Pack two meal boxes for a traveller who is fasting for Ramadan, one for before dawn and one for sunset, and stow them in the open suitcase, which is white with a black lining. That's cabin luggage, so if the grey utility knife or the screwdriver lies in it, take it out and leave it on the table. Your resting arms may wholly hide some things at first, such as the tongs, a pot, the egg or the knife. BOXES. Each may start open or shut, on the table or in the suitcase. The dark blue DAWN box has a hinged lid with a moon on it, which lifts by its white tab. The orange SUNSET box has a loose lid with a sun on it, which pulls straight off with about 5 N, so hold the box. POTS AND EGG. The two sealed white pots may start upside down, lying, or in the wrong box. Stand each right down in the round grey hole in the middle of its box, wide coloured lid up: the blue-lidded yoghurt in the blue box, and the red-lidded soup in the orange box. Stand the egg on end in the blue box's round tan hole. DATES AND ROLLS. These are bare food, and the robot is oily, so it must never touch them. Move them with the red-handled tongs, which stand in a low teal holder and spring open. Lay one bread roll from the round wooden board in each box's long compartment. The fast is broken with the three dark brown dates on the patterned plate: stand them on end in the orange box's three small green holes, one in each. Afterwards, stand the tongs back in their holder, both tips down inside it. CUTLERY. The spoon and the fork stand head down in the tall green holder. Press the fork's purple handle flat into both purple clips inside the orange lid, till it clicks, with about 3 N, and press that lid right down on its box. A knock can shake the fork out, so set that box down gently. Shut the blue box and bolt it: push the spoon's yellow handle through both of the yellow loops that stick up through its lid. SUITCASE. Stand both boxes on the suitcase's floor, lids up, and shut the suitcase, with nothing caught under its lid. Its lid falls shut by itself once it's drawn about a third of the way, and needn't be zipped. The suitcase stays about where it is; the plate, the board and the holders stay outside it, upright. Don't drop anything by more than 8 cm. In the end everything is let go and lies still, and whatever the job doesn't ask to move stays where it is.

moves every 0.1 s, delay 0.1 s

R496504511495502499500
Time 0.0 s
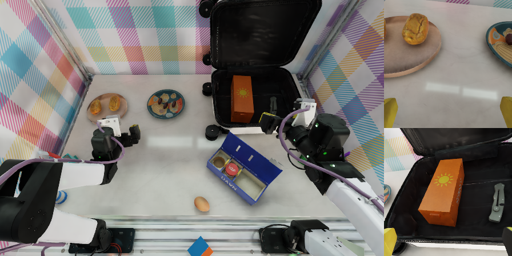C559 R572627341481537591597520513093 L429661350490543590599495513094

R492509523489503497500
R488510535485504496500
R488503541486506495500
R491500540487507495500
R492504539486507495500
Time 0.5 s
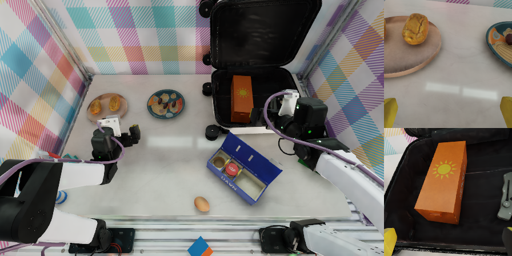C559 R565634353483554582598517509093 L429661350490543590599495513094

R493509538484508495500
R493512537484507495500
R492512537483507494500
R492513536483507494500
R493512533484507494500
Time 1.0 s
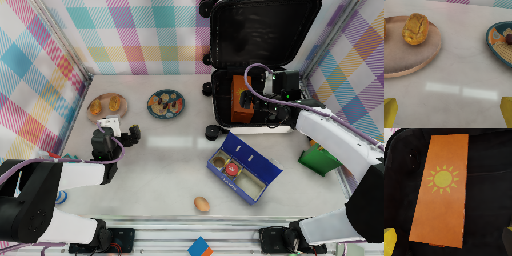C559 R561638369489569572599513502093 L429661350490543590599495513094

R493512530484507495500
R495511526485506495500
R496509523487506495500
R498509517488505496500
R499510512489505496500
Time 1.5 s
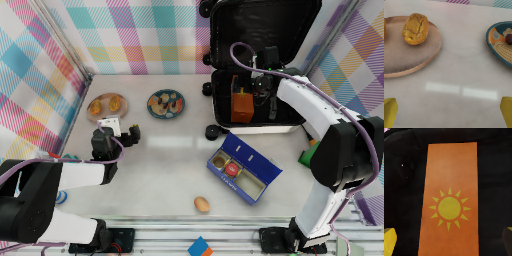C559 R557641384495579561600509496093 L429661350490543590599495513094

R500509509491504497500
R501509507492504497500
R501508504493503497500
R501509502495503497500
R502511500495503497500
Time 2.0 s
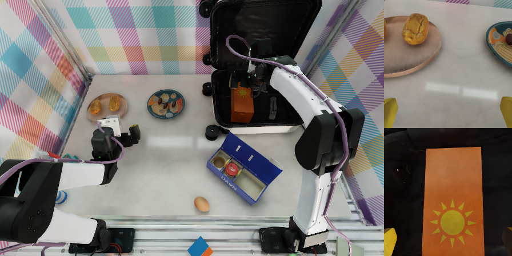C559 R556642389497583555600507493093 L429661350490543590599495513094

R502513500496502497500
R501513501496502498500
R501511501497502498500
R501508501498502498500
R501505501498502498500
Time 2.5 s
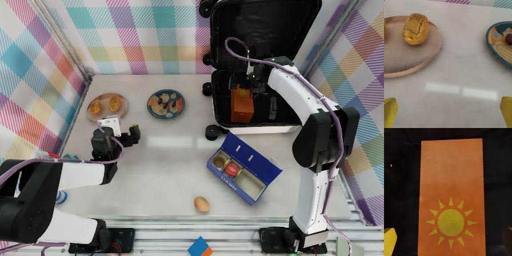C559 R556645389498585552600506493093 L429661350490543590599495513094

R501504501498502498500
R501505501498502498500
R501504502499502498500
R501503501
hold
hold
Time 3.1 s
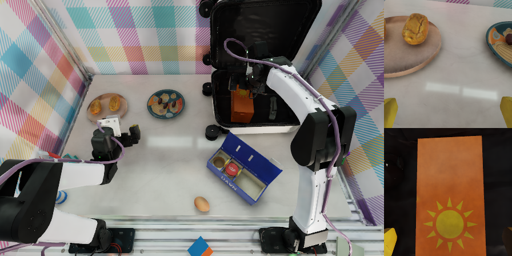C559 R556647389500586551600505492093 L429661350490543590599495513094

hold
hold
hold
hold
R500511502498500499500
R500521504496500498500
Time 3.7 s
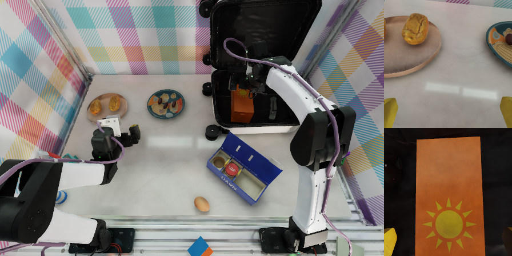C559 R556646389501586551599504491093 L429661350490543590599495513094

R500526503495500498500
R500528501494500498500
R499522499495499498500
R500517500497499499500
R500509500
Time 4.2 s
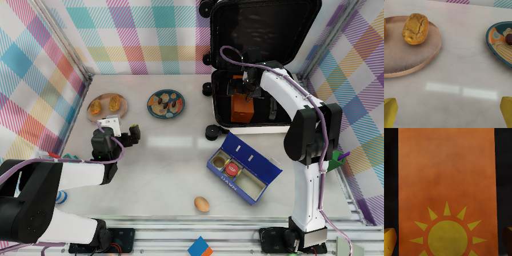C559 R556657390503589545600501490093 L429661350490543590599495513094

R500508500498500499500
R500510500
R500513499498499499500
R500511498
R500510498498499500500
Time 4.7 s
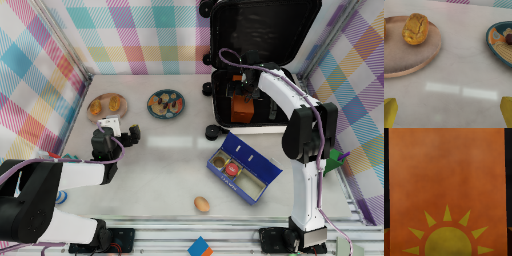C559 R556659390504590544600501490093 L429661350490543590599495513094

R500513498497499500500
R500515498497499499500
R500515499497499499500
R500510499
R500504499
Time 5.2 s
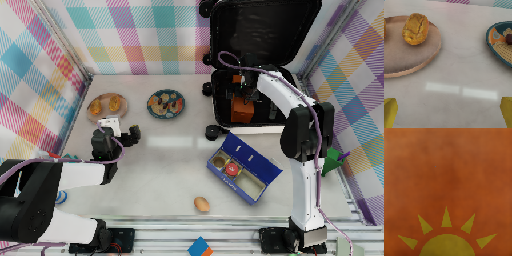C559 R556663390504591541600500490093 L429661350490543590599495513094

hold
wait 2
R500500500500499500494
R500500500500499500494
R500500500500500500488
R500500500500500500488
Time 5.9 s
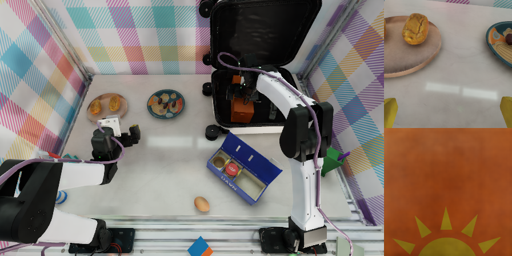C559 R556664390504591541600500490086 L429661350490543590599495513094

R500500500500500500488
R500500500500500500488
R500500500500500500494
R500500500500500500494
R500500500500500500494
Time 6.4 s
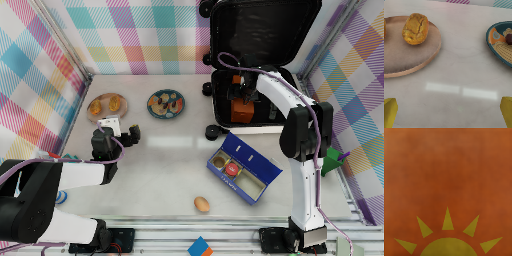C559 R556664390504591541600500490080 L429661350490543590599495513094

R500500500500500500504
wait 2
R501488498 L499494494497501500500
R501477496499500500500 L498488489493502500500
R501462496500500500500 L498483485493503500500
R500449498503500501500 L498482486493503500500
R500441501507500502500 L498487487492503501500
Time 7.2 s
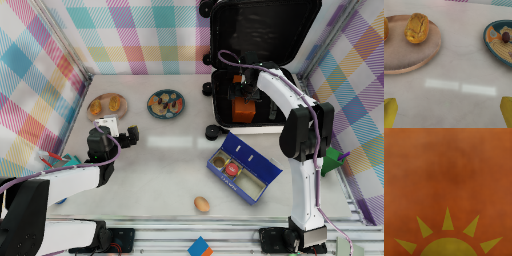C559 R556660388505592538600499491080 L429657346492546588599495512094

R500451501506500502500 L499493491493503501500
R497448498505498502500 L499488488493503501500
R494441497505496503500 L498482484493503501500
R487439491505491503500 L498476483494503501500
R480447484504486504500 L498476484494503501500
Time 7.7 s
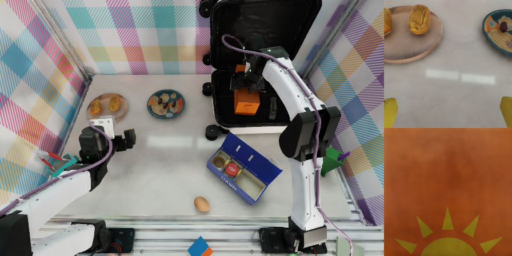C559 R556644389504591542600500491080 L428654340494554584599496510094

R475457475500482503500 L498482484493503502500
R477460477501484504500 L499490487493503501500
R473452477504482505500 L498487484493504501500
R470450475505480506500 L498481481493504501500
R473449475505481506500 L498477483495504501500
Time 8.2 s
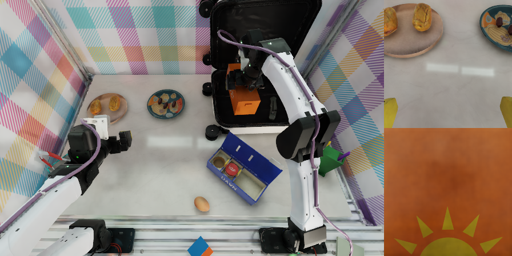C559 R549639382497593536600500508080 L427649334495559580600497508094

R470445470506479507500 L499474480495504502500
R468442467507478508500 L499476477493504502500
R472445469507480507500 L499480478493504501500
R470447466507479507500 L499477475493504501500
R469453465506478507500 L499477472492504501500
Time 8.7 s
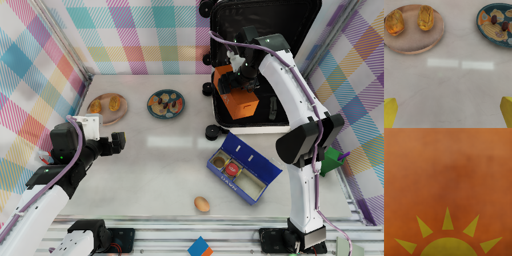C559 R539632373487594532595503530080 L426640328497563577600498506094

R473459469505480507500 L500478474493504501500
R470459468506479508500 L499474472494504501500
R468458467507477509500 L499472469493504500500
R472458470508480509500 L499475472494504500500
R467457468509478510500 L500474474495504500500
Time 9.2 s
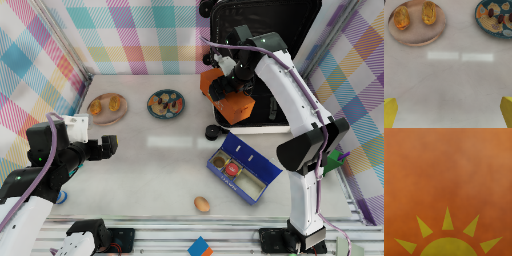C559 R529628363478594527586506551080 L425630319498568574600499504094

R465459467510477510500 L501478473494504500500
R469462473510480510500 L502482477495503500500
R466464473511479511500 L502482481496503500500
R463465474512477512500 L502484483497503500500
R468467478512480511500 L501485487498502500500
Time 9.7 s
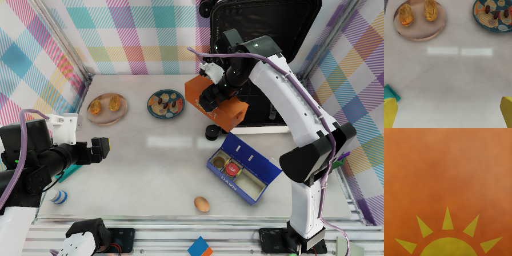C559 R519625352470593521571507570080 L424623313499571570600500502094

R465468476512479512500 L502489491
R462471475513478512500 L503493493
R467471477512480512500 L502494495
R465474475512479513500 L502492496
R464476475512478513500 L502492497
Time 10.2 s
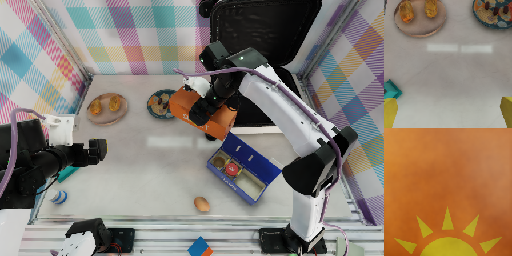C559 R508628343465592515553506585080 L424621311499573569600500502094

R467477476511480513500 L502492497
R465480474511479513500 L501492498
R465484473511479513500 L501495498
R466485472511479513500 L500497498
R466487472510479513500
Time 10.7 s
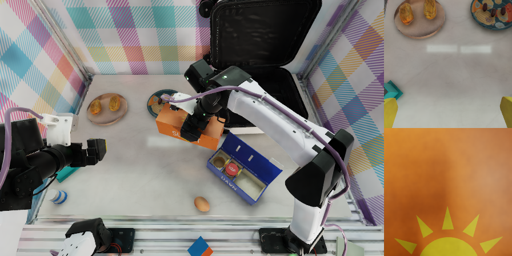C559 R499635332462592509532504595080 L424619310500572569600500501094

R467488472510480514500
R469490472510480514500
R475483480509484514500
R476484481508485513500
R477487480507486512500
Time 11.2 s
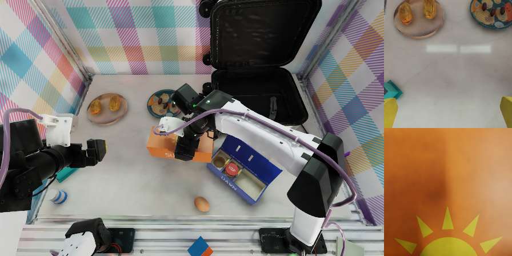C559 R491644321461592502511502599080 L424619310500572569600500501094

R477496474506485510500
R480494476505487510500
R480495477505487511500
R480498480505487511500
R479503477505486511500
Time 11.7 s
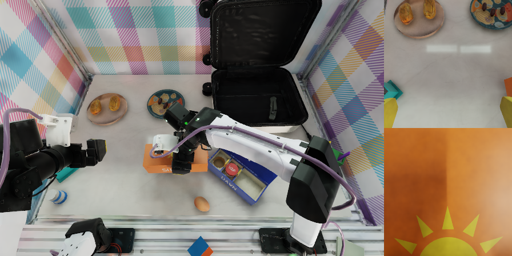C559 R487655312463593497496501600080 L424619310500572569600500501094

R479497480504487511500
R482500487503490511500
R485501495502494510500
R488506498501496509500
R489505498500497508500
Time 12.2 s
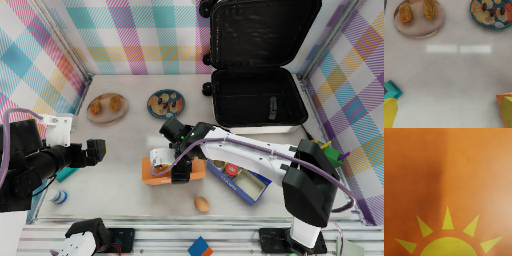C559 R485661306463593496487499599080 L424619310500572569600500501094

R489505500499497507500
R489505500498497506500
R489504500498498505500
R490502499498498506500
R489499500498498506500
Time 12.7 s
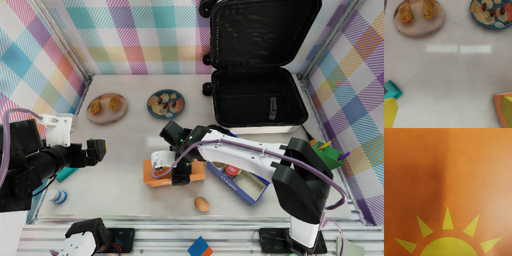C559 R485667306464593495486500599080 L424619310500572569600500501094

R489498500499498506500
R490500499498498506500
R491502499498498505500
R492502499498498504500
R493501499498498504500
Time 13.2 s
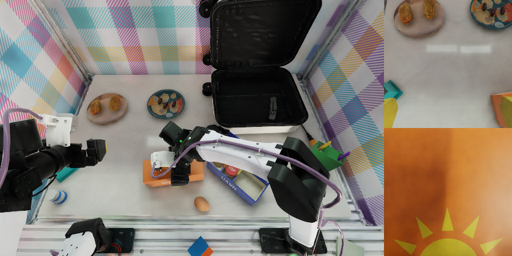C559 R484668306463593494486501599080 L424619310500572569600500501094

R494500499498498504500
R495499500499499503500
R495499499499499503500
R495499499499499503500
R496499500499499503500
R497498499499499503500
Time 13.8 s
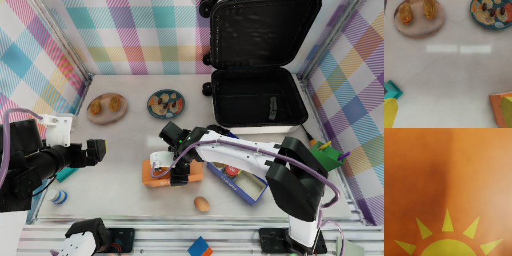C559 R483669306462592493486501599080 L424619310500572569600500501094

R498498499
R498498498
R498498498
R498498498
R499498499
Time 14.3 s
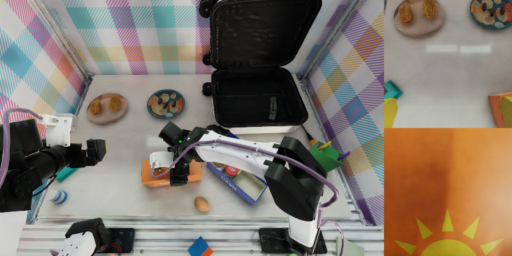C559 R482669306461592493485501599080 L424619310500572569600500501094

R499498499
R499498499
R498498498
R499498498
R499498499
R499498499
R499498498
R500498498
R500498499
R500498499499500500514 L504507500501506501500
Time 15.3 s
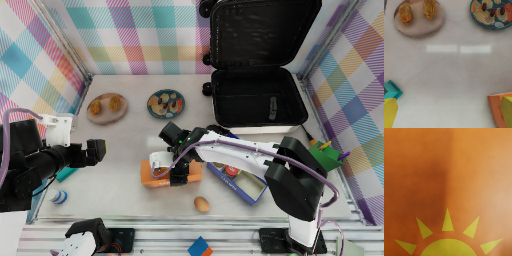C559 R482669306461592493485501599080 L424619310500572569600500501094

R500499499499500500514 L508514499502511501500
R502499500500500499509 L513519497505518503500
R505501503502501497500 L517525495506524504500
R508492502504502498500 L519527496507527505500
R510483502505502499500 L520528497508529505500
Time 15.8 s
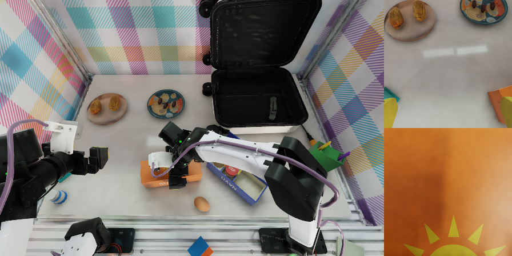C559 R481668305458590490483503599092 L426624307509568573599503485094

R510476503506502501500 L521531499508530505500
R508472506507502502500 L520535499508530505500
R506475506507502501500 L520540500506530504500
R506479505506502501500 L520543499506530503500
R507488504505502499500 L517531500505524502500
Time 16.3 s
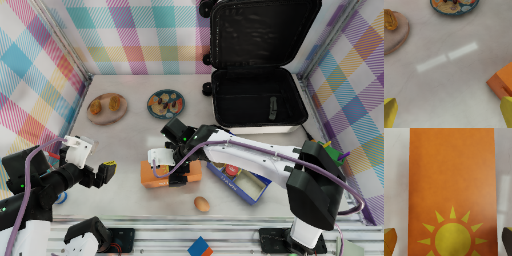C559 R481658305451587494483497599092 L430636306525564572591510459094

R506485504503502501500 L517532499505523501500
R504480505502501504500 L519533498506524502500
R505481504501501504500 L522541494506526501500
R505482504499501505500 L524542492506528501500
R504488503499501503500 L527538491507529501500
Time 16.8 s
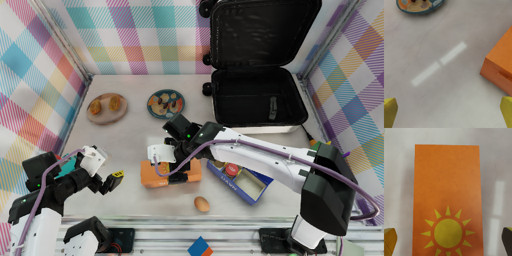C559 R481650306446584496484494599092 L435650306543562565574517435094

R504495502 L530534490509529502500
R503498501 L531531488509529502500
R503499501 L531528487509528501500
R504499502 L524520489507521500500
R504499502 L523517489504517498500
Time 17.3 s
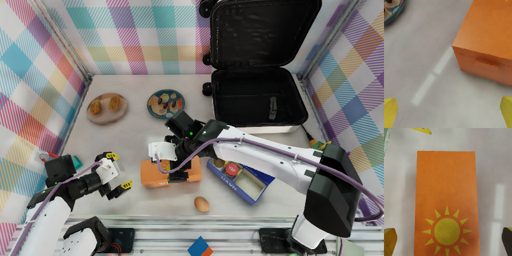C559 R481649306444583495484495599092 L442660304557560556553525419094

R504499502 L523516488501515497500
R503499501 L523516487498515496500
R503500500 L521517485496513496500
R502501500 L519514488494510495500
R502502500 L517508491494509495500
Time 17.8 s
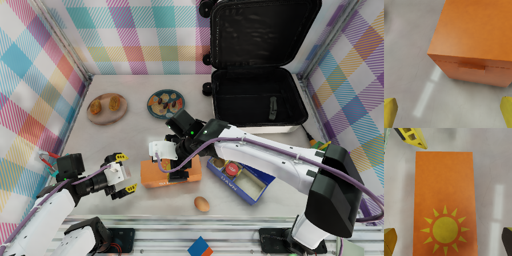C559 R481649307444583496484494599092 L447664304564560548539528412094

R502502500 L516505494494507494500
R502502500 L513502496494506495500
R502502500 L512501496494506495500
R501502500 L513503495493506494500
L512504492493504494500
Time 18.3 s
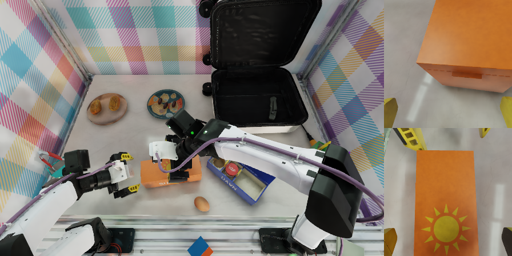C559 R481649306444583496484495599092 L449666305568561540533523409094

L511503491494504495500
L509501491496503495500
L509501491496503495500
L509501491495502495500
L509501491495502495500
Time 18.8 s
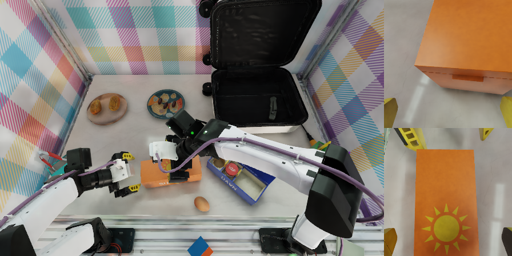C559 R481649306445583496484494599092 L450667304569561538532522408094

L507501491496502496500
L505502492496501496500
L503502494497501498500
L502503494497500499500
L501502495
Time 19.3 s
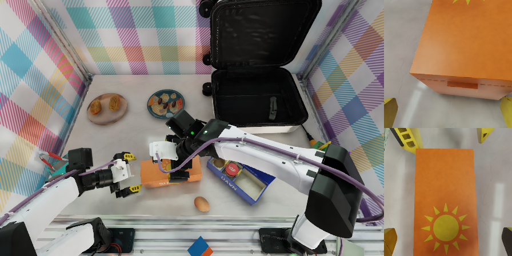C559 R481649306445583496485494599092 L452666304572559537531520407094

L501502495
L501502496
L501502497
L501502498
L500502498
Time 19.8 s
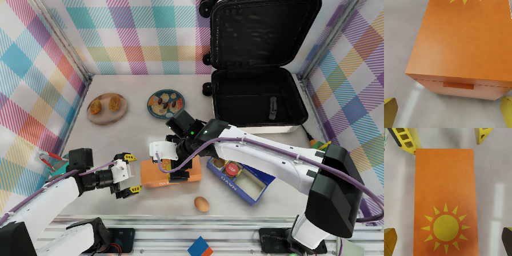C559 R481649306445583496485494599092 L452666303572559536531518407094

L500501498
hold
hold
hold
hold
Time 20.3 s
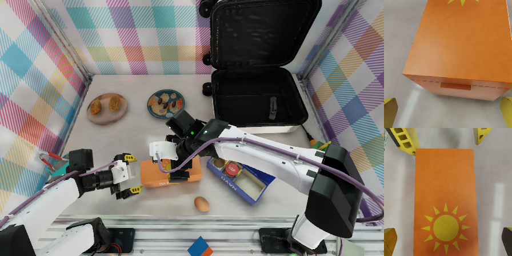C559 R481649306445583496485494599092 L452666303572559536531518407094

hold
R500512500499500498500 L503505500497502500500
R500521501498500496500 L506508500495504500500
R500524501497500496500 L506509500495504500500
R499526502497500496500 L507509504495505500500
R499528501497500496500 L507508507496505500500
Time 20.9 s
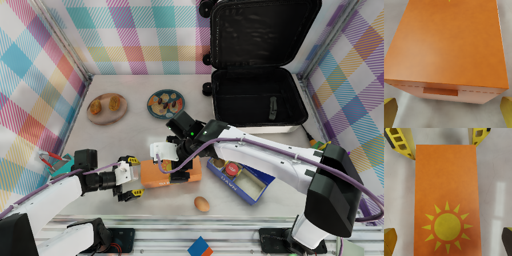C559 R482651306446584495485495599092 L455669300574560528528511405094

R498526502497500497500 L507507510497506500500
R497522503498500497500 L506503514499505501500
R495519504 L506501516501505501500
R495518504 L506501515501505500500
R495515504 L503500514502503500500
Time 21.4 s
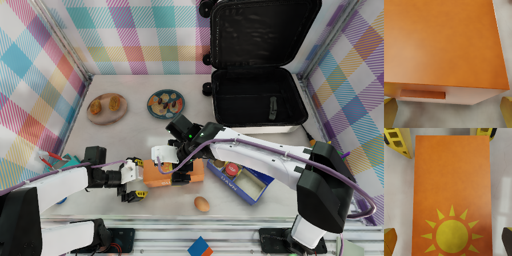C559 R483656305449586493484499599092 L458673299577562516521500402094

R495517504499500499500 L503500513503503500500
R495519504498500498500 L504500513503503500500
R495520504498500498500 L504500513502503500500
R495517504 L502499514503502500500
R495512504 L501498514504502500500
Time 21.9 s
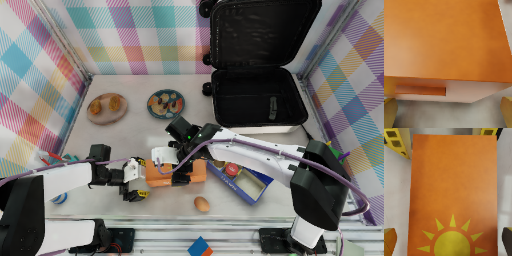C559 R483659305451587492484501599092 L460674299577562511517497402094

R495509505 L500497513504501500500
R495509505 L500497513505501500500
R495509505 L500497512505501500500
R495509505 L500497511504501500500
R495508504 L500498508503501500500
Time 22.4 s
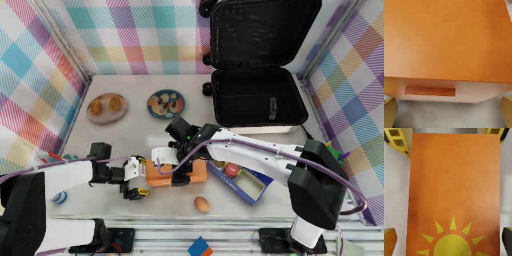C559 R483661305452587491484501599092 L460674301577562512517498401094

R496503503 L500499504
R496499503
R497497502
R498497502
R498497501
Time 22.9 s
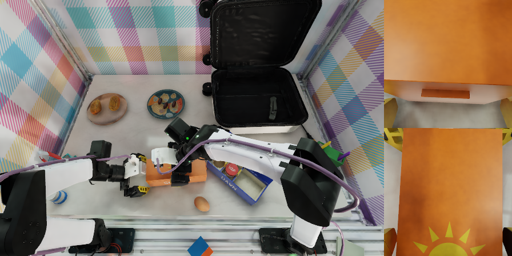C559 R482662306452587491485501599092 L460674303577562513517500401094

R498497500
R498497500
R499498500
hold
hold
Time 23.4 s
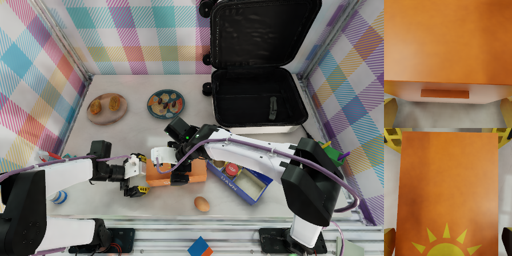C559 R482662307451587492485501599092 L460674303577562513516500401094

hold
R500486500501500501500 L494494497
R500474500 L490489496500499499500
R501467500502500502500 L487485494
R504469498 L489484495
R512473496503502503500 L489481498504498500500
R519472496505503506500 L487479500506496501500
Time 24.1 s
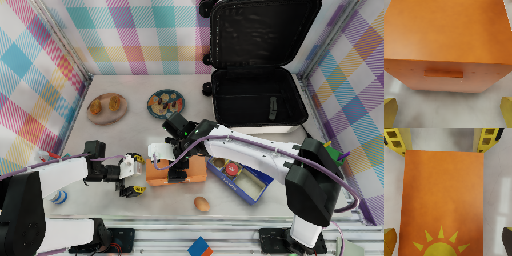C559 R480657308449586493485499599092 L456672302577562515517502402094

R520475496505504506500 L492483502507495501500
R516482498505503506500 L500489501506496501500
R510489500504503505500 L506496500504496501500
R509495498503503503500 L507500500503495500500
R508495498502502503500 L506500503504495501500
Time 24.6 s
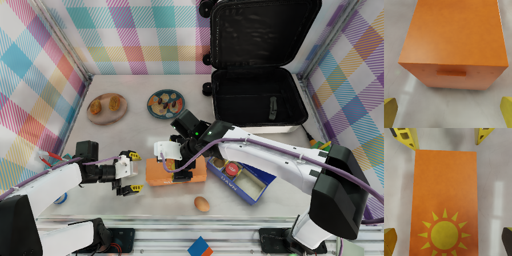C559 R485651307445583497487494599092 L455667303575561524521512403094

R505491499502502503500 L504499505505495501500
R504490500502502503500 L501499506504495502500
R505490499502502502500 L499499505503496502500
R505490498502502502500 L498501504501496502500
R504492499502502502500 L497502502501497502500
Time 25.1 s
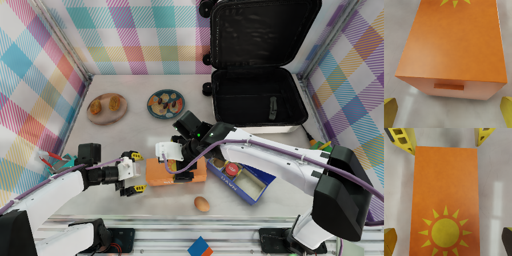C559 R485650307444583499487493599092 L457666304575559528523516404094

R503496500 L497502501500497502500
L497502501500497502500
R501504501 L498502501500498502500
R501503501 L498501501
R500502501
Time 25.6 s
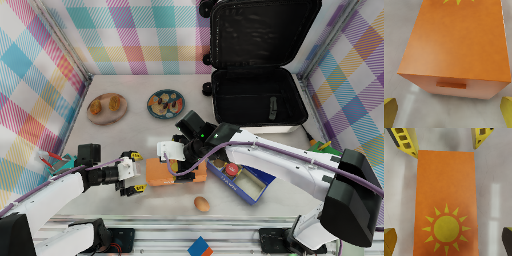C559 R486649307442582500489492599092 L457667304574560529525516404094

R500502500
hold
hold
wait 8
R499511501497500497500 L505501504498502499500
R498520502496500495500 L508503508496505497500
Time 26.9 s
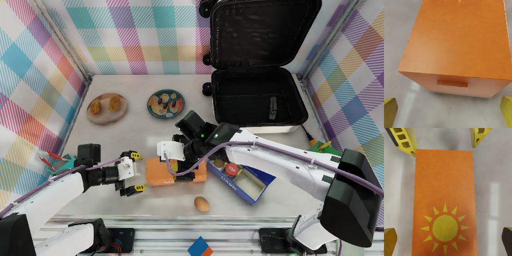C559 R486649307443582501489491599092 L456667304574561529525516405094

R498520502496500495500 L508503508496504497500
R498520501495500495500 L509504508496505497500
R499515501496501496500 L511505504497506497500
R499513501497501497500 L513507503495507497500
R499512501497500497500 L512506503496506497500
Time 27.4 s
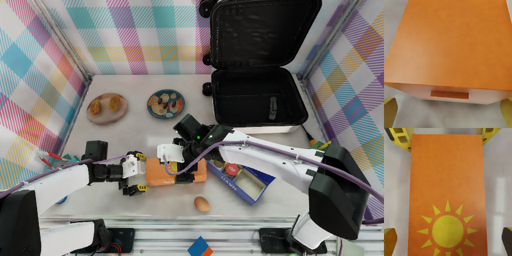C559 R486656307447585498489496599092 L460671304576563518519506402094

R499512501497500497500 L510503504498505498500
R499512501497500497500 L509502504499505498500
R499509501498500497500 L507501504499504498500
R499509501498500497500 L507502505499504498500
R499510501498500497500 L507502504499504498500
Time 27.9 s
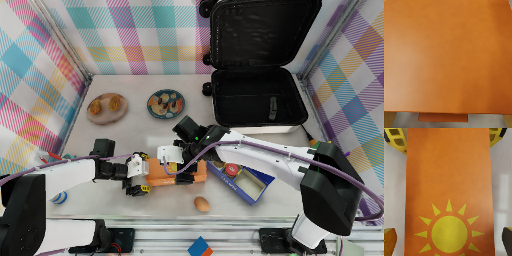C559 R487659307449586496489498599092 L462673303577563512514501401094

R499511501497500497500 L507502504499504498500
R498509501498500498500 L506501504499503498500
R498506501 L504499505500502498500
R498503502 L503498505
R498503502 L503498505
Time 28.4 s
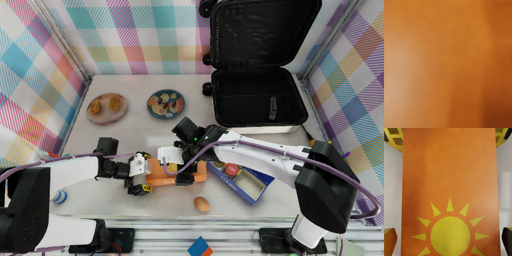C559 R487661307450587495489500599092 L464674303577563509512500401094

R498503502 L503499504
R498503502 L503499504
R498502502 L502499504
R498499502 L502498503
R498497502 L501498501
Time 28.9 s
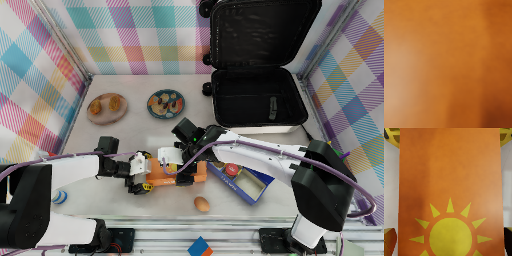C559 R487662307451587494489501599092 L464674304577563508511500401094

R499497501
hold
hold
hold
hold
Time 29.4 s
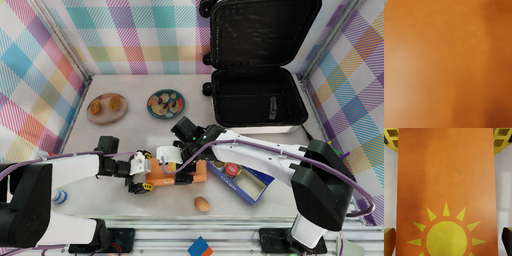C559 R486662307451587495490500599092 L464673305578562508510501401094

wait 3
R501500499499500499495 L500501500500500500495
R500500499499500499495 L500501499500500500495
R500500499499500500490 L500501499500500500490
R500501499500500500490 L500500499500500500490
R500501499500500500490 L500501499500500500490
R500501499500500500490 L500501499500500500490
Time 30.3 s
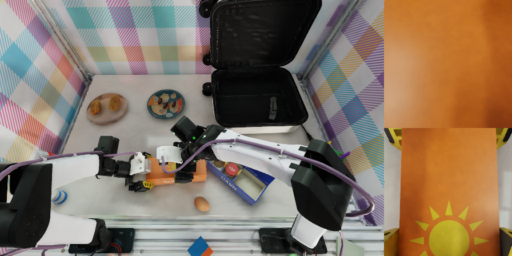C559 R486661307451587494490500599080 L464673305578562508510501401080

R500501499500500500495 L500501499500500500495
R500501499500500500495 L500501500500500500495
R500501499500500500495 L500501499500500500495
R500501499500500500505 L500501499500500500505
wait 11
R501497500 L500502499499500502500
R501494500 L499502499499500503500
R501491500 L499503499499500504500
R500489500 L499503500499500505500
R500486499 L499503500499500505500
R501484500 L499503500499500505500
R501481500 L499503500500500505500
R500478501 L499503500500500505500
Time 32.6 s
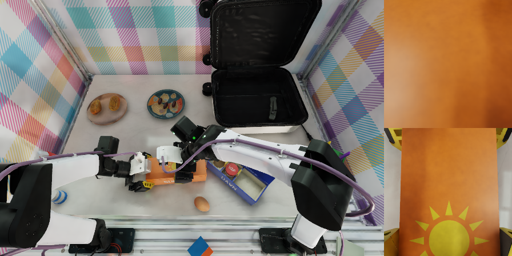C559 R486661307451587494490501599080 L465673305578561508510501401080

R499476500 L499503500500500505500
R498476501 L498503500500499505500
R498478501 L497503501500499505500
R498478502 L497503501500499505500
R497478503502499502500 L496503502500499505500
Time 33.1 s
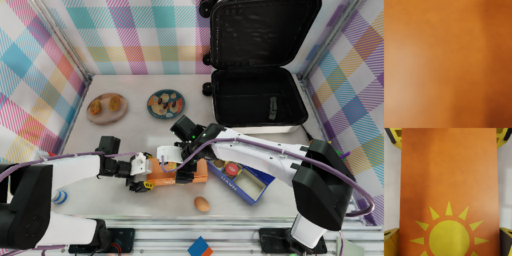C559 R487661307453588493490503600080 L465673304578562508509501400080

R497479503502499502500 L496503502500499504500
R496479502502499503500 L496503502500499503500
R496482503502499503500 L496502502
R496485502502499503500 L497502502
R498487501502499503500 L497502502
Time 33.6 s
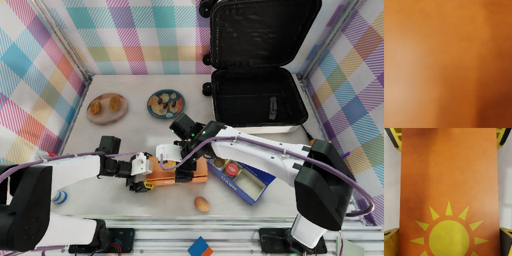C559 R487658307453588493490503600080 L465673304578563508509501400080

R499491500502499502500 L497502501
R499494500 L497502501
L498502501
L498502501
L498502501
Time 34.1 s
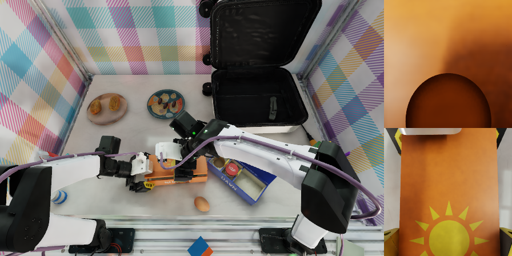C559 R486655307452587494490501600080 L465673304577563508510500400080

L498502501
L499502501
L499502501
L499502501
L498502501
L498502501
L498502501
L499502501
L499502501
L499502501
L498502501
L497503500499499500500
L497504498497499497500
L497505497497499497514
L497505496497499496513
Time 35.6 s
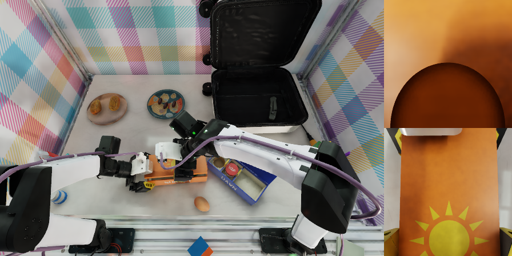C559 R486655307451587494490501599080 L464675305576565509511500401084

L501502496497500494509
L507496495498501491500
L505486495500502490500
L502478497501502490500
L500474496501502490500
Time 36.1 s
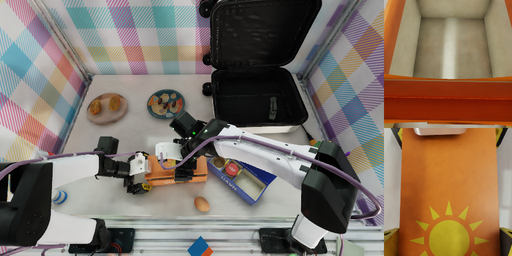C559 R487655307452587494490501599080 L461677305573567509513499401092

L500469497501503490500
R498504508498499499500 L499467498501502490500
R498507516495499497500 L498466498500502490500
R496506528495499497500 L494467496499497492500
R499508534494499495500 L492466496498492494500
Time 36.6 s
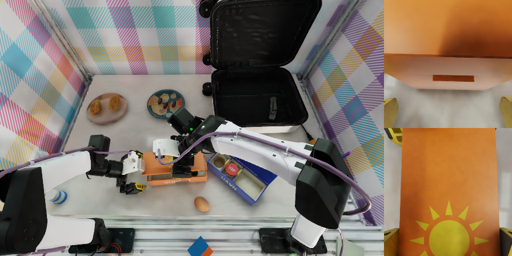C559 R483654313450587494489500599080 L456671304573568509514498401092

R502507531494499495500 L491468495497490496500
R501512529494498495500 L493470496496488497500
R501519526494498496500 L495473496494485497500
R500524527494498496500 L496473496494484497500
R501532526494498496500 L498473496493483498500
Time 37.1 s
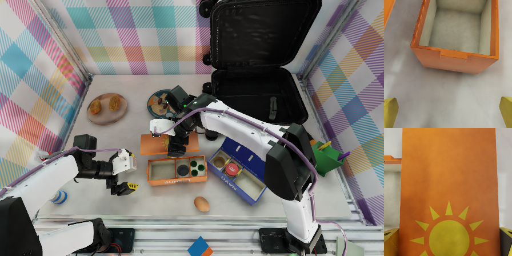C559 R479654329450587495490500600080 L450665302566573518527499404092

R500534526494499496500 L501473495492484498500
R500536524495499497500 L502473495492484498500
R502539516496499497500 L503468496492481499500
R505543508496499497500 L504465495492479501500
R505535501497499498500 L506461494492477502500
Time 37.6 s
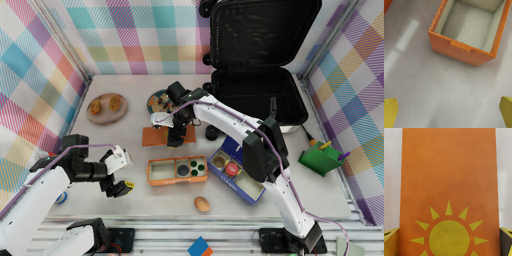C559 R478666342452588494490501600080 L446657300552582526550496413092

R503527501 L507461494491475502500
R504526498 L509460494490473502500
R505530497497500499500 L510460494491472502500
R506529495496500498500 L513461498491472502500
R506525495496500498500 L515464501492472502500
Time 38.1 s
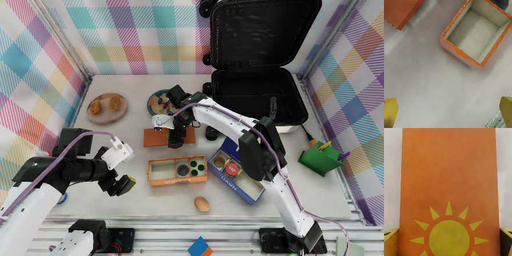C559 R477670343451587495490499599080 L447645299534589530569498428092

R506520496496500498500 L512475502494478500500
R506520495496500498500 L512479503497482498500
R507520494496500497500 L512482502498487497500
R507520494496500497500 L516479503501491496500
R507518495496500498500 L517478505502494494500
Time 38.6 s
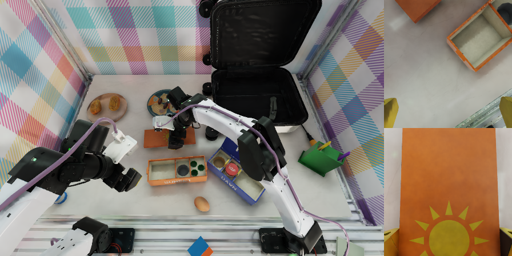C559 R477672343451587495490500599080 L450638298520593531583501444092

R505512497497500498500 L515480504503494494500
R502505498 L514484504502496494500
R501502498 L515485503501497494500
R501503498 L516485504501498494500
R501502498 L518484504501498494500
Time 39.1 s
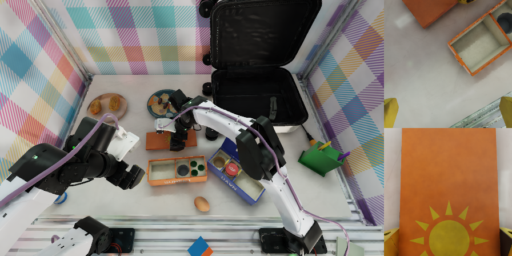C559 R478675342452587493490502599080 L452635299516593534586504449092

R501502499 L518484503501498493500
R501502499 L515486503501499493500
R501502499 L513488502501499493500
R501501499 L512490502501500493500
R501501499 L513490501501501493500
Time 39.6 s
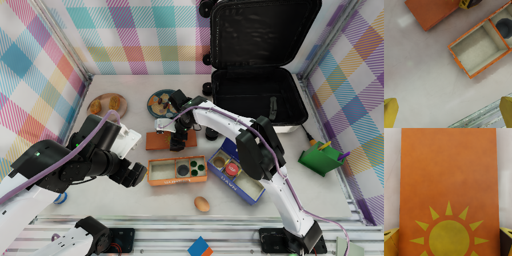C559 R478675342452587493490502599080 L453633300514593535587505451092

L513490501501501493500
L513490501501502492500
L512492501500502493500
L510495501500502494500
L508497501500501496500
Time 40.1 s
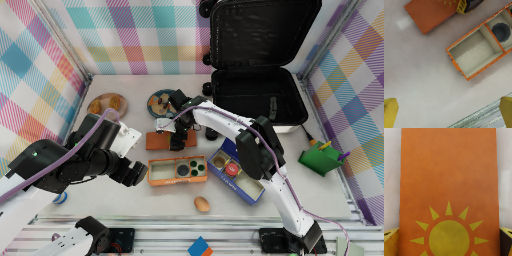C559 R478675342452587493490502599080 L455631300517592536587503451092

L505498501500501497500
L503498502
L502498502
L501499502
L501499502
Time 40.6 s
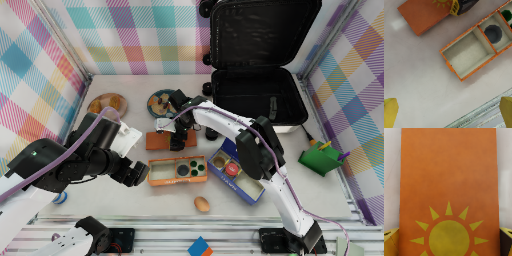C559 R478675342452587493490502599080 L456631300520592534587500450092

L500499502
L500499502
L500499502
L500500502
hold
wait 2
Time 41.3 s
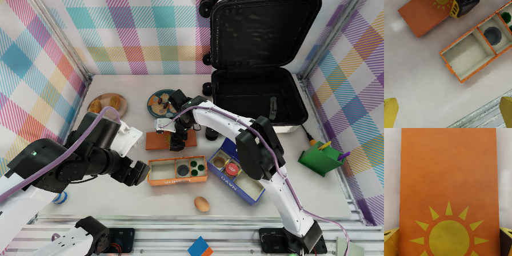C559 R478675342452587493490502599080 L457631300521591535587500450092

hold
hold
R501501500500500500514
R501500499500500500514
R499500499500500501509
R497496500
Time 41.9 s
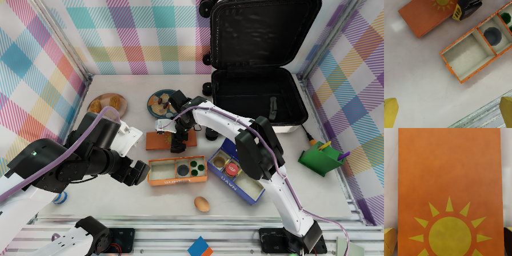C559 R479676342454589493490503599092 L457631300521591535587500450092

R497496501
R497496500
R497496499
R497496499
R497477502503500505500
R496458504506501507500
R507444498505506504495
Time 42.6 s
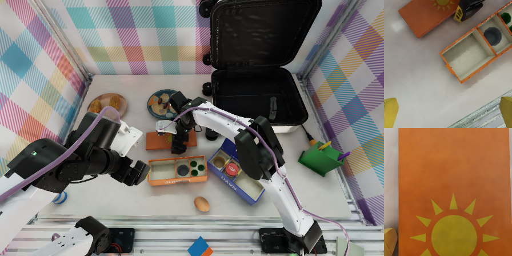C559 R480677341455589492490504599092 L457631300521591535587500450092

R517431492505511502495
R531427485503517498490
R542433479501522495491
R545449477499522493490
R545464477498521491490
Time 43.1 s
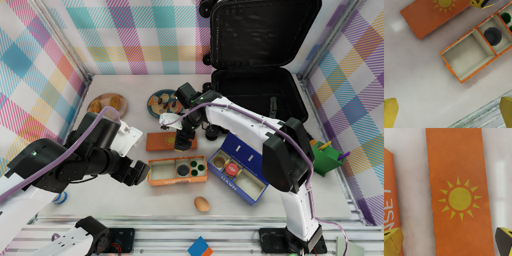C559 R490655334455589501506502600078 L457631300521591535587500450092

R542473479498519491493
R542477479498519491490
R543476478499519492491
R543474478500518493494
R544475478501518494490
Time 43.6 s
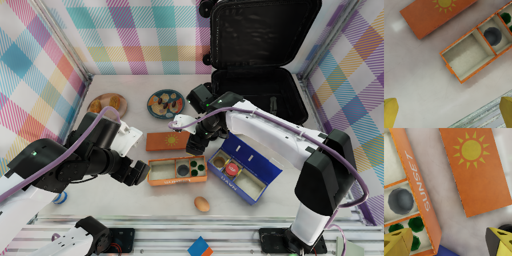C559 R503650326464593505524504597063 L457631300521591535587500450092

R545479478501519494491
R545482479501519493495
R546486480502520493495
R547489480502521493495
R547491481502520494500
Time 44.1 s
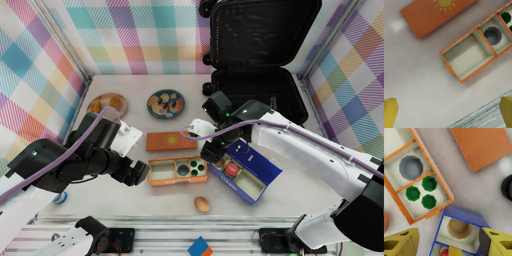C559 R518644315471595511544503590050 L457631300521591535587500450092

R546494483503521495500
R543498485504520495500
R539500487504518496500
R530504492503515495500
R523506497502512495500
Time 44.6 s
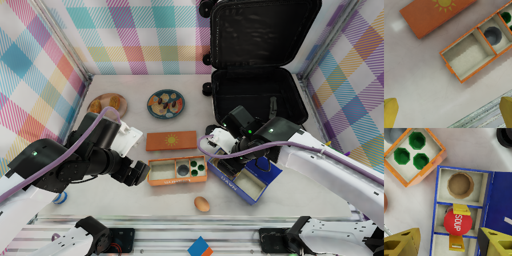C559 R531646307478596515559501580050 L457631300520591535587500450092

R517508499501510495500
R514506500501508496500
R512504502502507497500
R510500504502506498500
R508501505502505498500
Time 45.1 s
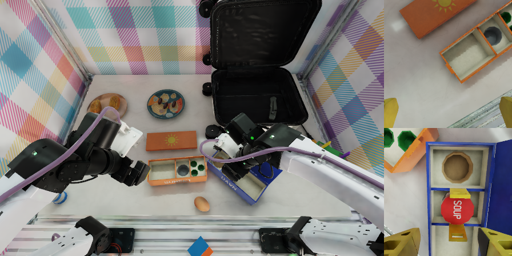C559 R536650304484598513566501575050 L457631300520591535587500450092

R506502506502504497500
R505504505501503496500
R505506505500502496500
R505505505501502496500
R505502505502502497500
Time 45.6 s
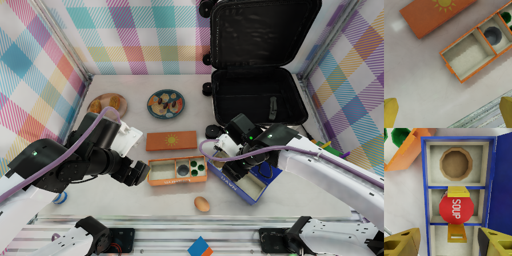C559 R536652304486598511566501575050 L457631300520591535587500450092

R505500505502502498500
R505500505502502498500
R505500505502502498500
R505500505502502498500
R504500504502502498500
R503500503502501498500
R502500502
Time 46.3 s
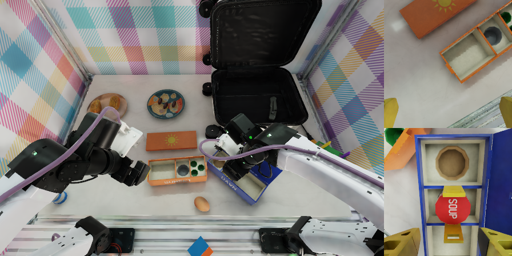C559 R537652305487598512567500574050 L457631300520591535587500450092

hold
hold
hold
hold
R497505503498500499500
R495511506496500498500
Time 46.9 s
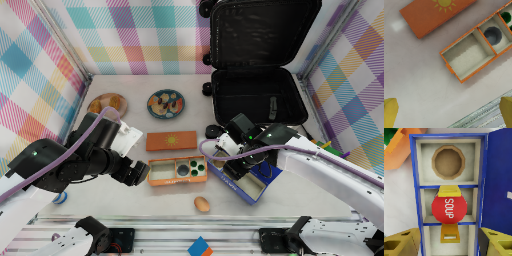C559 R538652305489598513568498574050 L457631300520591535587500450092

R496519506494500496500
R497518506494500496500
R497512506496500497500
R497508505497500498500
R497505504498500499500
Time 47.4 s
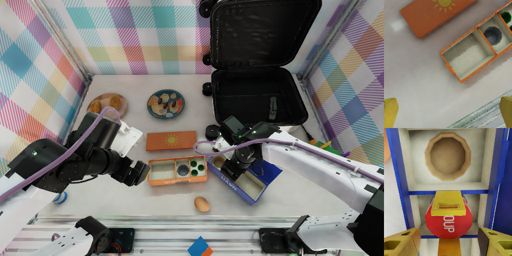C559 R538661305496600504568500573050 L457631300520591535587500450092

R497502504
R497502504499500499500
R498504503498500499500
R498505503
R498504503498500499500
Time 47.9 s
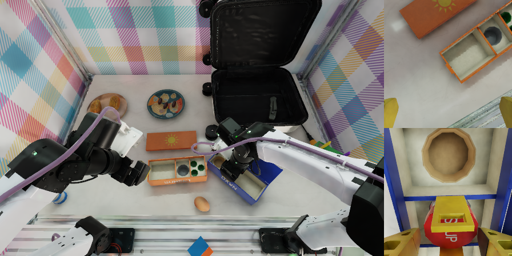C559 R538663305498600501568500573049 L457631300520591535587500450092

R498507503497499498500
R498507503497499498500
R498506503497499498500
R498506503
R498506503
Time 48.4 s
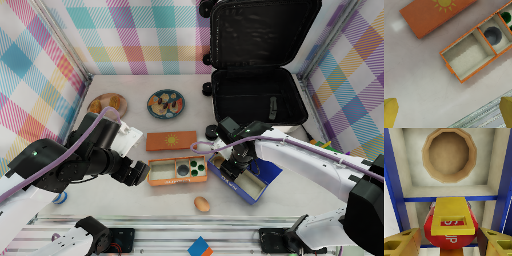C559 R538663305499600500568501573048 L457631300520591535587500450092

R498506503
R498506503
R498506503
R498506503
R500497500502499502500
R502488497505499504500
R500477500508499507500
R497466504511499509500
R496465506511499509500
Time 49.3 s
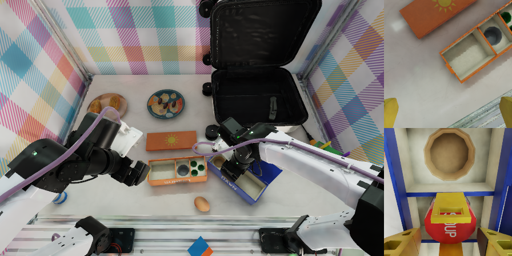C559 R538661305496600504568500573048 L457631300520591535587500450092

R497470504509499508500
R498479502506499505500
R499486502504499503500
R499490501502499502500
R499491501
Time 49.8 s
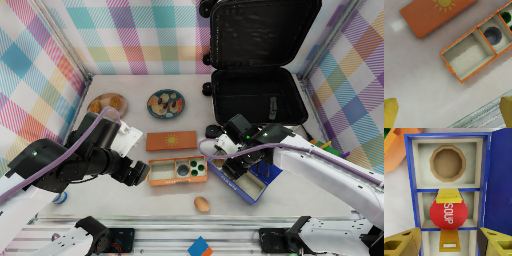C559 R538655306489599512568499573048 L457631300520591535587500450092

R499491501
R499491501
R499491501
R499492501
R499494501
R499496501
R499497501
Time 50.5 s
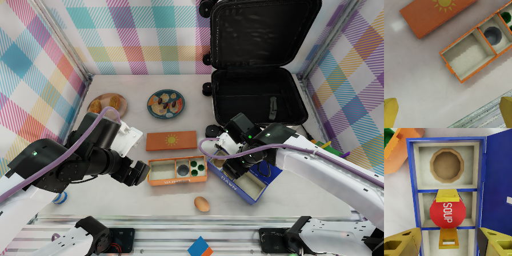C559 R537653307488598514569498573048 L457631300520591535587500450092

hold
hold
hold
hold
hold
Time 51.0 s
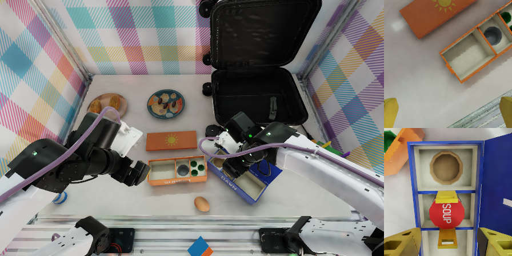C559 R537652307488598514568498573048 L457631300520591535587500450092

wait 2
R500510498497500497500
R500519497494500495500
R500524496492500493500
R499526497492500493500
R499522498493500494500
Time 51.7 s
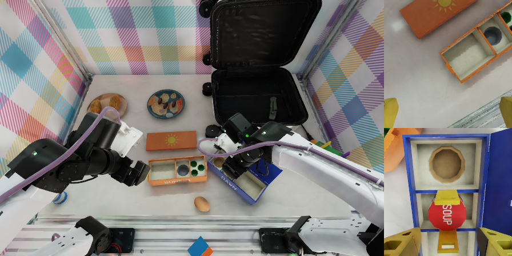C559 R538656307491599510568499573048 L457631300520591535587500450092

R499515499495501496500
R499512500496501497500
R499512499496501497500
R500513498496501497500
R500515497495501496500
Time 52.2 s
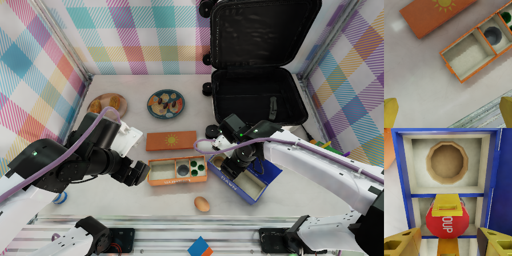C559 R537659307494600506568500574048 L457631300520591535587500450092

R501515497495501496500
R501516497495501496500
R501516497495500496500
R500516497495501496500
R500516497495501496500
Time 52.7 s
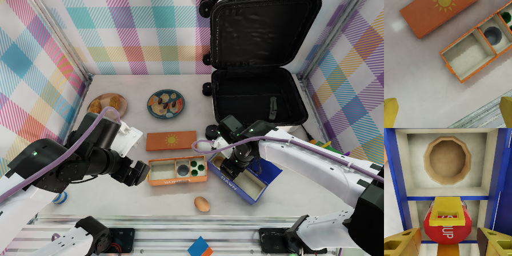C559 R538662306496600503568500574048 L457631300520591535587500450092

R500513498496501497500
R500511497496500497500
R500510497497500497500
R501510498497501497500
R501510497497501497500
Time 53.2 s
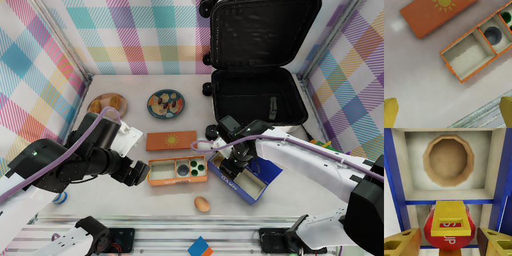C559 R537663306498600501568501574048 L457631300520591535587500450092

R501509498498501498500
R501507498
R502507498
R502507498
R504498496502501501500
R505489493505501503500
R503478496508501506500
R501468500512501509500
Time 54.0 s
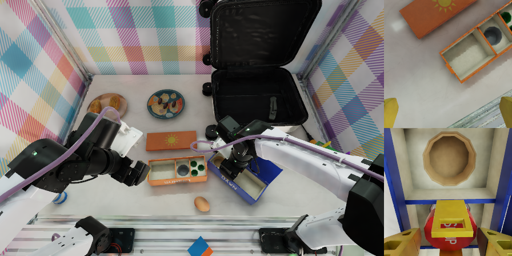C559 R538662306497600501568501574048 L457631300520591535587500450092

R500469502512501508500
R501476501509501507500
R502487500506501504500
R502494499503501502500
R502497498
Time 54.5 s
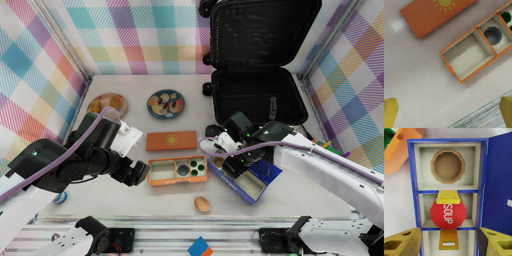C559 R537653307489599512568499573048 L457631300520591535587500450092

R502497498
R502497498
R502497498
R502498499
R502500498
R502502498
R501502499
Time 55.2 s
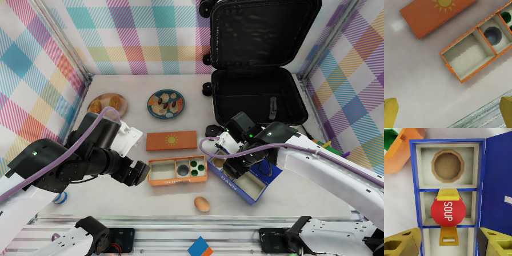C559 R538652306488598513568499573048 L457631300520591535587500450092

hold
hold
hold
R499509503498500497500
R497517505496500494500
R496517505496499495500
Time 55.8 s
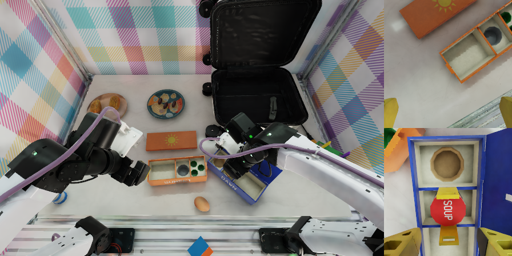C559 R538653306489599513569498573048 L457631300520591535587500450092

R496515505496499496500
R494508506499499498500
R494505506
R494506506499499499500
R494506506499499499500
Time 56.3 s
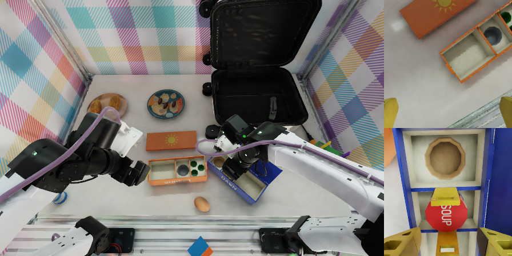C559 R538657306494599508569498573048 L457631300520591535587500450092

R494507505498499499500
R494507505498499499500
R494507505
R495507505499499499500
R495507505499499499500
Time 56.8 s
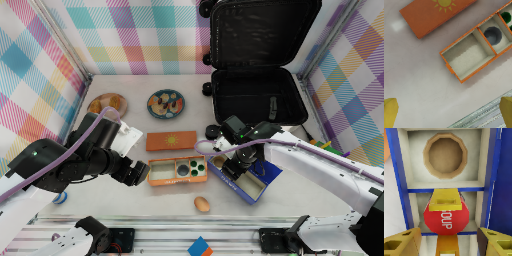C559 R539659306496600506569499573048 L457631300520591535587500450092

R496508504498499498500
R496508504
R496508504498500498500
R496508504
R496509503498500498500
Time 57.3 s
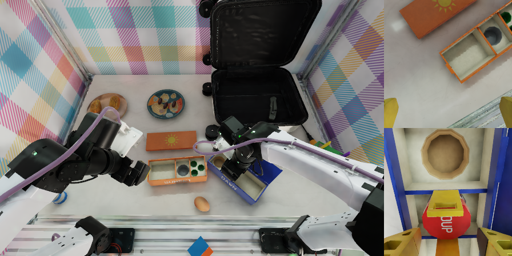C559 R539661306497600504569499573048 L457631300520591535587500450092

R497509503498499498500
R497509504497499498500
R497510504497499498500
R496510504497499498500
R495509504
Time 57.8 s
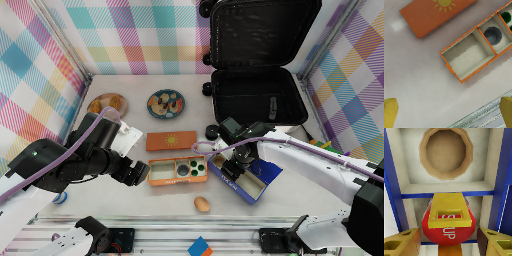C559 R539663305499600501569500572048 L457631300520591535587500450092

R495507505
R495507505
R496507505
R496507505
R496507505
R495507504
R495507504
R496507504
R496507504
R496507504
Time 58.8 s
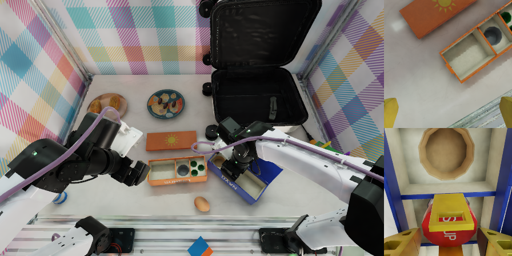C559 R539663305500600501569500572048 L457631300520591535587500450092

R496507504
R498498502502499502500
R500489499505499504500
R498478502509499507500
R495467505512499510500
R495467506512499509500
R496473504509499507500
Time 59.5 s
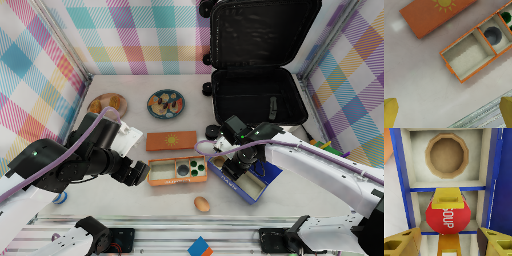C559 R539658306494599508569498572048 L457631300520591535587500450092

R497484503506499504500
R498490502504499503500
R498493502503499502500
R498493502503499502500
R498493502503499502500
R498493502503499502500
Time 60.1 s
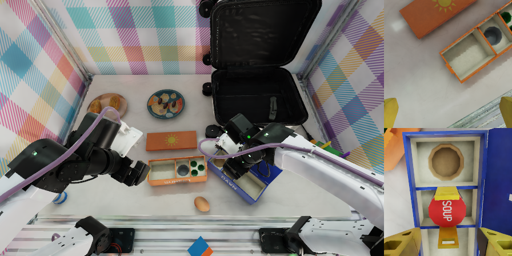C559 R538654306490599513569498572048 L457631300520591535587500450092

R498494502
R498497502
R498499502
R498499502
hold
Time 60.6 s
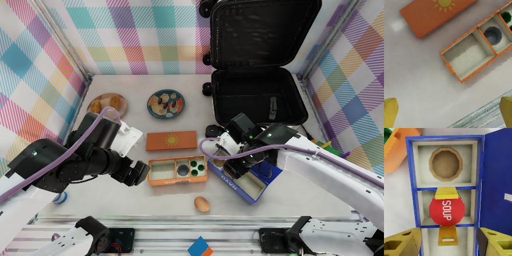C559 R538652307489598515569497572048 L457631300520591535587500450092

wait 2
R499504500498499499500
R499508500497499497500
R499509500496500497500
R499510501496500497500
R499508501497500498500
R498505502498500498500
R498505502
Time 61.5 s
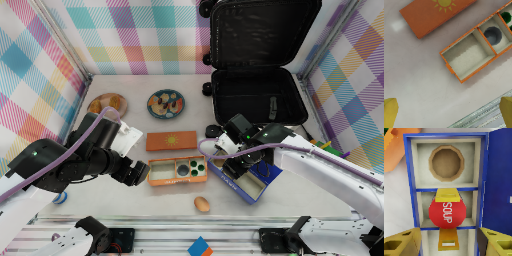C559 R538654306490599513569497573048 L457631300520591535587500450092

R498506503497500498500
R498506503497500498500
R498505503497500498500
R498504503
R498504503
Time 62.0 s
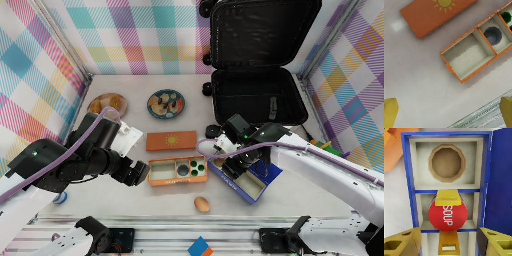C559 R538656307492599512568497573048 L457631300520591535587500450092

R498504503
R497505503
R497505504497500499500
R497505504497500499500
R497504504
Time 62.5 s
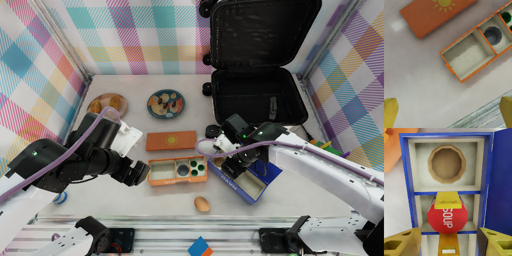C559 R537656307492599511568497573048 L457631300520591535587500450092

R498504503
R499505502497500499500
R499506502497500498500
R499507501497500498500
R499507501497500498500
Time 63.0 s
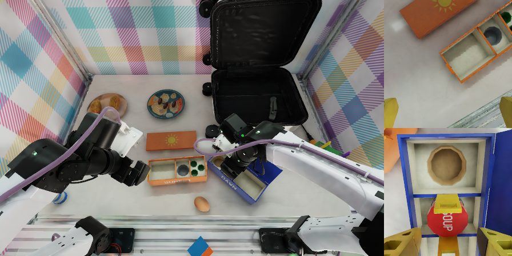C559 R537657307493599510568498573048 L457631300520591535587500450092

R499506501497500498500
R500507501496500498500
R500507501496500498500
R500507500496500498500
R500507500496500498500
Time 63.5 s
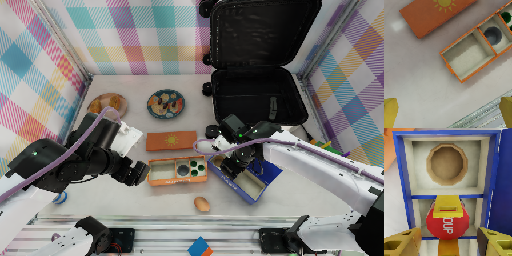C559 R537659307495600508568498573048 L457631300520591535587500450092

R500507500496500498500
R500507500496500498500
R500507500496500498500
R500507500496500498500
R500507500496500498500
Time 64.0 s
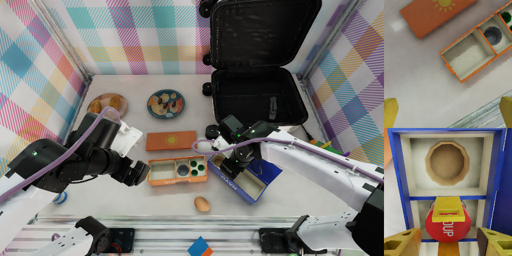C559 R537660307496600506568498573048 L457631300520591535587500450092

R501507500496500498500
R501507499496500498500
R501507499496500498500
R501508499496501498500
R501508499496501498500
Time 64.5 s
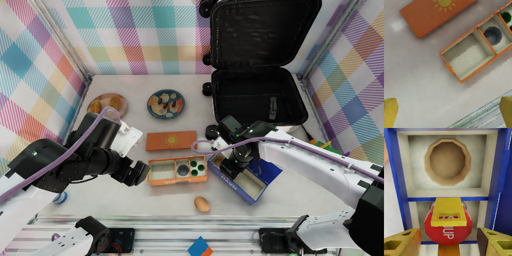C559 R537661307497600505568498573048 L457631300520591535587500450092

R501508499496501498500
R501509499496501497500
R501509499495500497500
R501509499495501497500
R500508500496501498500
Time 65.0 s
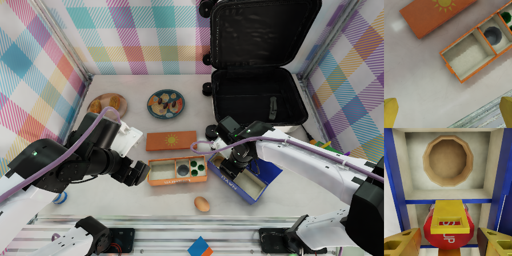C559 R537663307498600503568499573048 L457631300520591535587500450092

R500508500496500498500
R501508499496501498500
R501508499496501498500
R501507499496501498500
R501507499496501498500
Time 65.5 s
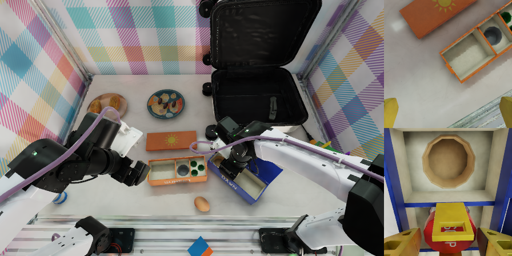C559 R537663307499600503568499573048 L457631300520591535587500450092

R501507499496501498500
R501507499496501498500
R501507499497500498500
R500507499497500499500
R501507499497500499500
R501507499497501499495
R500507499497500499495
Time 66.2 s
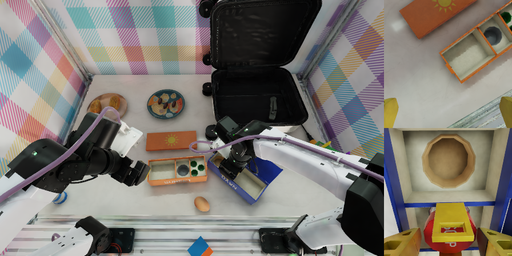C559 R537664307500600502568499573048 L457631300520591535587500450092

R500506499497500499490
R500505499497500499490
R500505499498500499495
R500505499498500499495
R501505499498500499495
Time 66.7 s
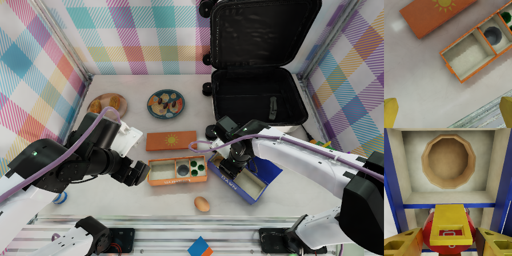C559 R537664307500600501568499573045 L457631300520591535587500450092

R501505499498500499505
R501505499
R500505498
R500505499
R501505499
R501505499
R501505499
R500497499500500500500
R500489499501500501500
R500485499
R499481501502500501500
R500476500503500501500
R501473499503500502500
R502471498503500502500
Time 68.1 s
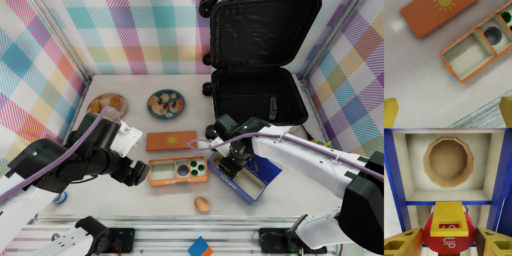C559 R537662308500600501568499573045 L457631300520591535587500450092

R503468497503500502500
R503464497504500502500
R504462496504500502500
R503459496504500503500
R503457497503500503500
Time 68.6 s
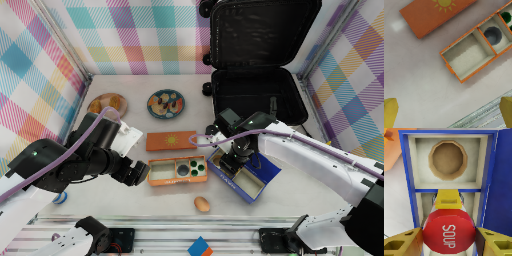C559 R536653308497600505568499573045 L457631300520591535587500450092

R503460496503500502500
R504463495502500502500
R505473494
R505479494
R505484494
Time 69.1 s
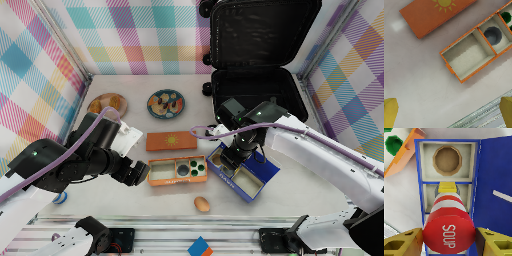C559 R535645309496600506568498573045 L457631300520591535587500450092

R505486494
R505486494
R505486494
R504487495
R503492496
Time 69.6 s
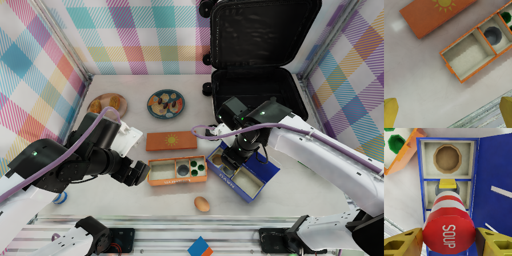C559 R536642309495600507568498573045 L457631300520591535587500450092

R502498497
R501502498
R500502500
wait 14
R493499498498505499500 L493502509502496499500
R487496496495511497500 L485504519504492499500
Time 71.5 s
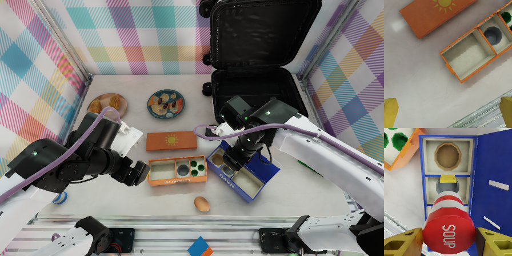C559 R537641308495600507568498573045 L457631300520591535587500451092

R477488496495516497500 L477503530506488498500
R472481495495520498500 L475501536508486497500
R477481493496520499500 L480499534509489497500
R478485492496522499500 L481499535509490497500
R476490490495523498500 L480499537509489497500
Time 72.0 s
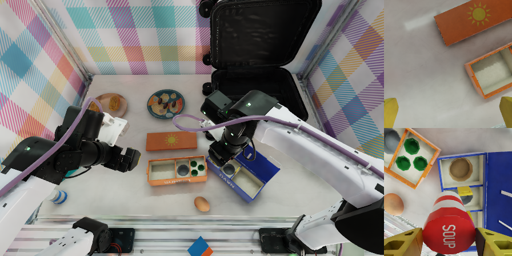C559 R525635308495600505579501562045 L445631311513588546595501470092

R475493491495521498500 L480498536509489497500
R472498493496522499500 L479497537509489497500
R471502493497523499500 L477495538510488497500
R473503494498521499500 L478495536509488498500
R469508497499521501500 L482492534509490498500
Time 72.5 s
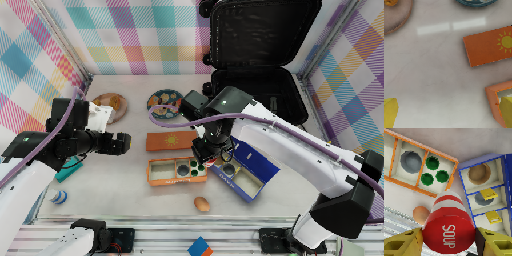C559 R513634307495600504589502546045 L436631321506584554599502486092

R467512500500522502500 L485489532510491498500
R470512502501521502500 L487487529509491498500
R467513505502520504500 L489487526509492498500
R469512507504518505500 L490487523508493498500
R470511508504517505500 L490487521508494499500
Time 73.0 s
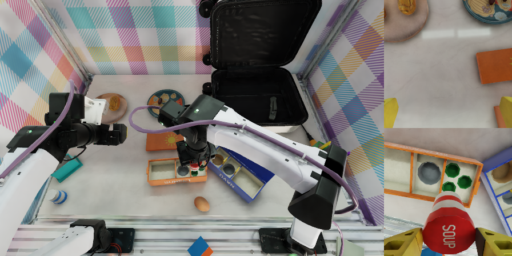C559 R502639305496600503596503527045 L431632328503582557600501495092

R476508508504514505500 L492487518507495499500
R480508508504512504500 L495487516506496499500
R484508508504510504500 L496487514506497499500
R485510506504509503500 L496488513506497500500
R487512505504508502500 L496488512506498500500
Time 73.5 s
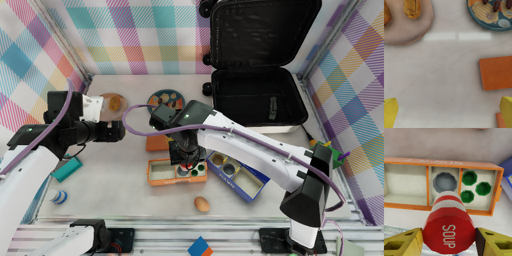C559 R495642306491599506599508515045 L430631330501581559600500498092

R491515504503506501500 L497489512505498500500
R496517504502505499500 L497490510504498500500
R499518504502504498500 L498493507503498500500
R499516504502504498500 L498497503
R499514504502503498500
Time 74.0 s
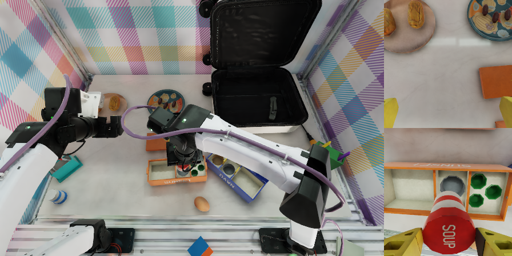C559 R493645306490599507599509512045 L430628333501578563600500500092

R499511504502503499500
R499510504502503499500
R500510503502503498500
R500508503502503498500
R500507503502503498500
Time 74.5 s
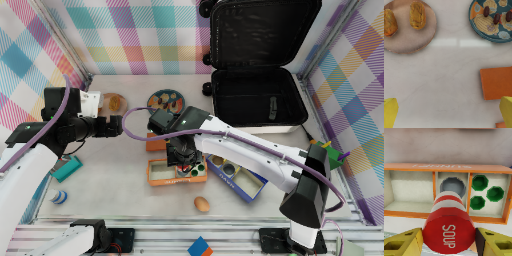C559 R493646306489599507599510512045 L429628334500578563600500500092

R500507503502502498500
R500506502
R500504501
hold
hold
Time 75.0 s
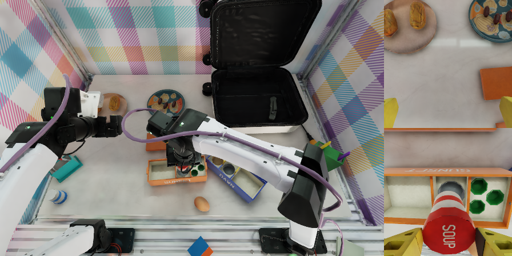C559 R493647307491599509599508510045 L429628334500578563600500500092

hold
hold
R501505500498500501500
R502510501497501502500
R501515501497500501500
R498513500497500500500
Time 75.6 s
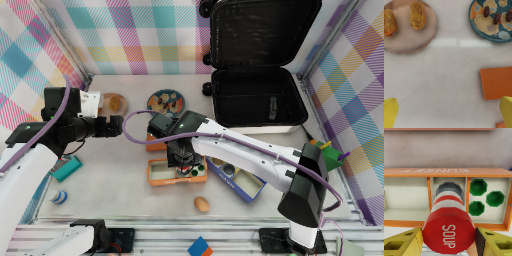C559 R494651306493599509599506510045 L429628334500578563600500500092

R495510501
R495509500497499500500
R496508500497500500500
R497507500497500500500
R497506501497500500500
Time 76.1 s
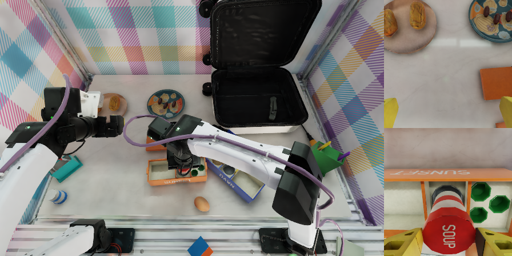C559 R493656307496600507599504510045 L429628334500578563600500500092

R496505501
R496502501
R496498501
R497496501
R497496500
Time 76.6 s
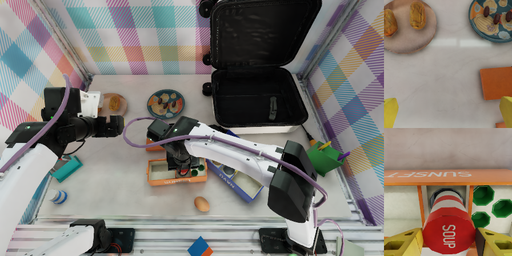C559 R493658307497600506599502510045 L429628334500578563600500500092

R497496500
R497496500
R497496500
R497496500
R497496501
R497496502
R498497502
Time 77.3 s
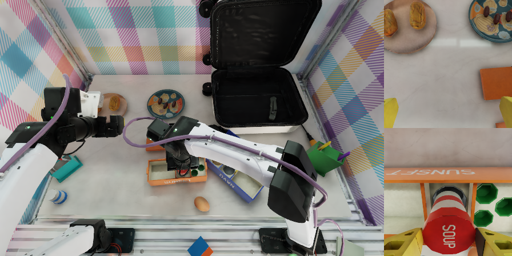C559 R492657306495600505599504510045 L429628334500578563600500500092

R500498501
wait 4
R503502500499500498500
R505504501498500497500
R504507501497500496500
R504511500497499496500
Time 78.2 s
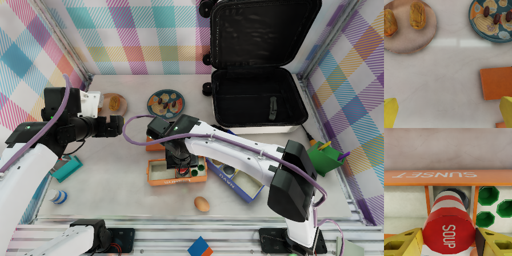C559 R492657308494600505599505509045 L429628334500578563600500500092

R504513497496499495500
R505514496496498495500
R504514496496499495500
R504517496496499494500
R504520496496499494500
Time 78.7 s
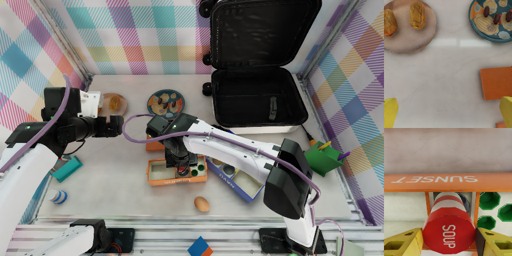C559 R491657308495600505600504509045 L429628334500578563600500500092

R504520496496499494500
R504523496496499494500
R504526496496499493500
R504527496496499493500
R505527496496499494500
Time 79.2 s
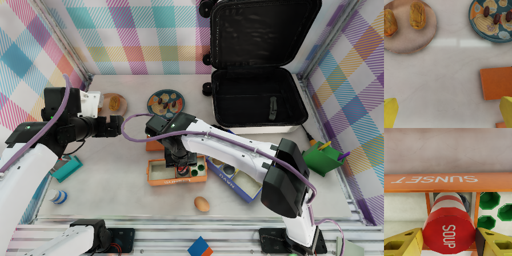C559 R491657308496600504600503509045 L429628334500578563600500500092

R506527495496499494500
R506527495496499494500
R506527495496499494500
R506527495496499494500
R506527495496499494500
R506527495496499494500
R506527495496499494500
R507522495497499495500
R507518494497499496500
R507515494498499497500
R507511494499499498500
R507508494
R506505494499499499500
R507501494500499500500
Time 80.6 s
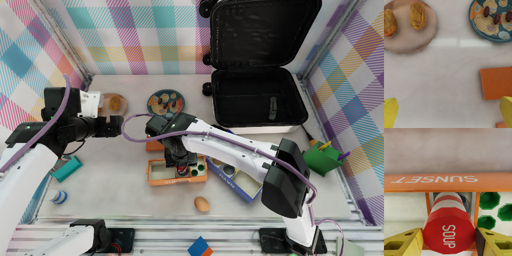C559 R491657308496600504600504509045 L429628334500578563600500500092

R507497494
R507497494
R505497495
R505497495
R505497495
R505497495
R506498495
R505498495
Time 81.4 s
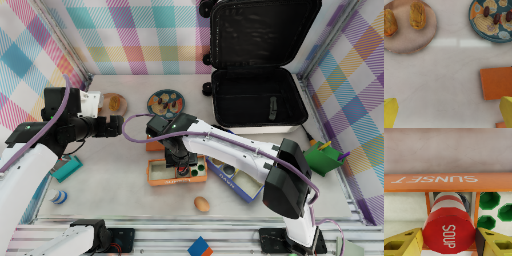C559 R491657308495600504600504509045 L429628334500578563600500500092

R504498496
R502497498
R501496499
R500496499
R500496499
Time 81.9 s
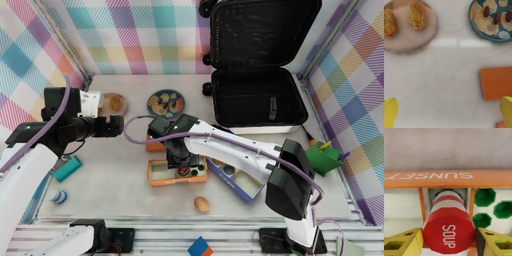C559 R493658307496600504600504509045 L429628334500578563600500500092

R500498500
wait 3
R499503499
R497507499499500498500
R498511499498500497500
R499514500498500497500
R499517500497500496500
R499519501497500495500
R499520501497500495500
R498523501497500495500
R498523501497500495500
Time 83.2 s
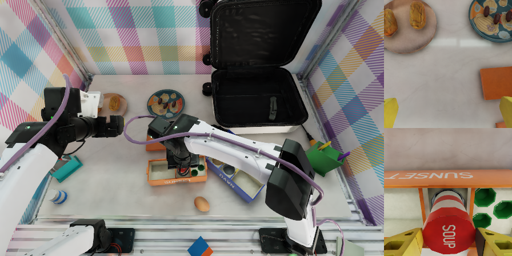C559 R493658307497600504600503509045 L429628334500578563600500500093

R498522501497500495500
R498520501497500496500
R498517502497500496500
R497515502498500497500
R497514501498500497500
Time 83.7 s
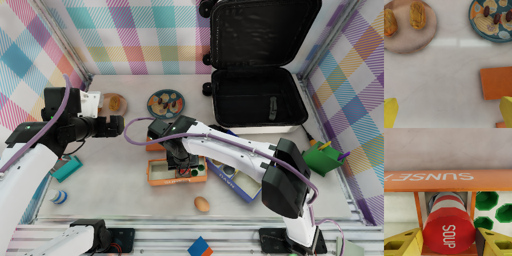C559 R493660307498600502600502509045 L429628334500578563600500500093

R497514501498500497500
R498514501498500497500
R499513501498500497500
R500508500
hold
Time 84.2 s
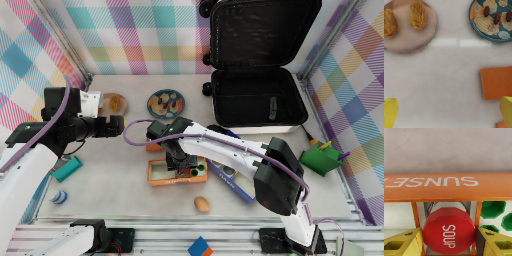C559 R492664308501600501600499509045 L429628334500578563600500500093

hold
hold
hold
R501500499500500499514 L494500488494503502500
R501500500500500499506 L488500477489506504500
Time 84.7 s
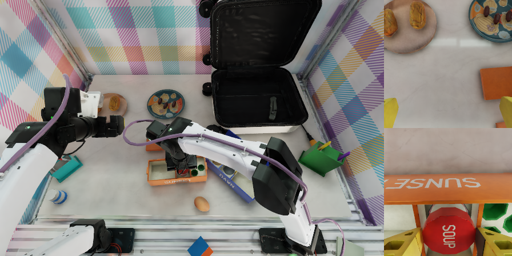C559 R492664308501600501600499509049 L429629333500579562600500500093

L479495468485507506495
L476490465485509506495
R501502499 L479491465485510506500
R502495499501500501500 L481494462485512505495
R503487499502500503500 L483495460484513505495
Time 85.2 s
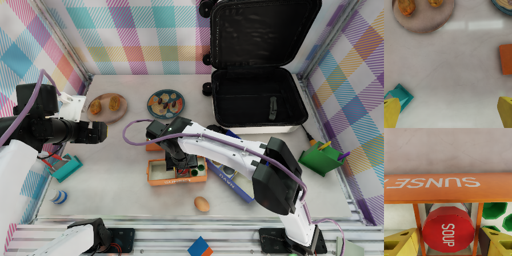C559 R492664308501600500600499509051 L417625322494587549600509497086

R504482498503501504500 L483493461485513504500
R503476498503500505500 L483492460487514505495
R501470499504500507500 L484492459488515505495
R500466501505501508500 L485493459489516505500
R500466500505500508500 L485498460490517506494
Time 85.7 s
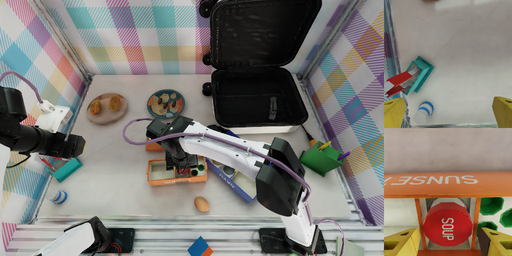C559 R492660308498600502600501509051 L405623308491593535598515486079

R500468500505500508500 L485505461491519506495
R501469500505500507500 L485510462491519506500
R501474500504500506500 L483518467491519508500
R502480499503500505500 L481524472491520509500
R502483499503501504500 L480524478493519510500
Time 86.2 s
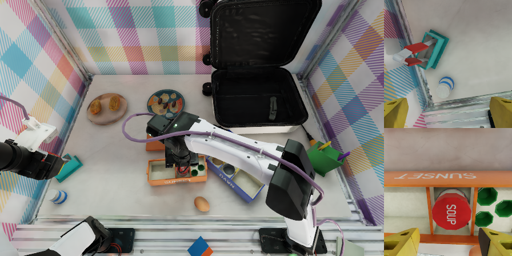C559 R492655308494600505599505509051 L396626296486595527594521472074

R501483499503500504500 L476525483495518512500
R501483499503500504500 L473527487496518514500
R502483500503501504500 L472528489496517515495
R502486499502501503500 L474530489496516514495
R502492499 L476529491497514514500
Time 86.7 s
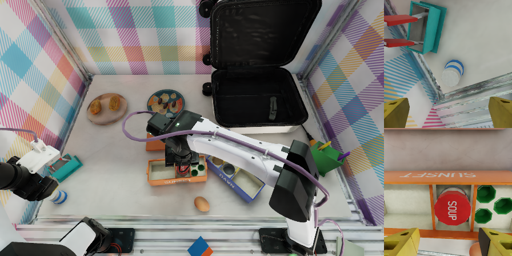C559 R492652308492599506599508510051 L387639287482596520585526455071

L479527492497513512500
R502505499 L483519495498510511500
R501505500 L486515498498508507500
R500504500 L489514499498506504500
R500503500 L492514499497504501500
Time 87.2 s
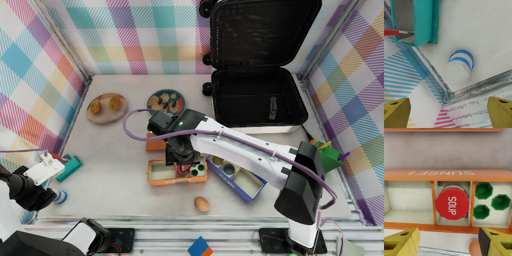C559 R492650308490599507599509510051 L382648284476595519577530444070

R500503500 L495516498497503499500
R500503501 L497515498497502498500
R500503501 L498514497497502498500
R500503500 L499513498497502498500
R500503501 L500514498496501497500
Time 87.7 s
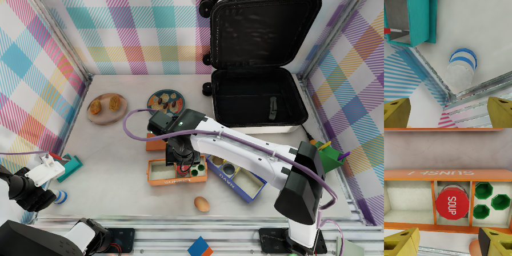C559 R492650308490599507599509509051 L380652284478596516577527442070

R500503501 L501513498496501496500
R500503500 L501510498497501497500
R500503501 L502506498
R500503501 L501504498
R500503500 L501503498
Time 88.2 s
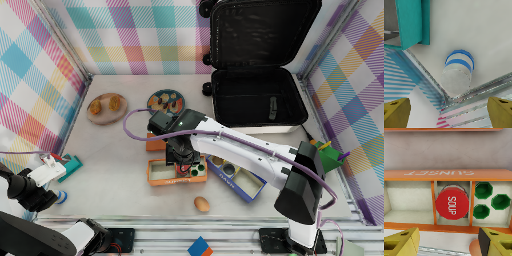C559 R492650308490599507599509509051 L380655283481597513577523441070

R499502500 L501503499
R500502500 L502503498
L502503498
L501503498
L500501499
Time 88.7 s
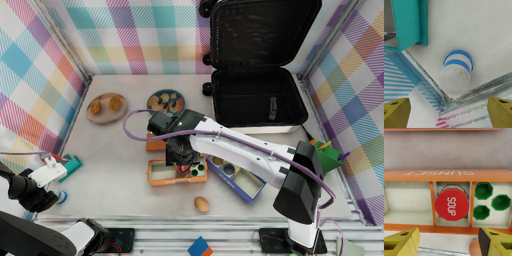C559 R492651308491599507599508509051 L380656283482597513577522440070

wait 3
L496503502499500499500
L492506504498500497500
L492515504496500494500
L492517503495500493500
L492513503496500495500
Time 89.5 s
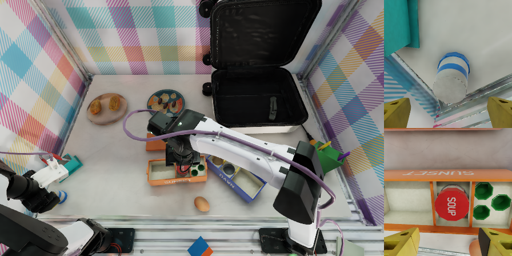C559 R492651308491599507599508509051 L380662282489599508578513439070

L492504504
L493501504499500499500
L495501503499500498500
L496503503498500497500
L496504503498500497500
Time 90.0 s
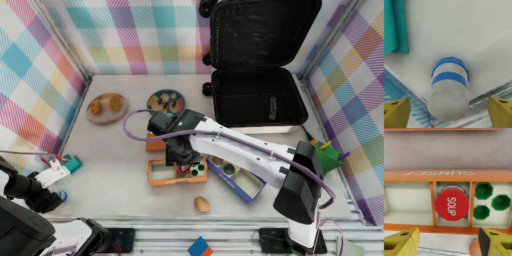C559 R492651308491599507599508509051 L380666282494600504579507439070

L496501503
L495501504499500498500
L495502504499500497500
L496502504499500497500
L496499503
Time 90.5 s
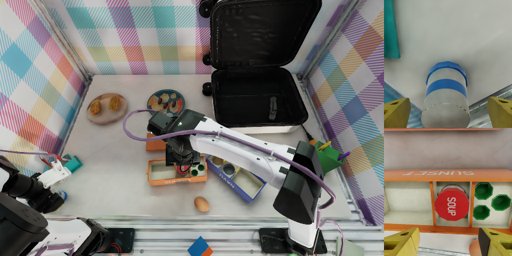C559 R492651308491599507599508509051 L380669282498600501579503439070

L496496504
L495496504
L496495504
L496495504
L498496503
hold
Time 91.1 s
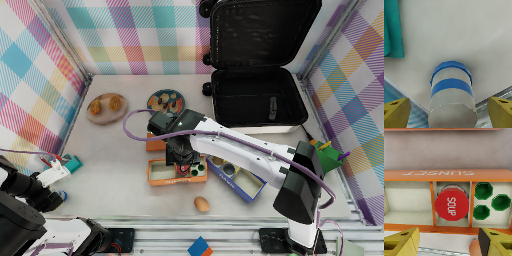C559 R492651308491599507599508509051 L378669283497600502579503439070

L503500500
L503500499
L503500499
L503500499
L504500499
L503500499
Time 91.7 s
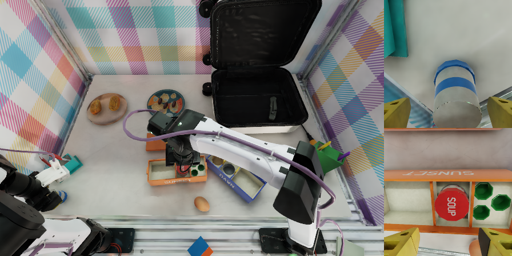C559 R492651308491599507599508509051 L378668283497600502579503439070

L502500500
hold
hold
hold
L500500500500500500495
L500500500500500500495
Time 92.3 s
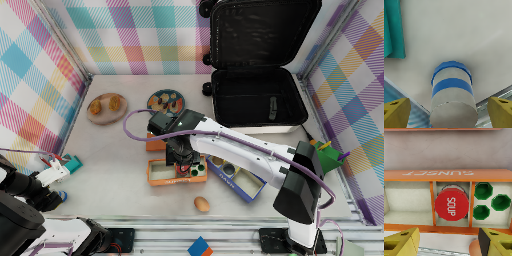C559 R492651308491599507599508509051 L379668283498600501579502439067

L500500500500500500490
L500500500500500500490
L500500500500500500490
L500500500500500500490
L500500500500500500490
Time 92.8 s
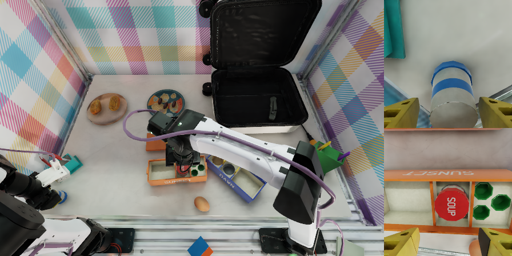C559 R492651308491599507599508509051 L379668283498600501579502439050

L500500500500500500490
L500500500500500500490
L500500500500500500490
L499500501500500501490
L499500501500500501495
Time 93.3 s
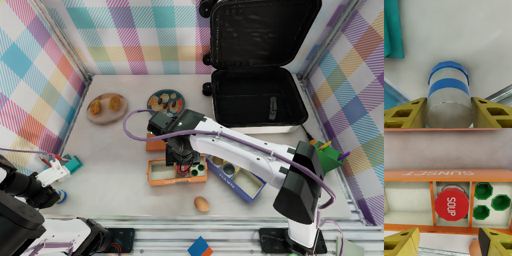C559 R492651308491599507599508509051 L379668283499600501579502439038

L499500501500500501495
L499500500500500500495
L499500501500500500505
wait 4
R504490506502500503500 L508486499501501498500
R509480512503500506500 L517471497502501495500
R514467515504500509500 L528468496503502489500
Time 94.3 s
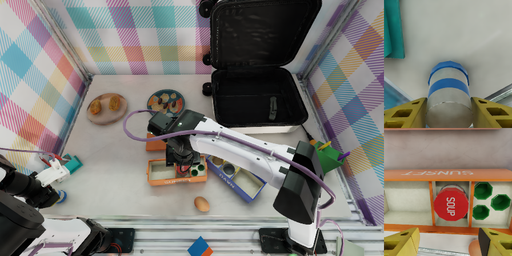C559 R493652308492600506599507509051 L379667283501600501579500439038

R516453520506499513500 L538470495504503486500
R515447519507498515500 L545478492504503482500
R514448512507497515506 L547484490503503480500
R513452507505496515506 L544484491503503481500
R514454504505495514500 L541484493503503482500
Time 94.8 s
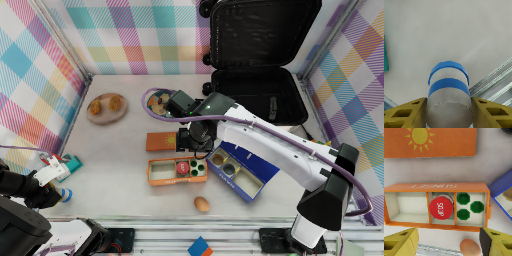C559 R501635315480597515598519506056 L391659282518598505576489436038

R513453501505494516505 L543482495504502482500
R513451497506493517505 L547479496505502481500
R512449494507492518500 L550478496505502480500
R505461495506493515500 L541482496504501484500
R503463491506492516500 L543480498505500483500
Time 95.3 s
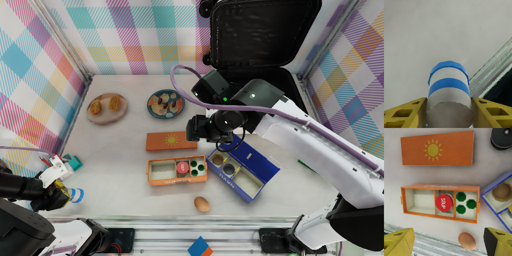C559 R509621316467592521594532509060 L401655281534594508573479434038

R503463487506491517500 L549478501506500481500
R505458486507490519500 L554475502506500479500
R503453486509490521508 L559475505506499478500
R501454484510490522508 L561477507506497477500
R498459482510489522500 L563478508506495477500
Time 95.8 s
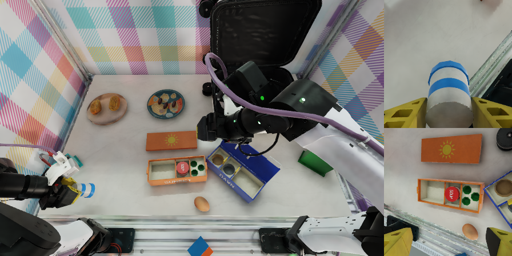C559 R515609310451584524587546517068 L415648284550585516567474430038

R495467487508490518500 L553482505504494479500
R494467488509491519500 L549486511503493481500
R494467487509490521500 L548490517503493483500
R497466483510490522500 L551493523505493484500
R495466487510491519500 L536495520505492488500
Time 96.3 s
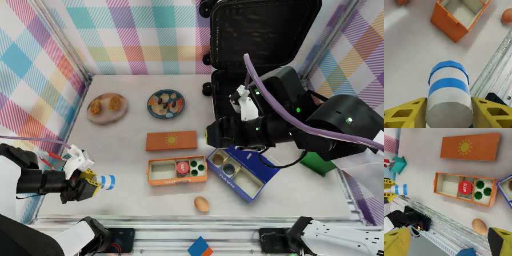C559 R519604304438574524578558523068 L433644289563575520561467428038

R494464485512490522507 L531498524505491489500
R495465483512490524507 L531500528505492489500
R496470485511490522500 L530501525505495491500
R498464483513490525500 L532499527507495490500
R499463481515490528500 L533497530508495489500
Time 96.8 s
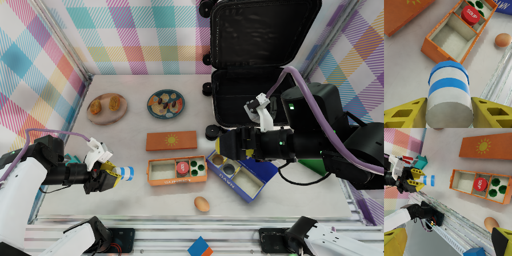C559 R522599297424560525565570530074 L444645297568569524561465429038

R497469485513491524500 L527497524507496490500
R499468484515491525500 L529492524507496489500
R501468485516490528500 L533489526507496488500
R500473488514492523500 L528490520507497489500
R503474485516492523500 L531486520507498487500
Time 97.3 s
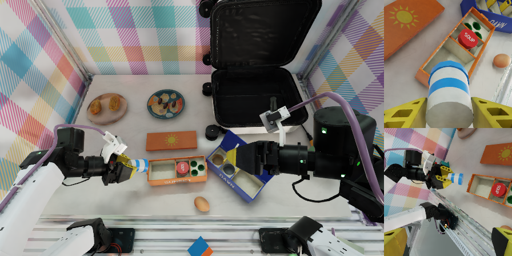C559 R526599292413542527550579537074 L455645303573564525558462428038

R505476484518492524500 L533483521508497486500
R504488485515491522500 L543478518508500483500
R500489485512490519500 L546473516508500481500
R494479486512489515500 L533474515507499484500
R490479491509489511500 L532470512507500483500
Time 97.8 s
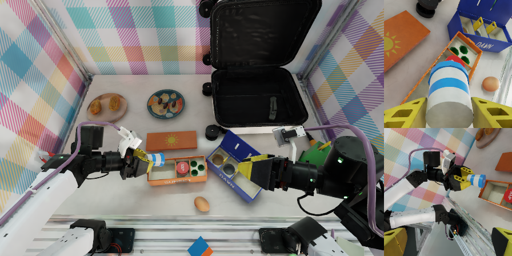C559 R529602288407522528533583544074 L469643307580554525553456428038

R489478492508489508500 L535467508507501481500
R490479493507490506500 L532471504507502483500
R492483495506492505500 L534469502506502482500
R494482494507493505500 L535466504505501481500
R495480493508494506500 L540461499504504479500
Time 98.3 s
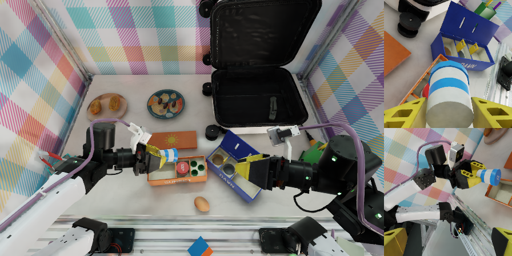C559 R527602288405520523528585545074 L480638308587542524546447429038

R495480493508494506500 L539458496503504477500
R496480493508494505500 L527465499504502482500
R497483495507495504500 L522462491503504481500
R498486496506497503500 L520457485503505480500
R499489498505499503500 L520455480503507479500
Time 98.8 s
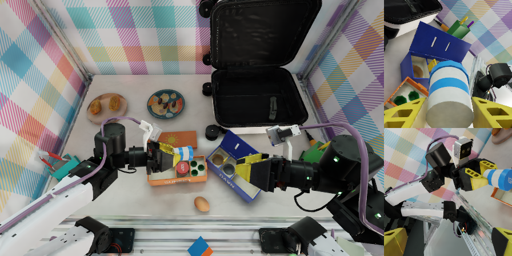C559 R526599286403515519523584549074 L493629305595525518531435430038

R500491500503500502500 L520451474503509477500
R500494500 L518446471503509475500
R501496500 L514451473504507477500
R501497500 L515453474502507477500
R501498500 L515455476500506478500
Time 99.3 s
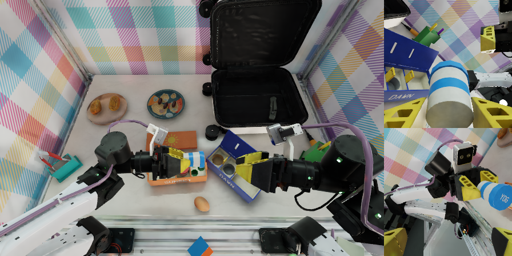C559 R526598286403513519521583552074 L500620297599509508513426434038

L511461482501504481500
L507464487502502483500
L504466492504500484500
L504467492505499485500
L503469493505499486500
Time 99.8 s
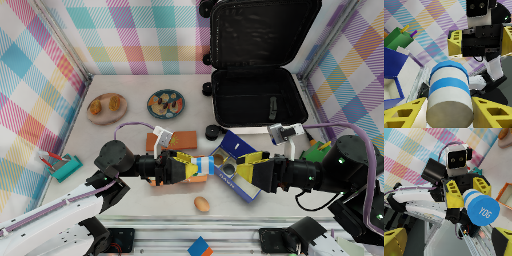C559 R526597286403513519521583552074 L506611290600495499495421439038

L501471495505498487500
L499474497506497488500
L499474497506497488500
L500474496506498488500
L500474495505498488500
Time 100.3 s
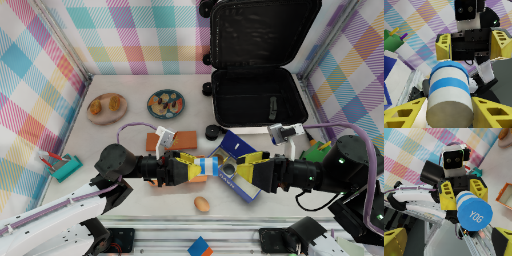C559 R526597286403513519521583552074 L508608288599490498491420440038

L500474494505499488500
L498475496506498489500
L497476498506497490500
L496477499507496490500
L496478499507497490500
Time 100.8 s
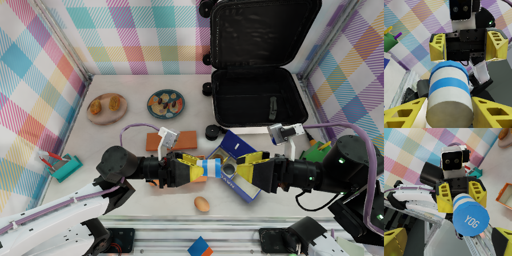C559 R526597286403513519521583552074 L509607287599488496488419442038

L496478498507497490500
L496479498507497491500
L495481498506497492500
L495484498506498493500
L496487498505499494500
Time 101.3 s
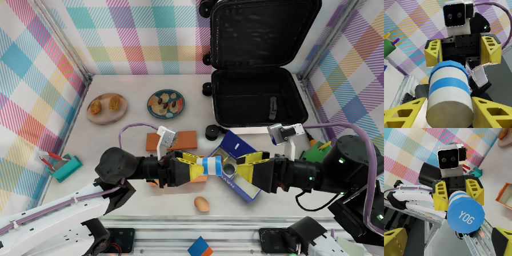C559 R526597286403513519521583552074 L509605288599484498486421440038

L496490497504499496500
L497495497502500498500
L498499498
hold
L500503500
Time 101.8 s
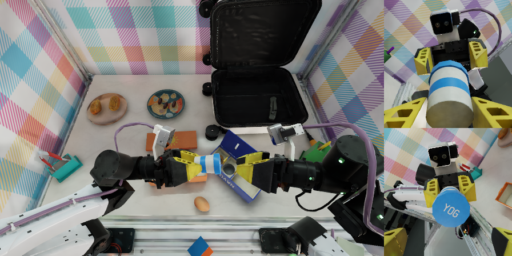C559 R526597286403513519521583552074 L508601287598479498483425436038

L501503500
L501503500
L501503500
L501503500
L501502500
L501502500
L501502500
L500502500
L501502500
L501502500
L501502500
R495503501498497497500 L500502500
R491506501496494495500 L500502500
R484507503494491493500
R482510504494490493500
R483510503495490494500
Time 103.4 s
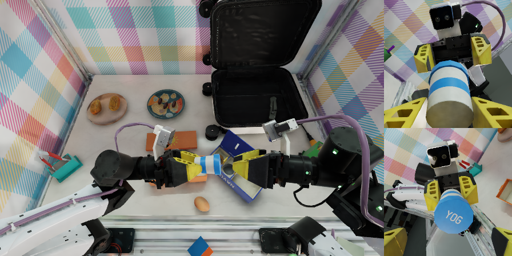C559 R523597287403518515523584549074 L508602287598480498483424437038

R486507500497491496500
R488504496498491497500
R488502495499491498500
R490502495500492499500
R491503495500492499500
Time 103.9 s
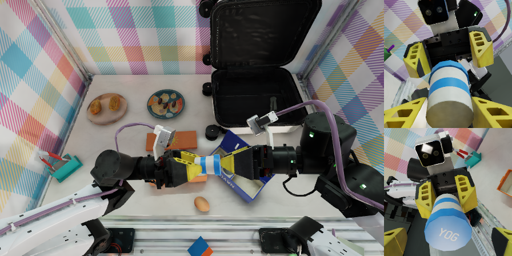C559 R518599289403524507524586545074 L508602287598480498483424437038

R491504495499493499500
R490503495499493499500
R493501494500494500500
R495501495501495500500
R497501496501496500500
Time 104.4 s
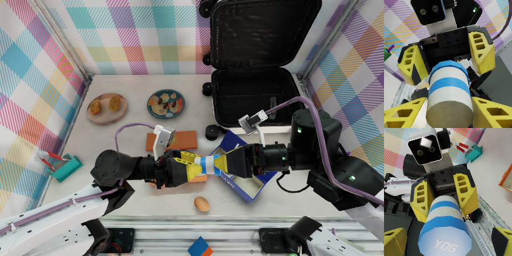C559 R516600289403526503524587543074 L508602287598480498483424437038

R497501496501496500500
R497501497501496500500
R497502497501496500500
R498502497500496500500
R499501497500497501500
R500500497
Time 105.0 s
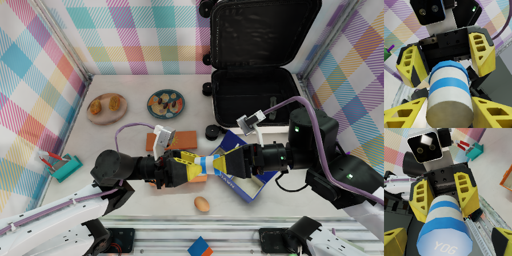C559 R515601289403526501523587544074 L508602287598480498483424437038

hold
hold
hold
R500501501500500500495
R500501501500500500495
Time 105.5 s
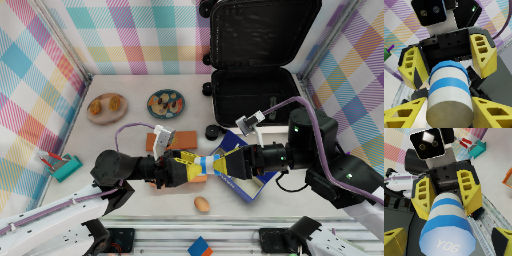C559 R515600288403525499522587544073 L508602287598480498483424437038

R500501501500500500490
R500501501500501500490
R500501501500501500490
R500501501500501500490
R500501501500501500490
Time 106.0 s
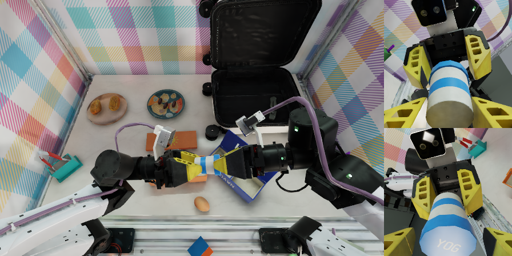C559 R515600288403525499522587545057 L508602287598480498483424437038

R500501501500501500490
R500501501500501500490
R500501501500501500490
R500501501500501500490
R500501501500501500495
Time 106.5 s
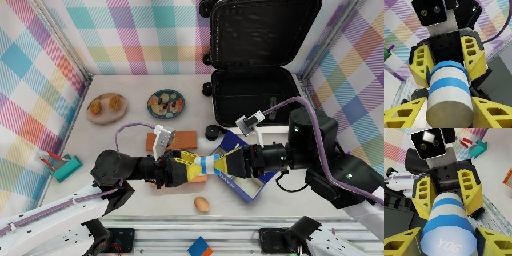C559 R515600288403525498522587545045 L508602287598480498483424437038

R500501501500501500495
R500501501500501500495
R500501501500501499505
hold
hold
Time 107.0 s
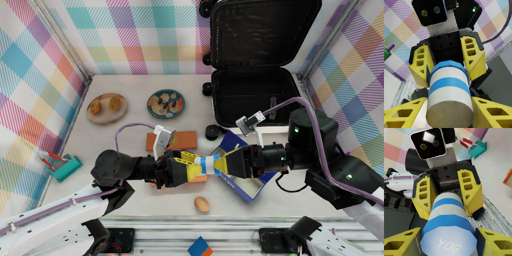C559 R515601288403525499522587545045 L508602287598480498483424437038

L500499500501500500528
L500500500501500500528
L500500500501500500516
hold
hold
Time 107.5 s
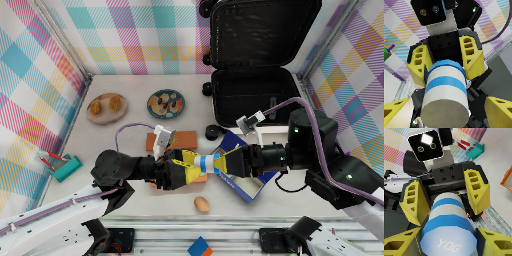C559 R515601289403526501523586545045 L508602287598480498483424437065

hold
L489502500501496499500
R500498499 L478504500502493498500
R503503500501498495500 L472506500503492498500
R506507501503498490500 L473505502503491498500
R508507502505498485500 L484502502502494499500
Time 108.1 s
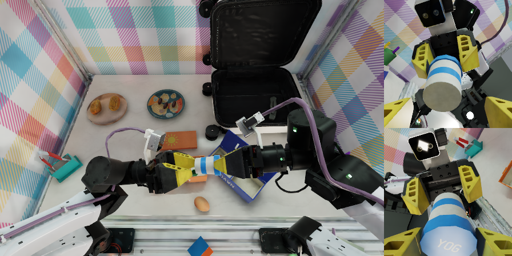C559 R515602288405530499526586544045 L501604287598479504487425435065

R510507502506497482500 L493502500
R512511504507497479500 L498502501
R515516505507496476500 L499504502
R518521505507495474500 L499504503
R520524506507494473500 L499504503
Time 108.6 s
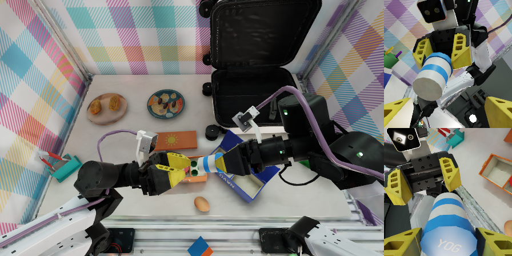C559 R518604291414551498543573553045 L499603286597477505487427434065

R522526507507494472500 L499504502
R523528508507494472500 L499503502
R524529510506494472500 L500502502
R525529511506494472500 L500501502
R524530512505494472500 L500502502
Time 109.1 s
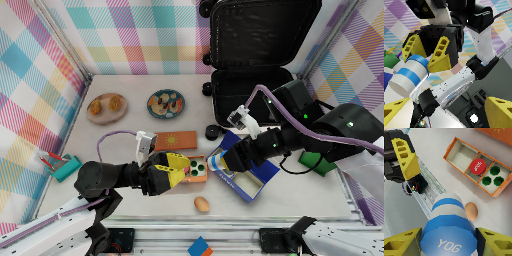C559 R523611295432573499558554561045 L499604286597478506487427433065

R524530513505494472500 L500501502
R524531514505495472500
R525532516506496471500
R525536515505497471500
R525538515504498471500
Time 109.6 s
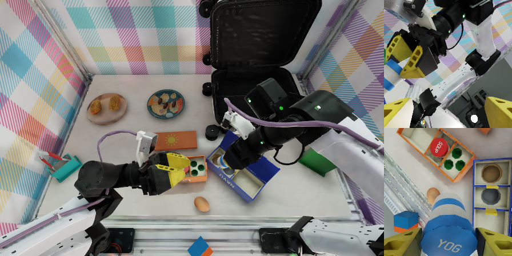C559 R530624302462592501567527569045 L499604287597479507488426434065

R521531511503499477500
R520531510503500478500
R519531509504500479500
R516529508503501481500
R512528509503501484500
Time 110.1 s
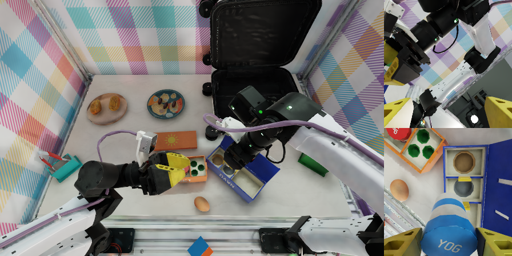C559 R534633305484599505569507572045 L499604287597478507488426434065

R510524509503502487500
R508522507503502489500
R508519505502503491500
R507518504501503492500
R507518503500504494500
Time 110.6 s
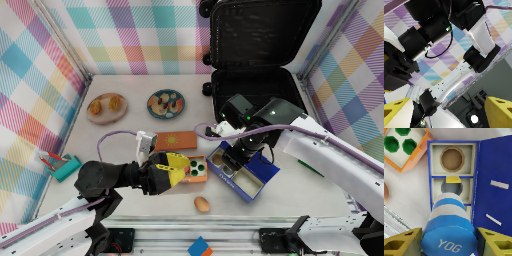C559 R535638307492599509568498573045 L499604287597479507488426434065

R507519501499503494500
R507519500499503495500
R507517500499503495500
R506514500499503495500
R506511500499503495500
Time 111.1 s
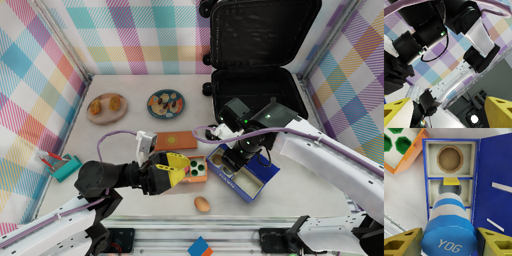C559 R535641307493599510568498573045 L499604287597479507488426434065

R506510500499503495500
R507510499499504495500
R507510499499504495500
R507510499498504495500
R507509499498503496500
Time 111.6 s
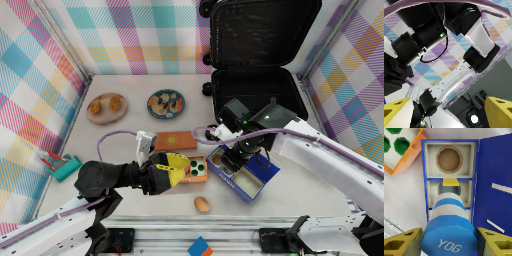C559 R536642307494599510569497572045 L499604287597479507488426434065

R505506499499502497500
R504503499
hold
hold
hold
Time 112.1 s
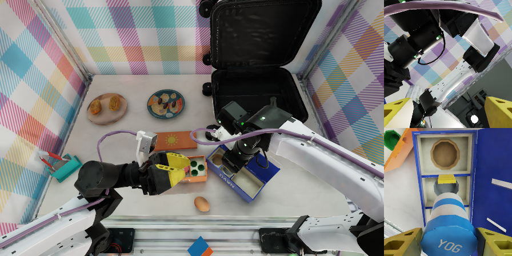C559 R537644307498600509570495571045 L499604287597479507488426434065

hold
R499505501
R497510503
R497515504500500499500
R496518505
R496513504
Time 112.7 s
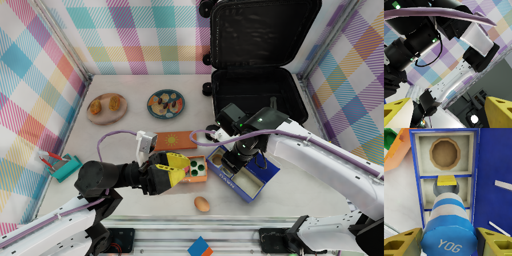C559 R537648307499600508570495571045 L499604287597479507488426434065

R496511504
R496509504500500501500
R496511503
R497509502
R497509502
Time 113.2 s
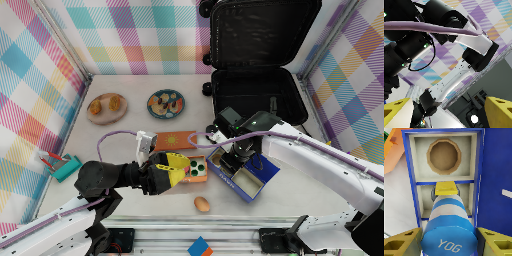C559 R536651308500600508570494571045 L499604287597478507488426434065

R497509502
R497510502499499500500
R498509501
R498506501
R498503501
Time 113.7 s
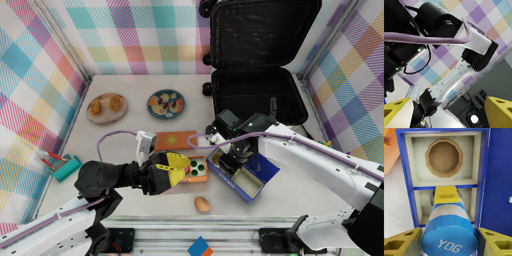C559 R536654308500600508570495571045 L499604287597478507488426434065

R498501501
R498501501
hold
hold
hold
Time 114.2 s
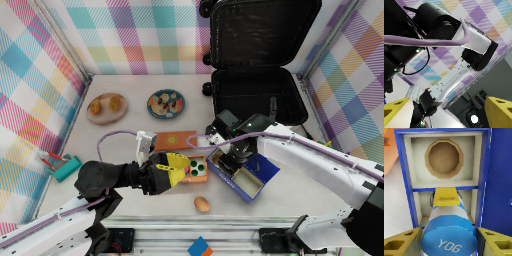C559 R536655309500600507570495571045 L499604287597478507488426434065

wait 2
R498502499
R497505499
R497508500498499500500
R498511500497499499500
R499513499496499498500
R499511499496499497500
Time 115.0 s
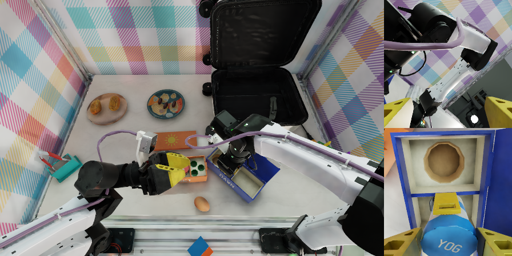C559 R535657309501600506570495571045 L499604287597478507488426434065

R500510498496499497500
R500509498497499498500
R500509498497499498500
R500512499496500497500
R500514498495499497500
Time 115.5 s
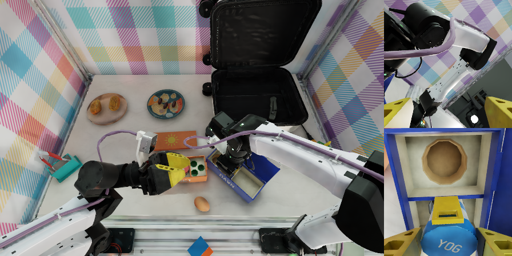C559 R535659309503600504570495571045 L499604287597478507488426434065

R500515498495499497500
R500515498495499497500
R500515498496500497500
R500515498496500497500
R500515498496500498500
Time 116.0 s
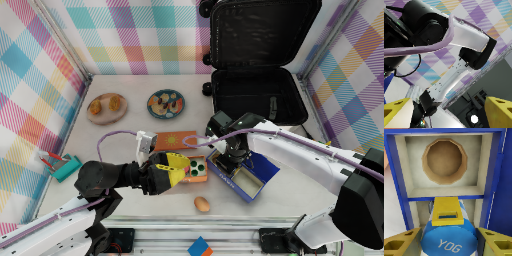C559 R535659309504600503570495571045 L499604287597478507488426434065

R500515498496500498500
R500515498497500498500
R500515498497500498500
R500515498497500498500
R501512497498500499500
R501508497499500500500
R501505497500500501500
R501502497501500502500
R501498497502500503500
R501495498503500503500
R501495498502500503500
R501495498
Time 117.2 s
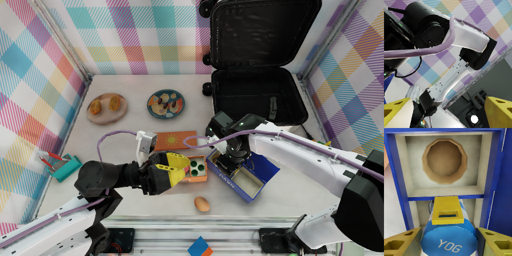C559 R536659309503600504570495571045 L499604287597478507488426434065

R501495498
R500495498
R500495498
R500496498
R500496499
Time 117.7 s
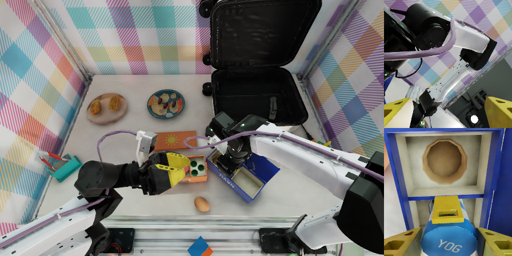C559 R536659309502600505570495571045 L499604287597478507488426434065

R500497499
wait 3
R500502499498500498500
R499505499496500496500
R500508499495501495500
R501510500494501495500
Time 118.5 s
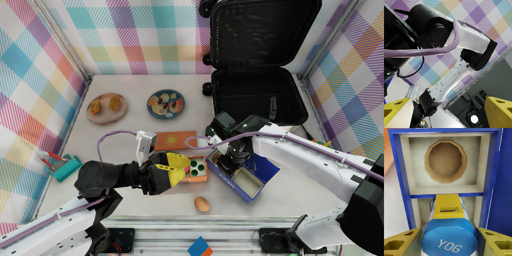C559 R535658309501600505570495572045 L499604287597478507488426434065

R501510500494501495500
R501510500495501495500
R500514499494501495500
R500515499494501494500
R501515499494501495500
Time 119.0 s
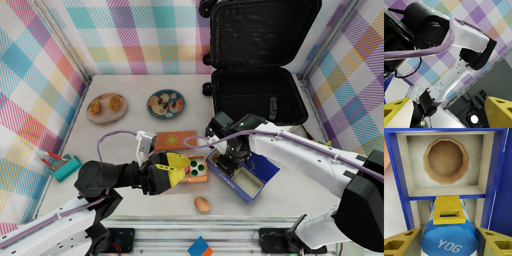C559 R535659309504600503570496572045 L499604287597478507488426434065

R501515499495501495500
R501515499495501495500
R501515499495501495500
R501515499495501495500
R501515499495501496500
R501515499495501496500
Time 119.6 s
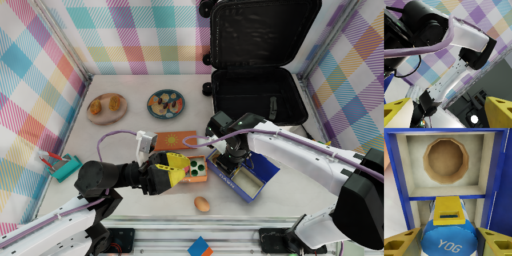C559 R535659309504600502570496572045 L499604287597478507488426434065

R501515499495501496500
R501512499496501497500
R502508498498501498500
R501504498
R501501499499501499500
R501498499500501500500
R501495499501501501500
R501495499
R501496499
R502499498
R502501498
R502501498
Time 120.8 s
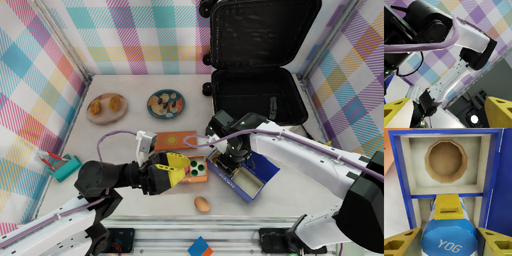C559 R535658309503600504570495572045 L499604287597478507488426434065

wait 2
R500503500499500499500
R499507501497500498500
R499507501497500498500
R500509500496500497500
R500512500496500496500
R500513500495500496500
R500514500495501496500
R499514501495501496500
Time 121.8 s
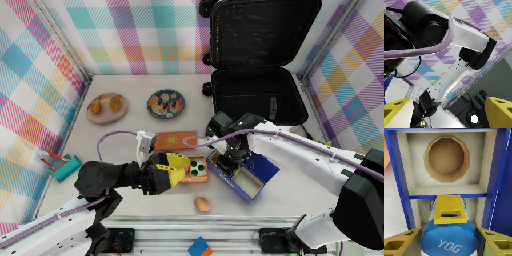C559 R535660309504600501570496572045 L499604287597478507488426434065

R499512501495500496500
R498509501496500497500
R498506502497500498500
R498504502
R498504502
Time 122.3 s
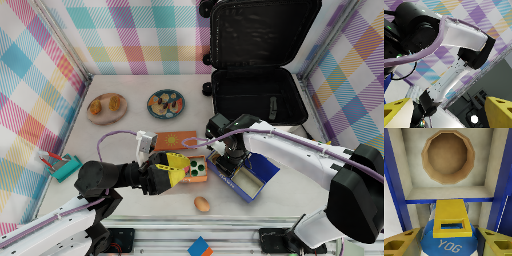C559 R536662308506600499569497572045 L499604287597478507488426434065

R498504502
R498503502
hold
hold
hold
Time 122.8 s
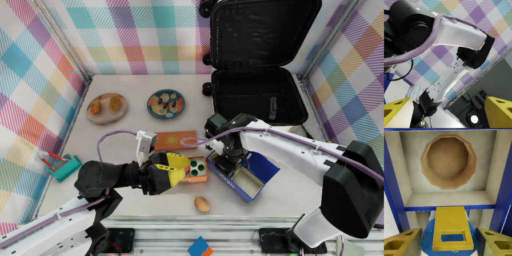C559 R535663309507600497569497572045 L499604287597478507488426434065

hold
hold
hold
R501500499500500499514 L504504501504502503500
R500500499500500499506 L508508502508504507500
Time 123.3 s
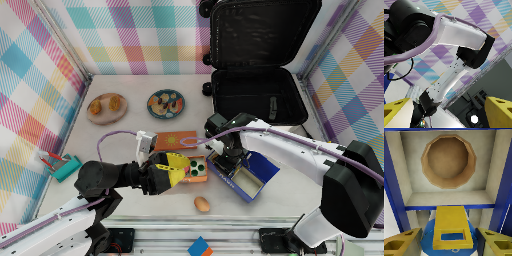C559 R535663309508600497569497572049 L499604287597478507488426434065

L510516501514505512500
R502503499 L511527500518507516500
R502491500503501502500 L510535497519507519500
R502479500506501505500 L509539497519508520500
R502468499508501507500 L507540495520509519500
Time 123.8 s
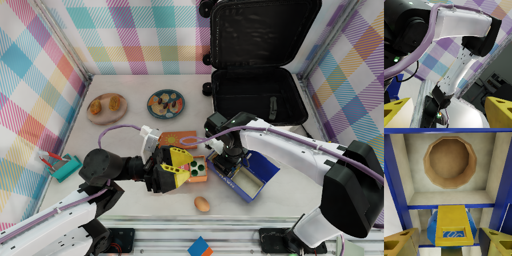C559 R535662309507600497569497572051 L502606288599488500492440420065

R502458498510500508500 L505540494520510519500
R501455498510500508500 L503542493520511518500
R501456499509500507500 L501543492520511518500
R499460501508501507500 L499545491520512517500
R499464502508501506500 L498546491520512517500
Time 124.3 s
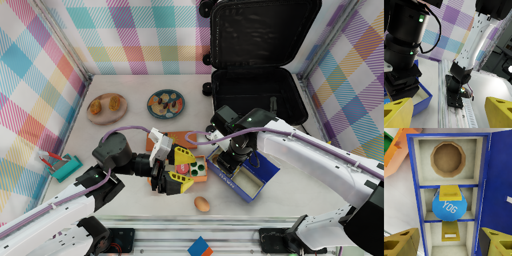C559 R535649309498600507570496572051 L503615288599509491494468405065

R499474501506500505500 L497547489520512517500
R500482501505501504500 L497548488520512517500
R500487501504501503500 L497548487519512518500
R499488501504501503500 L496549489519511518500
R499488502505500503500 L496549488519511519500
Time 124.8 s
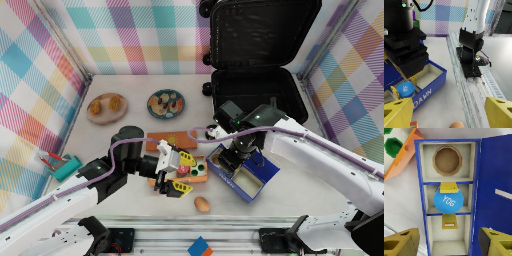C559 R535645309497600508570496572051 L503626287595527487489492401065

R499488502505501503500 L495549488519511519500
R499489502504501503500 L495547488519511520500
R499493503503501502500 L494545489518511520500
R499497503 L494543489518511520500
R499499502 L494542490518511520500
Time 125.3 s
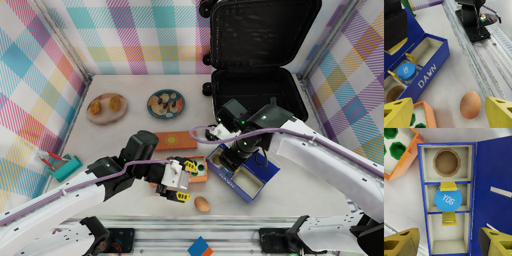C559 R535643309494599511570496571051 L503639286587548489478517404065

R499499502 L495540489518511519500
R499499502 L496537490518511519500
R500500502 L497534491518511518500
L498532491518511517500
L496530491513509515500
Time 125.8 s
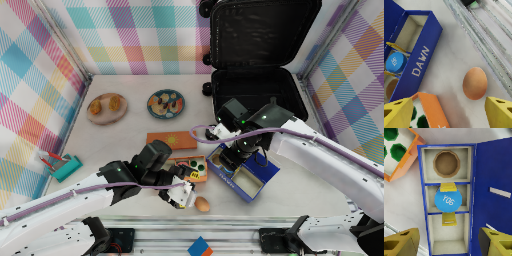C559 R535642309494599512571496571051 L503650284574567496461538416065

L495529491508508513500
L493527492504506512500
L493526490501505511500
L494521489500505509500
L495521488497504508500
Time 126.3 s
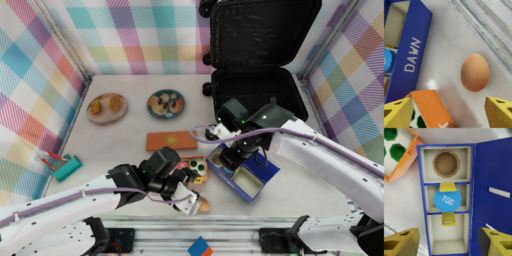C559 R535642309494599512571495571051 L504655284568573500454543422065

L495522488495504508500
L496523488494504508500
L497521487494504508500
L497516488495504506500
L498512489496504505500
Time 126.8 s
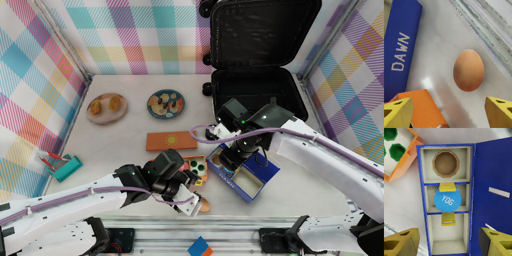C559 R535642309494599512571495571051 L503659283564577498451539422065

L497510490496504504500
L497509490496504504500
L497510489496504504500
L496510489496503504500
L496509490496503504500
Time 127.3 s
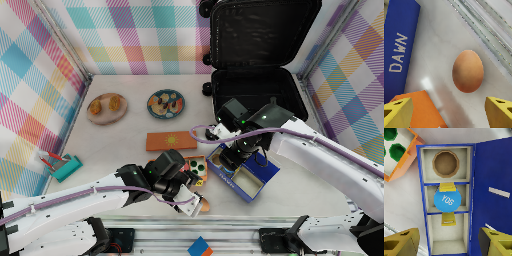C559 R535642309494599512571495571051 L504660283563577497449538422065

L496506491497502503500
L497505494497502502500
L498502495
L499501497
hold
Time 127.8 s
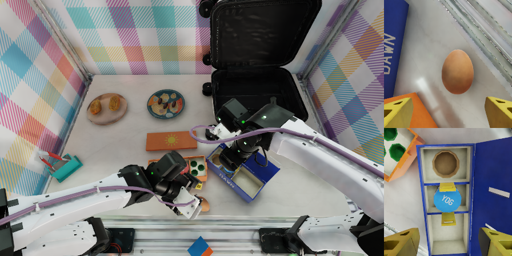C559 R535642309494599512571495571051 L503662281561579494447534423065

hold
hold
hold
hold
hold
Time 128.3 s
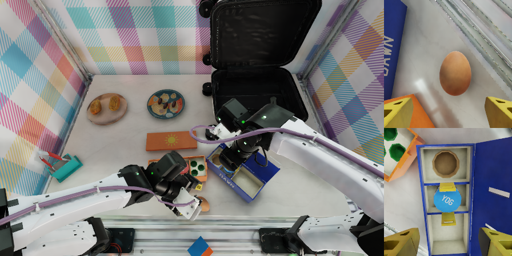C559 R535642309494599512571495571051 L503662280561579493446534423065

L502506500498500502500
L504513499497502505500
L507518499495502506500
L508518499496503506500
L507514499497503505500
L507511498497502504500
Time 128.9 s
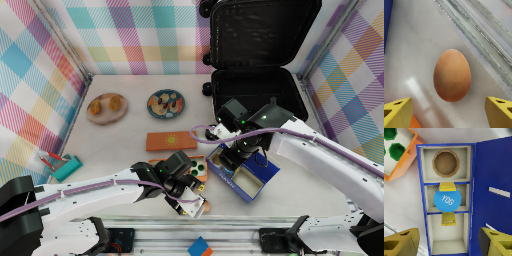C559 R535642309495599512571495571051 L504668281555582488443526422065

L505509498498502503500
L504509497498502503500
L503507497498502502500
L503507497498501502500
L503507497498501502500
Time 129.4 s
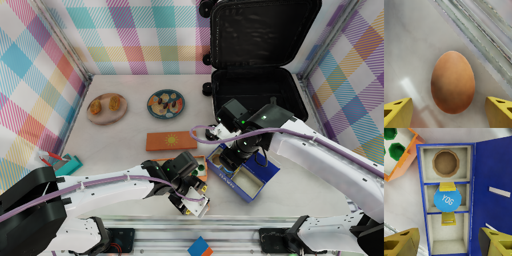C559 R535642309495599512571495571051 L506672281552584484441522422065

L504508496498502503500
L503506497
L502504498
L499503498
L499503498
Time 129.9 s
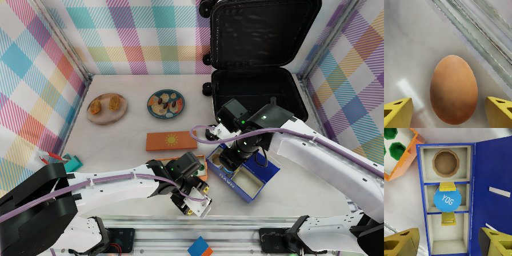C559 R535642309495599512571495571051 L507673280550585482440520423065

L499502498
L499503498
L499502498
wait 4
L500500501501499500495
L500500501501499500495
L500500501501499500494
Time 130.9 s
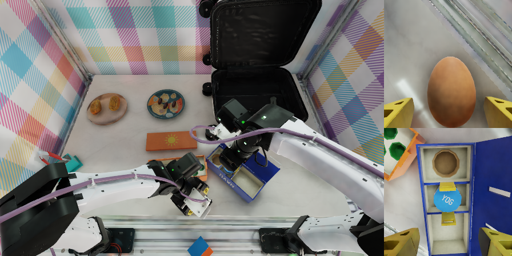C559 R535642309495599512571495571051 L507673280550585482439520423062

L499501501500499500494
L499501501500499501494
L499501501500499501494
L498501501500499501494
L499500501500499500494
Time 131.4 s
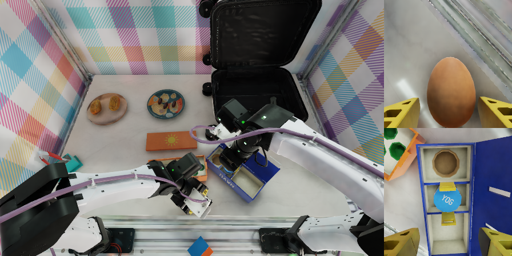C559 R535642309495599512571495571051 L507673280550585482439520423050

L499500501500500500494
L499500500500500500494
L499500500500500500494
L499500500500500500494
L499500500500500500494
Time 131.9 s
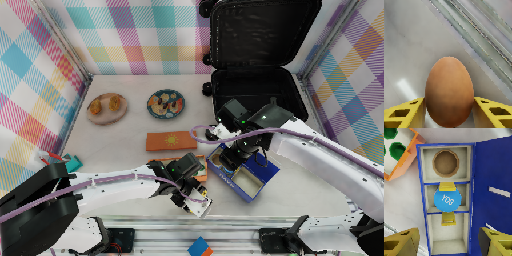C559 R535642309495599512571495571051 L507673280550585482439520423041

L499500500500500500494
L500500500500500500495
L500500500500500500507
hold
hold
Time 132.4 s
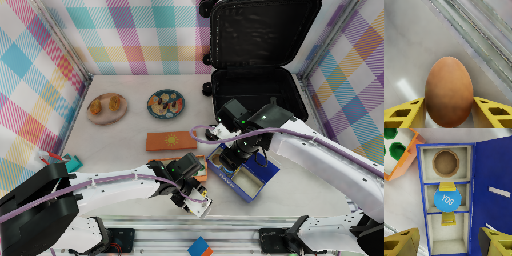C559 R535642309495599512571495571051 L507673280550585482439520423040

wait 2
R503494497501500503500 L499485501499500498500
R507489494501500506500 L499470503499500496500
R506487494501499507500 L500467503499500496500
R504470498505498514511 L507451516497500487500
R501457501507496519511 L512442526494501479500
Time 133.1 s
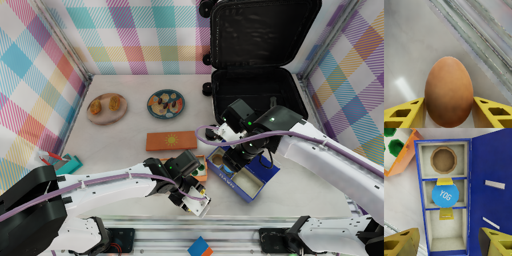C559 R537640308492599514571496570053 L506669281550585482440519422040

R495447512510495524515 L514440536491501475500
R488440522513494526510 L516441537491501473500
R481440534514495525510 L519441536492502472500
R477441542514497524505 L520444536491502471500
R480438540516500523500 L522446539491501470500
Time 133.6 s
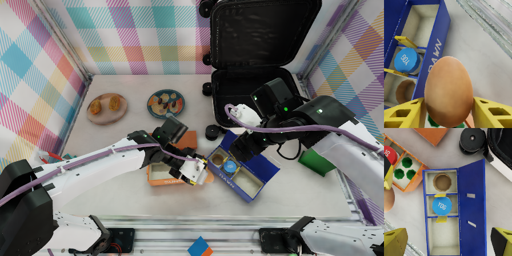C559 R538624315469592526572504569074 L510649299572568482453528416040

R484437537516502522500 L523443543492500469500
R487440526515502520500 L526440548493499467500
R489441519514502519500 L527436553493498466500
R487459515509501514500 L524442548494499469500
R486473512506500511500 L520449539496501474500
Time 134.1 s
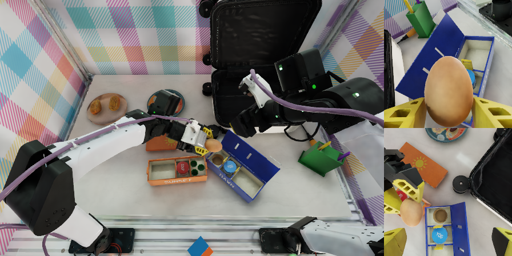C559 R536606325455579541574507567075 L517634319590540483470530409040

R485483511503499508500 L516456530497502478500
R487487510502498507500 L512465518500503484500
R488487509503498507500 L510469515500503486500
R489486508503498507500 L510471514500504487500
R490484507504499506500 L510473515500504488500
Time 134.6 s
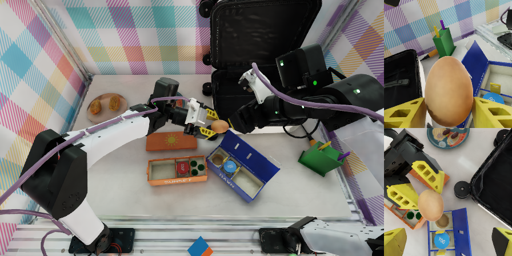C559 R535605327453578542574509566075 L522625328596523484478528407040

R490485507504499506500 L508476514501503489500
R490485507504499506500 L505478510502503491500
R492486507504499505500 L504479509503503492500
R494490505502499504500 L504480510503502492500
R496495503 L503482511503502492500
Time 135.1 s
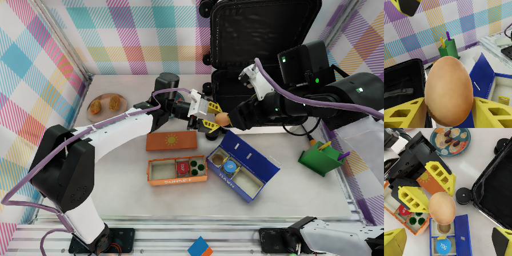C559 R533602328449574544573510567075 L524620332597515482479525406040

R498499501 L503483511503502492500
L502485509504502493500
L502485507504502494500
L501486504505502495500
L501488504505502495500
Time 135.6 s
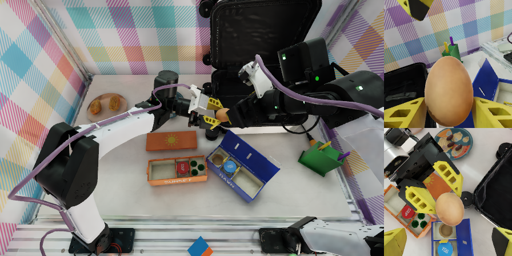C559 R532601329448574543573512568075 L525618334598511482480524405040

L501489504505502496500
L501490504505502496500
L501492503505502497500
L500495502503501498500
L500498501
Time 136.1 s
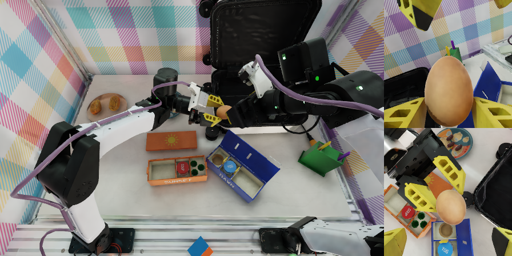C559 R532601329448573543573512568075 L525616334598509481479528406040

hold
hold
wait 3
R500510502498499501500
R499518505497497503500
R499520505497497503500
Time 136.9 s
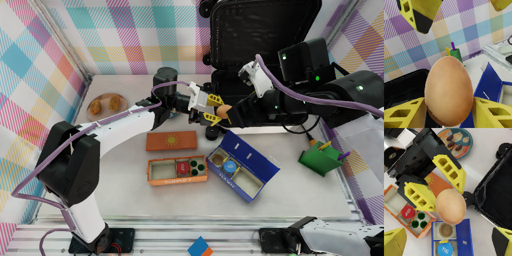C559 R532601329447573543573512568075 L525615335598508481479529406040

R495523506496496503500
R491520506497494504500
R491517506498494504500
R492517504498494502500
R491515503499495501500
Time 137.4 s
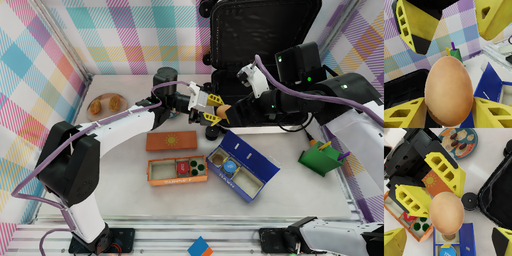C559 R531606332443572539571519568075 L525615335598508481479529406040

R491514502499495500500
R492515502498495499500
R492516501497495499500
R492515501498496498500
R494510499499496499500
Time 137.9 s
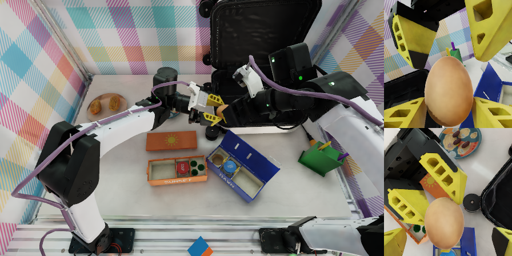C559 R530610334442573536569521569075 L525615335598508481479529406040

R495506498500497499500
R496504498501497500500
R496505498501497500500
R496505498501497500500
R496505497500497499500
R496506496500497499500
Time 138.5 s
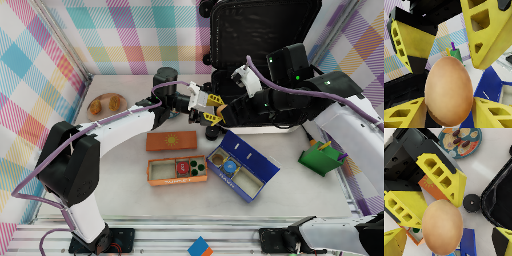C559 R529610334442573536569521569075 L525615335598508481479529406040

R497506497
R499505498
R500502499
hold
R500500500500500500495
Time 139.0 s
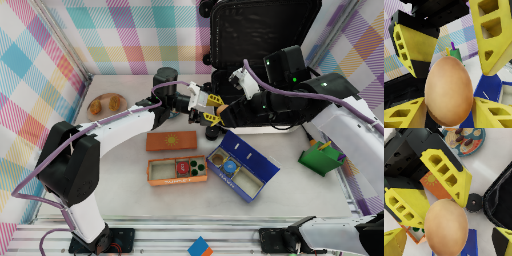C559 R528612333442574534568520571075 L525616335598509481479528406040

R500500500500500500495
R500500500499500500494
R500500500499500500494
R500500500500500500494
R501500500500500500494
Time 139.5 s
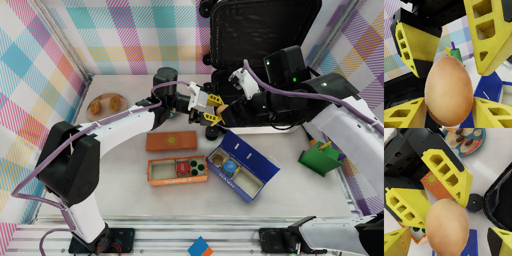C559 R528612333442574534567520571066 L525616335598509481479528406040

R501500500500500500494
R501500500500500500494
R501500500500500500494
R501500500500500500494
R501500500500500500494
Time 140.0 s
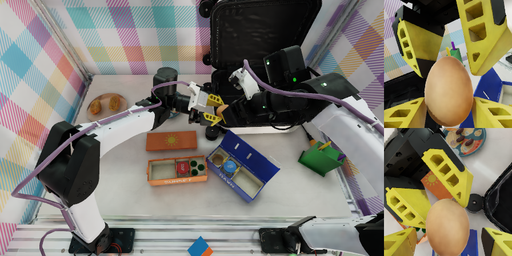C559 R528612333442574534567520571055 L525616335598509481479528406040

R501500500499500500494
R500500500499500500494
R500500500499500500494
R500500499500500500494
R500500500500500500494
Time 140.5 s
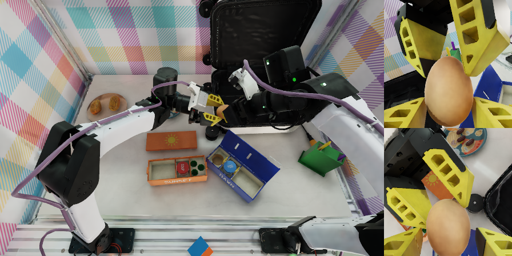C559 R528612333441574534567520572043 L525616335598509481479528406040

R500500500500500500494
R500500500500500500494
R500500500500501500494
R501500500500501500494
R501500500500501500495
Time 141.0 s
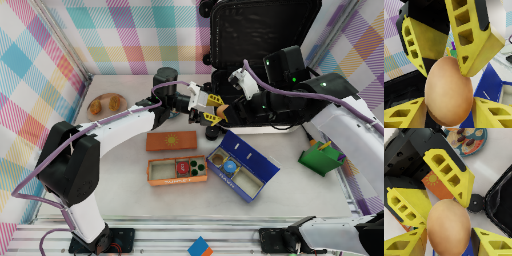C559 R528612333441574534567521572038 L525616335598509481479528406040

R501500500500501500495
R501500500500500500507
hold
hold
hold
L500500500500500500526
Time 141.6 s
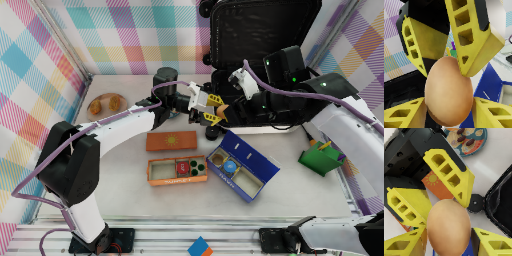C559 R528612333441574534567521572038 L525616335598509481479528406040

L500500500500500500526
L500500500500500500514
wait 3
L493513502497498502500
L486527505493496504500
L485530504492496504500
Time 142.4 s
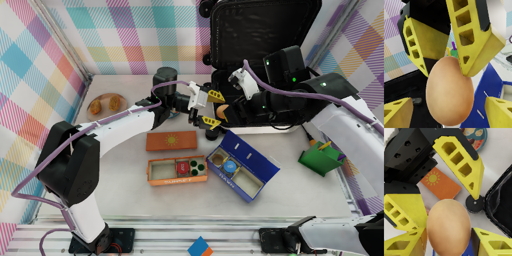C559 R528612333441574534567521572038 L524616335598509482480528406066

R502508495498501494500 L479529502488491508500
R504517491496502489500 L476521499487487510500
R506527487493503482500 L474515494486483513506
R506535483491502477500 L472505488486481514506
R506540482490502475500 L471499484487481515506
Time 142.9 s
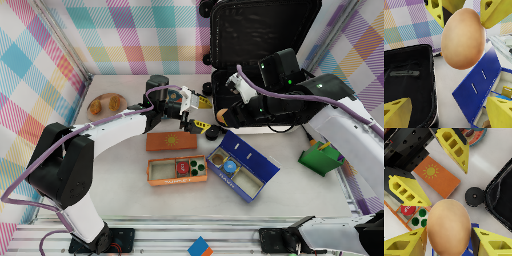C559 R528615330447579531568517571038 L516625337598518494492512401069

R508540482490503473500 L470503482486480516500
R509537483491504473500 L467511480484479517505
R510535483492504473500 L464517478483479518500
R508533485492505474500 L462518476483478518506
R507531486493505475500 L460517476484478518500
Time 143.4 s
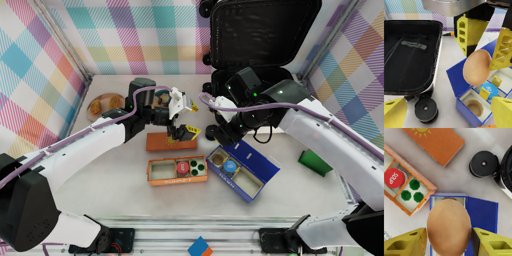C559 R526631321474595517568505573038 L504623331591538515516500401079

R506530488494504478500 L458518473484478518505
R504528491496504482500 L457518472484478518500
R506523496499504487500 L456521469484478518506
R508521498500504491500 L455522467484478518500
R510517499500504493500 L455523465484478518505
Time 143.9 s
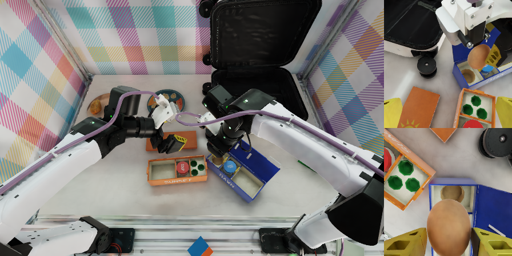C559 R524641317490599510568499573038 L491624323578556529539494408086

R507510502501504494500 L455522464484478518500
R504504504502504496500 L467520472487484514500
R504503505502504496500 L467521472488484514500
R504503504502503496500 L465521470487483514500
R504503504502503496500 L472517474490487511500
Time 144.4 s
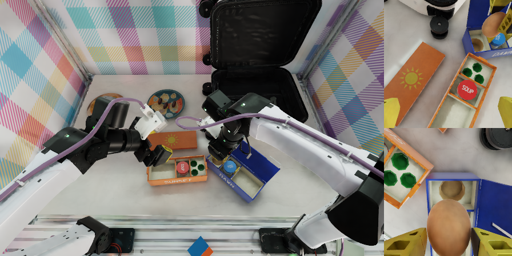C559 R526644316492599509569499573038 L478627315558572537560492420090

R504503503502503496500 L469510474492485511500
R502502502501502497500 L469506475492484512500
L474505478493487510500
L475502480494487509500
L476500483495488508500
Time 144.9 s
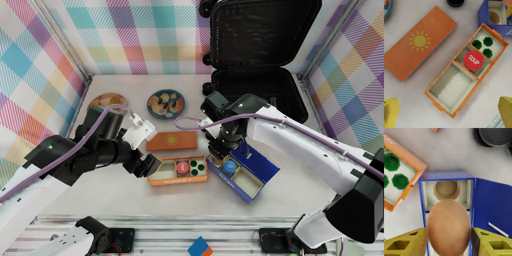C559 R527645317496599511570495571038 L468630307542583537573494432090

L478498483496488507500
L481498485497490506500
L484499487497491506500
L486500490497491505500
L487500491497492505500
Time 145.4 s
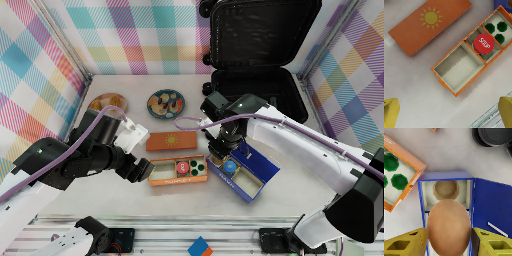C559 R527645317497599511571495571038 L461630303530588536581496442090

L488500492498492504500
L489500492498493504500
L489500492498493504500
L492499493499495503500
L494498494500496502500
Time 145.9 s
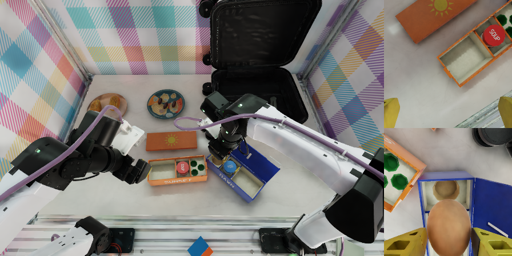C559 R527645317497599511571495571038 L458631301523591535586498448090

L497498495
L498497496
L498497497
L498497497
L498497497
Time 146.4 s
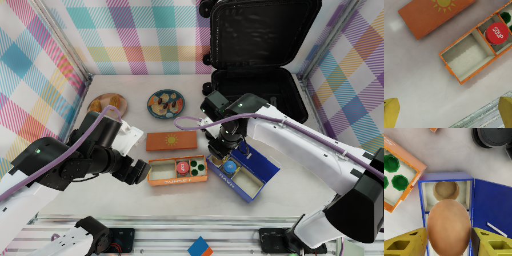C559 R526645317496599511571495571038 L457631301521592535587499450090

L499497498
L499498499
hold
hold
hold
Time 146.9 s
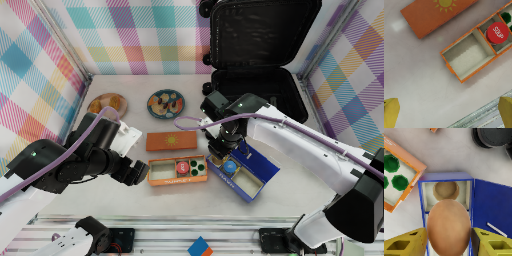C559 R526645317496599511570494571038 L457631300520591536587500451090

R500506501500500499500
R500511502501501497500
R500517501499501496500
R501523501498501495500
R503526502498501495500
R504527501498501495500
R505522500498501496500
R505522499498501496500
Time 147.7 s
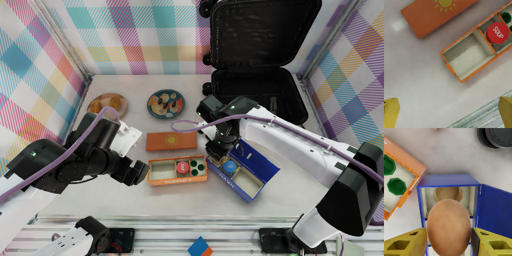C559 R525650318499600509570494571038 L457631300520591536587500451090

R505521499498501496500
R506522499498501495500
R506520498498501495500
R507519498498501496500
R507519498498501496500
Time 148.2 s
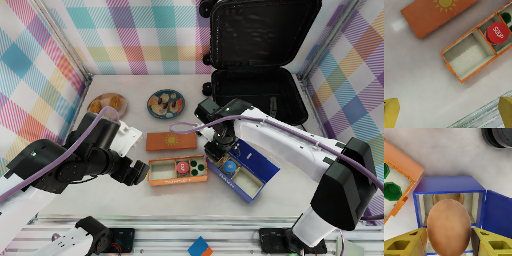C559 R525654318501600507570494572038 L457631300520591536587500451090

R507520497498501496500
R507520497498501495500
R507517497498501496500
R507513497499501496500
R507512497499501497500
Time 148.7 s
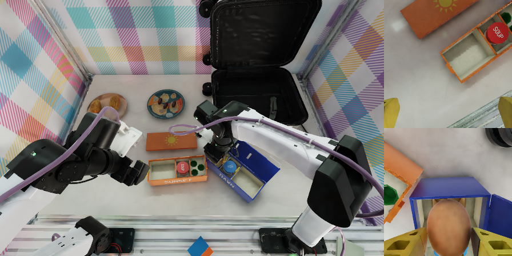C559 R525657318502600506570494572038 L457631300520591536587500451090

R507511497499502496500
R508511497499501496500
R506509498499501497500
R504506498
R502503500
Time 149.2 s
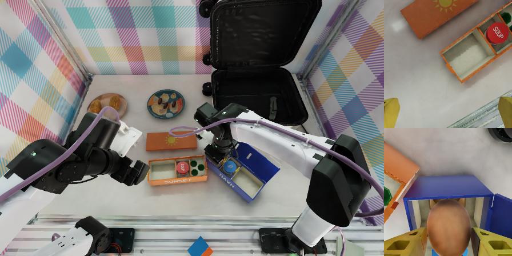C559 R526659317505600505570493571038 L457631300520591536587500451090

hold
hold
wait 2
R501503500499501499500
R500506500498501498500
R500508500498500498500
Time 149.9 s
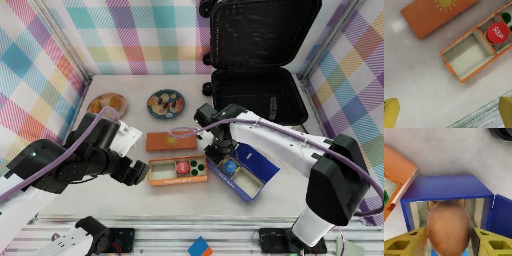C559 R526660318505600505570493571038 L457631300520591536587500451090

R500508500498500498500
R500503501
R499503501499500499500
R499505501498500498500
R499503501
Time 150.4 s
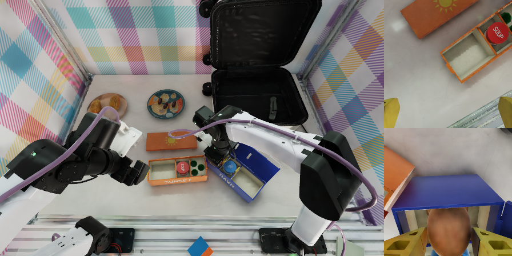C559 R527664317508600502570493571038 L457631300520591536587500451090

R498500502
R498497501
R498497501
R498497501
R498497501
R498497500
R499496499
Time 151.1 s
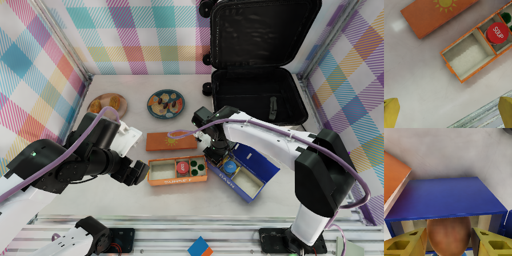C559 R526665318509600502570492571038 L457631300520591536587500451090

R500496499
R500497498
R500498498
R500498498
R500499498
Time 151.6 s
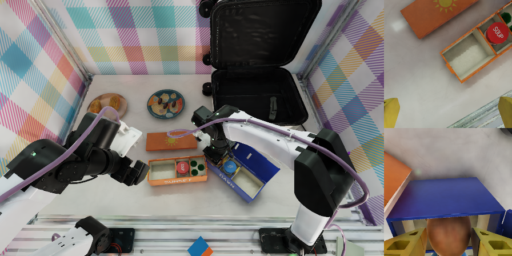C559 R527664318510600501570492571038 L457631300520591536587500451090

hold
hold
R499499499500500501514
R499499500500500501506
hold
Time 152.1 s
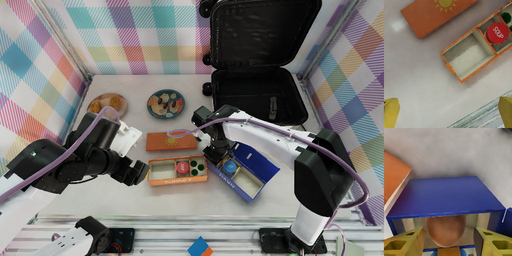C559 R526664318510600501570492571045 L457631300520591536587500451090

hold
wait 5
R503492497502500502500
R505483495504500504500
R504472495507500506500
R501461498509500508500
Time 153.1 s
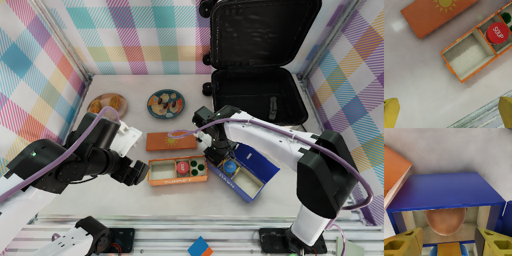C559 R527663317509600502570492571044 L457631300520591536587500451090

R498449503512500511500
R497442505513500511500
R510444518513505509500
R523446532513510508500
R531461539511514506500
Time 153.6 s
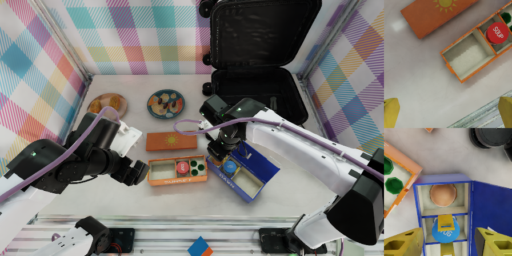C559 R527645319497599516572491569044 L457631300520591536587500451090

R535474540509515504500
R531482537507513503500
R518485526507507502500
R518486529507508503505
R522490532506510503505
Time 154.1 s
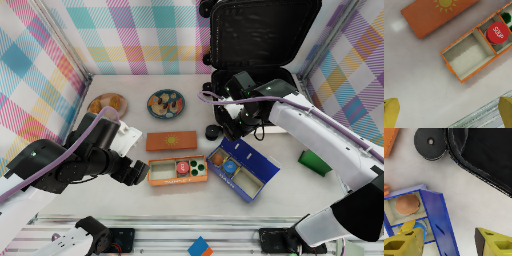C559 R540639332496597523585491552046 L457631300520591536587500451090

R526490538507512504500
R530493543508514505500
R528496543508514505500
R527497545509514506500
R516495538509510505500
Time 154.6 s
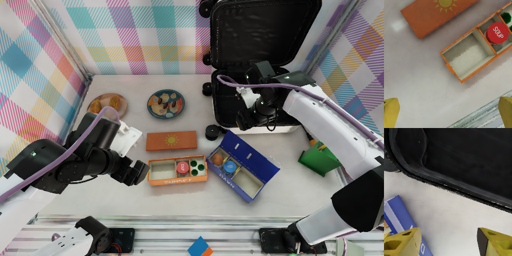C559 R553638341498597526593492537048 L457631300520591536587500451090

R517496539510511506500
R519497540510512506500
R525498545511514506500
R521497540510511505500
R521497540511511505505
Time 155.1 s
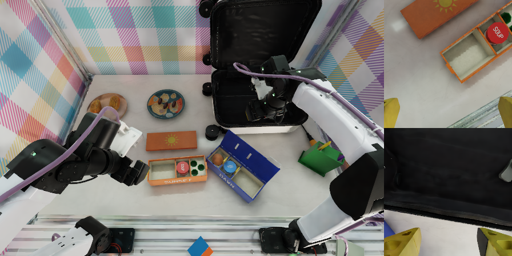C559 R564640351499595530598495519048 L457631300520591536587500451090

R522498542512511505505
R527499547513513505500
R523498541512511504500
R523498541513511503500
R525498543514512503500
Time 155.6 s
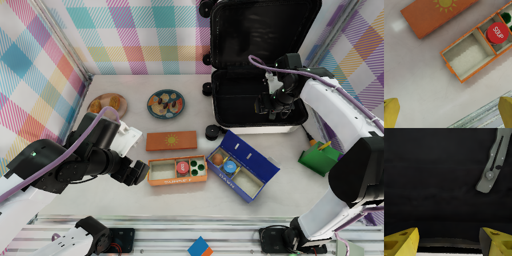C559 R574643360501593536600497505053 L457631300520591536587500451090

R531500547515514504500
R526500540513511503500
R527500540514511502500
R526500539514511501500
R529503540514511501500
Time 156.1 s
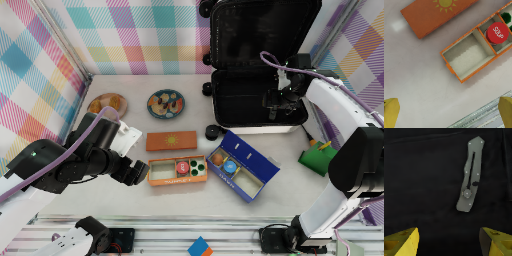C559 R583646368503591542600500492053 L457631300520591536587500451090

R527504535512510501500
R523505532511509500500
R518504529510507500500
R515505527509506500500
R515506525508506499500
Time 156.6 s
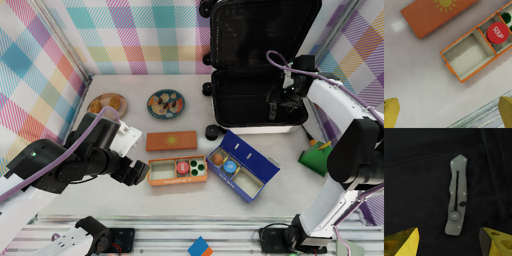C559 R589650374506588547599502483053 L457631300520591536587500451090

R513503522507505499500
R510502520506504499500
R509502518506503499500
R509502517505503498500
R509503517505502498500
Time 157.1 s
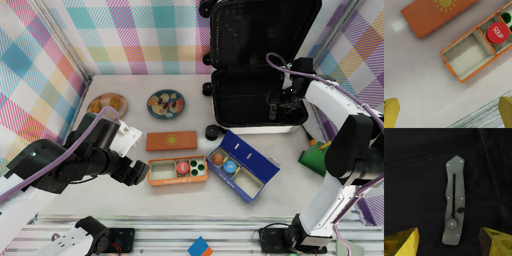C559 R591654376507588546598503480053 L457631300520591536587500451090

R508504516504502498500
R508501516505502498500
R508498516506502498500
R509495516506502498500
R509495516506502498500
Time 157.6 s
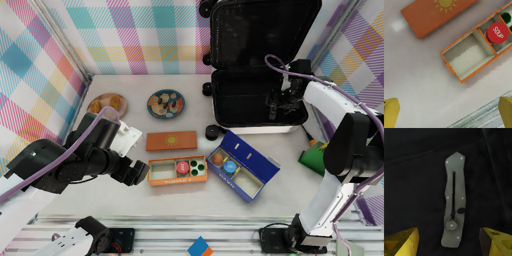C559 R591656376506589545598503480053 L457631300520591536587500451090

R508495516506502498500
R508495516506502498500
R508495515506502498500
R506495511505502498500
R504495507503501499500
R502497504
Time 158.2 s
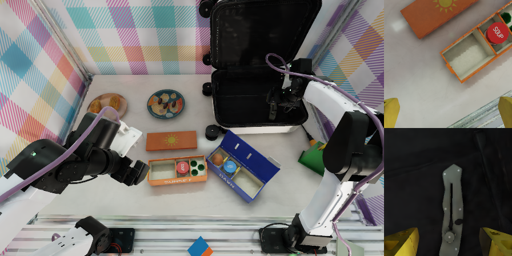C559 R592655380508587549598503479053 L457631300520591536587500451090

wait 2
R500502498
R500502498
R500502498
R500502498
R500502498
R499502498
R499502498
R499502498
R499502498
R499502498
R499502498
R499502498
R499502498
R500513498496501500500
R501524498493503501500
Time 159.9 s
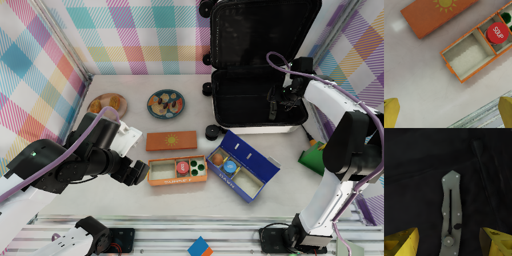C559 R593655381508586550598503479053 L457631300520591536587500451090

R502532500491503501500
R502530502492503500500
R503520504495503500500
R502506503498502500500
R502503503499502500500
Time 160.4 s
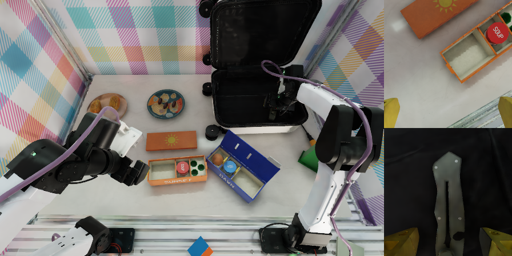C559 R593668380509591541597502476053 L457631300520591536587500451090

R502503503499501499500
R502506504498501499500
R502507503
R501506502
R501504501498501500500
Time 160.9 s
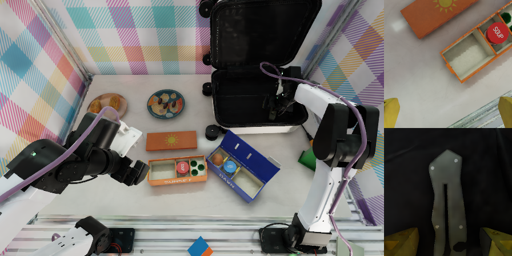C559 R593671381509592539597501475053 L457631300520591536587500451090

R501505502
R501505502
R501503501
hold
hold
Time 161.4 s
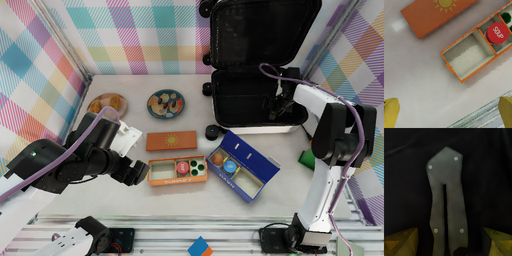C559 R594672381509592538597501474053 L457631300520591536587500451090

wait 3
R500501498
R500501498
R500501498
R500501498
R500501498
R500501498
R500501498
R500501498
R500501498
R500501498
hold
hold
R500501499499500500494
R500501499499500500494
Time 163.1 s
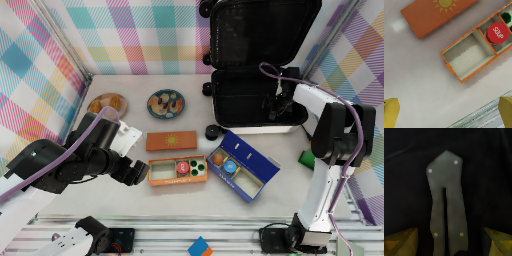C559 R594673382509592538596501474052 L457631300520591536587500451090

R500500500499499500488
R499501500499499500488
R498501500500499501488
R498501501500499501488
R498501501500499501488
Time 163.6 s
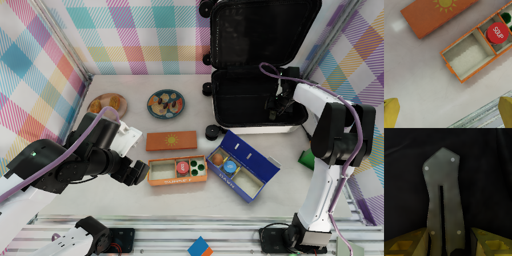C559 R594673381510592537596500473030 L457631300521591536587500451090

R498501501500499501488
R498501501500499501494
R498500501500499501494
R498501501500499500494
R499500500500499500504
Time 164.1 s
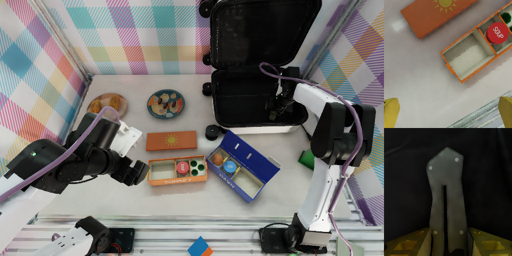C559 R594673381510592537596500473030 L457631300521591536587500451090

R499501500
hold
R499482501502500500500
R499465501504500500500
R499449499508499499500
R498435498514499498500
R489420488515496497500
R490426490514496497500
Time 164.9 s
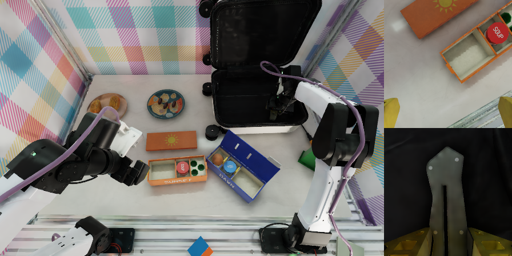C559 R594668379510593536596500473030 L457631300521591536587500451090

R484425484511493496500
R484432472507491494500
R486434456503490493500
R499439451503493493500
R511445453505496493500
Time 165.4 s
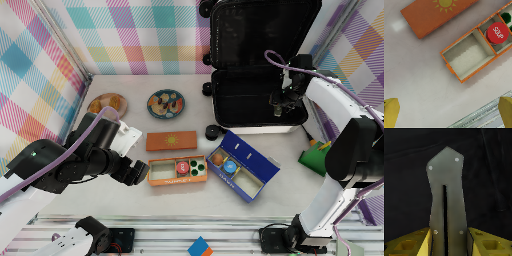C559 R588646369508590542599499483030 L457631300521591536587500451090

R517455455505498493500
R516469467504499494500
R518475466505500495500
R517478463508499495500
R517477459509499496500
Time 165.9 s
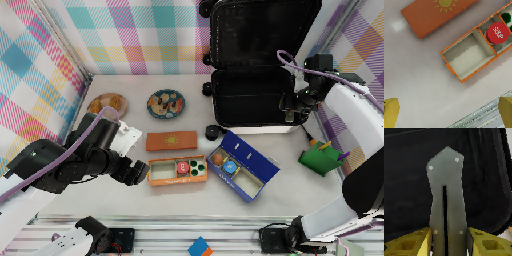C559 R592640353510591540599496485030 L457631300521591536587500451090

R515476462512499496500
R512479467514498496500
R510489466513497497500
R506496468513497497500
R504499472514496498500
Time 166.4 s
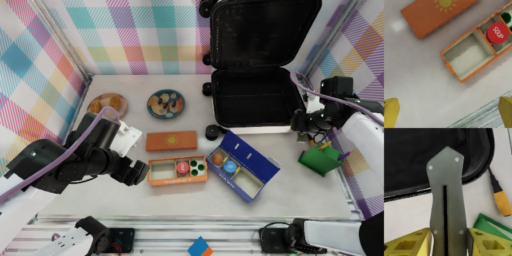C559 R597642334512590541599494485030 L457631300521591536587500451090

R500501474515496498500
R501493487514496498500
R498496490515496497500
R497501490515495497500
R494511481514495498500
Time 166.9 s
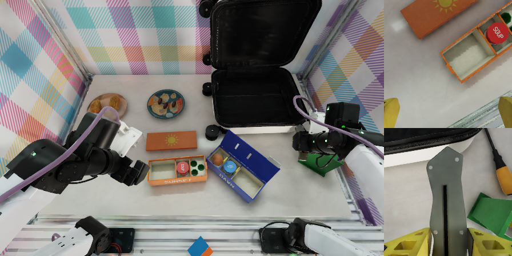C559 R596649322510589545599495488030 L457631300521591536587500451090

R497502489513496498500
R496502494515495498500
R494506495515494498500
R491515488515493498500
R493507494514494498500
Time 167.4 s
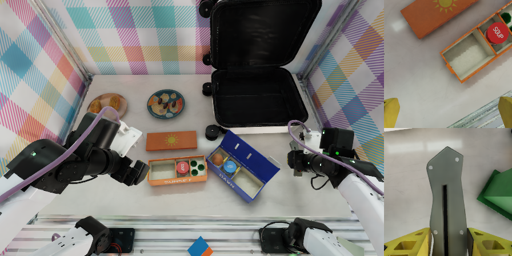C559 R593660311506588547600497493030 L457631300521591536587500451090

R494507499514494497500
R494510501515494497500
R492517498514494498500
R493511501513495498500
R497506508510496499500
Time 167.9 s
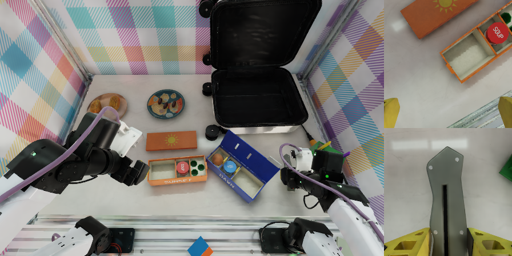C559 R590671302503588548600498498030 L457631300521591536587500451090

R500503513507498499500
R500505513504498499500
R500507511503498499500
R501505510504499499500
R503501513504499499500
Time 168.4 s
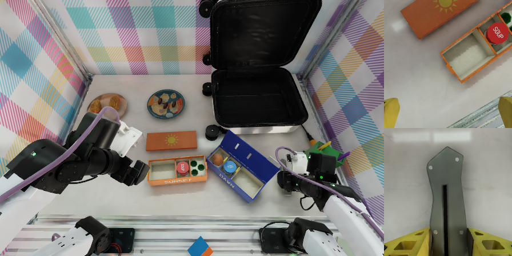C559 R589676302501591542600500498030 L457631300521591536587500451090

R504498516503500499500
R505496517502500499500
R504496516502499499500
R503499512501500499500
R502501507
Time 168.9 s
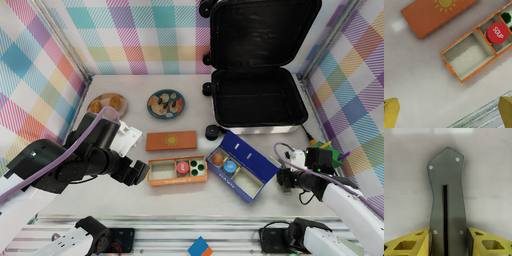C559 R590677305500593538600501499030 L457631300521591536587500451090

R501500505
R502500503
R501500503
R502500503
R501500503
R501500503
R501500503
R502500503
R502500503502500499525 L489506500499496501500
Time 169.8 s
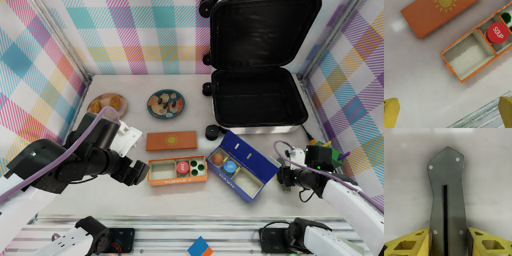C559 R590677305500593537600501499030 L457631300521591536587500451090

R501500503502500499525 L478511501499491502500
R500492500502499499515 L465510503501484501500
R500500500500500500500 L500500500500500500500
R500500500 L500500500500500500500
L506500500
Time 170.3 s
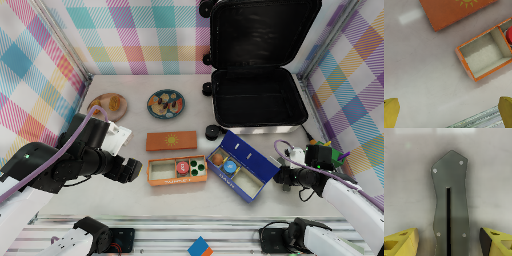C559 R589677306498593537600502499053 L453632300517592536590500457090

R501497500 L496500502
R501497499 L497500501
R500497497 L498500500
R500497497 L498500500
R499491494 L488502499501495500500
R499484491498500500500 L478504497503490500500
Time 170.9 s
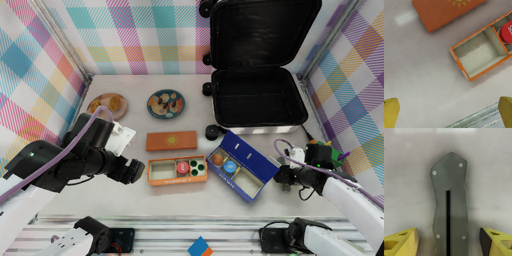C559 R589677307498593537600502499053 L452633301516592536591500458090

R499469492 L466505498505484500495
R500455496 L460505499506481500495
R500460501 L471504502504486500495
R500460500 L472503504504486501494
R500461497501500499500 L470504505505485501494
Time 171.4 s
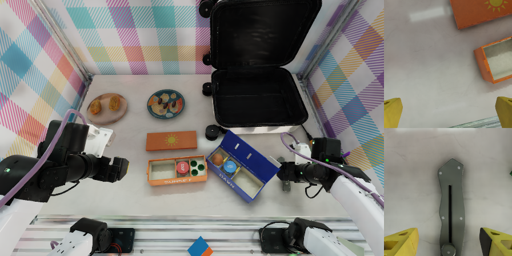C559 R589668306497594535600503499053 L439633301509590544598500480083

R501464499 L474504503505487501500
R501466502505500498500 L471503503506485501494
R501471499504500498500 L468502504507483501495
R501477499504500499500 L460502505508478501494
R501480501504500498500 L458501505508477502495
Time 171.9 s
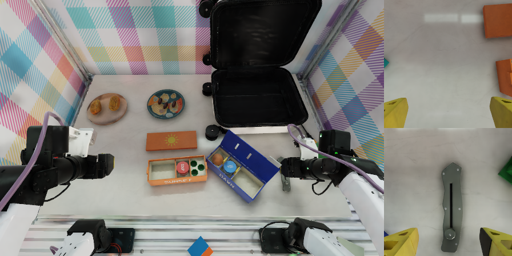C559 R589659306497594534600504499053 L427633302498587550600501503074

R501485500505500498500 L459500505509478502494
R501487501505500498500 L458500506509477502495
R502487502505500498500 L456503506508476501494
R502487502505500498500 L455504507507475501500
R502488503505500498500 L454504507507475501500
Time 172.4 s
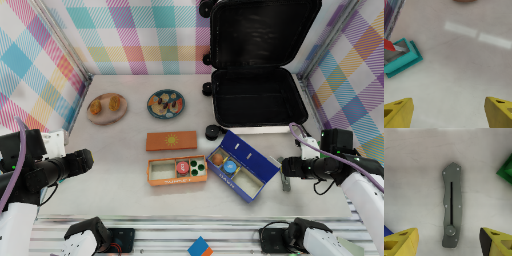C559 R589657305497594534600503499053 L410634302480582553594501535064

R501492502503500499500 L453502506508475501500
R501497501 L454503505508476501500
L458502504508478501500
L465501503507482502500
L471500504505486501500
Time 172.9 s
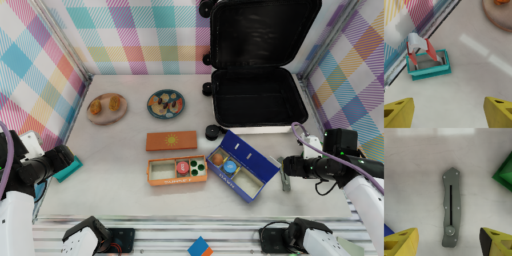C559 R589654306498593537600503499053 L393634303464578550579497561063

L475501505503489501500
L479502505502490500500
L481499505503492501500
L483495505504493502500
L486496505502495502500
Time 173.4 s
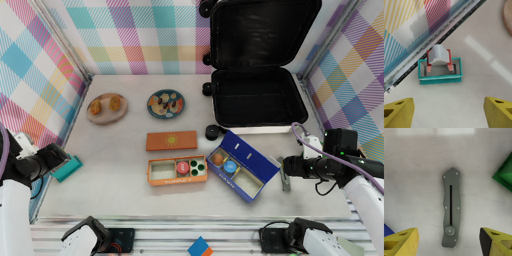C559 R589654306498593537600503500053 L386637304460580546571495570063

L489499506501496501500
L490500506500497501500
L490499506500497501500
L491496505501497502500
L492493505502497503500
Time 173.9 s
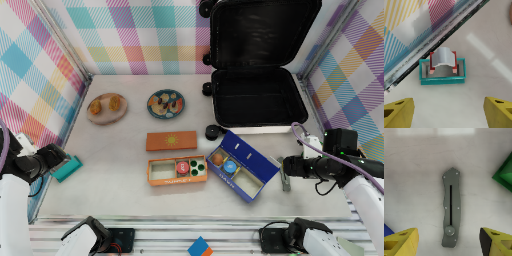C559 R589654306498593537600503500053 L385640304462582542569495572063

L492490505503498503500
L492490505503498503500
L493490505503498503500
L493491504502498503500
L494493503502498503500
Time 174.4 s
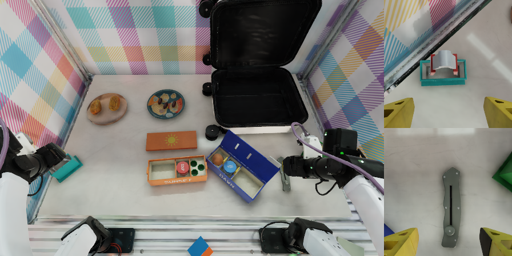C559 R589654306498593537600503500053 L384639305460581543569495573063

L496496502
L498498501
hold
hold
hold
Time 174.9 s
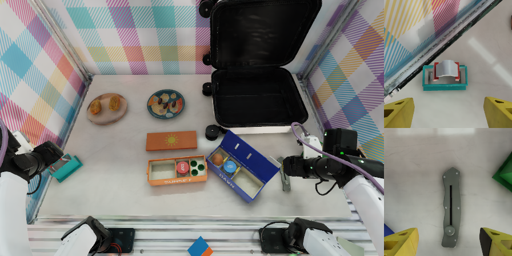C559 R589654306498593537600503500053 L383638305458580543567496574063

hold
L497509505497502497500
L494518509495503495500
L491525512492503493500
L491526510492504494500
L492518509494504495500
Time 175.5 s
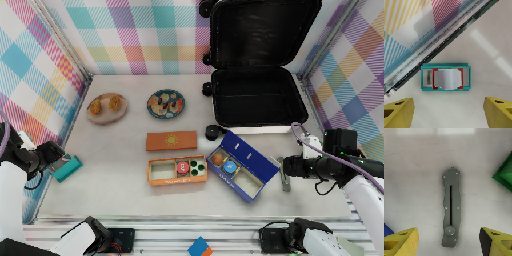C559 R589654306498593537600503500053 L380644308462585537567497574063

L494515507495504496500
L496512506496503496500
L498512504496503496500
L499512502496503496500
L500508501497503497500
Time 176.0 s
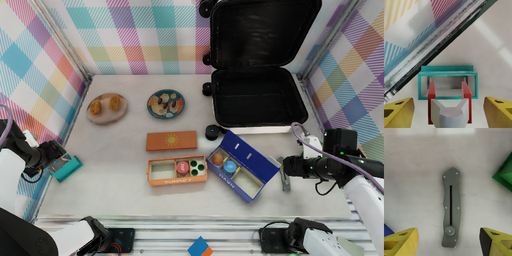C559 R589654306498593537600503500053 L377650310466589531567500574063

L500508501498503497500
L501508501497502497500
L500510502497502496500
L500511502496502496500
L502508501497502497500
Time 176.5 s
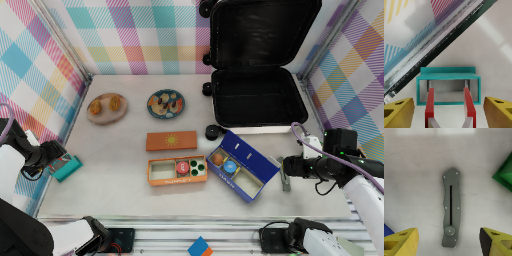C559 R589654306498593537600503500053 L376653311468591528567500574063

L503505499498502497500
L503503498499502498500
L503503498499503498500
L504503498499503498500
L504503498499502498500
L504503498499502498500
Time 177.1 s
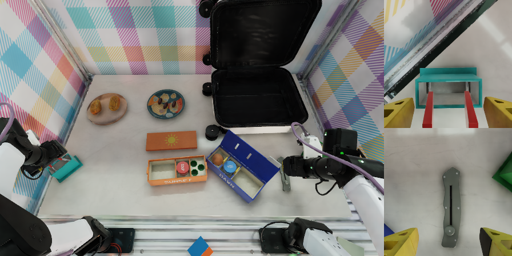C559 R589654306498593537600503500053 L376654311469591527568501574063

L503503498
L503503498
L503503498
L503503498
L503503498
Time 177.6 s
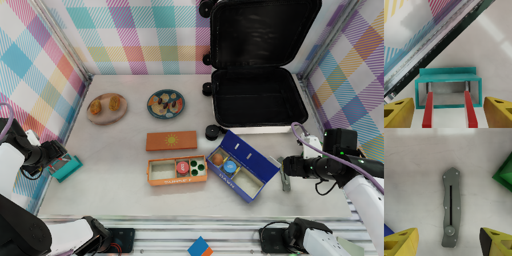C559 R589654306498593537600503500053 L376654312470591528569500573063

L503503498
L502503497
L502503497
L502503497
L502503498
L502503498
L501502498
L501502499
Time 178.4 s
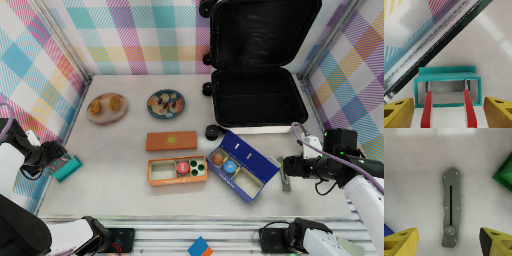C559 R589654306498593537600503500053 L376654311471591528569500573063

L501502499
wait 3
L501501499500500500471
L501501499500500500471
L500501500500500500485
L500501499
hold
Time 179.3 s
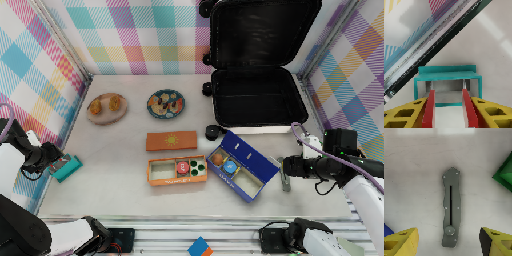C559 R589654306498593537600503500053 L376654311471592527569500573036

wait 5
L503488497
L506477494499500499500
L505461494
L503445498
L503439518505505505500
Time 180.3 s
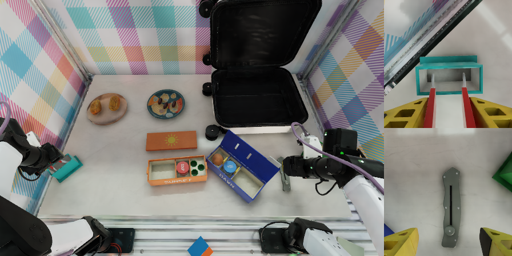C559 R589654306498593537600503500053 L378652309474594524569501573035

L508443534508511506500
L514456541508515506500
L517465545509516506500
L515471546509516506500
L509478535508511505500
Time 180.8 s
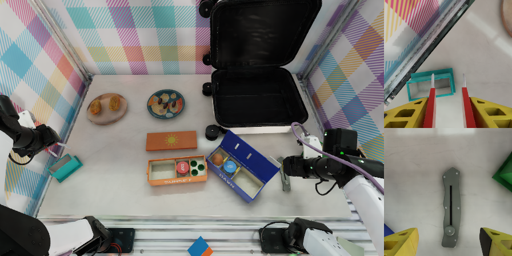C559 R589654306498593537600503500053 L382637320473591533578500563035

L508474539510512506500
L509471546512513507500
L512467556514516508500
L514467561516518508500
L514467561517518507500
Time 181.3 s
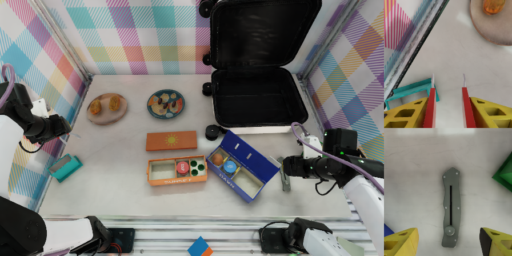C559 R589654306498593537600503500053 L389635332479589541588499548035

L514468560517517507500
L515468562517518507500
L516469563518518507500
L516469563518518507500
L517470563519518507500
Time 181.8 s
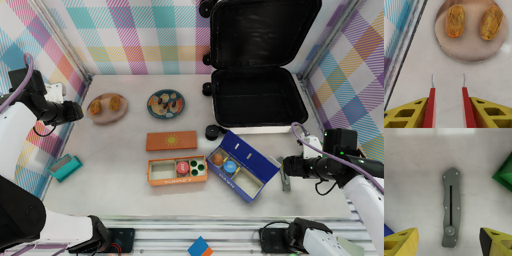C559 R589654306498593537600503500053 L395634347485585551595498531035

L518469564519519507500
L518469562519519506500
L520469563520519506500
L521470563521520506500
L522470561521519506500
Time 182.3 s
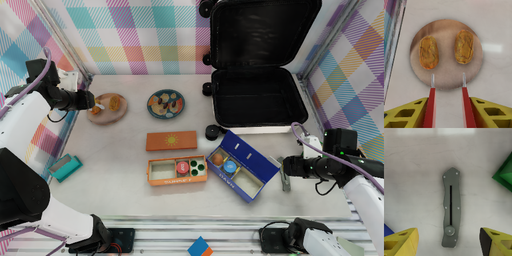C559 R589654306498593537600503500053 L402635363494580560599499510035

L524472561521520506500
L525472561521520506500
L524472557521518506500
L517480545516513504500
L509485533513509503500
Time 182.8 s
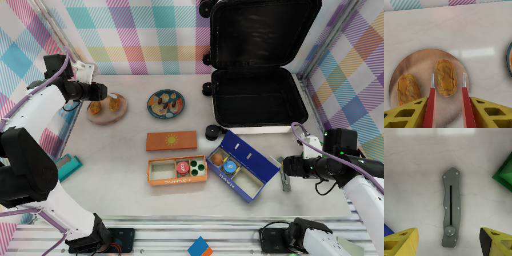C559 R589654306498593537600503500053 L410638378506573568599502489035

L504487526510505502500
L502487524509504502500
L502487522509503502500
L502484522509503501500
L502483521510503501500
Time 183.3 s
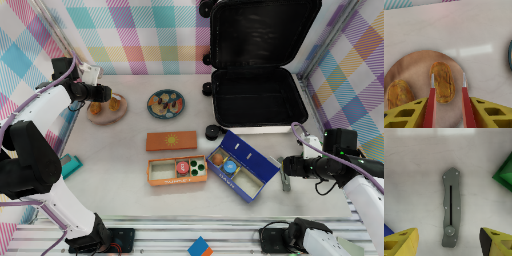C559 R589654306498593537600503500053 L411643380508574566599501486035

L502483521509503501500
L502484521509503501500
L503486521508503501500
L503486520508502501500
L503485519508502501500
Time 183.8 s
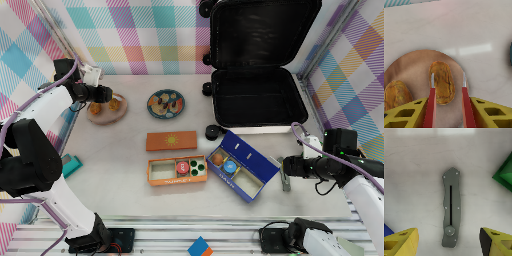C559 R589654306498593537600503500053 L411645381509575566599501486035

L503484518508502501500
L502483518508502501500
L503484518508502501500
L503483518508502501500
L502484516508502501500
L501485512507502501500
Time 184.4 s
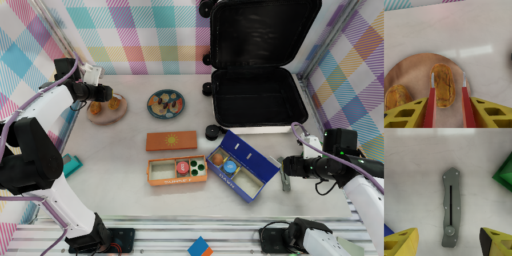C559 R589654306498593537600503500053 L410644383508574567599502486035

L502488508505501501500
L502492505
L501496502
hold
hold
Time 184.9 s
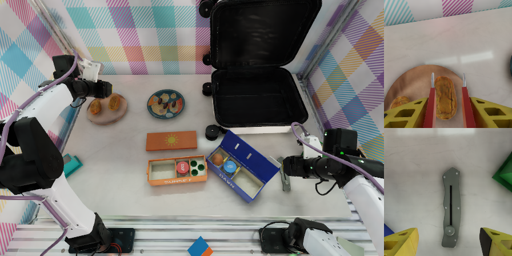C559 R589654306498593537600503500053 L411641385509570571599503485035

hold
L499494499501497501500
L497488500502494502500
L495491499501493502500
L491494499501491501500
L488496498500490500500
L489496498501491500500
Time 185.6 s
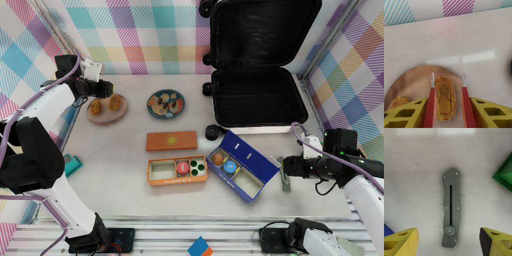C559 R589654306498593537600503500053 L411641386506570571599504487035

L489498497500492499500
L488500496500492499500
L489501495499493499500
L491501495499493499500
L492501495499494500500
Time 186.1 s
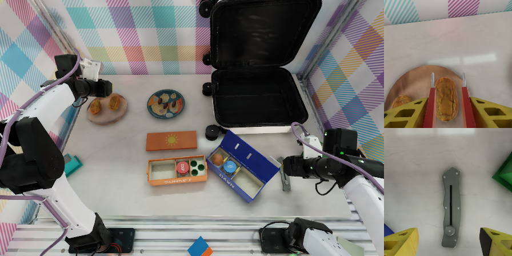C559 R589654306498593537600503500053 L410641386505570572599503490035

L492501495499495500500
L492501495499495500500
L493501495499495500500
L494501495499496500500
L495501496499497500500
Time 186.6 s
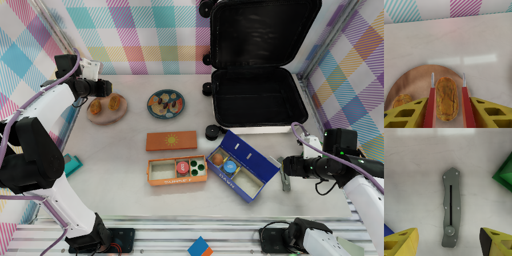C559 R589654306498593537600503500053 L410641386503570571600503492035

L497501496
L497499496
L498499497
L499497498
L500496499
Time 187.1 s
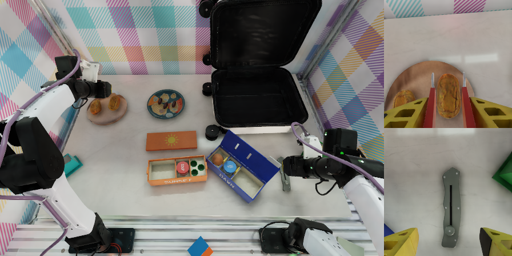C559 R589654306498593537600503500053 L408642385502571570600503495035

L501496499
L501496499
L501497499
hold
hold
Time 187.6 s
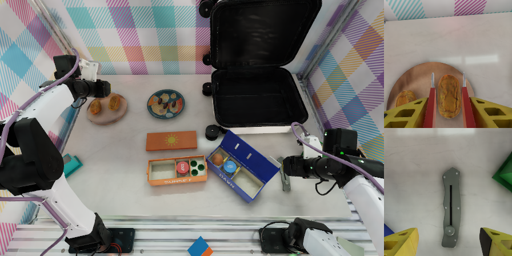C559 R589654306498593537600503500053 L408641385502570571600503495035

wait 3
L500512497497500499500
L500520495495500499500
L500526494493500498500
L500526494493500499500
L499526493493500499500
L500526493493500499500
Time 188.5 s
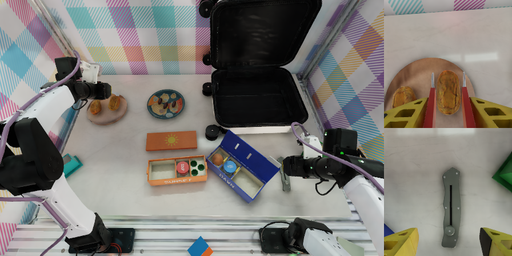C559 R589654306498593537600503500053 L409643384502572570600503495035

L499526494493500499500
L499524495494500499500
L499524495494500499500
L499525495493500499500
L499525496493500499500
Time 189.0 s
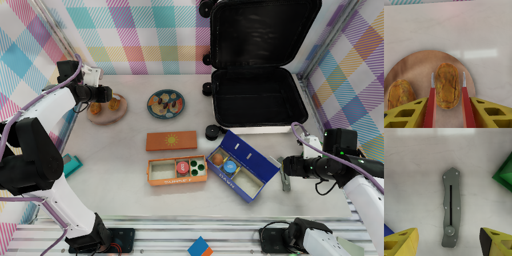C559 R589654306498593537600503500053 L409646382502574567600502495035

L498526495493500499500
L499528495493500499500
L499528495493500499500
L499526496493500499500
L499523498494500499500
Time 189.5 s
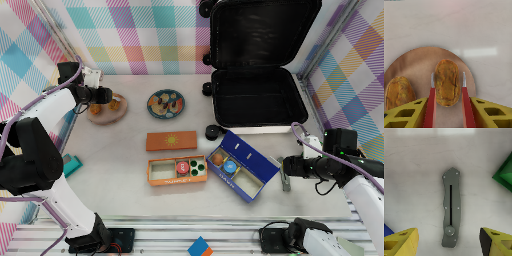C559 R589654306498593537600503500053 L409648381502575567600501495035

L499523498494500499500
L499523498494500499500
L499523498494500499500
L499520498494500499500
L500514498496500499500
L500505499
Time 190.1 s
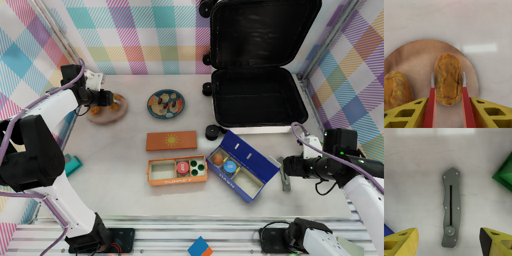C559 R589654306498593537600503500053 L408653381503577563600500495035

hold
hold
L500499500500501500493
L500499500500501500493
L500499500500501500495
hold
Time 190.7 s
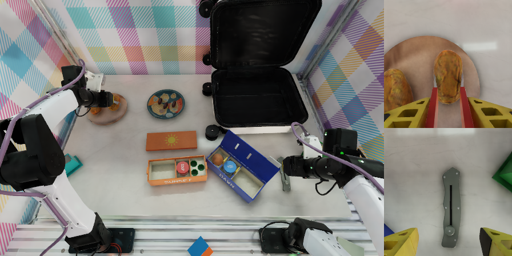C559 R589654306498593537600503500053 L408654380503578562600500496031

L501499501
L501499501
L501498501
L501499501
hold
L501499501
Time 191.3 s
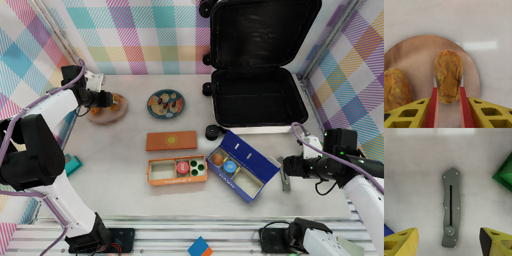C559 R589654306498593537600503500053 L408654380503578562600500495031

L501499501
L501499501
L501499501
L501499501
L501499501
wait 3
L499475507507500501500
L498450513513501503500
L507449500512507503500
L516452485509513502500
L517461479506512502500
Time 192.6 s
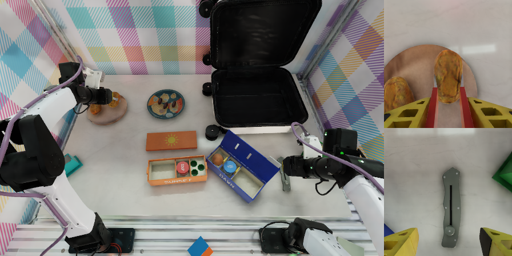C559 R589654306498593537600503500053 L409647382506574567599501490031

L522470469502515501500
L525480464500518501500
L526486462498518501500
L529485460498519501500
L532482460500520502500
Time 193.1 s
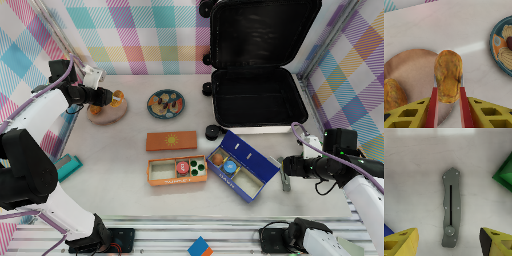C559 R589654306498593537600503500053 L416640373517574565596502473031

L534483460500520501500
L536485458500520501500
L537486456499521501500
L535490457499520501500
L535490456499521500500
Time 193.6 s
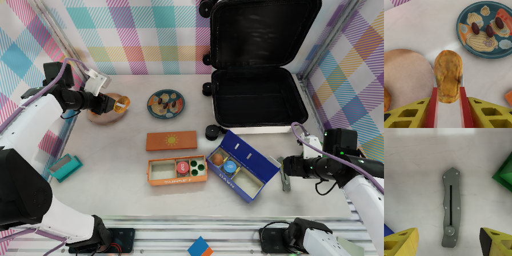C559 R589654306498593537600503500053 L426634360530575559587504451031

L536492454499521500500
L535493455498520500500
L536494453498520500500
L536494452498521500500
L533496453498520499500
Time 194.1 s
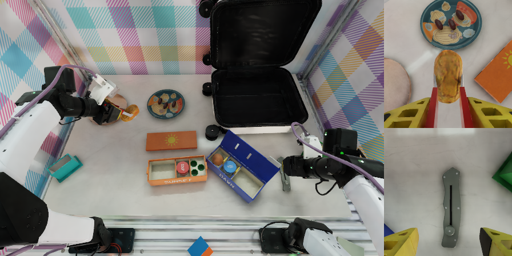C559 R589654306498593537600503500053 L435632349540575552575505434031

L534497452498520499500
L534498450498521499500
L532499452498520499500
L532498450498520499500
L532499448497521499500
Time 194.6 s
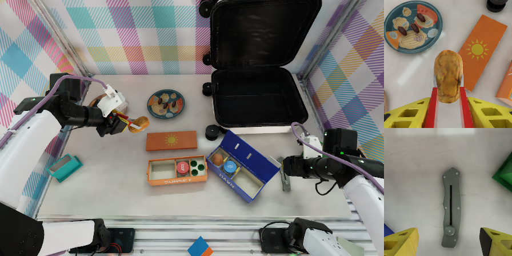C559 R589654306498593537600503500053 L445630336550576541558506419031

L530500451497519499500
L530501450496520498500
L530502447496521499500
L526502451496519499500
L525502450496519499500
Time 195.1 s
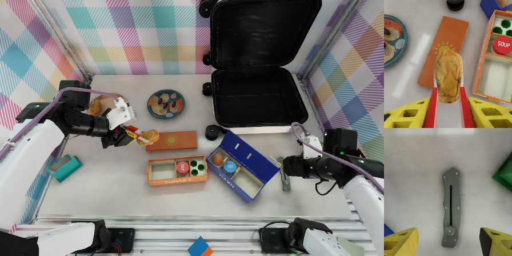C559 R589654306498593537600503500053 L455629324558577529537507407031

L522502452496518498500
L521503453496517498500
L515502463496512498500
L512505467495510499500
L510508470494509499500
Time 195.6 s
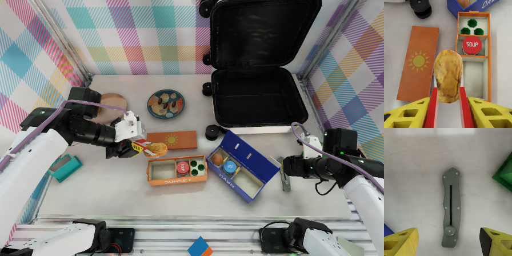C559 R589654306498593537600503500053 L462629314561577518519507402031

L511510469494509499500
L509510471494508499500
L507509474494506499500
L505509477495504499500
L504510479495503498500
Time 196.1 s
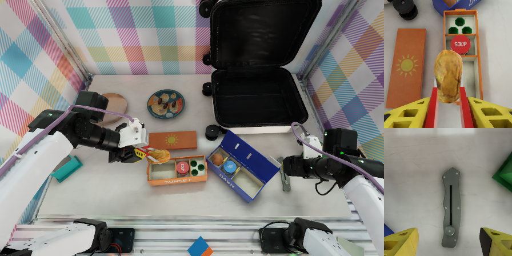C559 R589654306498593537600503500053 L464632310562578511512505401031

L503511480496503498500
L504509483497503498500
L504505485498503498500
L504502486499502498500
L504500487499502498500
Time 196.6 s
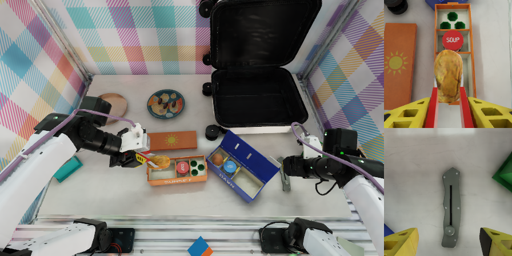C559 R589654306498593537600503500053 L464636307561579507510501401031

L504500487499502498500
L504500488499502498500
L504500488499502498500
L504499489
L502499493
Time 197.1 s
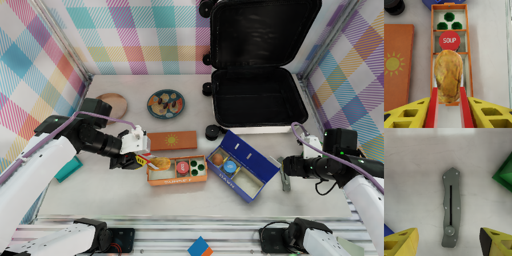C559 R589654306498593537600503500053 L465636305562578507509501400031

L501500495
L500501497
hold
hold
hold
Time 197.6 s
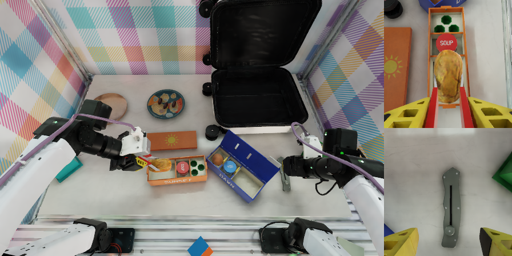C559 R589654306498593537600503500053 L465636304563578506508501400031

L500503501504500499500
L501506502508499499500
L501509501511499499500
L501508504513499498500
L501510506511499499500
L501512508508498499500
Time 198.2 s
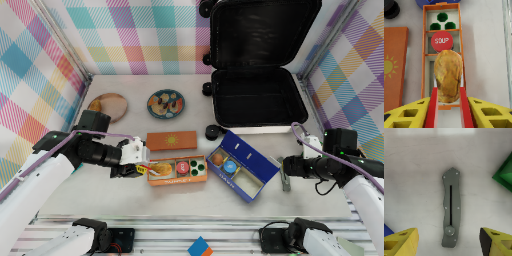C559 R589654306498593537600503500053 L465640301564576511508508401031

L501512510505498500500
L501512510504498500500
L501513511501498500500
L501515510499498501500
L501511510
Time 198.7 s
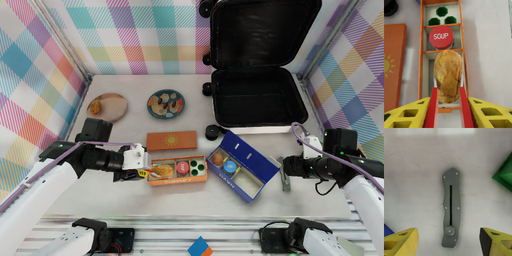C559 R589654306498593537600503500053 L465645301564576513508510401031

L501511510498498501500
L500510510497498501500
L500512509496498501500
L500512508495498501500
L500509508497498501500
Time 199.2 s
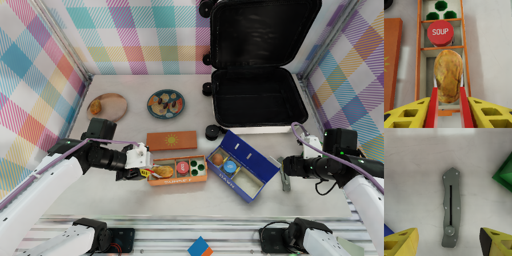C559 R589654306498593537600503500053 L466649302564577509507506400031

L500509508496498501500
L500510508496498501500
L500509508496498501500
L500506508
L500503508
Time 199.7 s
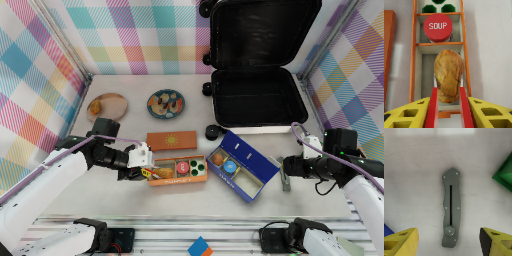C559 R589654306498593537600503500053 L466652302563578505507501400031

L500502507
L500501507
L500501507
L500501506
L500500506
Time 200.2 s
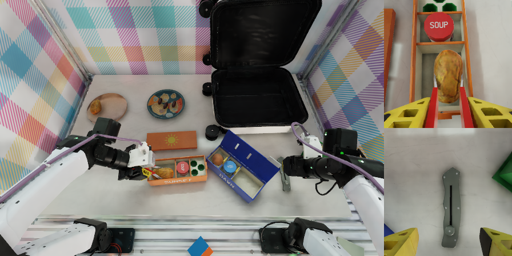C559 R589654306498593537600503500053 L466653302563578505508500400031

L500499505
L500498504
L500498503
L500498502
L499498502
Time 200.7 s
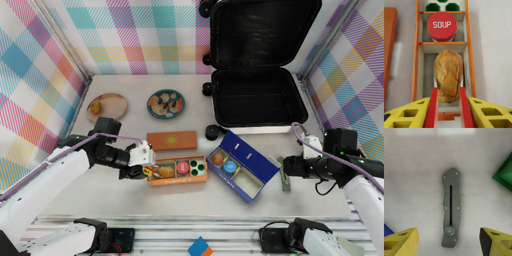C559 R589654306498593537600503500053 L466653303563577506509500400031

hold
hold
hold
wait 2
L499501499500500501504
hold
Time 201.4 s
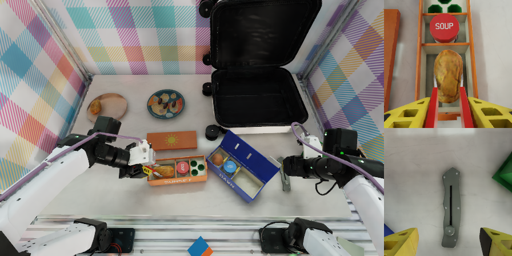C559 R589654306498593537600503500053 L466652304563578506509501400032

hold
hold
hold
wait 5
L500494494503500499500
L498488488506500498500
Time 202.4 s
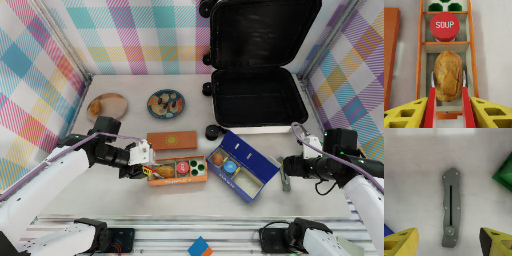C559 R589654306498593537600503500053 L466652304562578507509501400035

L498475488510500498500
L499468489510500498500
L499463490504500499500
L499456493
L493460506499495498500
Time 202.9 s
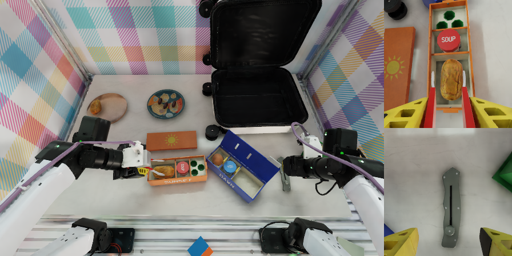C559 R589654306498593537600503500053 L465640303564575517509515402035

L485470515498489497500
L484486514495488496500
L481499519495485495500
L479505524497483493500
L482506522498485493500
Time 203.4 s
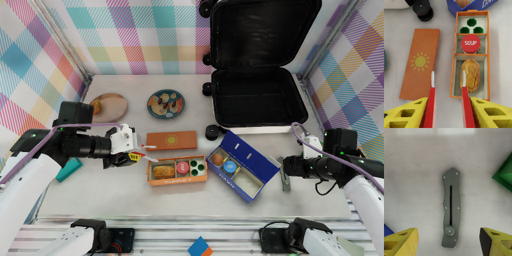C559 R589654306498593537600503500053 L459630310562573528523517404035

L480505527500484492500
L479504530502483492500
L480503529502484492500
L477502530503484493500
L474502532504483493500
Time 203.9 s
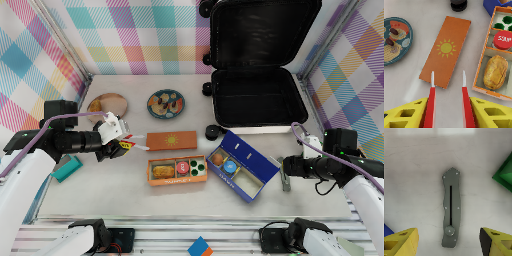C559 R589654306498593537600503500053 L450631319558570542545516412035

L475503530504483493500
L473503531504483493500
L470502532504482494500
L470502531504482495500
L469500533505482495500
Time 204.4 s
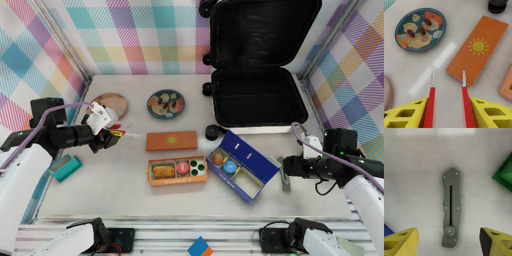C559 R589654306498593537600503500053 L439631330550566557564516425035

L467500535506481496500
L468500532505482496500
L466497534506481497500
L464494535507480497500
L465493535507481498500
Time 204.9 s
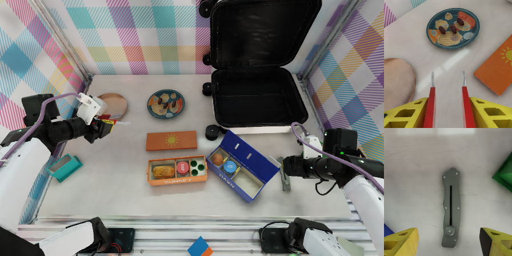C559 R589654306498593537600503500053 L429631340540561568579515440035

L462492537507479498500
L459490539508477498500
L462488536509479498500
L459486538510477498500
L457485540510476498500
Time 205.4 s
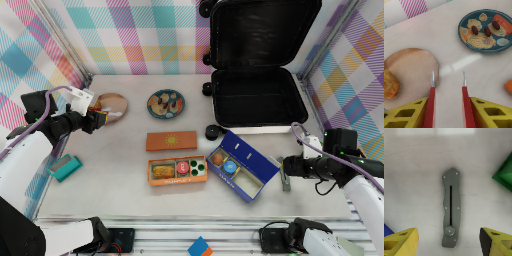C559 R589654306498593537600503500053 L418634350526560576591511460035

L462485535509479499500
L461485535510478498500
L460485536511476498500
L454486539512473497500
L450486539513470497500
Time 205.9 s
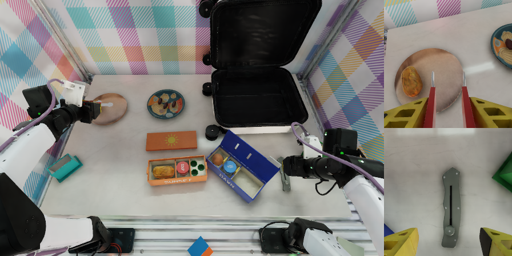C559 R589654306498593537600503500053 L407635361508557582599507486035

L447485536513469497500
L447483533514469498500
L457481526513475499500
L469489519510482500500
L479497514507488500500
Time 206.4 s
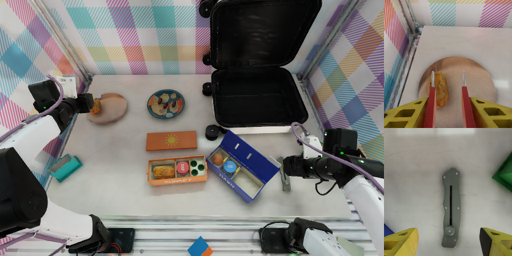C559 R589654306498593537600503500053 L395637369487554583599503514035

L484502513505492501500
L487503513504494501500
L489501512504495501500
L490495512506496502500
L490493511506496502500
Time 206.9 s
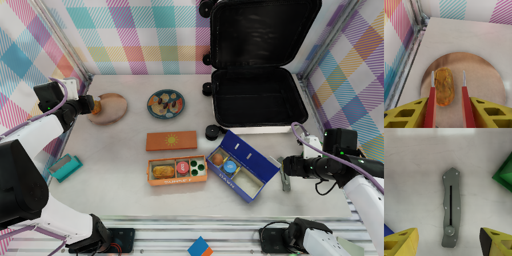C559 R589654306498593537600503500053 L393642370485557581598501518035

L490493511506496502500
L490496511505497502500
L490498511505497502500
L491498511505497502500
L492494511506497503500
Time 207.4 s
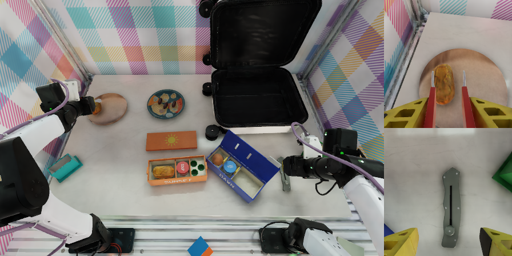C559 R589654306498593537600503500053 L393645370485559580598500518035

L492491511506497503500
L491490510506497503500
L490490510506497503500
L490490510506497503500
L491490510506497503500
L492490509506497503500
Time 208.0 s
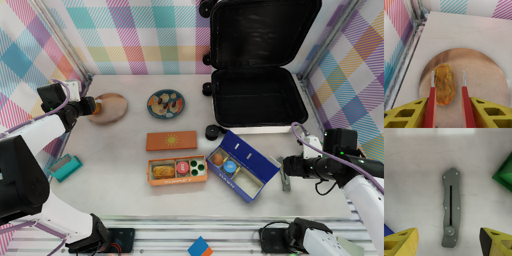C559 R589654306498593537600503500053 L392645371484558580598501519035

L494490507505498502500
L496492505504499501500
L498495503
hold
hold
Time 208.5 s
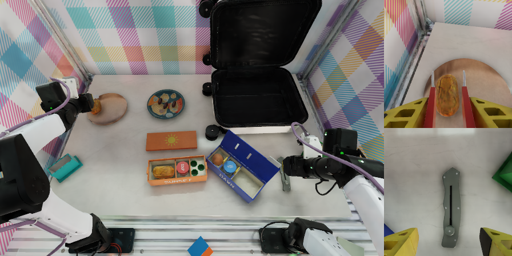C559 R589654306498593537600503500053 L391643373482554582598502521035

L501503499
L500502499
L500502499
L501502499
L501502499
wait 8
L500511497497500499500
L500520495495500499500
L500520495495500498500
L501523495494500498500
L501523494494500498500
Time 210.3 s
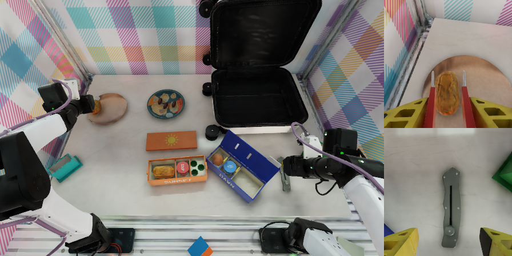C559 R589654306498593537600503500053 L391646373482556581598501521035

L501520494494500498500
L501520494494500498500
L501519494495500499500
L501519493495500499500
L501520493495500498500
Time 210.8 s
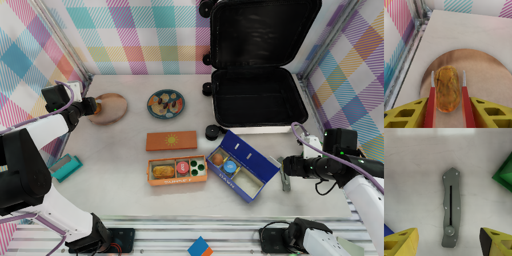C559 R589654306498593537600503500053 L391650373483559579598501521035

L501520493494500498500
L502521493494500498500
L501520492494500498500
L502516492495500499500
L502513493496500499500
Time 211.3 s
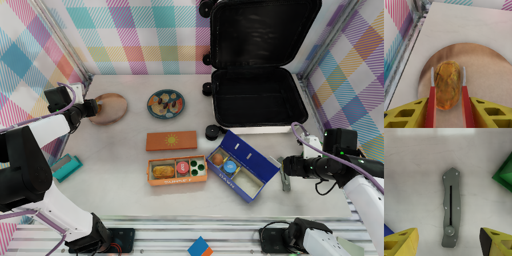C559 R589654306498593537600503500053 L391653373483560578598501521035

L502512493496500499500
L502512493496500499500
L502512493496500499500
L502512493496500499500
L501511493496500499500
L501508495497500499500
L501506496
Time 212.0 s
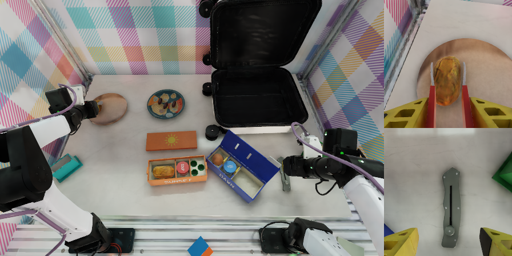C559 R589654306498593537600503500053 L391655372483562577598500521035

L500504497
L500503498
L500502499
hold
hold
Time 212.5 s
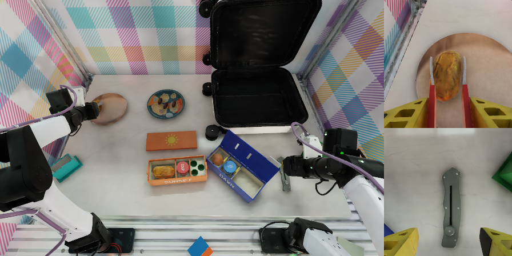C559 R589654306498593537600503500053 L391656371484564575598500521035

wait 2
L500499501501500500494
L500499501501500500494
L500499501501500500495
L500498501
L500498501
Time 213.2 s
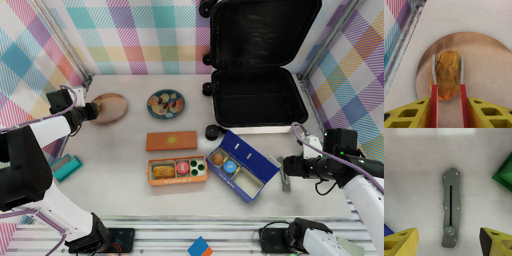C559 R589654306498593537600503500053 L391657371484564575598500521030

L500498501
L500498501
L499497501
L499497501
L499497502
L499497502
L500497501
L500497501
L500497502
L500497501
L500498501
L500498501
L500498501
L500498501
hold
L500498501
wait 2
R503495499501503499509 L499484504504501502500
R506489497501505499509 L498469508507501503500
R509485496502507499505 L497455512511501504500
R509483496502507499500 L497452512511501504500
R513473494504510499518 L511450507510507504500
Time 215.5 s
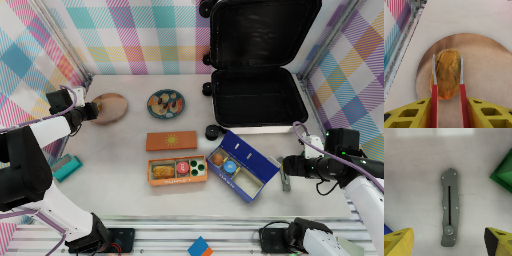C559 R591652306499592539600502497061 L391655371484562577598500521030

R516465491505513498518 L526453501507512503500
R517462490505514498509 L533460496504515502500
R516460487506514498512 L540469489500518501500
R515461485505515499512 L548479484497521500500
R513465484505514499506 L546485482495520500500
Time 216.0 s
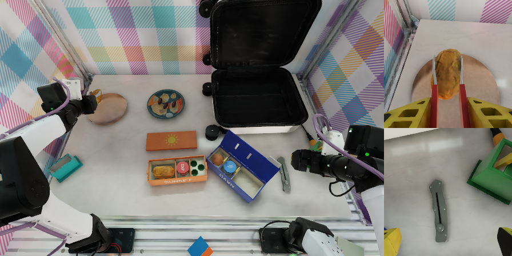C559 R597639305508588547598501482090 L399642371494556583600501506030

R510465485505512499500 L551480480496523500500
R509466484506511499500 L555474478496525501500
R507471486505510499500 L557474476496526501500
R506477487504509499500 L557474476497526501500
R503485490502507500500 L547477480497522500500
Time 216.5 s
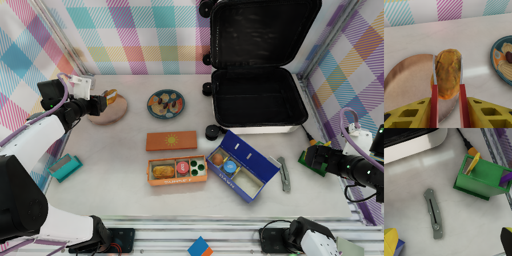C559 R600626302515583554596501471090 L416635365516558580598501479030

R503491492501505500500 L545478479497522500500
R503493494500504500500 L546478478497522500500
R502494495500503499500 L544479478498520500500
R502493495501503499500 L546477476498522500500
R502494496501503499500 L547477475498523500500
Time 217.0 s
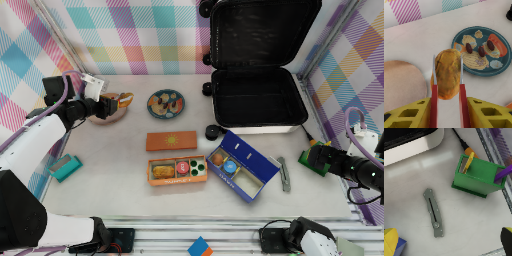C559 R600626301516583553595501469090 L431632359534561572591499458030

R502494496 L542478476498520500500
R502494497 L544479474498521500500
R501496498 L545480471497522500500
L540480473498520500500
L543484472496522499500
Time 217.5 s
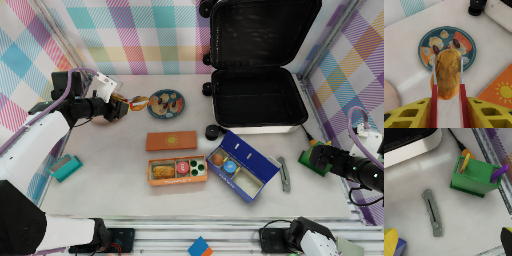C559 R600624300518583554594501467090 L443629354548562562580498440030

L545489471495523499500
L539491474495520499500
L540492473494521499500
L540492471493522499500
L536493474494520499500
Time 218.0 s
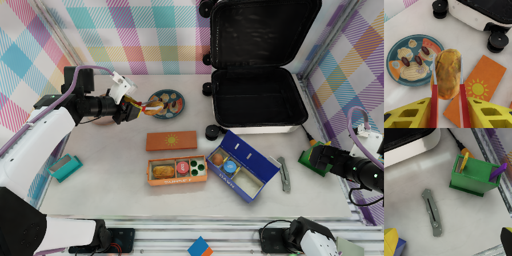C559 R601624300518583553594501467090 L458625348561563547562498422030

L539494471493522499500
L541495468493523499500
L536495472493520499500
L537494469493521499500
L538493469493522499500
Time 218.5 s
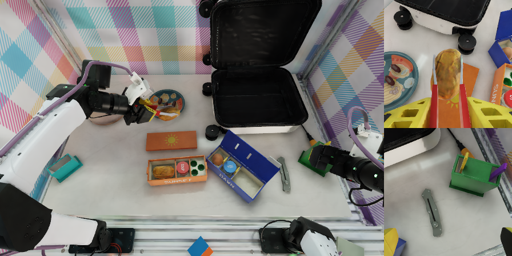C559 R601624300518583553594501467090 L471623342570564531542497409030

L533494472493520499500
L536495469493521499500
L537496467492522499500
L533495469493520499500
L536495468493521499500
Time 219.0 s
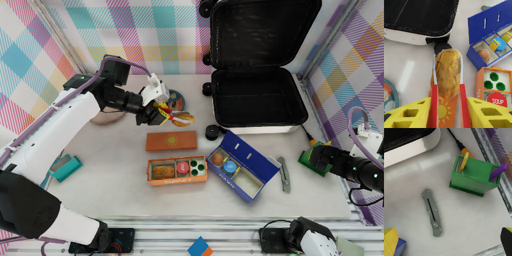C559 R601624300518583553594501467090 L483621337575565515522497402030

L536496466493522499500
L532496470493519499500
L534498467493521499500
L534499466493521500500
L531499468493519500500
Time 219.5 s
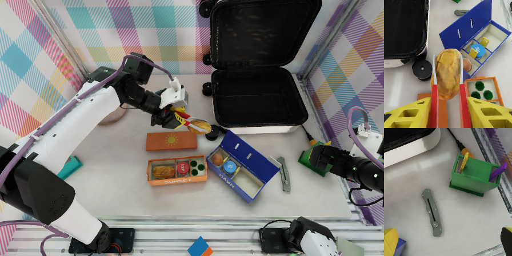C559 R601624300518583553594501467090 L497620331576565498499498400030

L533501466493521499500
L533502465493521500500
L530501467493519500500
L532503464493520500500
L532504463493521500500
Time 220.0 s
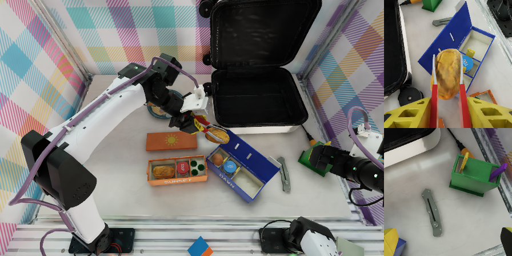C559 R601624300518583553594501467090 L511622326575564482476501403030

L529504466493519500500
L530508463493520500500
L529510460493520500500
L529509461493520500500
L529511459493520500500
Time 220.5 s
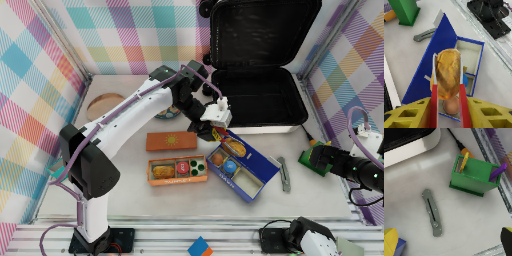C559 R601624300518583553594501467090 L526626319570564468455505411030

L528513459493519501500
L525513460493518501500
L515508466493514502500
L509510471492511503500
L504511474491509504500
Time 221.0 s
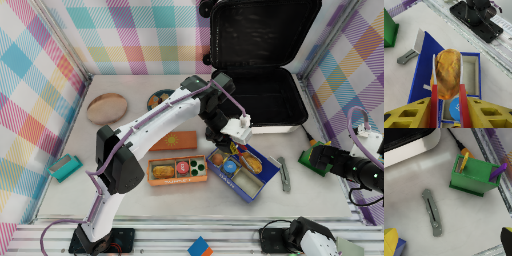C559 R601624300518583553594501467090 L538631310564563456438508422030

L504512476491508504500
L504513475490508505500
L503510475490508505500
L500507477491506504500
L496507478490505504500
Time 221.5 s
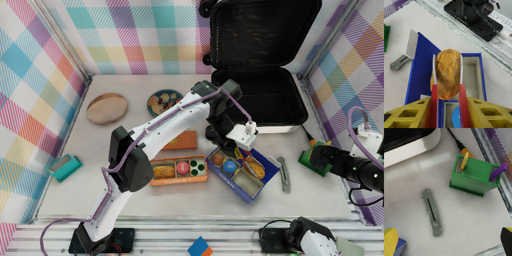C559 R601624300518583553594501467090 L543637309560564452433509426030

L494507478490504505500
L494510479490503505500
L494513479490503505500
L495510480491503504500
L497502482492503503500
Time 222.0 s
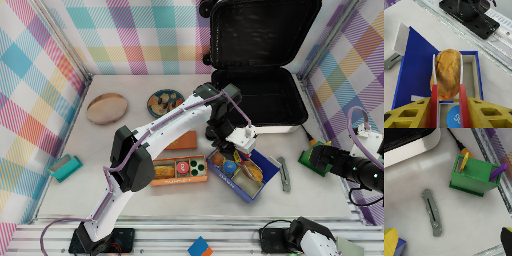C559 R601624300518583553594501467090 L541641307558564450432504427030

L498497483493503502500
L497496482493503502500
L498496483493503502500
L498496483493503502500
L497497484493503502500
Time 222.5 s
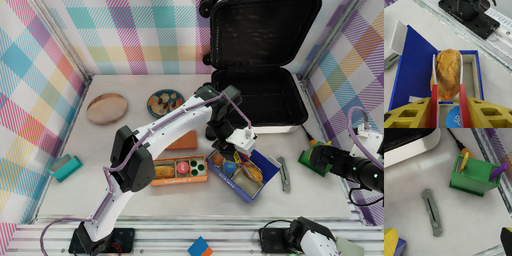C559 R601624300518583553594501467090 L542641307558564450432505427030

L496498487494502502500
L495499492495501503500
L495501495496500503500
L496501498498500502500
L497503499
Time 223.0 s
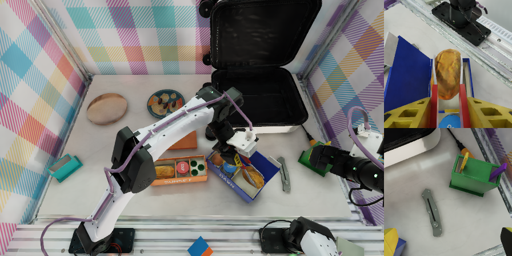C559 R601624300518583553594501467090 L542639303557561445430501429030

L498503500
L499503501
L499503501
L499503501
L499503501
L499503501
L499503500
L499502500
hold
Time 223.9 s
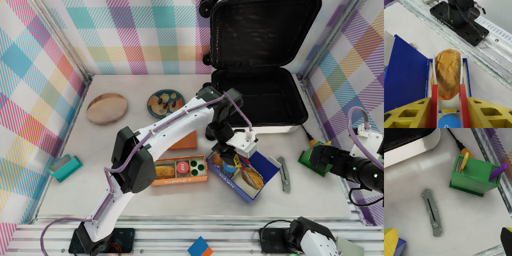C559 R601624300518583553594501467090 L541640303556561445430499429030

hold
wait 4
L501501503504500499500
L501503504508499498500
L500507504509499497500
L500503504511499496500
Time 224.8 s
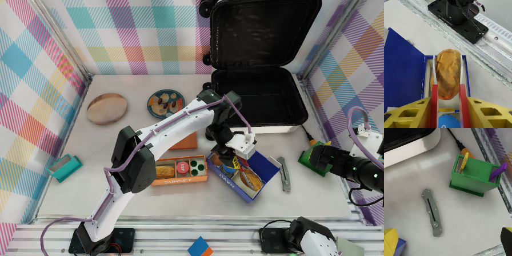C559 R601624300518583553594501467090 L540646302554563444430496429030

L503494506511499494500
L505489506510500493500
L506493505508500494500
L504499504506500496500
L503497503505500497500
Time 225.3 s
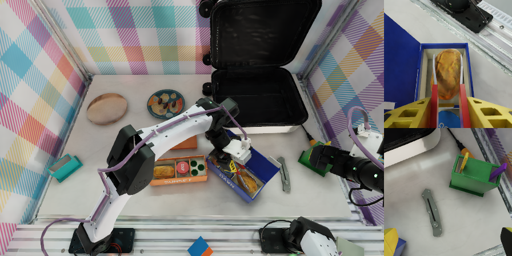C559 R601624300518583553594501467090 L540651302555564446430500428030

L504496504504500497500
L505497504504500498500
L504497503503500498500
L504500503
L504503503502500500500
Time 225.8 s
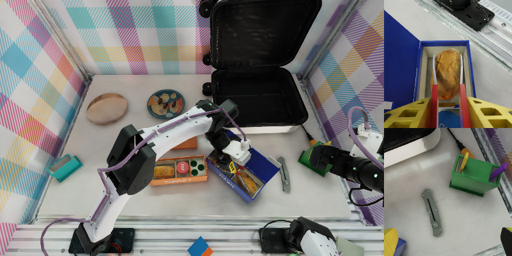C559 R601624300518583553594501467090 L540652302555564446430501428030

L504504503
L503507503501500501500
L504510503
L504512503500500502500
L504509503
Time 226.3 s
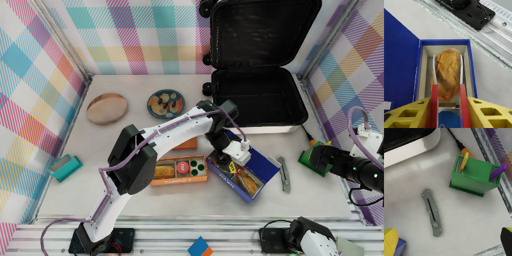C559 R601624300518583553594501467090 L540653302555563446430500429030

L503509503
L503508503
L502508504
L502508504
L502508504
L502508504
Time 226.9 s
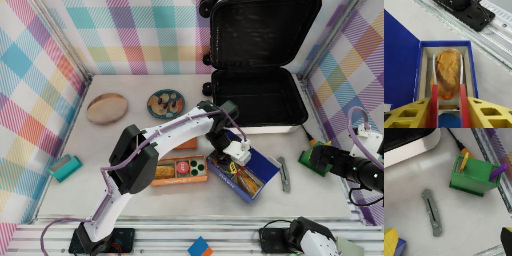C559 R601624300518583553594501467090 L541653302556562445430500429030

L500507503502499502500
L499506503502499502500
L498506504
L498506504
L498506503
L499505502
L499505501
L498505501
L498504501
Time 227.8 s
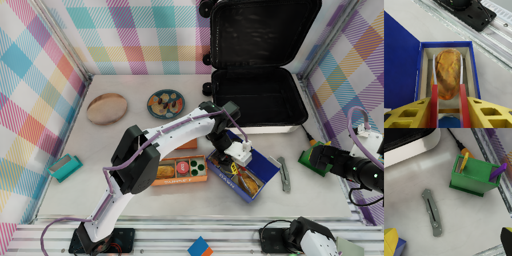C559 R601624300518583553594501467090 L542654302555563445429500429030

L498504501
L498504501
L497503501500499502504
L498503501
L498503501
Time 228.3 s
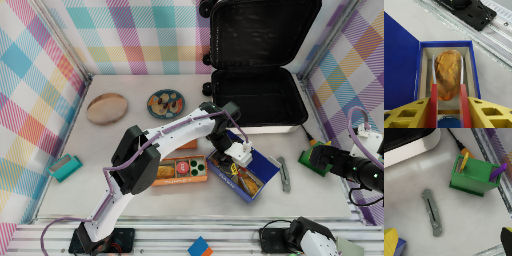C559 R601624300518583553594501467090 L541655302554565446429500429033

L500496499
L502489497496500496500
L503487496496501495500
L503487496496501496500
L503487495497501496500
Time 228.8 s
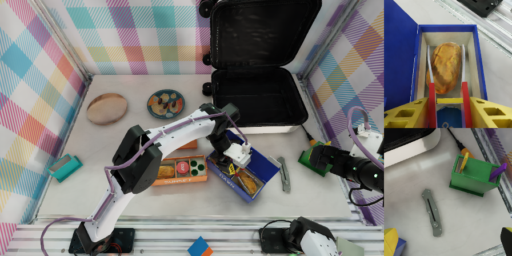C559 R601624300518583553594501467090 L540658304552568448430499428034

L503489496497501496500
L502490497498501497500
L499483496501501497500
L496476495503500496500
L494469495504500496500
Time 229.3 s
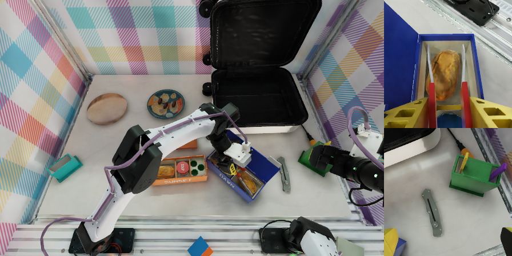C559 R601624300518583553594501467090 L541657303554564446430499429034

L493461494504500496500
L496452496505500496500
L497448498504500497500
L500450500503500498500
L500453500
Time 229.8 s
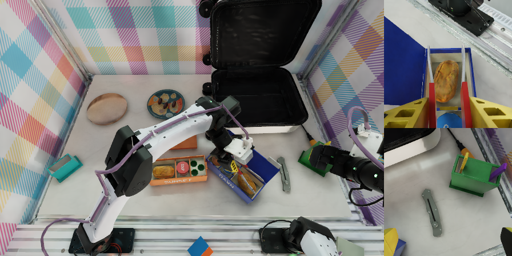C559 R601624300518583553594501467090 L542643303557564449430506429034

L497465498501500500494
L496477496499500502494
L495492496498500504500
L496499497498500504500
L497506497498500504500
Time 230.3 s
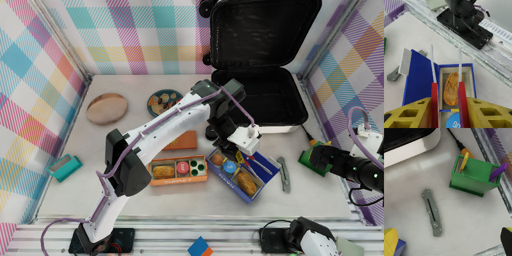C559 R601624300518583553594501467090 L542630303559563450430509429030

L498509498498500503500
L499508499
L499508500
L500508500
L499507499
L499505499
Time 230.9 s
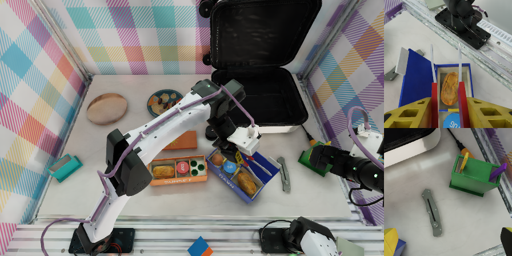C559 R601624300518583553594501467090 L541631303559563449430507429030

L499503499
hold
hold
hold
hold
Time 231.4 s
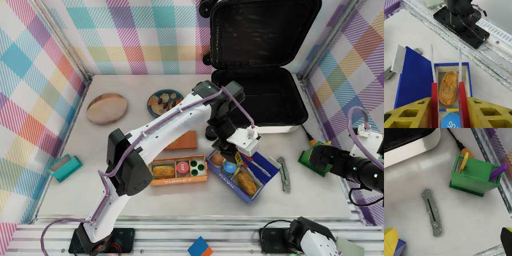C559 R601624300518583553594501467090 L541633303558563449430506429030

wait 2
L493494511501495499500
L485488522502489499500
L478482533502483497500
L475467541505479494500
L482461536508482492500
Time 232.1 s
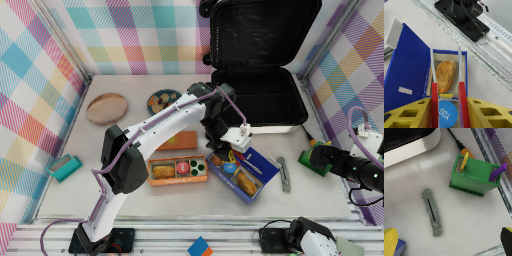C559 R601624300518583553594501467090 L534636309560564452440497420030

L483462534508481493500
L481469534507480494500
L484476529506483496500
L481475533507481495500
L477474537508479495500
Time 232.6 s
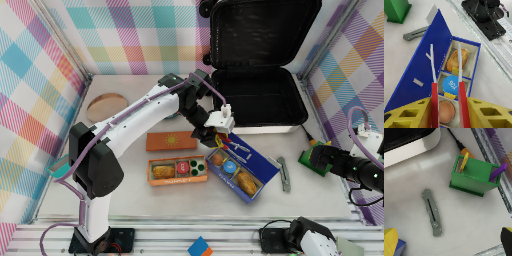C559 R601624300518583553594501467090 L525630319570563467460498409030

L481476529508483495500
L480474532509481495500
L478475534510478495500
L472478536509475496500
L470477540510472496500
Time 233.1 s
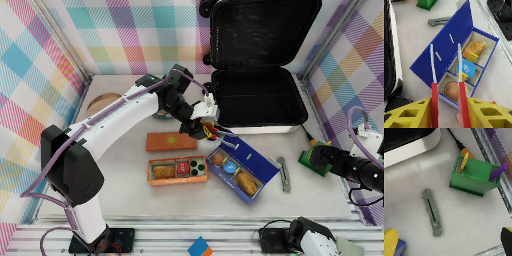C559 R601624300518583553594501467090 L514630327575564484484495401030

L471476542511472495500
L472478540512472495500
L473479540512472495500
L473480541513471495500
L474479542514471495500
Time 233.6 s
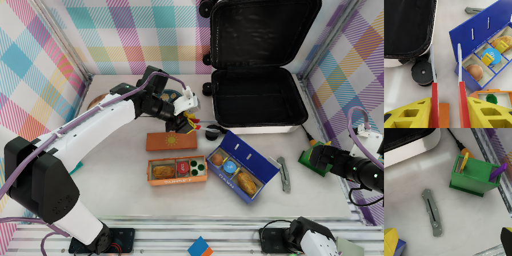C559 R601624300518583553594501467090 L501632336575565510517495402030

L473478543514470494500
L473477544515470494500
L472476545515470494500
L472475546516470493500
L471474546517470493500
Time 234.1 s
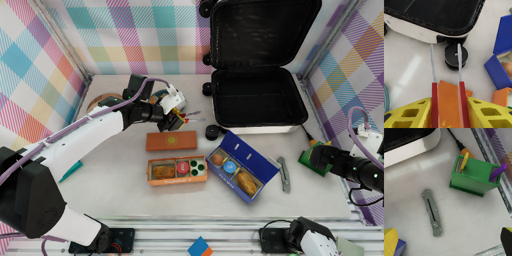C559 R601624300518583553594501467090 L491637344569565532545496411030

L470473545517469493500
L470471546518469493500
L469475547517469493500
L468480548516469493500
L475477541515476494500
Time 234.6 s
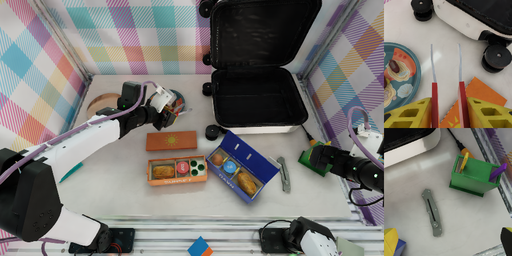C559 R601624300518583553594501467090 L481642354556564554571497430030

L473478541516476495500
L470482542515474495500
L464489543514471495500
L460493543513470495500
L466501538511474497500
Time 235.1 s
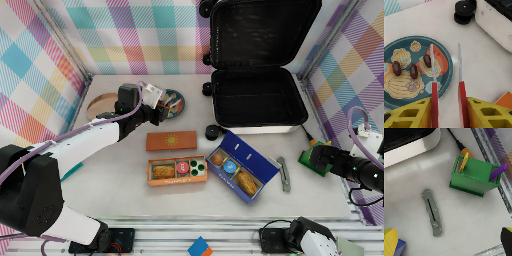C559 R601624300518583553594501467090 L472645362541560569587497451030

L474504532509480498500
L481506527508485499500
L486497523509489499500
L491493522509492500500
L496490522509494500500
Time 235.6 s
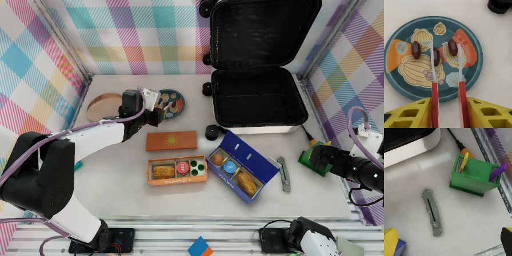C559 R601624300518583553594501467090 L465656367529564571594495466030

L498491522509495500500
L500490522509495500500
L500483523511496500500
L500479524512496500500
L499478525512496500500
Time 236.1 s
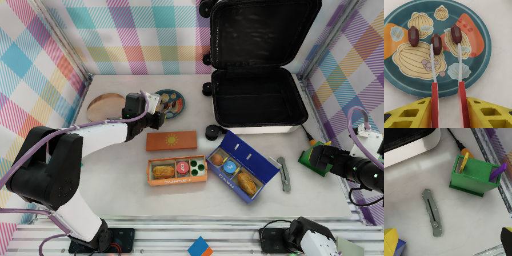C559 R601624300518583553594501467090 L465663366528568568594494467030

L499480525512496500500
L499481525511496500500
L500478526512496500500
L500474526513496500500
L500472526514496500500
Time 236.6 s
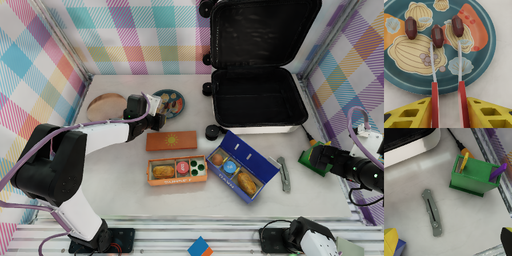C559 R601624300518583553594501467090 L465666366527570566594494467030

L500471526514496500500
L500471526514496500500
L500471526514496500500
L501473523513497499500
L501479517510498499500
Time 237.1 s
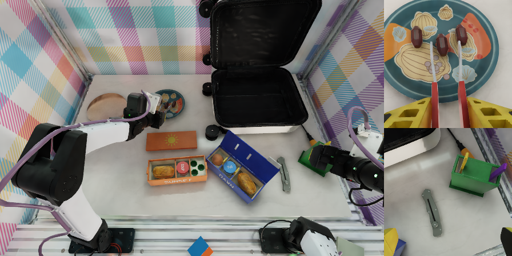C559 R601624300518583553594501467090 L464664369525567570595497469030

L501487511506499499500
L502493506504499499500
L502496503
hold
L500502499
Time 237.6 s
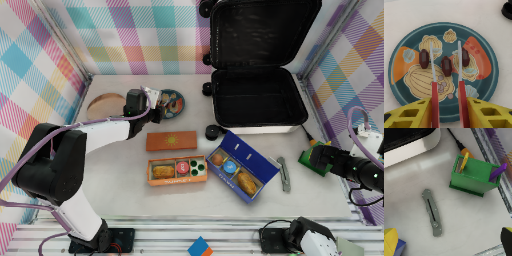C559 R601624300518583553594501467090 L465659373525561575595498470030

L499503498
L499503498
L499503498
L499502498
L499502498
L499502498
L500502498
L500502498
L499502498
L500502498
L500502498
L499502498
L500502498
L501507495497500501500
L502512493495499501500
L503514491494498501500
L502514491494498502500
L500517491493497502500
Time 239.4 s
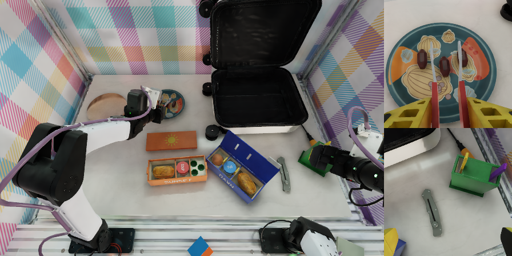C559 R601624300518583553594501467090 L466659373525561575596497471030

L497519491493497503500
L496519492493496503500
L496519491492497503500
L497519490492497503500
L497518491493497503500
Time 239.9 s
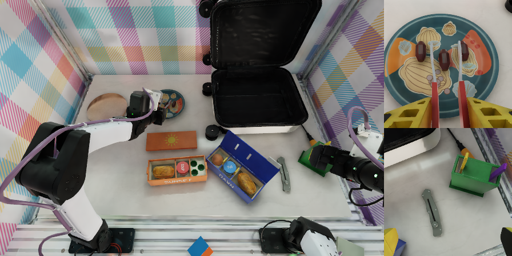C559 R601624300518583553594501467090 L466662371522564573597497474030

L498514492494498502500
L498512493495498502500
L498510493495499502500
L498510494496499502500
L498510494496499503500
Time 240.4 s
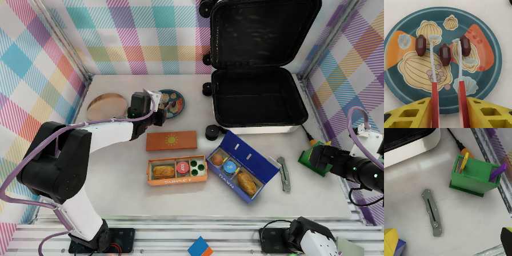C559 R601624300518583553594501467090 L465664371521566572597496475030

L499509495496499502500
L499507496497500502500
L499504497
hold
hold
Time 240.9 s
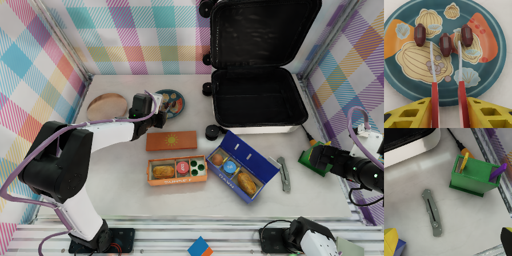C559 R601624300518583553594501467090 L465666369519569570597498476030

hold
L500499501501500500489
L500499501501500500489
L500499501501500500493
hold
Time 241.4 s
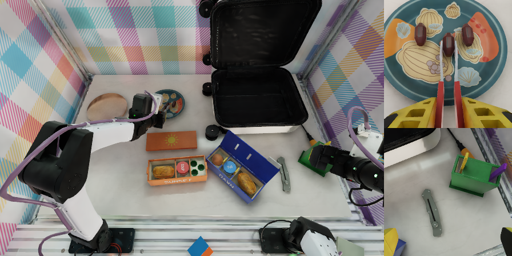C559 R601624300518583553594501467090 L465666369519569570597498476021

hold
hold
L500498501501500500507
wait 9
L502478506505500498500
L504458512510500496500
L504448510506497494500
L504439508502494491500
L503434506496491490500
L503439501491489489500
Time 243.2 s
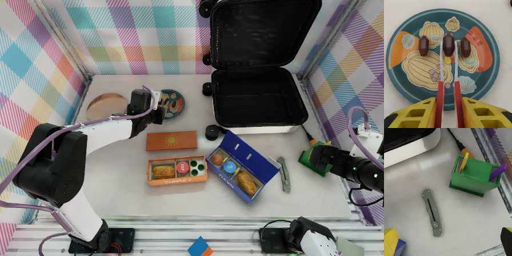C559 R601624300518583553594501467090 L466655372519566572598494480021

L502447491486488488500
L502455482482488488500
L501456473480488487500
L502453468480488487500
L504450460480487485500
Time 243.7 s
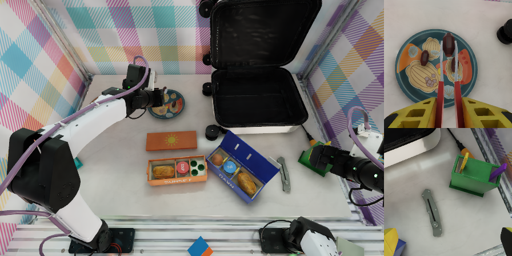C559 R601624300518583553594501467090 L467640372517574565598481495021

L506448454480487484500
L508449447479487482500
L509450442478487482500
L511455438478487481500
L512458436477487481500
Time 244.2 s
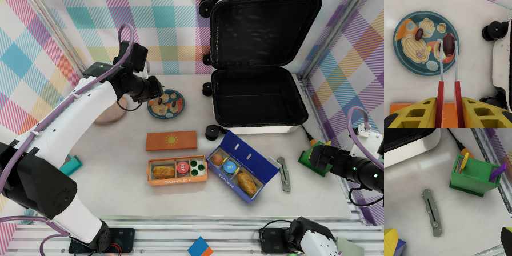C559 R601624300518583553594501467090 L470623361521582553593466516021

L513464435477487481500
L514467437478487480500
L510475449482490484500
L511478451482491485500
L514478452482490484500
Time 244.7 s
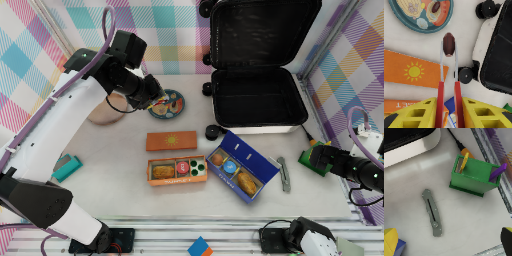C559 R601624300518583553594501467090 L475614346530587539582456537021

L518483448479489483500
L520487445477489482500
L521488448477488481500
L522490451477488480500
L523496454475488480500
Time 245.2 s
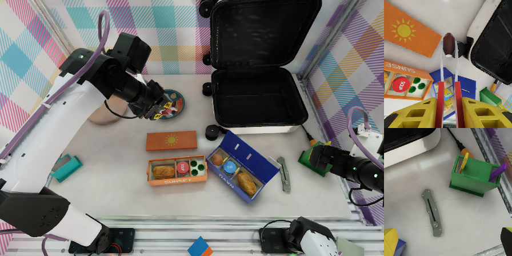C559 R601624300518583553594501467090 L483612332542587525565452558021

L525499458475488481500
L527502464476488481500
L529503468477489481500
L528506472477489481500
L528507474478489481500
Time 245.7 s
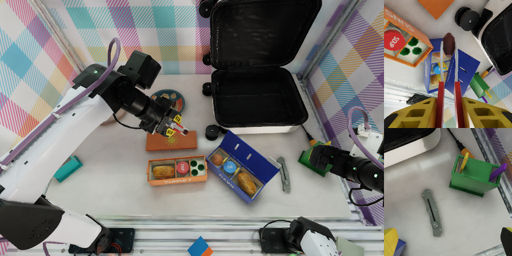C559 R601624300518583553594501467090 L491618322552585509550461577021

L527511475478489481500
L525511476479490482500
L520501482484493485500
L516498487487494488500
L513498489490496490500
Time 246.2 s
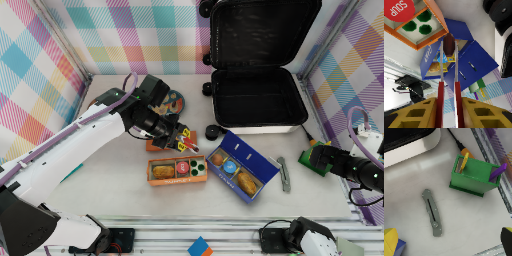C559 R601624300518583553594501467090 L499629316563578498533476591021

L510504487489497493500
L508504486489498494500
L507500488491499494500
L506500489492500495500
L504501489493500496500
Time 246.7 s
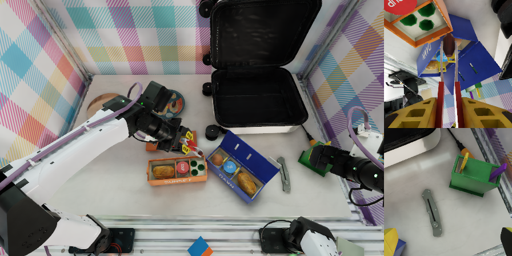C559 R601624300518583553594501467090 L500633315565576496529481594021

L504501489493501496500
L503503488493501496500
L503503489493501496500
L503501489493501496500
L503498490494501496500
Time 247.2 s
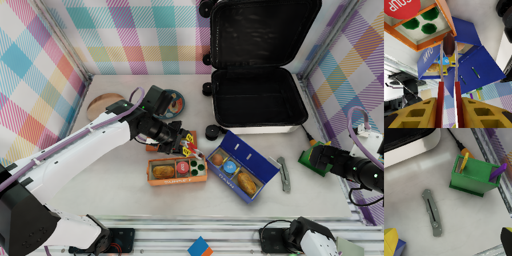C559 R601624300518583553594501467090 L501636314565575495528482594021

L503495490494501496500
L503495490494501497500
L503495489494501497500
L502495489494501497500
L502495490495501497500
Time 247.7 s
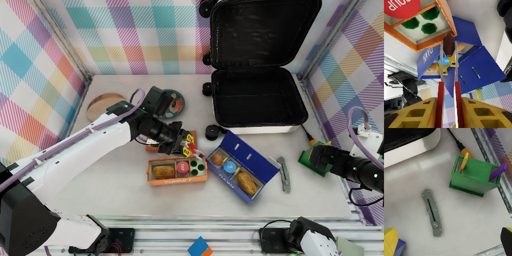C559 R601624300518583553594501467090 L501636314567574494528483595021

L500497492496501498500
L499498493497501499500
L498499495
L498499496
L498499498
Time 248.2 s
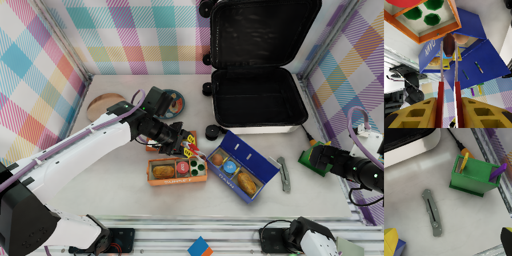C559 R601624300518583553594501467090 L502635312569572491528485595021

L498499499
hold
hold
hold
hold
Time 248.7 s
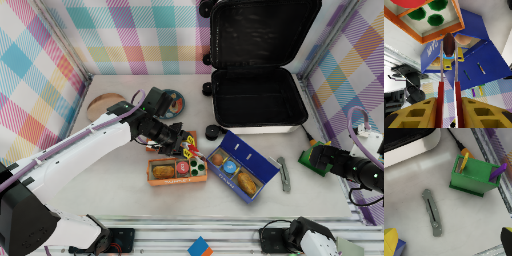C559 R601624300518583553594501467090 L502635312568572490528486595021

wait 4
L501503498498501503500
L503506496496502506500
L503509496495502507500
L505512499496502506500
L503518501496501506500
L502519503496500506500
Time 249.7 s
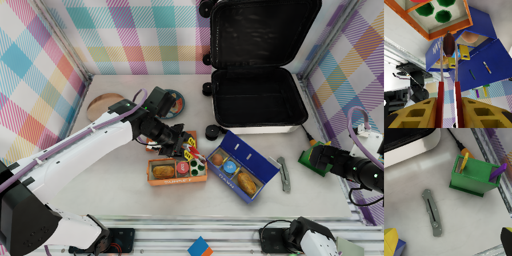C559 R601624300518583553594501467090 L502635309566574486530490595021

L502519504496500506500
L502519504496500506500
L502517504497500505500
L502512504498500504500
L502509504499500504500
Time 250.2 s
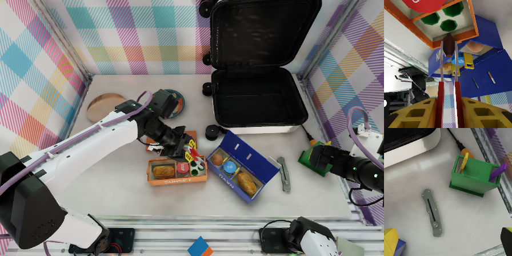C559 R601624300518583553594501467090 L502639309564575484531495595021

L502509504499500504500
L502509504499500504500
L502509504499500503500
L501508504
L500505502
L500501502
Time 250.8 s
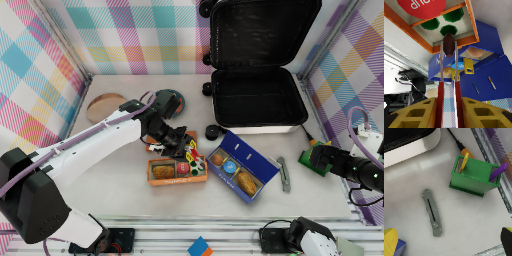C559 R601624300518583553594501467090 L503642310562577483531497595021

hold
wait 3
L500503499
L500505499499500501500
L500507499498500501500
L500509499498500502500
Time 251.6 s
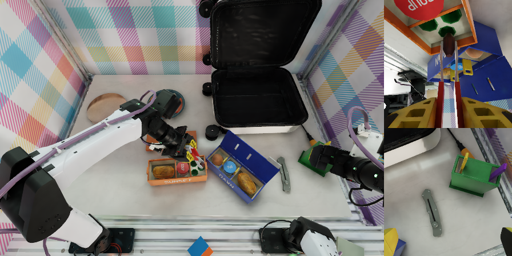C559 R601624300518583553594501467090 L503642310561577483531497595021

L499507499
L499504498
L499502498
L499502498
L499502498
L499502498
L499502498
L499502498
L499502498
L499502498
L499502499
hold
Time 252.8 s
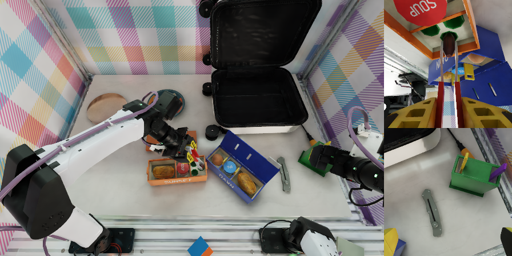C559 R601624300518583553594501467090 L503644310560578482531498595021

hold
hold
L500499500500500500509
hold
hold
hold
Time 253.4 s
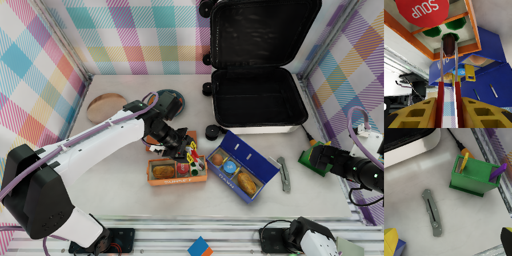C559 R601624300518583553594501467090 L503644310560578481531499595021

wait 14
L501499501500500499514
hold
L501499501500500499496
L501499501500500499489
L501499501500500499493
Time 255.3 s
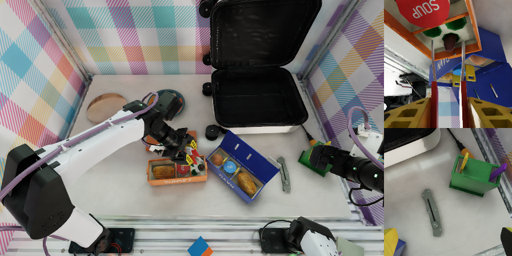C559 R601624300518583553594501467090 L503644310560578481531499595029

hold
hold
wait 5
L500488499503500497500
L499477498506500495500
L498468497509500494500
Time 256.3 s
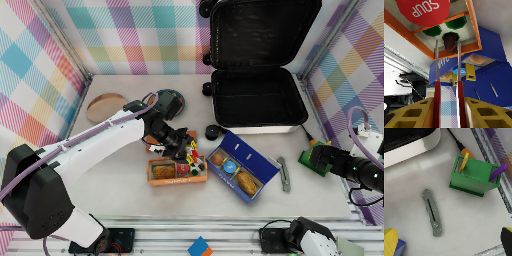C559 R601624300518583553594501467090 L503643310560577481531499595026

L498462496510500493500
L499465497508500495504
L499471498504500497500
L498483498
L497491496
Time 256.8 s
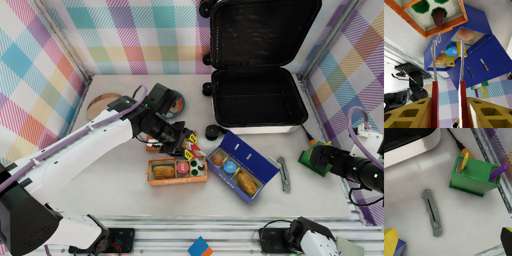C559 R601624300518583553594501467090 L503632310566575489531487594030

L497496495
L497496495
L497496497
L498496497
L498495497
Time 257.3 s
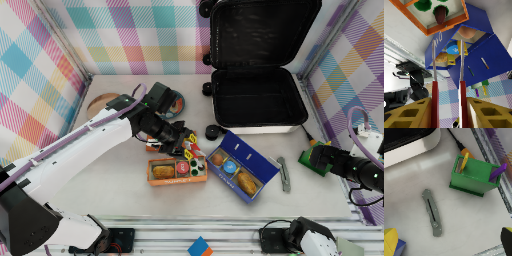C559 R601624300518583553594501467090 L503631310565575488531489594030

L499496498
L499497499
hold
hold
hold
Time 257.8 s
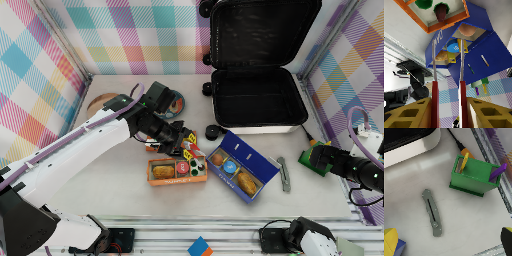C559 R601624300518583553594501467090 L502630309565575488531488594030

L498507505503502504500
L496513511506504508500
L493513519512507512500
L490514527517509515500
L488517531520510517500
L486519531521511519500
L484519534521511519500
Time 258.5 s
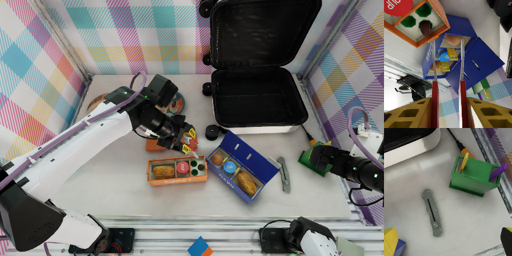C559 R601624300518583553594501467090 L501629315558581496540475588030

L483518537521511520500
L482518541522511519500
L481517544523511519500
L480517545523512519500
L480516546523512520500
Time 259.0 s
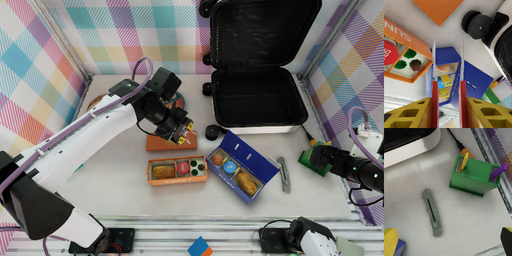C559 R601624300518583553594501467090 L496632326543589512558462572030

L482515548523512520500
L483514550524512519500
L484515553524513519500
L483516554525513519500
L483518554524513519500
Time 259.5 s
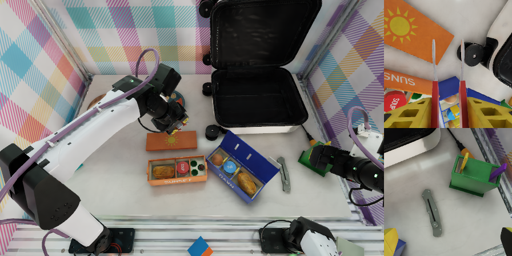C559 R601624300518583553594501467090 L491634336531592524574460555030

L482520553524513519500
L482521553523513520500
L482522552523513520500
L483521552524513520500
L483519552524512520500
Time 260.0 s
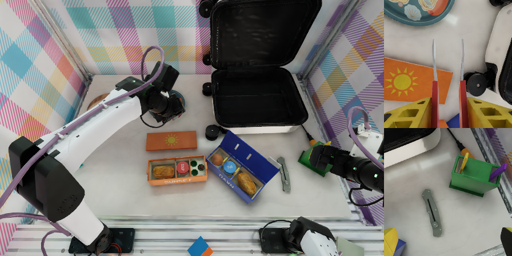C559 R601624300518583553594501467090 L486637350523588542588463531030

L484516552525512519500
L484514553526512519500
L484512550526511519500
L485510549526511519500
L485508546527510518500
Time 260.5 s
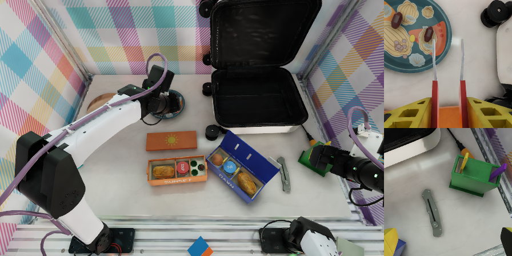C559 R601624300518583553594501467090 L481641363517578560597475504030

L485506543527509518500
L486517536521507516500
L488522530515504513500
L490527525510502511500
L490528521507500510500
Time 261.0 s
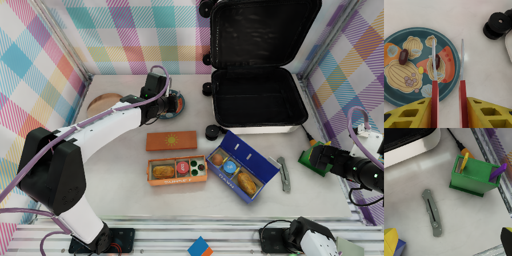C559 R601624300518583553594501467090 L478646371516570570599489488030

L494525517505499508500
L496521515504498506500
L497519513504497505500
L498516513504497504500
L498515513504497504500
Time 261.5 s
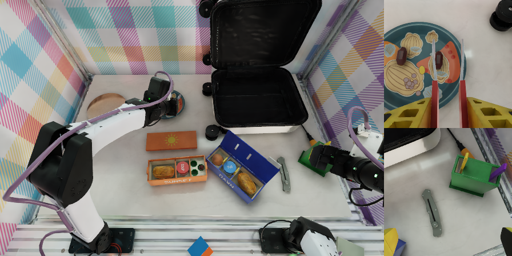C559 R601624300518583553594501467090 L478651372515571569599493486030

L497516513504497504500
L497516514504497504500
L497515514504497504500
L497512514505497504500
L497508514506497503500
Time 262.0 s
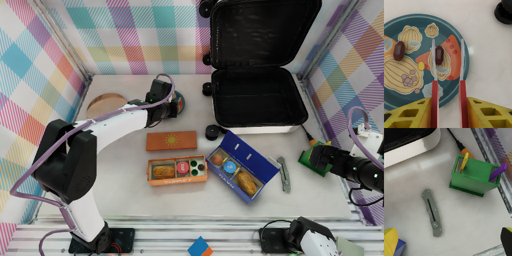C559 R601624300518583553594501467090 L478655371514573567599494486030

L496505514506497503500
L497505514506497503500
L496505514506497503500
L496505514506497503500
L497504512505497503500
L498501510505498502500
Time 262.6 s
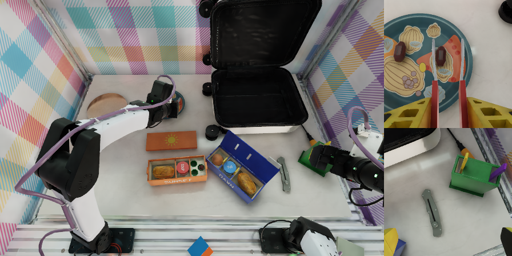C559 R601624300518583553594501467090 L478657373512573568599496487030

L499497507504498500500
L501496505503499500500
L501498502
hold
hold
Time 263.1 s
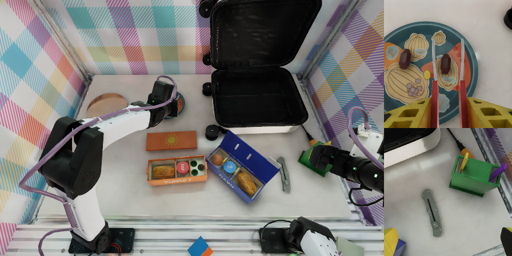C559 R601624300518583553594501467090 L477657375509570571599498489030

L501501499
hold
L501501499
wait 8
L498506496498503500500
L496511494496504501500
L494513493496505501500
L494517491495505502500
L492520490494504502500
L490520490494503502500
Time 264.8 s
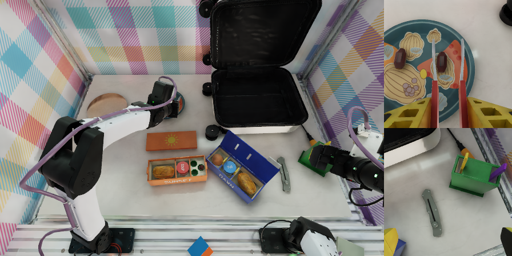C559 R601624300518583553594501467090 L478658375512571570599498485030

L490519491495502502500
L491520490495502502500
L492520490494502502500
L492520490494503502500
L492518491495502502500
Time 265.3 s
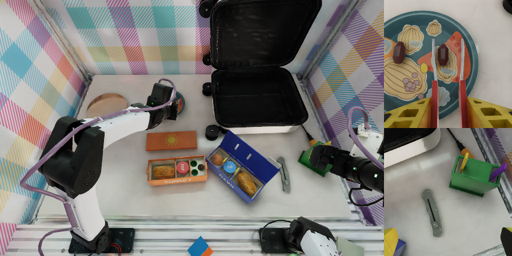C559 R601624300518583553594501467090 L477661373512573567598500482030

L492516491495502502500
L492515492496501501500
L492514493496501501500
L492514493496500501500
L492512493496500501500
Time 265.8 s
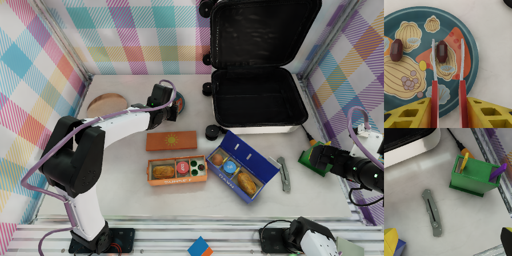C559 R601624300518583553594501467090 L477662373513574566598501481030

L493510494497500501500
L496506496
L499503498
hold
hold
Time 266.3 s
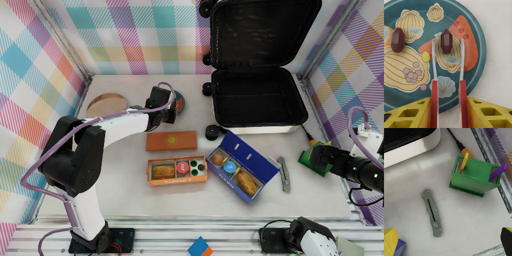C559 R601624300518583553594501467090 L475665371512576564598501481030

hold
L500500500500500500489
L500500500500500500489
L500500500500500500493
hold
hold
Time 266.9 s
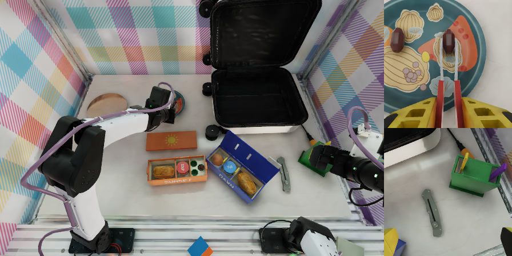C559 R601624300518583553594501467090 L475665371512576564598501481022

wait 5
L503477506505500497500
L506455512509500494500
L499444501504497491500
L491434491499494488500
L482424479494490485500
L477424472491487483500
L478434464487486481500
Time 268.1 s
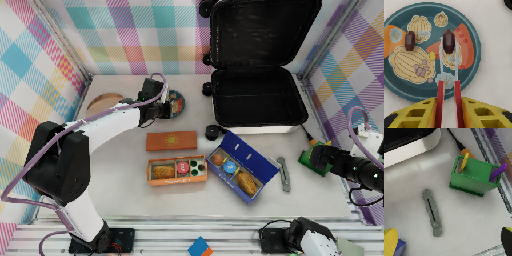C559 R601624300518583553594501467090 L471653368515577562599493486022

L482445457484487481500
L488454452483487480500
L492457450483487480500
L497458450483486479500
L499458452484486479500
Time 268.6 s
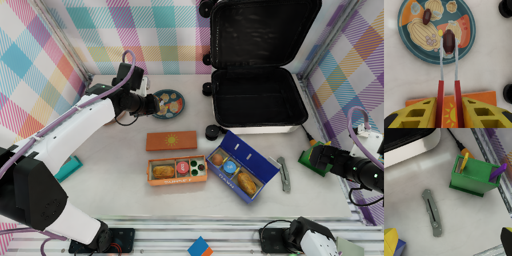C559 R601624300518583553594501467090 L464638355522584549596472505021

L502460453485486479500
L504463453484485479500
L507465454484485479500
L509465456484485479500
L512467457484486479500
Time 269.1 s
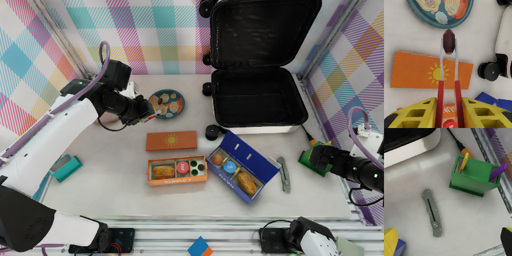C559 R601624300518583553594501467090 L465630341533587536585456528021

L513468458483486479500
L516471458482486480500
L519473458481487481500
L520477458480487482500
L520480459479487482500
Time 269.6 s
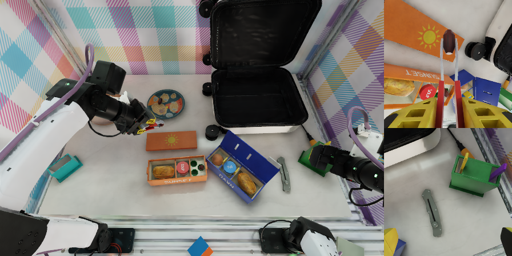C559 R601624300518583553594501467090 L469625328546586522567450554021

L521484462478487483500
L521488464477487484500
L523494466474488485500
L525497467472488486500
L529497470472489486500
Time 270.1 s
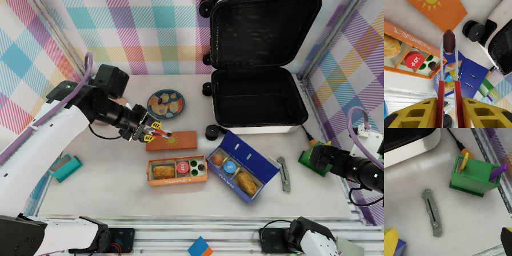C559 R601624300518583553594501467090 L476623321557581512551454573021

L533499473471489487500
L537506477470490489500
L537510482471491490500
L528507488478493492500
L522506493483494494500
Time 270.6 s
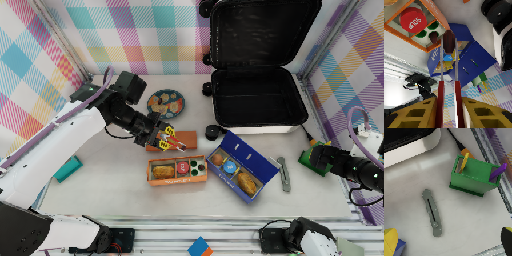C559 R601624300518583553594501467090 L488627315565575493537476590021

L519505496487496495500
L518507495488497496500
L517507495489498497500
L513504494491498497500
L510503493493499497500
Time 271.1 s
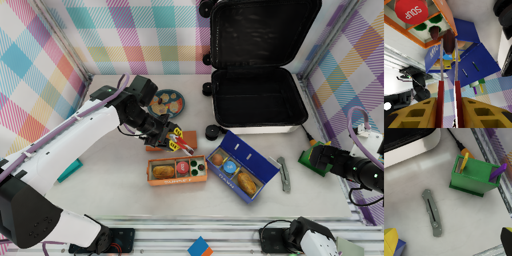C559 R601624300518583553594501467090 L493631316567574488533485593021

L508503493494499497500
L507505492495500497500
L506506492495500498500
L506505492495500498500
L506502492495500498500
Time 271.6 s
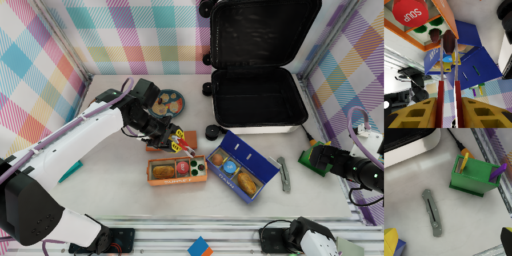C559 R601624300518583553594501467090 L493634316567573488532486594021

L506499492495501498500
L505498492496501498500
L505497492496501497500
L505496491496501497500
L505496491496501497500
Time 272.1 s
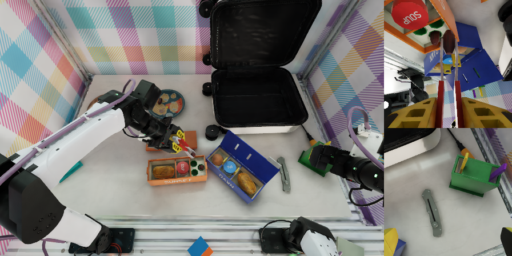C559 R601624300518583553594501467090 L494635316567573487532487594021

L504496492496500498500
L502497494497500499500
L500498496
L499499497
L499499498
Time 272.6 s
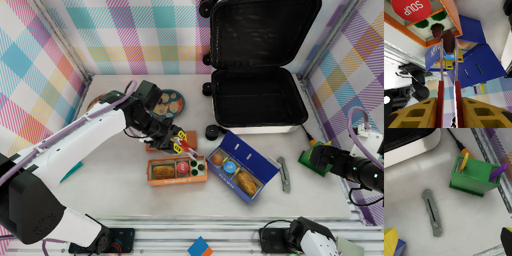C559 R601624300518583553594501467090 L495634315569571485532488594021

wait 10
L501503500499500502500
L503507500498500503500
L503511500497500504500
L501513502496500504500
L500516504496499505500
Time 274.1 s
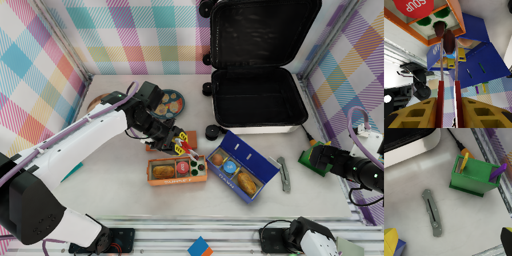C559 R601624300518583553594501467090 L496635313569571484533489594021

L499517504496499505500
L499517505496499505500
L499518505495499505500
L500520505495499505500
L499517505496499504500
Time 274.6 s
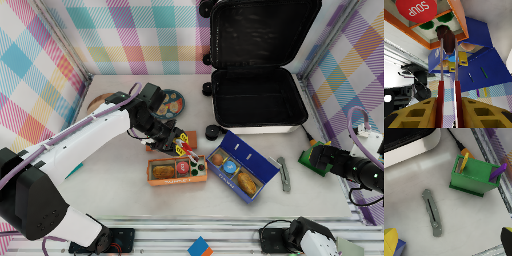C559 R601624300518583553594501467090 L496637314567572481533493594021

L499513504497499504500
L499510504498499503500
L499510504498499503500
L499510504498499503500
L499510504498499503500
L499509504498499503500
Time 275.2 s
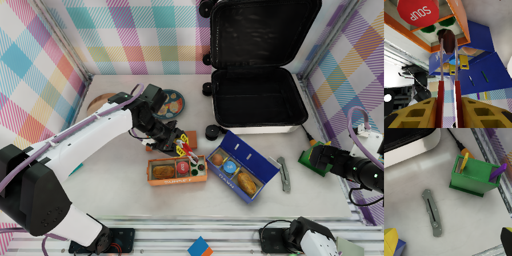C559 R601624300518583553594501467090 L496640314566572480533496594021

L499506503
L499502503
L500499502
L500498502
L500498502
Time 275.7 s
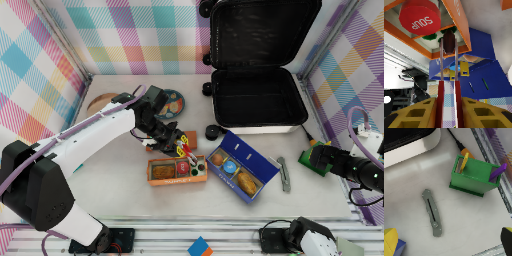C559 R601624300518583553594501467090 L496641314565573479533498594021

L500498501
L501498501
L501498501
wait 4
L499503499
L499506500498500501500
L499508500
L500510500497500502500
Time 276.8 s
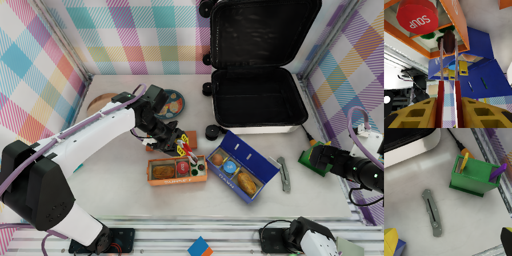C559 R601624300518583553594501467090 L496642315565573479533498595021

L500509499
L499508499498500501500
L499506500
L499505499
L499505499
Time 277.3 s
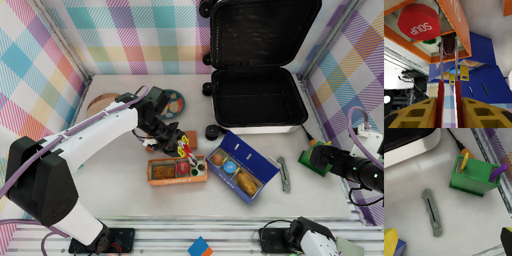C559 R601624300518583553594501467090 L496644315564574478532501595021

L499504499
L500504499
L500504498
L500504498
L499503499
L499503499
L499503499
L500503498
L500502499
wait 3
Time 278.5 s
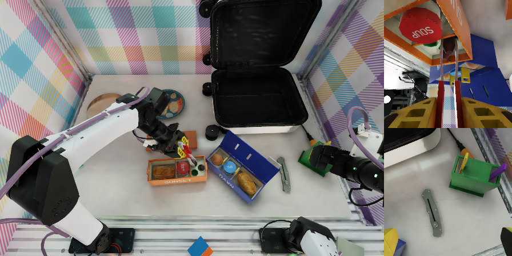C559 R601624300518583553594501467090 L496645314563574477532502595021

hold
hold
hold
hold
L500500500500501500504
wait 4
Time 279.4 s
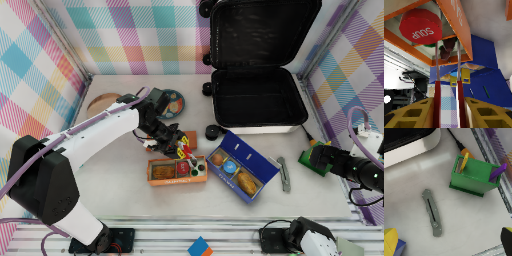C559 R601624300518583553594501467090 L496645314563574477533502595026

hold
hold
hold
hold
hold
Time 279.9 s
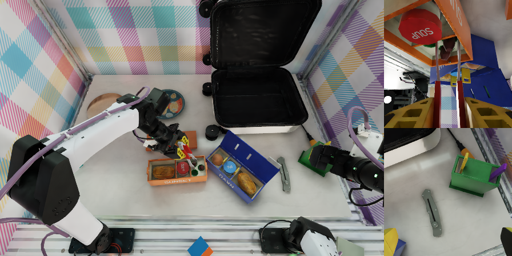C559 R601624300518583553594501467090 L496645314563574477533501594026

L500487499503499499500
L499476498506499497500
L498467497509499495500
L498458497511499494500
L498456497510499495500
L499461498507499496500
L500471499505499497500
L499479498504499498500
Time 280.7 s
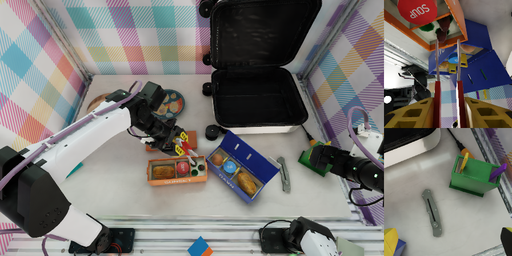C559 R601624300518583553594501467090 L496636314566573482533494594026

L499483498504499498500
L499483499504499498500
L500483500505499498500
L500483500505499498500
L500484500505499498500
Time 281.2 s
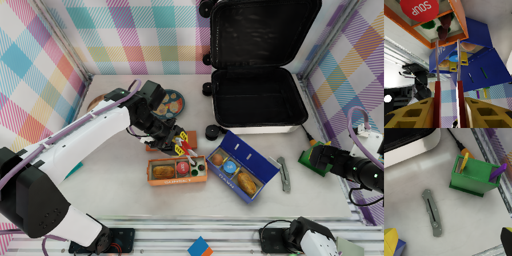C559 R601624300518583553594501467090 L496635314566573482533494594026

L500489501503499498500
L500496501
hold
L500502501
L500502501
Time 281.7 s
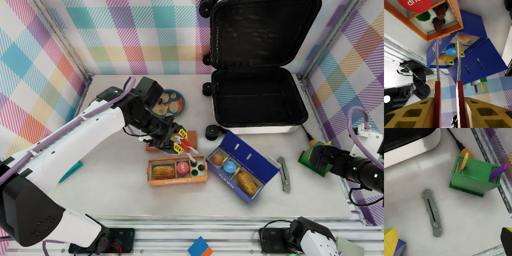C559 R601624300518583553594501467090 L496631314568572485533489594026

L500502501
L501502500
L501502500
L500502500
L500502501
L500502501
L501502500
L501502500
L501502500
L500502501
L500502501
L500502500
L501502500
L498507505502503504505
L495513510505506508505
L492511518511510512500
L488506521517513515500
L485501523520514516500
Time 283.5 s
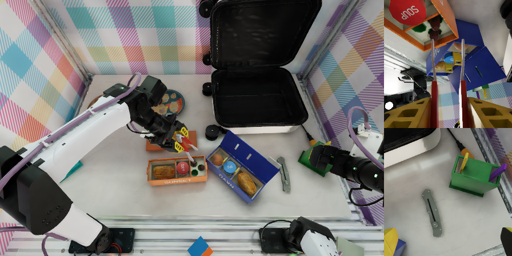C559 R601624300518583553594501467090 L496634318563576485537487592031

L482501524521515516500
L479504525521515517500
L476506528521515518500
L474506531521515518500
L474504534522515518500
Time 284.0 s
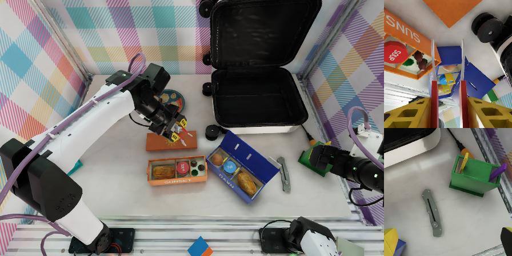C559 R601624300518583553594501467090 L492633329548588499556471577031

L472504536523515517500
L472503537523515518500
L473503540524516517500
L474502543525516517500
L473506544525516517500
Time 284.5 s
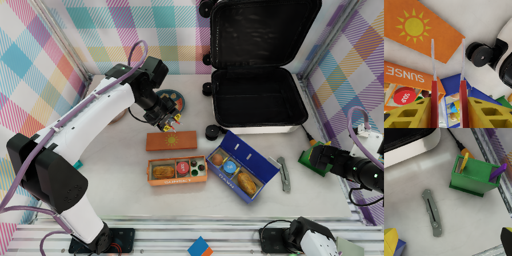C559 R601624300518583553594501467090 L484635338535593511572466561031

L473510545524516517500
L473508546525515517500
L474508547525515517500
L475503547527515517500
L476497548528515516500
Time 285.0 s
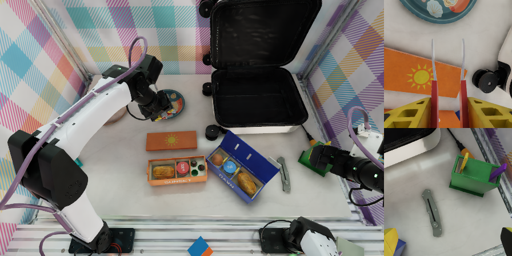C559 R601624300518583553594501467090 L476638351524593528586466538031

L476495547529514516500
L476490548530514515500
L476489547531513515500
L477485547532513515500
L477482546534513516500
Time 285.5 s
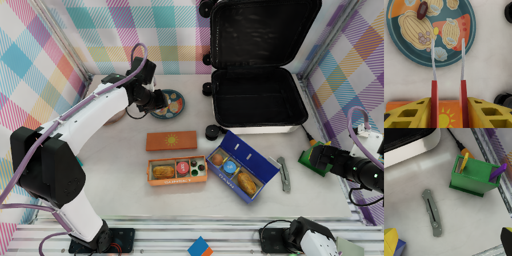C559 R601624300518583553594501467090 L468644364518586547596474512031

L478477545535513516500
L478474542536513516500
L478470540537513515500
L482479534531511513500
L487487528524508510500
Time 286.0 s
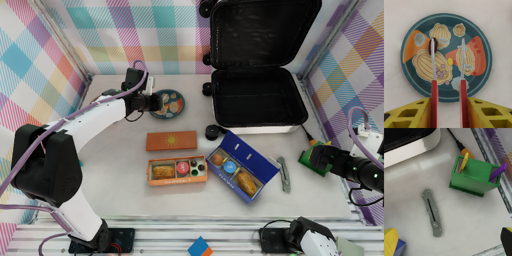C559 R601624300518583553594501467090 L462650372516576562599487491031

L491492524518506508500
L494497520514504507500
L494501517511503505500
L495507514507501505500
L496508512505500504500
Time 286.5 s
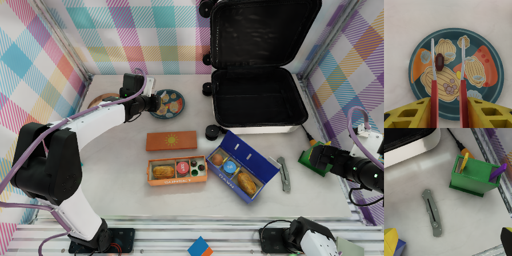C559 R601624300518583553594501467090 L460652377517570569598495482031

L497506512504499503500
L497502511505499503500
L498499512505499502500
L498498512505499502500
L498498512505499502500
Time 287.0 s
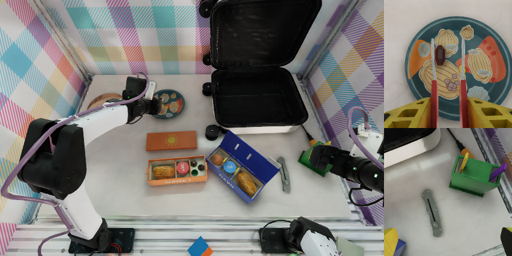C559 R601624300518583553594501467090 L460657376516573567598496482031

L498498513505499502500
L498494513506499502500
L498491513507499502500
L499488513508499502500
L499488513508499502500
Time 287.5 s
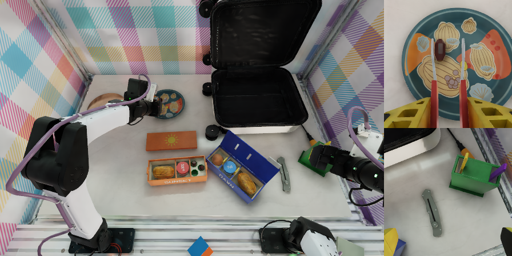C559 R601624300518583553594501467090 L460660376515575565598496482031

L498488513508499502500
L497488514508499502500
L497488513507499502500
L499491510506499501500
L499493508504499501500
L500495505
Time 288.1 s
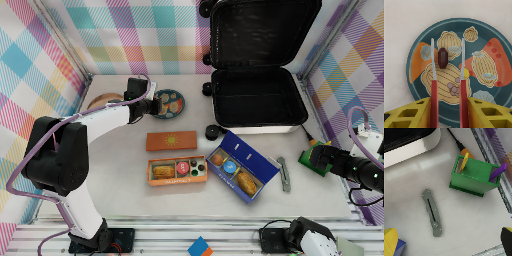C559 R601624300518583553594501467090 L460658379514571569598498482031

L500497503
hold
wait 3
L498507496497500500500
L496512494496501501500
L495515492495501501500
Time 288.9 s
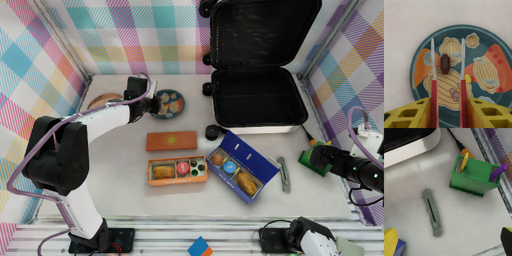C559 R601624300518583553594501467090 L459657380513570570598499483031

L495518490494501501500
L495518489494501501500
L495520489493501501500
L495521487493501501500
L496523486492501501500
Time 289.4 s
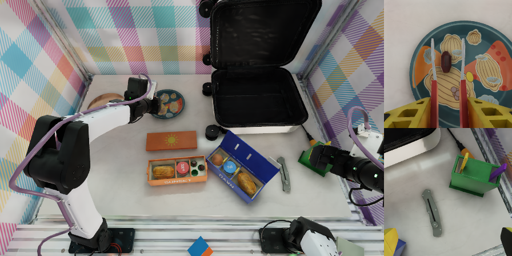C559 R601624300518583553594501467090 L459660380513571569598500482031

L496523485492501501500
L496523484492501501500
L496521485492501501500
L496519485493501501500
L496519485493501500500
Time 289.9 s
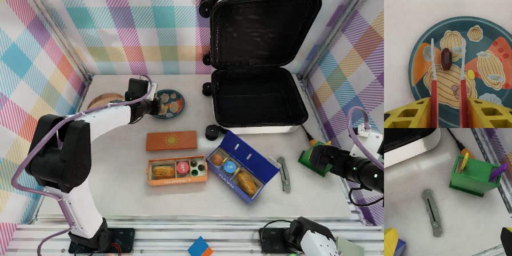C559 R601624300518583553594501467090 L459661380512572568598501481031

L496519485493500500500
L496519485493500500500
L496515488494500500500
L498509492496500500500
L500505494497500500500
L501504496
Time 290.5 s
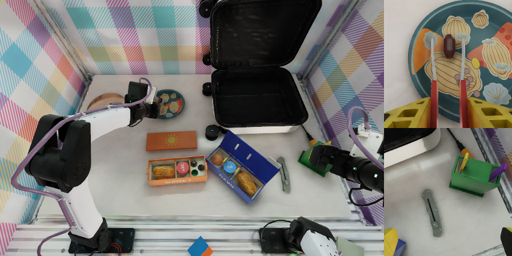C559 R601624300518583553594501467090 L457665377511575565598501482031

L501502497
L501501498
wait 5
L501501499499500499500
L501503497
L501502498
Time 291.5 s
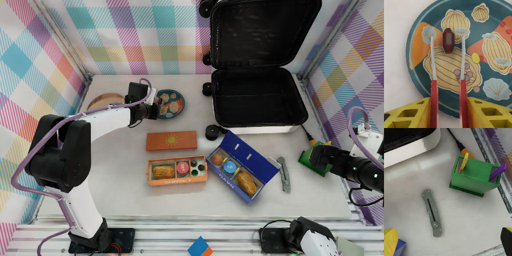C559 R601624300518583553594501467090 L457666376512576563598500481031

L501501498
hold
L501498501
L501498501
L501498501
L501498501
L500498501
L500498501
L500498501
L500498501
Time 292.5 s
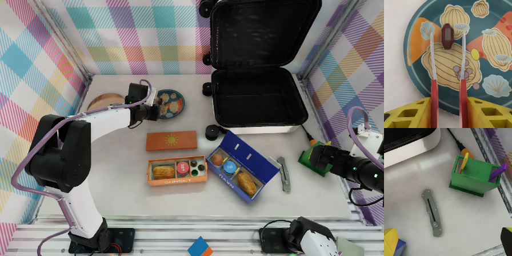C559 R601624300518583553594501467090 L457667375512577563598500482031

L500498501
hold
hold
L500498501
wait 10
L500500501499501500500
L499502500498501501500
L500502500
hold
hold
hold
hold
hold
L500500502
L500501502
L500502502
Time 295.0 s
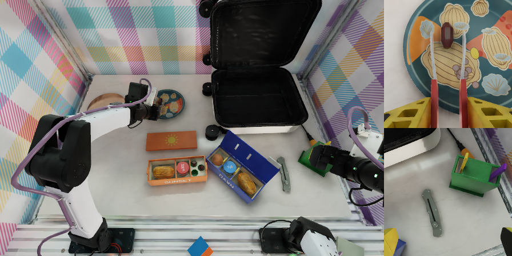C559 R601624300518583553594501467090 L457666375512578562598500481031

L500503501
L499503500
hold
hold
L500500500500500499488
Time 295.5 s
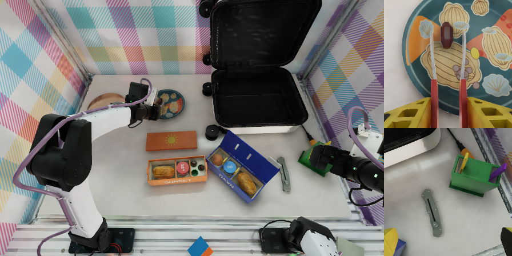C559 R601624300518583553594501467090 L457667375512578561598500481031

L499500500500500499488
L499500500500499500493
hold
hold
hold
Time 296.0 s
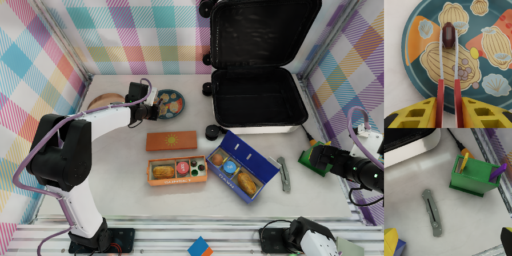C559 R601624300518583553594501467090 L458667375513578561598499481022

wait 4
L500484503504499499500
L501467507508498497500
L511457499504494495500
L520446492501489492500
L528437485497484489500
L535437477493482487500
L534443466488482486500
L530451457484481485500
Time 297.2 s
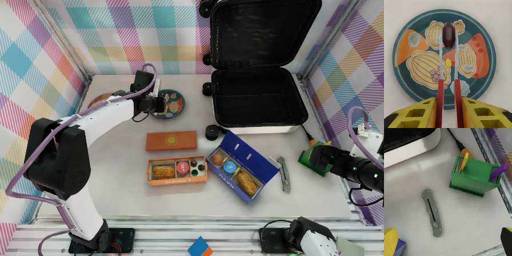C559 R601624300518583553594501467090 L468652373513579560599489493022

L526456448481482485500
L526456443481484484500
L523458443482486485500
L520461445483488485500
L516467451485490487500
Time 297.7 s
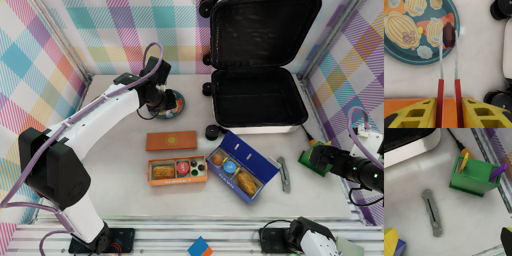C559 R601624300518583553594501467090 L480638359517587546595473515022

L515470451484491487500
L516470450484492486500
L514472455486494487500
L514470452486493486500
L515469450484493485500
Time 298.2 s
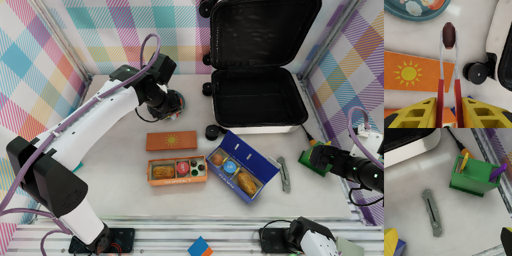C559 R601624300518583553594501467090 L486630344526592531588464531022

L512473457487494488500
L513473455486494487500
L513475452483493486500
L512480447479492485500
L511484444477491485500
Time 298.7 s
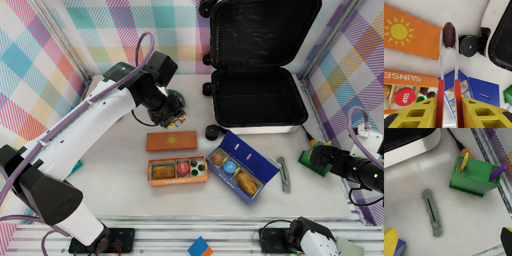C559 R601624300518583553594501467090 L491626333535592519580460544022

L510486446476490485500
L510489446475490486500
L510491451475490486500
L511493455476489485500
L508494459476488485500
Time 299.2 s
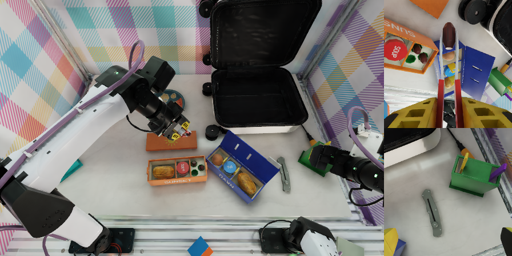C559 R601624300518583553594501467090 L495623319549587501565463566022

L508495463476488485500
L508496470478487485500
L507498474479486484500
L505502476479486485500
L504502479480486486500
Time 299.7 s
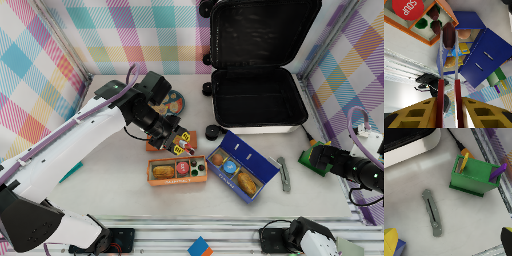C559 R601624300518583553594501467090 L496626310559580488550475583022

L505497485486490488500
L505498487489493490500
L505498490491494491500
L503501489490495492500
L502498490492496493500
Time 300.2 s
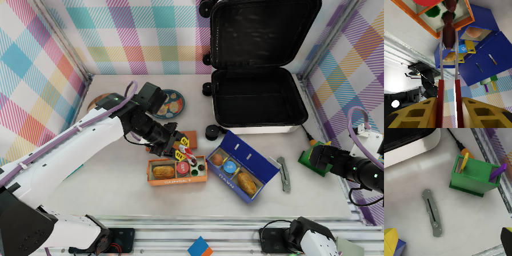C559 R601624300518583553594501467090 L497631307566573484537487592022

L502497490494498493500
L501498490496499494500
L500500490496499495500
L500500490496499495500
L500499490497499495500
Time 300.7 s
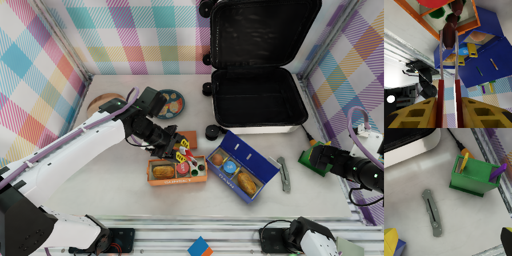C559 R601624300518583553594501467090 L497634307568572483534490593022

L500497490497500495500
L500494490498500495500
L500492490498500495500
L500492490498500495500
L499492490498501495500
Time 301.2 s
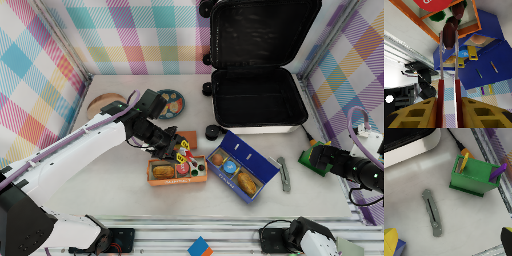C559 R601624300518583553594501467090 L498635307568571483533490594022

L499492490498501496500
L500492491498501496500
L500495493498501498500
L499499495
L499501497
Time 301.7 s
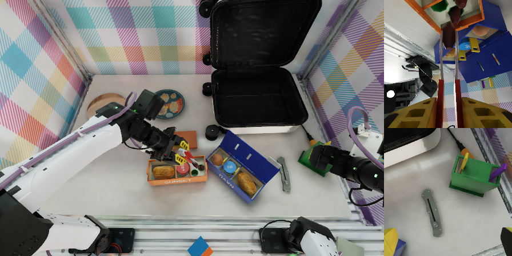C559 R601624300518583553594501467090 L498633305571568482534489594022

L499502498
L499502499
L499502499
hold
L499502499
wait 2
L499507500498499502500
L499511501496499502500
L499513502496499503500
L499514503495499503500
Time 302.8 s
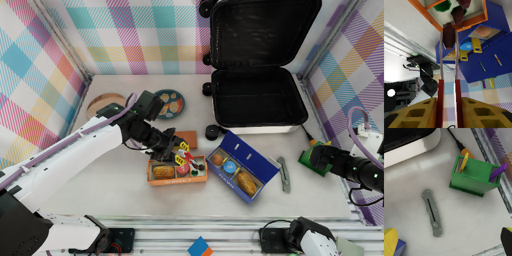C559 R601624300518583553594501467090 L497634305571568481534490594022

L500516503495499503500
L500515503495499503500
L500515502495500503500
L501515503495500503500
L501515503495500503500
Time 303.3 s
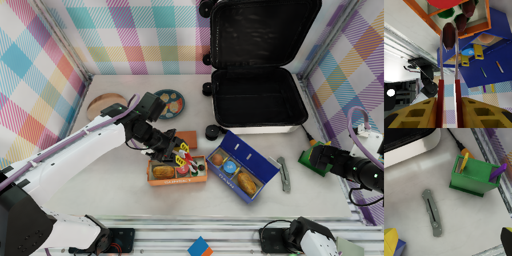C559 R601624300518583553594501467090 L497637305570569479533494594022

L501512503496500502500
L500508502497500502500
L500506502
L500506502
L500506502
L500506502
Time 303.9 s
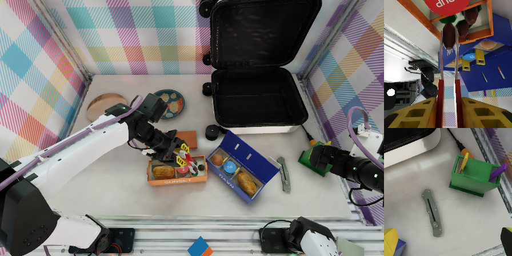C559 R601624300518583553594501467090 L497639305569569478533497594022

L501504502
hold
L501499501
L501497502
L501497502
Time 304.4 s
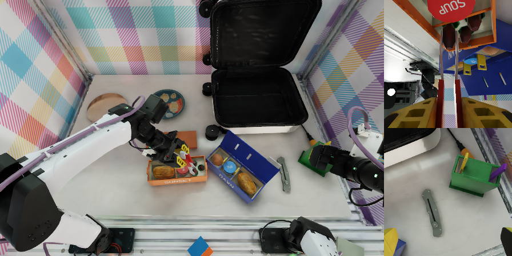C559 R601624300518583553594501467090 L497641305568570476533500594022

L501497502
L501498501
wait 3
L501502501
L503503501
L503506502499500501500
L503509502498501501500
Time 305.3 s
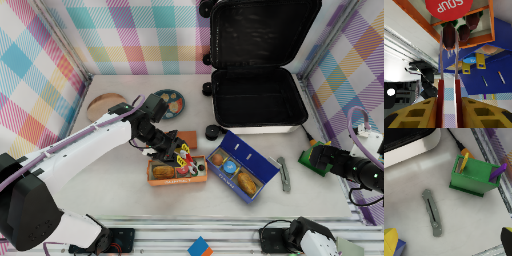C559 R601624300518583553594501467090 L498641306568570476533500594022

L502507502
L502504501
L502500500
L502499501
L502499501
hold
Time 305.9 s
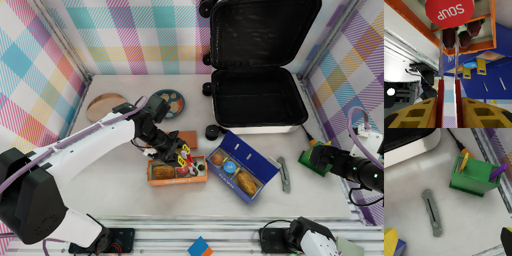C559 R601624300518583553594501467090 L498643306567570474533503594022

hold
hold
L501500500501500500504
hold
hold
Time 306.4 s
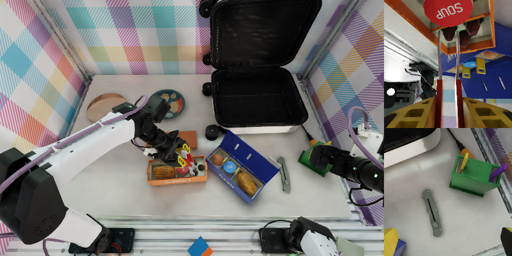C559 R601624300518583553594501467090 L498642306567570475533503594025

hold
hold
hold
hold
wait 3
L498489499504500498500
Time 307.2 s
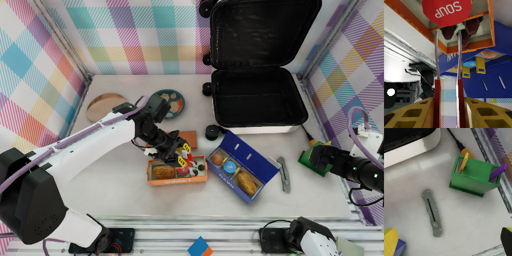C559 R601624300518583553594501467090 L498642306567570475534502594026

L497478497507500496500
L497469496509500495500
L496464495510500494500
L497468496508500496500
L498472498505500498500
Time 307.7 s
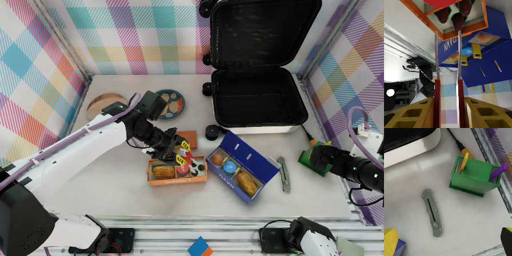C559 R601624300518583553594501467090 L498635306570568481533492594026

L498480498
L497487497
L496493495
L496493495
L496493496
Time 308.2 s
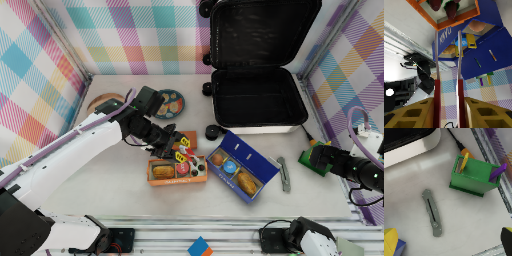C559 R601624300518583553594501467090 L498631306572568483533489594026

L497493496
L497493497
L498495498
L499497499
hold
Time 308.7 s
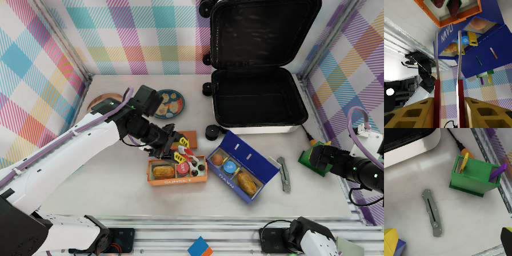C559 R601624300518583553594501467090 L497629305571568483533489594026

hold
hold
L488499506503501499500
L476498511507503498500
L464497515510504499500
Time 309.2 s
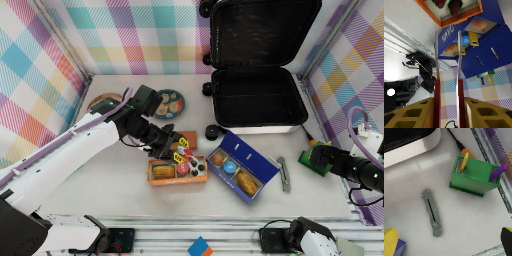C559 R601624300518583553594501467090 L495629306571569484534488593026

L458496515512504499500
L457495512513506499500
L471497504510506499500
L470500501509507503500
L466503499509506506500
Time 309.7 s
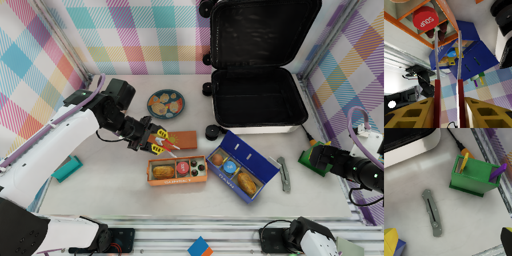C559 R601624300518583553594501467090 L481628313571570492534476591026

L457505500510505509500
L463506501509504508500
L464509495507506510500
L463512491505507512500
L456515489504506514500
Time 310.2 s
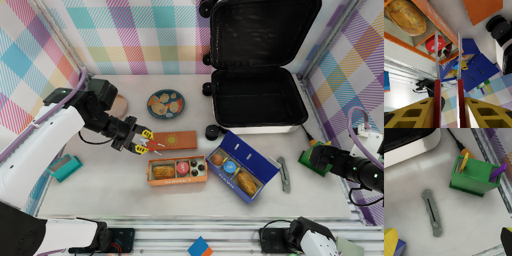C559 R601624300518583553594501467090 L468629314564577497540470586026

L463513490503505512500
L463514487502506513500
L460516484500507514500
L454518483499507516500
L450515483499507517500
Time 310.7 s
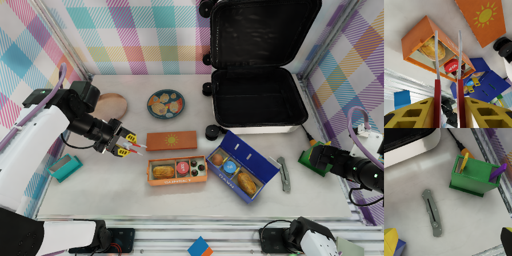C559 R601624300518583553594501467090 L451632313549587502549471582026

L450512483499509518500
L450509484499509518500
L450508485497510517500
L449508486496509516500
L448509486494509516500
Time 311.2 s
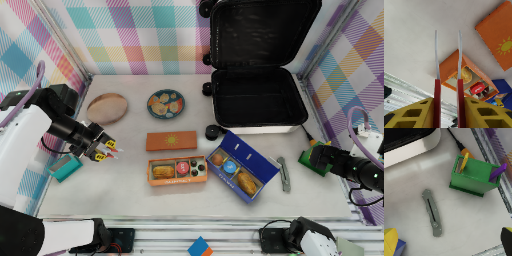C559 R601624300518583553594501467090 L433634310531595501559480578026

L463510487493508511500
L463509488492508510500
L460508489492507509500
L452507489491506510500
L450506489491506509500
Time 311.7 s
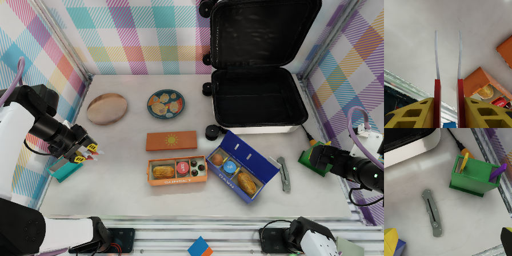C559 R601624300518583553594501467090 L418634308518598499564489576026

L450506489491506507500
L451506489491506506500
L451507489492505504500
L454507490492504502500
L458507490493504501500
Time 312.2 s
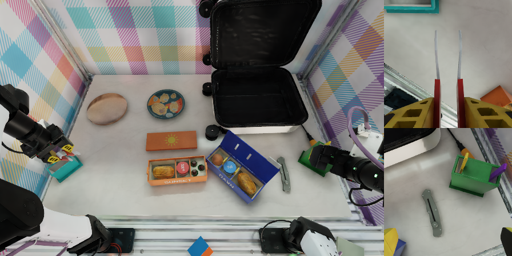C559 R601624300518583553594501467090 L398634307510599496566496575026

L469508491493504500500
L475507491494503500500
L479505492495503500500
L480505493496502499500
L482505493496501499500
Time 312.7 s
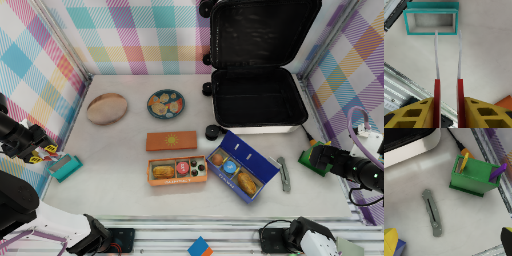C559 R601624300518583553594501467090 L388633307508600497567497574026

L485507493495501499500
L490508493495501498500
L493512493494501498500
L494515493494500498500
L494517494494500498500
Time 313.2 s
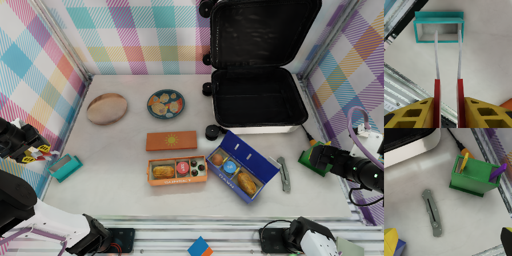C559 R601624300518583553594501467090 L385633307507600498567497574026

L493520494494500498500
L493520494494500498500
L494520494494500498500
L494518495495500498500
L494517495495500498500
L494517496495500499500
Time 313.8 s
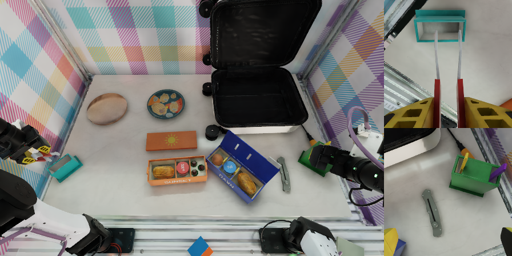C559 R601624300518583553594501467090 L385634306508600497567497574026

L494517496495500499500
L495515497496500499500
L496508498
L497502499
hold
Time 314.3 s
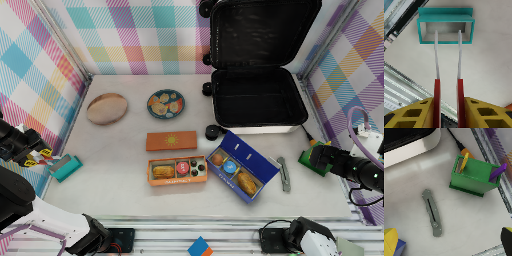C559 R601624300518583553594501467090 L383638305509599493567499575026

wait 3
L501507499499501499500
L500515498499502499500
L498520500498502497500
L495521504497501496500
L492521508497501496500
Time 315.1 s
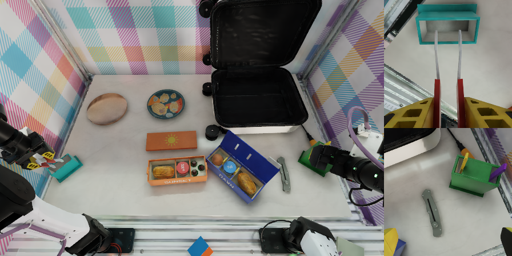C559 R601624300518583553594501467090 L383643305511599490568500573026

L493519508497500496500
L494513507
L496508506500500499500
L497506505500500499500
L498507504499500498500
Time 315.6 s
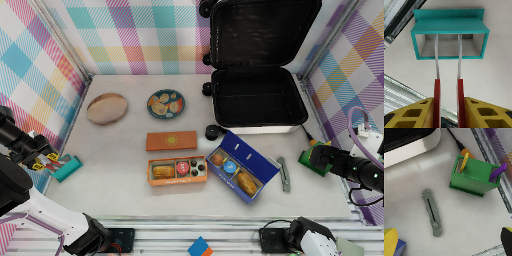C559 R601624300518583553594501467090 L381649306515598486568500573026

L498507503
L498506503499500498500
L498505504
L498505504499500498500
L498503504
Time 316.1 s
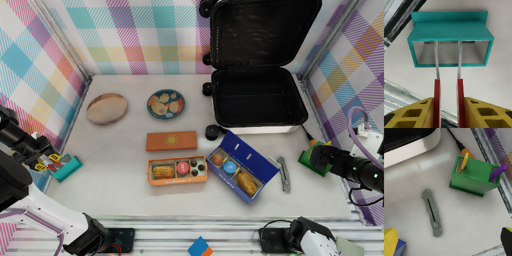C559 R601624300518583553594501467090 L380653306517597483568501573026

L499500503
L499498503
L499498503
L499498503
L499498503
L499498503
L500499502
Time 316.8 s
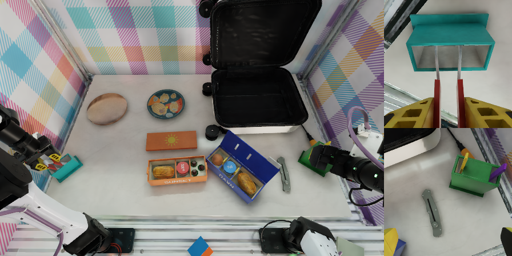C559 R601624300518583553594501467090 L380654307518597483568501573026

hold
hold
hold
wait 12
R494505500498495499500 L501499499500500499536
R487510500496490497500 L501499499500500499536
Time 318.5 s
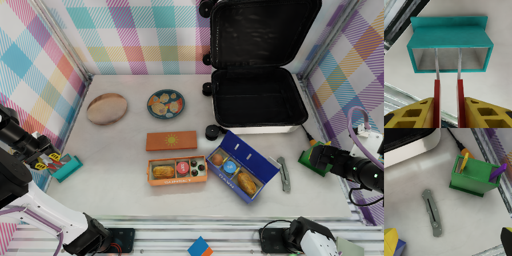C559 R601624300518583553594501467090 L380654307518597483568501573043

R479512500495484495494 L501488499503500503518
R475514499494480492494 L501477499507500506500
R476512498494479490488 L501465498510500508500
R477510498495479489488 L502454497512500510500
R479510498495479489488 L501454499512500510500
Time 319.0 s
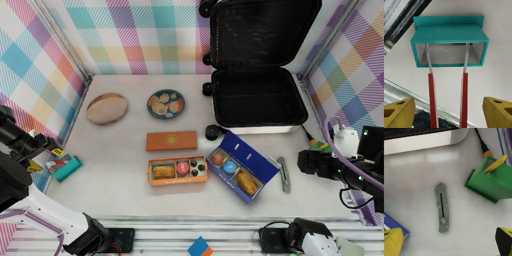C559 R590626301509583554599495491078 L380649307514598487568500573061

R479511498494479488488 L499458502511500510500
R480513498493479488488 L499467502510500508500
R480514499492478488488 L499472502508500507500
R481512499493479487488 L500479501506500505500
R480512499493478487488 L500484501505500504500
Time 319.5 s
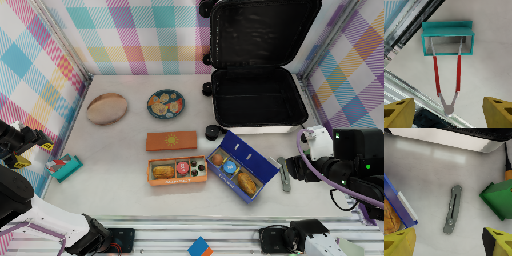C559 R579627301501584554596484522056 L379637307506600496568499573061

R478508500495478487488 L500489500505500504500
R478503502498478488488 L500490501505500504500
R487501502499485490488 L500491501505500504500
R489499503500487491492 L500491501504500504500
R489497504501488492500 L499494501504500503500
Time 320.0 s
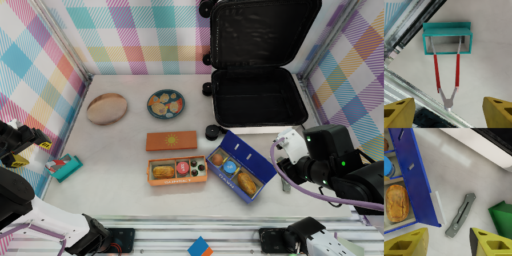C559 R569630301496587550583475549033 L379634307504600499568498573061

R485496505501487493500 L499498502
R491494506502491494500 L498501502
R495497506501495495500 L498503502
R498499506500497495500 L498503502
R498502506499497494500 L498503502
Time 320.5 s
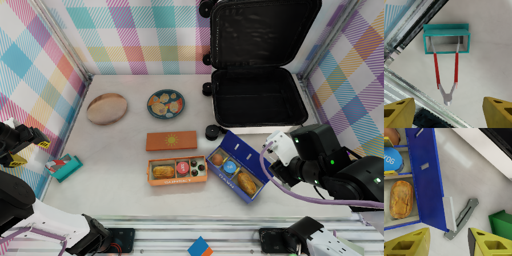C559 R565631301495588547576473559032 L380633307503600501568498573061

R499502506499497495500 L498502502
R501502506498498495500 L499501501
R502503506498500496500
R503503506498500496500
R502500505499500497500
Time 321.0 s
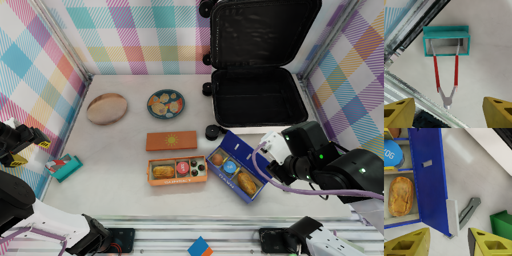C559 R565634302498591542573473563032 L379634308502600501568498573061

R502499504
R502497504
R502497504
R502496504
R502496504
R502496503
R502497502
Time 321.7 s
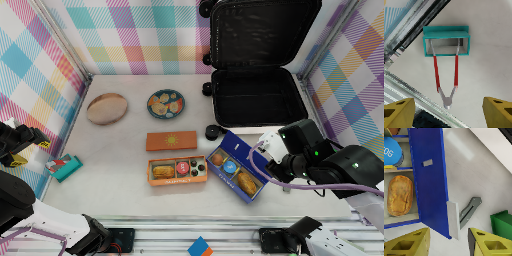C559 R564635303499591541572472563032 L379634308502600501568498573061

R502499501
hold
hold
hold
hold
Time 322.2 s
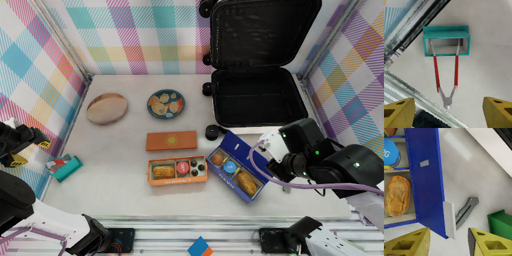C559 R565634303500591542572471563032 L379634308502600501568498573061

R502500501497502498500
R504500503493503496500
R507507505487505492500
R510517504482507489500
R506530495483505490500
R503536486487504493500
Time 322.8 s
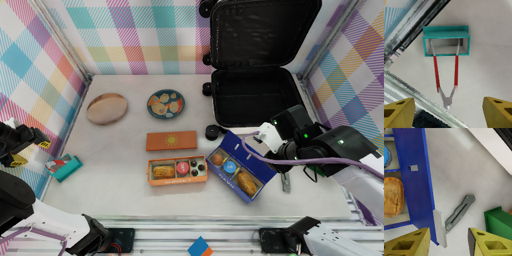C559 R565637308510595530572473564032 L379634308502600501568498573061

R499523477496503496500
R495515471500503496500
R491503473507503496494
R492498474510504495494
R496502476510505493493
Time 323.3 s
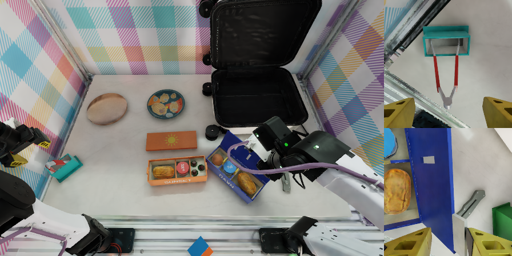C559 R560640302512593535569467564027 L379634308502600501568498573061

R501506479511506491500
R506509481511507489500
R508508483512507489500
R509508485514506487500
R510509485514505486500
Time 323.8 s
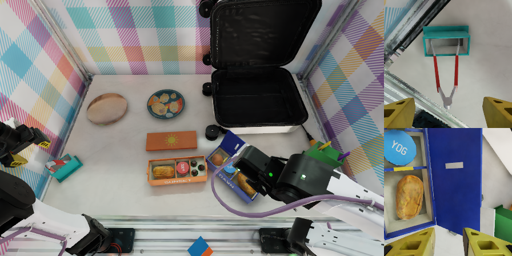C559 R554640296517585549566453559023 L379634308502600501568498573061

R509511485515504484500
R509511485517503483500
R506515483516500482500
R503519481516498481500
R503524483511496482505
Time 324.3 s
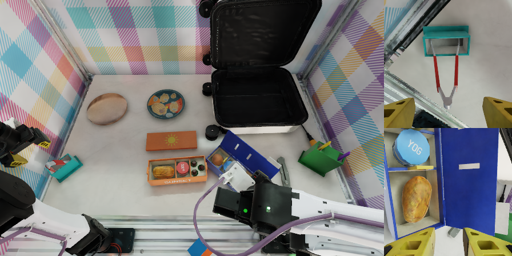C559 R549644290525574562555436554023 L379634308502600501568498573061

R503527486508495483505
R507526490504496486508
R506527492501495488505
R507526494500494489507
R509526495499494488505
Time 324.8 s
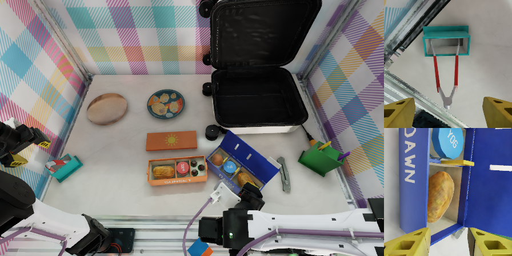C559 R545655285531567568540426554033 L379634308502600501568498573061

R511523495498494487507
R514521494498494486505
R508507487499496488500
R503494481499498490500
R503480481500499492500
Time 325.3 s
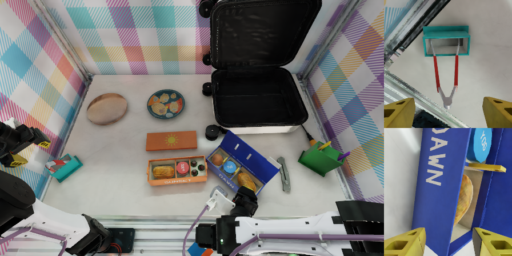C559 R543661283530565569530424558040 L379634308502600501568498573061

R508468484501502493500
R517467490501503491500
R522469493501503490500
R523477496501503490500
R523483497501502491500
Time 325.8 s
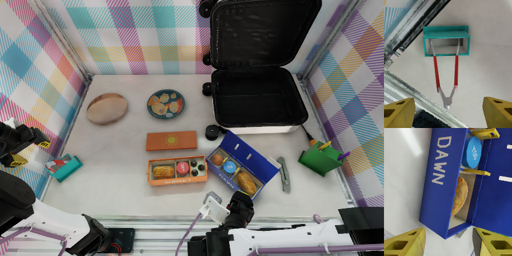C559 R538653278529566570530425559040 L379634308502600501568498573061

R522488497501502491500
R520490497500502492500
R519491498500502493500
R518491498500502494500
R516492498501501494500
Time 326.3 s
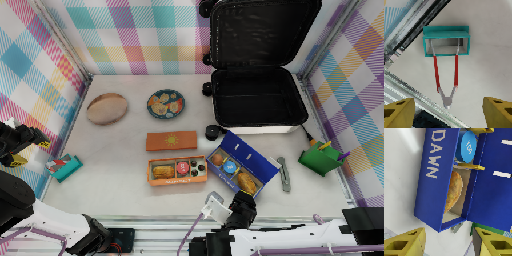C559 R540652278531565569529424558040 L379634308502600501568498573061

R514494499501501494500
R511496500501501494500
R509498501500501496500
R506500501
R503501501
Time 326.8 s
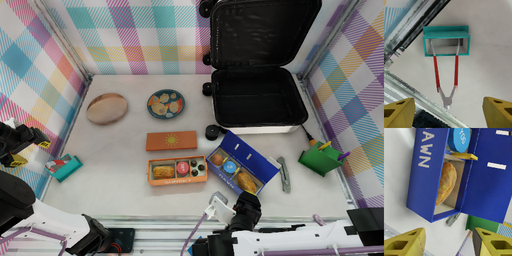C559 R543650277534563570526423558040 L379634308502600501568498573061

R502502501
R502502500
hold
hold
hold
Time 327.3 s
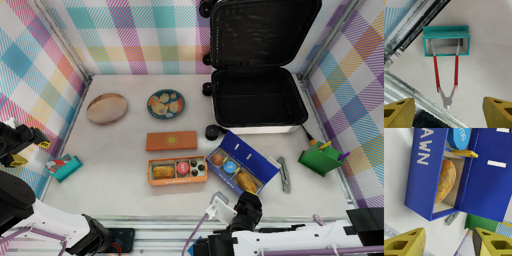C559 R544650277535563569525422558040 L379634308502600501568498573061

hold
R505498507499500502500
R511496514497500504500
R515489522494500510500
R513484526493500516500
R513479527493499520496
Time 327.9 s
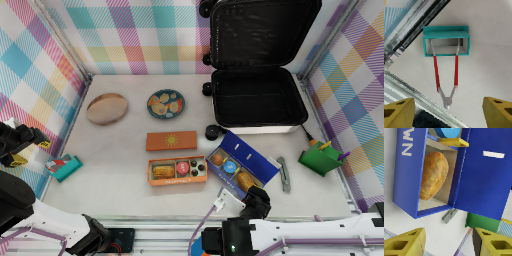C559 R551647283533569564535428560040 L379634308502600501568498573061

R513478526493499521500
R511477524493498522494
R508476523494497523500
R501477521494496524500
R495475522494495525500
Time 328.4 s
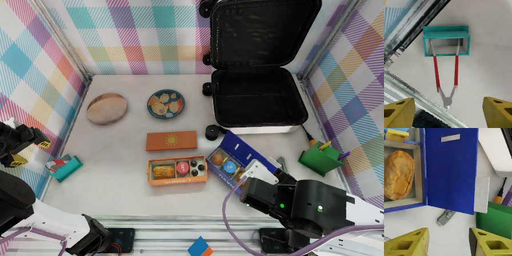C559 R563638290519581555558445560034 L379634308502600501568498573061

R489472525496496526500
R485468529500497526500
R481477527501495520500
R479484524502494514500
R479490522502494509500
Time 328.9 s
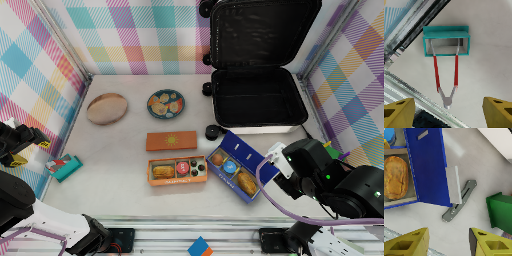C559 R569634294505589545575467558034 L379634308502600501568498573061

R481491523502496507500
R483490524504497506500
R485490524505498506500
R485489524506498506500
R485488523507498506500
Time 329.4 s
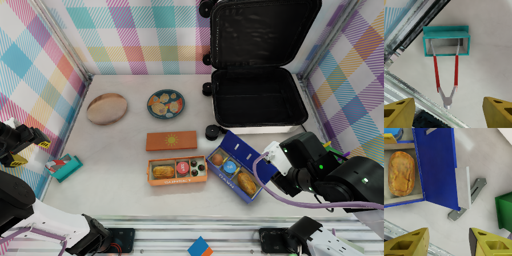C559 R569637294505593536574473561034 L379634308502600501568498573061

R485486523509498506500
R484485523509497506500
R485484523510497506500
R485484523510497506500
R486486521509498506500
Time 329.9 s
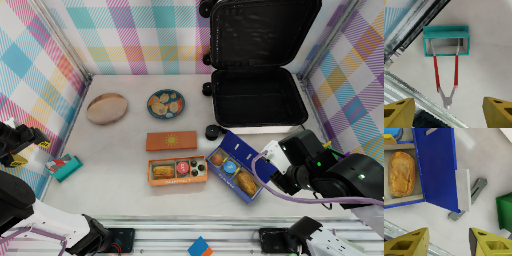C559 R568636295504593536574473562034 L379634308502600501568498573061

R489490516507499505500
R492494512505499504500
R496496507503500502500
R498498504
hold
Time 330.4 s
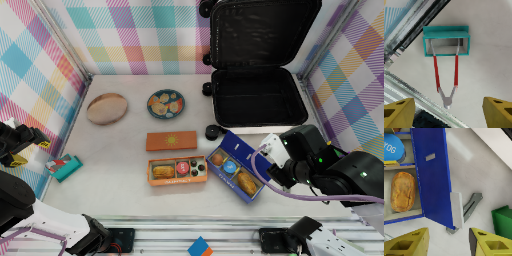C559 R565634300499591542574472561034 L379634308502600501568498573061

hold
hold
hold
R503502502496501497500
R505504505493501494500
R509511510487503490500
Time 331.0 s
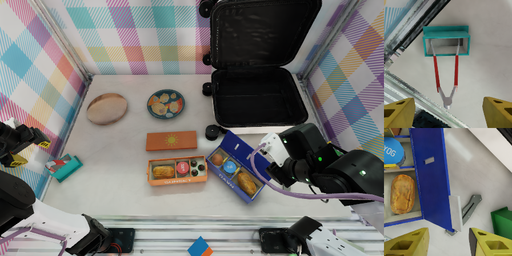C559 R564633301499591542574472561034 L379634308502600501568498573061

R513519512482504486500
R511528503483503487500
R508534493486501489500
R504522481495500492495
R501514476501501493495
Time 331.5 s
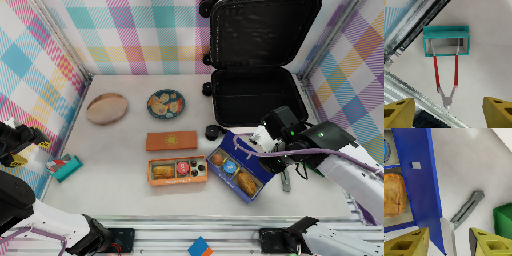C559 R565641306510596526574475563033 L379634308502600501568498573061

R497505474506501492493
R497499474510503492495
R500502476511504490495
R505505479511506489500
R510506483512507487500
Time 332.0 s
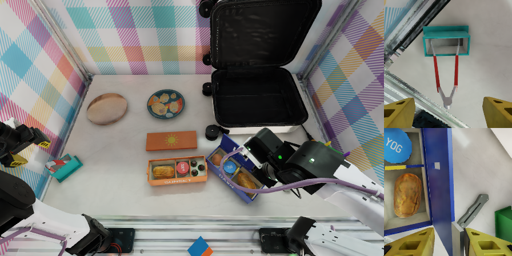C559 R557641300512592538568465564024 L379634308502600501568498573061

R512506484513507486500
R514507485515506484500
R515508487515505482500
R515509487517504481500
R514508488518503480500
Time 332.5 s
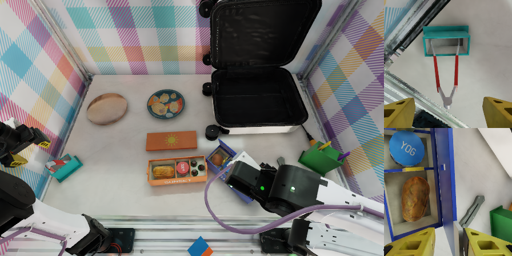C559 R552642294519583552564449558023 L379634308502600501568498573061

R510511485518499479500
R507514485518497478500
R506520486514495479505
R506522489511494481505
R510521493507495483508
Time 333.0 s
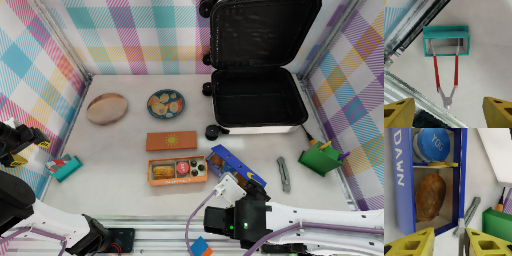C559 R546652286529570565546430554027 L379634308502600501568498573061

R509522495504494485505
R510521498502494486507
R511521499502493486505
R514519499501492485507
R516517498500492484500
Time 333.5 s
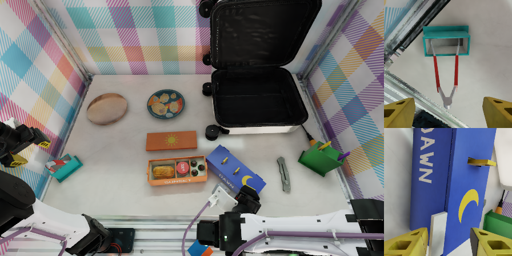C559 R544660284531567567537427557037 L379634308502600501568498573061

R510502492501494487500
R503489485502496489500
R502475484502498491500
R507464487502501491500
R517463494503503489500
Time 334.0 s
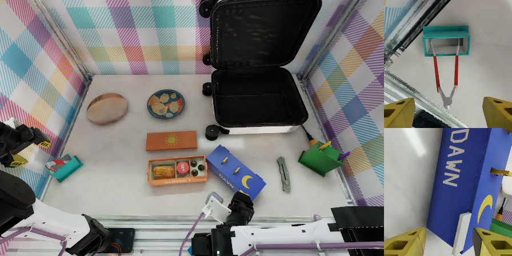C559 R538659278526568568532427561040 L379634308502600501568498573061

R522465497503502488500
R524473500503502488500
R524480501503501489500
R523484501503501490500
R521486502503500491500
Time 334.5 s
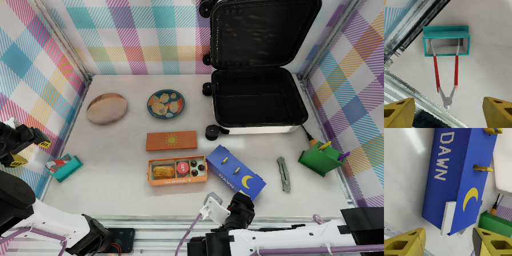C559 R538654277530568567531426560040 L379634308502600501568498573061

R520486502503500491500
R519487502503500491500
R518488502503500491500
R516490502503500492500
R513493502502500493500
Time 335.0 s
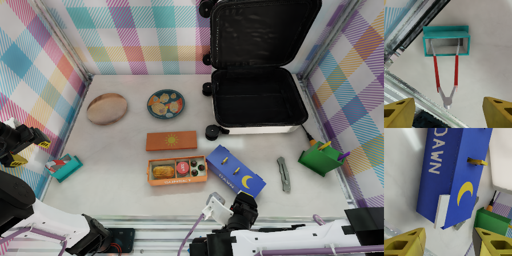C559 R541652277532566568529425559040 L379634308502600501568498573061

R509495502502499495500
R506497502502499496500
R504499502
R502500502
R501501502
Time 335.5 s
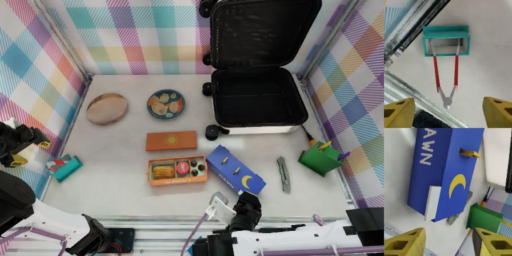C559 R543651277535564569526423558040 L379634308502600501568498573061

hold
hold
hold
hold
R509501509495501498500
R519501518490502495500
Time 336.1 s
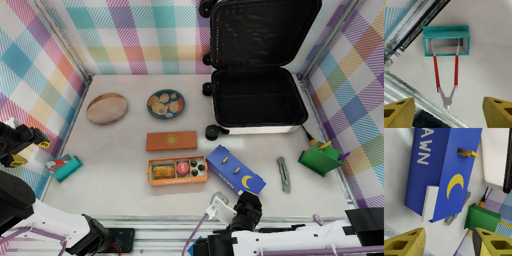C559 R544650277535563569525422558040 L379634308502600501568498573061

R524496527485503496500
R520492531482502499500
R513492527482500501500
R512494525482498502500
R511494525481498503500
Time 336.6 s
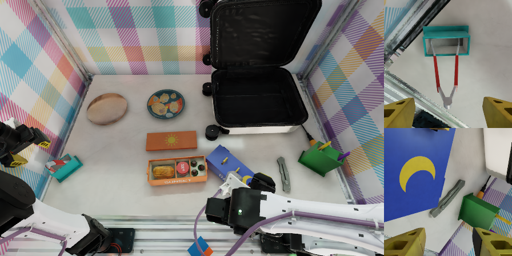C559 R558646290546570554527431567040 L379634308502600501568498573061

R510493526482498506500
R510491527483499507495
R510492529483498508495
R511492530484498509500
R512494532484498509500
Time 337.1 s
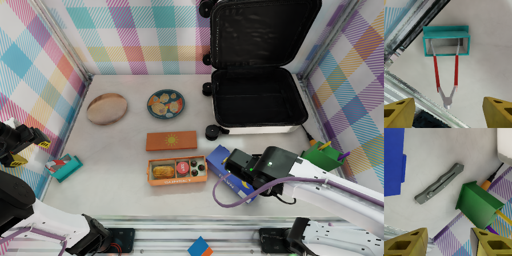C559 R571643299551580532535447577036 L379634308502600501568498573061

R512496535484498509500
R511498537484498509500
R512502539484498509500
R514502539485499510500
R516502538487500510500
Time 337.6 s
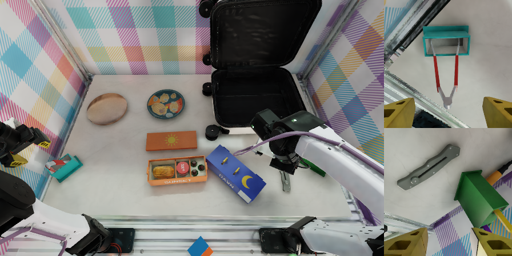C559 R583642309551586508544466583036 L379634308502600501568498573061

R518503538488501510500
R520505536488502509500
R521506534488502508500
R524508532488503507500
R523508528489504507500
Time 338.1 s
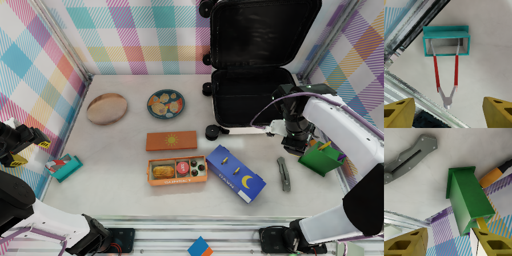C559 R594642320548587491552480583036 L379634308502600501568498573061

R521508524490504507500
R514507519493502506500
R511505514495502506500
R509504511496502506500
R510503511497502506500
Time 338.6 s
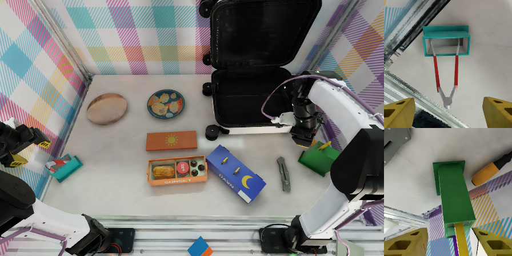C559 R604644327546586478559489580036 L379634308502600501568498573061

R509504510498502506500
R506505509498502506500
R503505507499501505500
R502505505499501505500
R503505502499502505500
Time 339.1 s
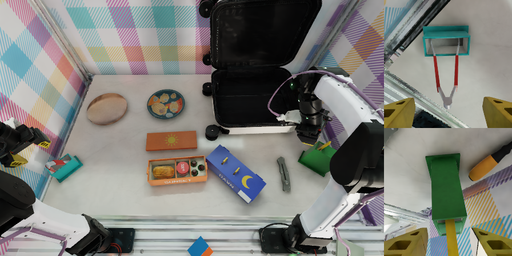C559 R608644327545586475562491578036 L379634308502600501568498573061

R504505501499502505500
R503505502500502505500
R500505503500501505500
R498505504500500505500
R497505505500499505500
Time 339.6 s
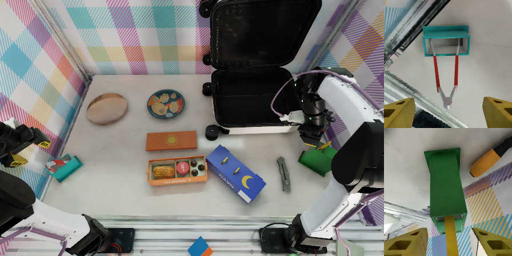C559 R610644326544586473564492577036 L379634308502600501568498573061

R497505505500499505500
R497505505500499505500
R497505505500500505500
R498504505501500504500
R498503505
R499501504
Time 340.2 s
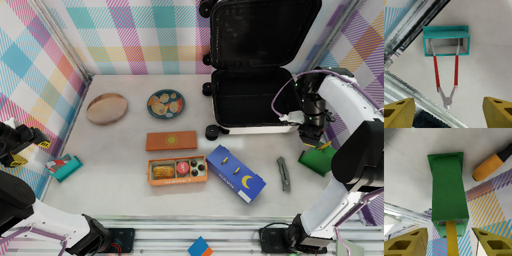C559 R609645326541587472564495577036 L379634308502600501568498573061

R500500504
R500500504
R501500503
R501501502
R501501502
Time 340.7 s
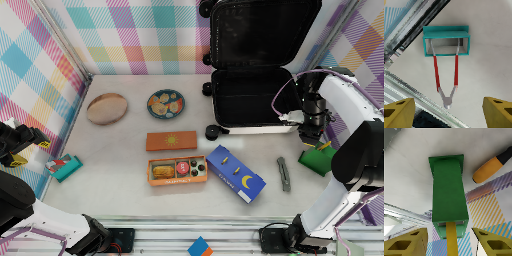C559 R609645327540588473564495577036 L379634308502600501568498573061

R501501502
hold
hold
hold
hold
hold
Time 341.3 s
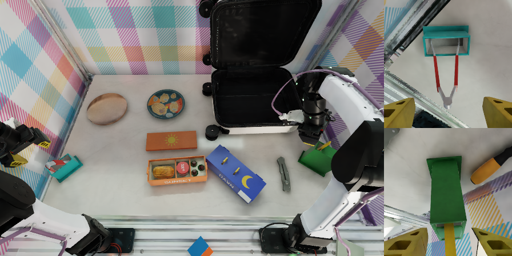C559 R609645328540588474564494577036 L379634308502600501568498573061

hold
R505500497498497501500
R509499495496493501500
R511499493496494502500
R510499491496495501500
R509499490497496501500
R507499489497497500500
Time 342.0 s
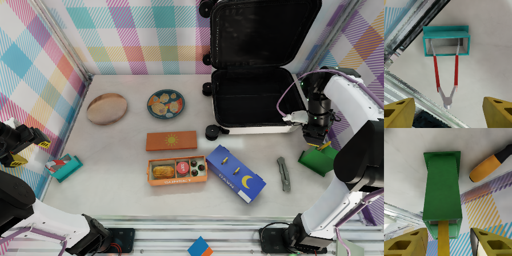C559 R613646327538588472561498579036 L379634308502600501568498573061

R506498489498498500500
R506496489499500499500
R506495489
R504494490
R503493492
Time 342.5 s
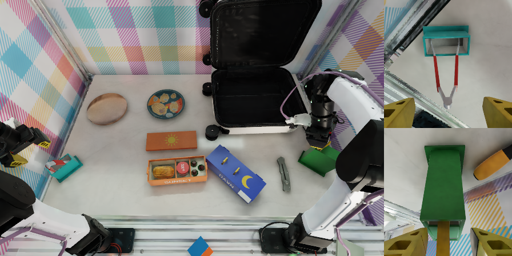C559 R615647324537588470561501579036 L379634308502600501568498573061

R501492494
R501491494
R501491494
R501491494
R501492495
R501494496
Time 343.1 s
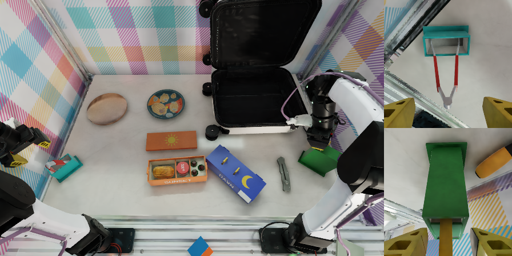C559 R615646324538588471561500579036 L379634308502600501568498573061

R501498497
hold
hold
hold
hold
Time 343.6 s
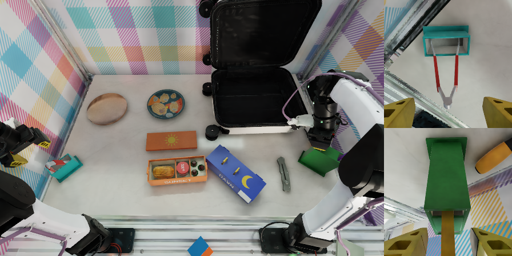C559 R615645323539587471560499580036 L379634308502600501568498573061

R500500499
R501500499
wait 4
R501500499500501501464
R501500499500501500464
R500500499500501500486
R499500500500500500490
R500500500500500500490
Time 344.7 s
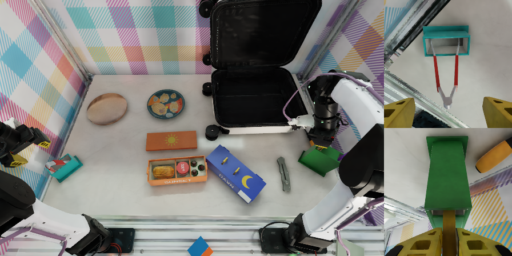C559 R616645323539587471561500580011 L379634308502600501568498573061

R500500500500500500490
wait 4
R499488500502500500490 L512501502500505498500
R499476500504500500490 L524502503501511496500
R498468499506500499490 L536497505504517494500
R498462498507500499490 L545490509507522494500
R498471498506500499490 L534489508507517496500
R497476494505500499490 L535489507507518495494
R497480490505500499490 L537491506506520494495
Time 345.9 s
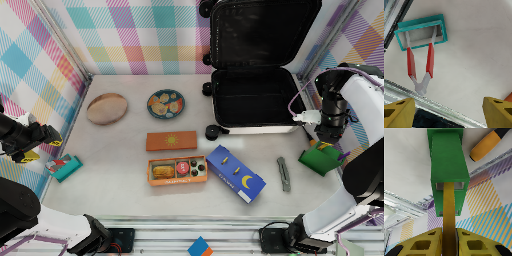C559 R616636321540589477561493579011 L391631310506600507581491558059

R497477489509500498490 L543491507507524494495
R496475488512500498490 L547490509508526494500
R496477487513500498490 L546490508509526494500
R497480489514500497490 L545491507509526494500
R498484490514500497490 L544493508508527494495
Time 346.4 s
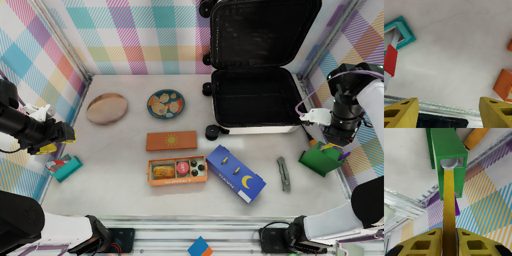C559 R614627316542590489560482578011 L405627313513598513593483533055

R498487491515500497490 L543494508508527494495
R498488493515500497490 L542494509509527494495
R498488494516500497490 L541495510509526494500
R497488496516500497490 L540494510510527494500
R496489498517499498490 L540494511510527495500
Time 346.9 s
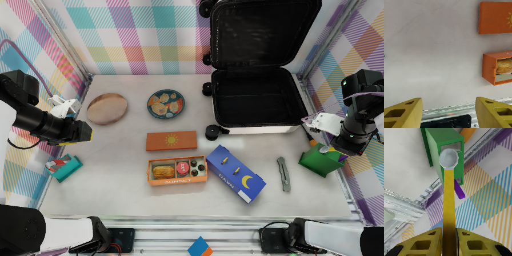C559 R613621307545589504559467573011 L422624315524596516597476497048

R484491514518494503490 L539495514510527495495
R473493529518489508490 L539496517510526495495
R475497533514489509490 L528496516509519495500
R470500539512487512490 L526496519510518495500
R467500543512486514490 L527496521510519495500
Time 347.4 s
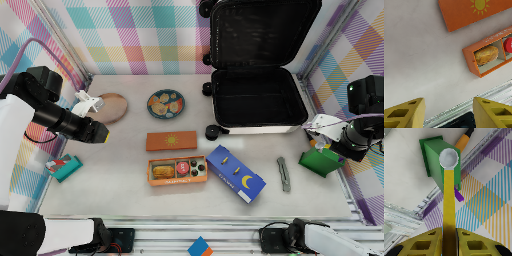C559 R607619308540590520556459572011 L434623316532594513591473470043

R468499542512487513490 L526496521510518496500
R465497546513486514490 L529496522510520495500
R462494549515485516490 L530496523511520495500
R464493546515487515490 L528496522510518495500
R461492548516487516490 L530496522510519495493
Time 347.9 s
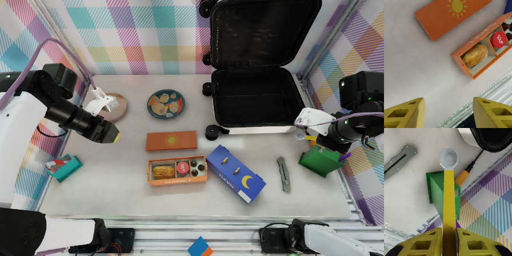C559 R598621316526592530552461576011 L442623318537592511582472450043

R458492551517487518490 L531497522511519495493
R460493549516488517490 L530497521510518495500
R458493551517489519490 L533498521511520494500
R456492553519490521490 L536498522511521494500
R461493547517492520490 L532498521510518494500
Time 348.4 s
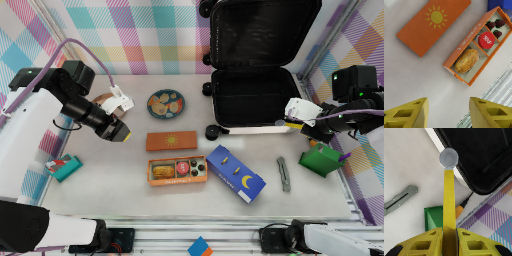C559 R586620327504590544549459577011 L453623320543590507567474431037

R460496547516495523490 L536498521511520493500
R457496548517496525490 L540499521512522493500
R449501545515496528490 L547500522512525492500
R445505541514495530490 L550502522512526492500
R454501534511496525490 L538500520511520492500
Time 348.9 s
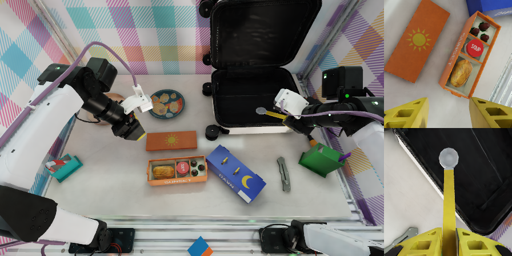C559 R574624336483583553555463575011 L465625323548588502545477414037

R454500524509495524490 L535501518510518492495
R451499516507493523490 L535500517510517492495
R448503509505492523490 L538501517510518492500
R448502502504490521490 L541503515510519492500
R449499498503489520490 L540503515510519492500
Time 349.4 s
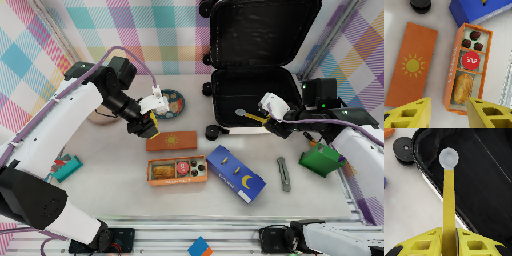C559 R562632337466579551558475578011 L474627325551586498528481406032

R449498494503488519490 L541503515510519492500
R459491498504491516490 L533501515508514492500
R461493495503491515490 L534503513508514492500
R460494491502490515490 L536504512508515492500
R456500484500488516490 L542505512509518492500
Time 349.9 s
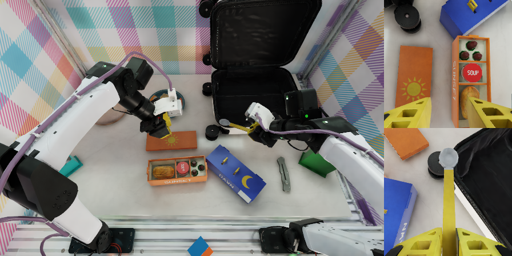C559 R550638331453577542552486584011 L484629326553584494510486402032

R464496490501490514490 L535504512507514492500
R467495492501491513490 L539506511508516491500
R467496492501491513490 L544508509509518490500
R469496493501492512490 L543507509509517491500
R472495494501492511490 L544509507508518491500
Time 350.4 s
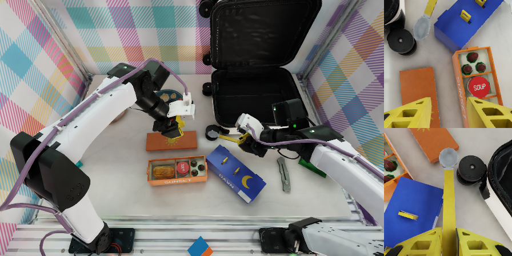C559 R541643323444577532545496589011 L495632327555583489492492401032

R475490499502494511490 L541508508508516491500
R476490500503494511490 L541507509508516490500
R478490501503495510490 L534506507506513491500
R481489503503496509490 L531504507506511491500
R483487505504496509490 L529503506506510492500
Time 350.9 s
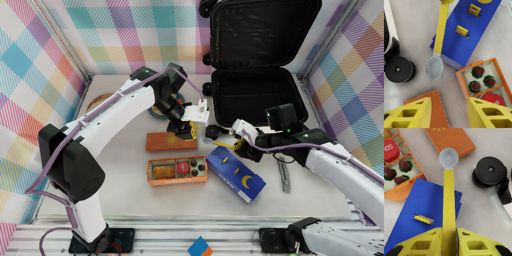C559 R538645320441576527541500591011 L505636327556581484475498403032

R484487506504497509490 L529502506506509492500
R484487506504497509490 L528503506505509492500
R485487506504497508490 L524505505504507493500
R487489505504497507490 L521507505503505494500
R491492504503498505490 L520508504502504494500
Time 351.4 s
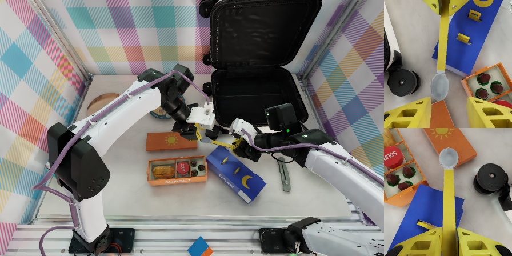C559 R535644320437573527540500592011 L509636327557580484468504405032

R494495504502499503490 L519511503501504495500
R497497503 L517512503500503495500
L515513502499503496500
L514512501499503496500
L513512501499503496500
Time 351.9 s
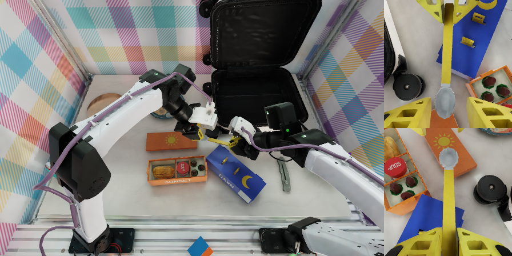C559 R533642321434570528539500592011 L511636328559580485468506406032

L513511500499503497500
L513511500498503497500
L511509500499503497500
L507505501499502497500
L504500501
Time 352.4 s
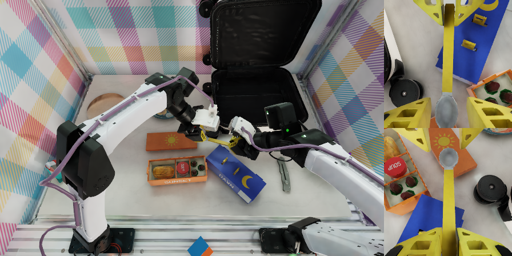C559 R533642321434570528539500592011 L514640328560578483466505406032

L501498500
hold
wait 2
L503506500499501500500
L506511500498503500500
L507512500498503500500
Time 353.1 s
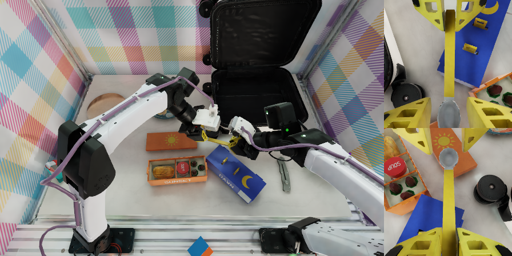C559 R533642321434570528539500592011 L515640328561577481464506407032

L507512499498503500500
L507507499499502499500
L507503499499502499500
L506505499
L506507499499502501500
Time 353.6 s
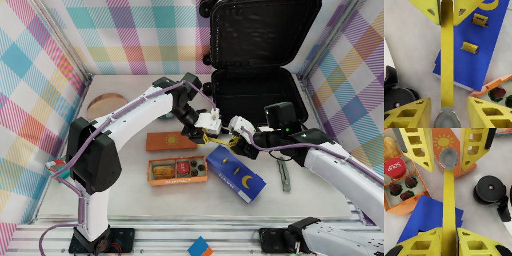C559 R533642321434570528539500592011 L516646327560577477462502407032

L506506499
L506505499499501500500
L505501500
L504499501
L503498501
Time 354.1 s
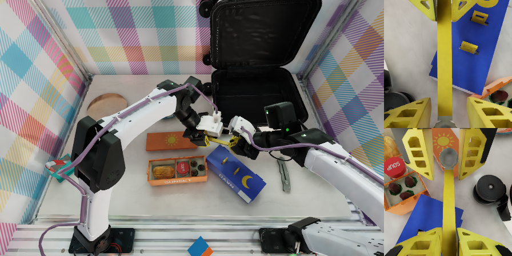C559 R533642321434570528539500592011 L517648327559577475461500408032

L503498501
L503498501
L503498501
L502498501
L502497501
L501496502
L501497501
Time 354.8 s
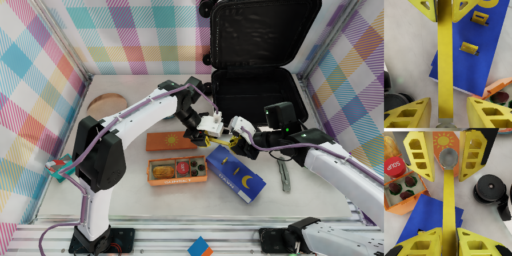C559 R533642321434570528539500592011 L518648327559577475461500408032

hold
hold
hold
L499500499500500501468
L500500500500500501468
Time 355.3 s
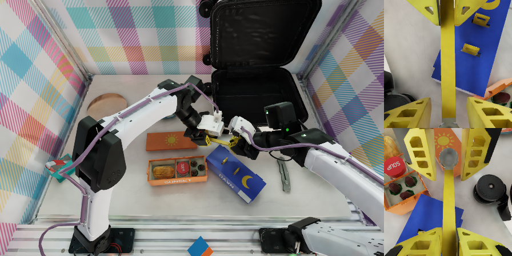C559 R533642321434570528539500592011 L518648327559577475461501408022

L500500500500500501489
L500500500500500500489
L500500500500500500489
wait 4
R500500499500499501523
R500500499500499501523
R500500499500499501518
hold
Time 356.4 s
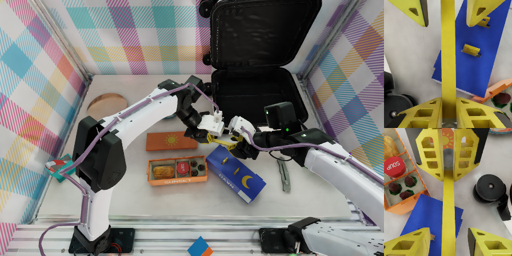C559 R533642321435570528539500592032 L518648327559577475460501408012

hold
hold
R505489497
R511477495
R522470491500502500500
R531467485500504499500
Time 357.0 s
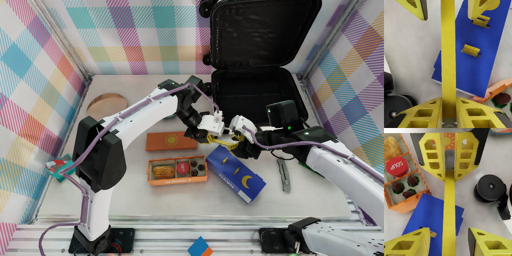C559 R536638321434570527539500592032 L518648327559577475460501408012

R528475482500503499500
R525485480497509498515
R523494481494516497515
R526496481492522496520 L492502500500504505490
R530499483491528494513 L485504500500508510490
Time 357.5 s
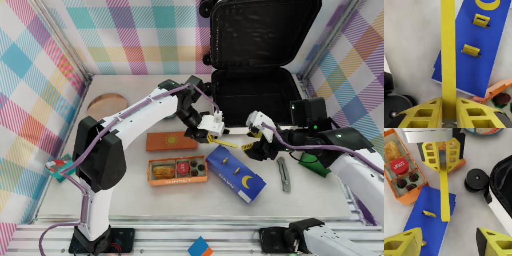C559 R544630317437570534547499588050 L519647327559577475460501408012

R531497485491530494519 L479505502501513513490
R530494488492531495513 L472509502502517517490
R531494489492531495519 L469514502503520517490
R530492489493531496512 L467518502504521517490
R531491489494532496514 L472523497503520515490
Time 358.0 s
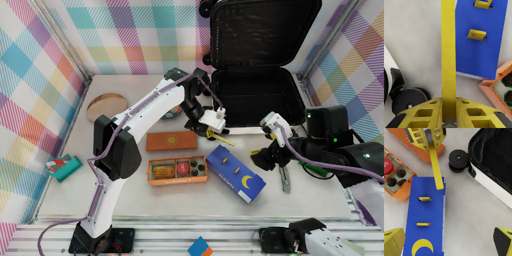C559 R552626312452575546571502570080 L517647333548583473446504416012

R530491489495531496508 L479524493502518512490
R525493492496525496505 L484520491501514510490
R524493493497522496500 L486515492500511508490
R522494494498520496500 L488511493500509507490
R521493493499519496500 L489510493499507506490
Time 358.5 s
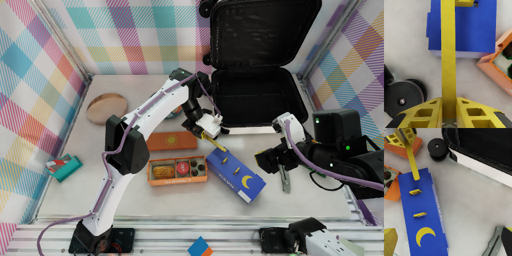C559 R558624309467580551586504550091 L513654334537588471434504425012

R518492494500517497500 L489510492499506506490
R518494495499516497500 L490509492498505506490
R517497495499516497500 L490508491497504506490
R516499495499514497500 L491508491497503506490
R514497496499513497500 L491506491497503505490
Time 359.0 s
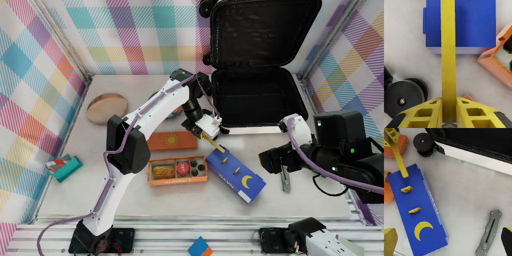C559 R562623307476582552593503538091 L513655335536589471431505428012

R515495496500513497500 L491505491497503505490
R513494498502510497500 L492504492497502505490
R511495499502508497500 L494504493498501504490
R510496499502507498500 L497503495498501502490
R509495499502506498500 L499502497
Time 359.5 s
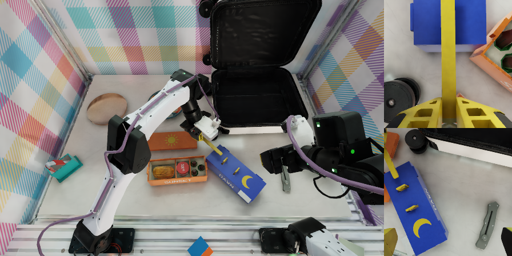C559 R563623305480584551595503531091 L511656333531590469429501429012

R508495500503506498500 L499502498
R508495500503506498500 L499502499
R507495500503505498500
R505496500502503499500
R503498501
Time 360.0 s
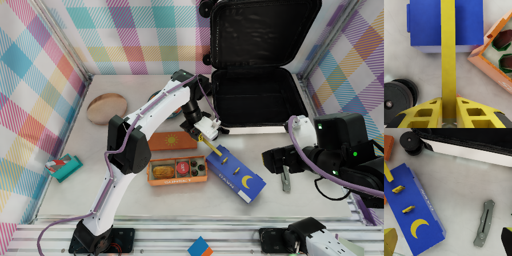C559 R565622305484583554596501527091 L510656333531590468429500430012

hold
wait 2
L503501499
L505502497501499499490
L507503496
L511500498504499498490
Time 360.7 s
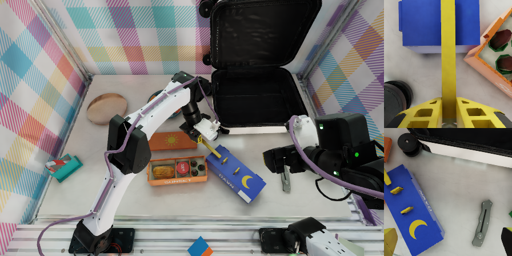C559 R565622305484583554596501527091 L509659331529589465429496430012

L516492502507498495490
L516489505508498494490
L513488507508498495490
L512488507507498495490
L511488508507498496490
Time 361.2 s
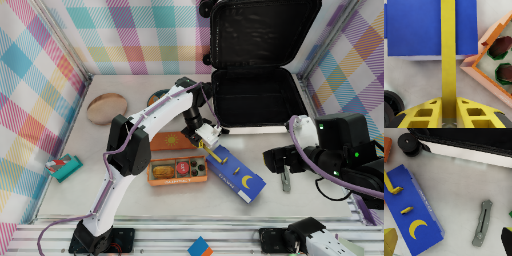C559 R565622305484583554596501527091 L511661328528589464429495430012

L511488508507498496490
L510488508507498496490
L510488508507498496490
L509488508507499496490
L505488506505499497490
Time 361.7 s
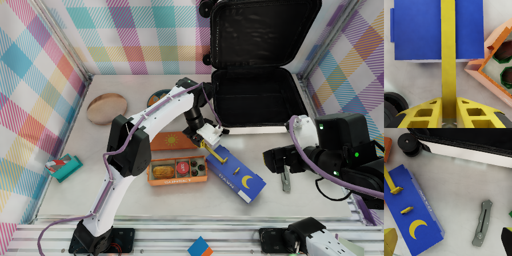C559 R565622305484583554596501527091 L513661329530589467429498430012

L501489504504499498490
L499491502
L498495501
L498499500
L498503500
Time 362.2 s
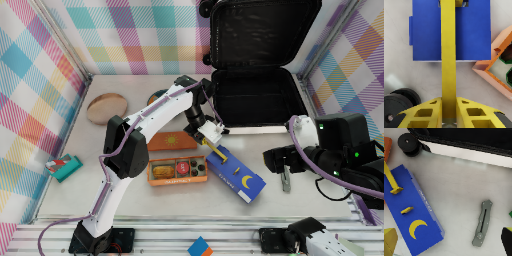C559 R565622305484583554596501527091 L514658330533590471430503429012

L498503500
L498502500
L498502499
L499502499
L499502499
L499502499
L499502499
L499502499
L499502499
L499502499
L499502499
L499502499
L498503498498500501490
L497505497497500502490
L498505497497501502490
L498505497
L499505498
L500505500
L500505500
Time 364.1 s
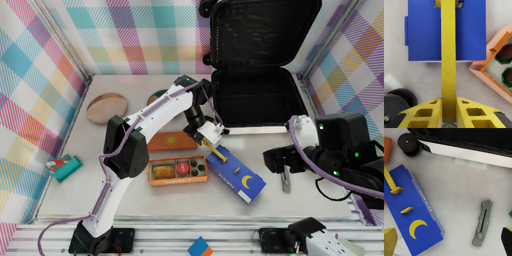C559 R565622305484583554596501527091 L513658329532590470430501429012

L500505500
L500505500
L501503500
hold
hold
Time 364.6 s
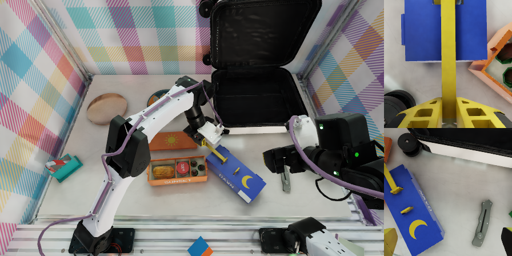C559 R565622305484583554596501527091 L513659329531590469429500430012

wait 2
L504495499502499498490
L508490498504499496490
L511491495504499496490
L514491493505498496490
L519487490505498496490
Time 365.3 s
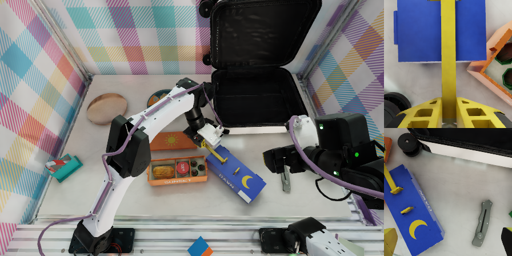C559 R565622305484583554596501527091 L513661328530590467429498429012

L522488487505498496490
L521488489504499496490
L518489490503499496490
L516490491503498496490
L516491491502498496490
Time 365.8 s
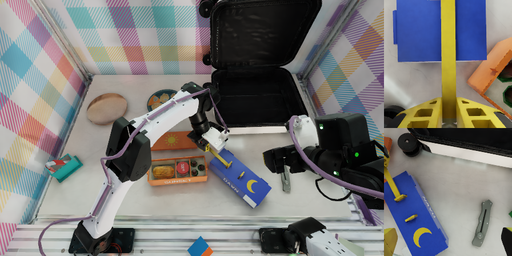C559 R565622305484583554596501527091 L516661325529590468429498429012

L515491492503498496490
L517491491503499496490
L517491490503499496490
L517491490503499496490
L516491490503499496490
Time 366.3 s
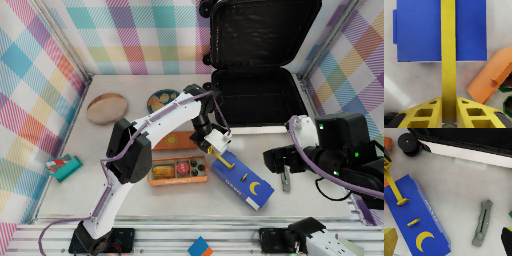C559 R565622305484583554596501527091 L519661323529590468430498429012

L514491492503499496490
L512491494503499496490
L510491496503499496490
L510491497503500496490
L510491497503500496490
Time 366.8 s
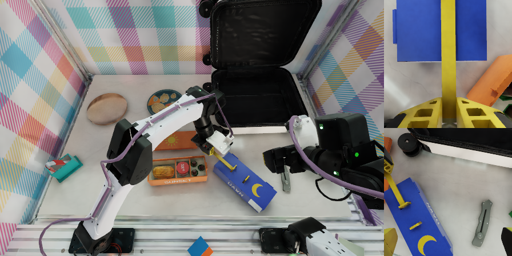C559 R565622305484583554596501527091 L520661321530590468430498429012

L510491497503500496490
L509491497503499497490
L507491499502499497490
L504492501
L501494503
L500495502
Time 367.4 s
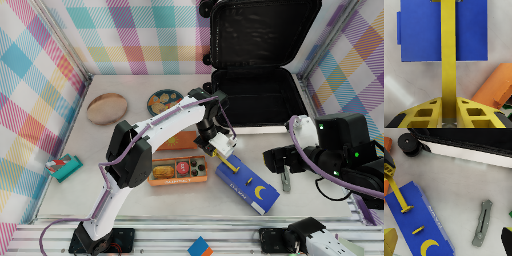C559 R565622305484583554596501527091 L523660320531590471430501429012

L499497501
L498499501
L498501501
L498501501
L498501501
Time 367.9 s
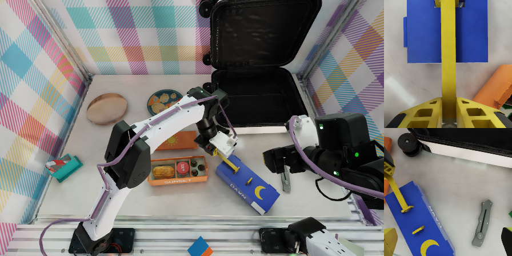C559 R565622305484583554596501527091 L523659320533590471430502429012

L498501500
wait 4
L499500501500501501490
L498499503500501502490
L498499503
L498499503
L499502502
L498504500
L498505501
L498505501
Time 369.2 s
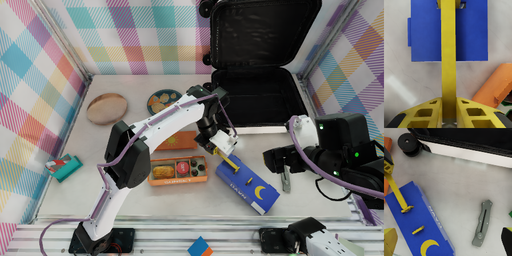C559 R565622305484583554596501527091 L523657321533590472430503429012

L498506501
L498509500498500502490
L497510500498500503490
L498508500
L499504500
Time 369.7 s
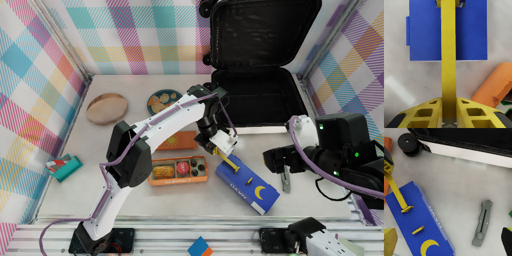C559 R565622305484583554596501527091 L523658321531590471430501429012

hold
L500498501
L500498501
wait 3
L501497497501500499490
L503495494502500499490
L505495492
L507494491
L513492490503500498490
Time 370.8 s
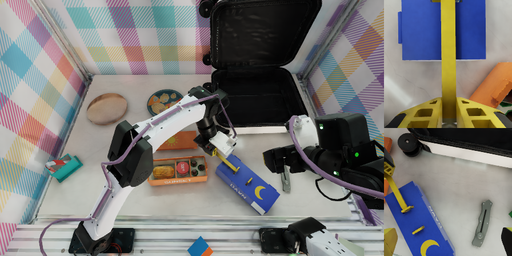C559 R565622305484583554596501527091 L522660320530590469430499429012

L516493488503499497490
L519493486503499497490
L522492484502499496490
L520490488502500496490
L519491489502500496490
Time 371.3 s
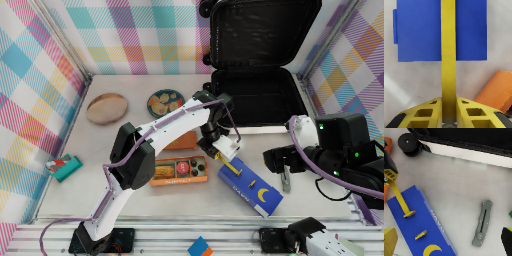C559 R565622305484583554596501527091 L525661316528591470430498429012

L518491490502499496490
L519491490502499495490
L518491491502499495490
L519491491502500495490
L519491490502500495490
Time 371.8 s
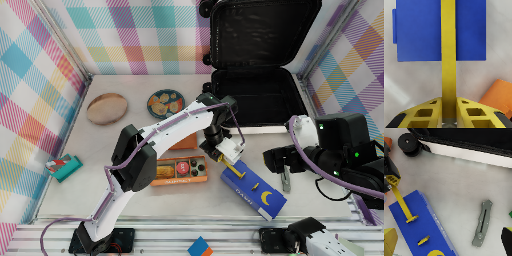C559 R565622305484583554596501527091 L527661315527591470430497428012

L519491490502500495490
L519491491502500495490
L517491492502500495490
L516491494502500495490
L515491496502500495490
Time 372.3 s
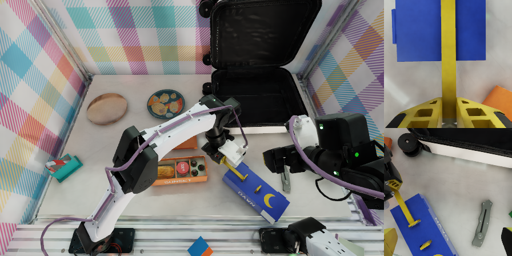C559 R565622305484583554596501527091 L528661313527591470430497428012

L514491496503500494490
L514491496502500494490
L513492497502500495490
L508492498501500496490
L504492499501500497490
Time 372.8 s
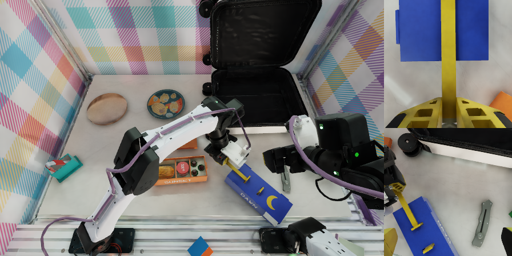C559 R565622305484583554596501527091 L531661312529591471430499429012

L502493500
L501494500
L500497499
L497501499
L497501499
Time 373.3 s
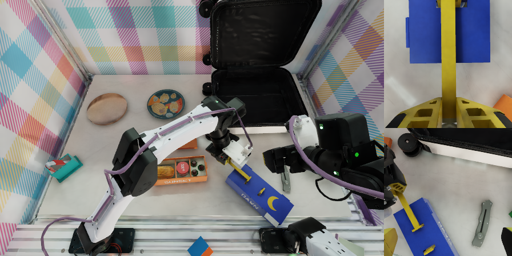C559 R565622305484583554596501527091 L533658312531591472430503429012

L497501500
L498501500
L498501500
L498501500
L498501500
L498501500
L498501500
L498501500
L498500501
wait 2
L498502502
L496503503499499501490
L497503503
L498503501
L498503501
L498503501
L498503501
L498503501
L498503501
L498503501
L498503500
L499503500
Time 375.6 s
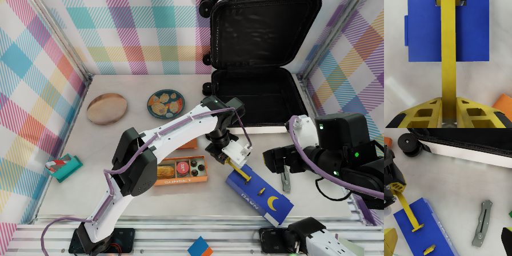C559 R565622305484583554596501527091 L532659312531591472430502428012

L499503499
L499502499
L500502500
L500502500
L500502500
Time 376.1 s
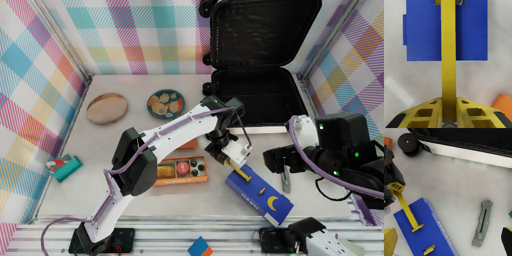C559 R565622305484583554596501527091 L532659312531591471430501428012

L501502501
L501502501
L501502501
L501502501
L501502500
L501502501
L501502501
L501502501
L500502500
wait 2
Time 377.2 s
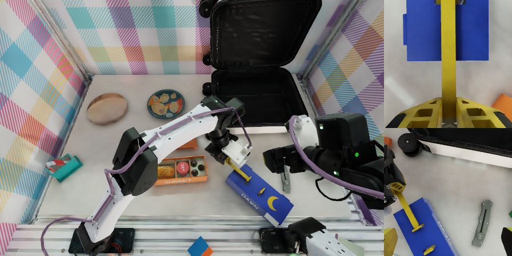C559 R565622305484583554596501527091 L532659312531591471430501428012

hold
L504501496500501499490
L509501492501502499490
L512502490
L514502489
L517502486
L518501485500500499490
L518501485
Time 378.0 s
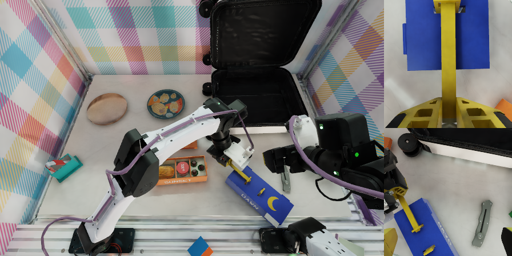C559 R565622305484583554596501527091 L534659310531591471429501429012

L517501487500498500490
L514501489
L514501490
L513501491
L513501491
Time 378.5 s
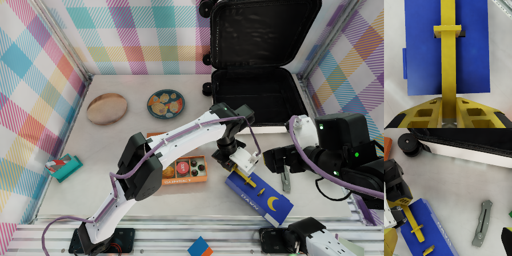C559 R565622305484583554596501527091 L538659305530590470430500429012

L513500492
L511501494
L510500496
L508500498
L507500498
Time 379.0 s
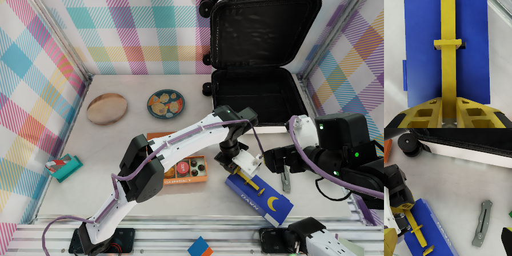C559 R565622305484583554596501527091 L539659304530590470430500429012

L507500498
L507500499
L506500499
L505500501
L503501503
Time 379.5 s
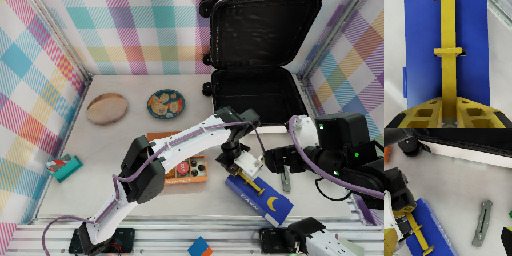C559 R565622305484583554596501527091 L541659302531590470430500429012

L501501504
L500501503
L500501503
L499501502
L499501502
L499501502
L499501502
hold
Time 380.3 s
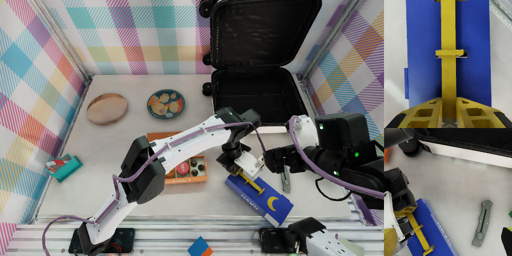C559 R565622305484583554596501527091 L541659303531590470430500429012

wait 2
L500500498
L500500495
L502500494501499501490
L504500493
L508500490
L510500489502500500490
L512501488
L509501490
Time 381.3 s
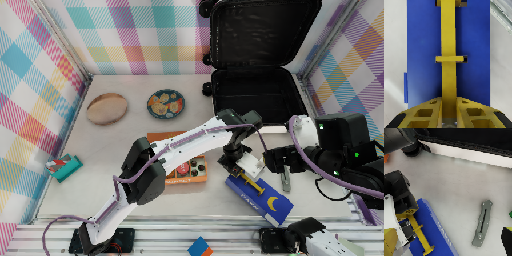C559 R565622305484583554596501527091 L542659301531591471431500427012

L508501490
L508501489
L510501488
L510501488
L508501489
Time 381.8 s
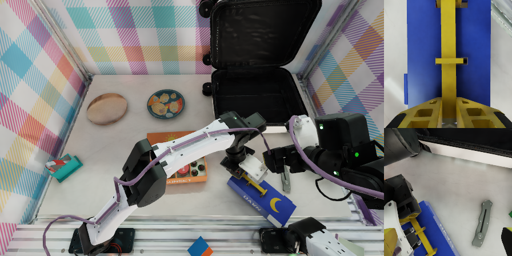C559 R565622305484583554596501527091 L544659300531591473432501427012

L506502491
L503502494
L501502496
L501502496
L500502496
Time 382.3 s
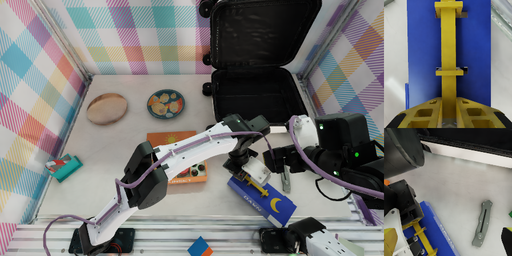C559 R565622305484583554596501527091 L546659299531591473431503428012

L500501496
L501501496
L501501497
L500501497
L499501498
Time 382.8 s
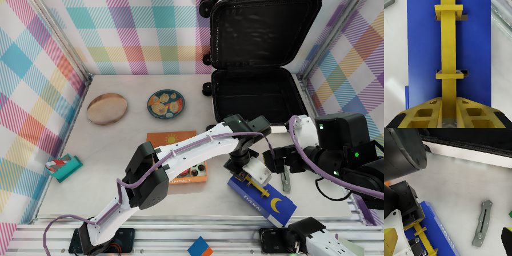C559 R565622305484583554596501527091 L547659298532591473431503428012

hold
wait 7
R507499500500499500500
R514497500499497500500
R523499503498498500500 L499500500500500501517
R524499504497496501500 L498500500501500501517
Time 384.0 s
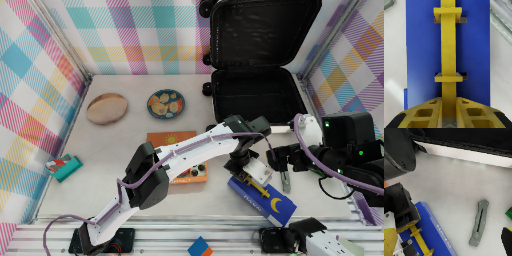C559 R569622306486583555597501524091 L547660298532591472431502428013

R519497501497496501500 L492490505501498499514
R514495499498496501500 L486479510502496498500
R504496496498495501500 L477469514503494497500
R499497495498495501500 L468461516503492497500
R496497495498496501500 L471460518504493497500
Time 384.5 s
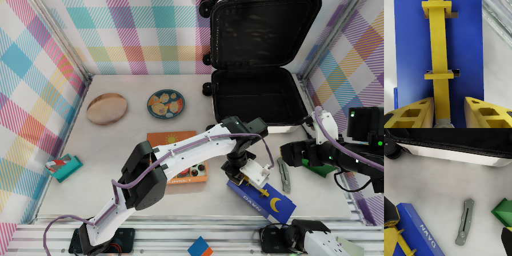C559 R578621309487583554597501522091 L543660297530591471432499427027

R497497495498497501500 L469458522505491496500
R497497495 L466461521505490498500
R498497494 L464466518504490499500
R498498495 L464472524506487500518
R499500496 L462478528507485502518
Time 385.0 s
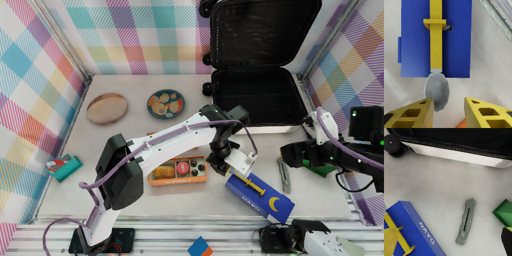C559 R577620308485583553597502525091 L529653304531592476441499419036

R499501498 L463483531508484503510
L464484534510483502516
L465485536511483502516
L467484535512483501508
L467483537512483501516
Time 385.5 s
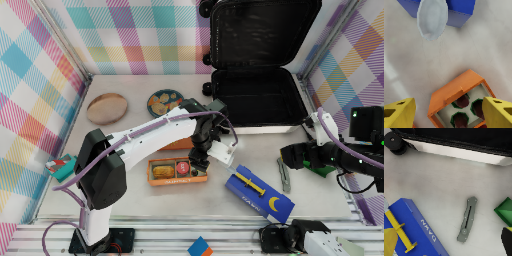C559 R577621307484584552597502526091 L513656312525596484457496410061

L466484537512483502516
L467484536512483502508
R496505497501497500500 L466485536512483502513
R491511493502493499500 L464485536513483503513
R488516490501491499500 L466484536513483502507
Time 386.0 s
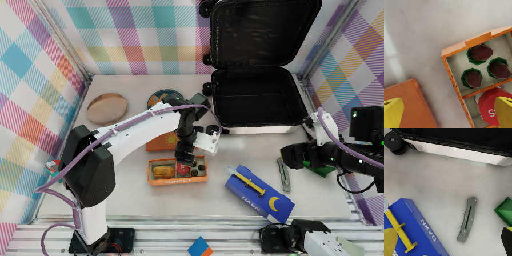C559 R577621307484584552596502527091 L500658322519598494476499403089

R484524486501488498500 L465484537513483503500
R481527486501485498500 L464485537513483503500
R481528487501485498500 L466484535512484503500
R480530487502484497500 L470485535512486502500
R478532487502483497500 L475485535512487502500
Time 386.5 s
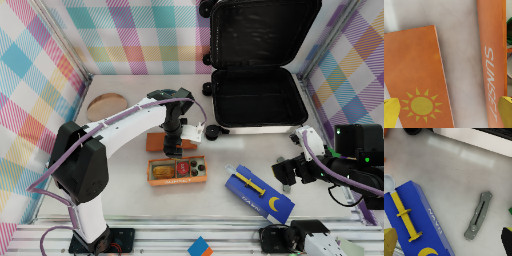C559 R571629300478585547591501541091 L487661330512599501493502400089

R482527490502486497500 L482485530511490501500
R483528490502486496500 L484486526510491501500
R484528491503486496500 L487486524509492501500
R486529491503488496500 L488486522508493501500
R490526493502490496500 L491486519508495500500
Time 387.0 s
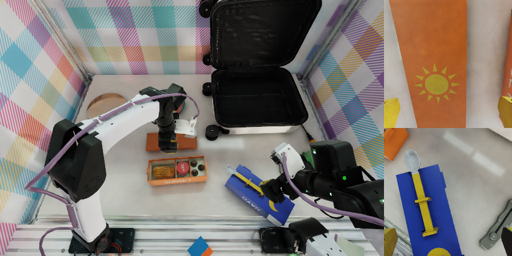C559 R561641292468586540578501562091 L481661336507600507503507400089

R492521496502492496500 L495486517507496499500
R493520497502494496500 L497486516507497499500
R495518498502495496500 L497486515507497499500
R497516499502497497500 L498486515507497499500
R499513501502499498500 L497486515507497499500
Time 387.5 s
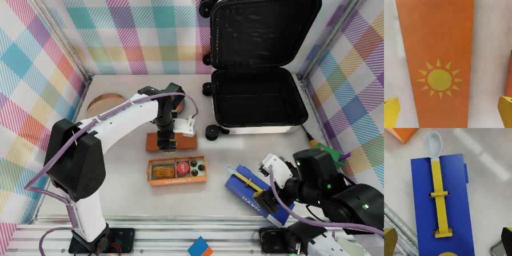C559 R558646288466587535570499571091 L480661337506600508504507400089

R500513502499500497500 L498487514506498499500
R500514503496500496500 L500487511505499498500
R501515503495500495500 L501489507504500498500
R501515503495500495500 L501493503
R501513503496501496500 L501494501
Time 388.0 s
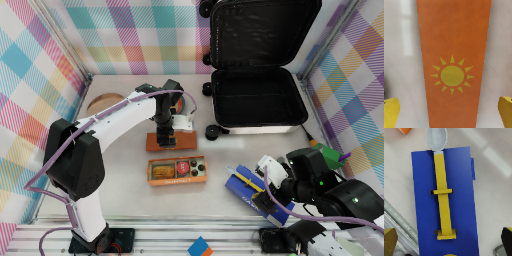C559 R557649288468590529569501572091 L479659340507599512506511401089

R501509503499501497500 L501495500
R501507504 L501495500
R501505504 L501496500
R501505504 L500498500
R501505503
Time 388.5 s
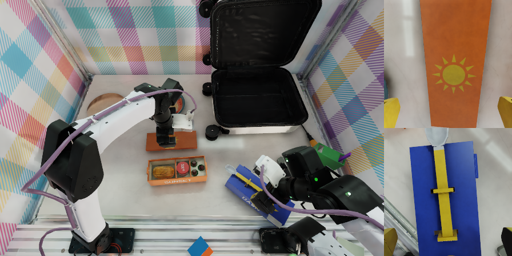C559 R557651288469591526569503572091 L479657341508599513506513401089

R502505503
R502505503
R502506501
R502505500
R501503499
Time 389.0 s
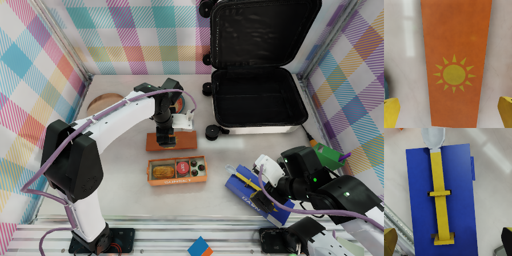C559 R557651289470591528569500572091 L479657341508599513506513401089

hold
hold
hold
R497504499500497500500
R494507500500494499500
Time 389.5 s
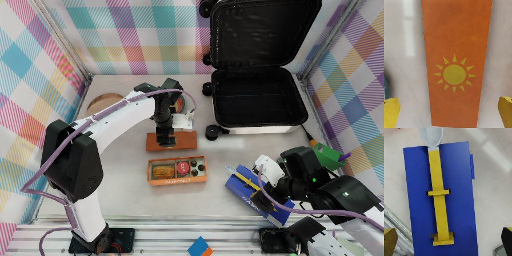C559 R557652289471591528570500572091 L479657341508599513506513401089

R493509499499492499500
R493508499500492499500
R495504500501494500500
R497501500501495500500
R498505502502496500500
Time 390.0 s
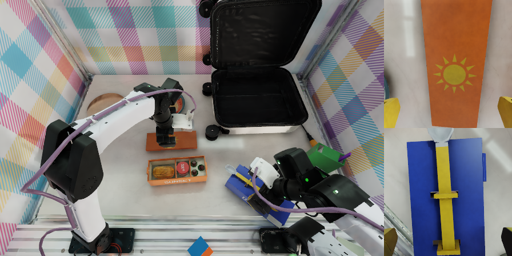C559 R556655288471592525566501575091 L479657341508599513506513401089

R498512503502497501500
R499517501502497500500
R499517501502497500500
R498514503502497501500
R497512504503497501500
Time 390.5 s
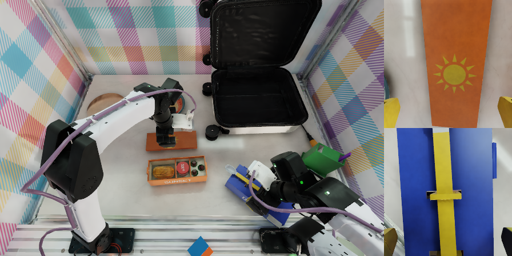C559 R556661288471593524566501575091 L479657341508599513506513401089

R497507504503497501500
R498506503502497501500
R498506503502497500500
R499508502
R499506501
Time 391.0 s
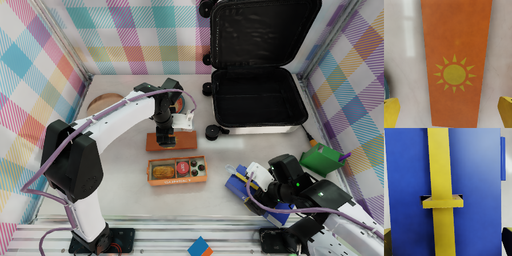C559 R556666288471592525566500575091 L479657341508599513506513401089

R499505502
R498505502
R499507501
R499506500
R499502501
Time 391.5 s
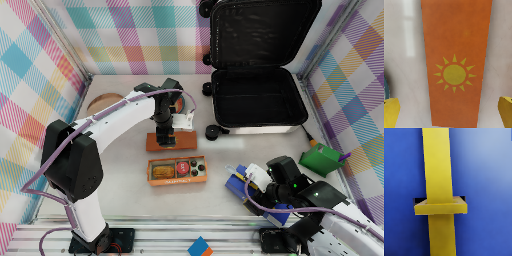C559 R556669288471592525566500575091 L479657341508599513506513401089

R498499501
R498499501
hold
hold
hold
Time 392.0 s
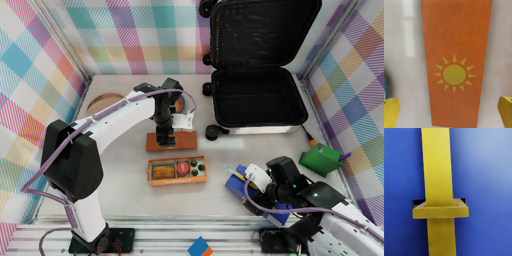C559 R555669289470592526565500576091 L479657341508599513506513401089

hold
hold
R500500500500500500494
R500500500500500500494
R500500500500500500488
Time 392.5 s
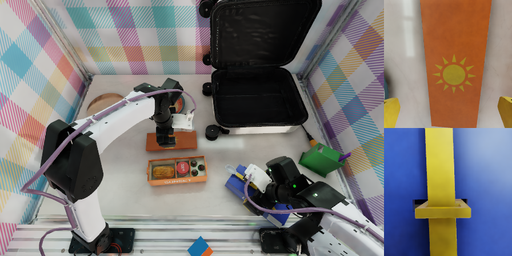C559 R555669289470592526564499577088 L479658341508599513506513401089

R500500500500500500488
R500500500500500500488
R501500500500501500488
R501499500500501500494
R500499500500501500494
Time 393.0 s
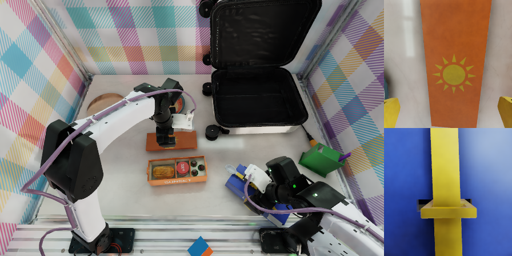C559 R555669288470592525564499577080 L479658341508599513506513401089

R500500500500501500494
R500500500500501500504
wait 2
R496488506501501501500
R491477511
R481472520502502502500
R471468529503502503500
R467461533504502504500
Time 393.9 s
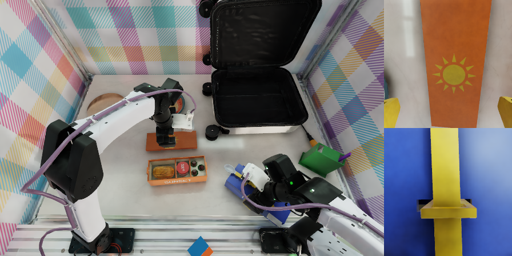C559 R554668289473594522563500578080 L479658341508599513506513401089

R466454534504502504500
R474442537506505504500
R483435537506507503500
R502435538505511502500
R517437538504513501500
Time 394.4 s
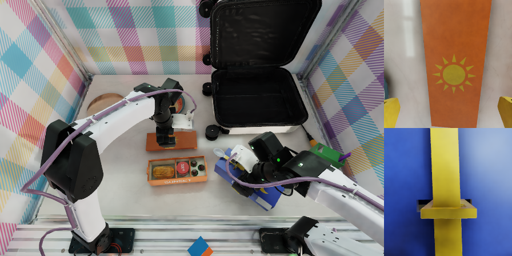C559 R544651301472593524565500576080 L479658341508599513506513401089

R528441540503515500500
R531444541502515500500
R529447544502513500500
R528449547502512501500
R524457546502510501500
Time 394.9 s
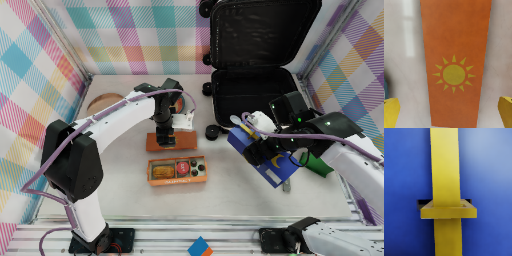C559 R554634317479593529580499560080 L479658341508599513506513401089

R521464543503509502500
R518470539503507502500
R511476526503504502500
R510477529504504503500
R511478533504505503500
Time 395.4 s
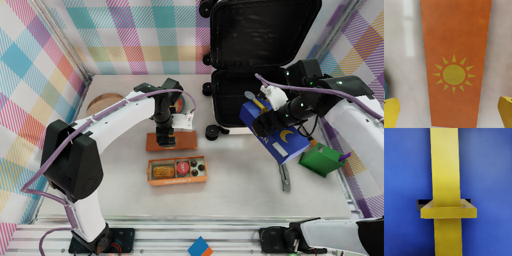C559 R562627333485594530588499548080 L479658341508599513506513401089

R516477543504507503500
R512478535505506503500
R512481534506506503500
R513482534506507503500
R516482544506509503500
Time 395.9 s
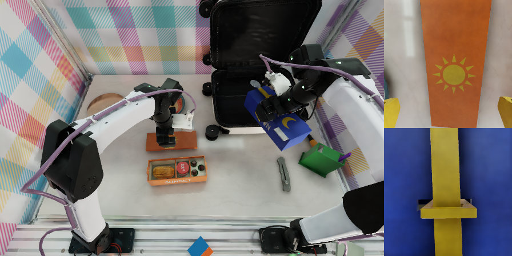C559 R567626345487594530591500541080 L479658341508599513506513401089

R514483537506508503500
R515486536506508503500
R516487536507509503500
R519486545508511502500
R516485537508509502500
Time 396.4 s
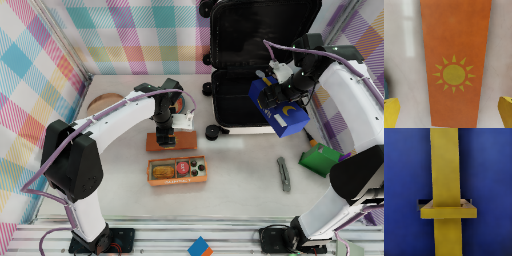C559 R572627357489594532594500533080 L479658341508599513506513401089

R517487538509509501500
R518487539510510501500
R522486548511512501500
R520486542511511501500
R521488542511512501500
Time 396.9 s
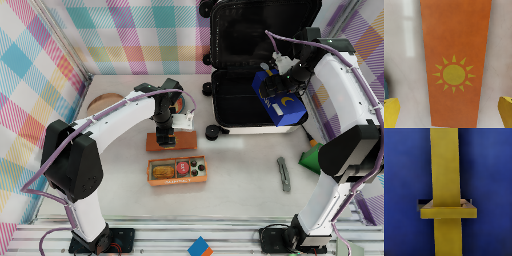C559 R577630370491594534597501523080 L479658341508599513506513401089

R522489542512512500500
R522487547513513500500
R519485538512511500500
R516487534512509500500
R513487530511508500500
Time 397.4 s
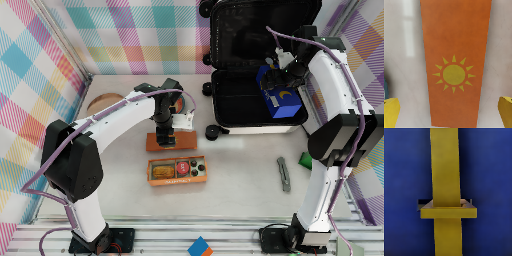C559 R582636381496593537599500511080 L479658341508599513506513401089

R512487531512507500500
R512487532512507500500
R511486528511506500500
R511484524511505499500
R510484520511504499500
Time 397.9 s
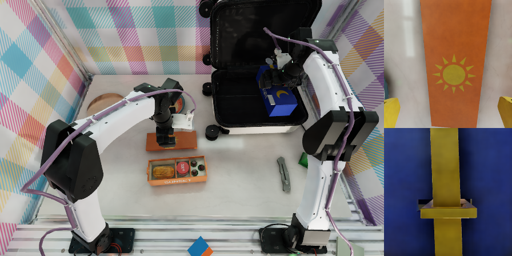C559 R583640386497593538600500507080 L479658341508599513506513401089

R510484517511504499500
R509487516511504500500
R509489514510503500500
R509482514510503500500
R509472515512503499500
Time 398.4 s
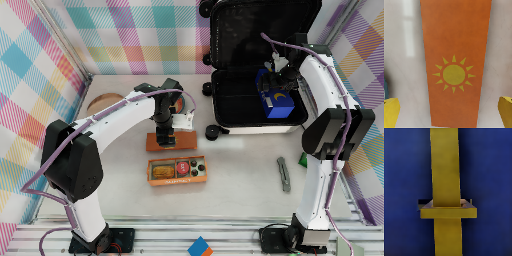C559 R583646386498593535600500506080 L479658341508599513506513401089

R509468517513503499500
R509468516513503499500
R508468515513503500500
R508469515512503500500
R508470513511502500500
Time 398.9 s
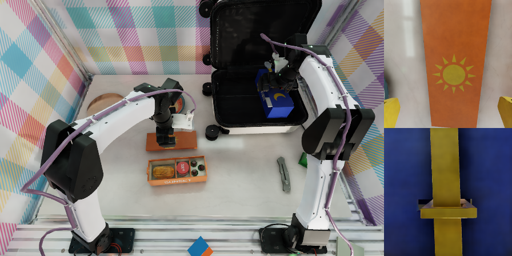C559 R584645387498593537600500505080 L479658341508599513506513401089

R506472510510502499500
R503475507508501499500
R500480504506500500500
R499485501504499500500
R499491501
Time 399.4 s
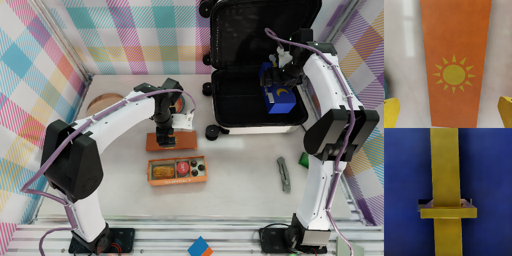C559 R586640390499590544600499503080 L479658341508599513506513401089

R498497500
hold
R499504500
R499504500
R499504500
R499503500
R499503500
R499503500
R499503500
R499503500
R499503500
R499503500
R500503500
R500510502
R500516504501500500500
R500526504
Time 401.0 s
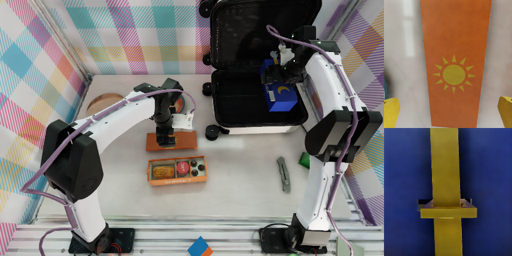C559 R586638391500588547600499503080 L479658341508599513506513401089

R500534501
R500533498499500500500
R500527499500500500500
R500521500500500500500
R500518501500500500500
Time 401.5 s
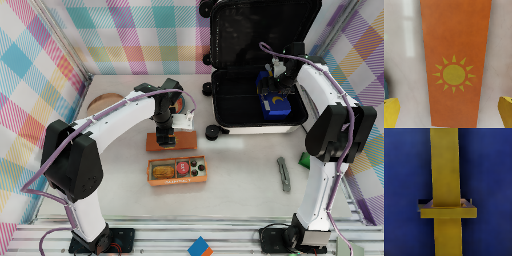C559 R586654390500590543600499503080 L479658341508599513506513401089

R500518499498500500500
R500520498497500500500
R500524495495500500500
R500526495495500500500
R499528494494500500500
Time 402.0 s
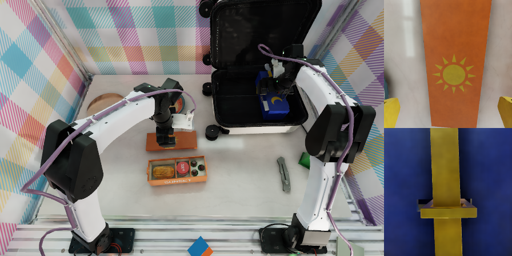C559 R586654391500589545600499503080 L479658341508599513506513401089

R499529493493500500500
R500529494493500500500
R500531494493500501500
R500533494492500501500
R499536494492500500500
R500539494491500500500
R500538494492500500500
R500536493492500501500
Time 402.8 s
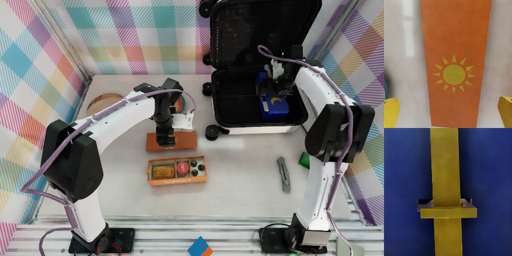C559 R586656391500590544600499503080 L479658341508599513506513401089

R499533494492500501500
R499533493492500500500
R500533493492500500500
R500532493493500500500
R500529493493500500500
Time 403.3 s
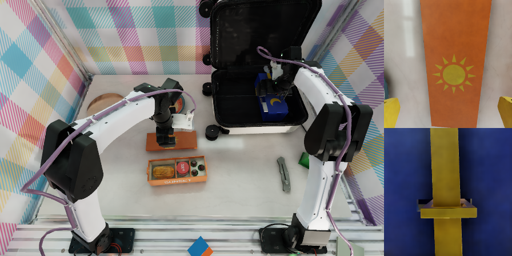C559 R586659391500591543600499503080 L479658341508599513506513401089

R499521493495500500500
R500509496
R500500498
R500502498
R500505498
R500505498
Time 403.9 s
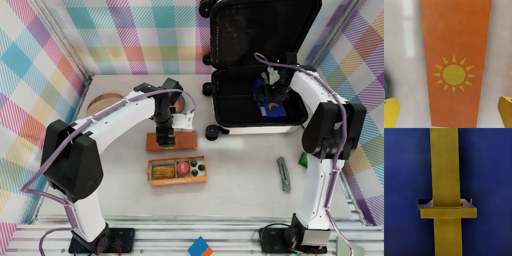C559 R586664390499592539600499503080 L479658341508599513506513401089

R500504497
R500505497
R500505496
R500505496
R500505496
R499505496
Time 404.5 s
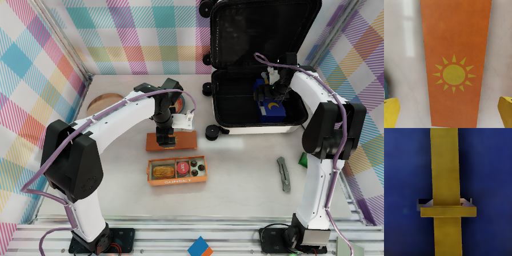C559 R586664391499592540600499503080 L479658341508599513506513401089

R499505496
R500504496
R500505496
R500497498499500500514
R500489501500500500513
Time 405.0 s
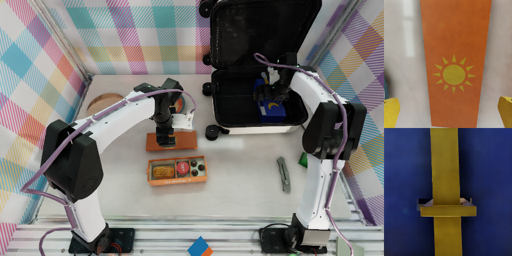C559 R586664391499592540600499503082 L479658341508599513506513401089

R500489500500500500509
R500490499
R500482497501500500500
R500472496503500500500
R500464496505500500500
R499456496507500500500
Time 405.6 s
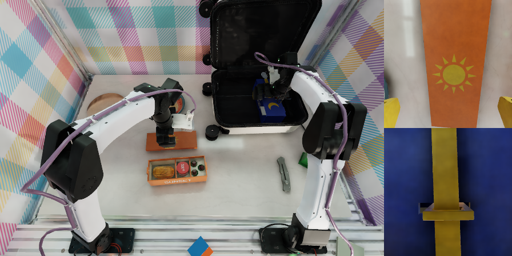C559 R586663392500591542600499503092 L479658341508599513506513401089

R500451495508500499500
R500452493507500499500
R502453484503498497500
R504454476500496494500
R508467461491493490494
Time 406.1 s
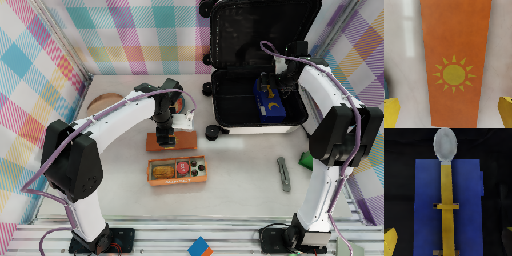C559 R586647392500585552600498504092 L479658341508599513506513401089

R511480449484491486494
R510490455484493488491
R512497451481492487488
R514499445478491486489
R513497450481493488495
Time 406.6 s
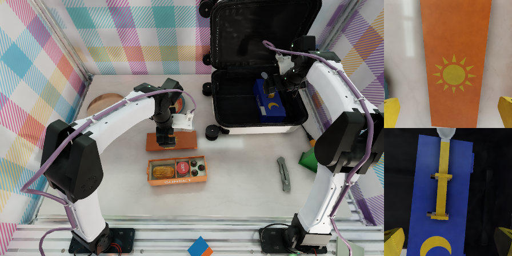C559 R589642381506590543598486516075 L479658341508599513506513401089

R515494445480492488491
R517493440478492487494
R516495446480493489500
R518496443478493488490
R521497439475492487494
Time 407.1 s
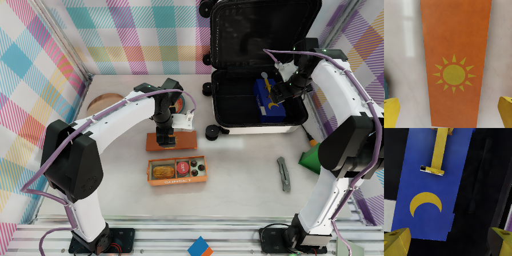C559 R592640370514594530593477529063 L479658341508599513506513401089

R523498433472491486488
R525497430471490485490
R525496429470489485488
R525495430470489485491
R525494433470488485488
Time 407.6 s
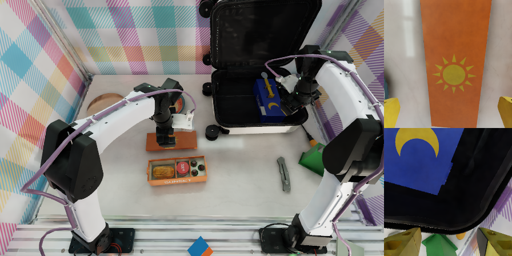C559 R598641356524596512586473544046 L479658341508599513506513401089

R525494434469488485492
R525493436469488485493
R525492438469488485500
R525491441469487485500
R524490443469486485500
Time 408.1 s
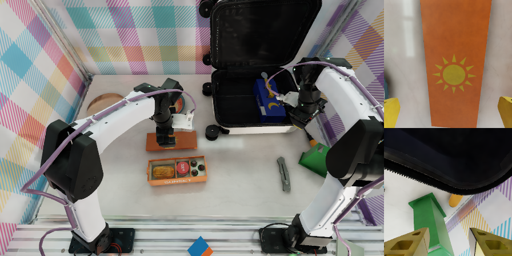C559 R605643342539592492574474562034 L479658341508599513506513401089

R523489447469486485500
R521488450469485485500
R519487454469485485500
R517487456470484485500
R518488458472488487500
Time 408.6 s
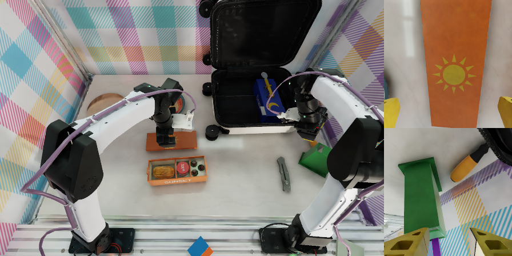C559 R612646332554581478559482578034 L479658341508599513506513401089

R518488462475491490500
R517487467479494492500
R515487470481495493500
R512487473483497494500
R512486475486499495500
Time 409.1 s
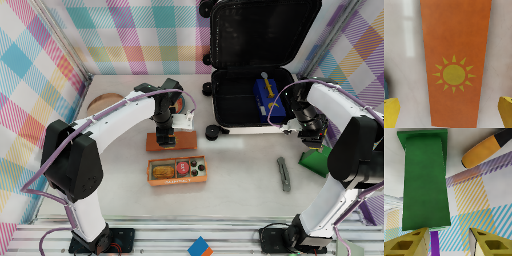C559 R616648326562573471551490586034 L479658341508599513506513401089

R513486474487500496500
R513487473487501497500
R512487473487502497500
R511486475488501497500
R508486477488500497500
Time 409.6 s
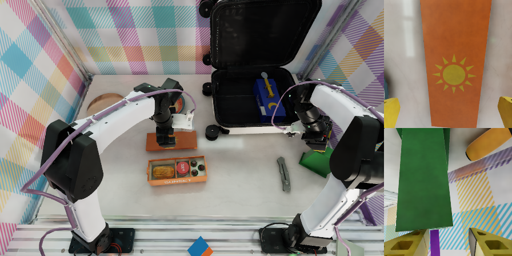C559 R619648324563571468553492585034 L479658341508599513506513401089

R506486478488500497500
R504485480489499497500
R504485480489499497500
R504485480489499497500
R504485480489499497500
R503486480489499498500
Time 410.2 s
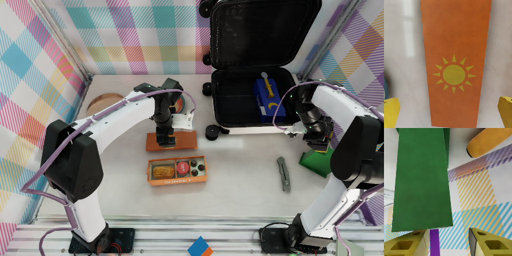C559 R620648323564570467553492585034 L479658341508599513506513401089

R502487480489500499500
R500489482490500500500
R499492485492500501500
R498495489494500501500
R499497492495500501500
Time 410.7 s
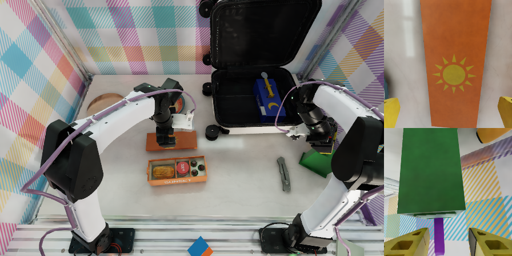C559 R621645319565567463552496585034 L479658341508599513506513401089

R499499495497500501500
R499500498
hold
hold
hold
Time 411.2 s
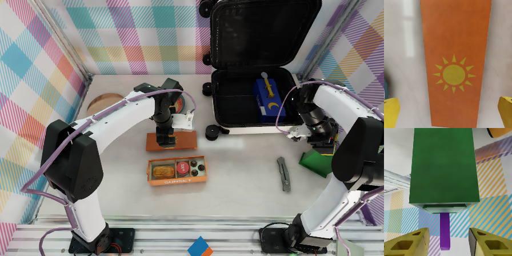C559 R621644318565566461552499585033 L479658341508599513506513401089

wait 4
R505503496497502501500
R509504491495503502500
R511505490494504502500
R510505490495504502500
R507504492495503502500
R506504493496503501500
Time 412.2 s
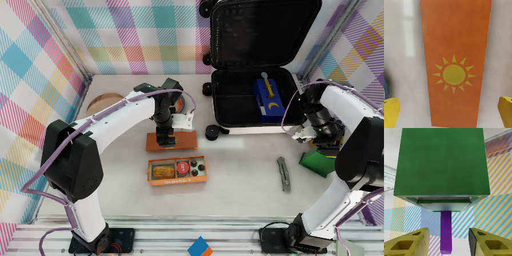C559 R625644315562566457557501582033 L479658341508599513506513401089

R505504494496502501500
R505504494497503501500
R506504494497503501500
R506504493497503501500
R503504495497502501500
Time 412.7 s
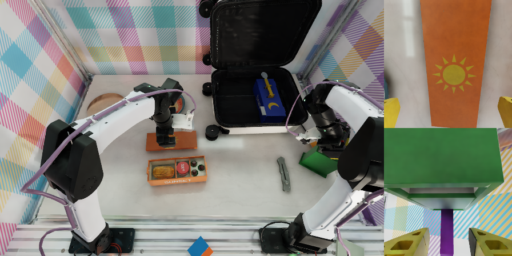C559 R628644313560565454560502580033 L479658341508599513506513401089

R501504497497501501500
R499504499
R499504499
R499504499
R499504499
R499504499
R499504499
R499504499
R499504500
R499503500
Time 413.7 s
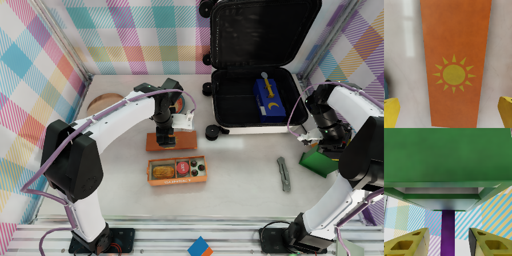C559 R628644312559565452560504580033 L479658341508599513506513401089

hold
hold
hold
hold
R499499499500500500467
R499499499500500500467
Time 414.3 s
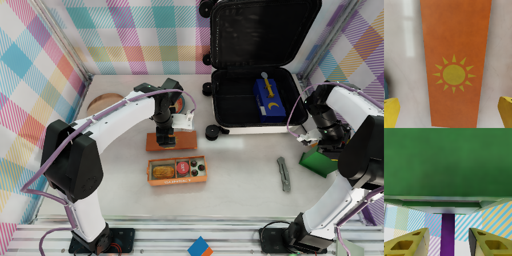C559 R628645312559565452560504580023 L479658341508599513506513401089

R500499499500500500488
R500499499500500500490
R500499499500500500490
R499499499500500500490
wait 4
R499488498502498500490 L500499499
R498476497504495499490
R497468495506494499490
R497462495508493498490
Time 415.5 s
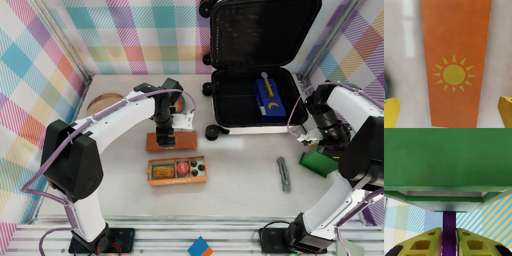C559 R628642312560566454559502580011 L479658341508599513506513401089

R497462494509492497490
R497466494509493497490
R498468492510493496490
R498468492512494495490
R498469491514494494490
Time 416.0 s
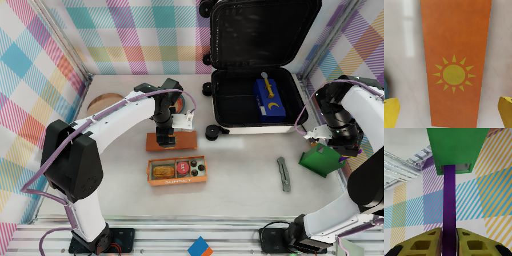C559 R626632309563569465555492583011 L479658341508599513506513401089

R499471492515495494490
R500474492517496493490
R501477494518497493490
R501480496519498492490
R502482500519498492490
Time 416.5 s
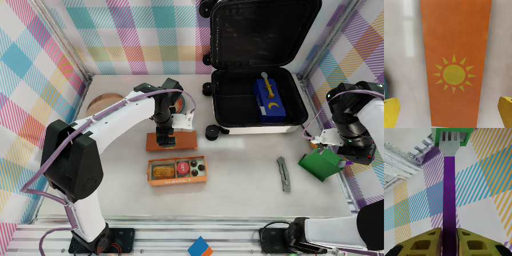C559 R624623300565571475553480582011 L479658341508599513506513401089

R503485505517498493490
R505487507515499493490
R505489508514499493490
R506489507514500493490
R506489507514500493490
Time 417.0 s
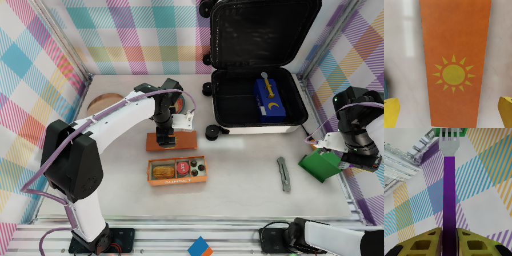C559 R623621296567572482552471581011 L479658341508599513506513401089

R506487506515500493490
R506487506515500493490
R506487508515500493490
R506488511513500494490
R507490513512500494490
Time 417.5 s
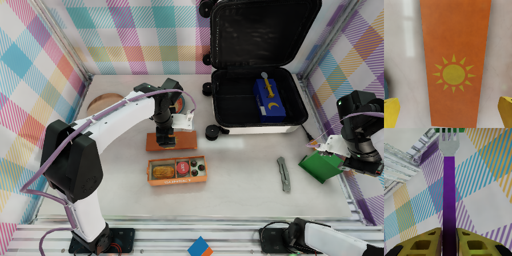C559 R623620293568572486552467579011 L479657341508599513506513401089

R507490514511500494490
R507490515511500494490
R507490515511500494490
R507491514511500494490
R506492513510500495490
R504494511508500497490
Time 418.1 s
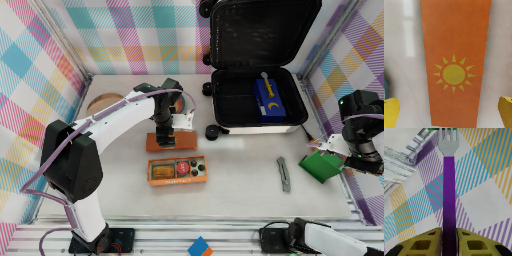C559 R623618294570570489551462577011 L479657341508599513506513401089

R503497509505500498490
R501499507503500499490
R501499504
hold
hold
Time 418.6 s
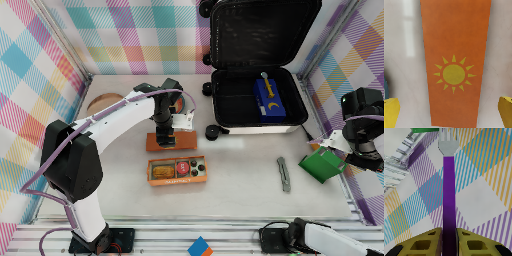C559 R624617296572569492550457575011 L479657341508599513506513401089

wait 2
L500511501498500502500
L499522501495500503500
L499529504494499504500
L500536506493499505500
L499539505492500505500
L499533505494500504500
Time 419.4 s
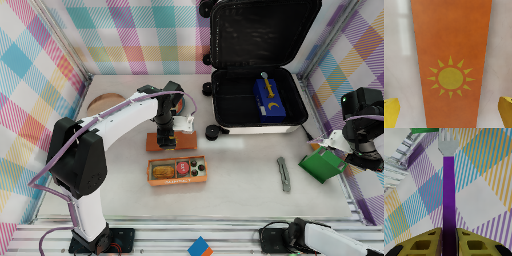C559 R624617296572569492550457575011 L479663340505600508506508400089

L499525506496500503500
L500518507498499502500
L499518506497499502500
L499519505497500503500
L499521505496500503500
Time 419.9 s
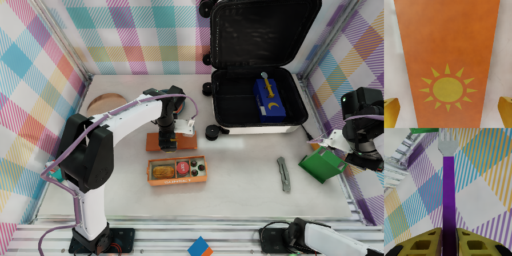C559 R624617296572569492550457575011 L479668340503600505506505400089

L499521505496499503500
L499520506497499503500
L499518506497499502500
L500515507
L500513507
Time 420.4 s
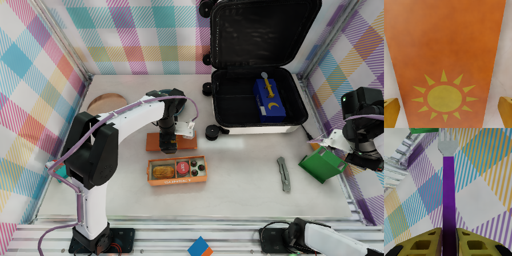C559 R624617296572569492550457575011 L478672339501600502506502400089

L500512507
L500511506
L500511507
L500511507
L499510505
L498506502
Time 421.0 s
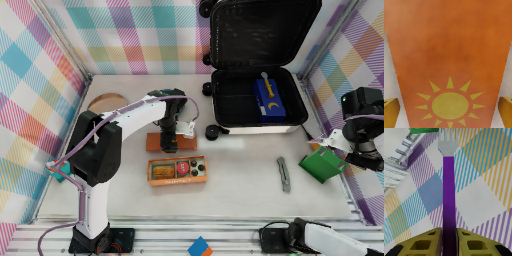C559 R624617296572569492550457575011 L479674341501600501506501400089

L499502501
hold
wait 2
L500500501500501501492
L500500500500501501492
L500500500500500501484
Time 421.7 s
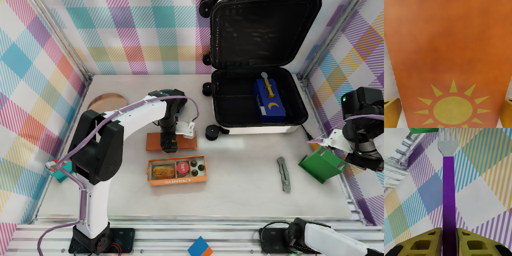C559 R624617296572569492550457575011 L479675341501600501506501400082

L499501498500500501484
L499501498500500501484
L499501498500500501492
L500501498500500500492
L499501498500500500492
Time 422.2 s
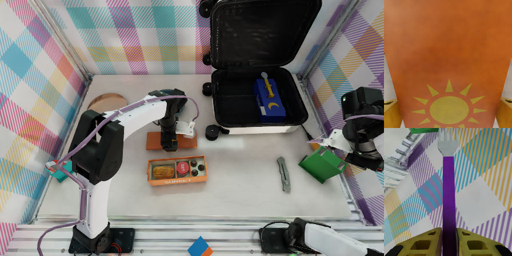C559 R624617296572569492550457575011 L479675341501600501506501400080

L499501498
L499501498
L499501498
L499501498
L499501498
L499501498
L499501498
R495498508502500505490 L499486495498500499490
R492496515503501510490 L499472492498500498490
R491496515503501511490 L499467491497500498490
R486496516505502516490 L497455488494497491490
R482495518507503520490 L496443488491494484490
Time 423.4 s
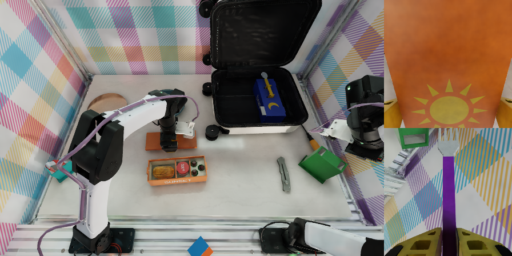C559 R623614303568574497552456573011 L478674340500600499507499400080

R478494524510505523490 L495438489490491478490
R475497525510506526490 L495437489489489475490
R472502522509507528490 L500442486489490474490
R470505520509507529490 L506444484488490473490
R468507519509508529490 L512444486490490472490
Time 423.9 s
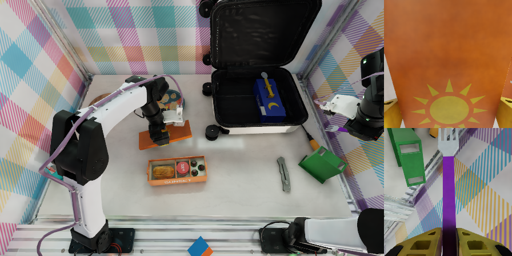C559 R617610317545589509566460564011 L473660340523597488521483404080

R466507519508509530490 L515442489491489471490
R465507520508510530490 L518441492493488470490
R465507520508510530490 L520440495494486469490
R464506519507511531490 L524443496493485469490
R464504519507511531490 L526446496492485469490
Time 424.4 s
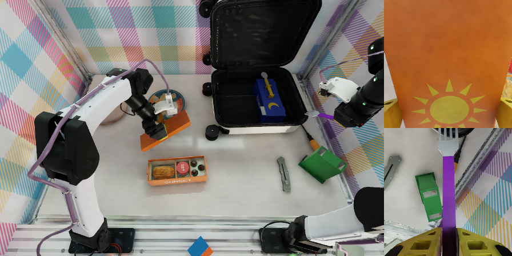C559 R607611327518597518580475554011 L475649340550585486529468410080

R465502520507512531490 L530447499493485469490
R465501520507512532490 L533446503494485468490
R465499520507512532490 L540446507494486468490
R465498519506512531490 L545444509495487468490
R473497515505509524490 L537452506497491474490
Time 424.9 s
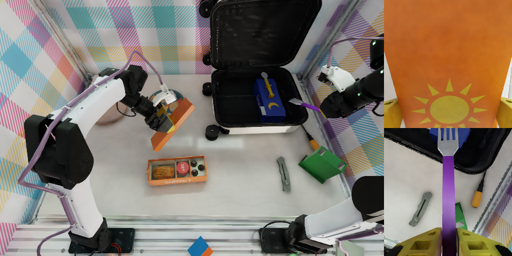C559 R598611333492597525590496544011 L483641341571570489535452419080

R474496517505509524490 L539453505497493475490
R473496520504510527490 L543452506496493474490
R470495521504511530490 L548452507495493474490
R469493522504511531490 L549452507495494475490
R469489521505511532490 L548451507496494477490
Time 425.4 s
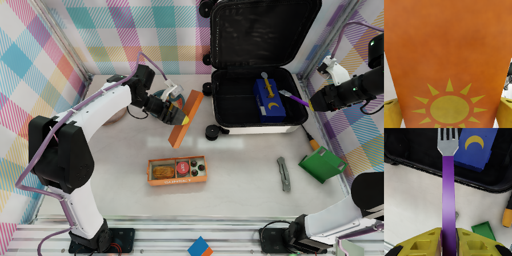C559 R590610337471591531592518534011 L496637344584554494535438430080

R468488519504511533490 L546451506497495478490
R469488516502511534490 L545457507496494479490
R469484514502510534490 L545461509495494480490
R469480512502509534490 L544460508495494480490
R469477510502509534490 L543459508496494480490
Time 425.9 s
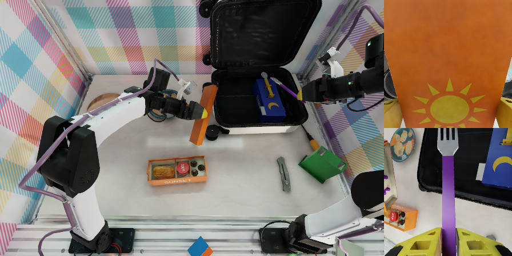C559 R580607344446575538584549522011 L514634347592540500533423445080

R469473505502507535490 L542460508495494480490
R468469502502506535490 L540461508495493481490
R467464498501504535490 L539461509494492480490
R467463495501503536490 L538462508493491479490
R468463492500501535490 L535461507492491477490
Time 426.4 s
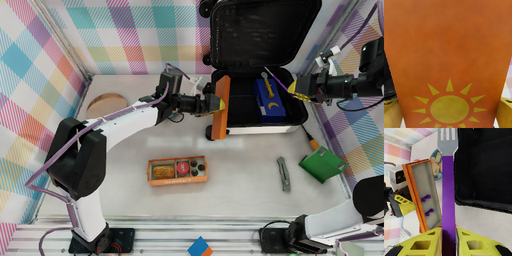C559 R571602346428554544564576511011 L528627348597525506525412459080

R469463488499499535490 L533457506492491476490
R467468487500498530490 L528453505492491474490
R466475484500497525490 L524449504492491472490
R467483484501496518490 L520448502492492471490
R470486486503496512490 L517448501492493470490
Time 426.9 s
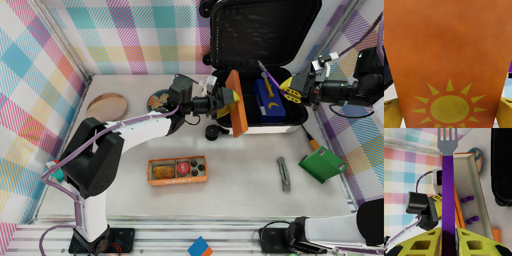C559 R563598343418535545541591504011 L538621348599507514510403477080

R479488491503496509490 L514448500493494471490
R487489493503497507490 L510449499495494473490
R493490495503497505490 L507452498497495476490
R494492493503497505490 L503454499500496479490
R494492492503497504490 L501458500502496482490
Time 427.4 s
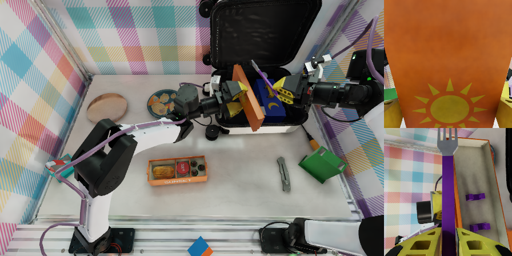C559 R558597342416531545536593504011 L545611348596487523488401494080

R494492492503497504490 L499461501504497484490
R494492493503497504490 L499462501505497485490
R495493495503497503490 L500461500506498486490
R497497497501498502490 L502461498506498486490
L503459497506498485490
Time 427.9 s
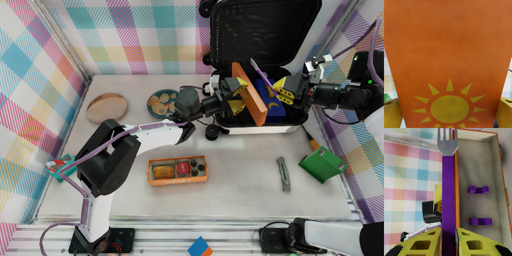C559 R556594340414527543533594508011 L545610350594482528481402498080

L502459496507499486490
R500502500 L501460496508499487490
R500502501 L499461497509499489490
R500502501 L498462497510499489490
L499463496510500490490
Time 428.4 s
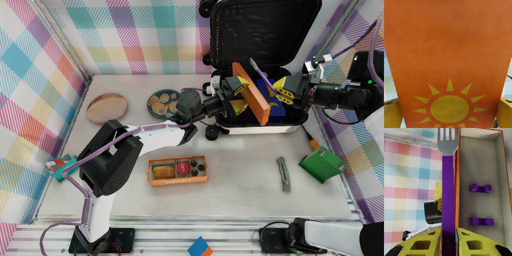C559 R556594340413526543532594508011 L545608350593479530478403501080

R501502501 L499463496510500490490
R501502501 L499468496509500491490
L498477495507500493490
L498488497504500496490
L499496499
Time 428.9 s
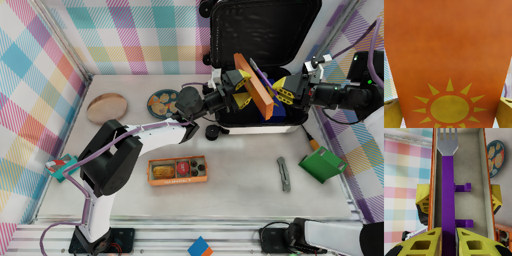C559 R556594340413526543532594508011 L546600349591469528470405493080

hold
hold
L500502501
L500502501
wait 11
R498502498
R496504497501501500490
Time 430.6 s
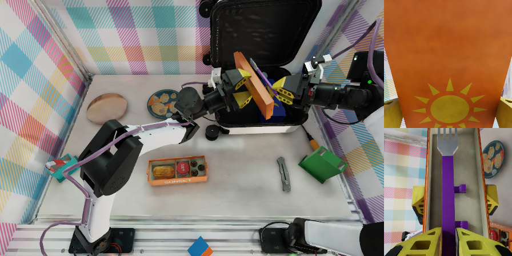C559 R556595340413526543532594508011 L545599349591468528469405492080

R494505495
R492500494503501500490
R493491494505501499490
R494489495505501500490
R494491495505501500490
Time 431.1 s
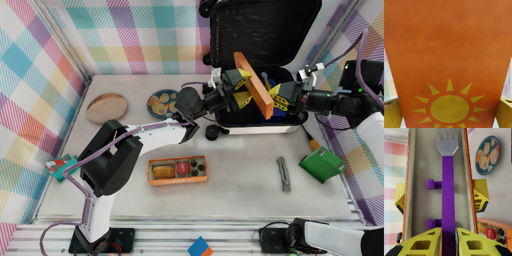C559 R554599339414528543533594505011 L545599349591468528469405492080

R494494495504501500490
R494494495504502500490
R494493495504502500490
R495492495504502500490
R496490497504501500490
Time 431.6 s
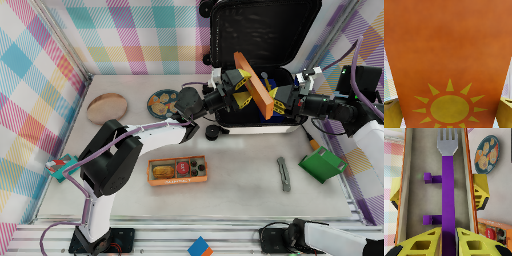C559 R553601337415528544533594504011 L545599349591468528469405493080

R497489499504501500490
R498489499504500500490
R498490499504500500490
R498490498504500500490
R498490498503500500490
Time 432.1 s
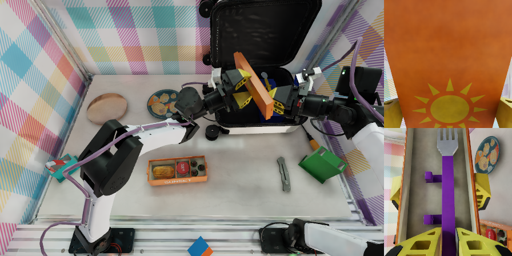C559 R552601337415527545533594506011 L545599349591468528469405493080

R499492498
R500496500
R500498501
R500498501
R500498501
R500498501
R500498501
hold
R500498501
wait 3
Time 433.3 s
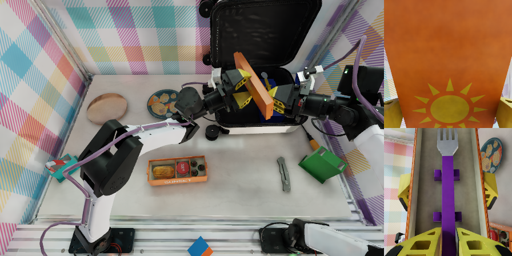C559 R552599336415526546533594507011 L545599349591468528469405493080

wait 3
R500502501
R501502501499500501490
R501502501
R501502501
R500502501
R501502501
R501502500
R500503500
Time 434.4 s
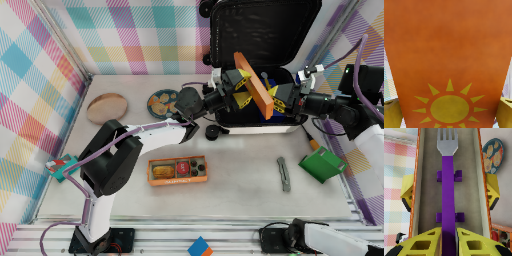C559 R552598336415526546533594507011 L545599349591468528469405493080

R500503500
R500503500
R500503500
R500503499
R500503499
R500503499
R499503499
R499503499
R499503499
R500502499
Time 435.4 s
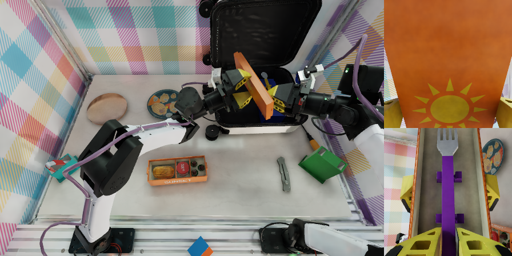C559 R552599337415526546533594507011 L545599349591468528469405493080

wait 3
R498501499
R497501499
R497501499
R496500499
R494499497
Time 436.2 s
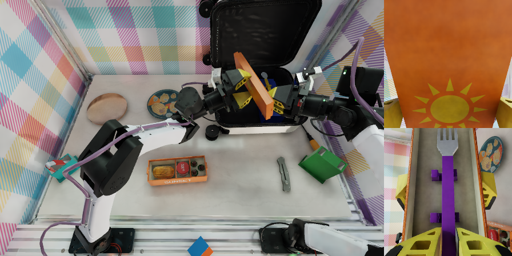C559 R551600336414526545532595506011 L545599349591468528469405493080

R493499495502500500490
R491500493501499500490
R490500491
R488499489
R486500488498497500490 L501499498
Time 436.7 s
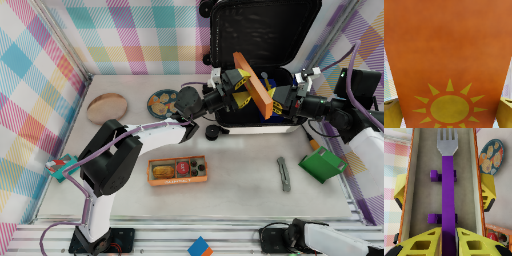C559 R551601337415525546532594509011 L545599350591469528469405493080

R487500488498497500490 L501499498
R488500488497496501490 L501499499
R488500488497496501490 L502499498
R488500487497496501490 L502499498
R488500487497496501490 L502499498
R488500487497496501490 L502499498
R488500487497496501490 L502499498
R488500487497496501490 L502499498
R490499489497496501490 L502499498
R493498492496497501490 L502499498
R494497493496497501490 L502499498
R496496494497497501490 L502499498
R497495495497497501490 L502499498
R499494497497497502490 L502499498
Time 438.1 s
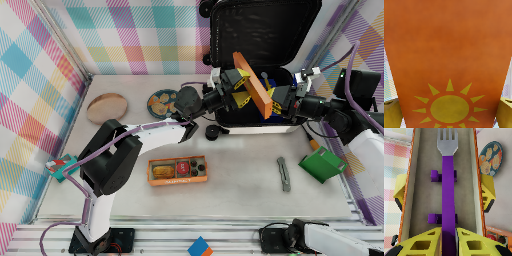C559 R551601337416525547533594509011 L545600350591469528469405493080

R501494498497498502490 L502499498
R502493499498498501490 L501499498
R502493499
R501493499
R499493497 L498499501
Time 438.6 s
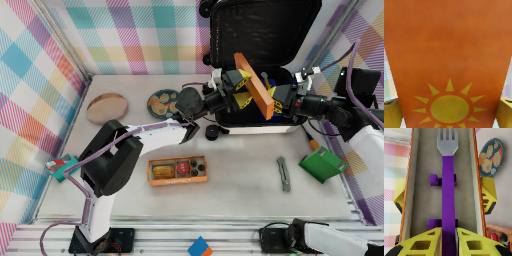C559 R551601338415525546531595507011 L546600349591469528469405493080

R499493497 L498499501
R499493497 L498499501
R499493497 L498499501
R499495498 L498499501
R499497499 L499499500
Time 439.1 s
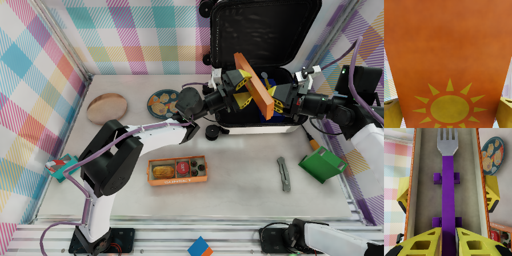C559 R551600337414525544531595506011 L546600349591469528469405493080

R500498501
R501498501
R501498501
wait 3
R500500499
R499501497
R498501497501501499490
R498502496
R497502495
R495503494
R494504493501500499490
R492505492
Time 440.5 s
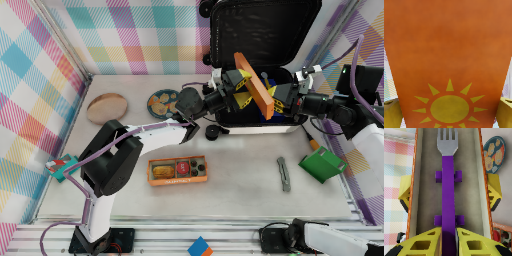C559 R551599337414525545532595507011 L546599349591468528469405493080

R491506492
R489507491499498500490
R490506491
R492506492
R495505493 L500501501
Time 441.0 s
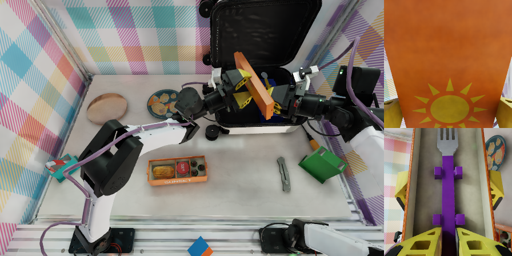C559 R549599336414526544533594509011 L545599349591467527468405492080

R496505493 L500502502
R496505493 L500502501
R496505493 L500502501
R496505493
R496504494
R496504496
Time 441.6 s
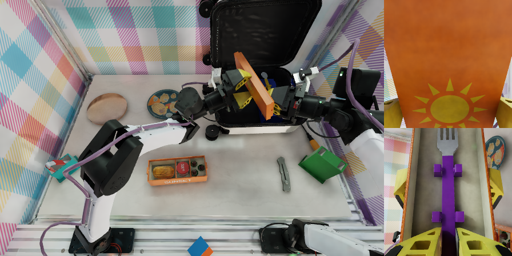C559 R549600335415526545533594509011 L545599349591468527469405492080

R496503496
R496503497 L500501502
R497503497
R497503497498499500514
R497503497
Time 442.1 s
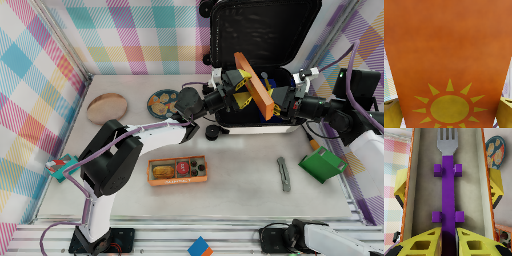C559 R549600335415526545533594509012 L546599349591468527469405492080

R497503497
R498502497 L500500503
R498502497 L500500503
R498502498 L500500503
R498502498 L500500503
R499502498 L500500503
R498502498 L500500503
R498502498 L500500503
R498502498 L500500503
R499502498 L500500503
R499502498 L500500503
R498502498 L500500503
R499502498 L500500503
R499502498 L500500503
R499502498 L500500503
R499502498 L500500503
R499502498 L500500503
R499502498 L500500503
R499502498 L500500503
R499502498 L500500503
R499502498 L500500503
R499502498 L500500503
R499502498 L500500503
R499502498 L500500503
R499502498 L500500503
R499502498 L500500503
R499502498 L500500503
R499502498 L500500503
R499502498 L500500503
R499502498 L500500503
R499502498 L500500503
R499502498499499500496 L500500503
R499502498 L500500503
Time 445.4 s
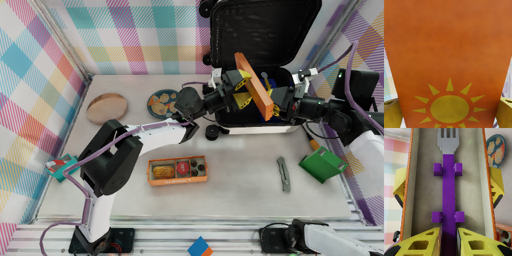C559 R548600335414526545533594508013 L545599348591468526469405493080

R499502498 L500500503
R499502498 L500500503
R499502498 L500500503
R499502498 L499500503
R499502498 L500500503
R499502498499499500504 L500500503
R499502498 L500500503
R499502498 L499500503
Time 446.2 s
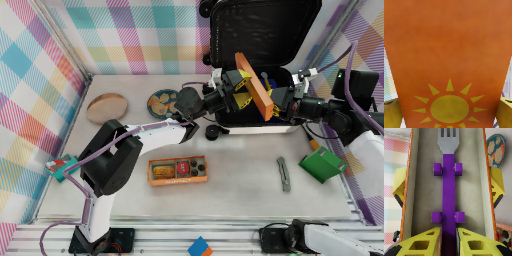C559 R548600335414526545533594508013 L546599348591468526469405493080

R499501498 L500500503
R499501498 L500500503
R499501498 L500500503
R499501498 L500500503
R499501498 L499500503
R499501498 L500499503
R499501498 L500500503
R499501498 L500500503
R499501498 L500500503
R499501498 L499500503
R503499501 L499499503
R506497504499500500500 L500500503
R508496505 L500500503
R510494505501500500500 L499500503
R513494506 L498499504
R515492506 L498499503
R515491507 L498498502
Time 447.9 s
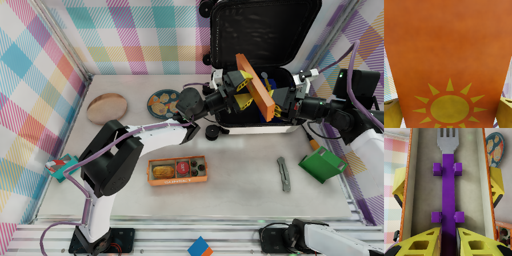C559 R550601334414527544533594507013 L547600348591469527469405494080

R515489507 L497497502
R516489508503501500500 L497497501
R518488509503502500500 L496498501
R518488509504502499500 L496498502
R517488510504503499500 L496498502
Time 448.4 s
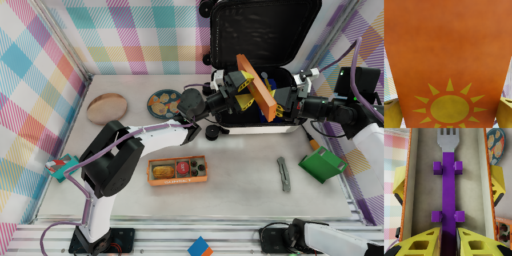C559 R550600334412527540532595506013 L547600348591469528469405494080

R517488510505504499500 L496498502
R516488511505505499500 L496498501
R516488511505505499500 L496498501
R516488511505504499500 L497498501
R513490510505504498500 L498498499
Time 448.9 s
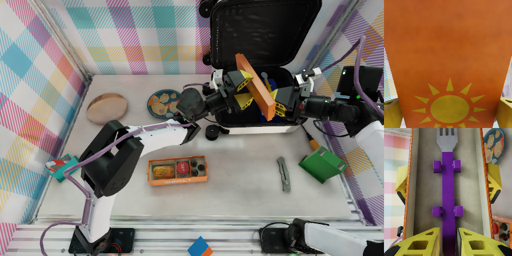C559 R554598335413526542531595507015 L544600351590469530470405493080

R505496507503501498500 L506498490501503500490
R500504504 L511498485501505500490
R500505504 L512498484501505500490
R500502502 L508498488501504500490
L504498493
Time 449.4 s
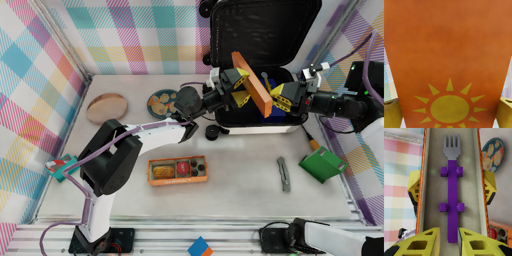C559 R555597336414525544532594509015 L545600350590469530469405493080

L500499498
L499498499
L499498500
L499498500
L499498500
L498498501
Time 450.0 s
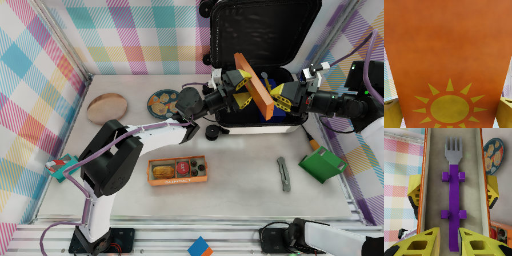C559 R555597336414526544532594509015 L546600349591469528470405493080

L499498501
L499498500
L500498500
hold
L499498500
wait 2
R507499497500500501510
R513497495499499501510
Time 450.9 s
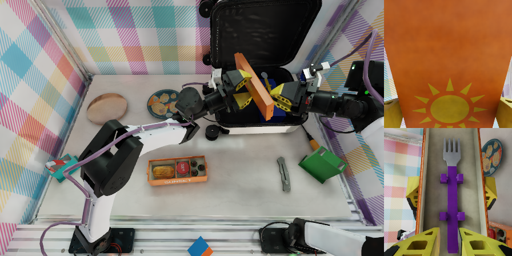C559 R555597337414526544533594509017 L546600349591469528470405493080

R519495494500499501514
R520493493500498502510
R516494490500497503511 L497498499504501504490
R512494489499497503507 L494496498508502509490
R505496490499496504500 L496502496512504516490
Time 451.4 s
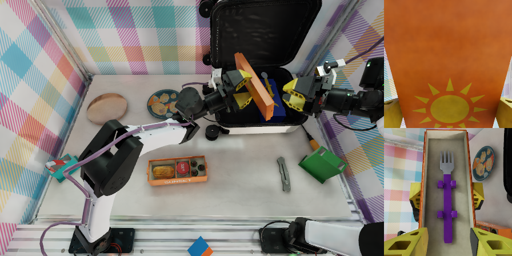C559 R564595337416528547535593508038 L546600349591469527470405491080

R500497491499496504500 L496506495513505521490
R497498492499497504500 L497507493514506523490
R497497493499498504500 L498508491515507524490
R497496495500498504500 L496510489515508524490
R497496495500498504500 L494512488515509524490
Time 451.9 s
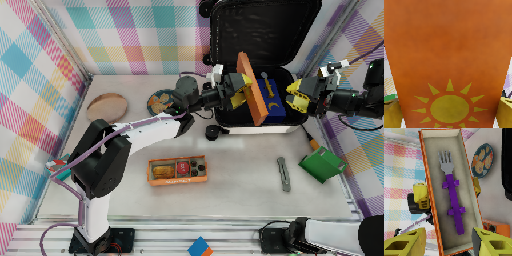C559 R565595336415528545535593508039 L545603347598489516493404474080

R498497496500498503500 L491514487515510524490
R499498496 L488514486514510523490
R499499498 L483514482513512522490
L479513479512513521490
L476512477512513519490
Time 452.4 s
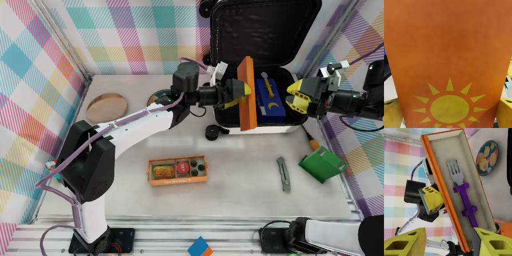C559 R564594335414526544532594508039 L542608344599509507511411457080

L473512475511513518490
L470513473510514518490
L468513471509514517490
L466513469508514517490
L463515466507514517490
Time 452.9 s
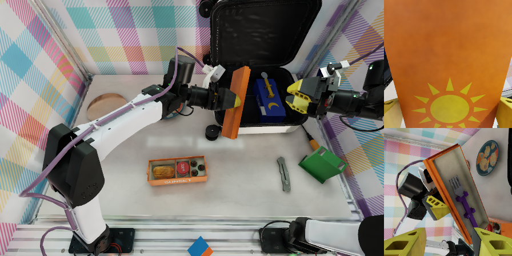C559 R564594335414526544532594508039 L532613339595531498523425438080

L461517464507514518490
L458519462507514520490
L458523462506513521490
L458526461505512522490
L463524465502510519490
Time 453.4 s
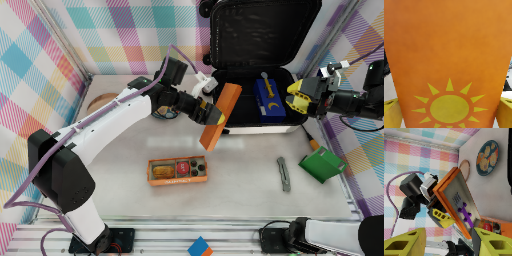C559 R564594335414526544532594508039 L520620331585551492528441424080

L464527463500511520490
L463532460499511522490
L468529462497509520490
L467530460498510522490
L465530459499511524490
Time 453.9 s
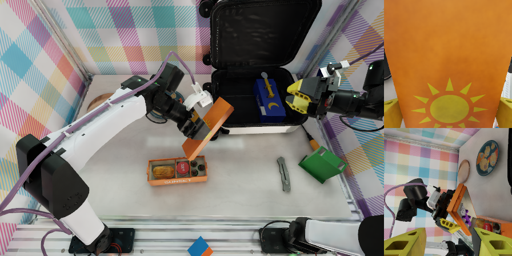C559 R564594335414526544532594508039 L510628326573568491531456416080

L463532457500512526490
L461533456500512528490
L460532458501512528490
L460531461502512529490
L460528463502511529490
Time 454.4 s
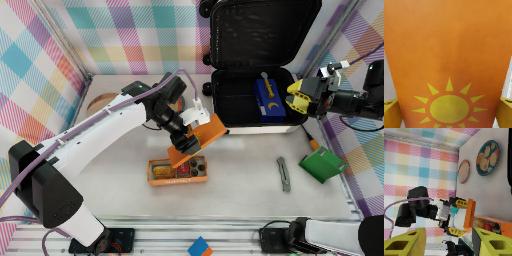C559 R564594335414526544532594508039 L502637318551586494529477407080

L461527466503511529490
L461524469504510529490
L462522472506510529490
L464520474507509528490
L465518476508509527490
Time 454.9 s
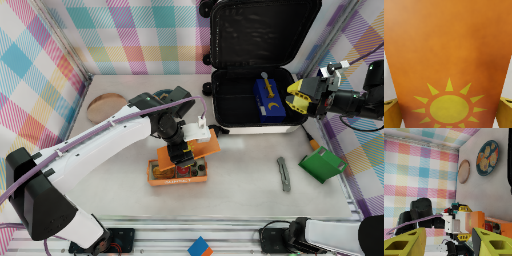C559 R564594335414526544532594508039 L496643315529596504521497402080

L469520479506507524490
L473521483504506521490
L477520487502504517490
L481515489500502513490
L482514489498501510490
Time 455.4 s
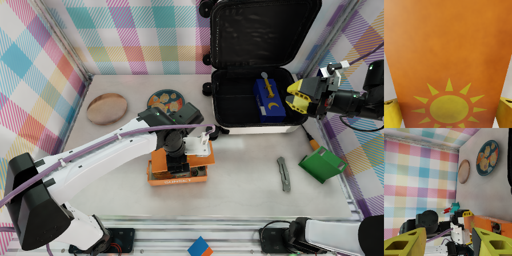C559 R564594335414526544532594508039 L492648312512598514512513402080

L483515487497501509490
L483518485495501509490
L484518484495501509490
L485517485495500508490
L485515485494500508490
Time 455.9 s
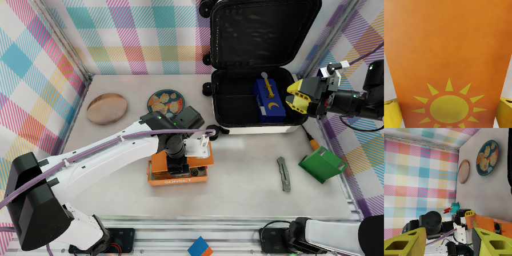C559 R564594335414526544532594508039 L492651312511598516511515402080

L484513485494500508490
L484511485494500508490
L483512484494500508490
L483512484493500509490
L483511484493500509490
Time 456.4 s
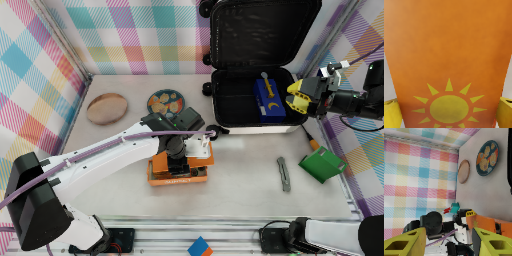C559 R564594335414526544532594508039 L492652312511598516511515402080

L484509485494500508490
L486508486495500507490
L487507488495500506490
L491503492496500504490
L495500496498500502490
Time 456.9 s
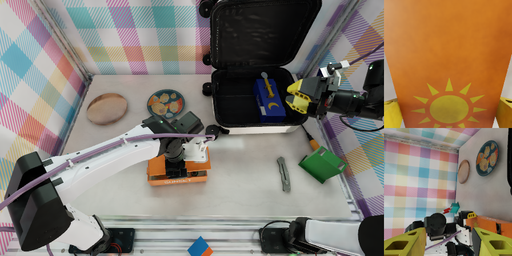C559 R564594335414526544532594508039 L489654309506599513510512401080

L497500498
hold
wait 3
L501504500500501500490
L501509500500502500490
L500514499
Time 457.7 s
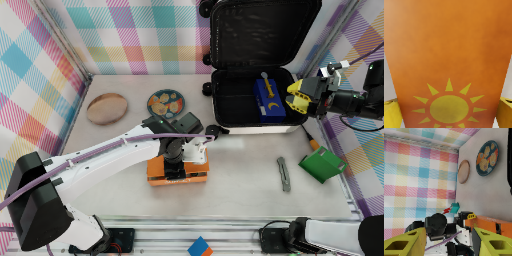C559 R564594335414526544532594508039 L488655308504599511509511401080

L502517500500502500490
L503510501
L505503502503501496490
L503502500502501497490
L501504497501501497490
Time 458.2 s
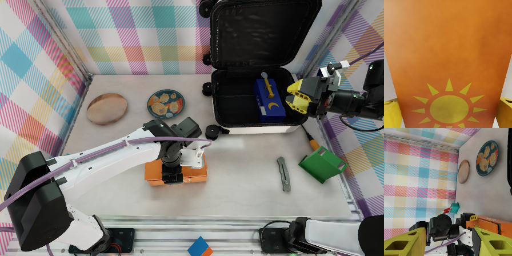C559 R564594335414526544532594508039 L485658306502600509508509401080

L498506496499501498490
L495508496497500499490
L497510497495500499490
L499513497493501500490
L499516498491501500490
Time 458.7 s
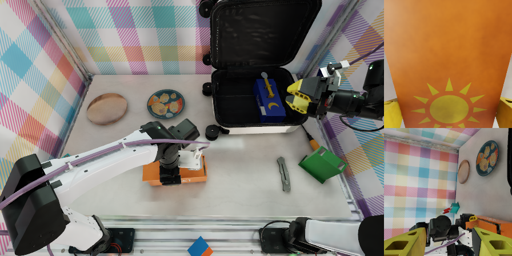C559 R564594335414526544532594508039 L484658305501600509508508401080

L498518497490501500490
L499518497491501500490
L499520497492501501490
L499523497493501502490
L500524498494501502490
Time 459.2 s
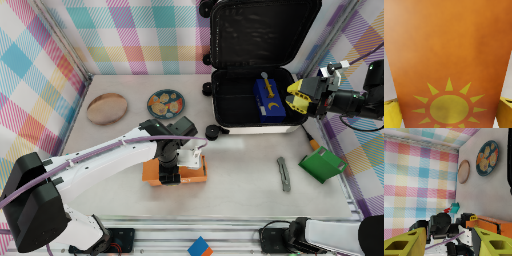C559 R564594335414526544532594508039 L484658305503600505507505400080

L499524497494501502490
L500523498494501502490
L499524497494501503490
L499524497494501503490
L499523498494501503490
L499523497494501503490
L499523497494501503490
L499523498495501503490
L499523498495501503490
L497522496495501502490
L496521495496501501490
L494521493496501501490
L492521491496501500490
L493523493495501500490
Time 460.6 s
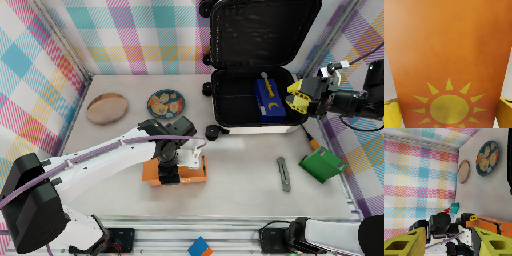C559 R564594335414526544532594508039 L484658305505600505507505400080

L494526493493501502490
L494526493493501503490
L494526493493501503490
L494526493493500504490
L494526493493500504490
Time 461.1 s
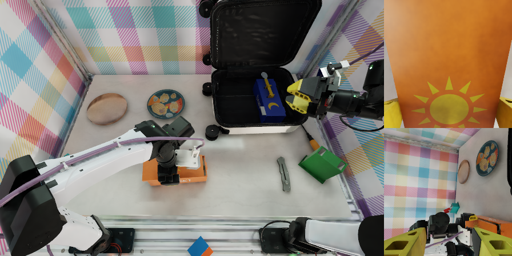C559 R564594335414526544532594508039 L484658305508600506507505400080

L494526493493500504490
L494526493493500504490
L494526493493500504490
L494525493493500504490
L496514496496501502490
L498503499499501500490
L499499500
L499495501500501500490
L499491501501501500490
L500487502502501499490
L500484502
L502481502
L507481506504500497490
L512482508504500497490
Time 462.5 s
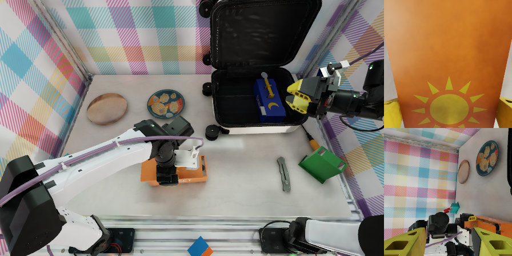C559 R564594335414526544532594508039 L483657304506600505507504400080

L513484509504500496490
L514485509504499496490
L512489507503499497490
L512494507504499497490
L512498507504499497490
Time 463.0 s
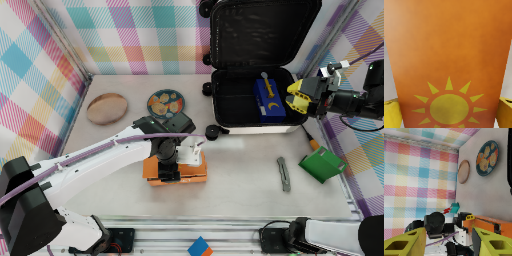C559 R564594335414526544532594508039 L485654306508599508506507400080

L512500508505499496490
L511500508504499496490
L510500507503499496490
L509500506503499496490
L509500506503499497490
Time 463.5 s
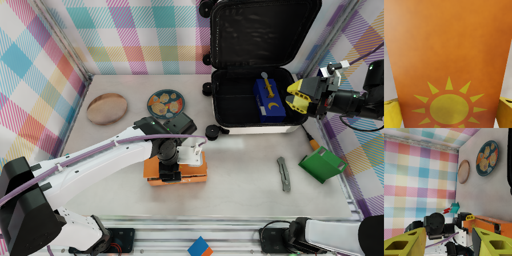C559 R564594335414526544532594508039 L486654307508599509506509401080

L508500506503499497490
L508500506503499497490
L507500505502499497490
L505501503
L503501501
L502501500
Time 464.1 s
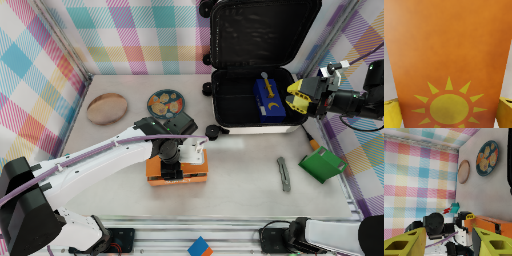C559 R564594335414526544532594508039 L488654308511599512507511401080

hold
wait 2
L500508499498500501490
L500516499497500502490
L500519498497500502490
L499518498
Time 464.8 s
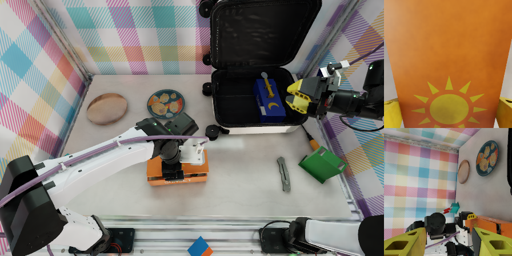C559 R564594335414526544532594508039 L488657308510599510507510401080

L499511498
L500507498
L498503496
L496500493
L494501491
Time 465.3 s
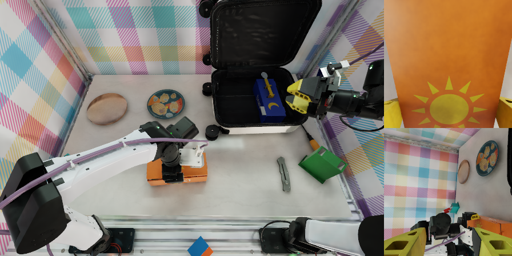C559 R564594335414526544532594508039 L487659307509599510507510401080

L492502488497500499490
L489505488494499501490
L487508489492499502490
L488509489492499502490
L489510488490500502490
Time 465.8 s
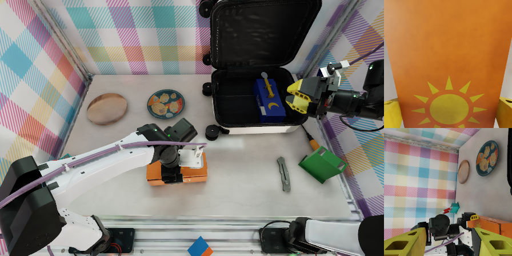C559 R564594335414526544532594508039 L487659307510599513507512401080

L489511488488500502490
L489514488487500502490
L488516487485501503490
L489516486486501503490
L489517487487501503490
L489521487488501504490
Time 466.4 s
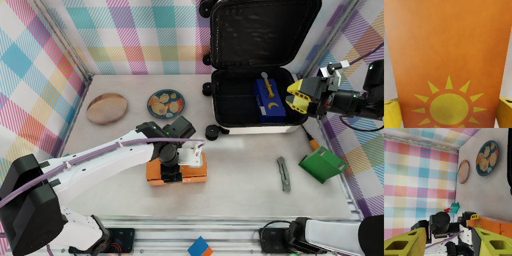C559 R564594335414526544532594508039 L487659307512599509507509401080

L490521487489501504490
L490521487489501504490
L489521487489501504490
L489521487489501504490
L489521487489501504490
L489521487489501504490
L489521487489501504490
L489521487489501504490
L490521487489501504490
L488519485489501503490
L486518484490501502490
L484518483490501501490
L483518481490501500490
L484520482489501501490
L484523483487501503490
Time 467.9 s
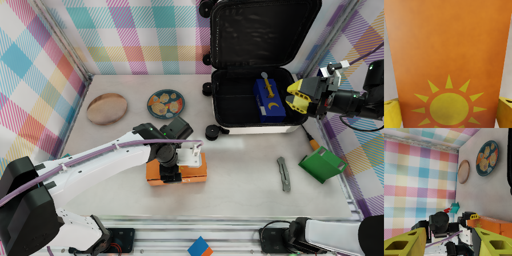C559 R564594335414526544532594508039 L487659307516598510507509401080

L484523483487501504490
L484522482487501505490
L484523482488501505490
L484523482488501506490
L484523482488501506490
L484523482488501506490
L484523482488501506490
L484523482488501506490
L488511487492501504490
L493500492495501502490
L494498493496501502490
L495496493497501501490
L496494495
L497492497498501501490
L499489499499501500490
L501487501500500499490
L504483502502500498490
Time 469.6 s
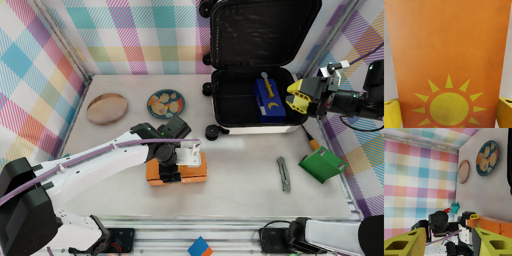C559 R564594335414526544532594508039 L487659307517598509507508401080

L507480503503501496490
L506482502502501496490
L505483502502501496490
L505483502502501496490
L505483502502501496490
L504483501502501497490
L504483501502501497490
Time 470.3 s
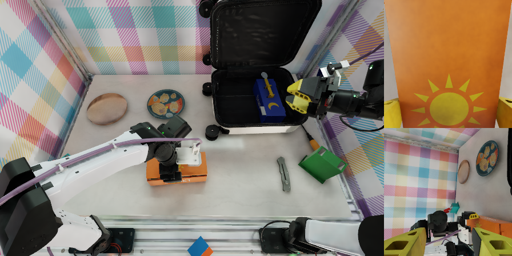C559 R564594335414526544532594508039 L487658308518598510508509401080

L504485501502501497490
L501490499
L500497497
L499501497
L500501498
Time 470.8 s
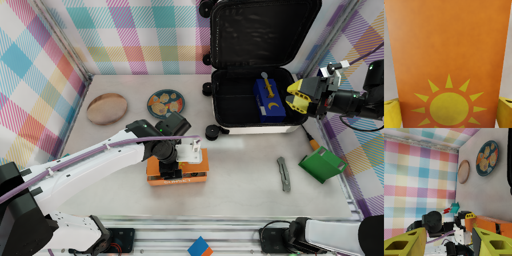C559 R564594335414526544532594508040 L488654308521597512508511401080

hold
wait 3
L497510498499500500490
L494519495498499501490
L493525494497499502490
L493529494497499503490
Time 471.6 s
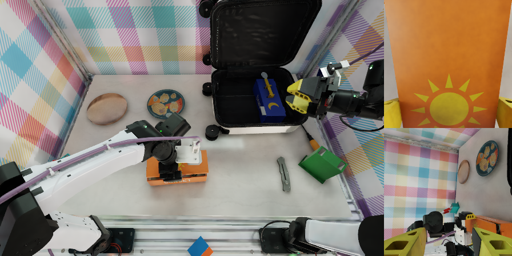C559 R564594335414526544532594508040 L487656307520597510507509401080

L495520497
L496515497
L493516494
L491516491498500501490
L488517491496499502490
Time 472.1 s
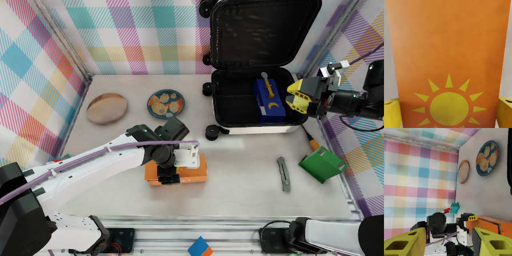C559 R564594335414526544532594508040 L486658306520598510507508401080

L486517491494499503490
L488517493493499503490
L490518493491500503490
L491519494490500503490
L492520495489500503490
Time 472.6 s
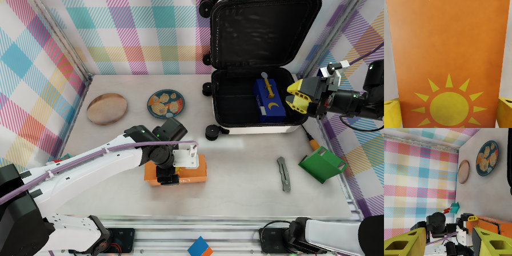C559 R564594335414526544532594508040 L486658305521597509507507401080

L492523495490500504490
L492525495492500504490
L492525495493501504490
L492525495494501504490
L492525494494501505490
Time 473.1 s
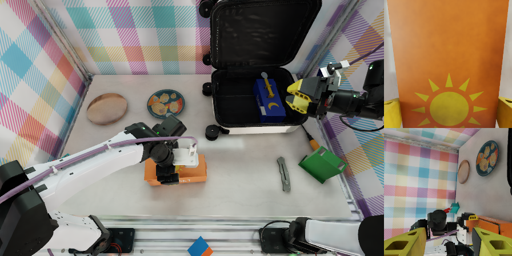C559 R564594335414526544532594508040 L486658305522597505507503400080

L491525494494500505490
L491525494494500505490
L491525494494500505490
L491525494494500505490
L491525494494500505490
L491525494494500505490
L489523492494500504490
L488522491495500502490
L486522490496500501490
L484522488496500500490
L485525489495500502490
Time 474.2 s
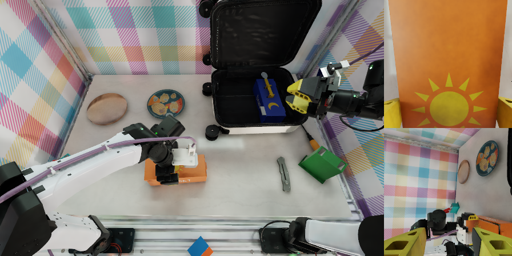C559 R564594335414526544532594508040 L486658305526596506507504400080

L487527491493500503490
L488527492493500505490
L487527491493500506490
L487527491493500506490
L487527491493500506490
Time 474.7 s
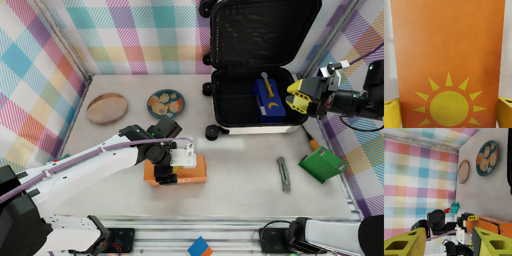C559 R564594335414526544532594508040 L485658305527596505507504400080

L487527491493500506490
L487527491493500506490
L487527491493500506490
L487527491493500506490
L491515494496500504490
L495504497498500502490
L497499498499500501490
L499495499500501500490
L501491500501501499490
L502488501
L502488502502500498490
L502489502
L503490504502499499490
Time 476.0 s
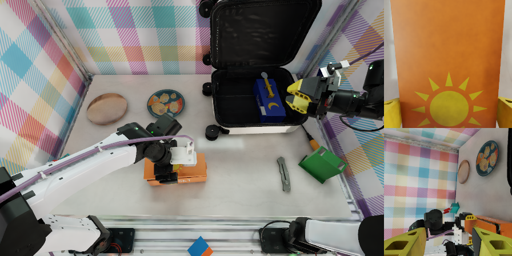C559 R564594335414526544532594508040 L486655306529596507507505400080

L506489508503498499490
L506494507504499498490
L504501506504499499490
L501507504504499499490
L500508504503498500490
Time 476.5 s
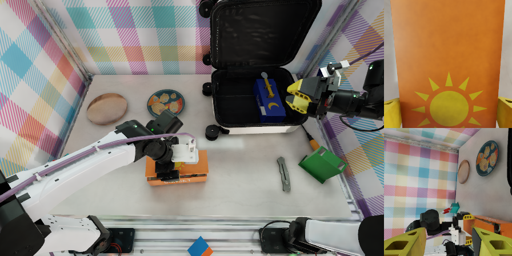C559 R564594335414526544532594508040 L488652307531595509506507400080

L500508505503498500490
L500506505503498500490
L499506504503498500490
L499507504503498500490
L499507504503498500490
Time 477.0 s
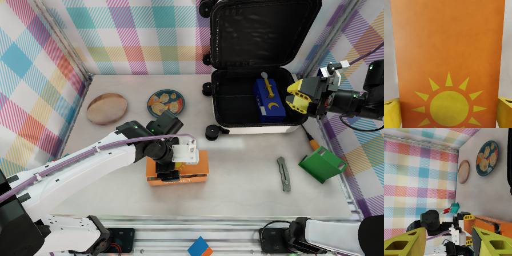C559 R564594335414526544532594508040 L488653307531595509506508400080

L499505504502498500490
L500501504
L500499503
hold
hold
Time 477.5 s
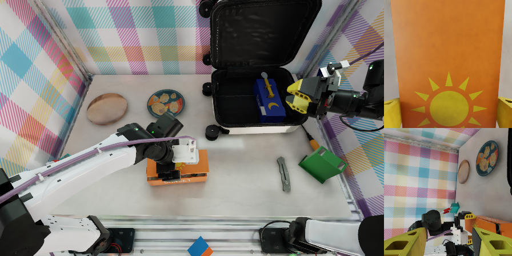C559 R564594335414526544532594508040 L488654308531594512507510401080

hold
hold
L498507500499499501490
L496512501499498502490
L496517500499498502490
L498519500498498502490
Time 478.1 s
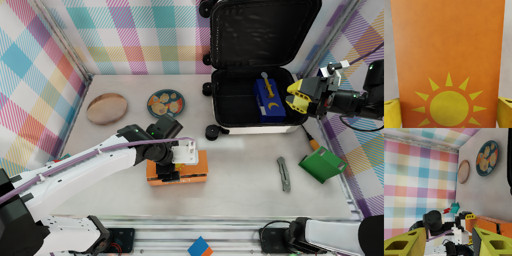C559 R564594335414526544532594508040 L487656307530595512508510401080

L499515500
L499511500
L497508497
L494506494
L492505492498500502490
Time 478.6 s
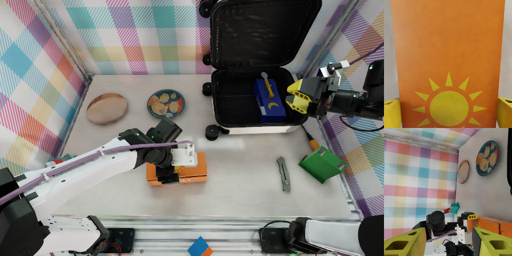C559 R564594335414526544532594508040 L487659307530595512509510401080

L490507490496500503490
L489510490494500504490
L488512490492500504490
L488512490492500504490
L489512490491501504490
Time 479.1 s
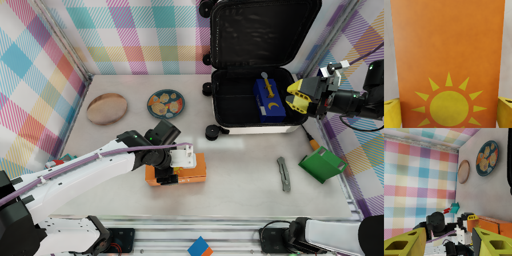C559 R564594335414526544532594508040 L486659306530595512510510401080

L490511491489502504490
L490514490488502504490
L491516490487502504490
L492519491489502505490
L492521491490502505490
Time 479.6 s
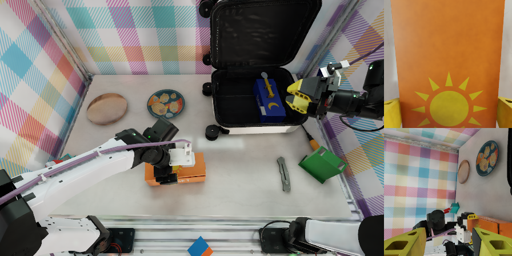C559 R564594335414526544532594508040 L486659306532594510511507401080

L492520491491502505490
L491519491491502505490
L490519490491502505490
L490519490491502506490
L490519490491502506490
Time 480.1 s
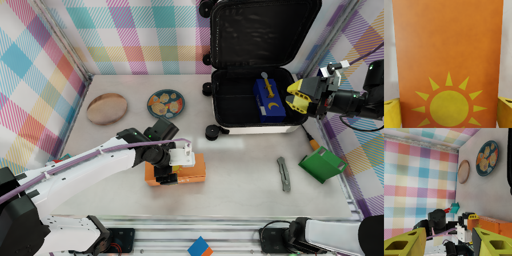C559 R564594335414526544532594508040 L486660306532594508510505401080

L490519490492502506490
L491516492493502505490
L492515492494502505490
L492515492494501505490
L492518493491502505490
L493520493489502505490
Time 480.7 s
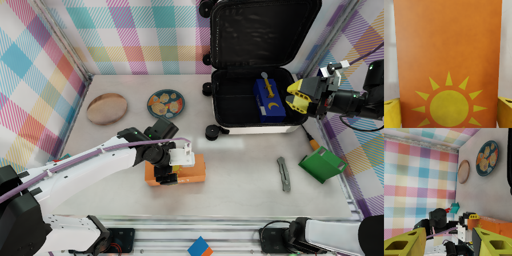C559 R564594335414526544532594508040 L486661306532594506510503401080

L494521493487502505490
L493522492487502506490
L493522491488502506490
L492522489490501506490
L492523488491501506490
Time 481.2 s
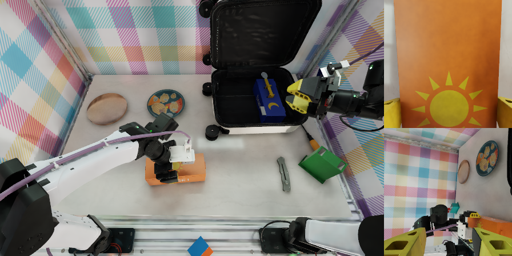C559 R564594335414526544532594508040 L486660307533594501509498400080

L492523488491501506490
L492523488491501506490
L492523488491501506490
L492523488491501506490
L492523488491501506490
R491505496504497497500 L495512493496501503490
R481510493508493493500 L498501499500500501490
R471515491513489489509 L499496501502500500514
R464517490517486486509 L500492503503500499514
R463517490521485485511 L500492503503500499510
R464519491522485485507 L501492503503500499500
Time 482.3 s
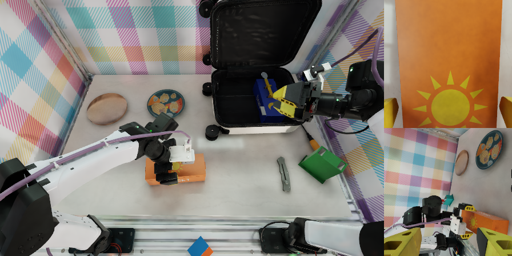C559 R555599332411529535538590520049 L486660307533594501510498400092

R465520492522485485510 L498484500501499500500
R466520492522485485507 L496475497500499501500
R467521492523485485509 L488464503502493499500
R467522492523485485506 L481457510503486498500
R468525493522486486510 L471467512503479498500
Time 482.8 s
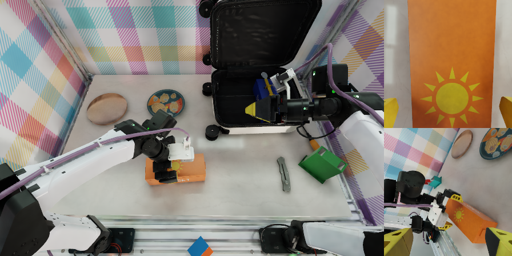C559 R537608327410539520543575550066 L484653309535593506514501401092

R468527494521486486507 L466479511502476498500
R479522498516490489500 L474490505500482499500
R478522499516490489507 L473494503500481499500
R475526498517488489507 L472493505500479499500
R468531495518486487510 L467489510502475498500
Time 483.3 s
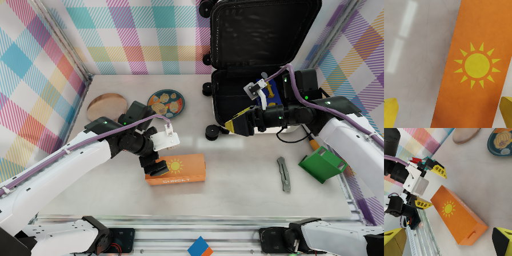C559 R527614324412546513542560569077 L474648313535592518537504407092

R466534493519484486507 L466485513504474497500
R467534494521485486508 L467486513505474496500
R468533495522485487505 L468486513505473496500
R469534495522485487505 L469485515506473496500
R469534496522485487500 L469484517507473496500
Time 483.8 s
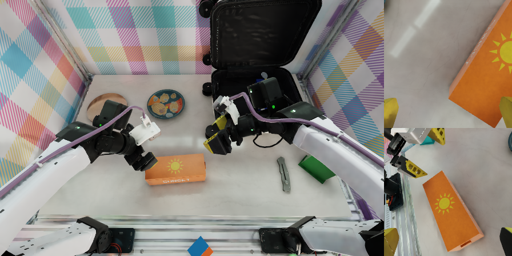C559 R511624317419558503528535589090 L460643318529589534567505426092

R468534496522486488500 L469484518508473496500
R467532496523486488500 L468484518508473495500
R466529497524486489500 L468482519508473495500
R465526499525486490500 L468479520509473495500
R465525499524486490500 L468474522511473495500
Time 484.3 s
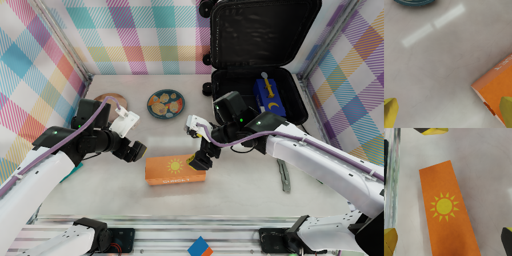C559 R498634311426568500512513598091 L449639322521586546586506450092

R466522500523487492500 L470469523512474495500
R474513504519491495500 L477471521512480496500
R479510507516493496500 L478471520511482496500
R483510508512495497500 L479471520511483497500
R483511507510495497500 L478470520511483497500
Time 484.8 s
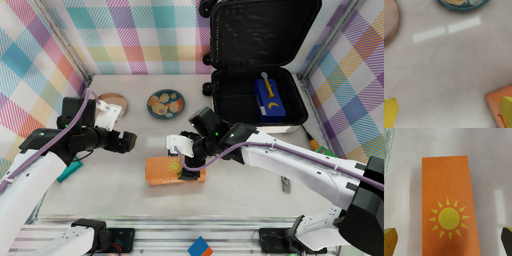C559 R489644307434575501496496600091 L439635326511583554597503475092

R487510506508496497500 L484473518511487498500
R490508507506498498500 L485477517509489498500
R492506508505499499500 L487481516507490499500
R493506508504500499500 L487482515507490499500
R493507507503500499500 L488484516506491499500
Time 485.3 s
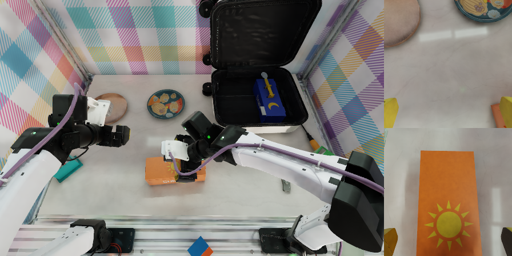C559 R487649307438578500491493599091 L434633328506581558599501489092

R493505506 L489486515505493499500
R493502506503500500500 L489485515505493500500
R493500506504500501500 L489483515506493500500
R493499506504500501500 L490483515506493500500
R493499506504500501500 L492484514506494500500
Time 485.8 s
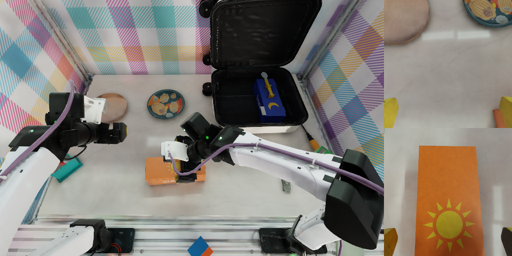C559 R487651307439579500491494599091 L431632330503581558600500496092

R493499506503500501500 L494485513506496500500
R494499506503500501500 L495486512506497501500
R496498505 L495486512506497501500
R498498503 L496486512506498501500
R499499501 L497487511505498501500
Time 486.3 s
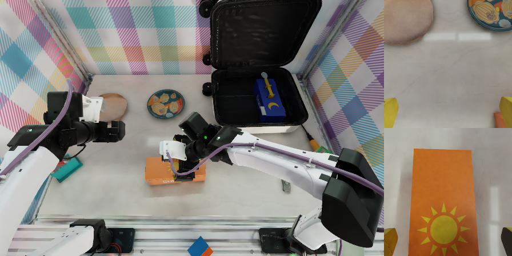C559 R486651309438579502492491599091 L430631331501580560600500499092

L498491508504499501500
L498496504
hold
hold
hold
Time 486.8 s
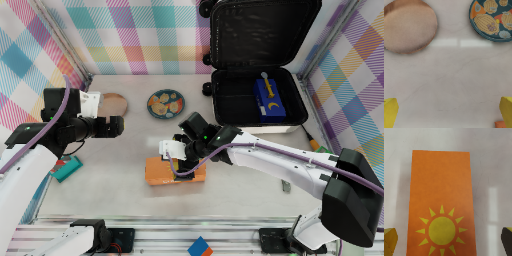C559 R486651309438578502491490599091 L429628333500578563600500500092

hold
R502515497498500497500
R504526495496500495500
R505531494496500494500
R505531494495500494500
R505530495495500494500
R504528496496501494500
R503525497496501495500
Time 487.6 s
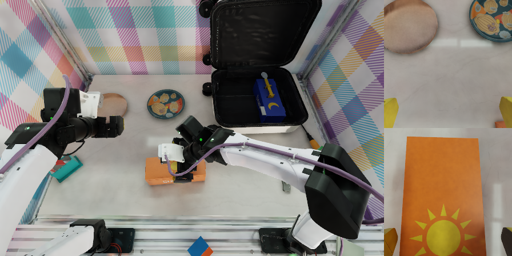C559 R485659308442582499491495599091 L429628333500578563600500500092

R502520498496501496500
R502517499496501496500
R502515499497501497500
R502512499497501497500
R501510500498501498500
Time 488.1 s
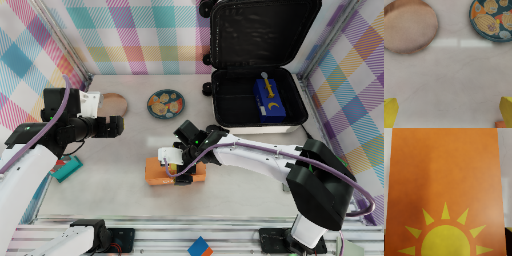C559 R485665308446584497490498599091 L429628333500578563600500500092

R501510500497501498500
R501510500497501498500
R501507499
R502503499
R502502499
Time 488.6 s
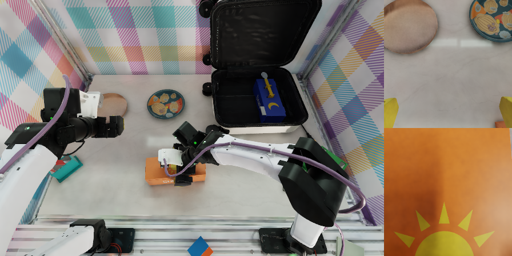C559 R485668308447585495490499600091 L429628333500578563600500500092

R502501499
R502501499
R502501499
R502501499
R502501499
R502501499
R501501499
R501501499
R501501499
R501501499
R501501498
R501501498
R501501498
R501501498
R501501498
R501501498
R501501499
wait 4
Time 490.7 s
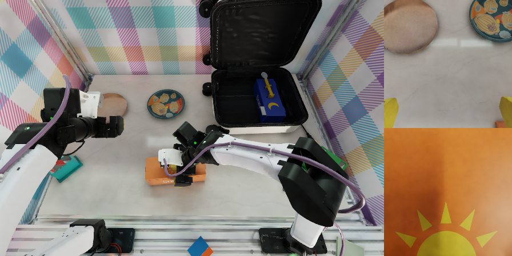C559 R485668308448585494491501600091 L429628333500578563600501500092

hold
R500500500501500500494
R500500500501500500494
R500500500501500500488
R500500501501500500488
R500500501501500500488
R500500502501500500488
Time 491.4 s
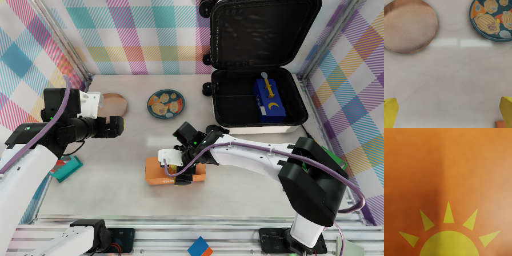C559 R485668307448585494490501600080 L429628333500578563600501500092

R500500502501500500494
R500500501501500500494
R500500501501500500494
R500500501501500500504
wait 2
R502486500
R504471498
R505454497
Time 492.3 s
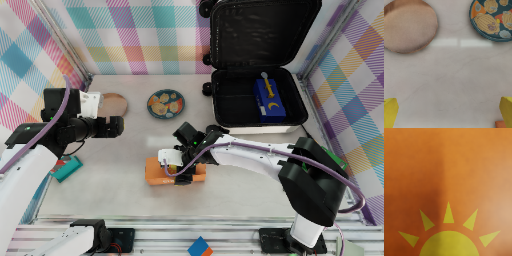C559 R485668307448585494490501600080 L429628333500578563600501500092

R504436498502500502500
R503421499504500505500
R497427501506500508500
R494420502507499511500
R501420512507505511500
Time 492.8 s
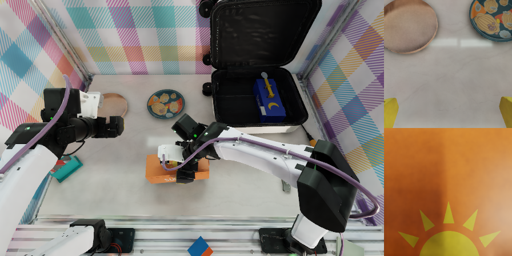C559 R488657307452587493492503600080 L429628333500578563600501500092

R509416522507510511500
R507428519507509511500
R514441527507514510500
R518456530505517509500
R516463526504516508500
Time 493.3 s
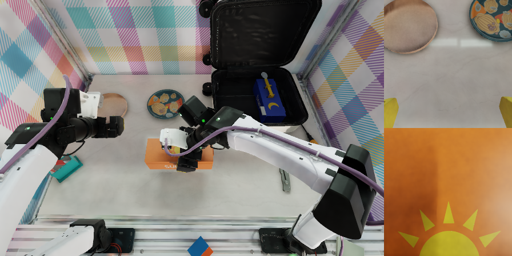C559 R491643313449586501502499600080 L429628333500578563600501500092

R518461531505518509500
R518456533507519510500
R514454529507517510500
R516454533508518510500
R517454537508520510500
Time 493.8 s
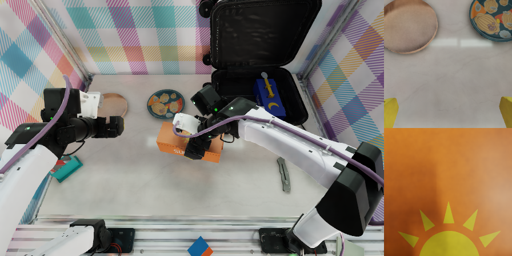C559 R500642324452587511524500597080 L429628333500578563600501500092

R513453533509517510500
R515456537509519510500
R516458540508519509500
R512460537508517509500
R515459541509519509500
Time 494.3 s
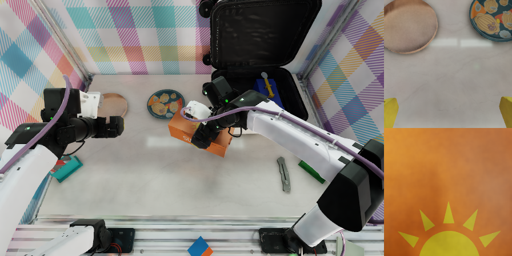C559 R509641334456587521545501589080 L429628333500578563600501500092

R517463542508520508500
R514467536507517508500
R517469539507519507500
R520471541507520507500
R515472536507518506500
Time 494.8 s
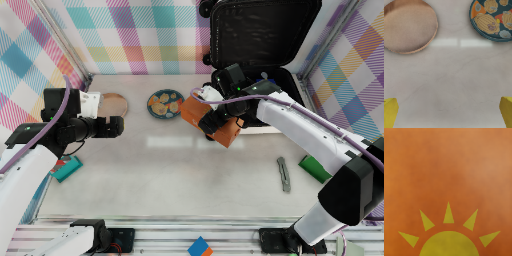C559 R517638345460586531564501577080 L429629333500578563600501500092

R519472539507519506500
R522471541507521505500
R518470536508518506500
R522470538508519505500
R524471540508521505500
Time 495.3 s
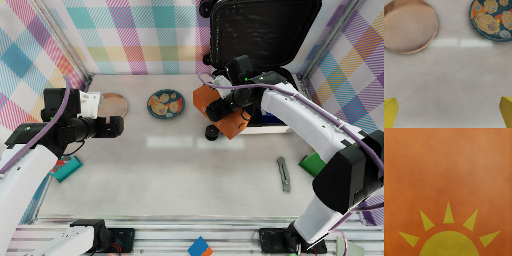C559 R526638355468587538579502561080 L429629333500578563600501500092

R519470538509518505500
R523471540509520505500
R527472540509521504500
R522471536509518504500
R526472538510520504500
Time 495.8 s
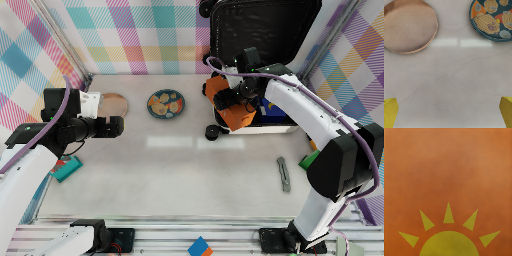C559 R535638366477587543591503542080 L429629333500578563600501500092

R529473538509522503500
R524472535509519503500
R525472536510519503500
R525473534511518502500
R523472533511518502500
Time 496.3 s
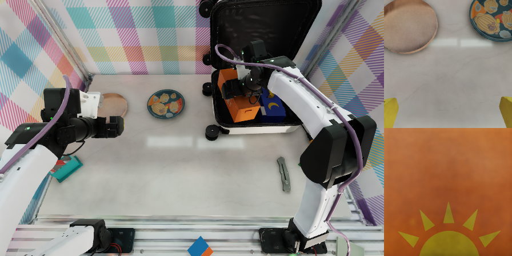C559 R545638376486587548598503522080 L429629333500578563600501500092

R519475532511516502500
R515477529511513502500
R512479525511511502500
R509477523512509502500
R506476521512507502500
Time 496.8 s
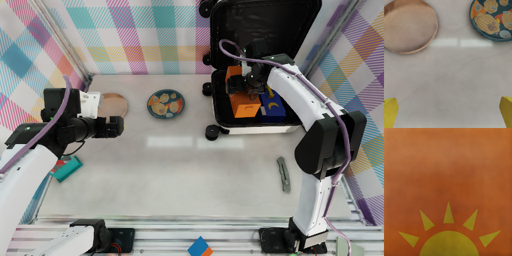C559 R550641382494587548600503508080 L429629333500578563600501500092

R504475520513505502500
R503477520513504501500
R503479520513504501500
R503482518513504501500
R503483517512504501500
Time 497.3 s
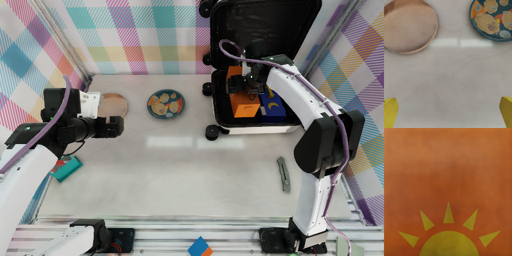C559 R550642383494587550600503506080 L429629333500578563600501500092

R503481516511503501500
R503475517512503501500
R502474517512503501500
R502474517512503501500
R502474517512503502500
R502475516512503502500
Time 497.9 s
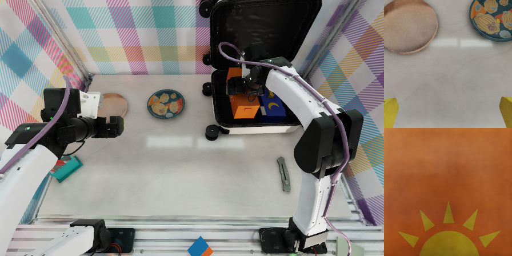C559 R551644383495587550600502505080 L429629333500578563600501500092

R501477514510502502500
R502480510508502501500
R501483506506501501500
R501485503504500501500
R500486501503500501500
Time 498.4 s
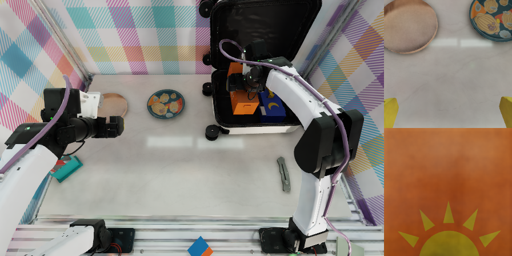C559 R551641387496583556600503503080 L429629333500578563600501500092

R500487500
R499488500
R499488500
R499490500
R499494499
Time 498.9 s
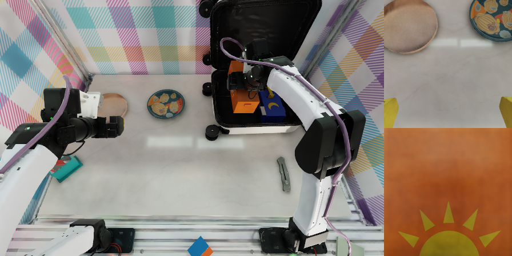C559 R551639387496582557600503503080 L429629333500578563600501500092

R499499499
R499503499
R499505499
R499505499
R499505499
R499504499
R499504499
R499504499
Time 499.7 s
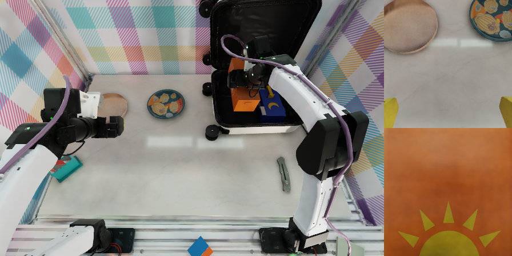C559 R551637387495581559600504503080 L429629333500578563600501500092

R499513500500500500500
R499521502501500500500
R499535501
R500547500499500500500
R500536501
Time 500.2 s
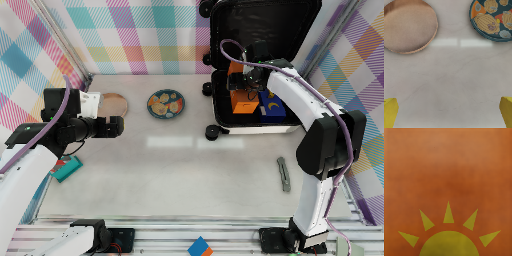C559 R551643387496582558600503503080 L429629333500578563600501500092

R499530503500500500500
R498529505500499500500
R498535502498499499500
R499542499495499499500
R500545497494499498500
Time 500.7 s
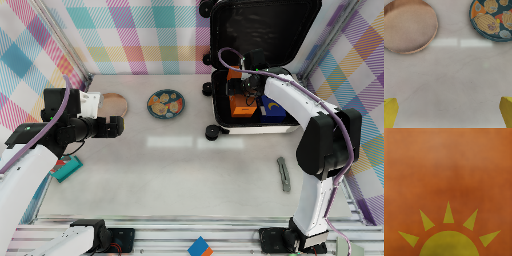C559 R551648387496581558600503503080 L429629333500578563600501500092

R500542498494500499500
R499544498493499498500
R499545497493499498500
R500544498493499498500
R500542498494500499500
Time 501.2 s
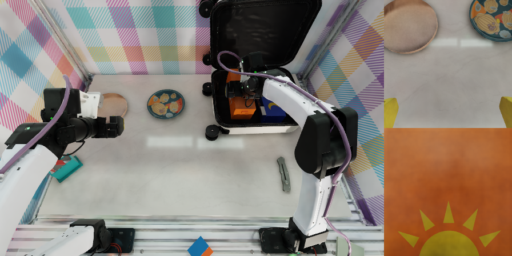C559 R551651387496582557600503503080 L429629333500578563600501500092

R500541497494499499500
R500541497494499498500
R500543497493499498500
R500546496493499498500
R500544496493499498500
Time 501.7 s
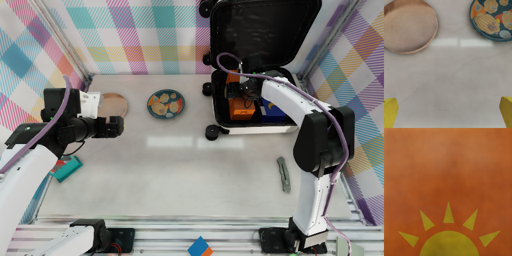C559 R551654387496583556600503503080 L429629333500578563600501500092

R500539496494499498500
R500536496494499499500
R500535496495499499500
R500535496495499499500
R500535495494499499500
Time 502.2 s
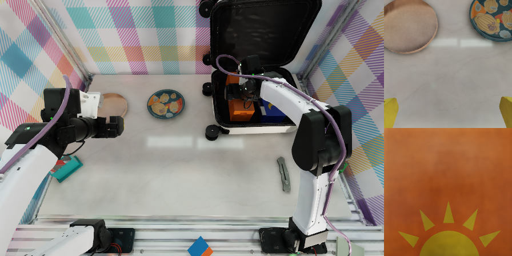C559 R551656387496583555600503503080 L429629333500578563600501500092

R500532495494499499500
R500523495495499499500
R500509497
R499503498
R499503498
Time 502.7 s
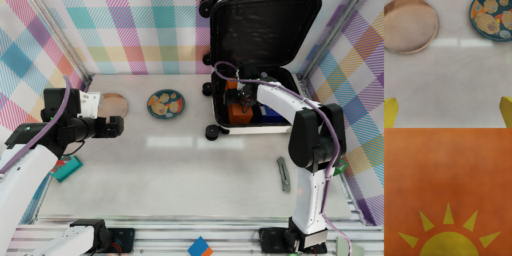C559 R551663387497586552600502503080 L429629333500578563600501500092

R500503498
R500503498
R500503498
R500503498
R500503498
R500503498
R500503498
R501503498
R500503498
R501503498
R501503498
R500498499500500500514
R500494500500500500514
R500494499500500500509
R501494498
R501483497501501500500
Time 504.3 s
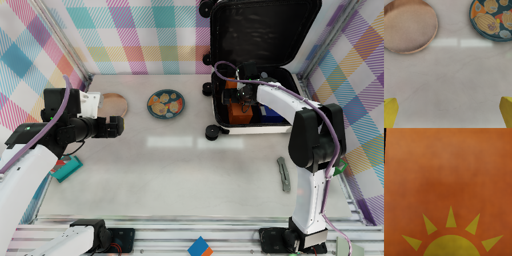C559 R551663388496585553600503503092 L429629333500578563600501500092

R502472495503501501500
R502465495505500501500
R502458495506500502500
R501448497509500502500
R501443499510500503500
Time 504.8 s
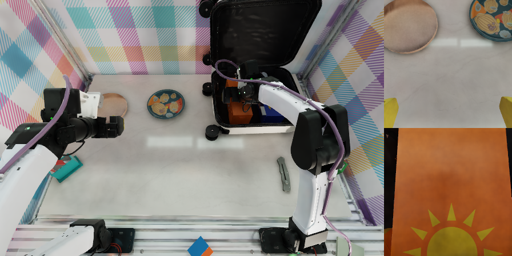C559 R550657388495582557600504504092 L429629333500578563600501500092

R505436499513500502500
R509430499516500502500
R522429497521500500494
R533429497525500499494
R540433495528500497488
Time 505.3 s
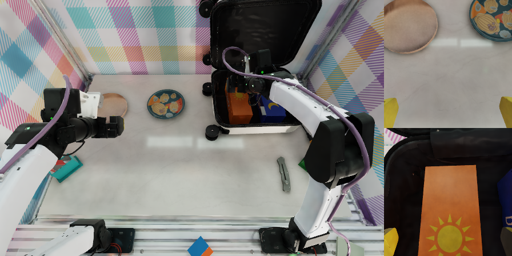C559 R553640388492571570600506505089 L429629333500578563600501500092

R540433497530500497488
R537435496531500497488
R534434496532499497488
R533433495533499497488
R533432494533499496488
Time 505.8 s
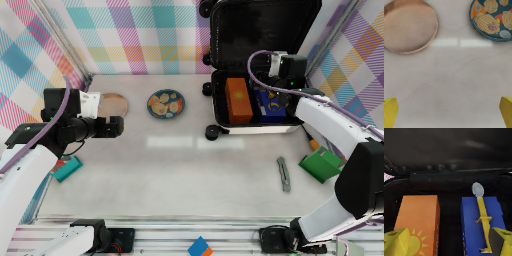C559 R571626385496547588600501503066 L429629333500578563600501500092

R532431493534499496488
R532430492534499496491
R532430490533499496495
R532430488532499496500
R525440490526499496500
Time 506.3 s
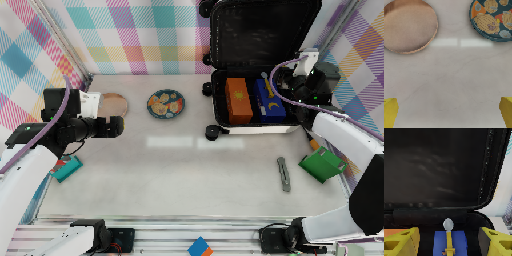C559 R586611383500515599600497501051 L429629333500578563600501500092

R518451492520499497500
R510463493515499497500
R507473494511499498500
R507480495508500499500
R509481495507500499500
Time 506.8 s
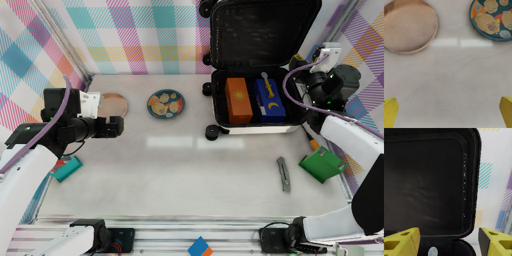C559 R594600382500495600600494499051 L429629333500578563600501500092

R511481495507501499500
R509486496505500499500
R504490497503500500500
R500493498
R499496499
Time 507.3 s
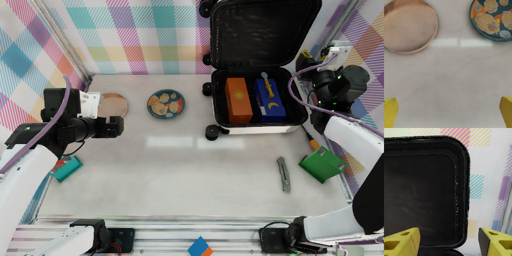C559 R597596382501489599600493498051 L429629333500578563600501500092

R500496499
R500497499
R500497499
R500497499
R500497499
R500497499
R500497499
R500497499
R500497499
R500497499
R500497499
R500496499
R500497500
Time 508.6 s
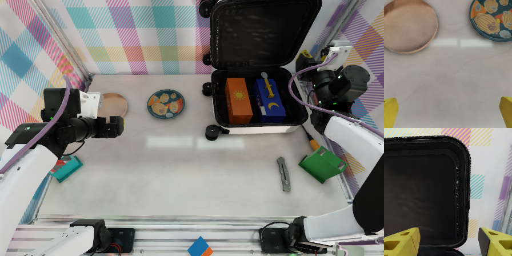C559 R597596381501489599600493499051 L429629333500578563600501500092

R500498500
R500498500
R500498500
R500498500
R500498500
R500498500
R500498500
hold
R497505506495500500500
R494512511489500500500
R493523515481500500494
R492537517475500500494
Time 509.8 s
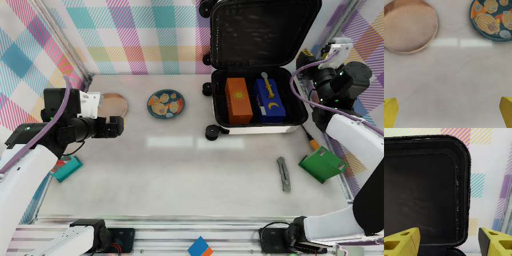C559 R597595383500494600600494499048 L429629333500578563600501500092

R491550517470500500494
R492560516466501500500
R493569516463501499494
R493574514461501499500
R493575510461501499494
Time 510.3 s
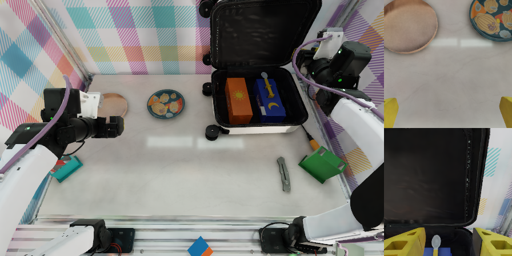C559 R593602388498523597600497502039 L429629333500578563600501500092

R493572507462501498500
R493570504462500498495
R493568503463500498500
R492570502463500498500
R491572500462500498500
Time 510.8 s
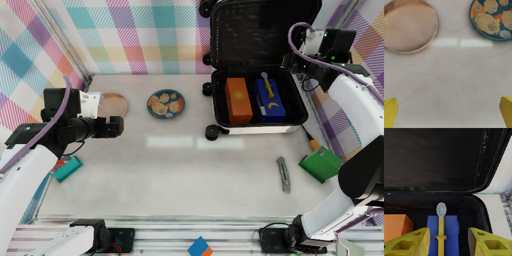C559 R590613392497553585600500503033 L429629333500578563600501500092

R489574501463500498500
R490573500465500498500
R493565496471500498500
R496560494475500498500
R499554494480501498500
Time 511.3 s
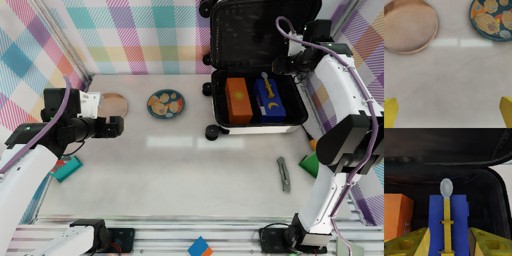C559 R587626396497576565600501504033 L429629333500578563600501500092

R499549497483501498500
R499547499485501499500
R498544499486500499500
R498542498488500499500
R498541497489500499500
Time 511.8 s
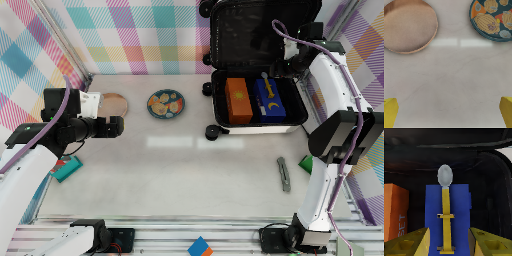C559 R587633396497582557600502503033 L429629333500578563600501500092

R499540497489500499500
R499542498489500499500
R499543498489500499500
R499539498490500499500
R499535498491500499500
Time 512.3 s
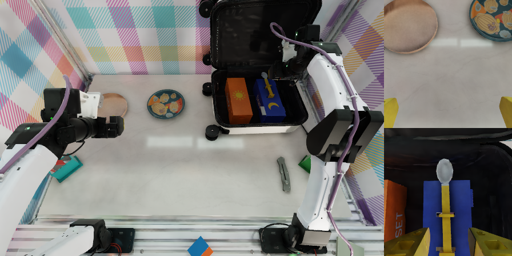C559 R587636396497584555600502503033 L429629333500578563600501500092

R499532498492500499500
R499532498492500499500
R499532498492500499500
R499532498492500499500
R499529498493500499500
R499520497495500499500
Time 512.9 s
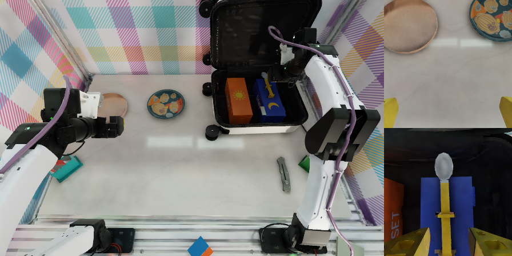C559 R587641396497586551600502503033 L429629333500578563600501500092

R499508497497500499500
R499503497
R500502497
R500502499
hold
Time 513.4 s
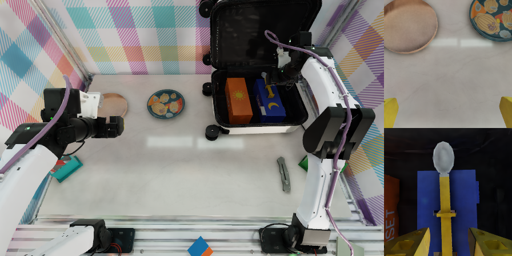C559 R587644395498587548600501503033 L429629333500578563600501500092

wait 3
R499508500498500499500
R498515500497500499500
R498515500497500499500
R497516500497500500500
R498515499497500500500
R499514499497500500500
R500515499497500500500
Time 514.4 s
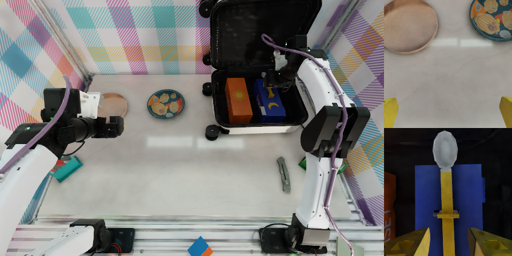C559 R586649395498589545600501503033 L429629333500578563600501500092

R500515499497500500500
R500512499
R500512499
R500513499497500500500
R500511500
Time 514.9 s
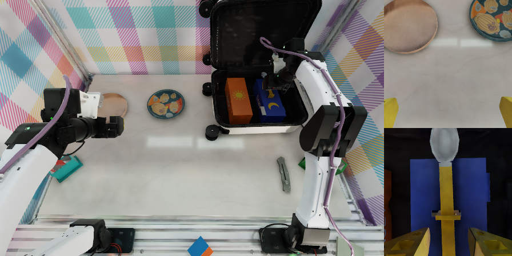C559 R586652395498590543600501503033 L429629333500578563600501500092

R500507502
R500501502
R500497502
R500496502
R500496502
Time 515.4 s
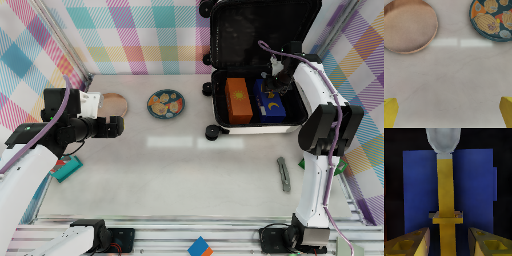C559 R586655394498591541600501503033 L429629333500578563600501500092

R500496502
R500496502
R500496502
R500497502
R500499501
hold
R499503499
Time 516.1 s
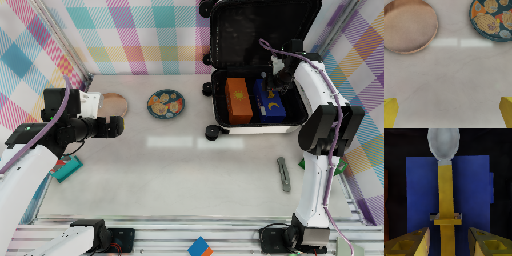C559 R586654395498591542600501503033 L429629333500578563600501500092

R499503499
R500502499
R500502499
R500502499
R500502499
R500502499
R500502499
R500502499
R500502499
R500502499
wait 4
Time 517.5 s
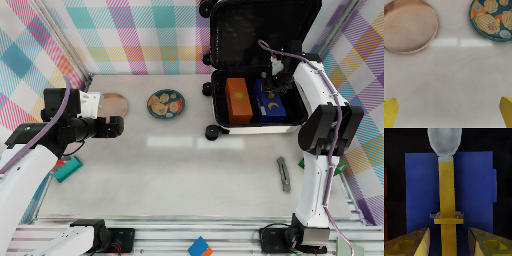C559 R586655395498591541600501503033 L429629333500578563600501500092

hold
R500499501501500500495
R500499501501500500495
R500498502501500500494
R500495503502500500494
R500496503502500500494
R500496503502500500494
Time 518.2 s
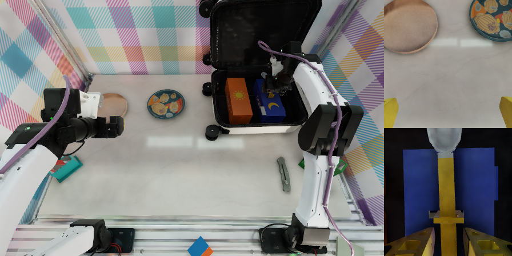C559 R586656394498592540600501503023 L429629333500578563600501500092

R500496502501500500494
R500496502501500500494
R500497501501500500494
R500497501501500500494
R500497501501500500495
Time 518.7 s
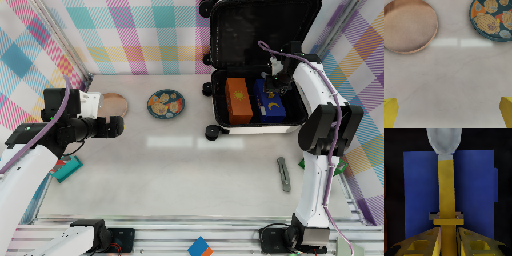C559 R586655395498591541600501503013 L429629333500578563600501500092

R500497501501500500495
R500497501501500500495
R500497501501500500495
R500497501501500500507
R500497501
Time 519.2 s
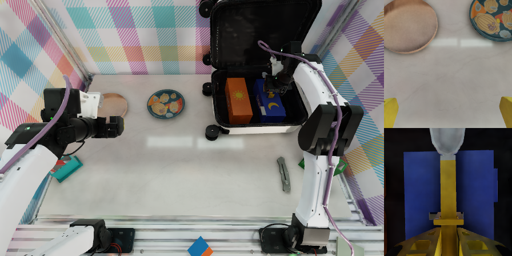C559 R586655395498591541600501503011 L429629333500578563600501500092

R500497501
R500497501
R500497501
R500497501
R500498501
R500498501
R500497501
R500498501
R500498501
R500498501
R500498501
R500498501
R500498501
R500498500
R500498500
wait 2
R500498500
hold
R500499498
R500499497
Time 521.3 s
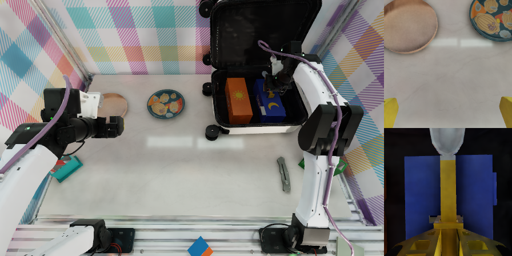C559 R586655396498591542600501503011 L429629333500578563600501500092

R500499497
R500499497
R500499495
R500499493
R501499492
R500499492
R501499494
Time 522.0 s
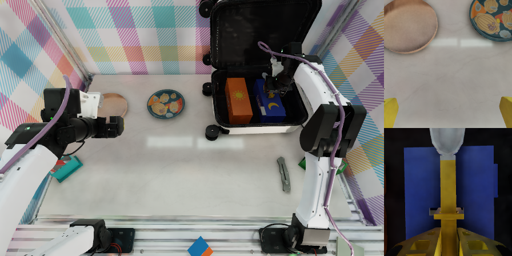C559 R586655393498591541600501503011 L429629333500578563600501500092

R501498494
R501498495
R501499494
R501499497
R501499497
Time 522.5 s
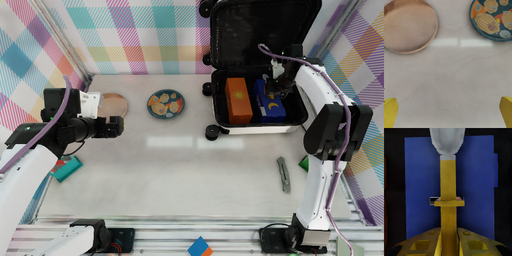C559 R586655391498591542600501503012 L429629333500578563600501500092

R501499499
R501499499
R501499499
R501499499
R501499499
R501499499
R501499499
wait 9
R500499499499500500525
R500499499499500500525
R500499499499500500514
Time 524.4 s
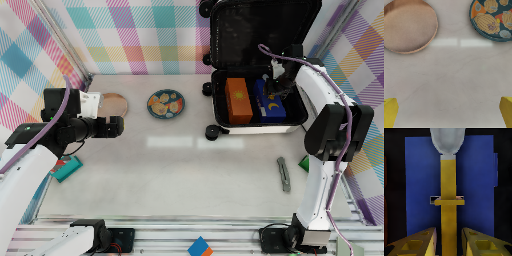C559 R586655390498591542600501503028 L429629333500578563600501500092

hold
R500503501
R500503501
R500503501
R500504501
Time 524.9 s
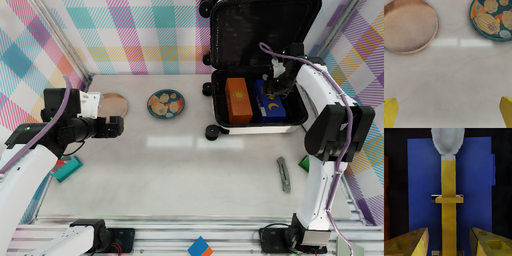C559 R586654390498591542600501503035 L429629333500578563600501500092

R500505500
R500505500
R500506500
R500506500
R500496502502500500500
R500487504504500500500
R500474506508500500500
R500460508511500499500
R505447507518500499500
R511436505524501499500
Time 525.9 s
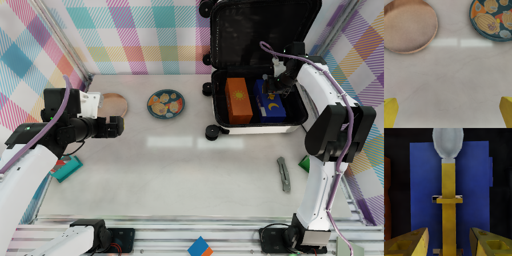C559 R586650391498589545600500503035 L429629333500578563600501500092

R513434503529500499500
R514439504532500498500
R513448506532500498507
R510453507532499498507
R508453507533498498506
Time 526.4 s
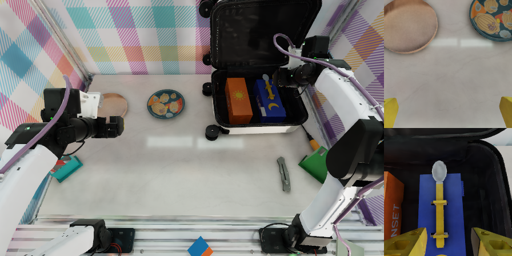C559 R589632387501574567600498501040 L429629333500578563600501500092

R508450507535498497500
R508445505536498497500
R507442505537498497500
R507440503537498497505
R507440500537498497505
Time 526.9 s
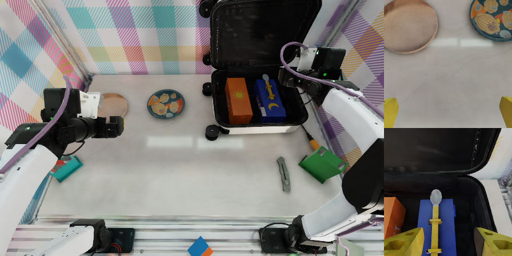C559 R592622386502550586600497500045 L429629333500578563600501500092

R507441497536498497500
R507440495537498497500
R507441492536498497500
R507442489535498497500
R505447488532498497500
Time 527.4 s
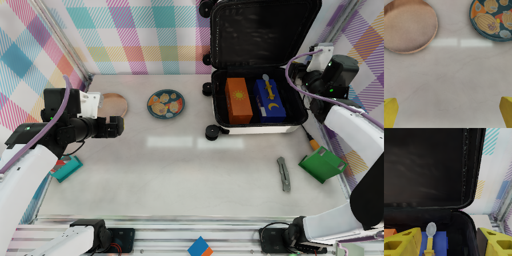C559 R596608384502517599600494499048 L429629333500578563600501500092

R503452488528498498500
R501459489524498499500
R501465489520499499500
R501472490515499500500
R500478490512499500500
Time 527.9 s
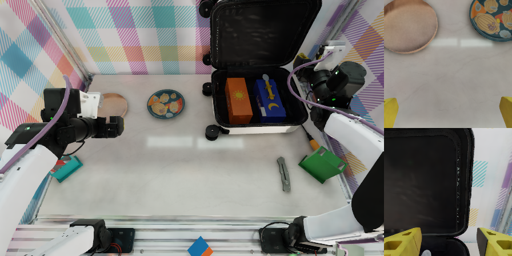C559 R597600384501498600600493498048 L429629333500578563600501500092

R500483491509499500500
R500486491508499500500
R500487492507499500500
R500488492507499500500
R500488493506500500500
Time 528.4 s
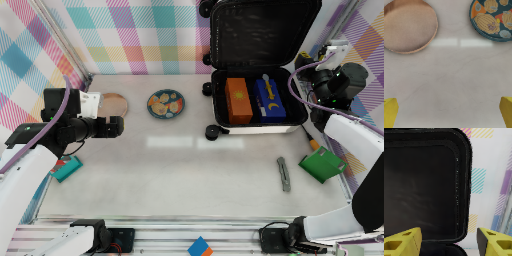C559 R597598382501493600600493498048 L429629333500578563600501500092

R499489496505500500500
R499492498503500500500
R500497499
hold
R500503500
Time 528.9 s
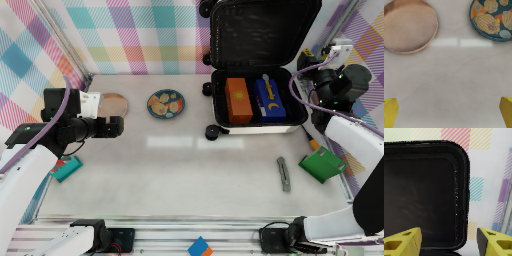C559 R597595381501488599600493498048 L429629333500578563600501500092

R500503500
R500503500
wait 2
R504500515
R509499529498500500500
R514496542
R517500551496500499500
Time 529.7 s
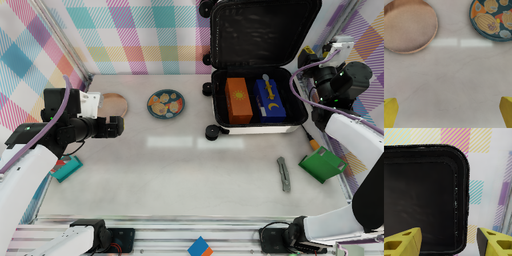C559 R599590386501485599600492498048 L429629333500578563600501500092

R516509547493500500500
R515512546492500500500
R516512547492500500500
R516511546493500499500
R515514548493501499500
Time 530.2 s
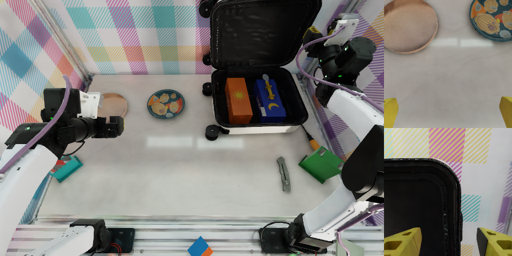C559 R604586400501484599600492498048 L429629333500578563600501500092

R513516547492501499500
R509519540492500499500
R505520536492500499500
R501520532493500499500
R500518532494500499500
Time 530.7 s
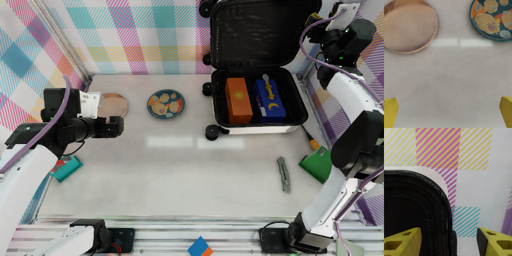C559 R608583413501485599600492497048 L429629333500578563600501500092

R500520529494500499500
R502522526494501499500
R502523524494501499500
R501523521493500499500
R500523520494500499500
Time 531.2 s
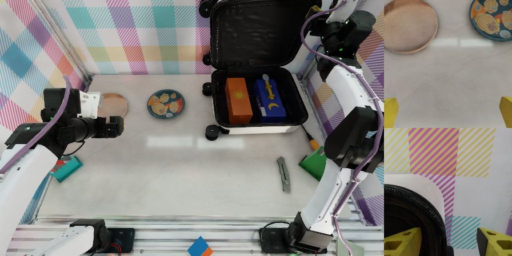C559 R609581419501484599600492497048 L429629333500578563600501500092

R499523520494500499500
R499523521494500499500
R499525522494500499500
R498526519493500499500
R498527516493500499500
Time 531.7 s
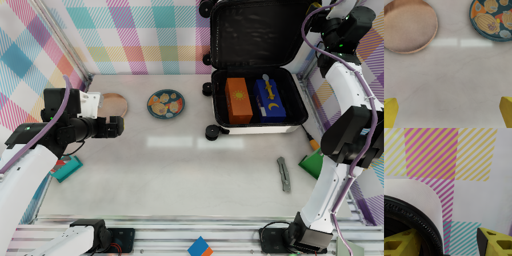C559 R610580422501483599600492497048 L429629333500578563600501500092

R498525513494501499500
R498524513494501499500
R497523513495500499500
R498523513495500499500
R498522511495501499500
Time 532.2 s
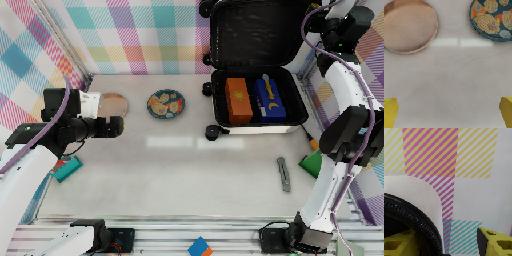C559 R610582423501485599600492498048 L429629333500578563600501500092

R498517507496501499500
R499507503
R501498500
R503495499
R503496499
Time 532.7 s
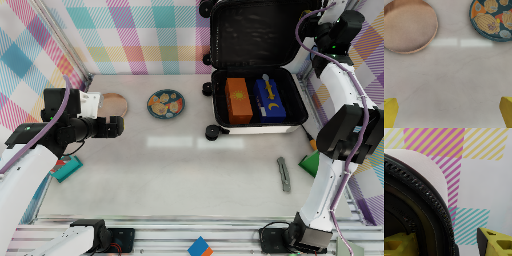C559 R609588426501490599600491498048 L429629333500578563600501500092

R502497499
R502497499
R501498499
R501498499
R501498499
R501498499
R501498499
R501498499
hold
R499498500
hold
R499498500
hold
R500498500500500500495
R500498500500500500495
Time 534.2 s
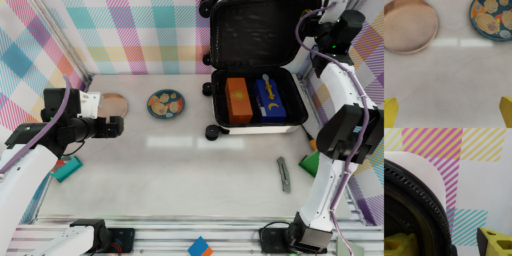C559 R609587426502489599600491497047 L429629333500578563600501500092

R500498500500500500494
R500498500500500500494
R500499500500500500494
R500500500500500500494
R500501500500500500494
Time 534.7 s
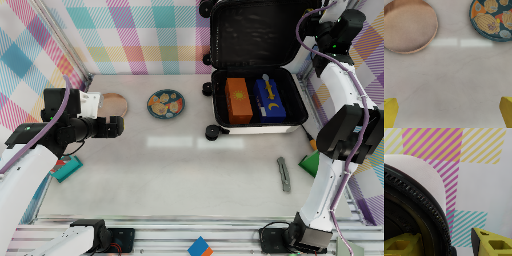C559 R609587426502489599600491497037 L429629333500578563600501500092

R500501500500500500494
R500501500500500500494
R500501500500500500494
R500501500500500500494
R500501500500500500494
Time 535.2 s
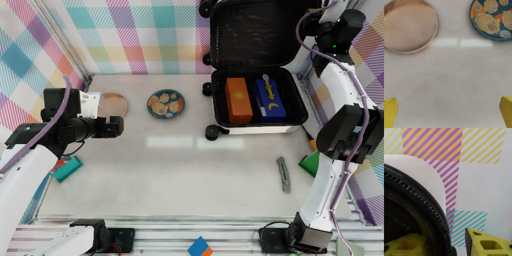C559 R609587426502489599600491497026 L429629333500578563600501500092

R500501500500500500494
R500501500500500500494
R500501500500500500494
R500501500500500500494
R500501500500500500494
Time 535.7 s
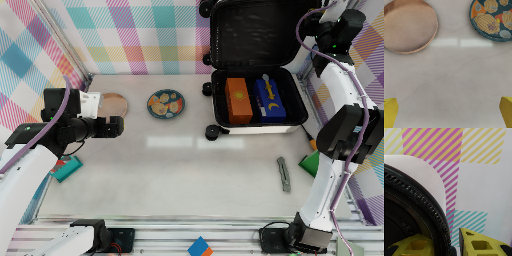C559 R609587426502489599600491497016 L429629333500578563600501500092

R500501500500500500495
R500501500500500500495
R500501500500500500495
R500501500500500500495
R500502500500499501495
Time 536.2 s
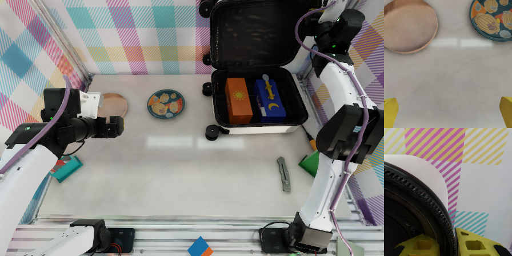C559 R608587426501489599599489497009 L429629333500578563600501500092

R500501500500499502495
R500501500500499502507
hold
hold
hold
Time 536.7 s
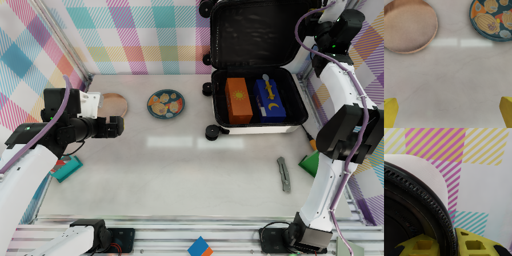C559 R608587426501489599599489497009 L429629333500578563600501500092

hold
R501498491
R502494482502499501500
R504495474
R506496471
R505497468
R504497466
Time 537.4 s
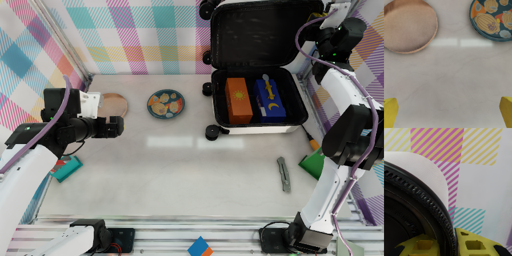C559 R609588419500485599599489499009 L429629333500578563600501500092

R504498461
R504499458
R503501454
R503501453
R502496464
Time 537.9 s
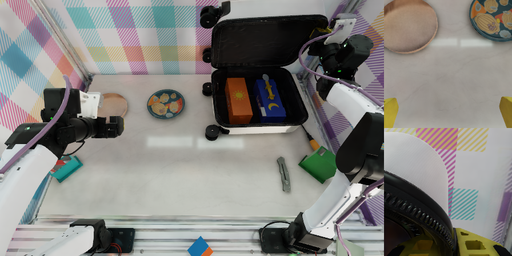C559 R610593406500488599600491499009 L429629333500578563600501500092

R501495465502501498500
R501496462503501497500
R501494466503501497500
R500494465503500497500
R500494464505500497500
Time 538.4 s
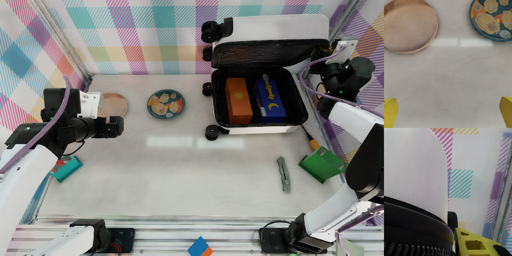C559 R611601394501490599600492498009 L429629333500578563600501500092

R500500458504500497514
R500500457505500496513
R499499460507499495512
R498495462510499493500
R498483472511499493500
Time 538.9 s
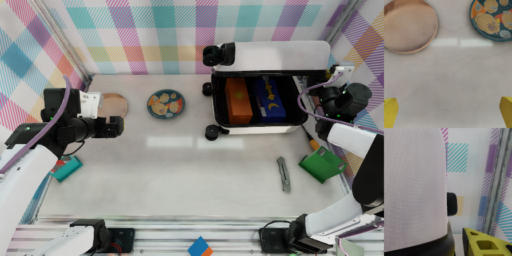C559 R612616380503496600600496497024 L429629333500578563600501500092

R498483477511499492500
R499485480512499492500
R500492479511499492500
R501502478509499493500
R502509479508499493500
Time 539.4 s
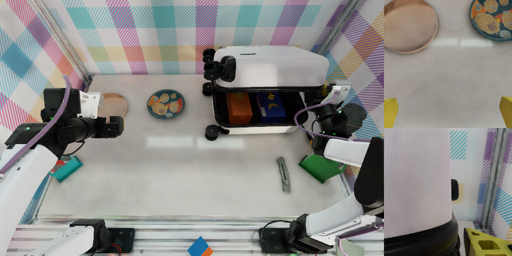C559 R612625371502495600600496498025 L429629333500578563600501500092

R501503485507500493500
R501498481507499493500
R500491475508499493500
R498485464509499492500
R497481458509498492500
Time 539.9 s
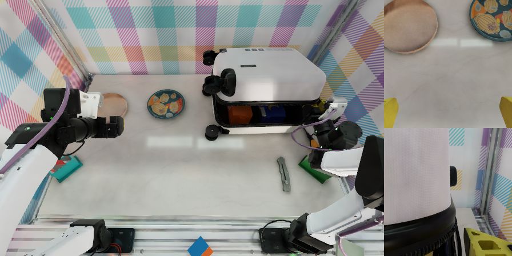C559 R613635362503497600600497497025 L429629333500578563600501500092

R496471470510498491500
R495458470512497491512
R494454468512497491512
R494458463510497491507
R494469474507497492500
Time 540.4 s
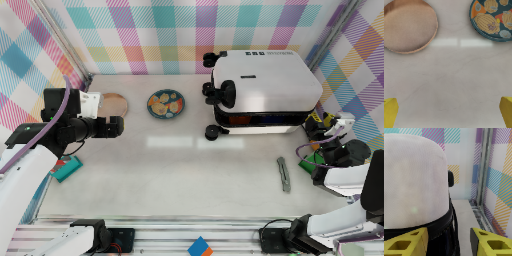C559 R614631346503492600600496497037 L429629333500578563600501500092

R496484481502498494509
R497493484499498496509
R499493482499499497500
R500495484498499497500
R499500489497499498500
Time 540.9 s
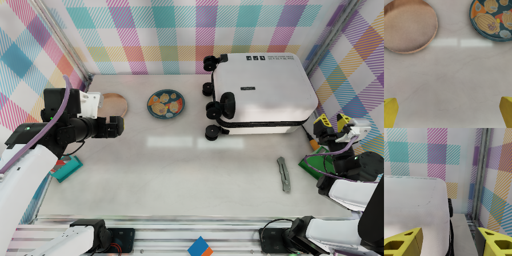C559 R614623338502485599600492497045 L429629333500578563600501500092

R499504492496499499500
R499505493496499500500
R500504492496500499500
R500503491496500499500
R500503491496500499500
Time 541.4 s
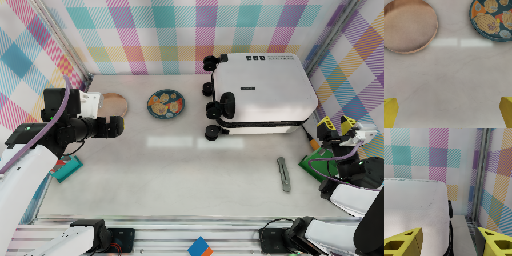C559 R613622335501484599600492498045 L429629333500578563600501500092

R500505494496500499500
R500507497495500499500
R499509499495500500500
R500508500495500499500
R500507500496501499500
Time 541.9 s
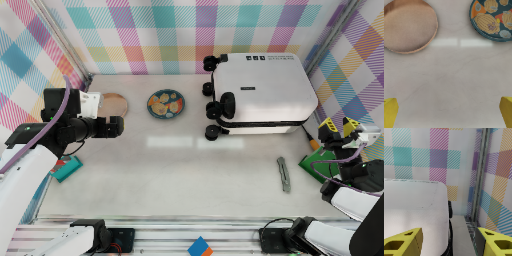C559 R613621334501484599600492498045 L429629333500578563600501500092

R500507500496501499500
R500506500497501499500
R501506500497501499500
R501506500
R501503500
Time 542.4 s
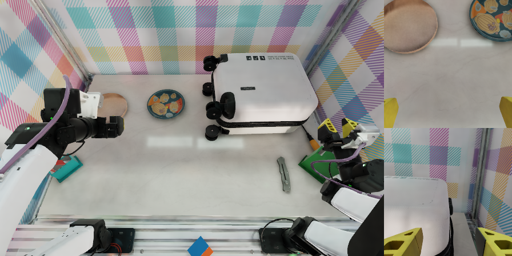C559 R613623334501488599600492498045 L429629333500578563600501500092

hold
hold
hold
hold
R502500502497499496505
R504501505493498493505
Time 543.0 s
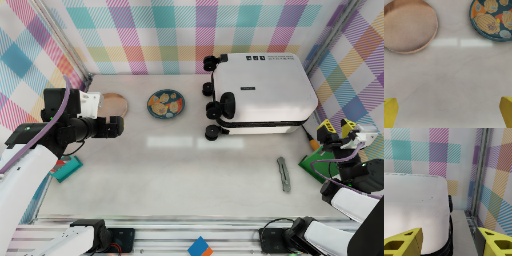C559 R613624333501489599600491498046 L429629333500578563600501500092

R505504505489497490500
R505504506487496489500
R504507505485495489500
R502511504484495490500
R501513502483494490505
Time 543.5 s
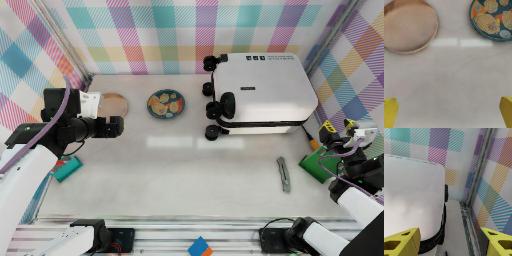C559 R616625334500502600598480501050 L429629333500578563600501500092

R501512500483494490505
R501509497484494490500
R500507495484494491500
R499507493484494491500
R499506491484495491500
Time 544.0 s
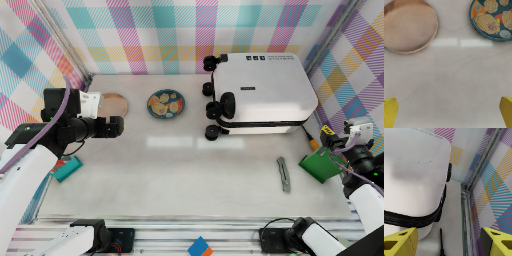C559 R617629332498522598594468509054 L429629333500578563600501500092

R498506489483495492505
R499505487482495492505
R500505485481496491505
R501506483479497491500
R500511481476496492500
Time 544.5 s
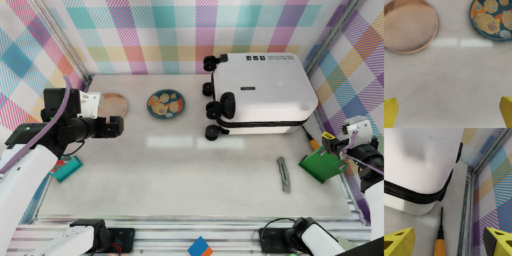C559 R618631327497544590589460523060 L429629333500578563600501500092

R500515480473496493500
R500516479472496494505
R499519478470496494505
R499518478470496494500
R499515478470496494500
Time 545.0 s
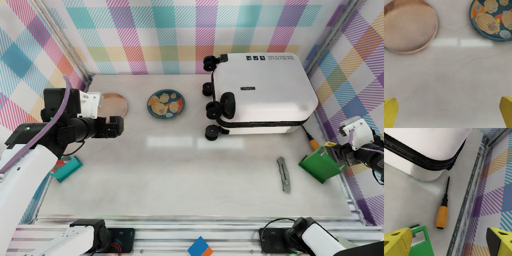C559 R619634320500569573583459538065 L429629333500578563600501500092

R500513479471496494500
R502512480471497493500
R503510481471497493500
R504509482470498492500
R504507485471498492500
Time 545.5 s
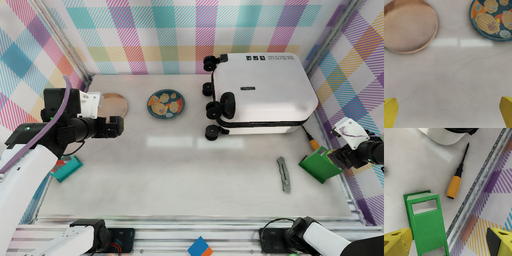C559 R620637315505587550578465553065 L429629333500578563600501500092

R504507487472499491500
R503510487476499494500
R502512487481500497500
R501511488485501500500
R499507491489501500500
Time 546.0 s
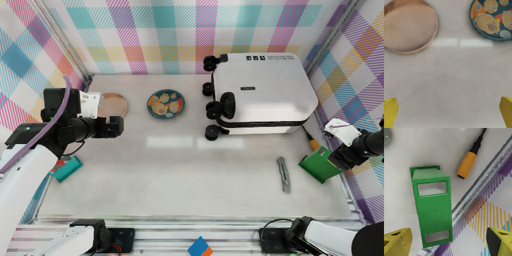C559 R621640313512596526573474563065 L429629333500578563600501500092

R498507496491500501500
R498507498493500502500
R498509499493500504500
R498510499493501504500
R497507499494501503500
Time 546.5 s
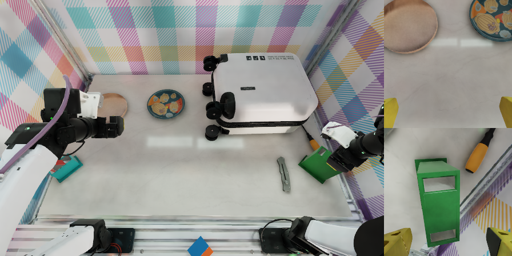C559 R621643311512597519573478565065 L429629333500578563600501500092

R497504498495501503500
R497502498496500502500
R497502498496500502500
R497502498496500502500
R497502498496501502500
R498501499497500502500
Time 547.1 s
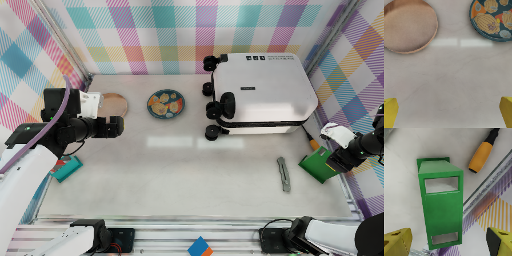C559 R621644311510598517573481565065 L429629333500578563600501500092

hold
hold
hold
hold
hold
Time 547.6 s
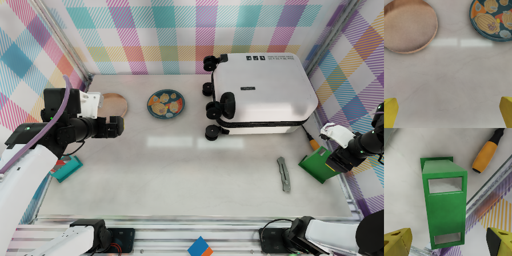C559 R621644311509598515573483566065 L429629333500578563600501500092

hold
R502506502498501502500
R505512504495501503500
R504519503493500505500
R502521500492500505500
R500518497493500504500
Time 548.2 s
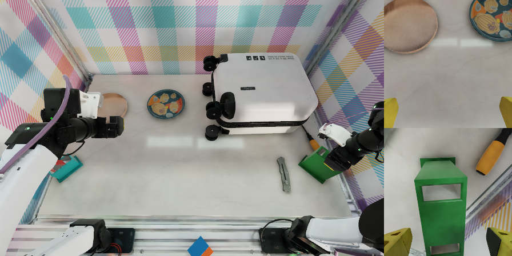C559 R622648312505599509574490567065 L429629333500578563600501500092

R500512498495500503500
R500510497496500502500
R500510497496500502500
R499510497496500502500
R499511497496500503500
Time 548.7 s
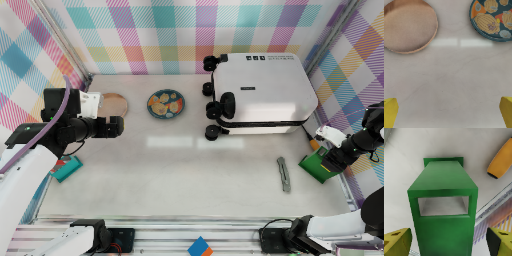C559 R622653312502600503574497567065 L429629333500578563600501500092

R499508497497500502500
R499506497
R499505497498500501500
R499506497
R499507497498500502500
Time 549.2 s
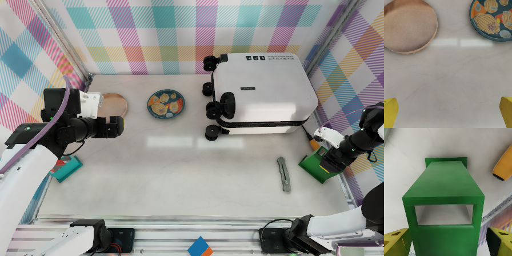C559 R621655311500600500574500567065 L429629333500578563600501500092

R500506497
R499505498
R499503498499500501495
R499503498499500501495
R500503498499500501494
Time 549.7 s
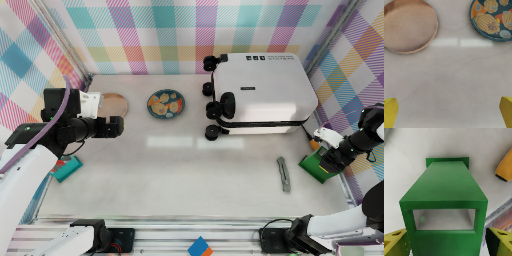C559 R621656311499600499574501567061 L429629333500578563600501500092

R500503498499500501494
R499502498499500500494
R499501498499499500494
R499501498500499500494
R500501498500500500494
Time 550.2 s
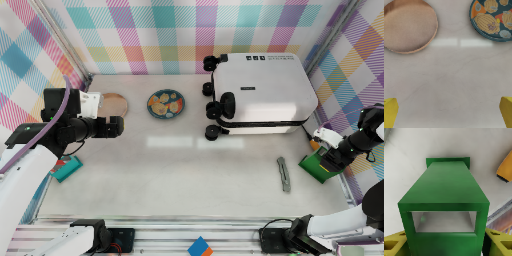C559 R621656311499600499574502567052 L429629333500578563600501500092

R499501499500500500494
R499501499500500500494
R499501499500500500494
R499501499500500500494
R499501499500500500494
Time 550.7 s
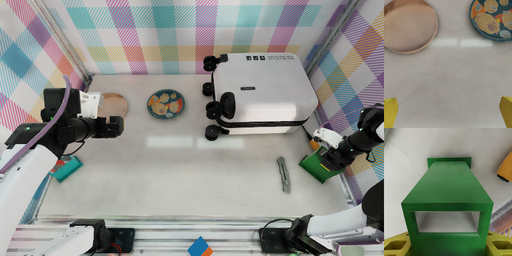C559 R621656311499600499574502567042 L429629333500578563600501500092

R500501499500500500495
R500501499500500500495
R499501499500500500507
hold
hold
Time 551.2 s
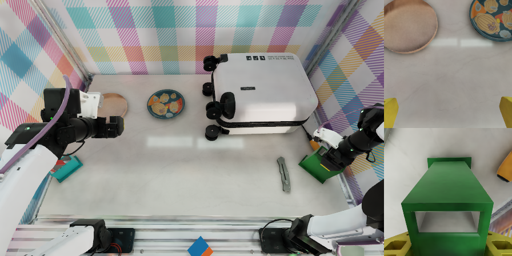C559 R621656311499600499574502567042 L429629333500578563600501500092

hold
R499497501499497501500
R498494504499494501500
R500494508499491501500
R501494512499489500500
R502494514499489500500
R502494513500491500500
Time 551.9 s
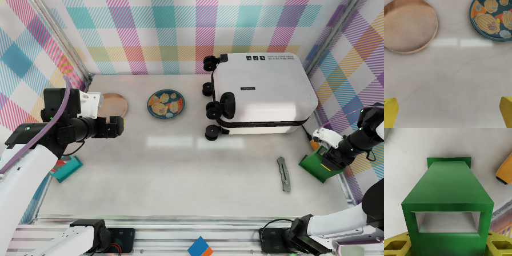C559 R622656312499600498571502571042 L429629333500578563600501500092

R502495512500492500500
R503497513500492500500
R503497513500492500500
R502500512500494500500
R501503510501495501500
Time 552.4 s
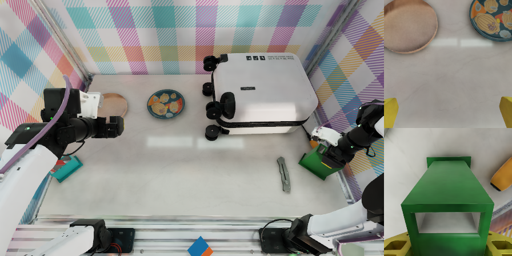C559 R622656314500600498565502576042 L429629333500578563600501500092

R501502509501496501500
R501502509501496501500
R501502509501497501500
R501502509501497501500
R501502509501497501500
R501502509501497501500
R501502509501497501500
R501502509501497501500
R501502509501497501530
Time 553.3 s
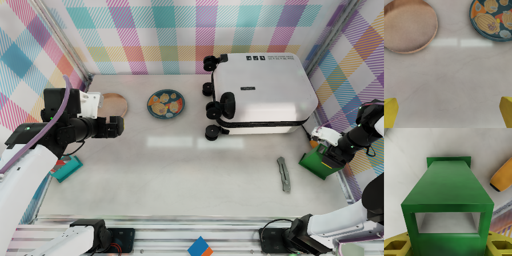C559 R622656314500600498565502576042 L429629333500578563600501500092

R501502509501497501530
R501501509501497501517
R501498509502498500500
R501496509503499499500
R502495508503499499500
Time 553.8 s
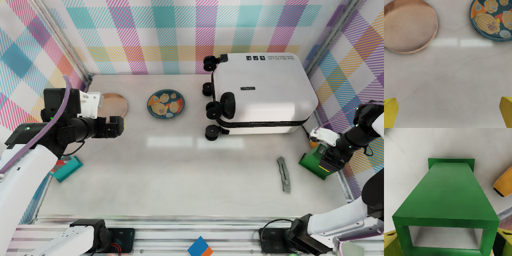C559 R622658315498600496563504577071 L429629333500578563600501500092

R501496505
R501498503
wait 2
R500487500504501498500
R500473500509501495500
R498461498512500493500
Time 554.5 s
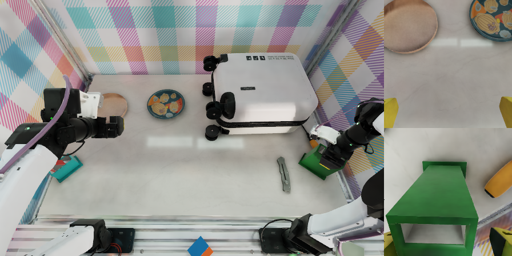C559 R623656317500600499563501578071 L429629333500578563600501500092

R496452496514500491500
R489454493513499492500
R482460489509497494500
R481469488506497497500
R483475486504499498500
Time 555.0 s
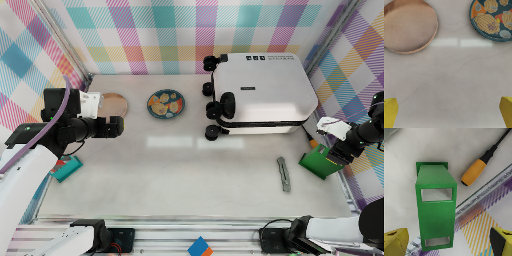C559 R620641317510598517559481578071 L429629333500578563600501500092

R489484488
R493491490
R496494492
R497495492
R497495493
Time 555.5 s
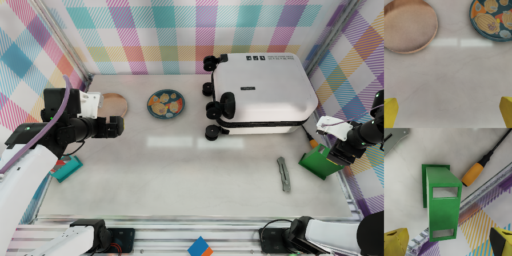C559 R618637316510598519557478579071 L429629333500578563600501500092

R497495493
R497496494
R498497495
R499499497
R500501498
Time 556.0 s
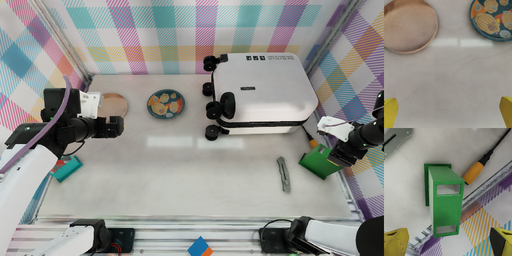C559 R617635315511597520558478578071 L429629333500578563600501500092

R500502499
R501502500
R501502500
hold
hold
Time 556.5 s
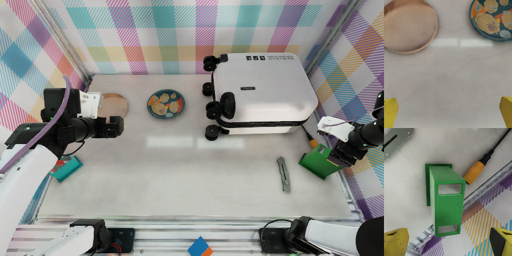C559 R617635314511597520559478578071 L429629333500578563600501500092

hold
hold
hold
hold
hold
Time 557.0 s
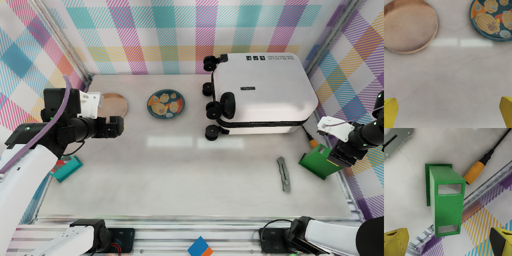C559 R617635314511597520559478578071 L429629333500578563600501500092

hold
hold
hold
hold
hold
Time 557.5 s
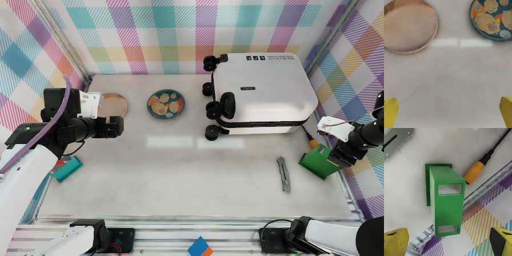C559 R617635314511597520559478578071 L429629333500578563600501500092

done
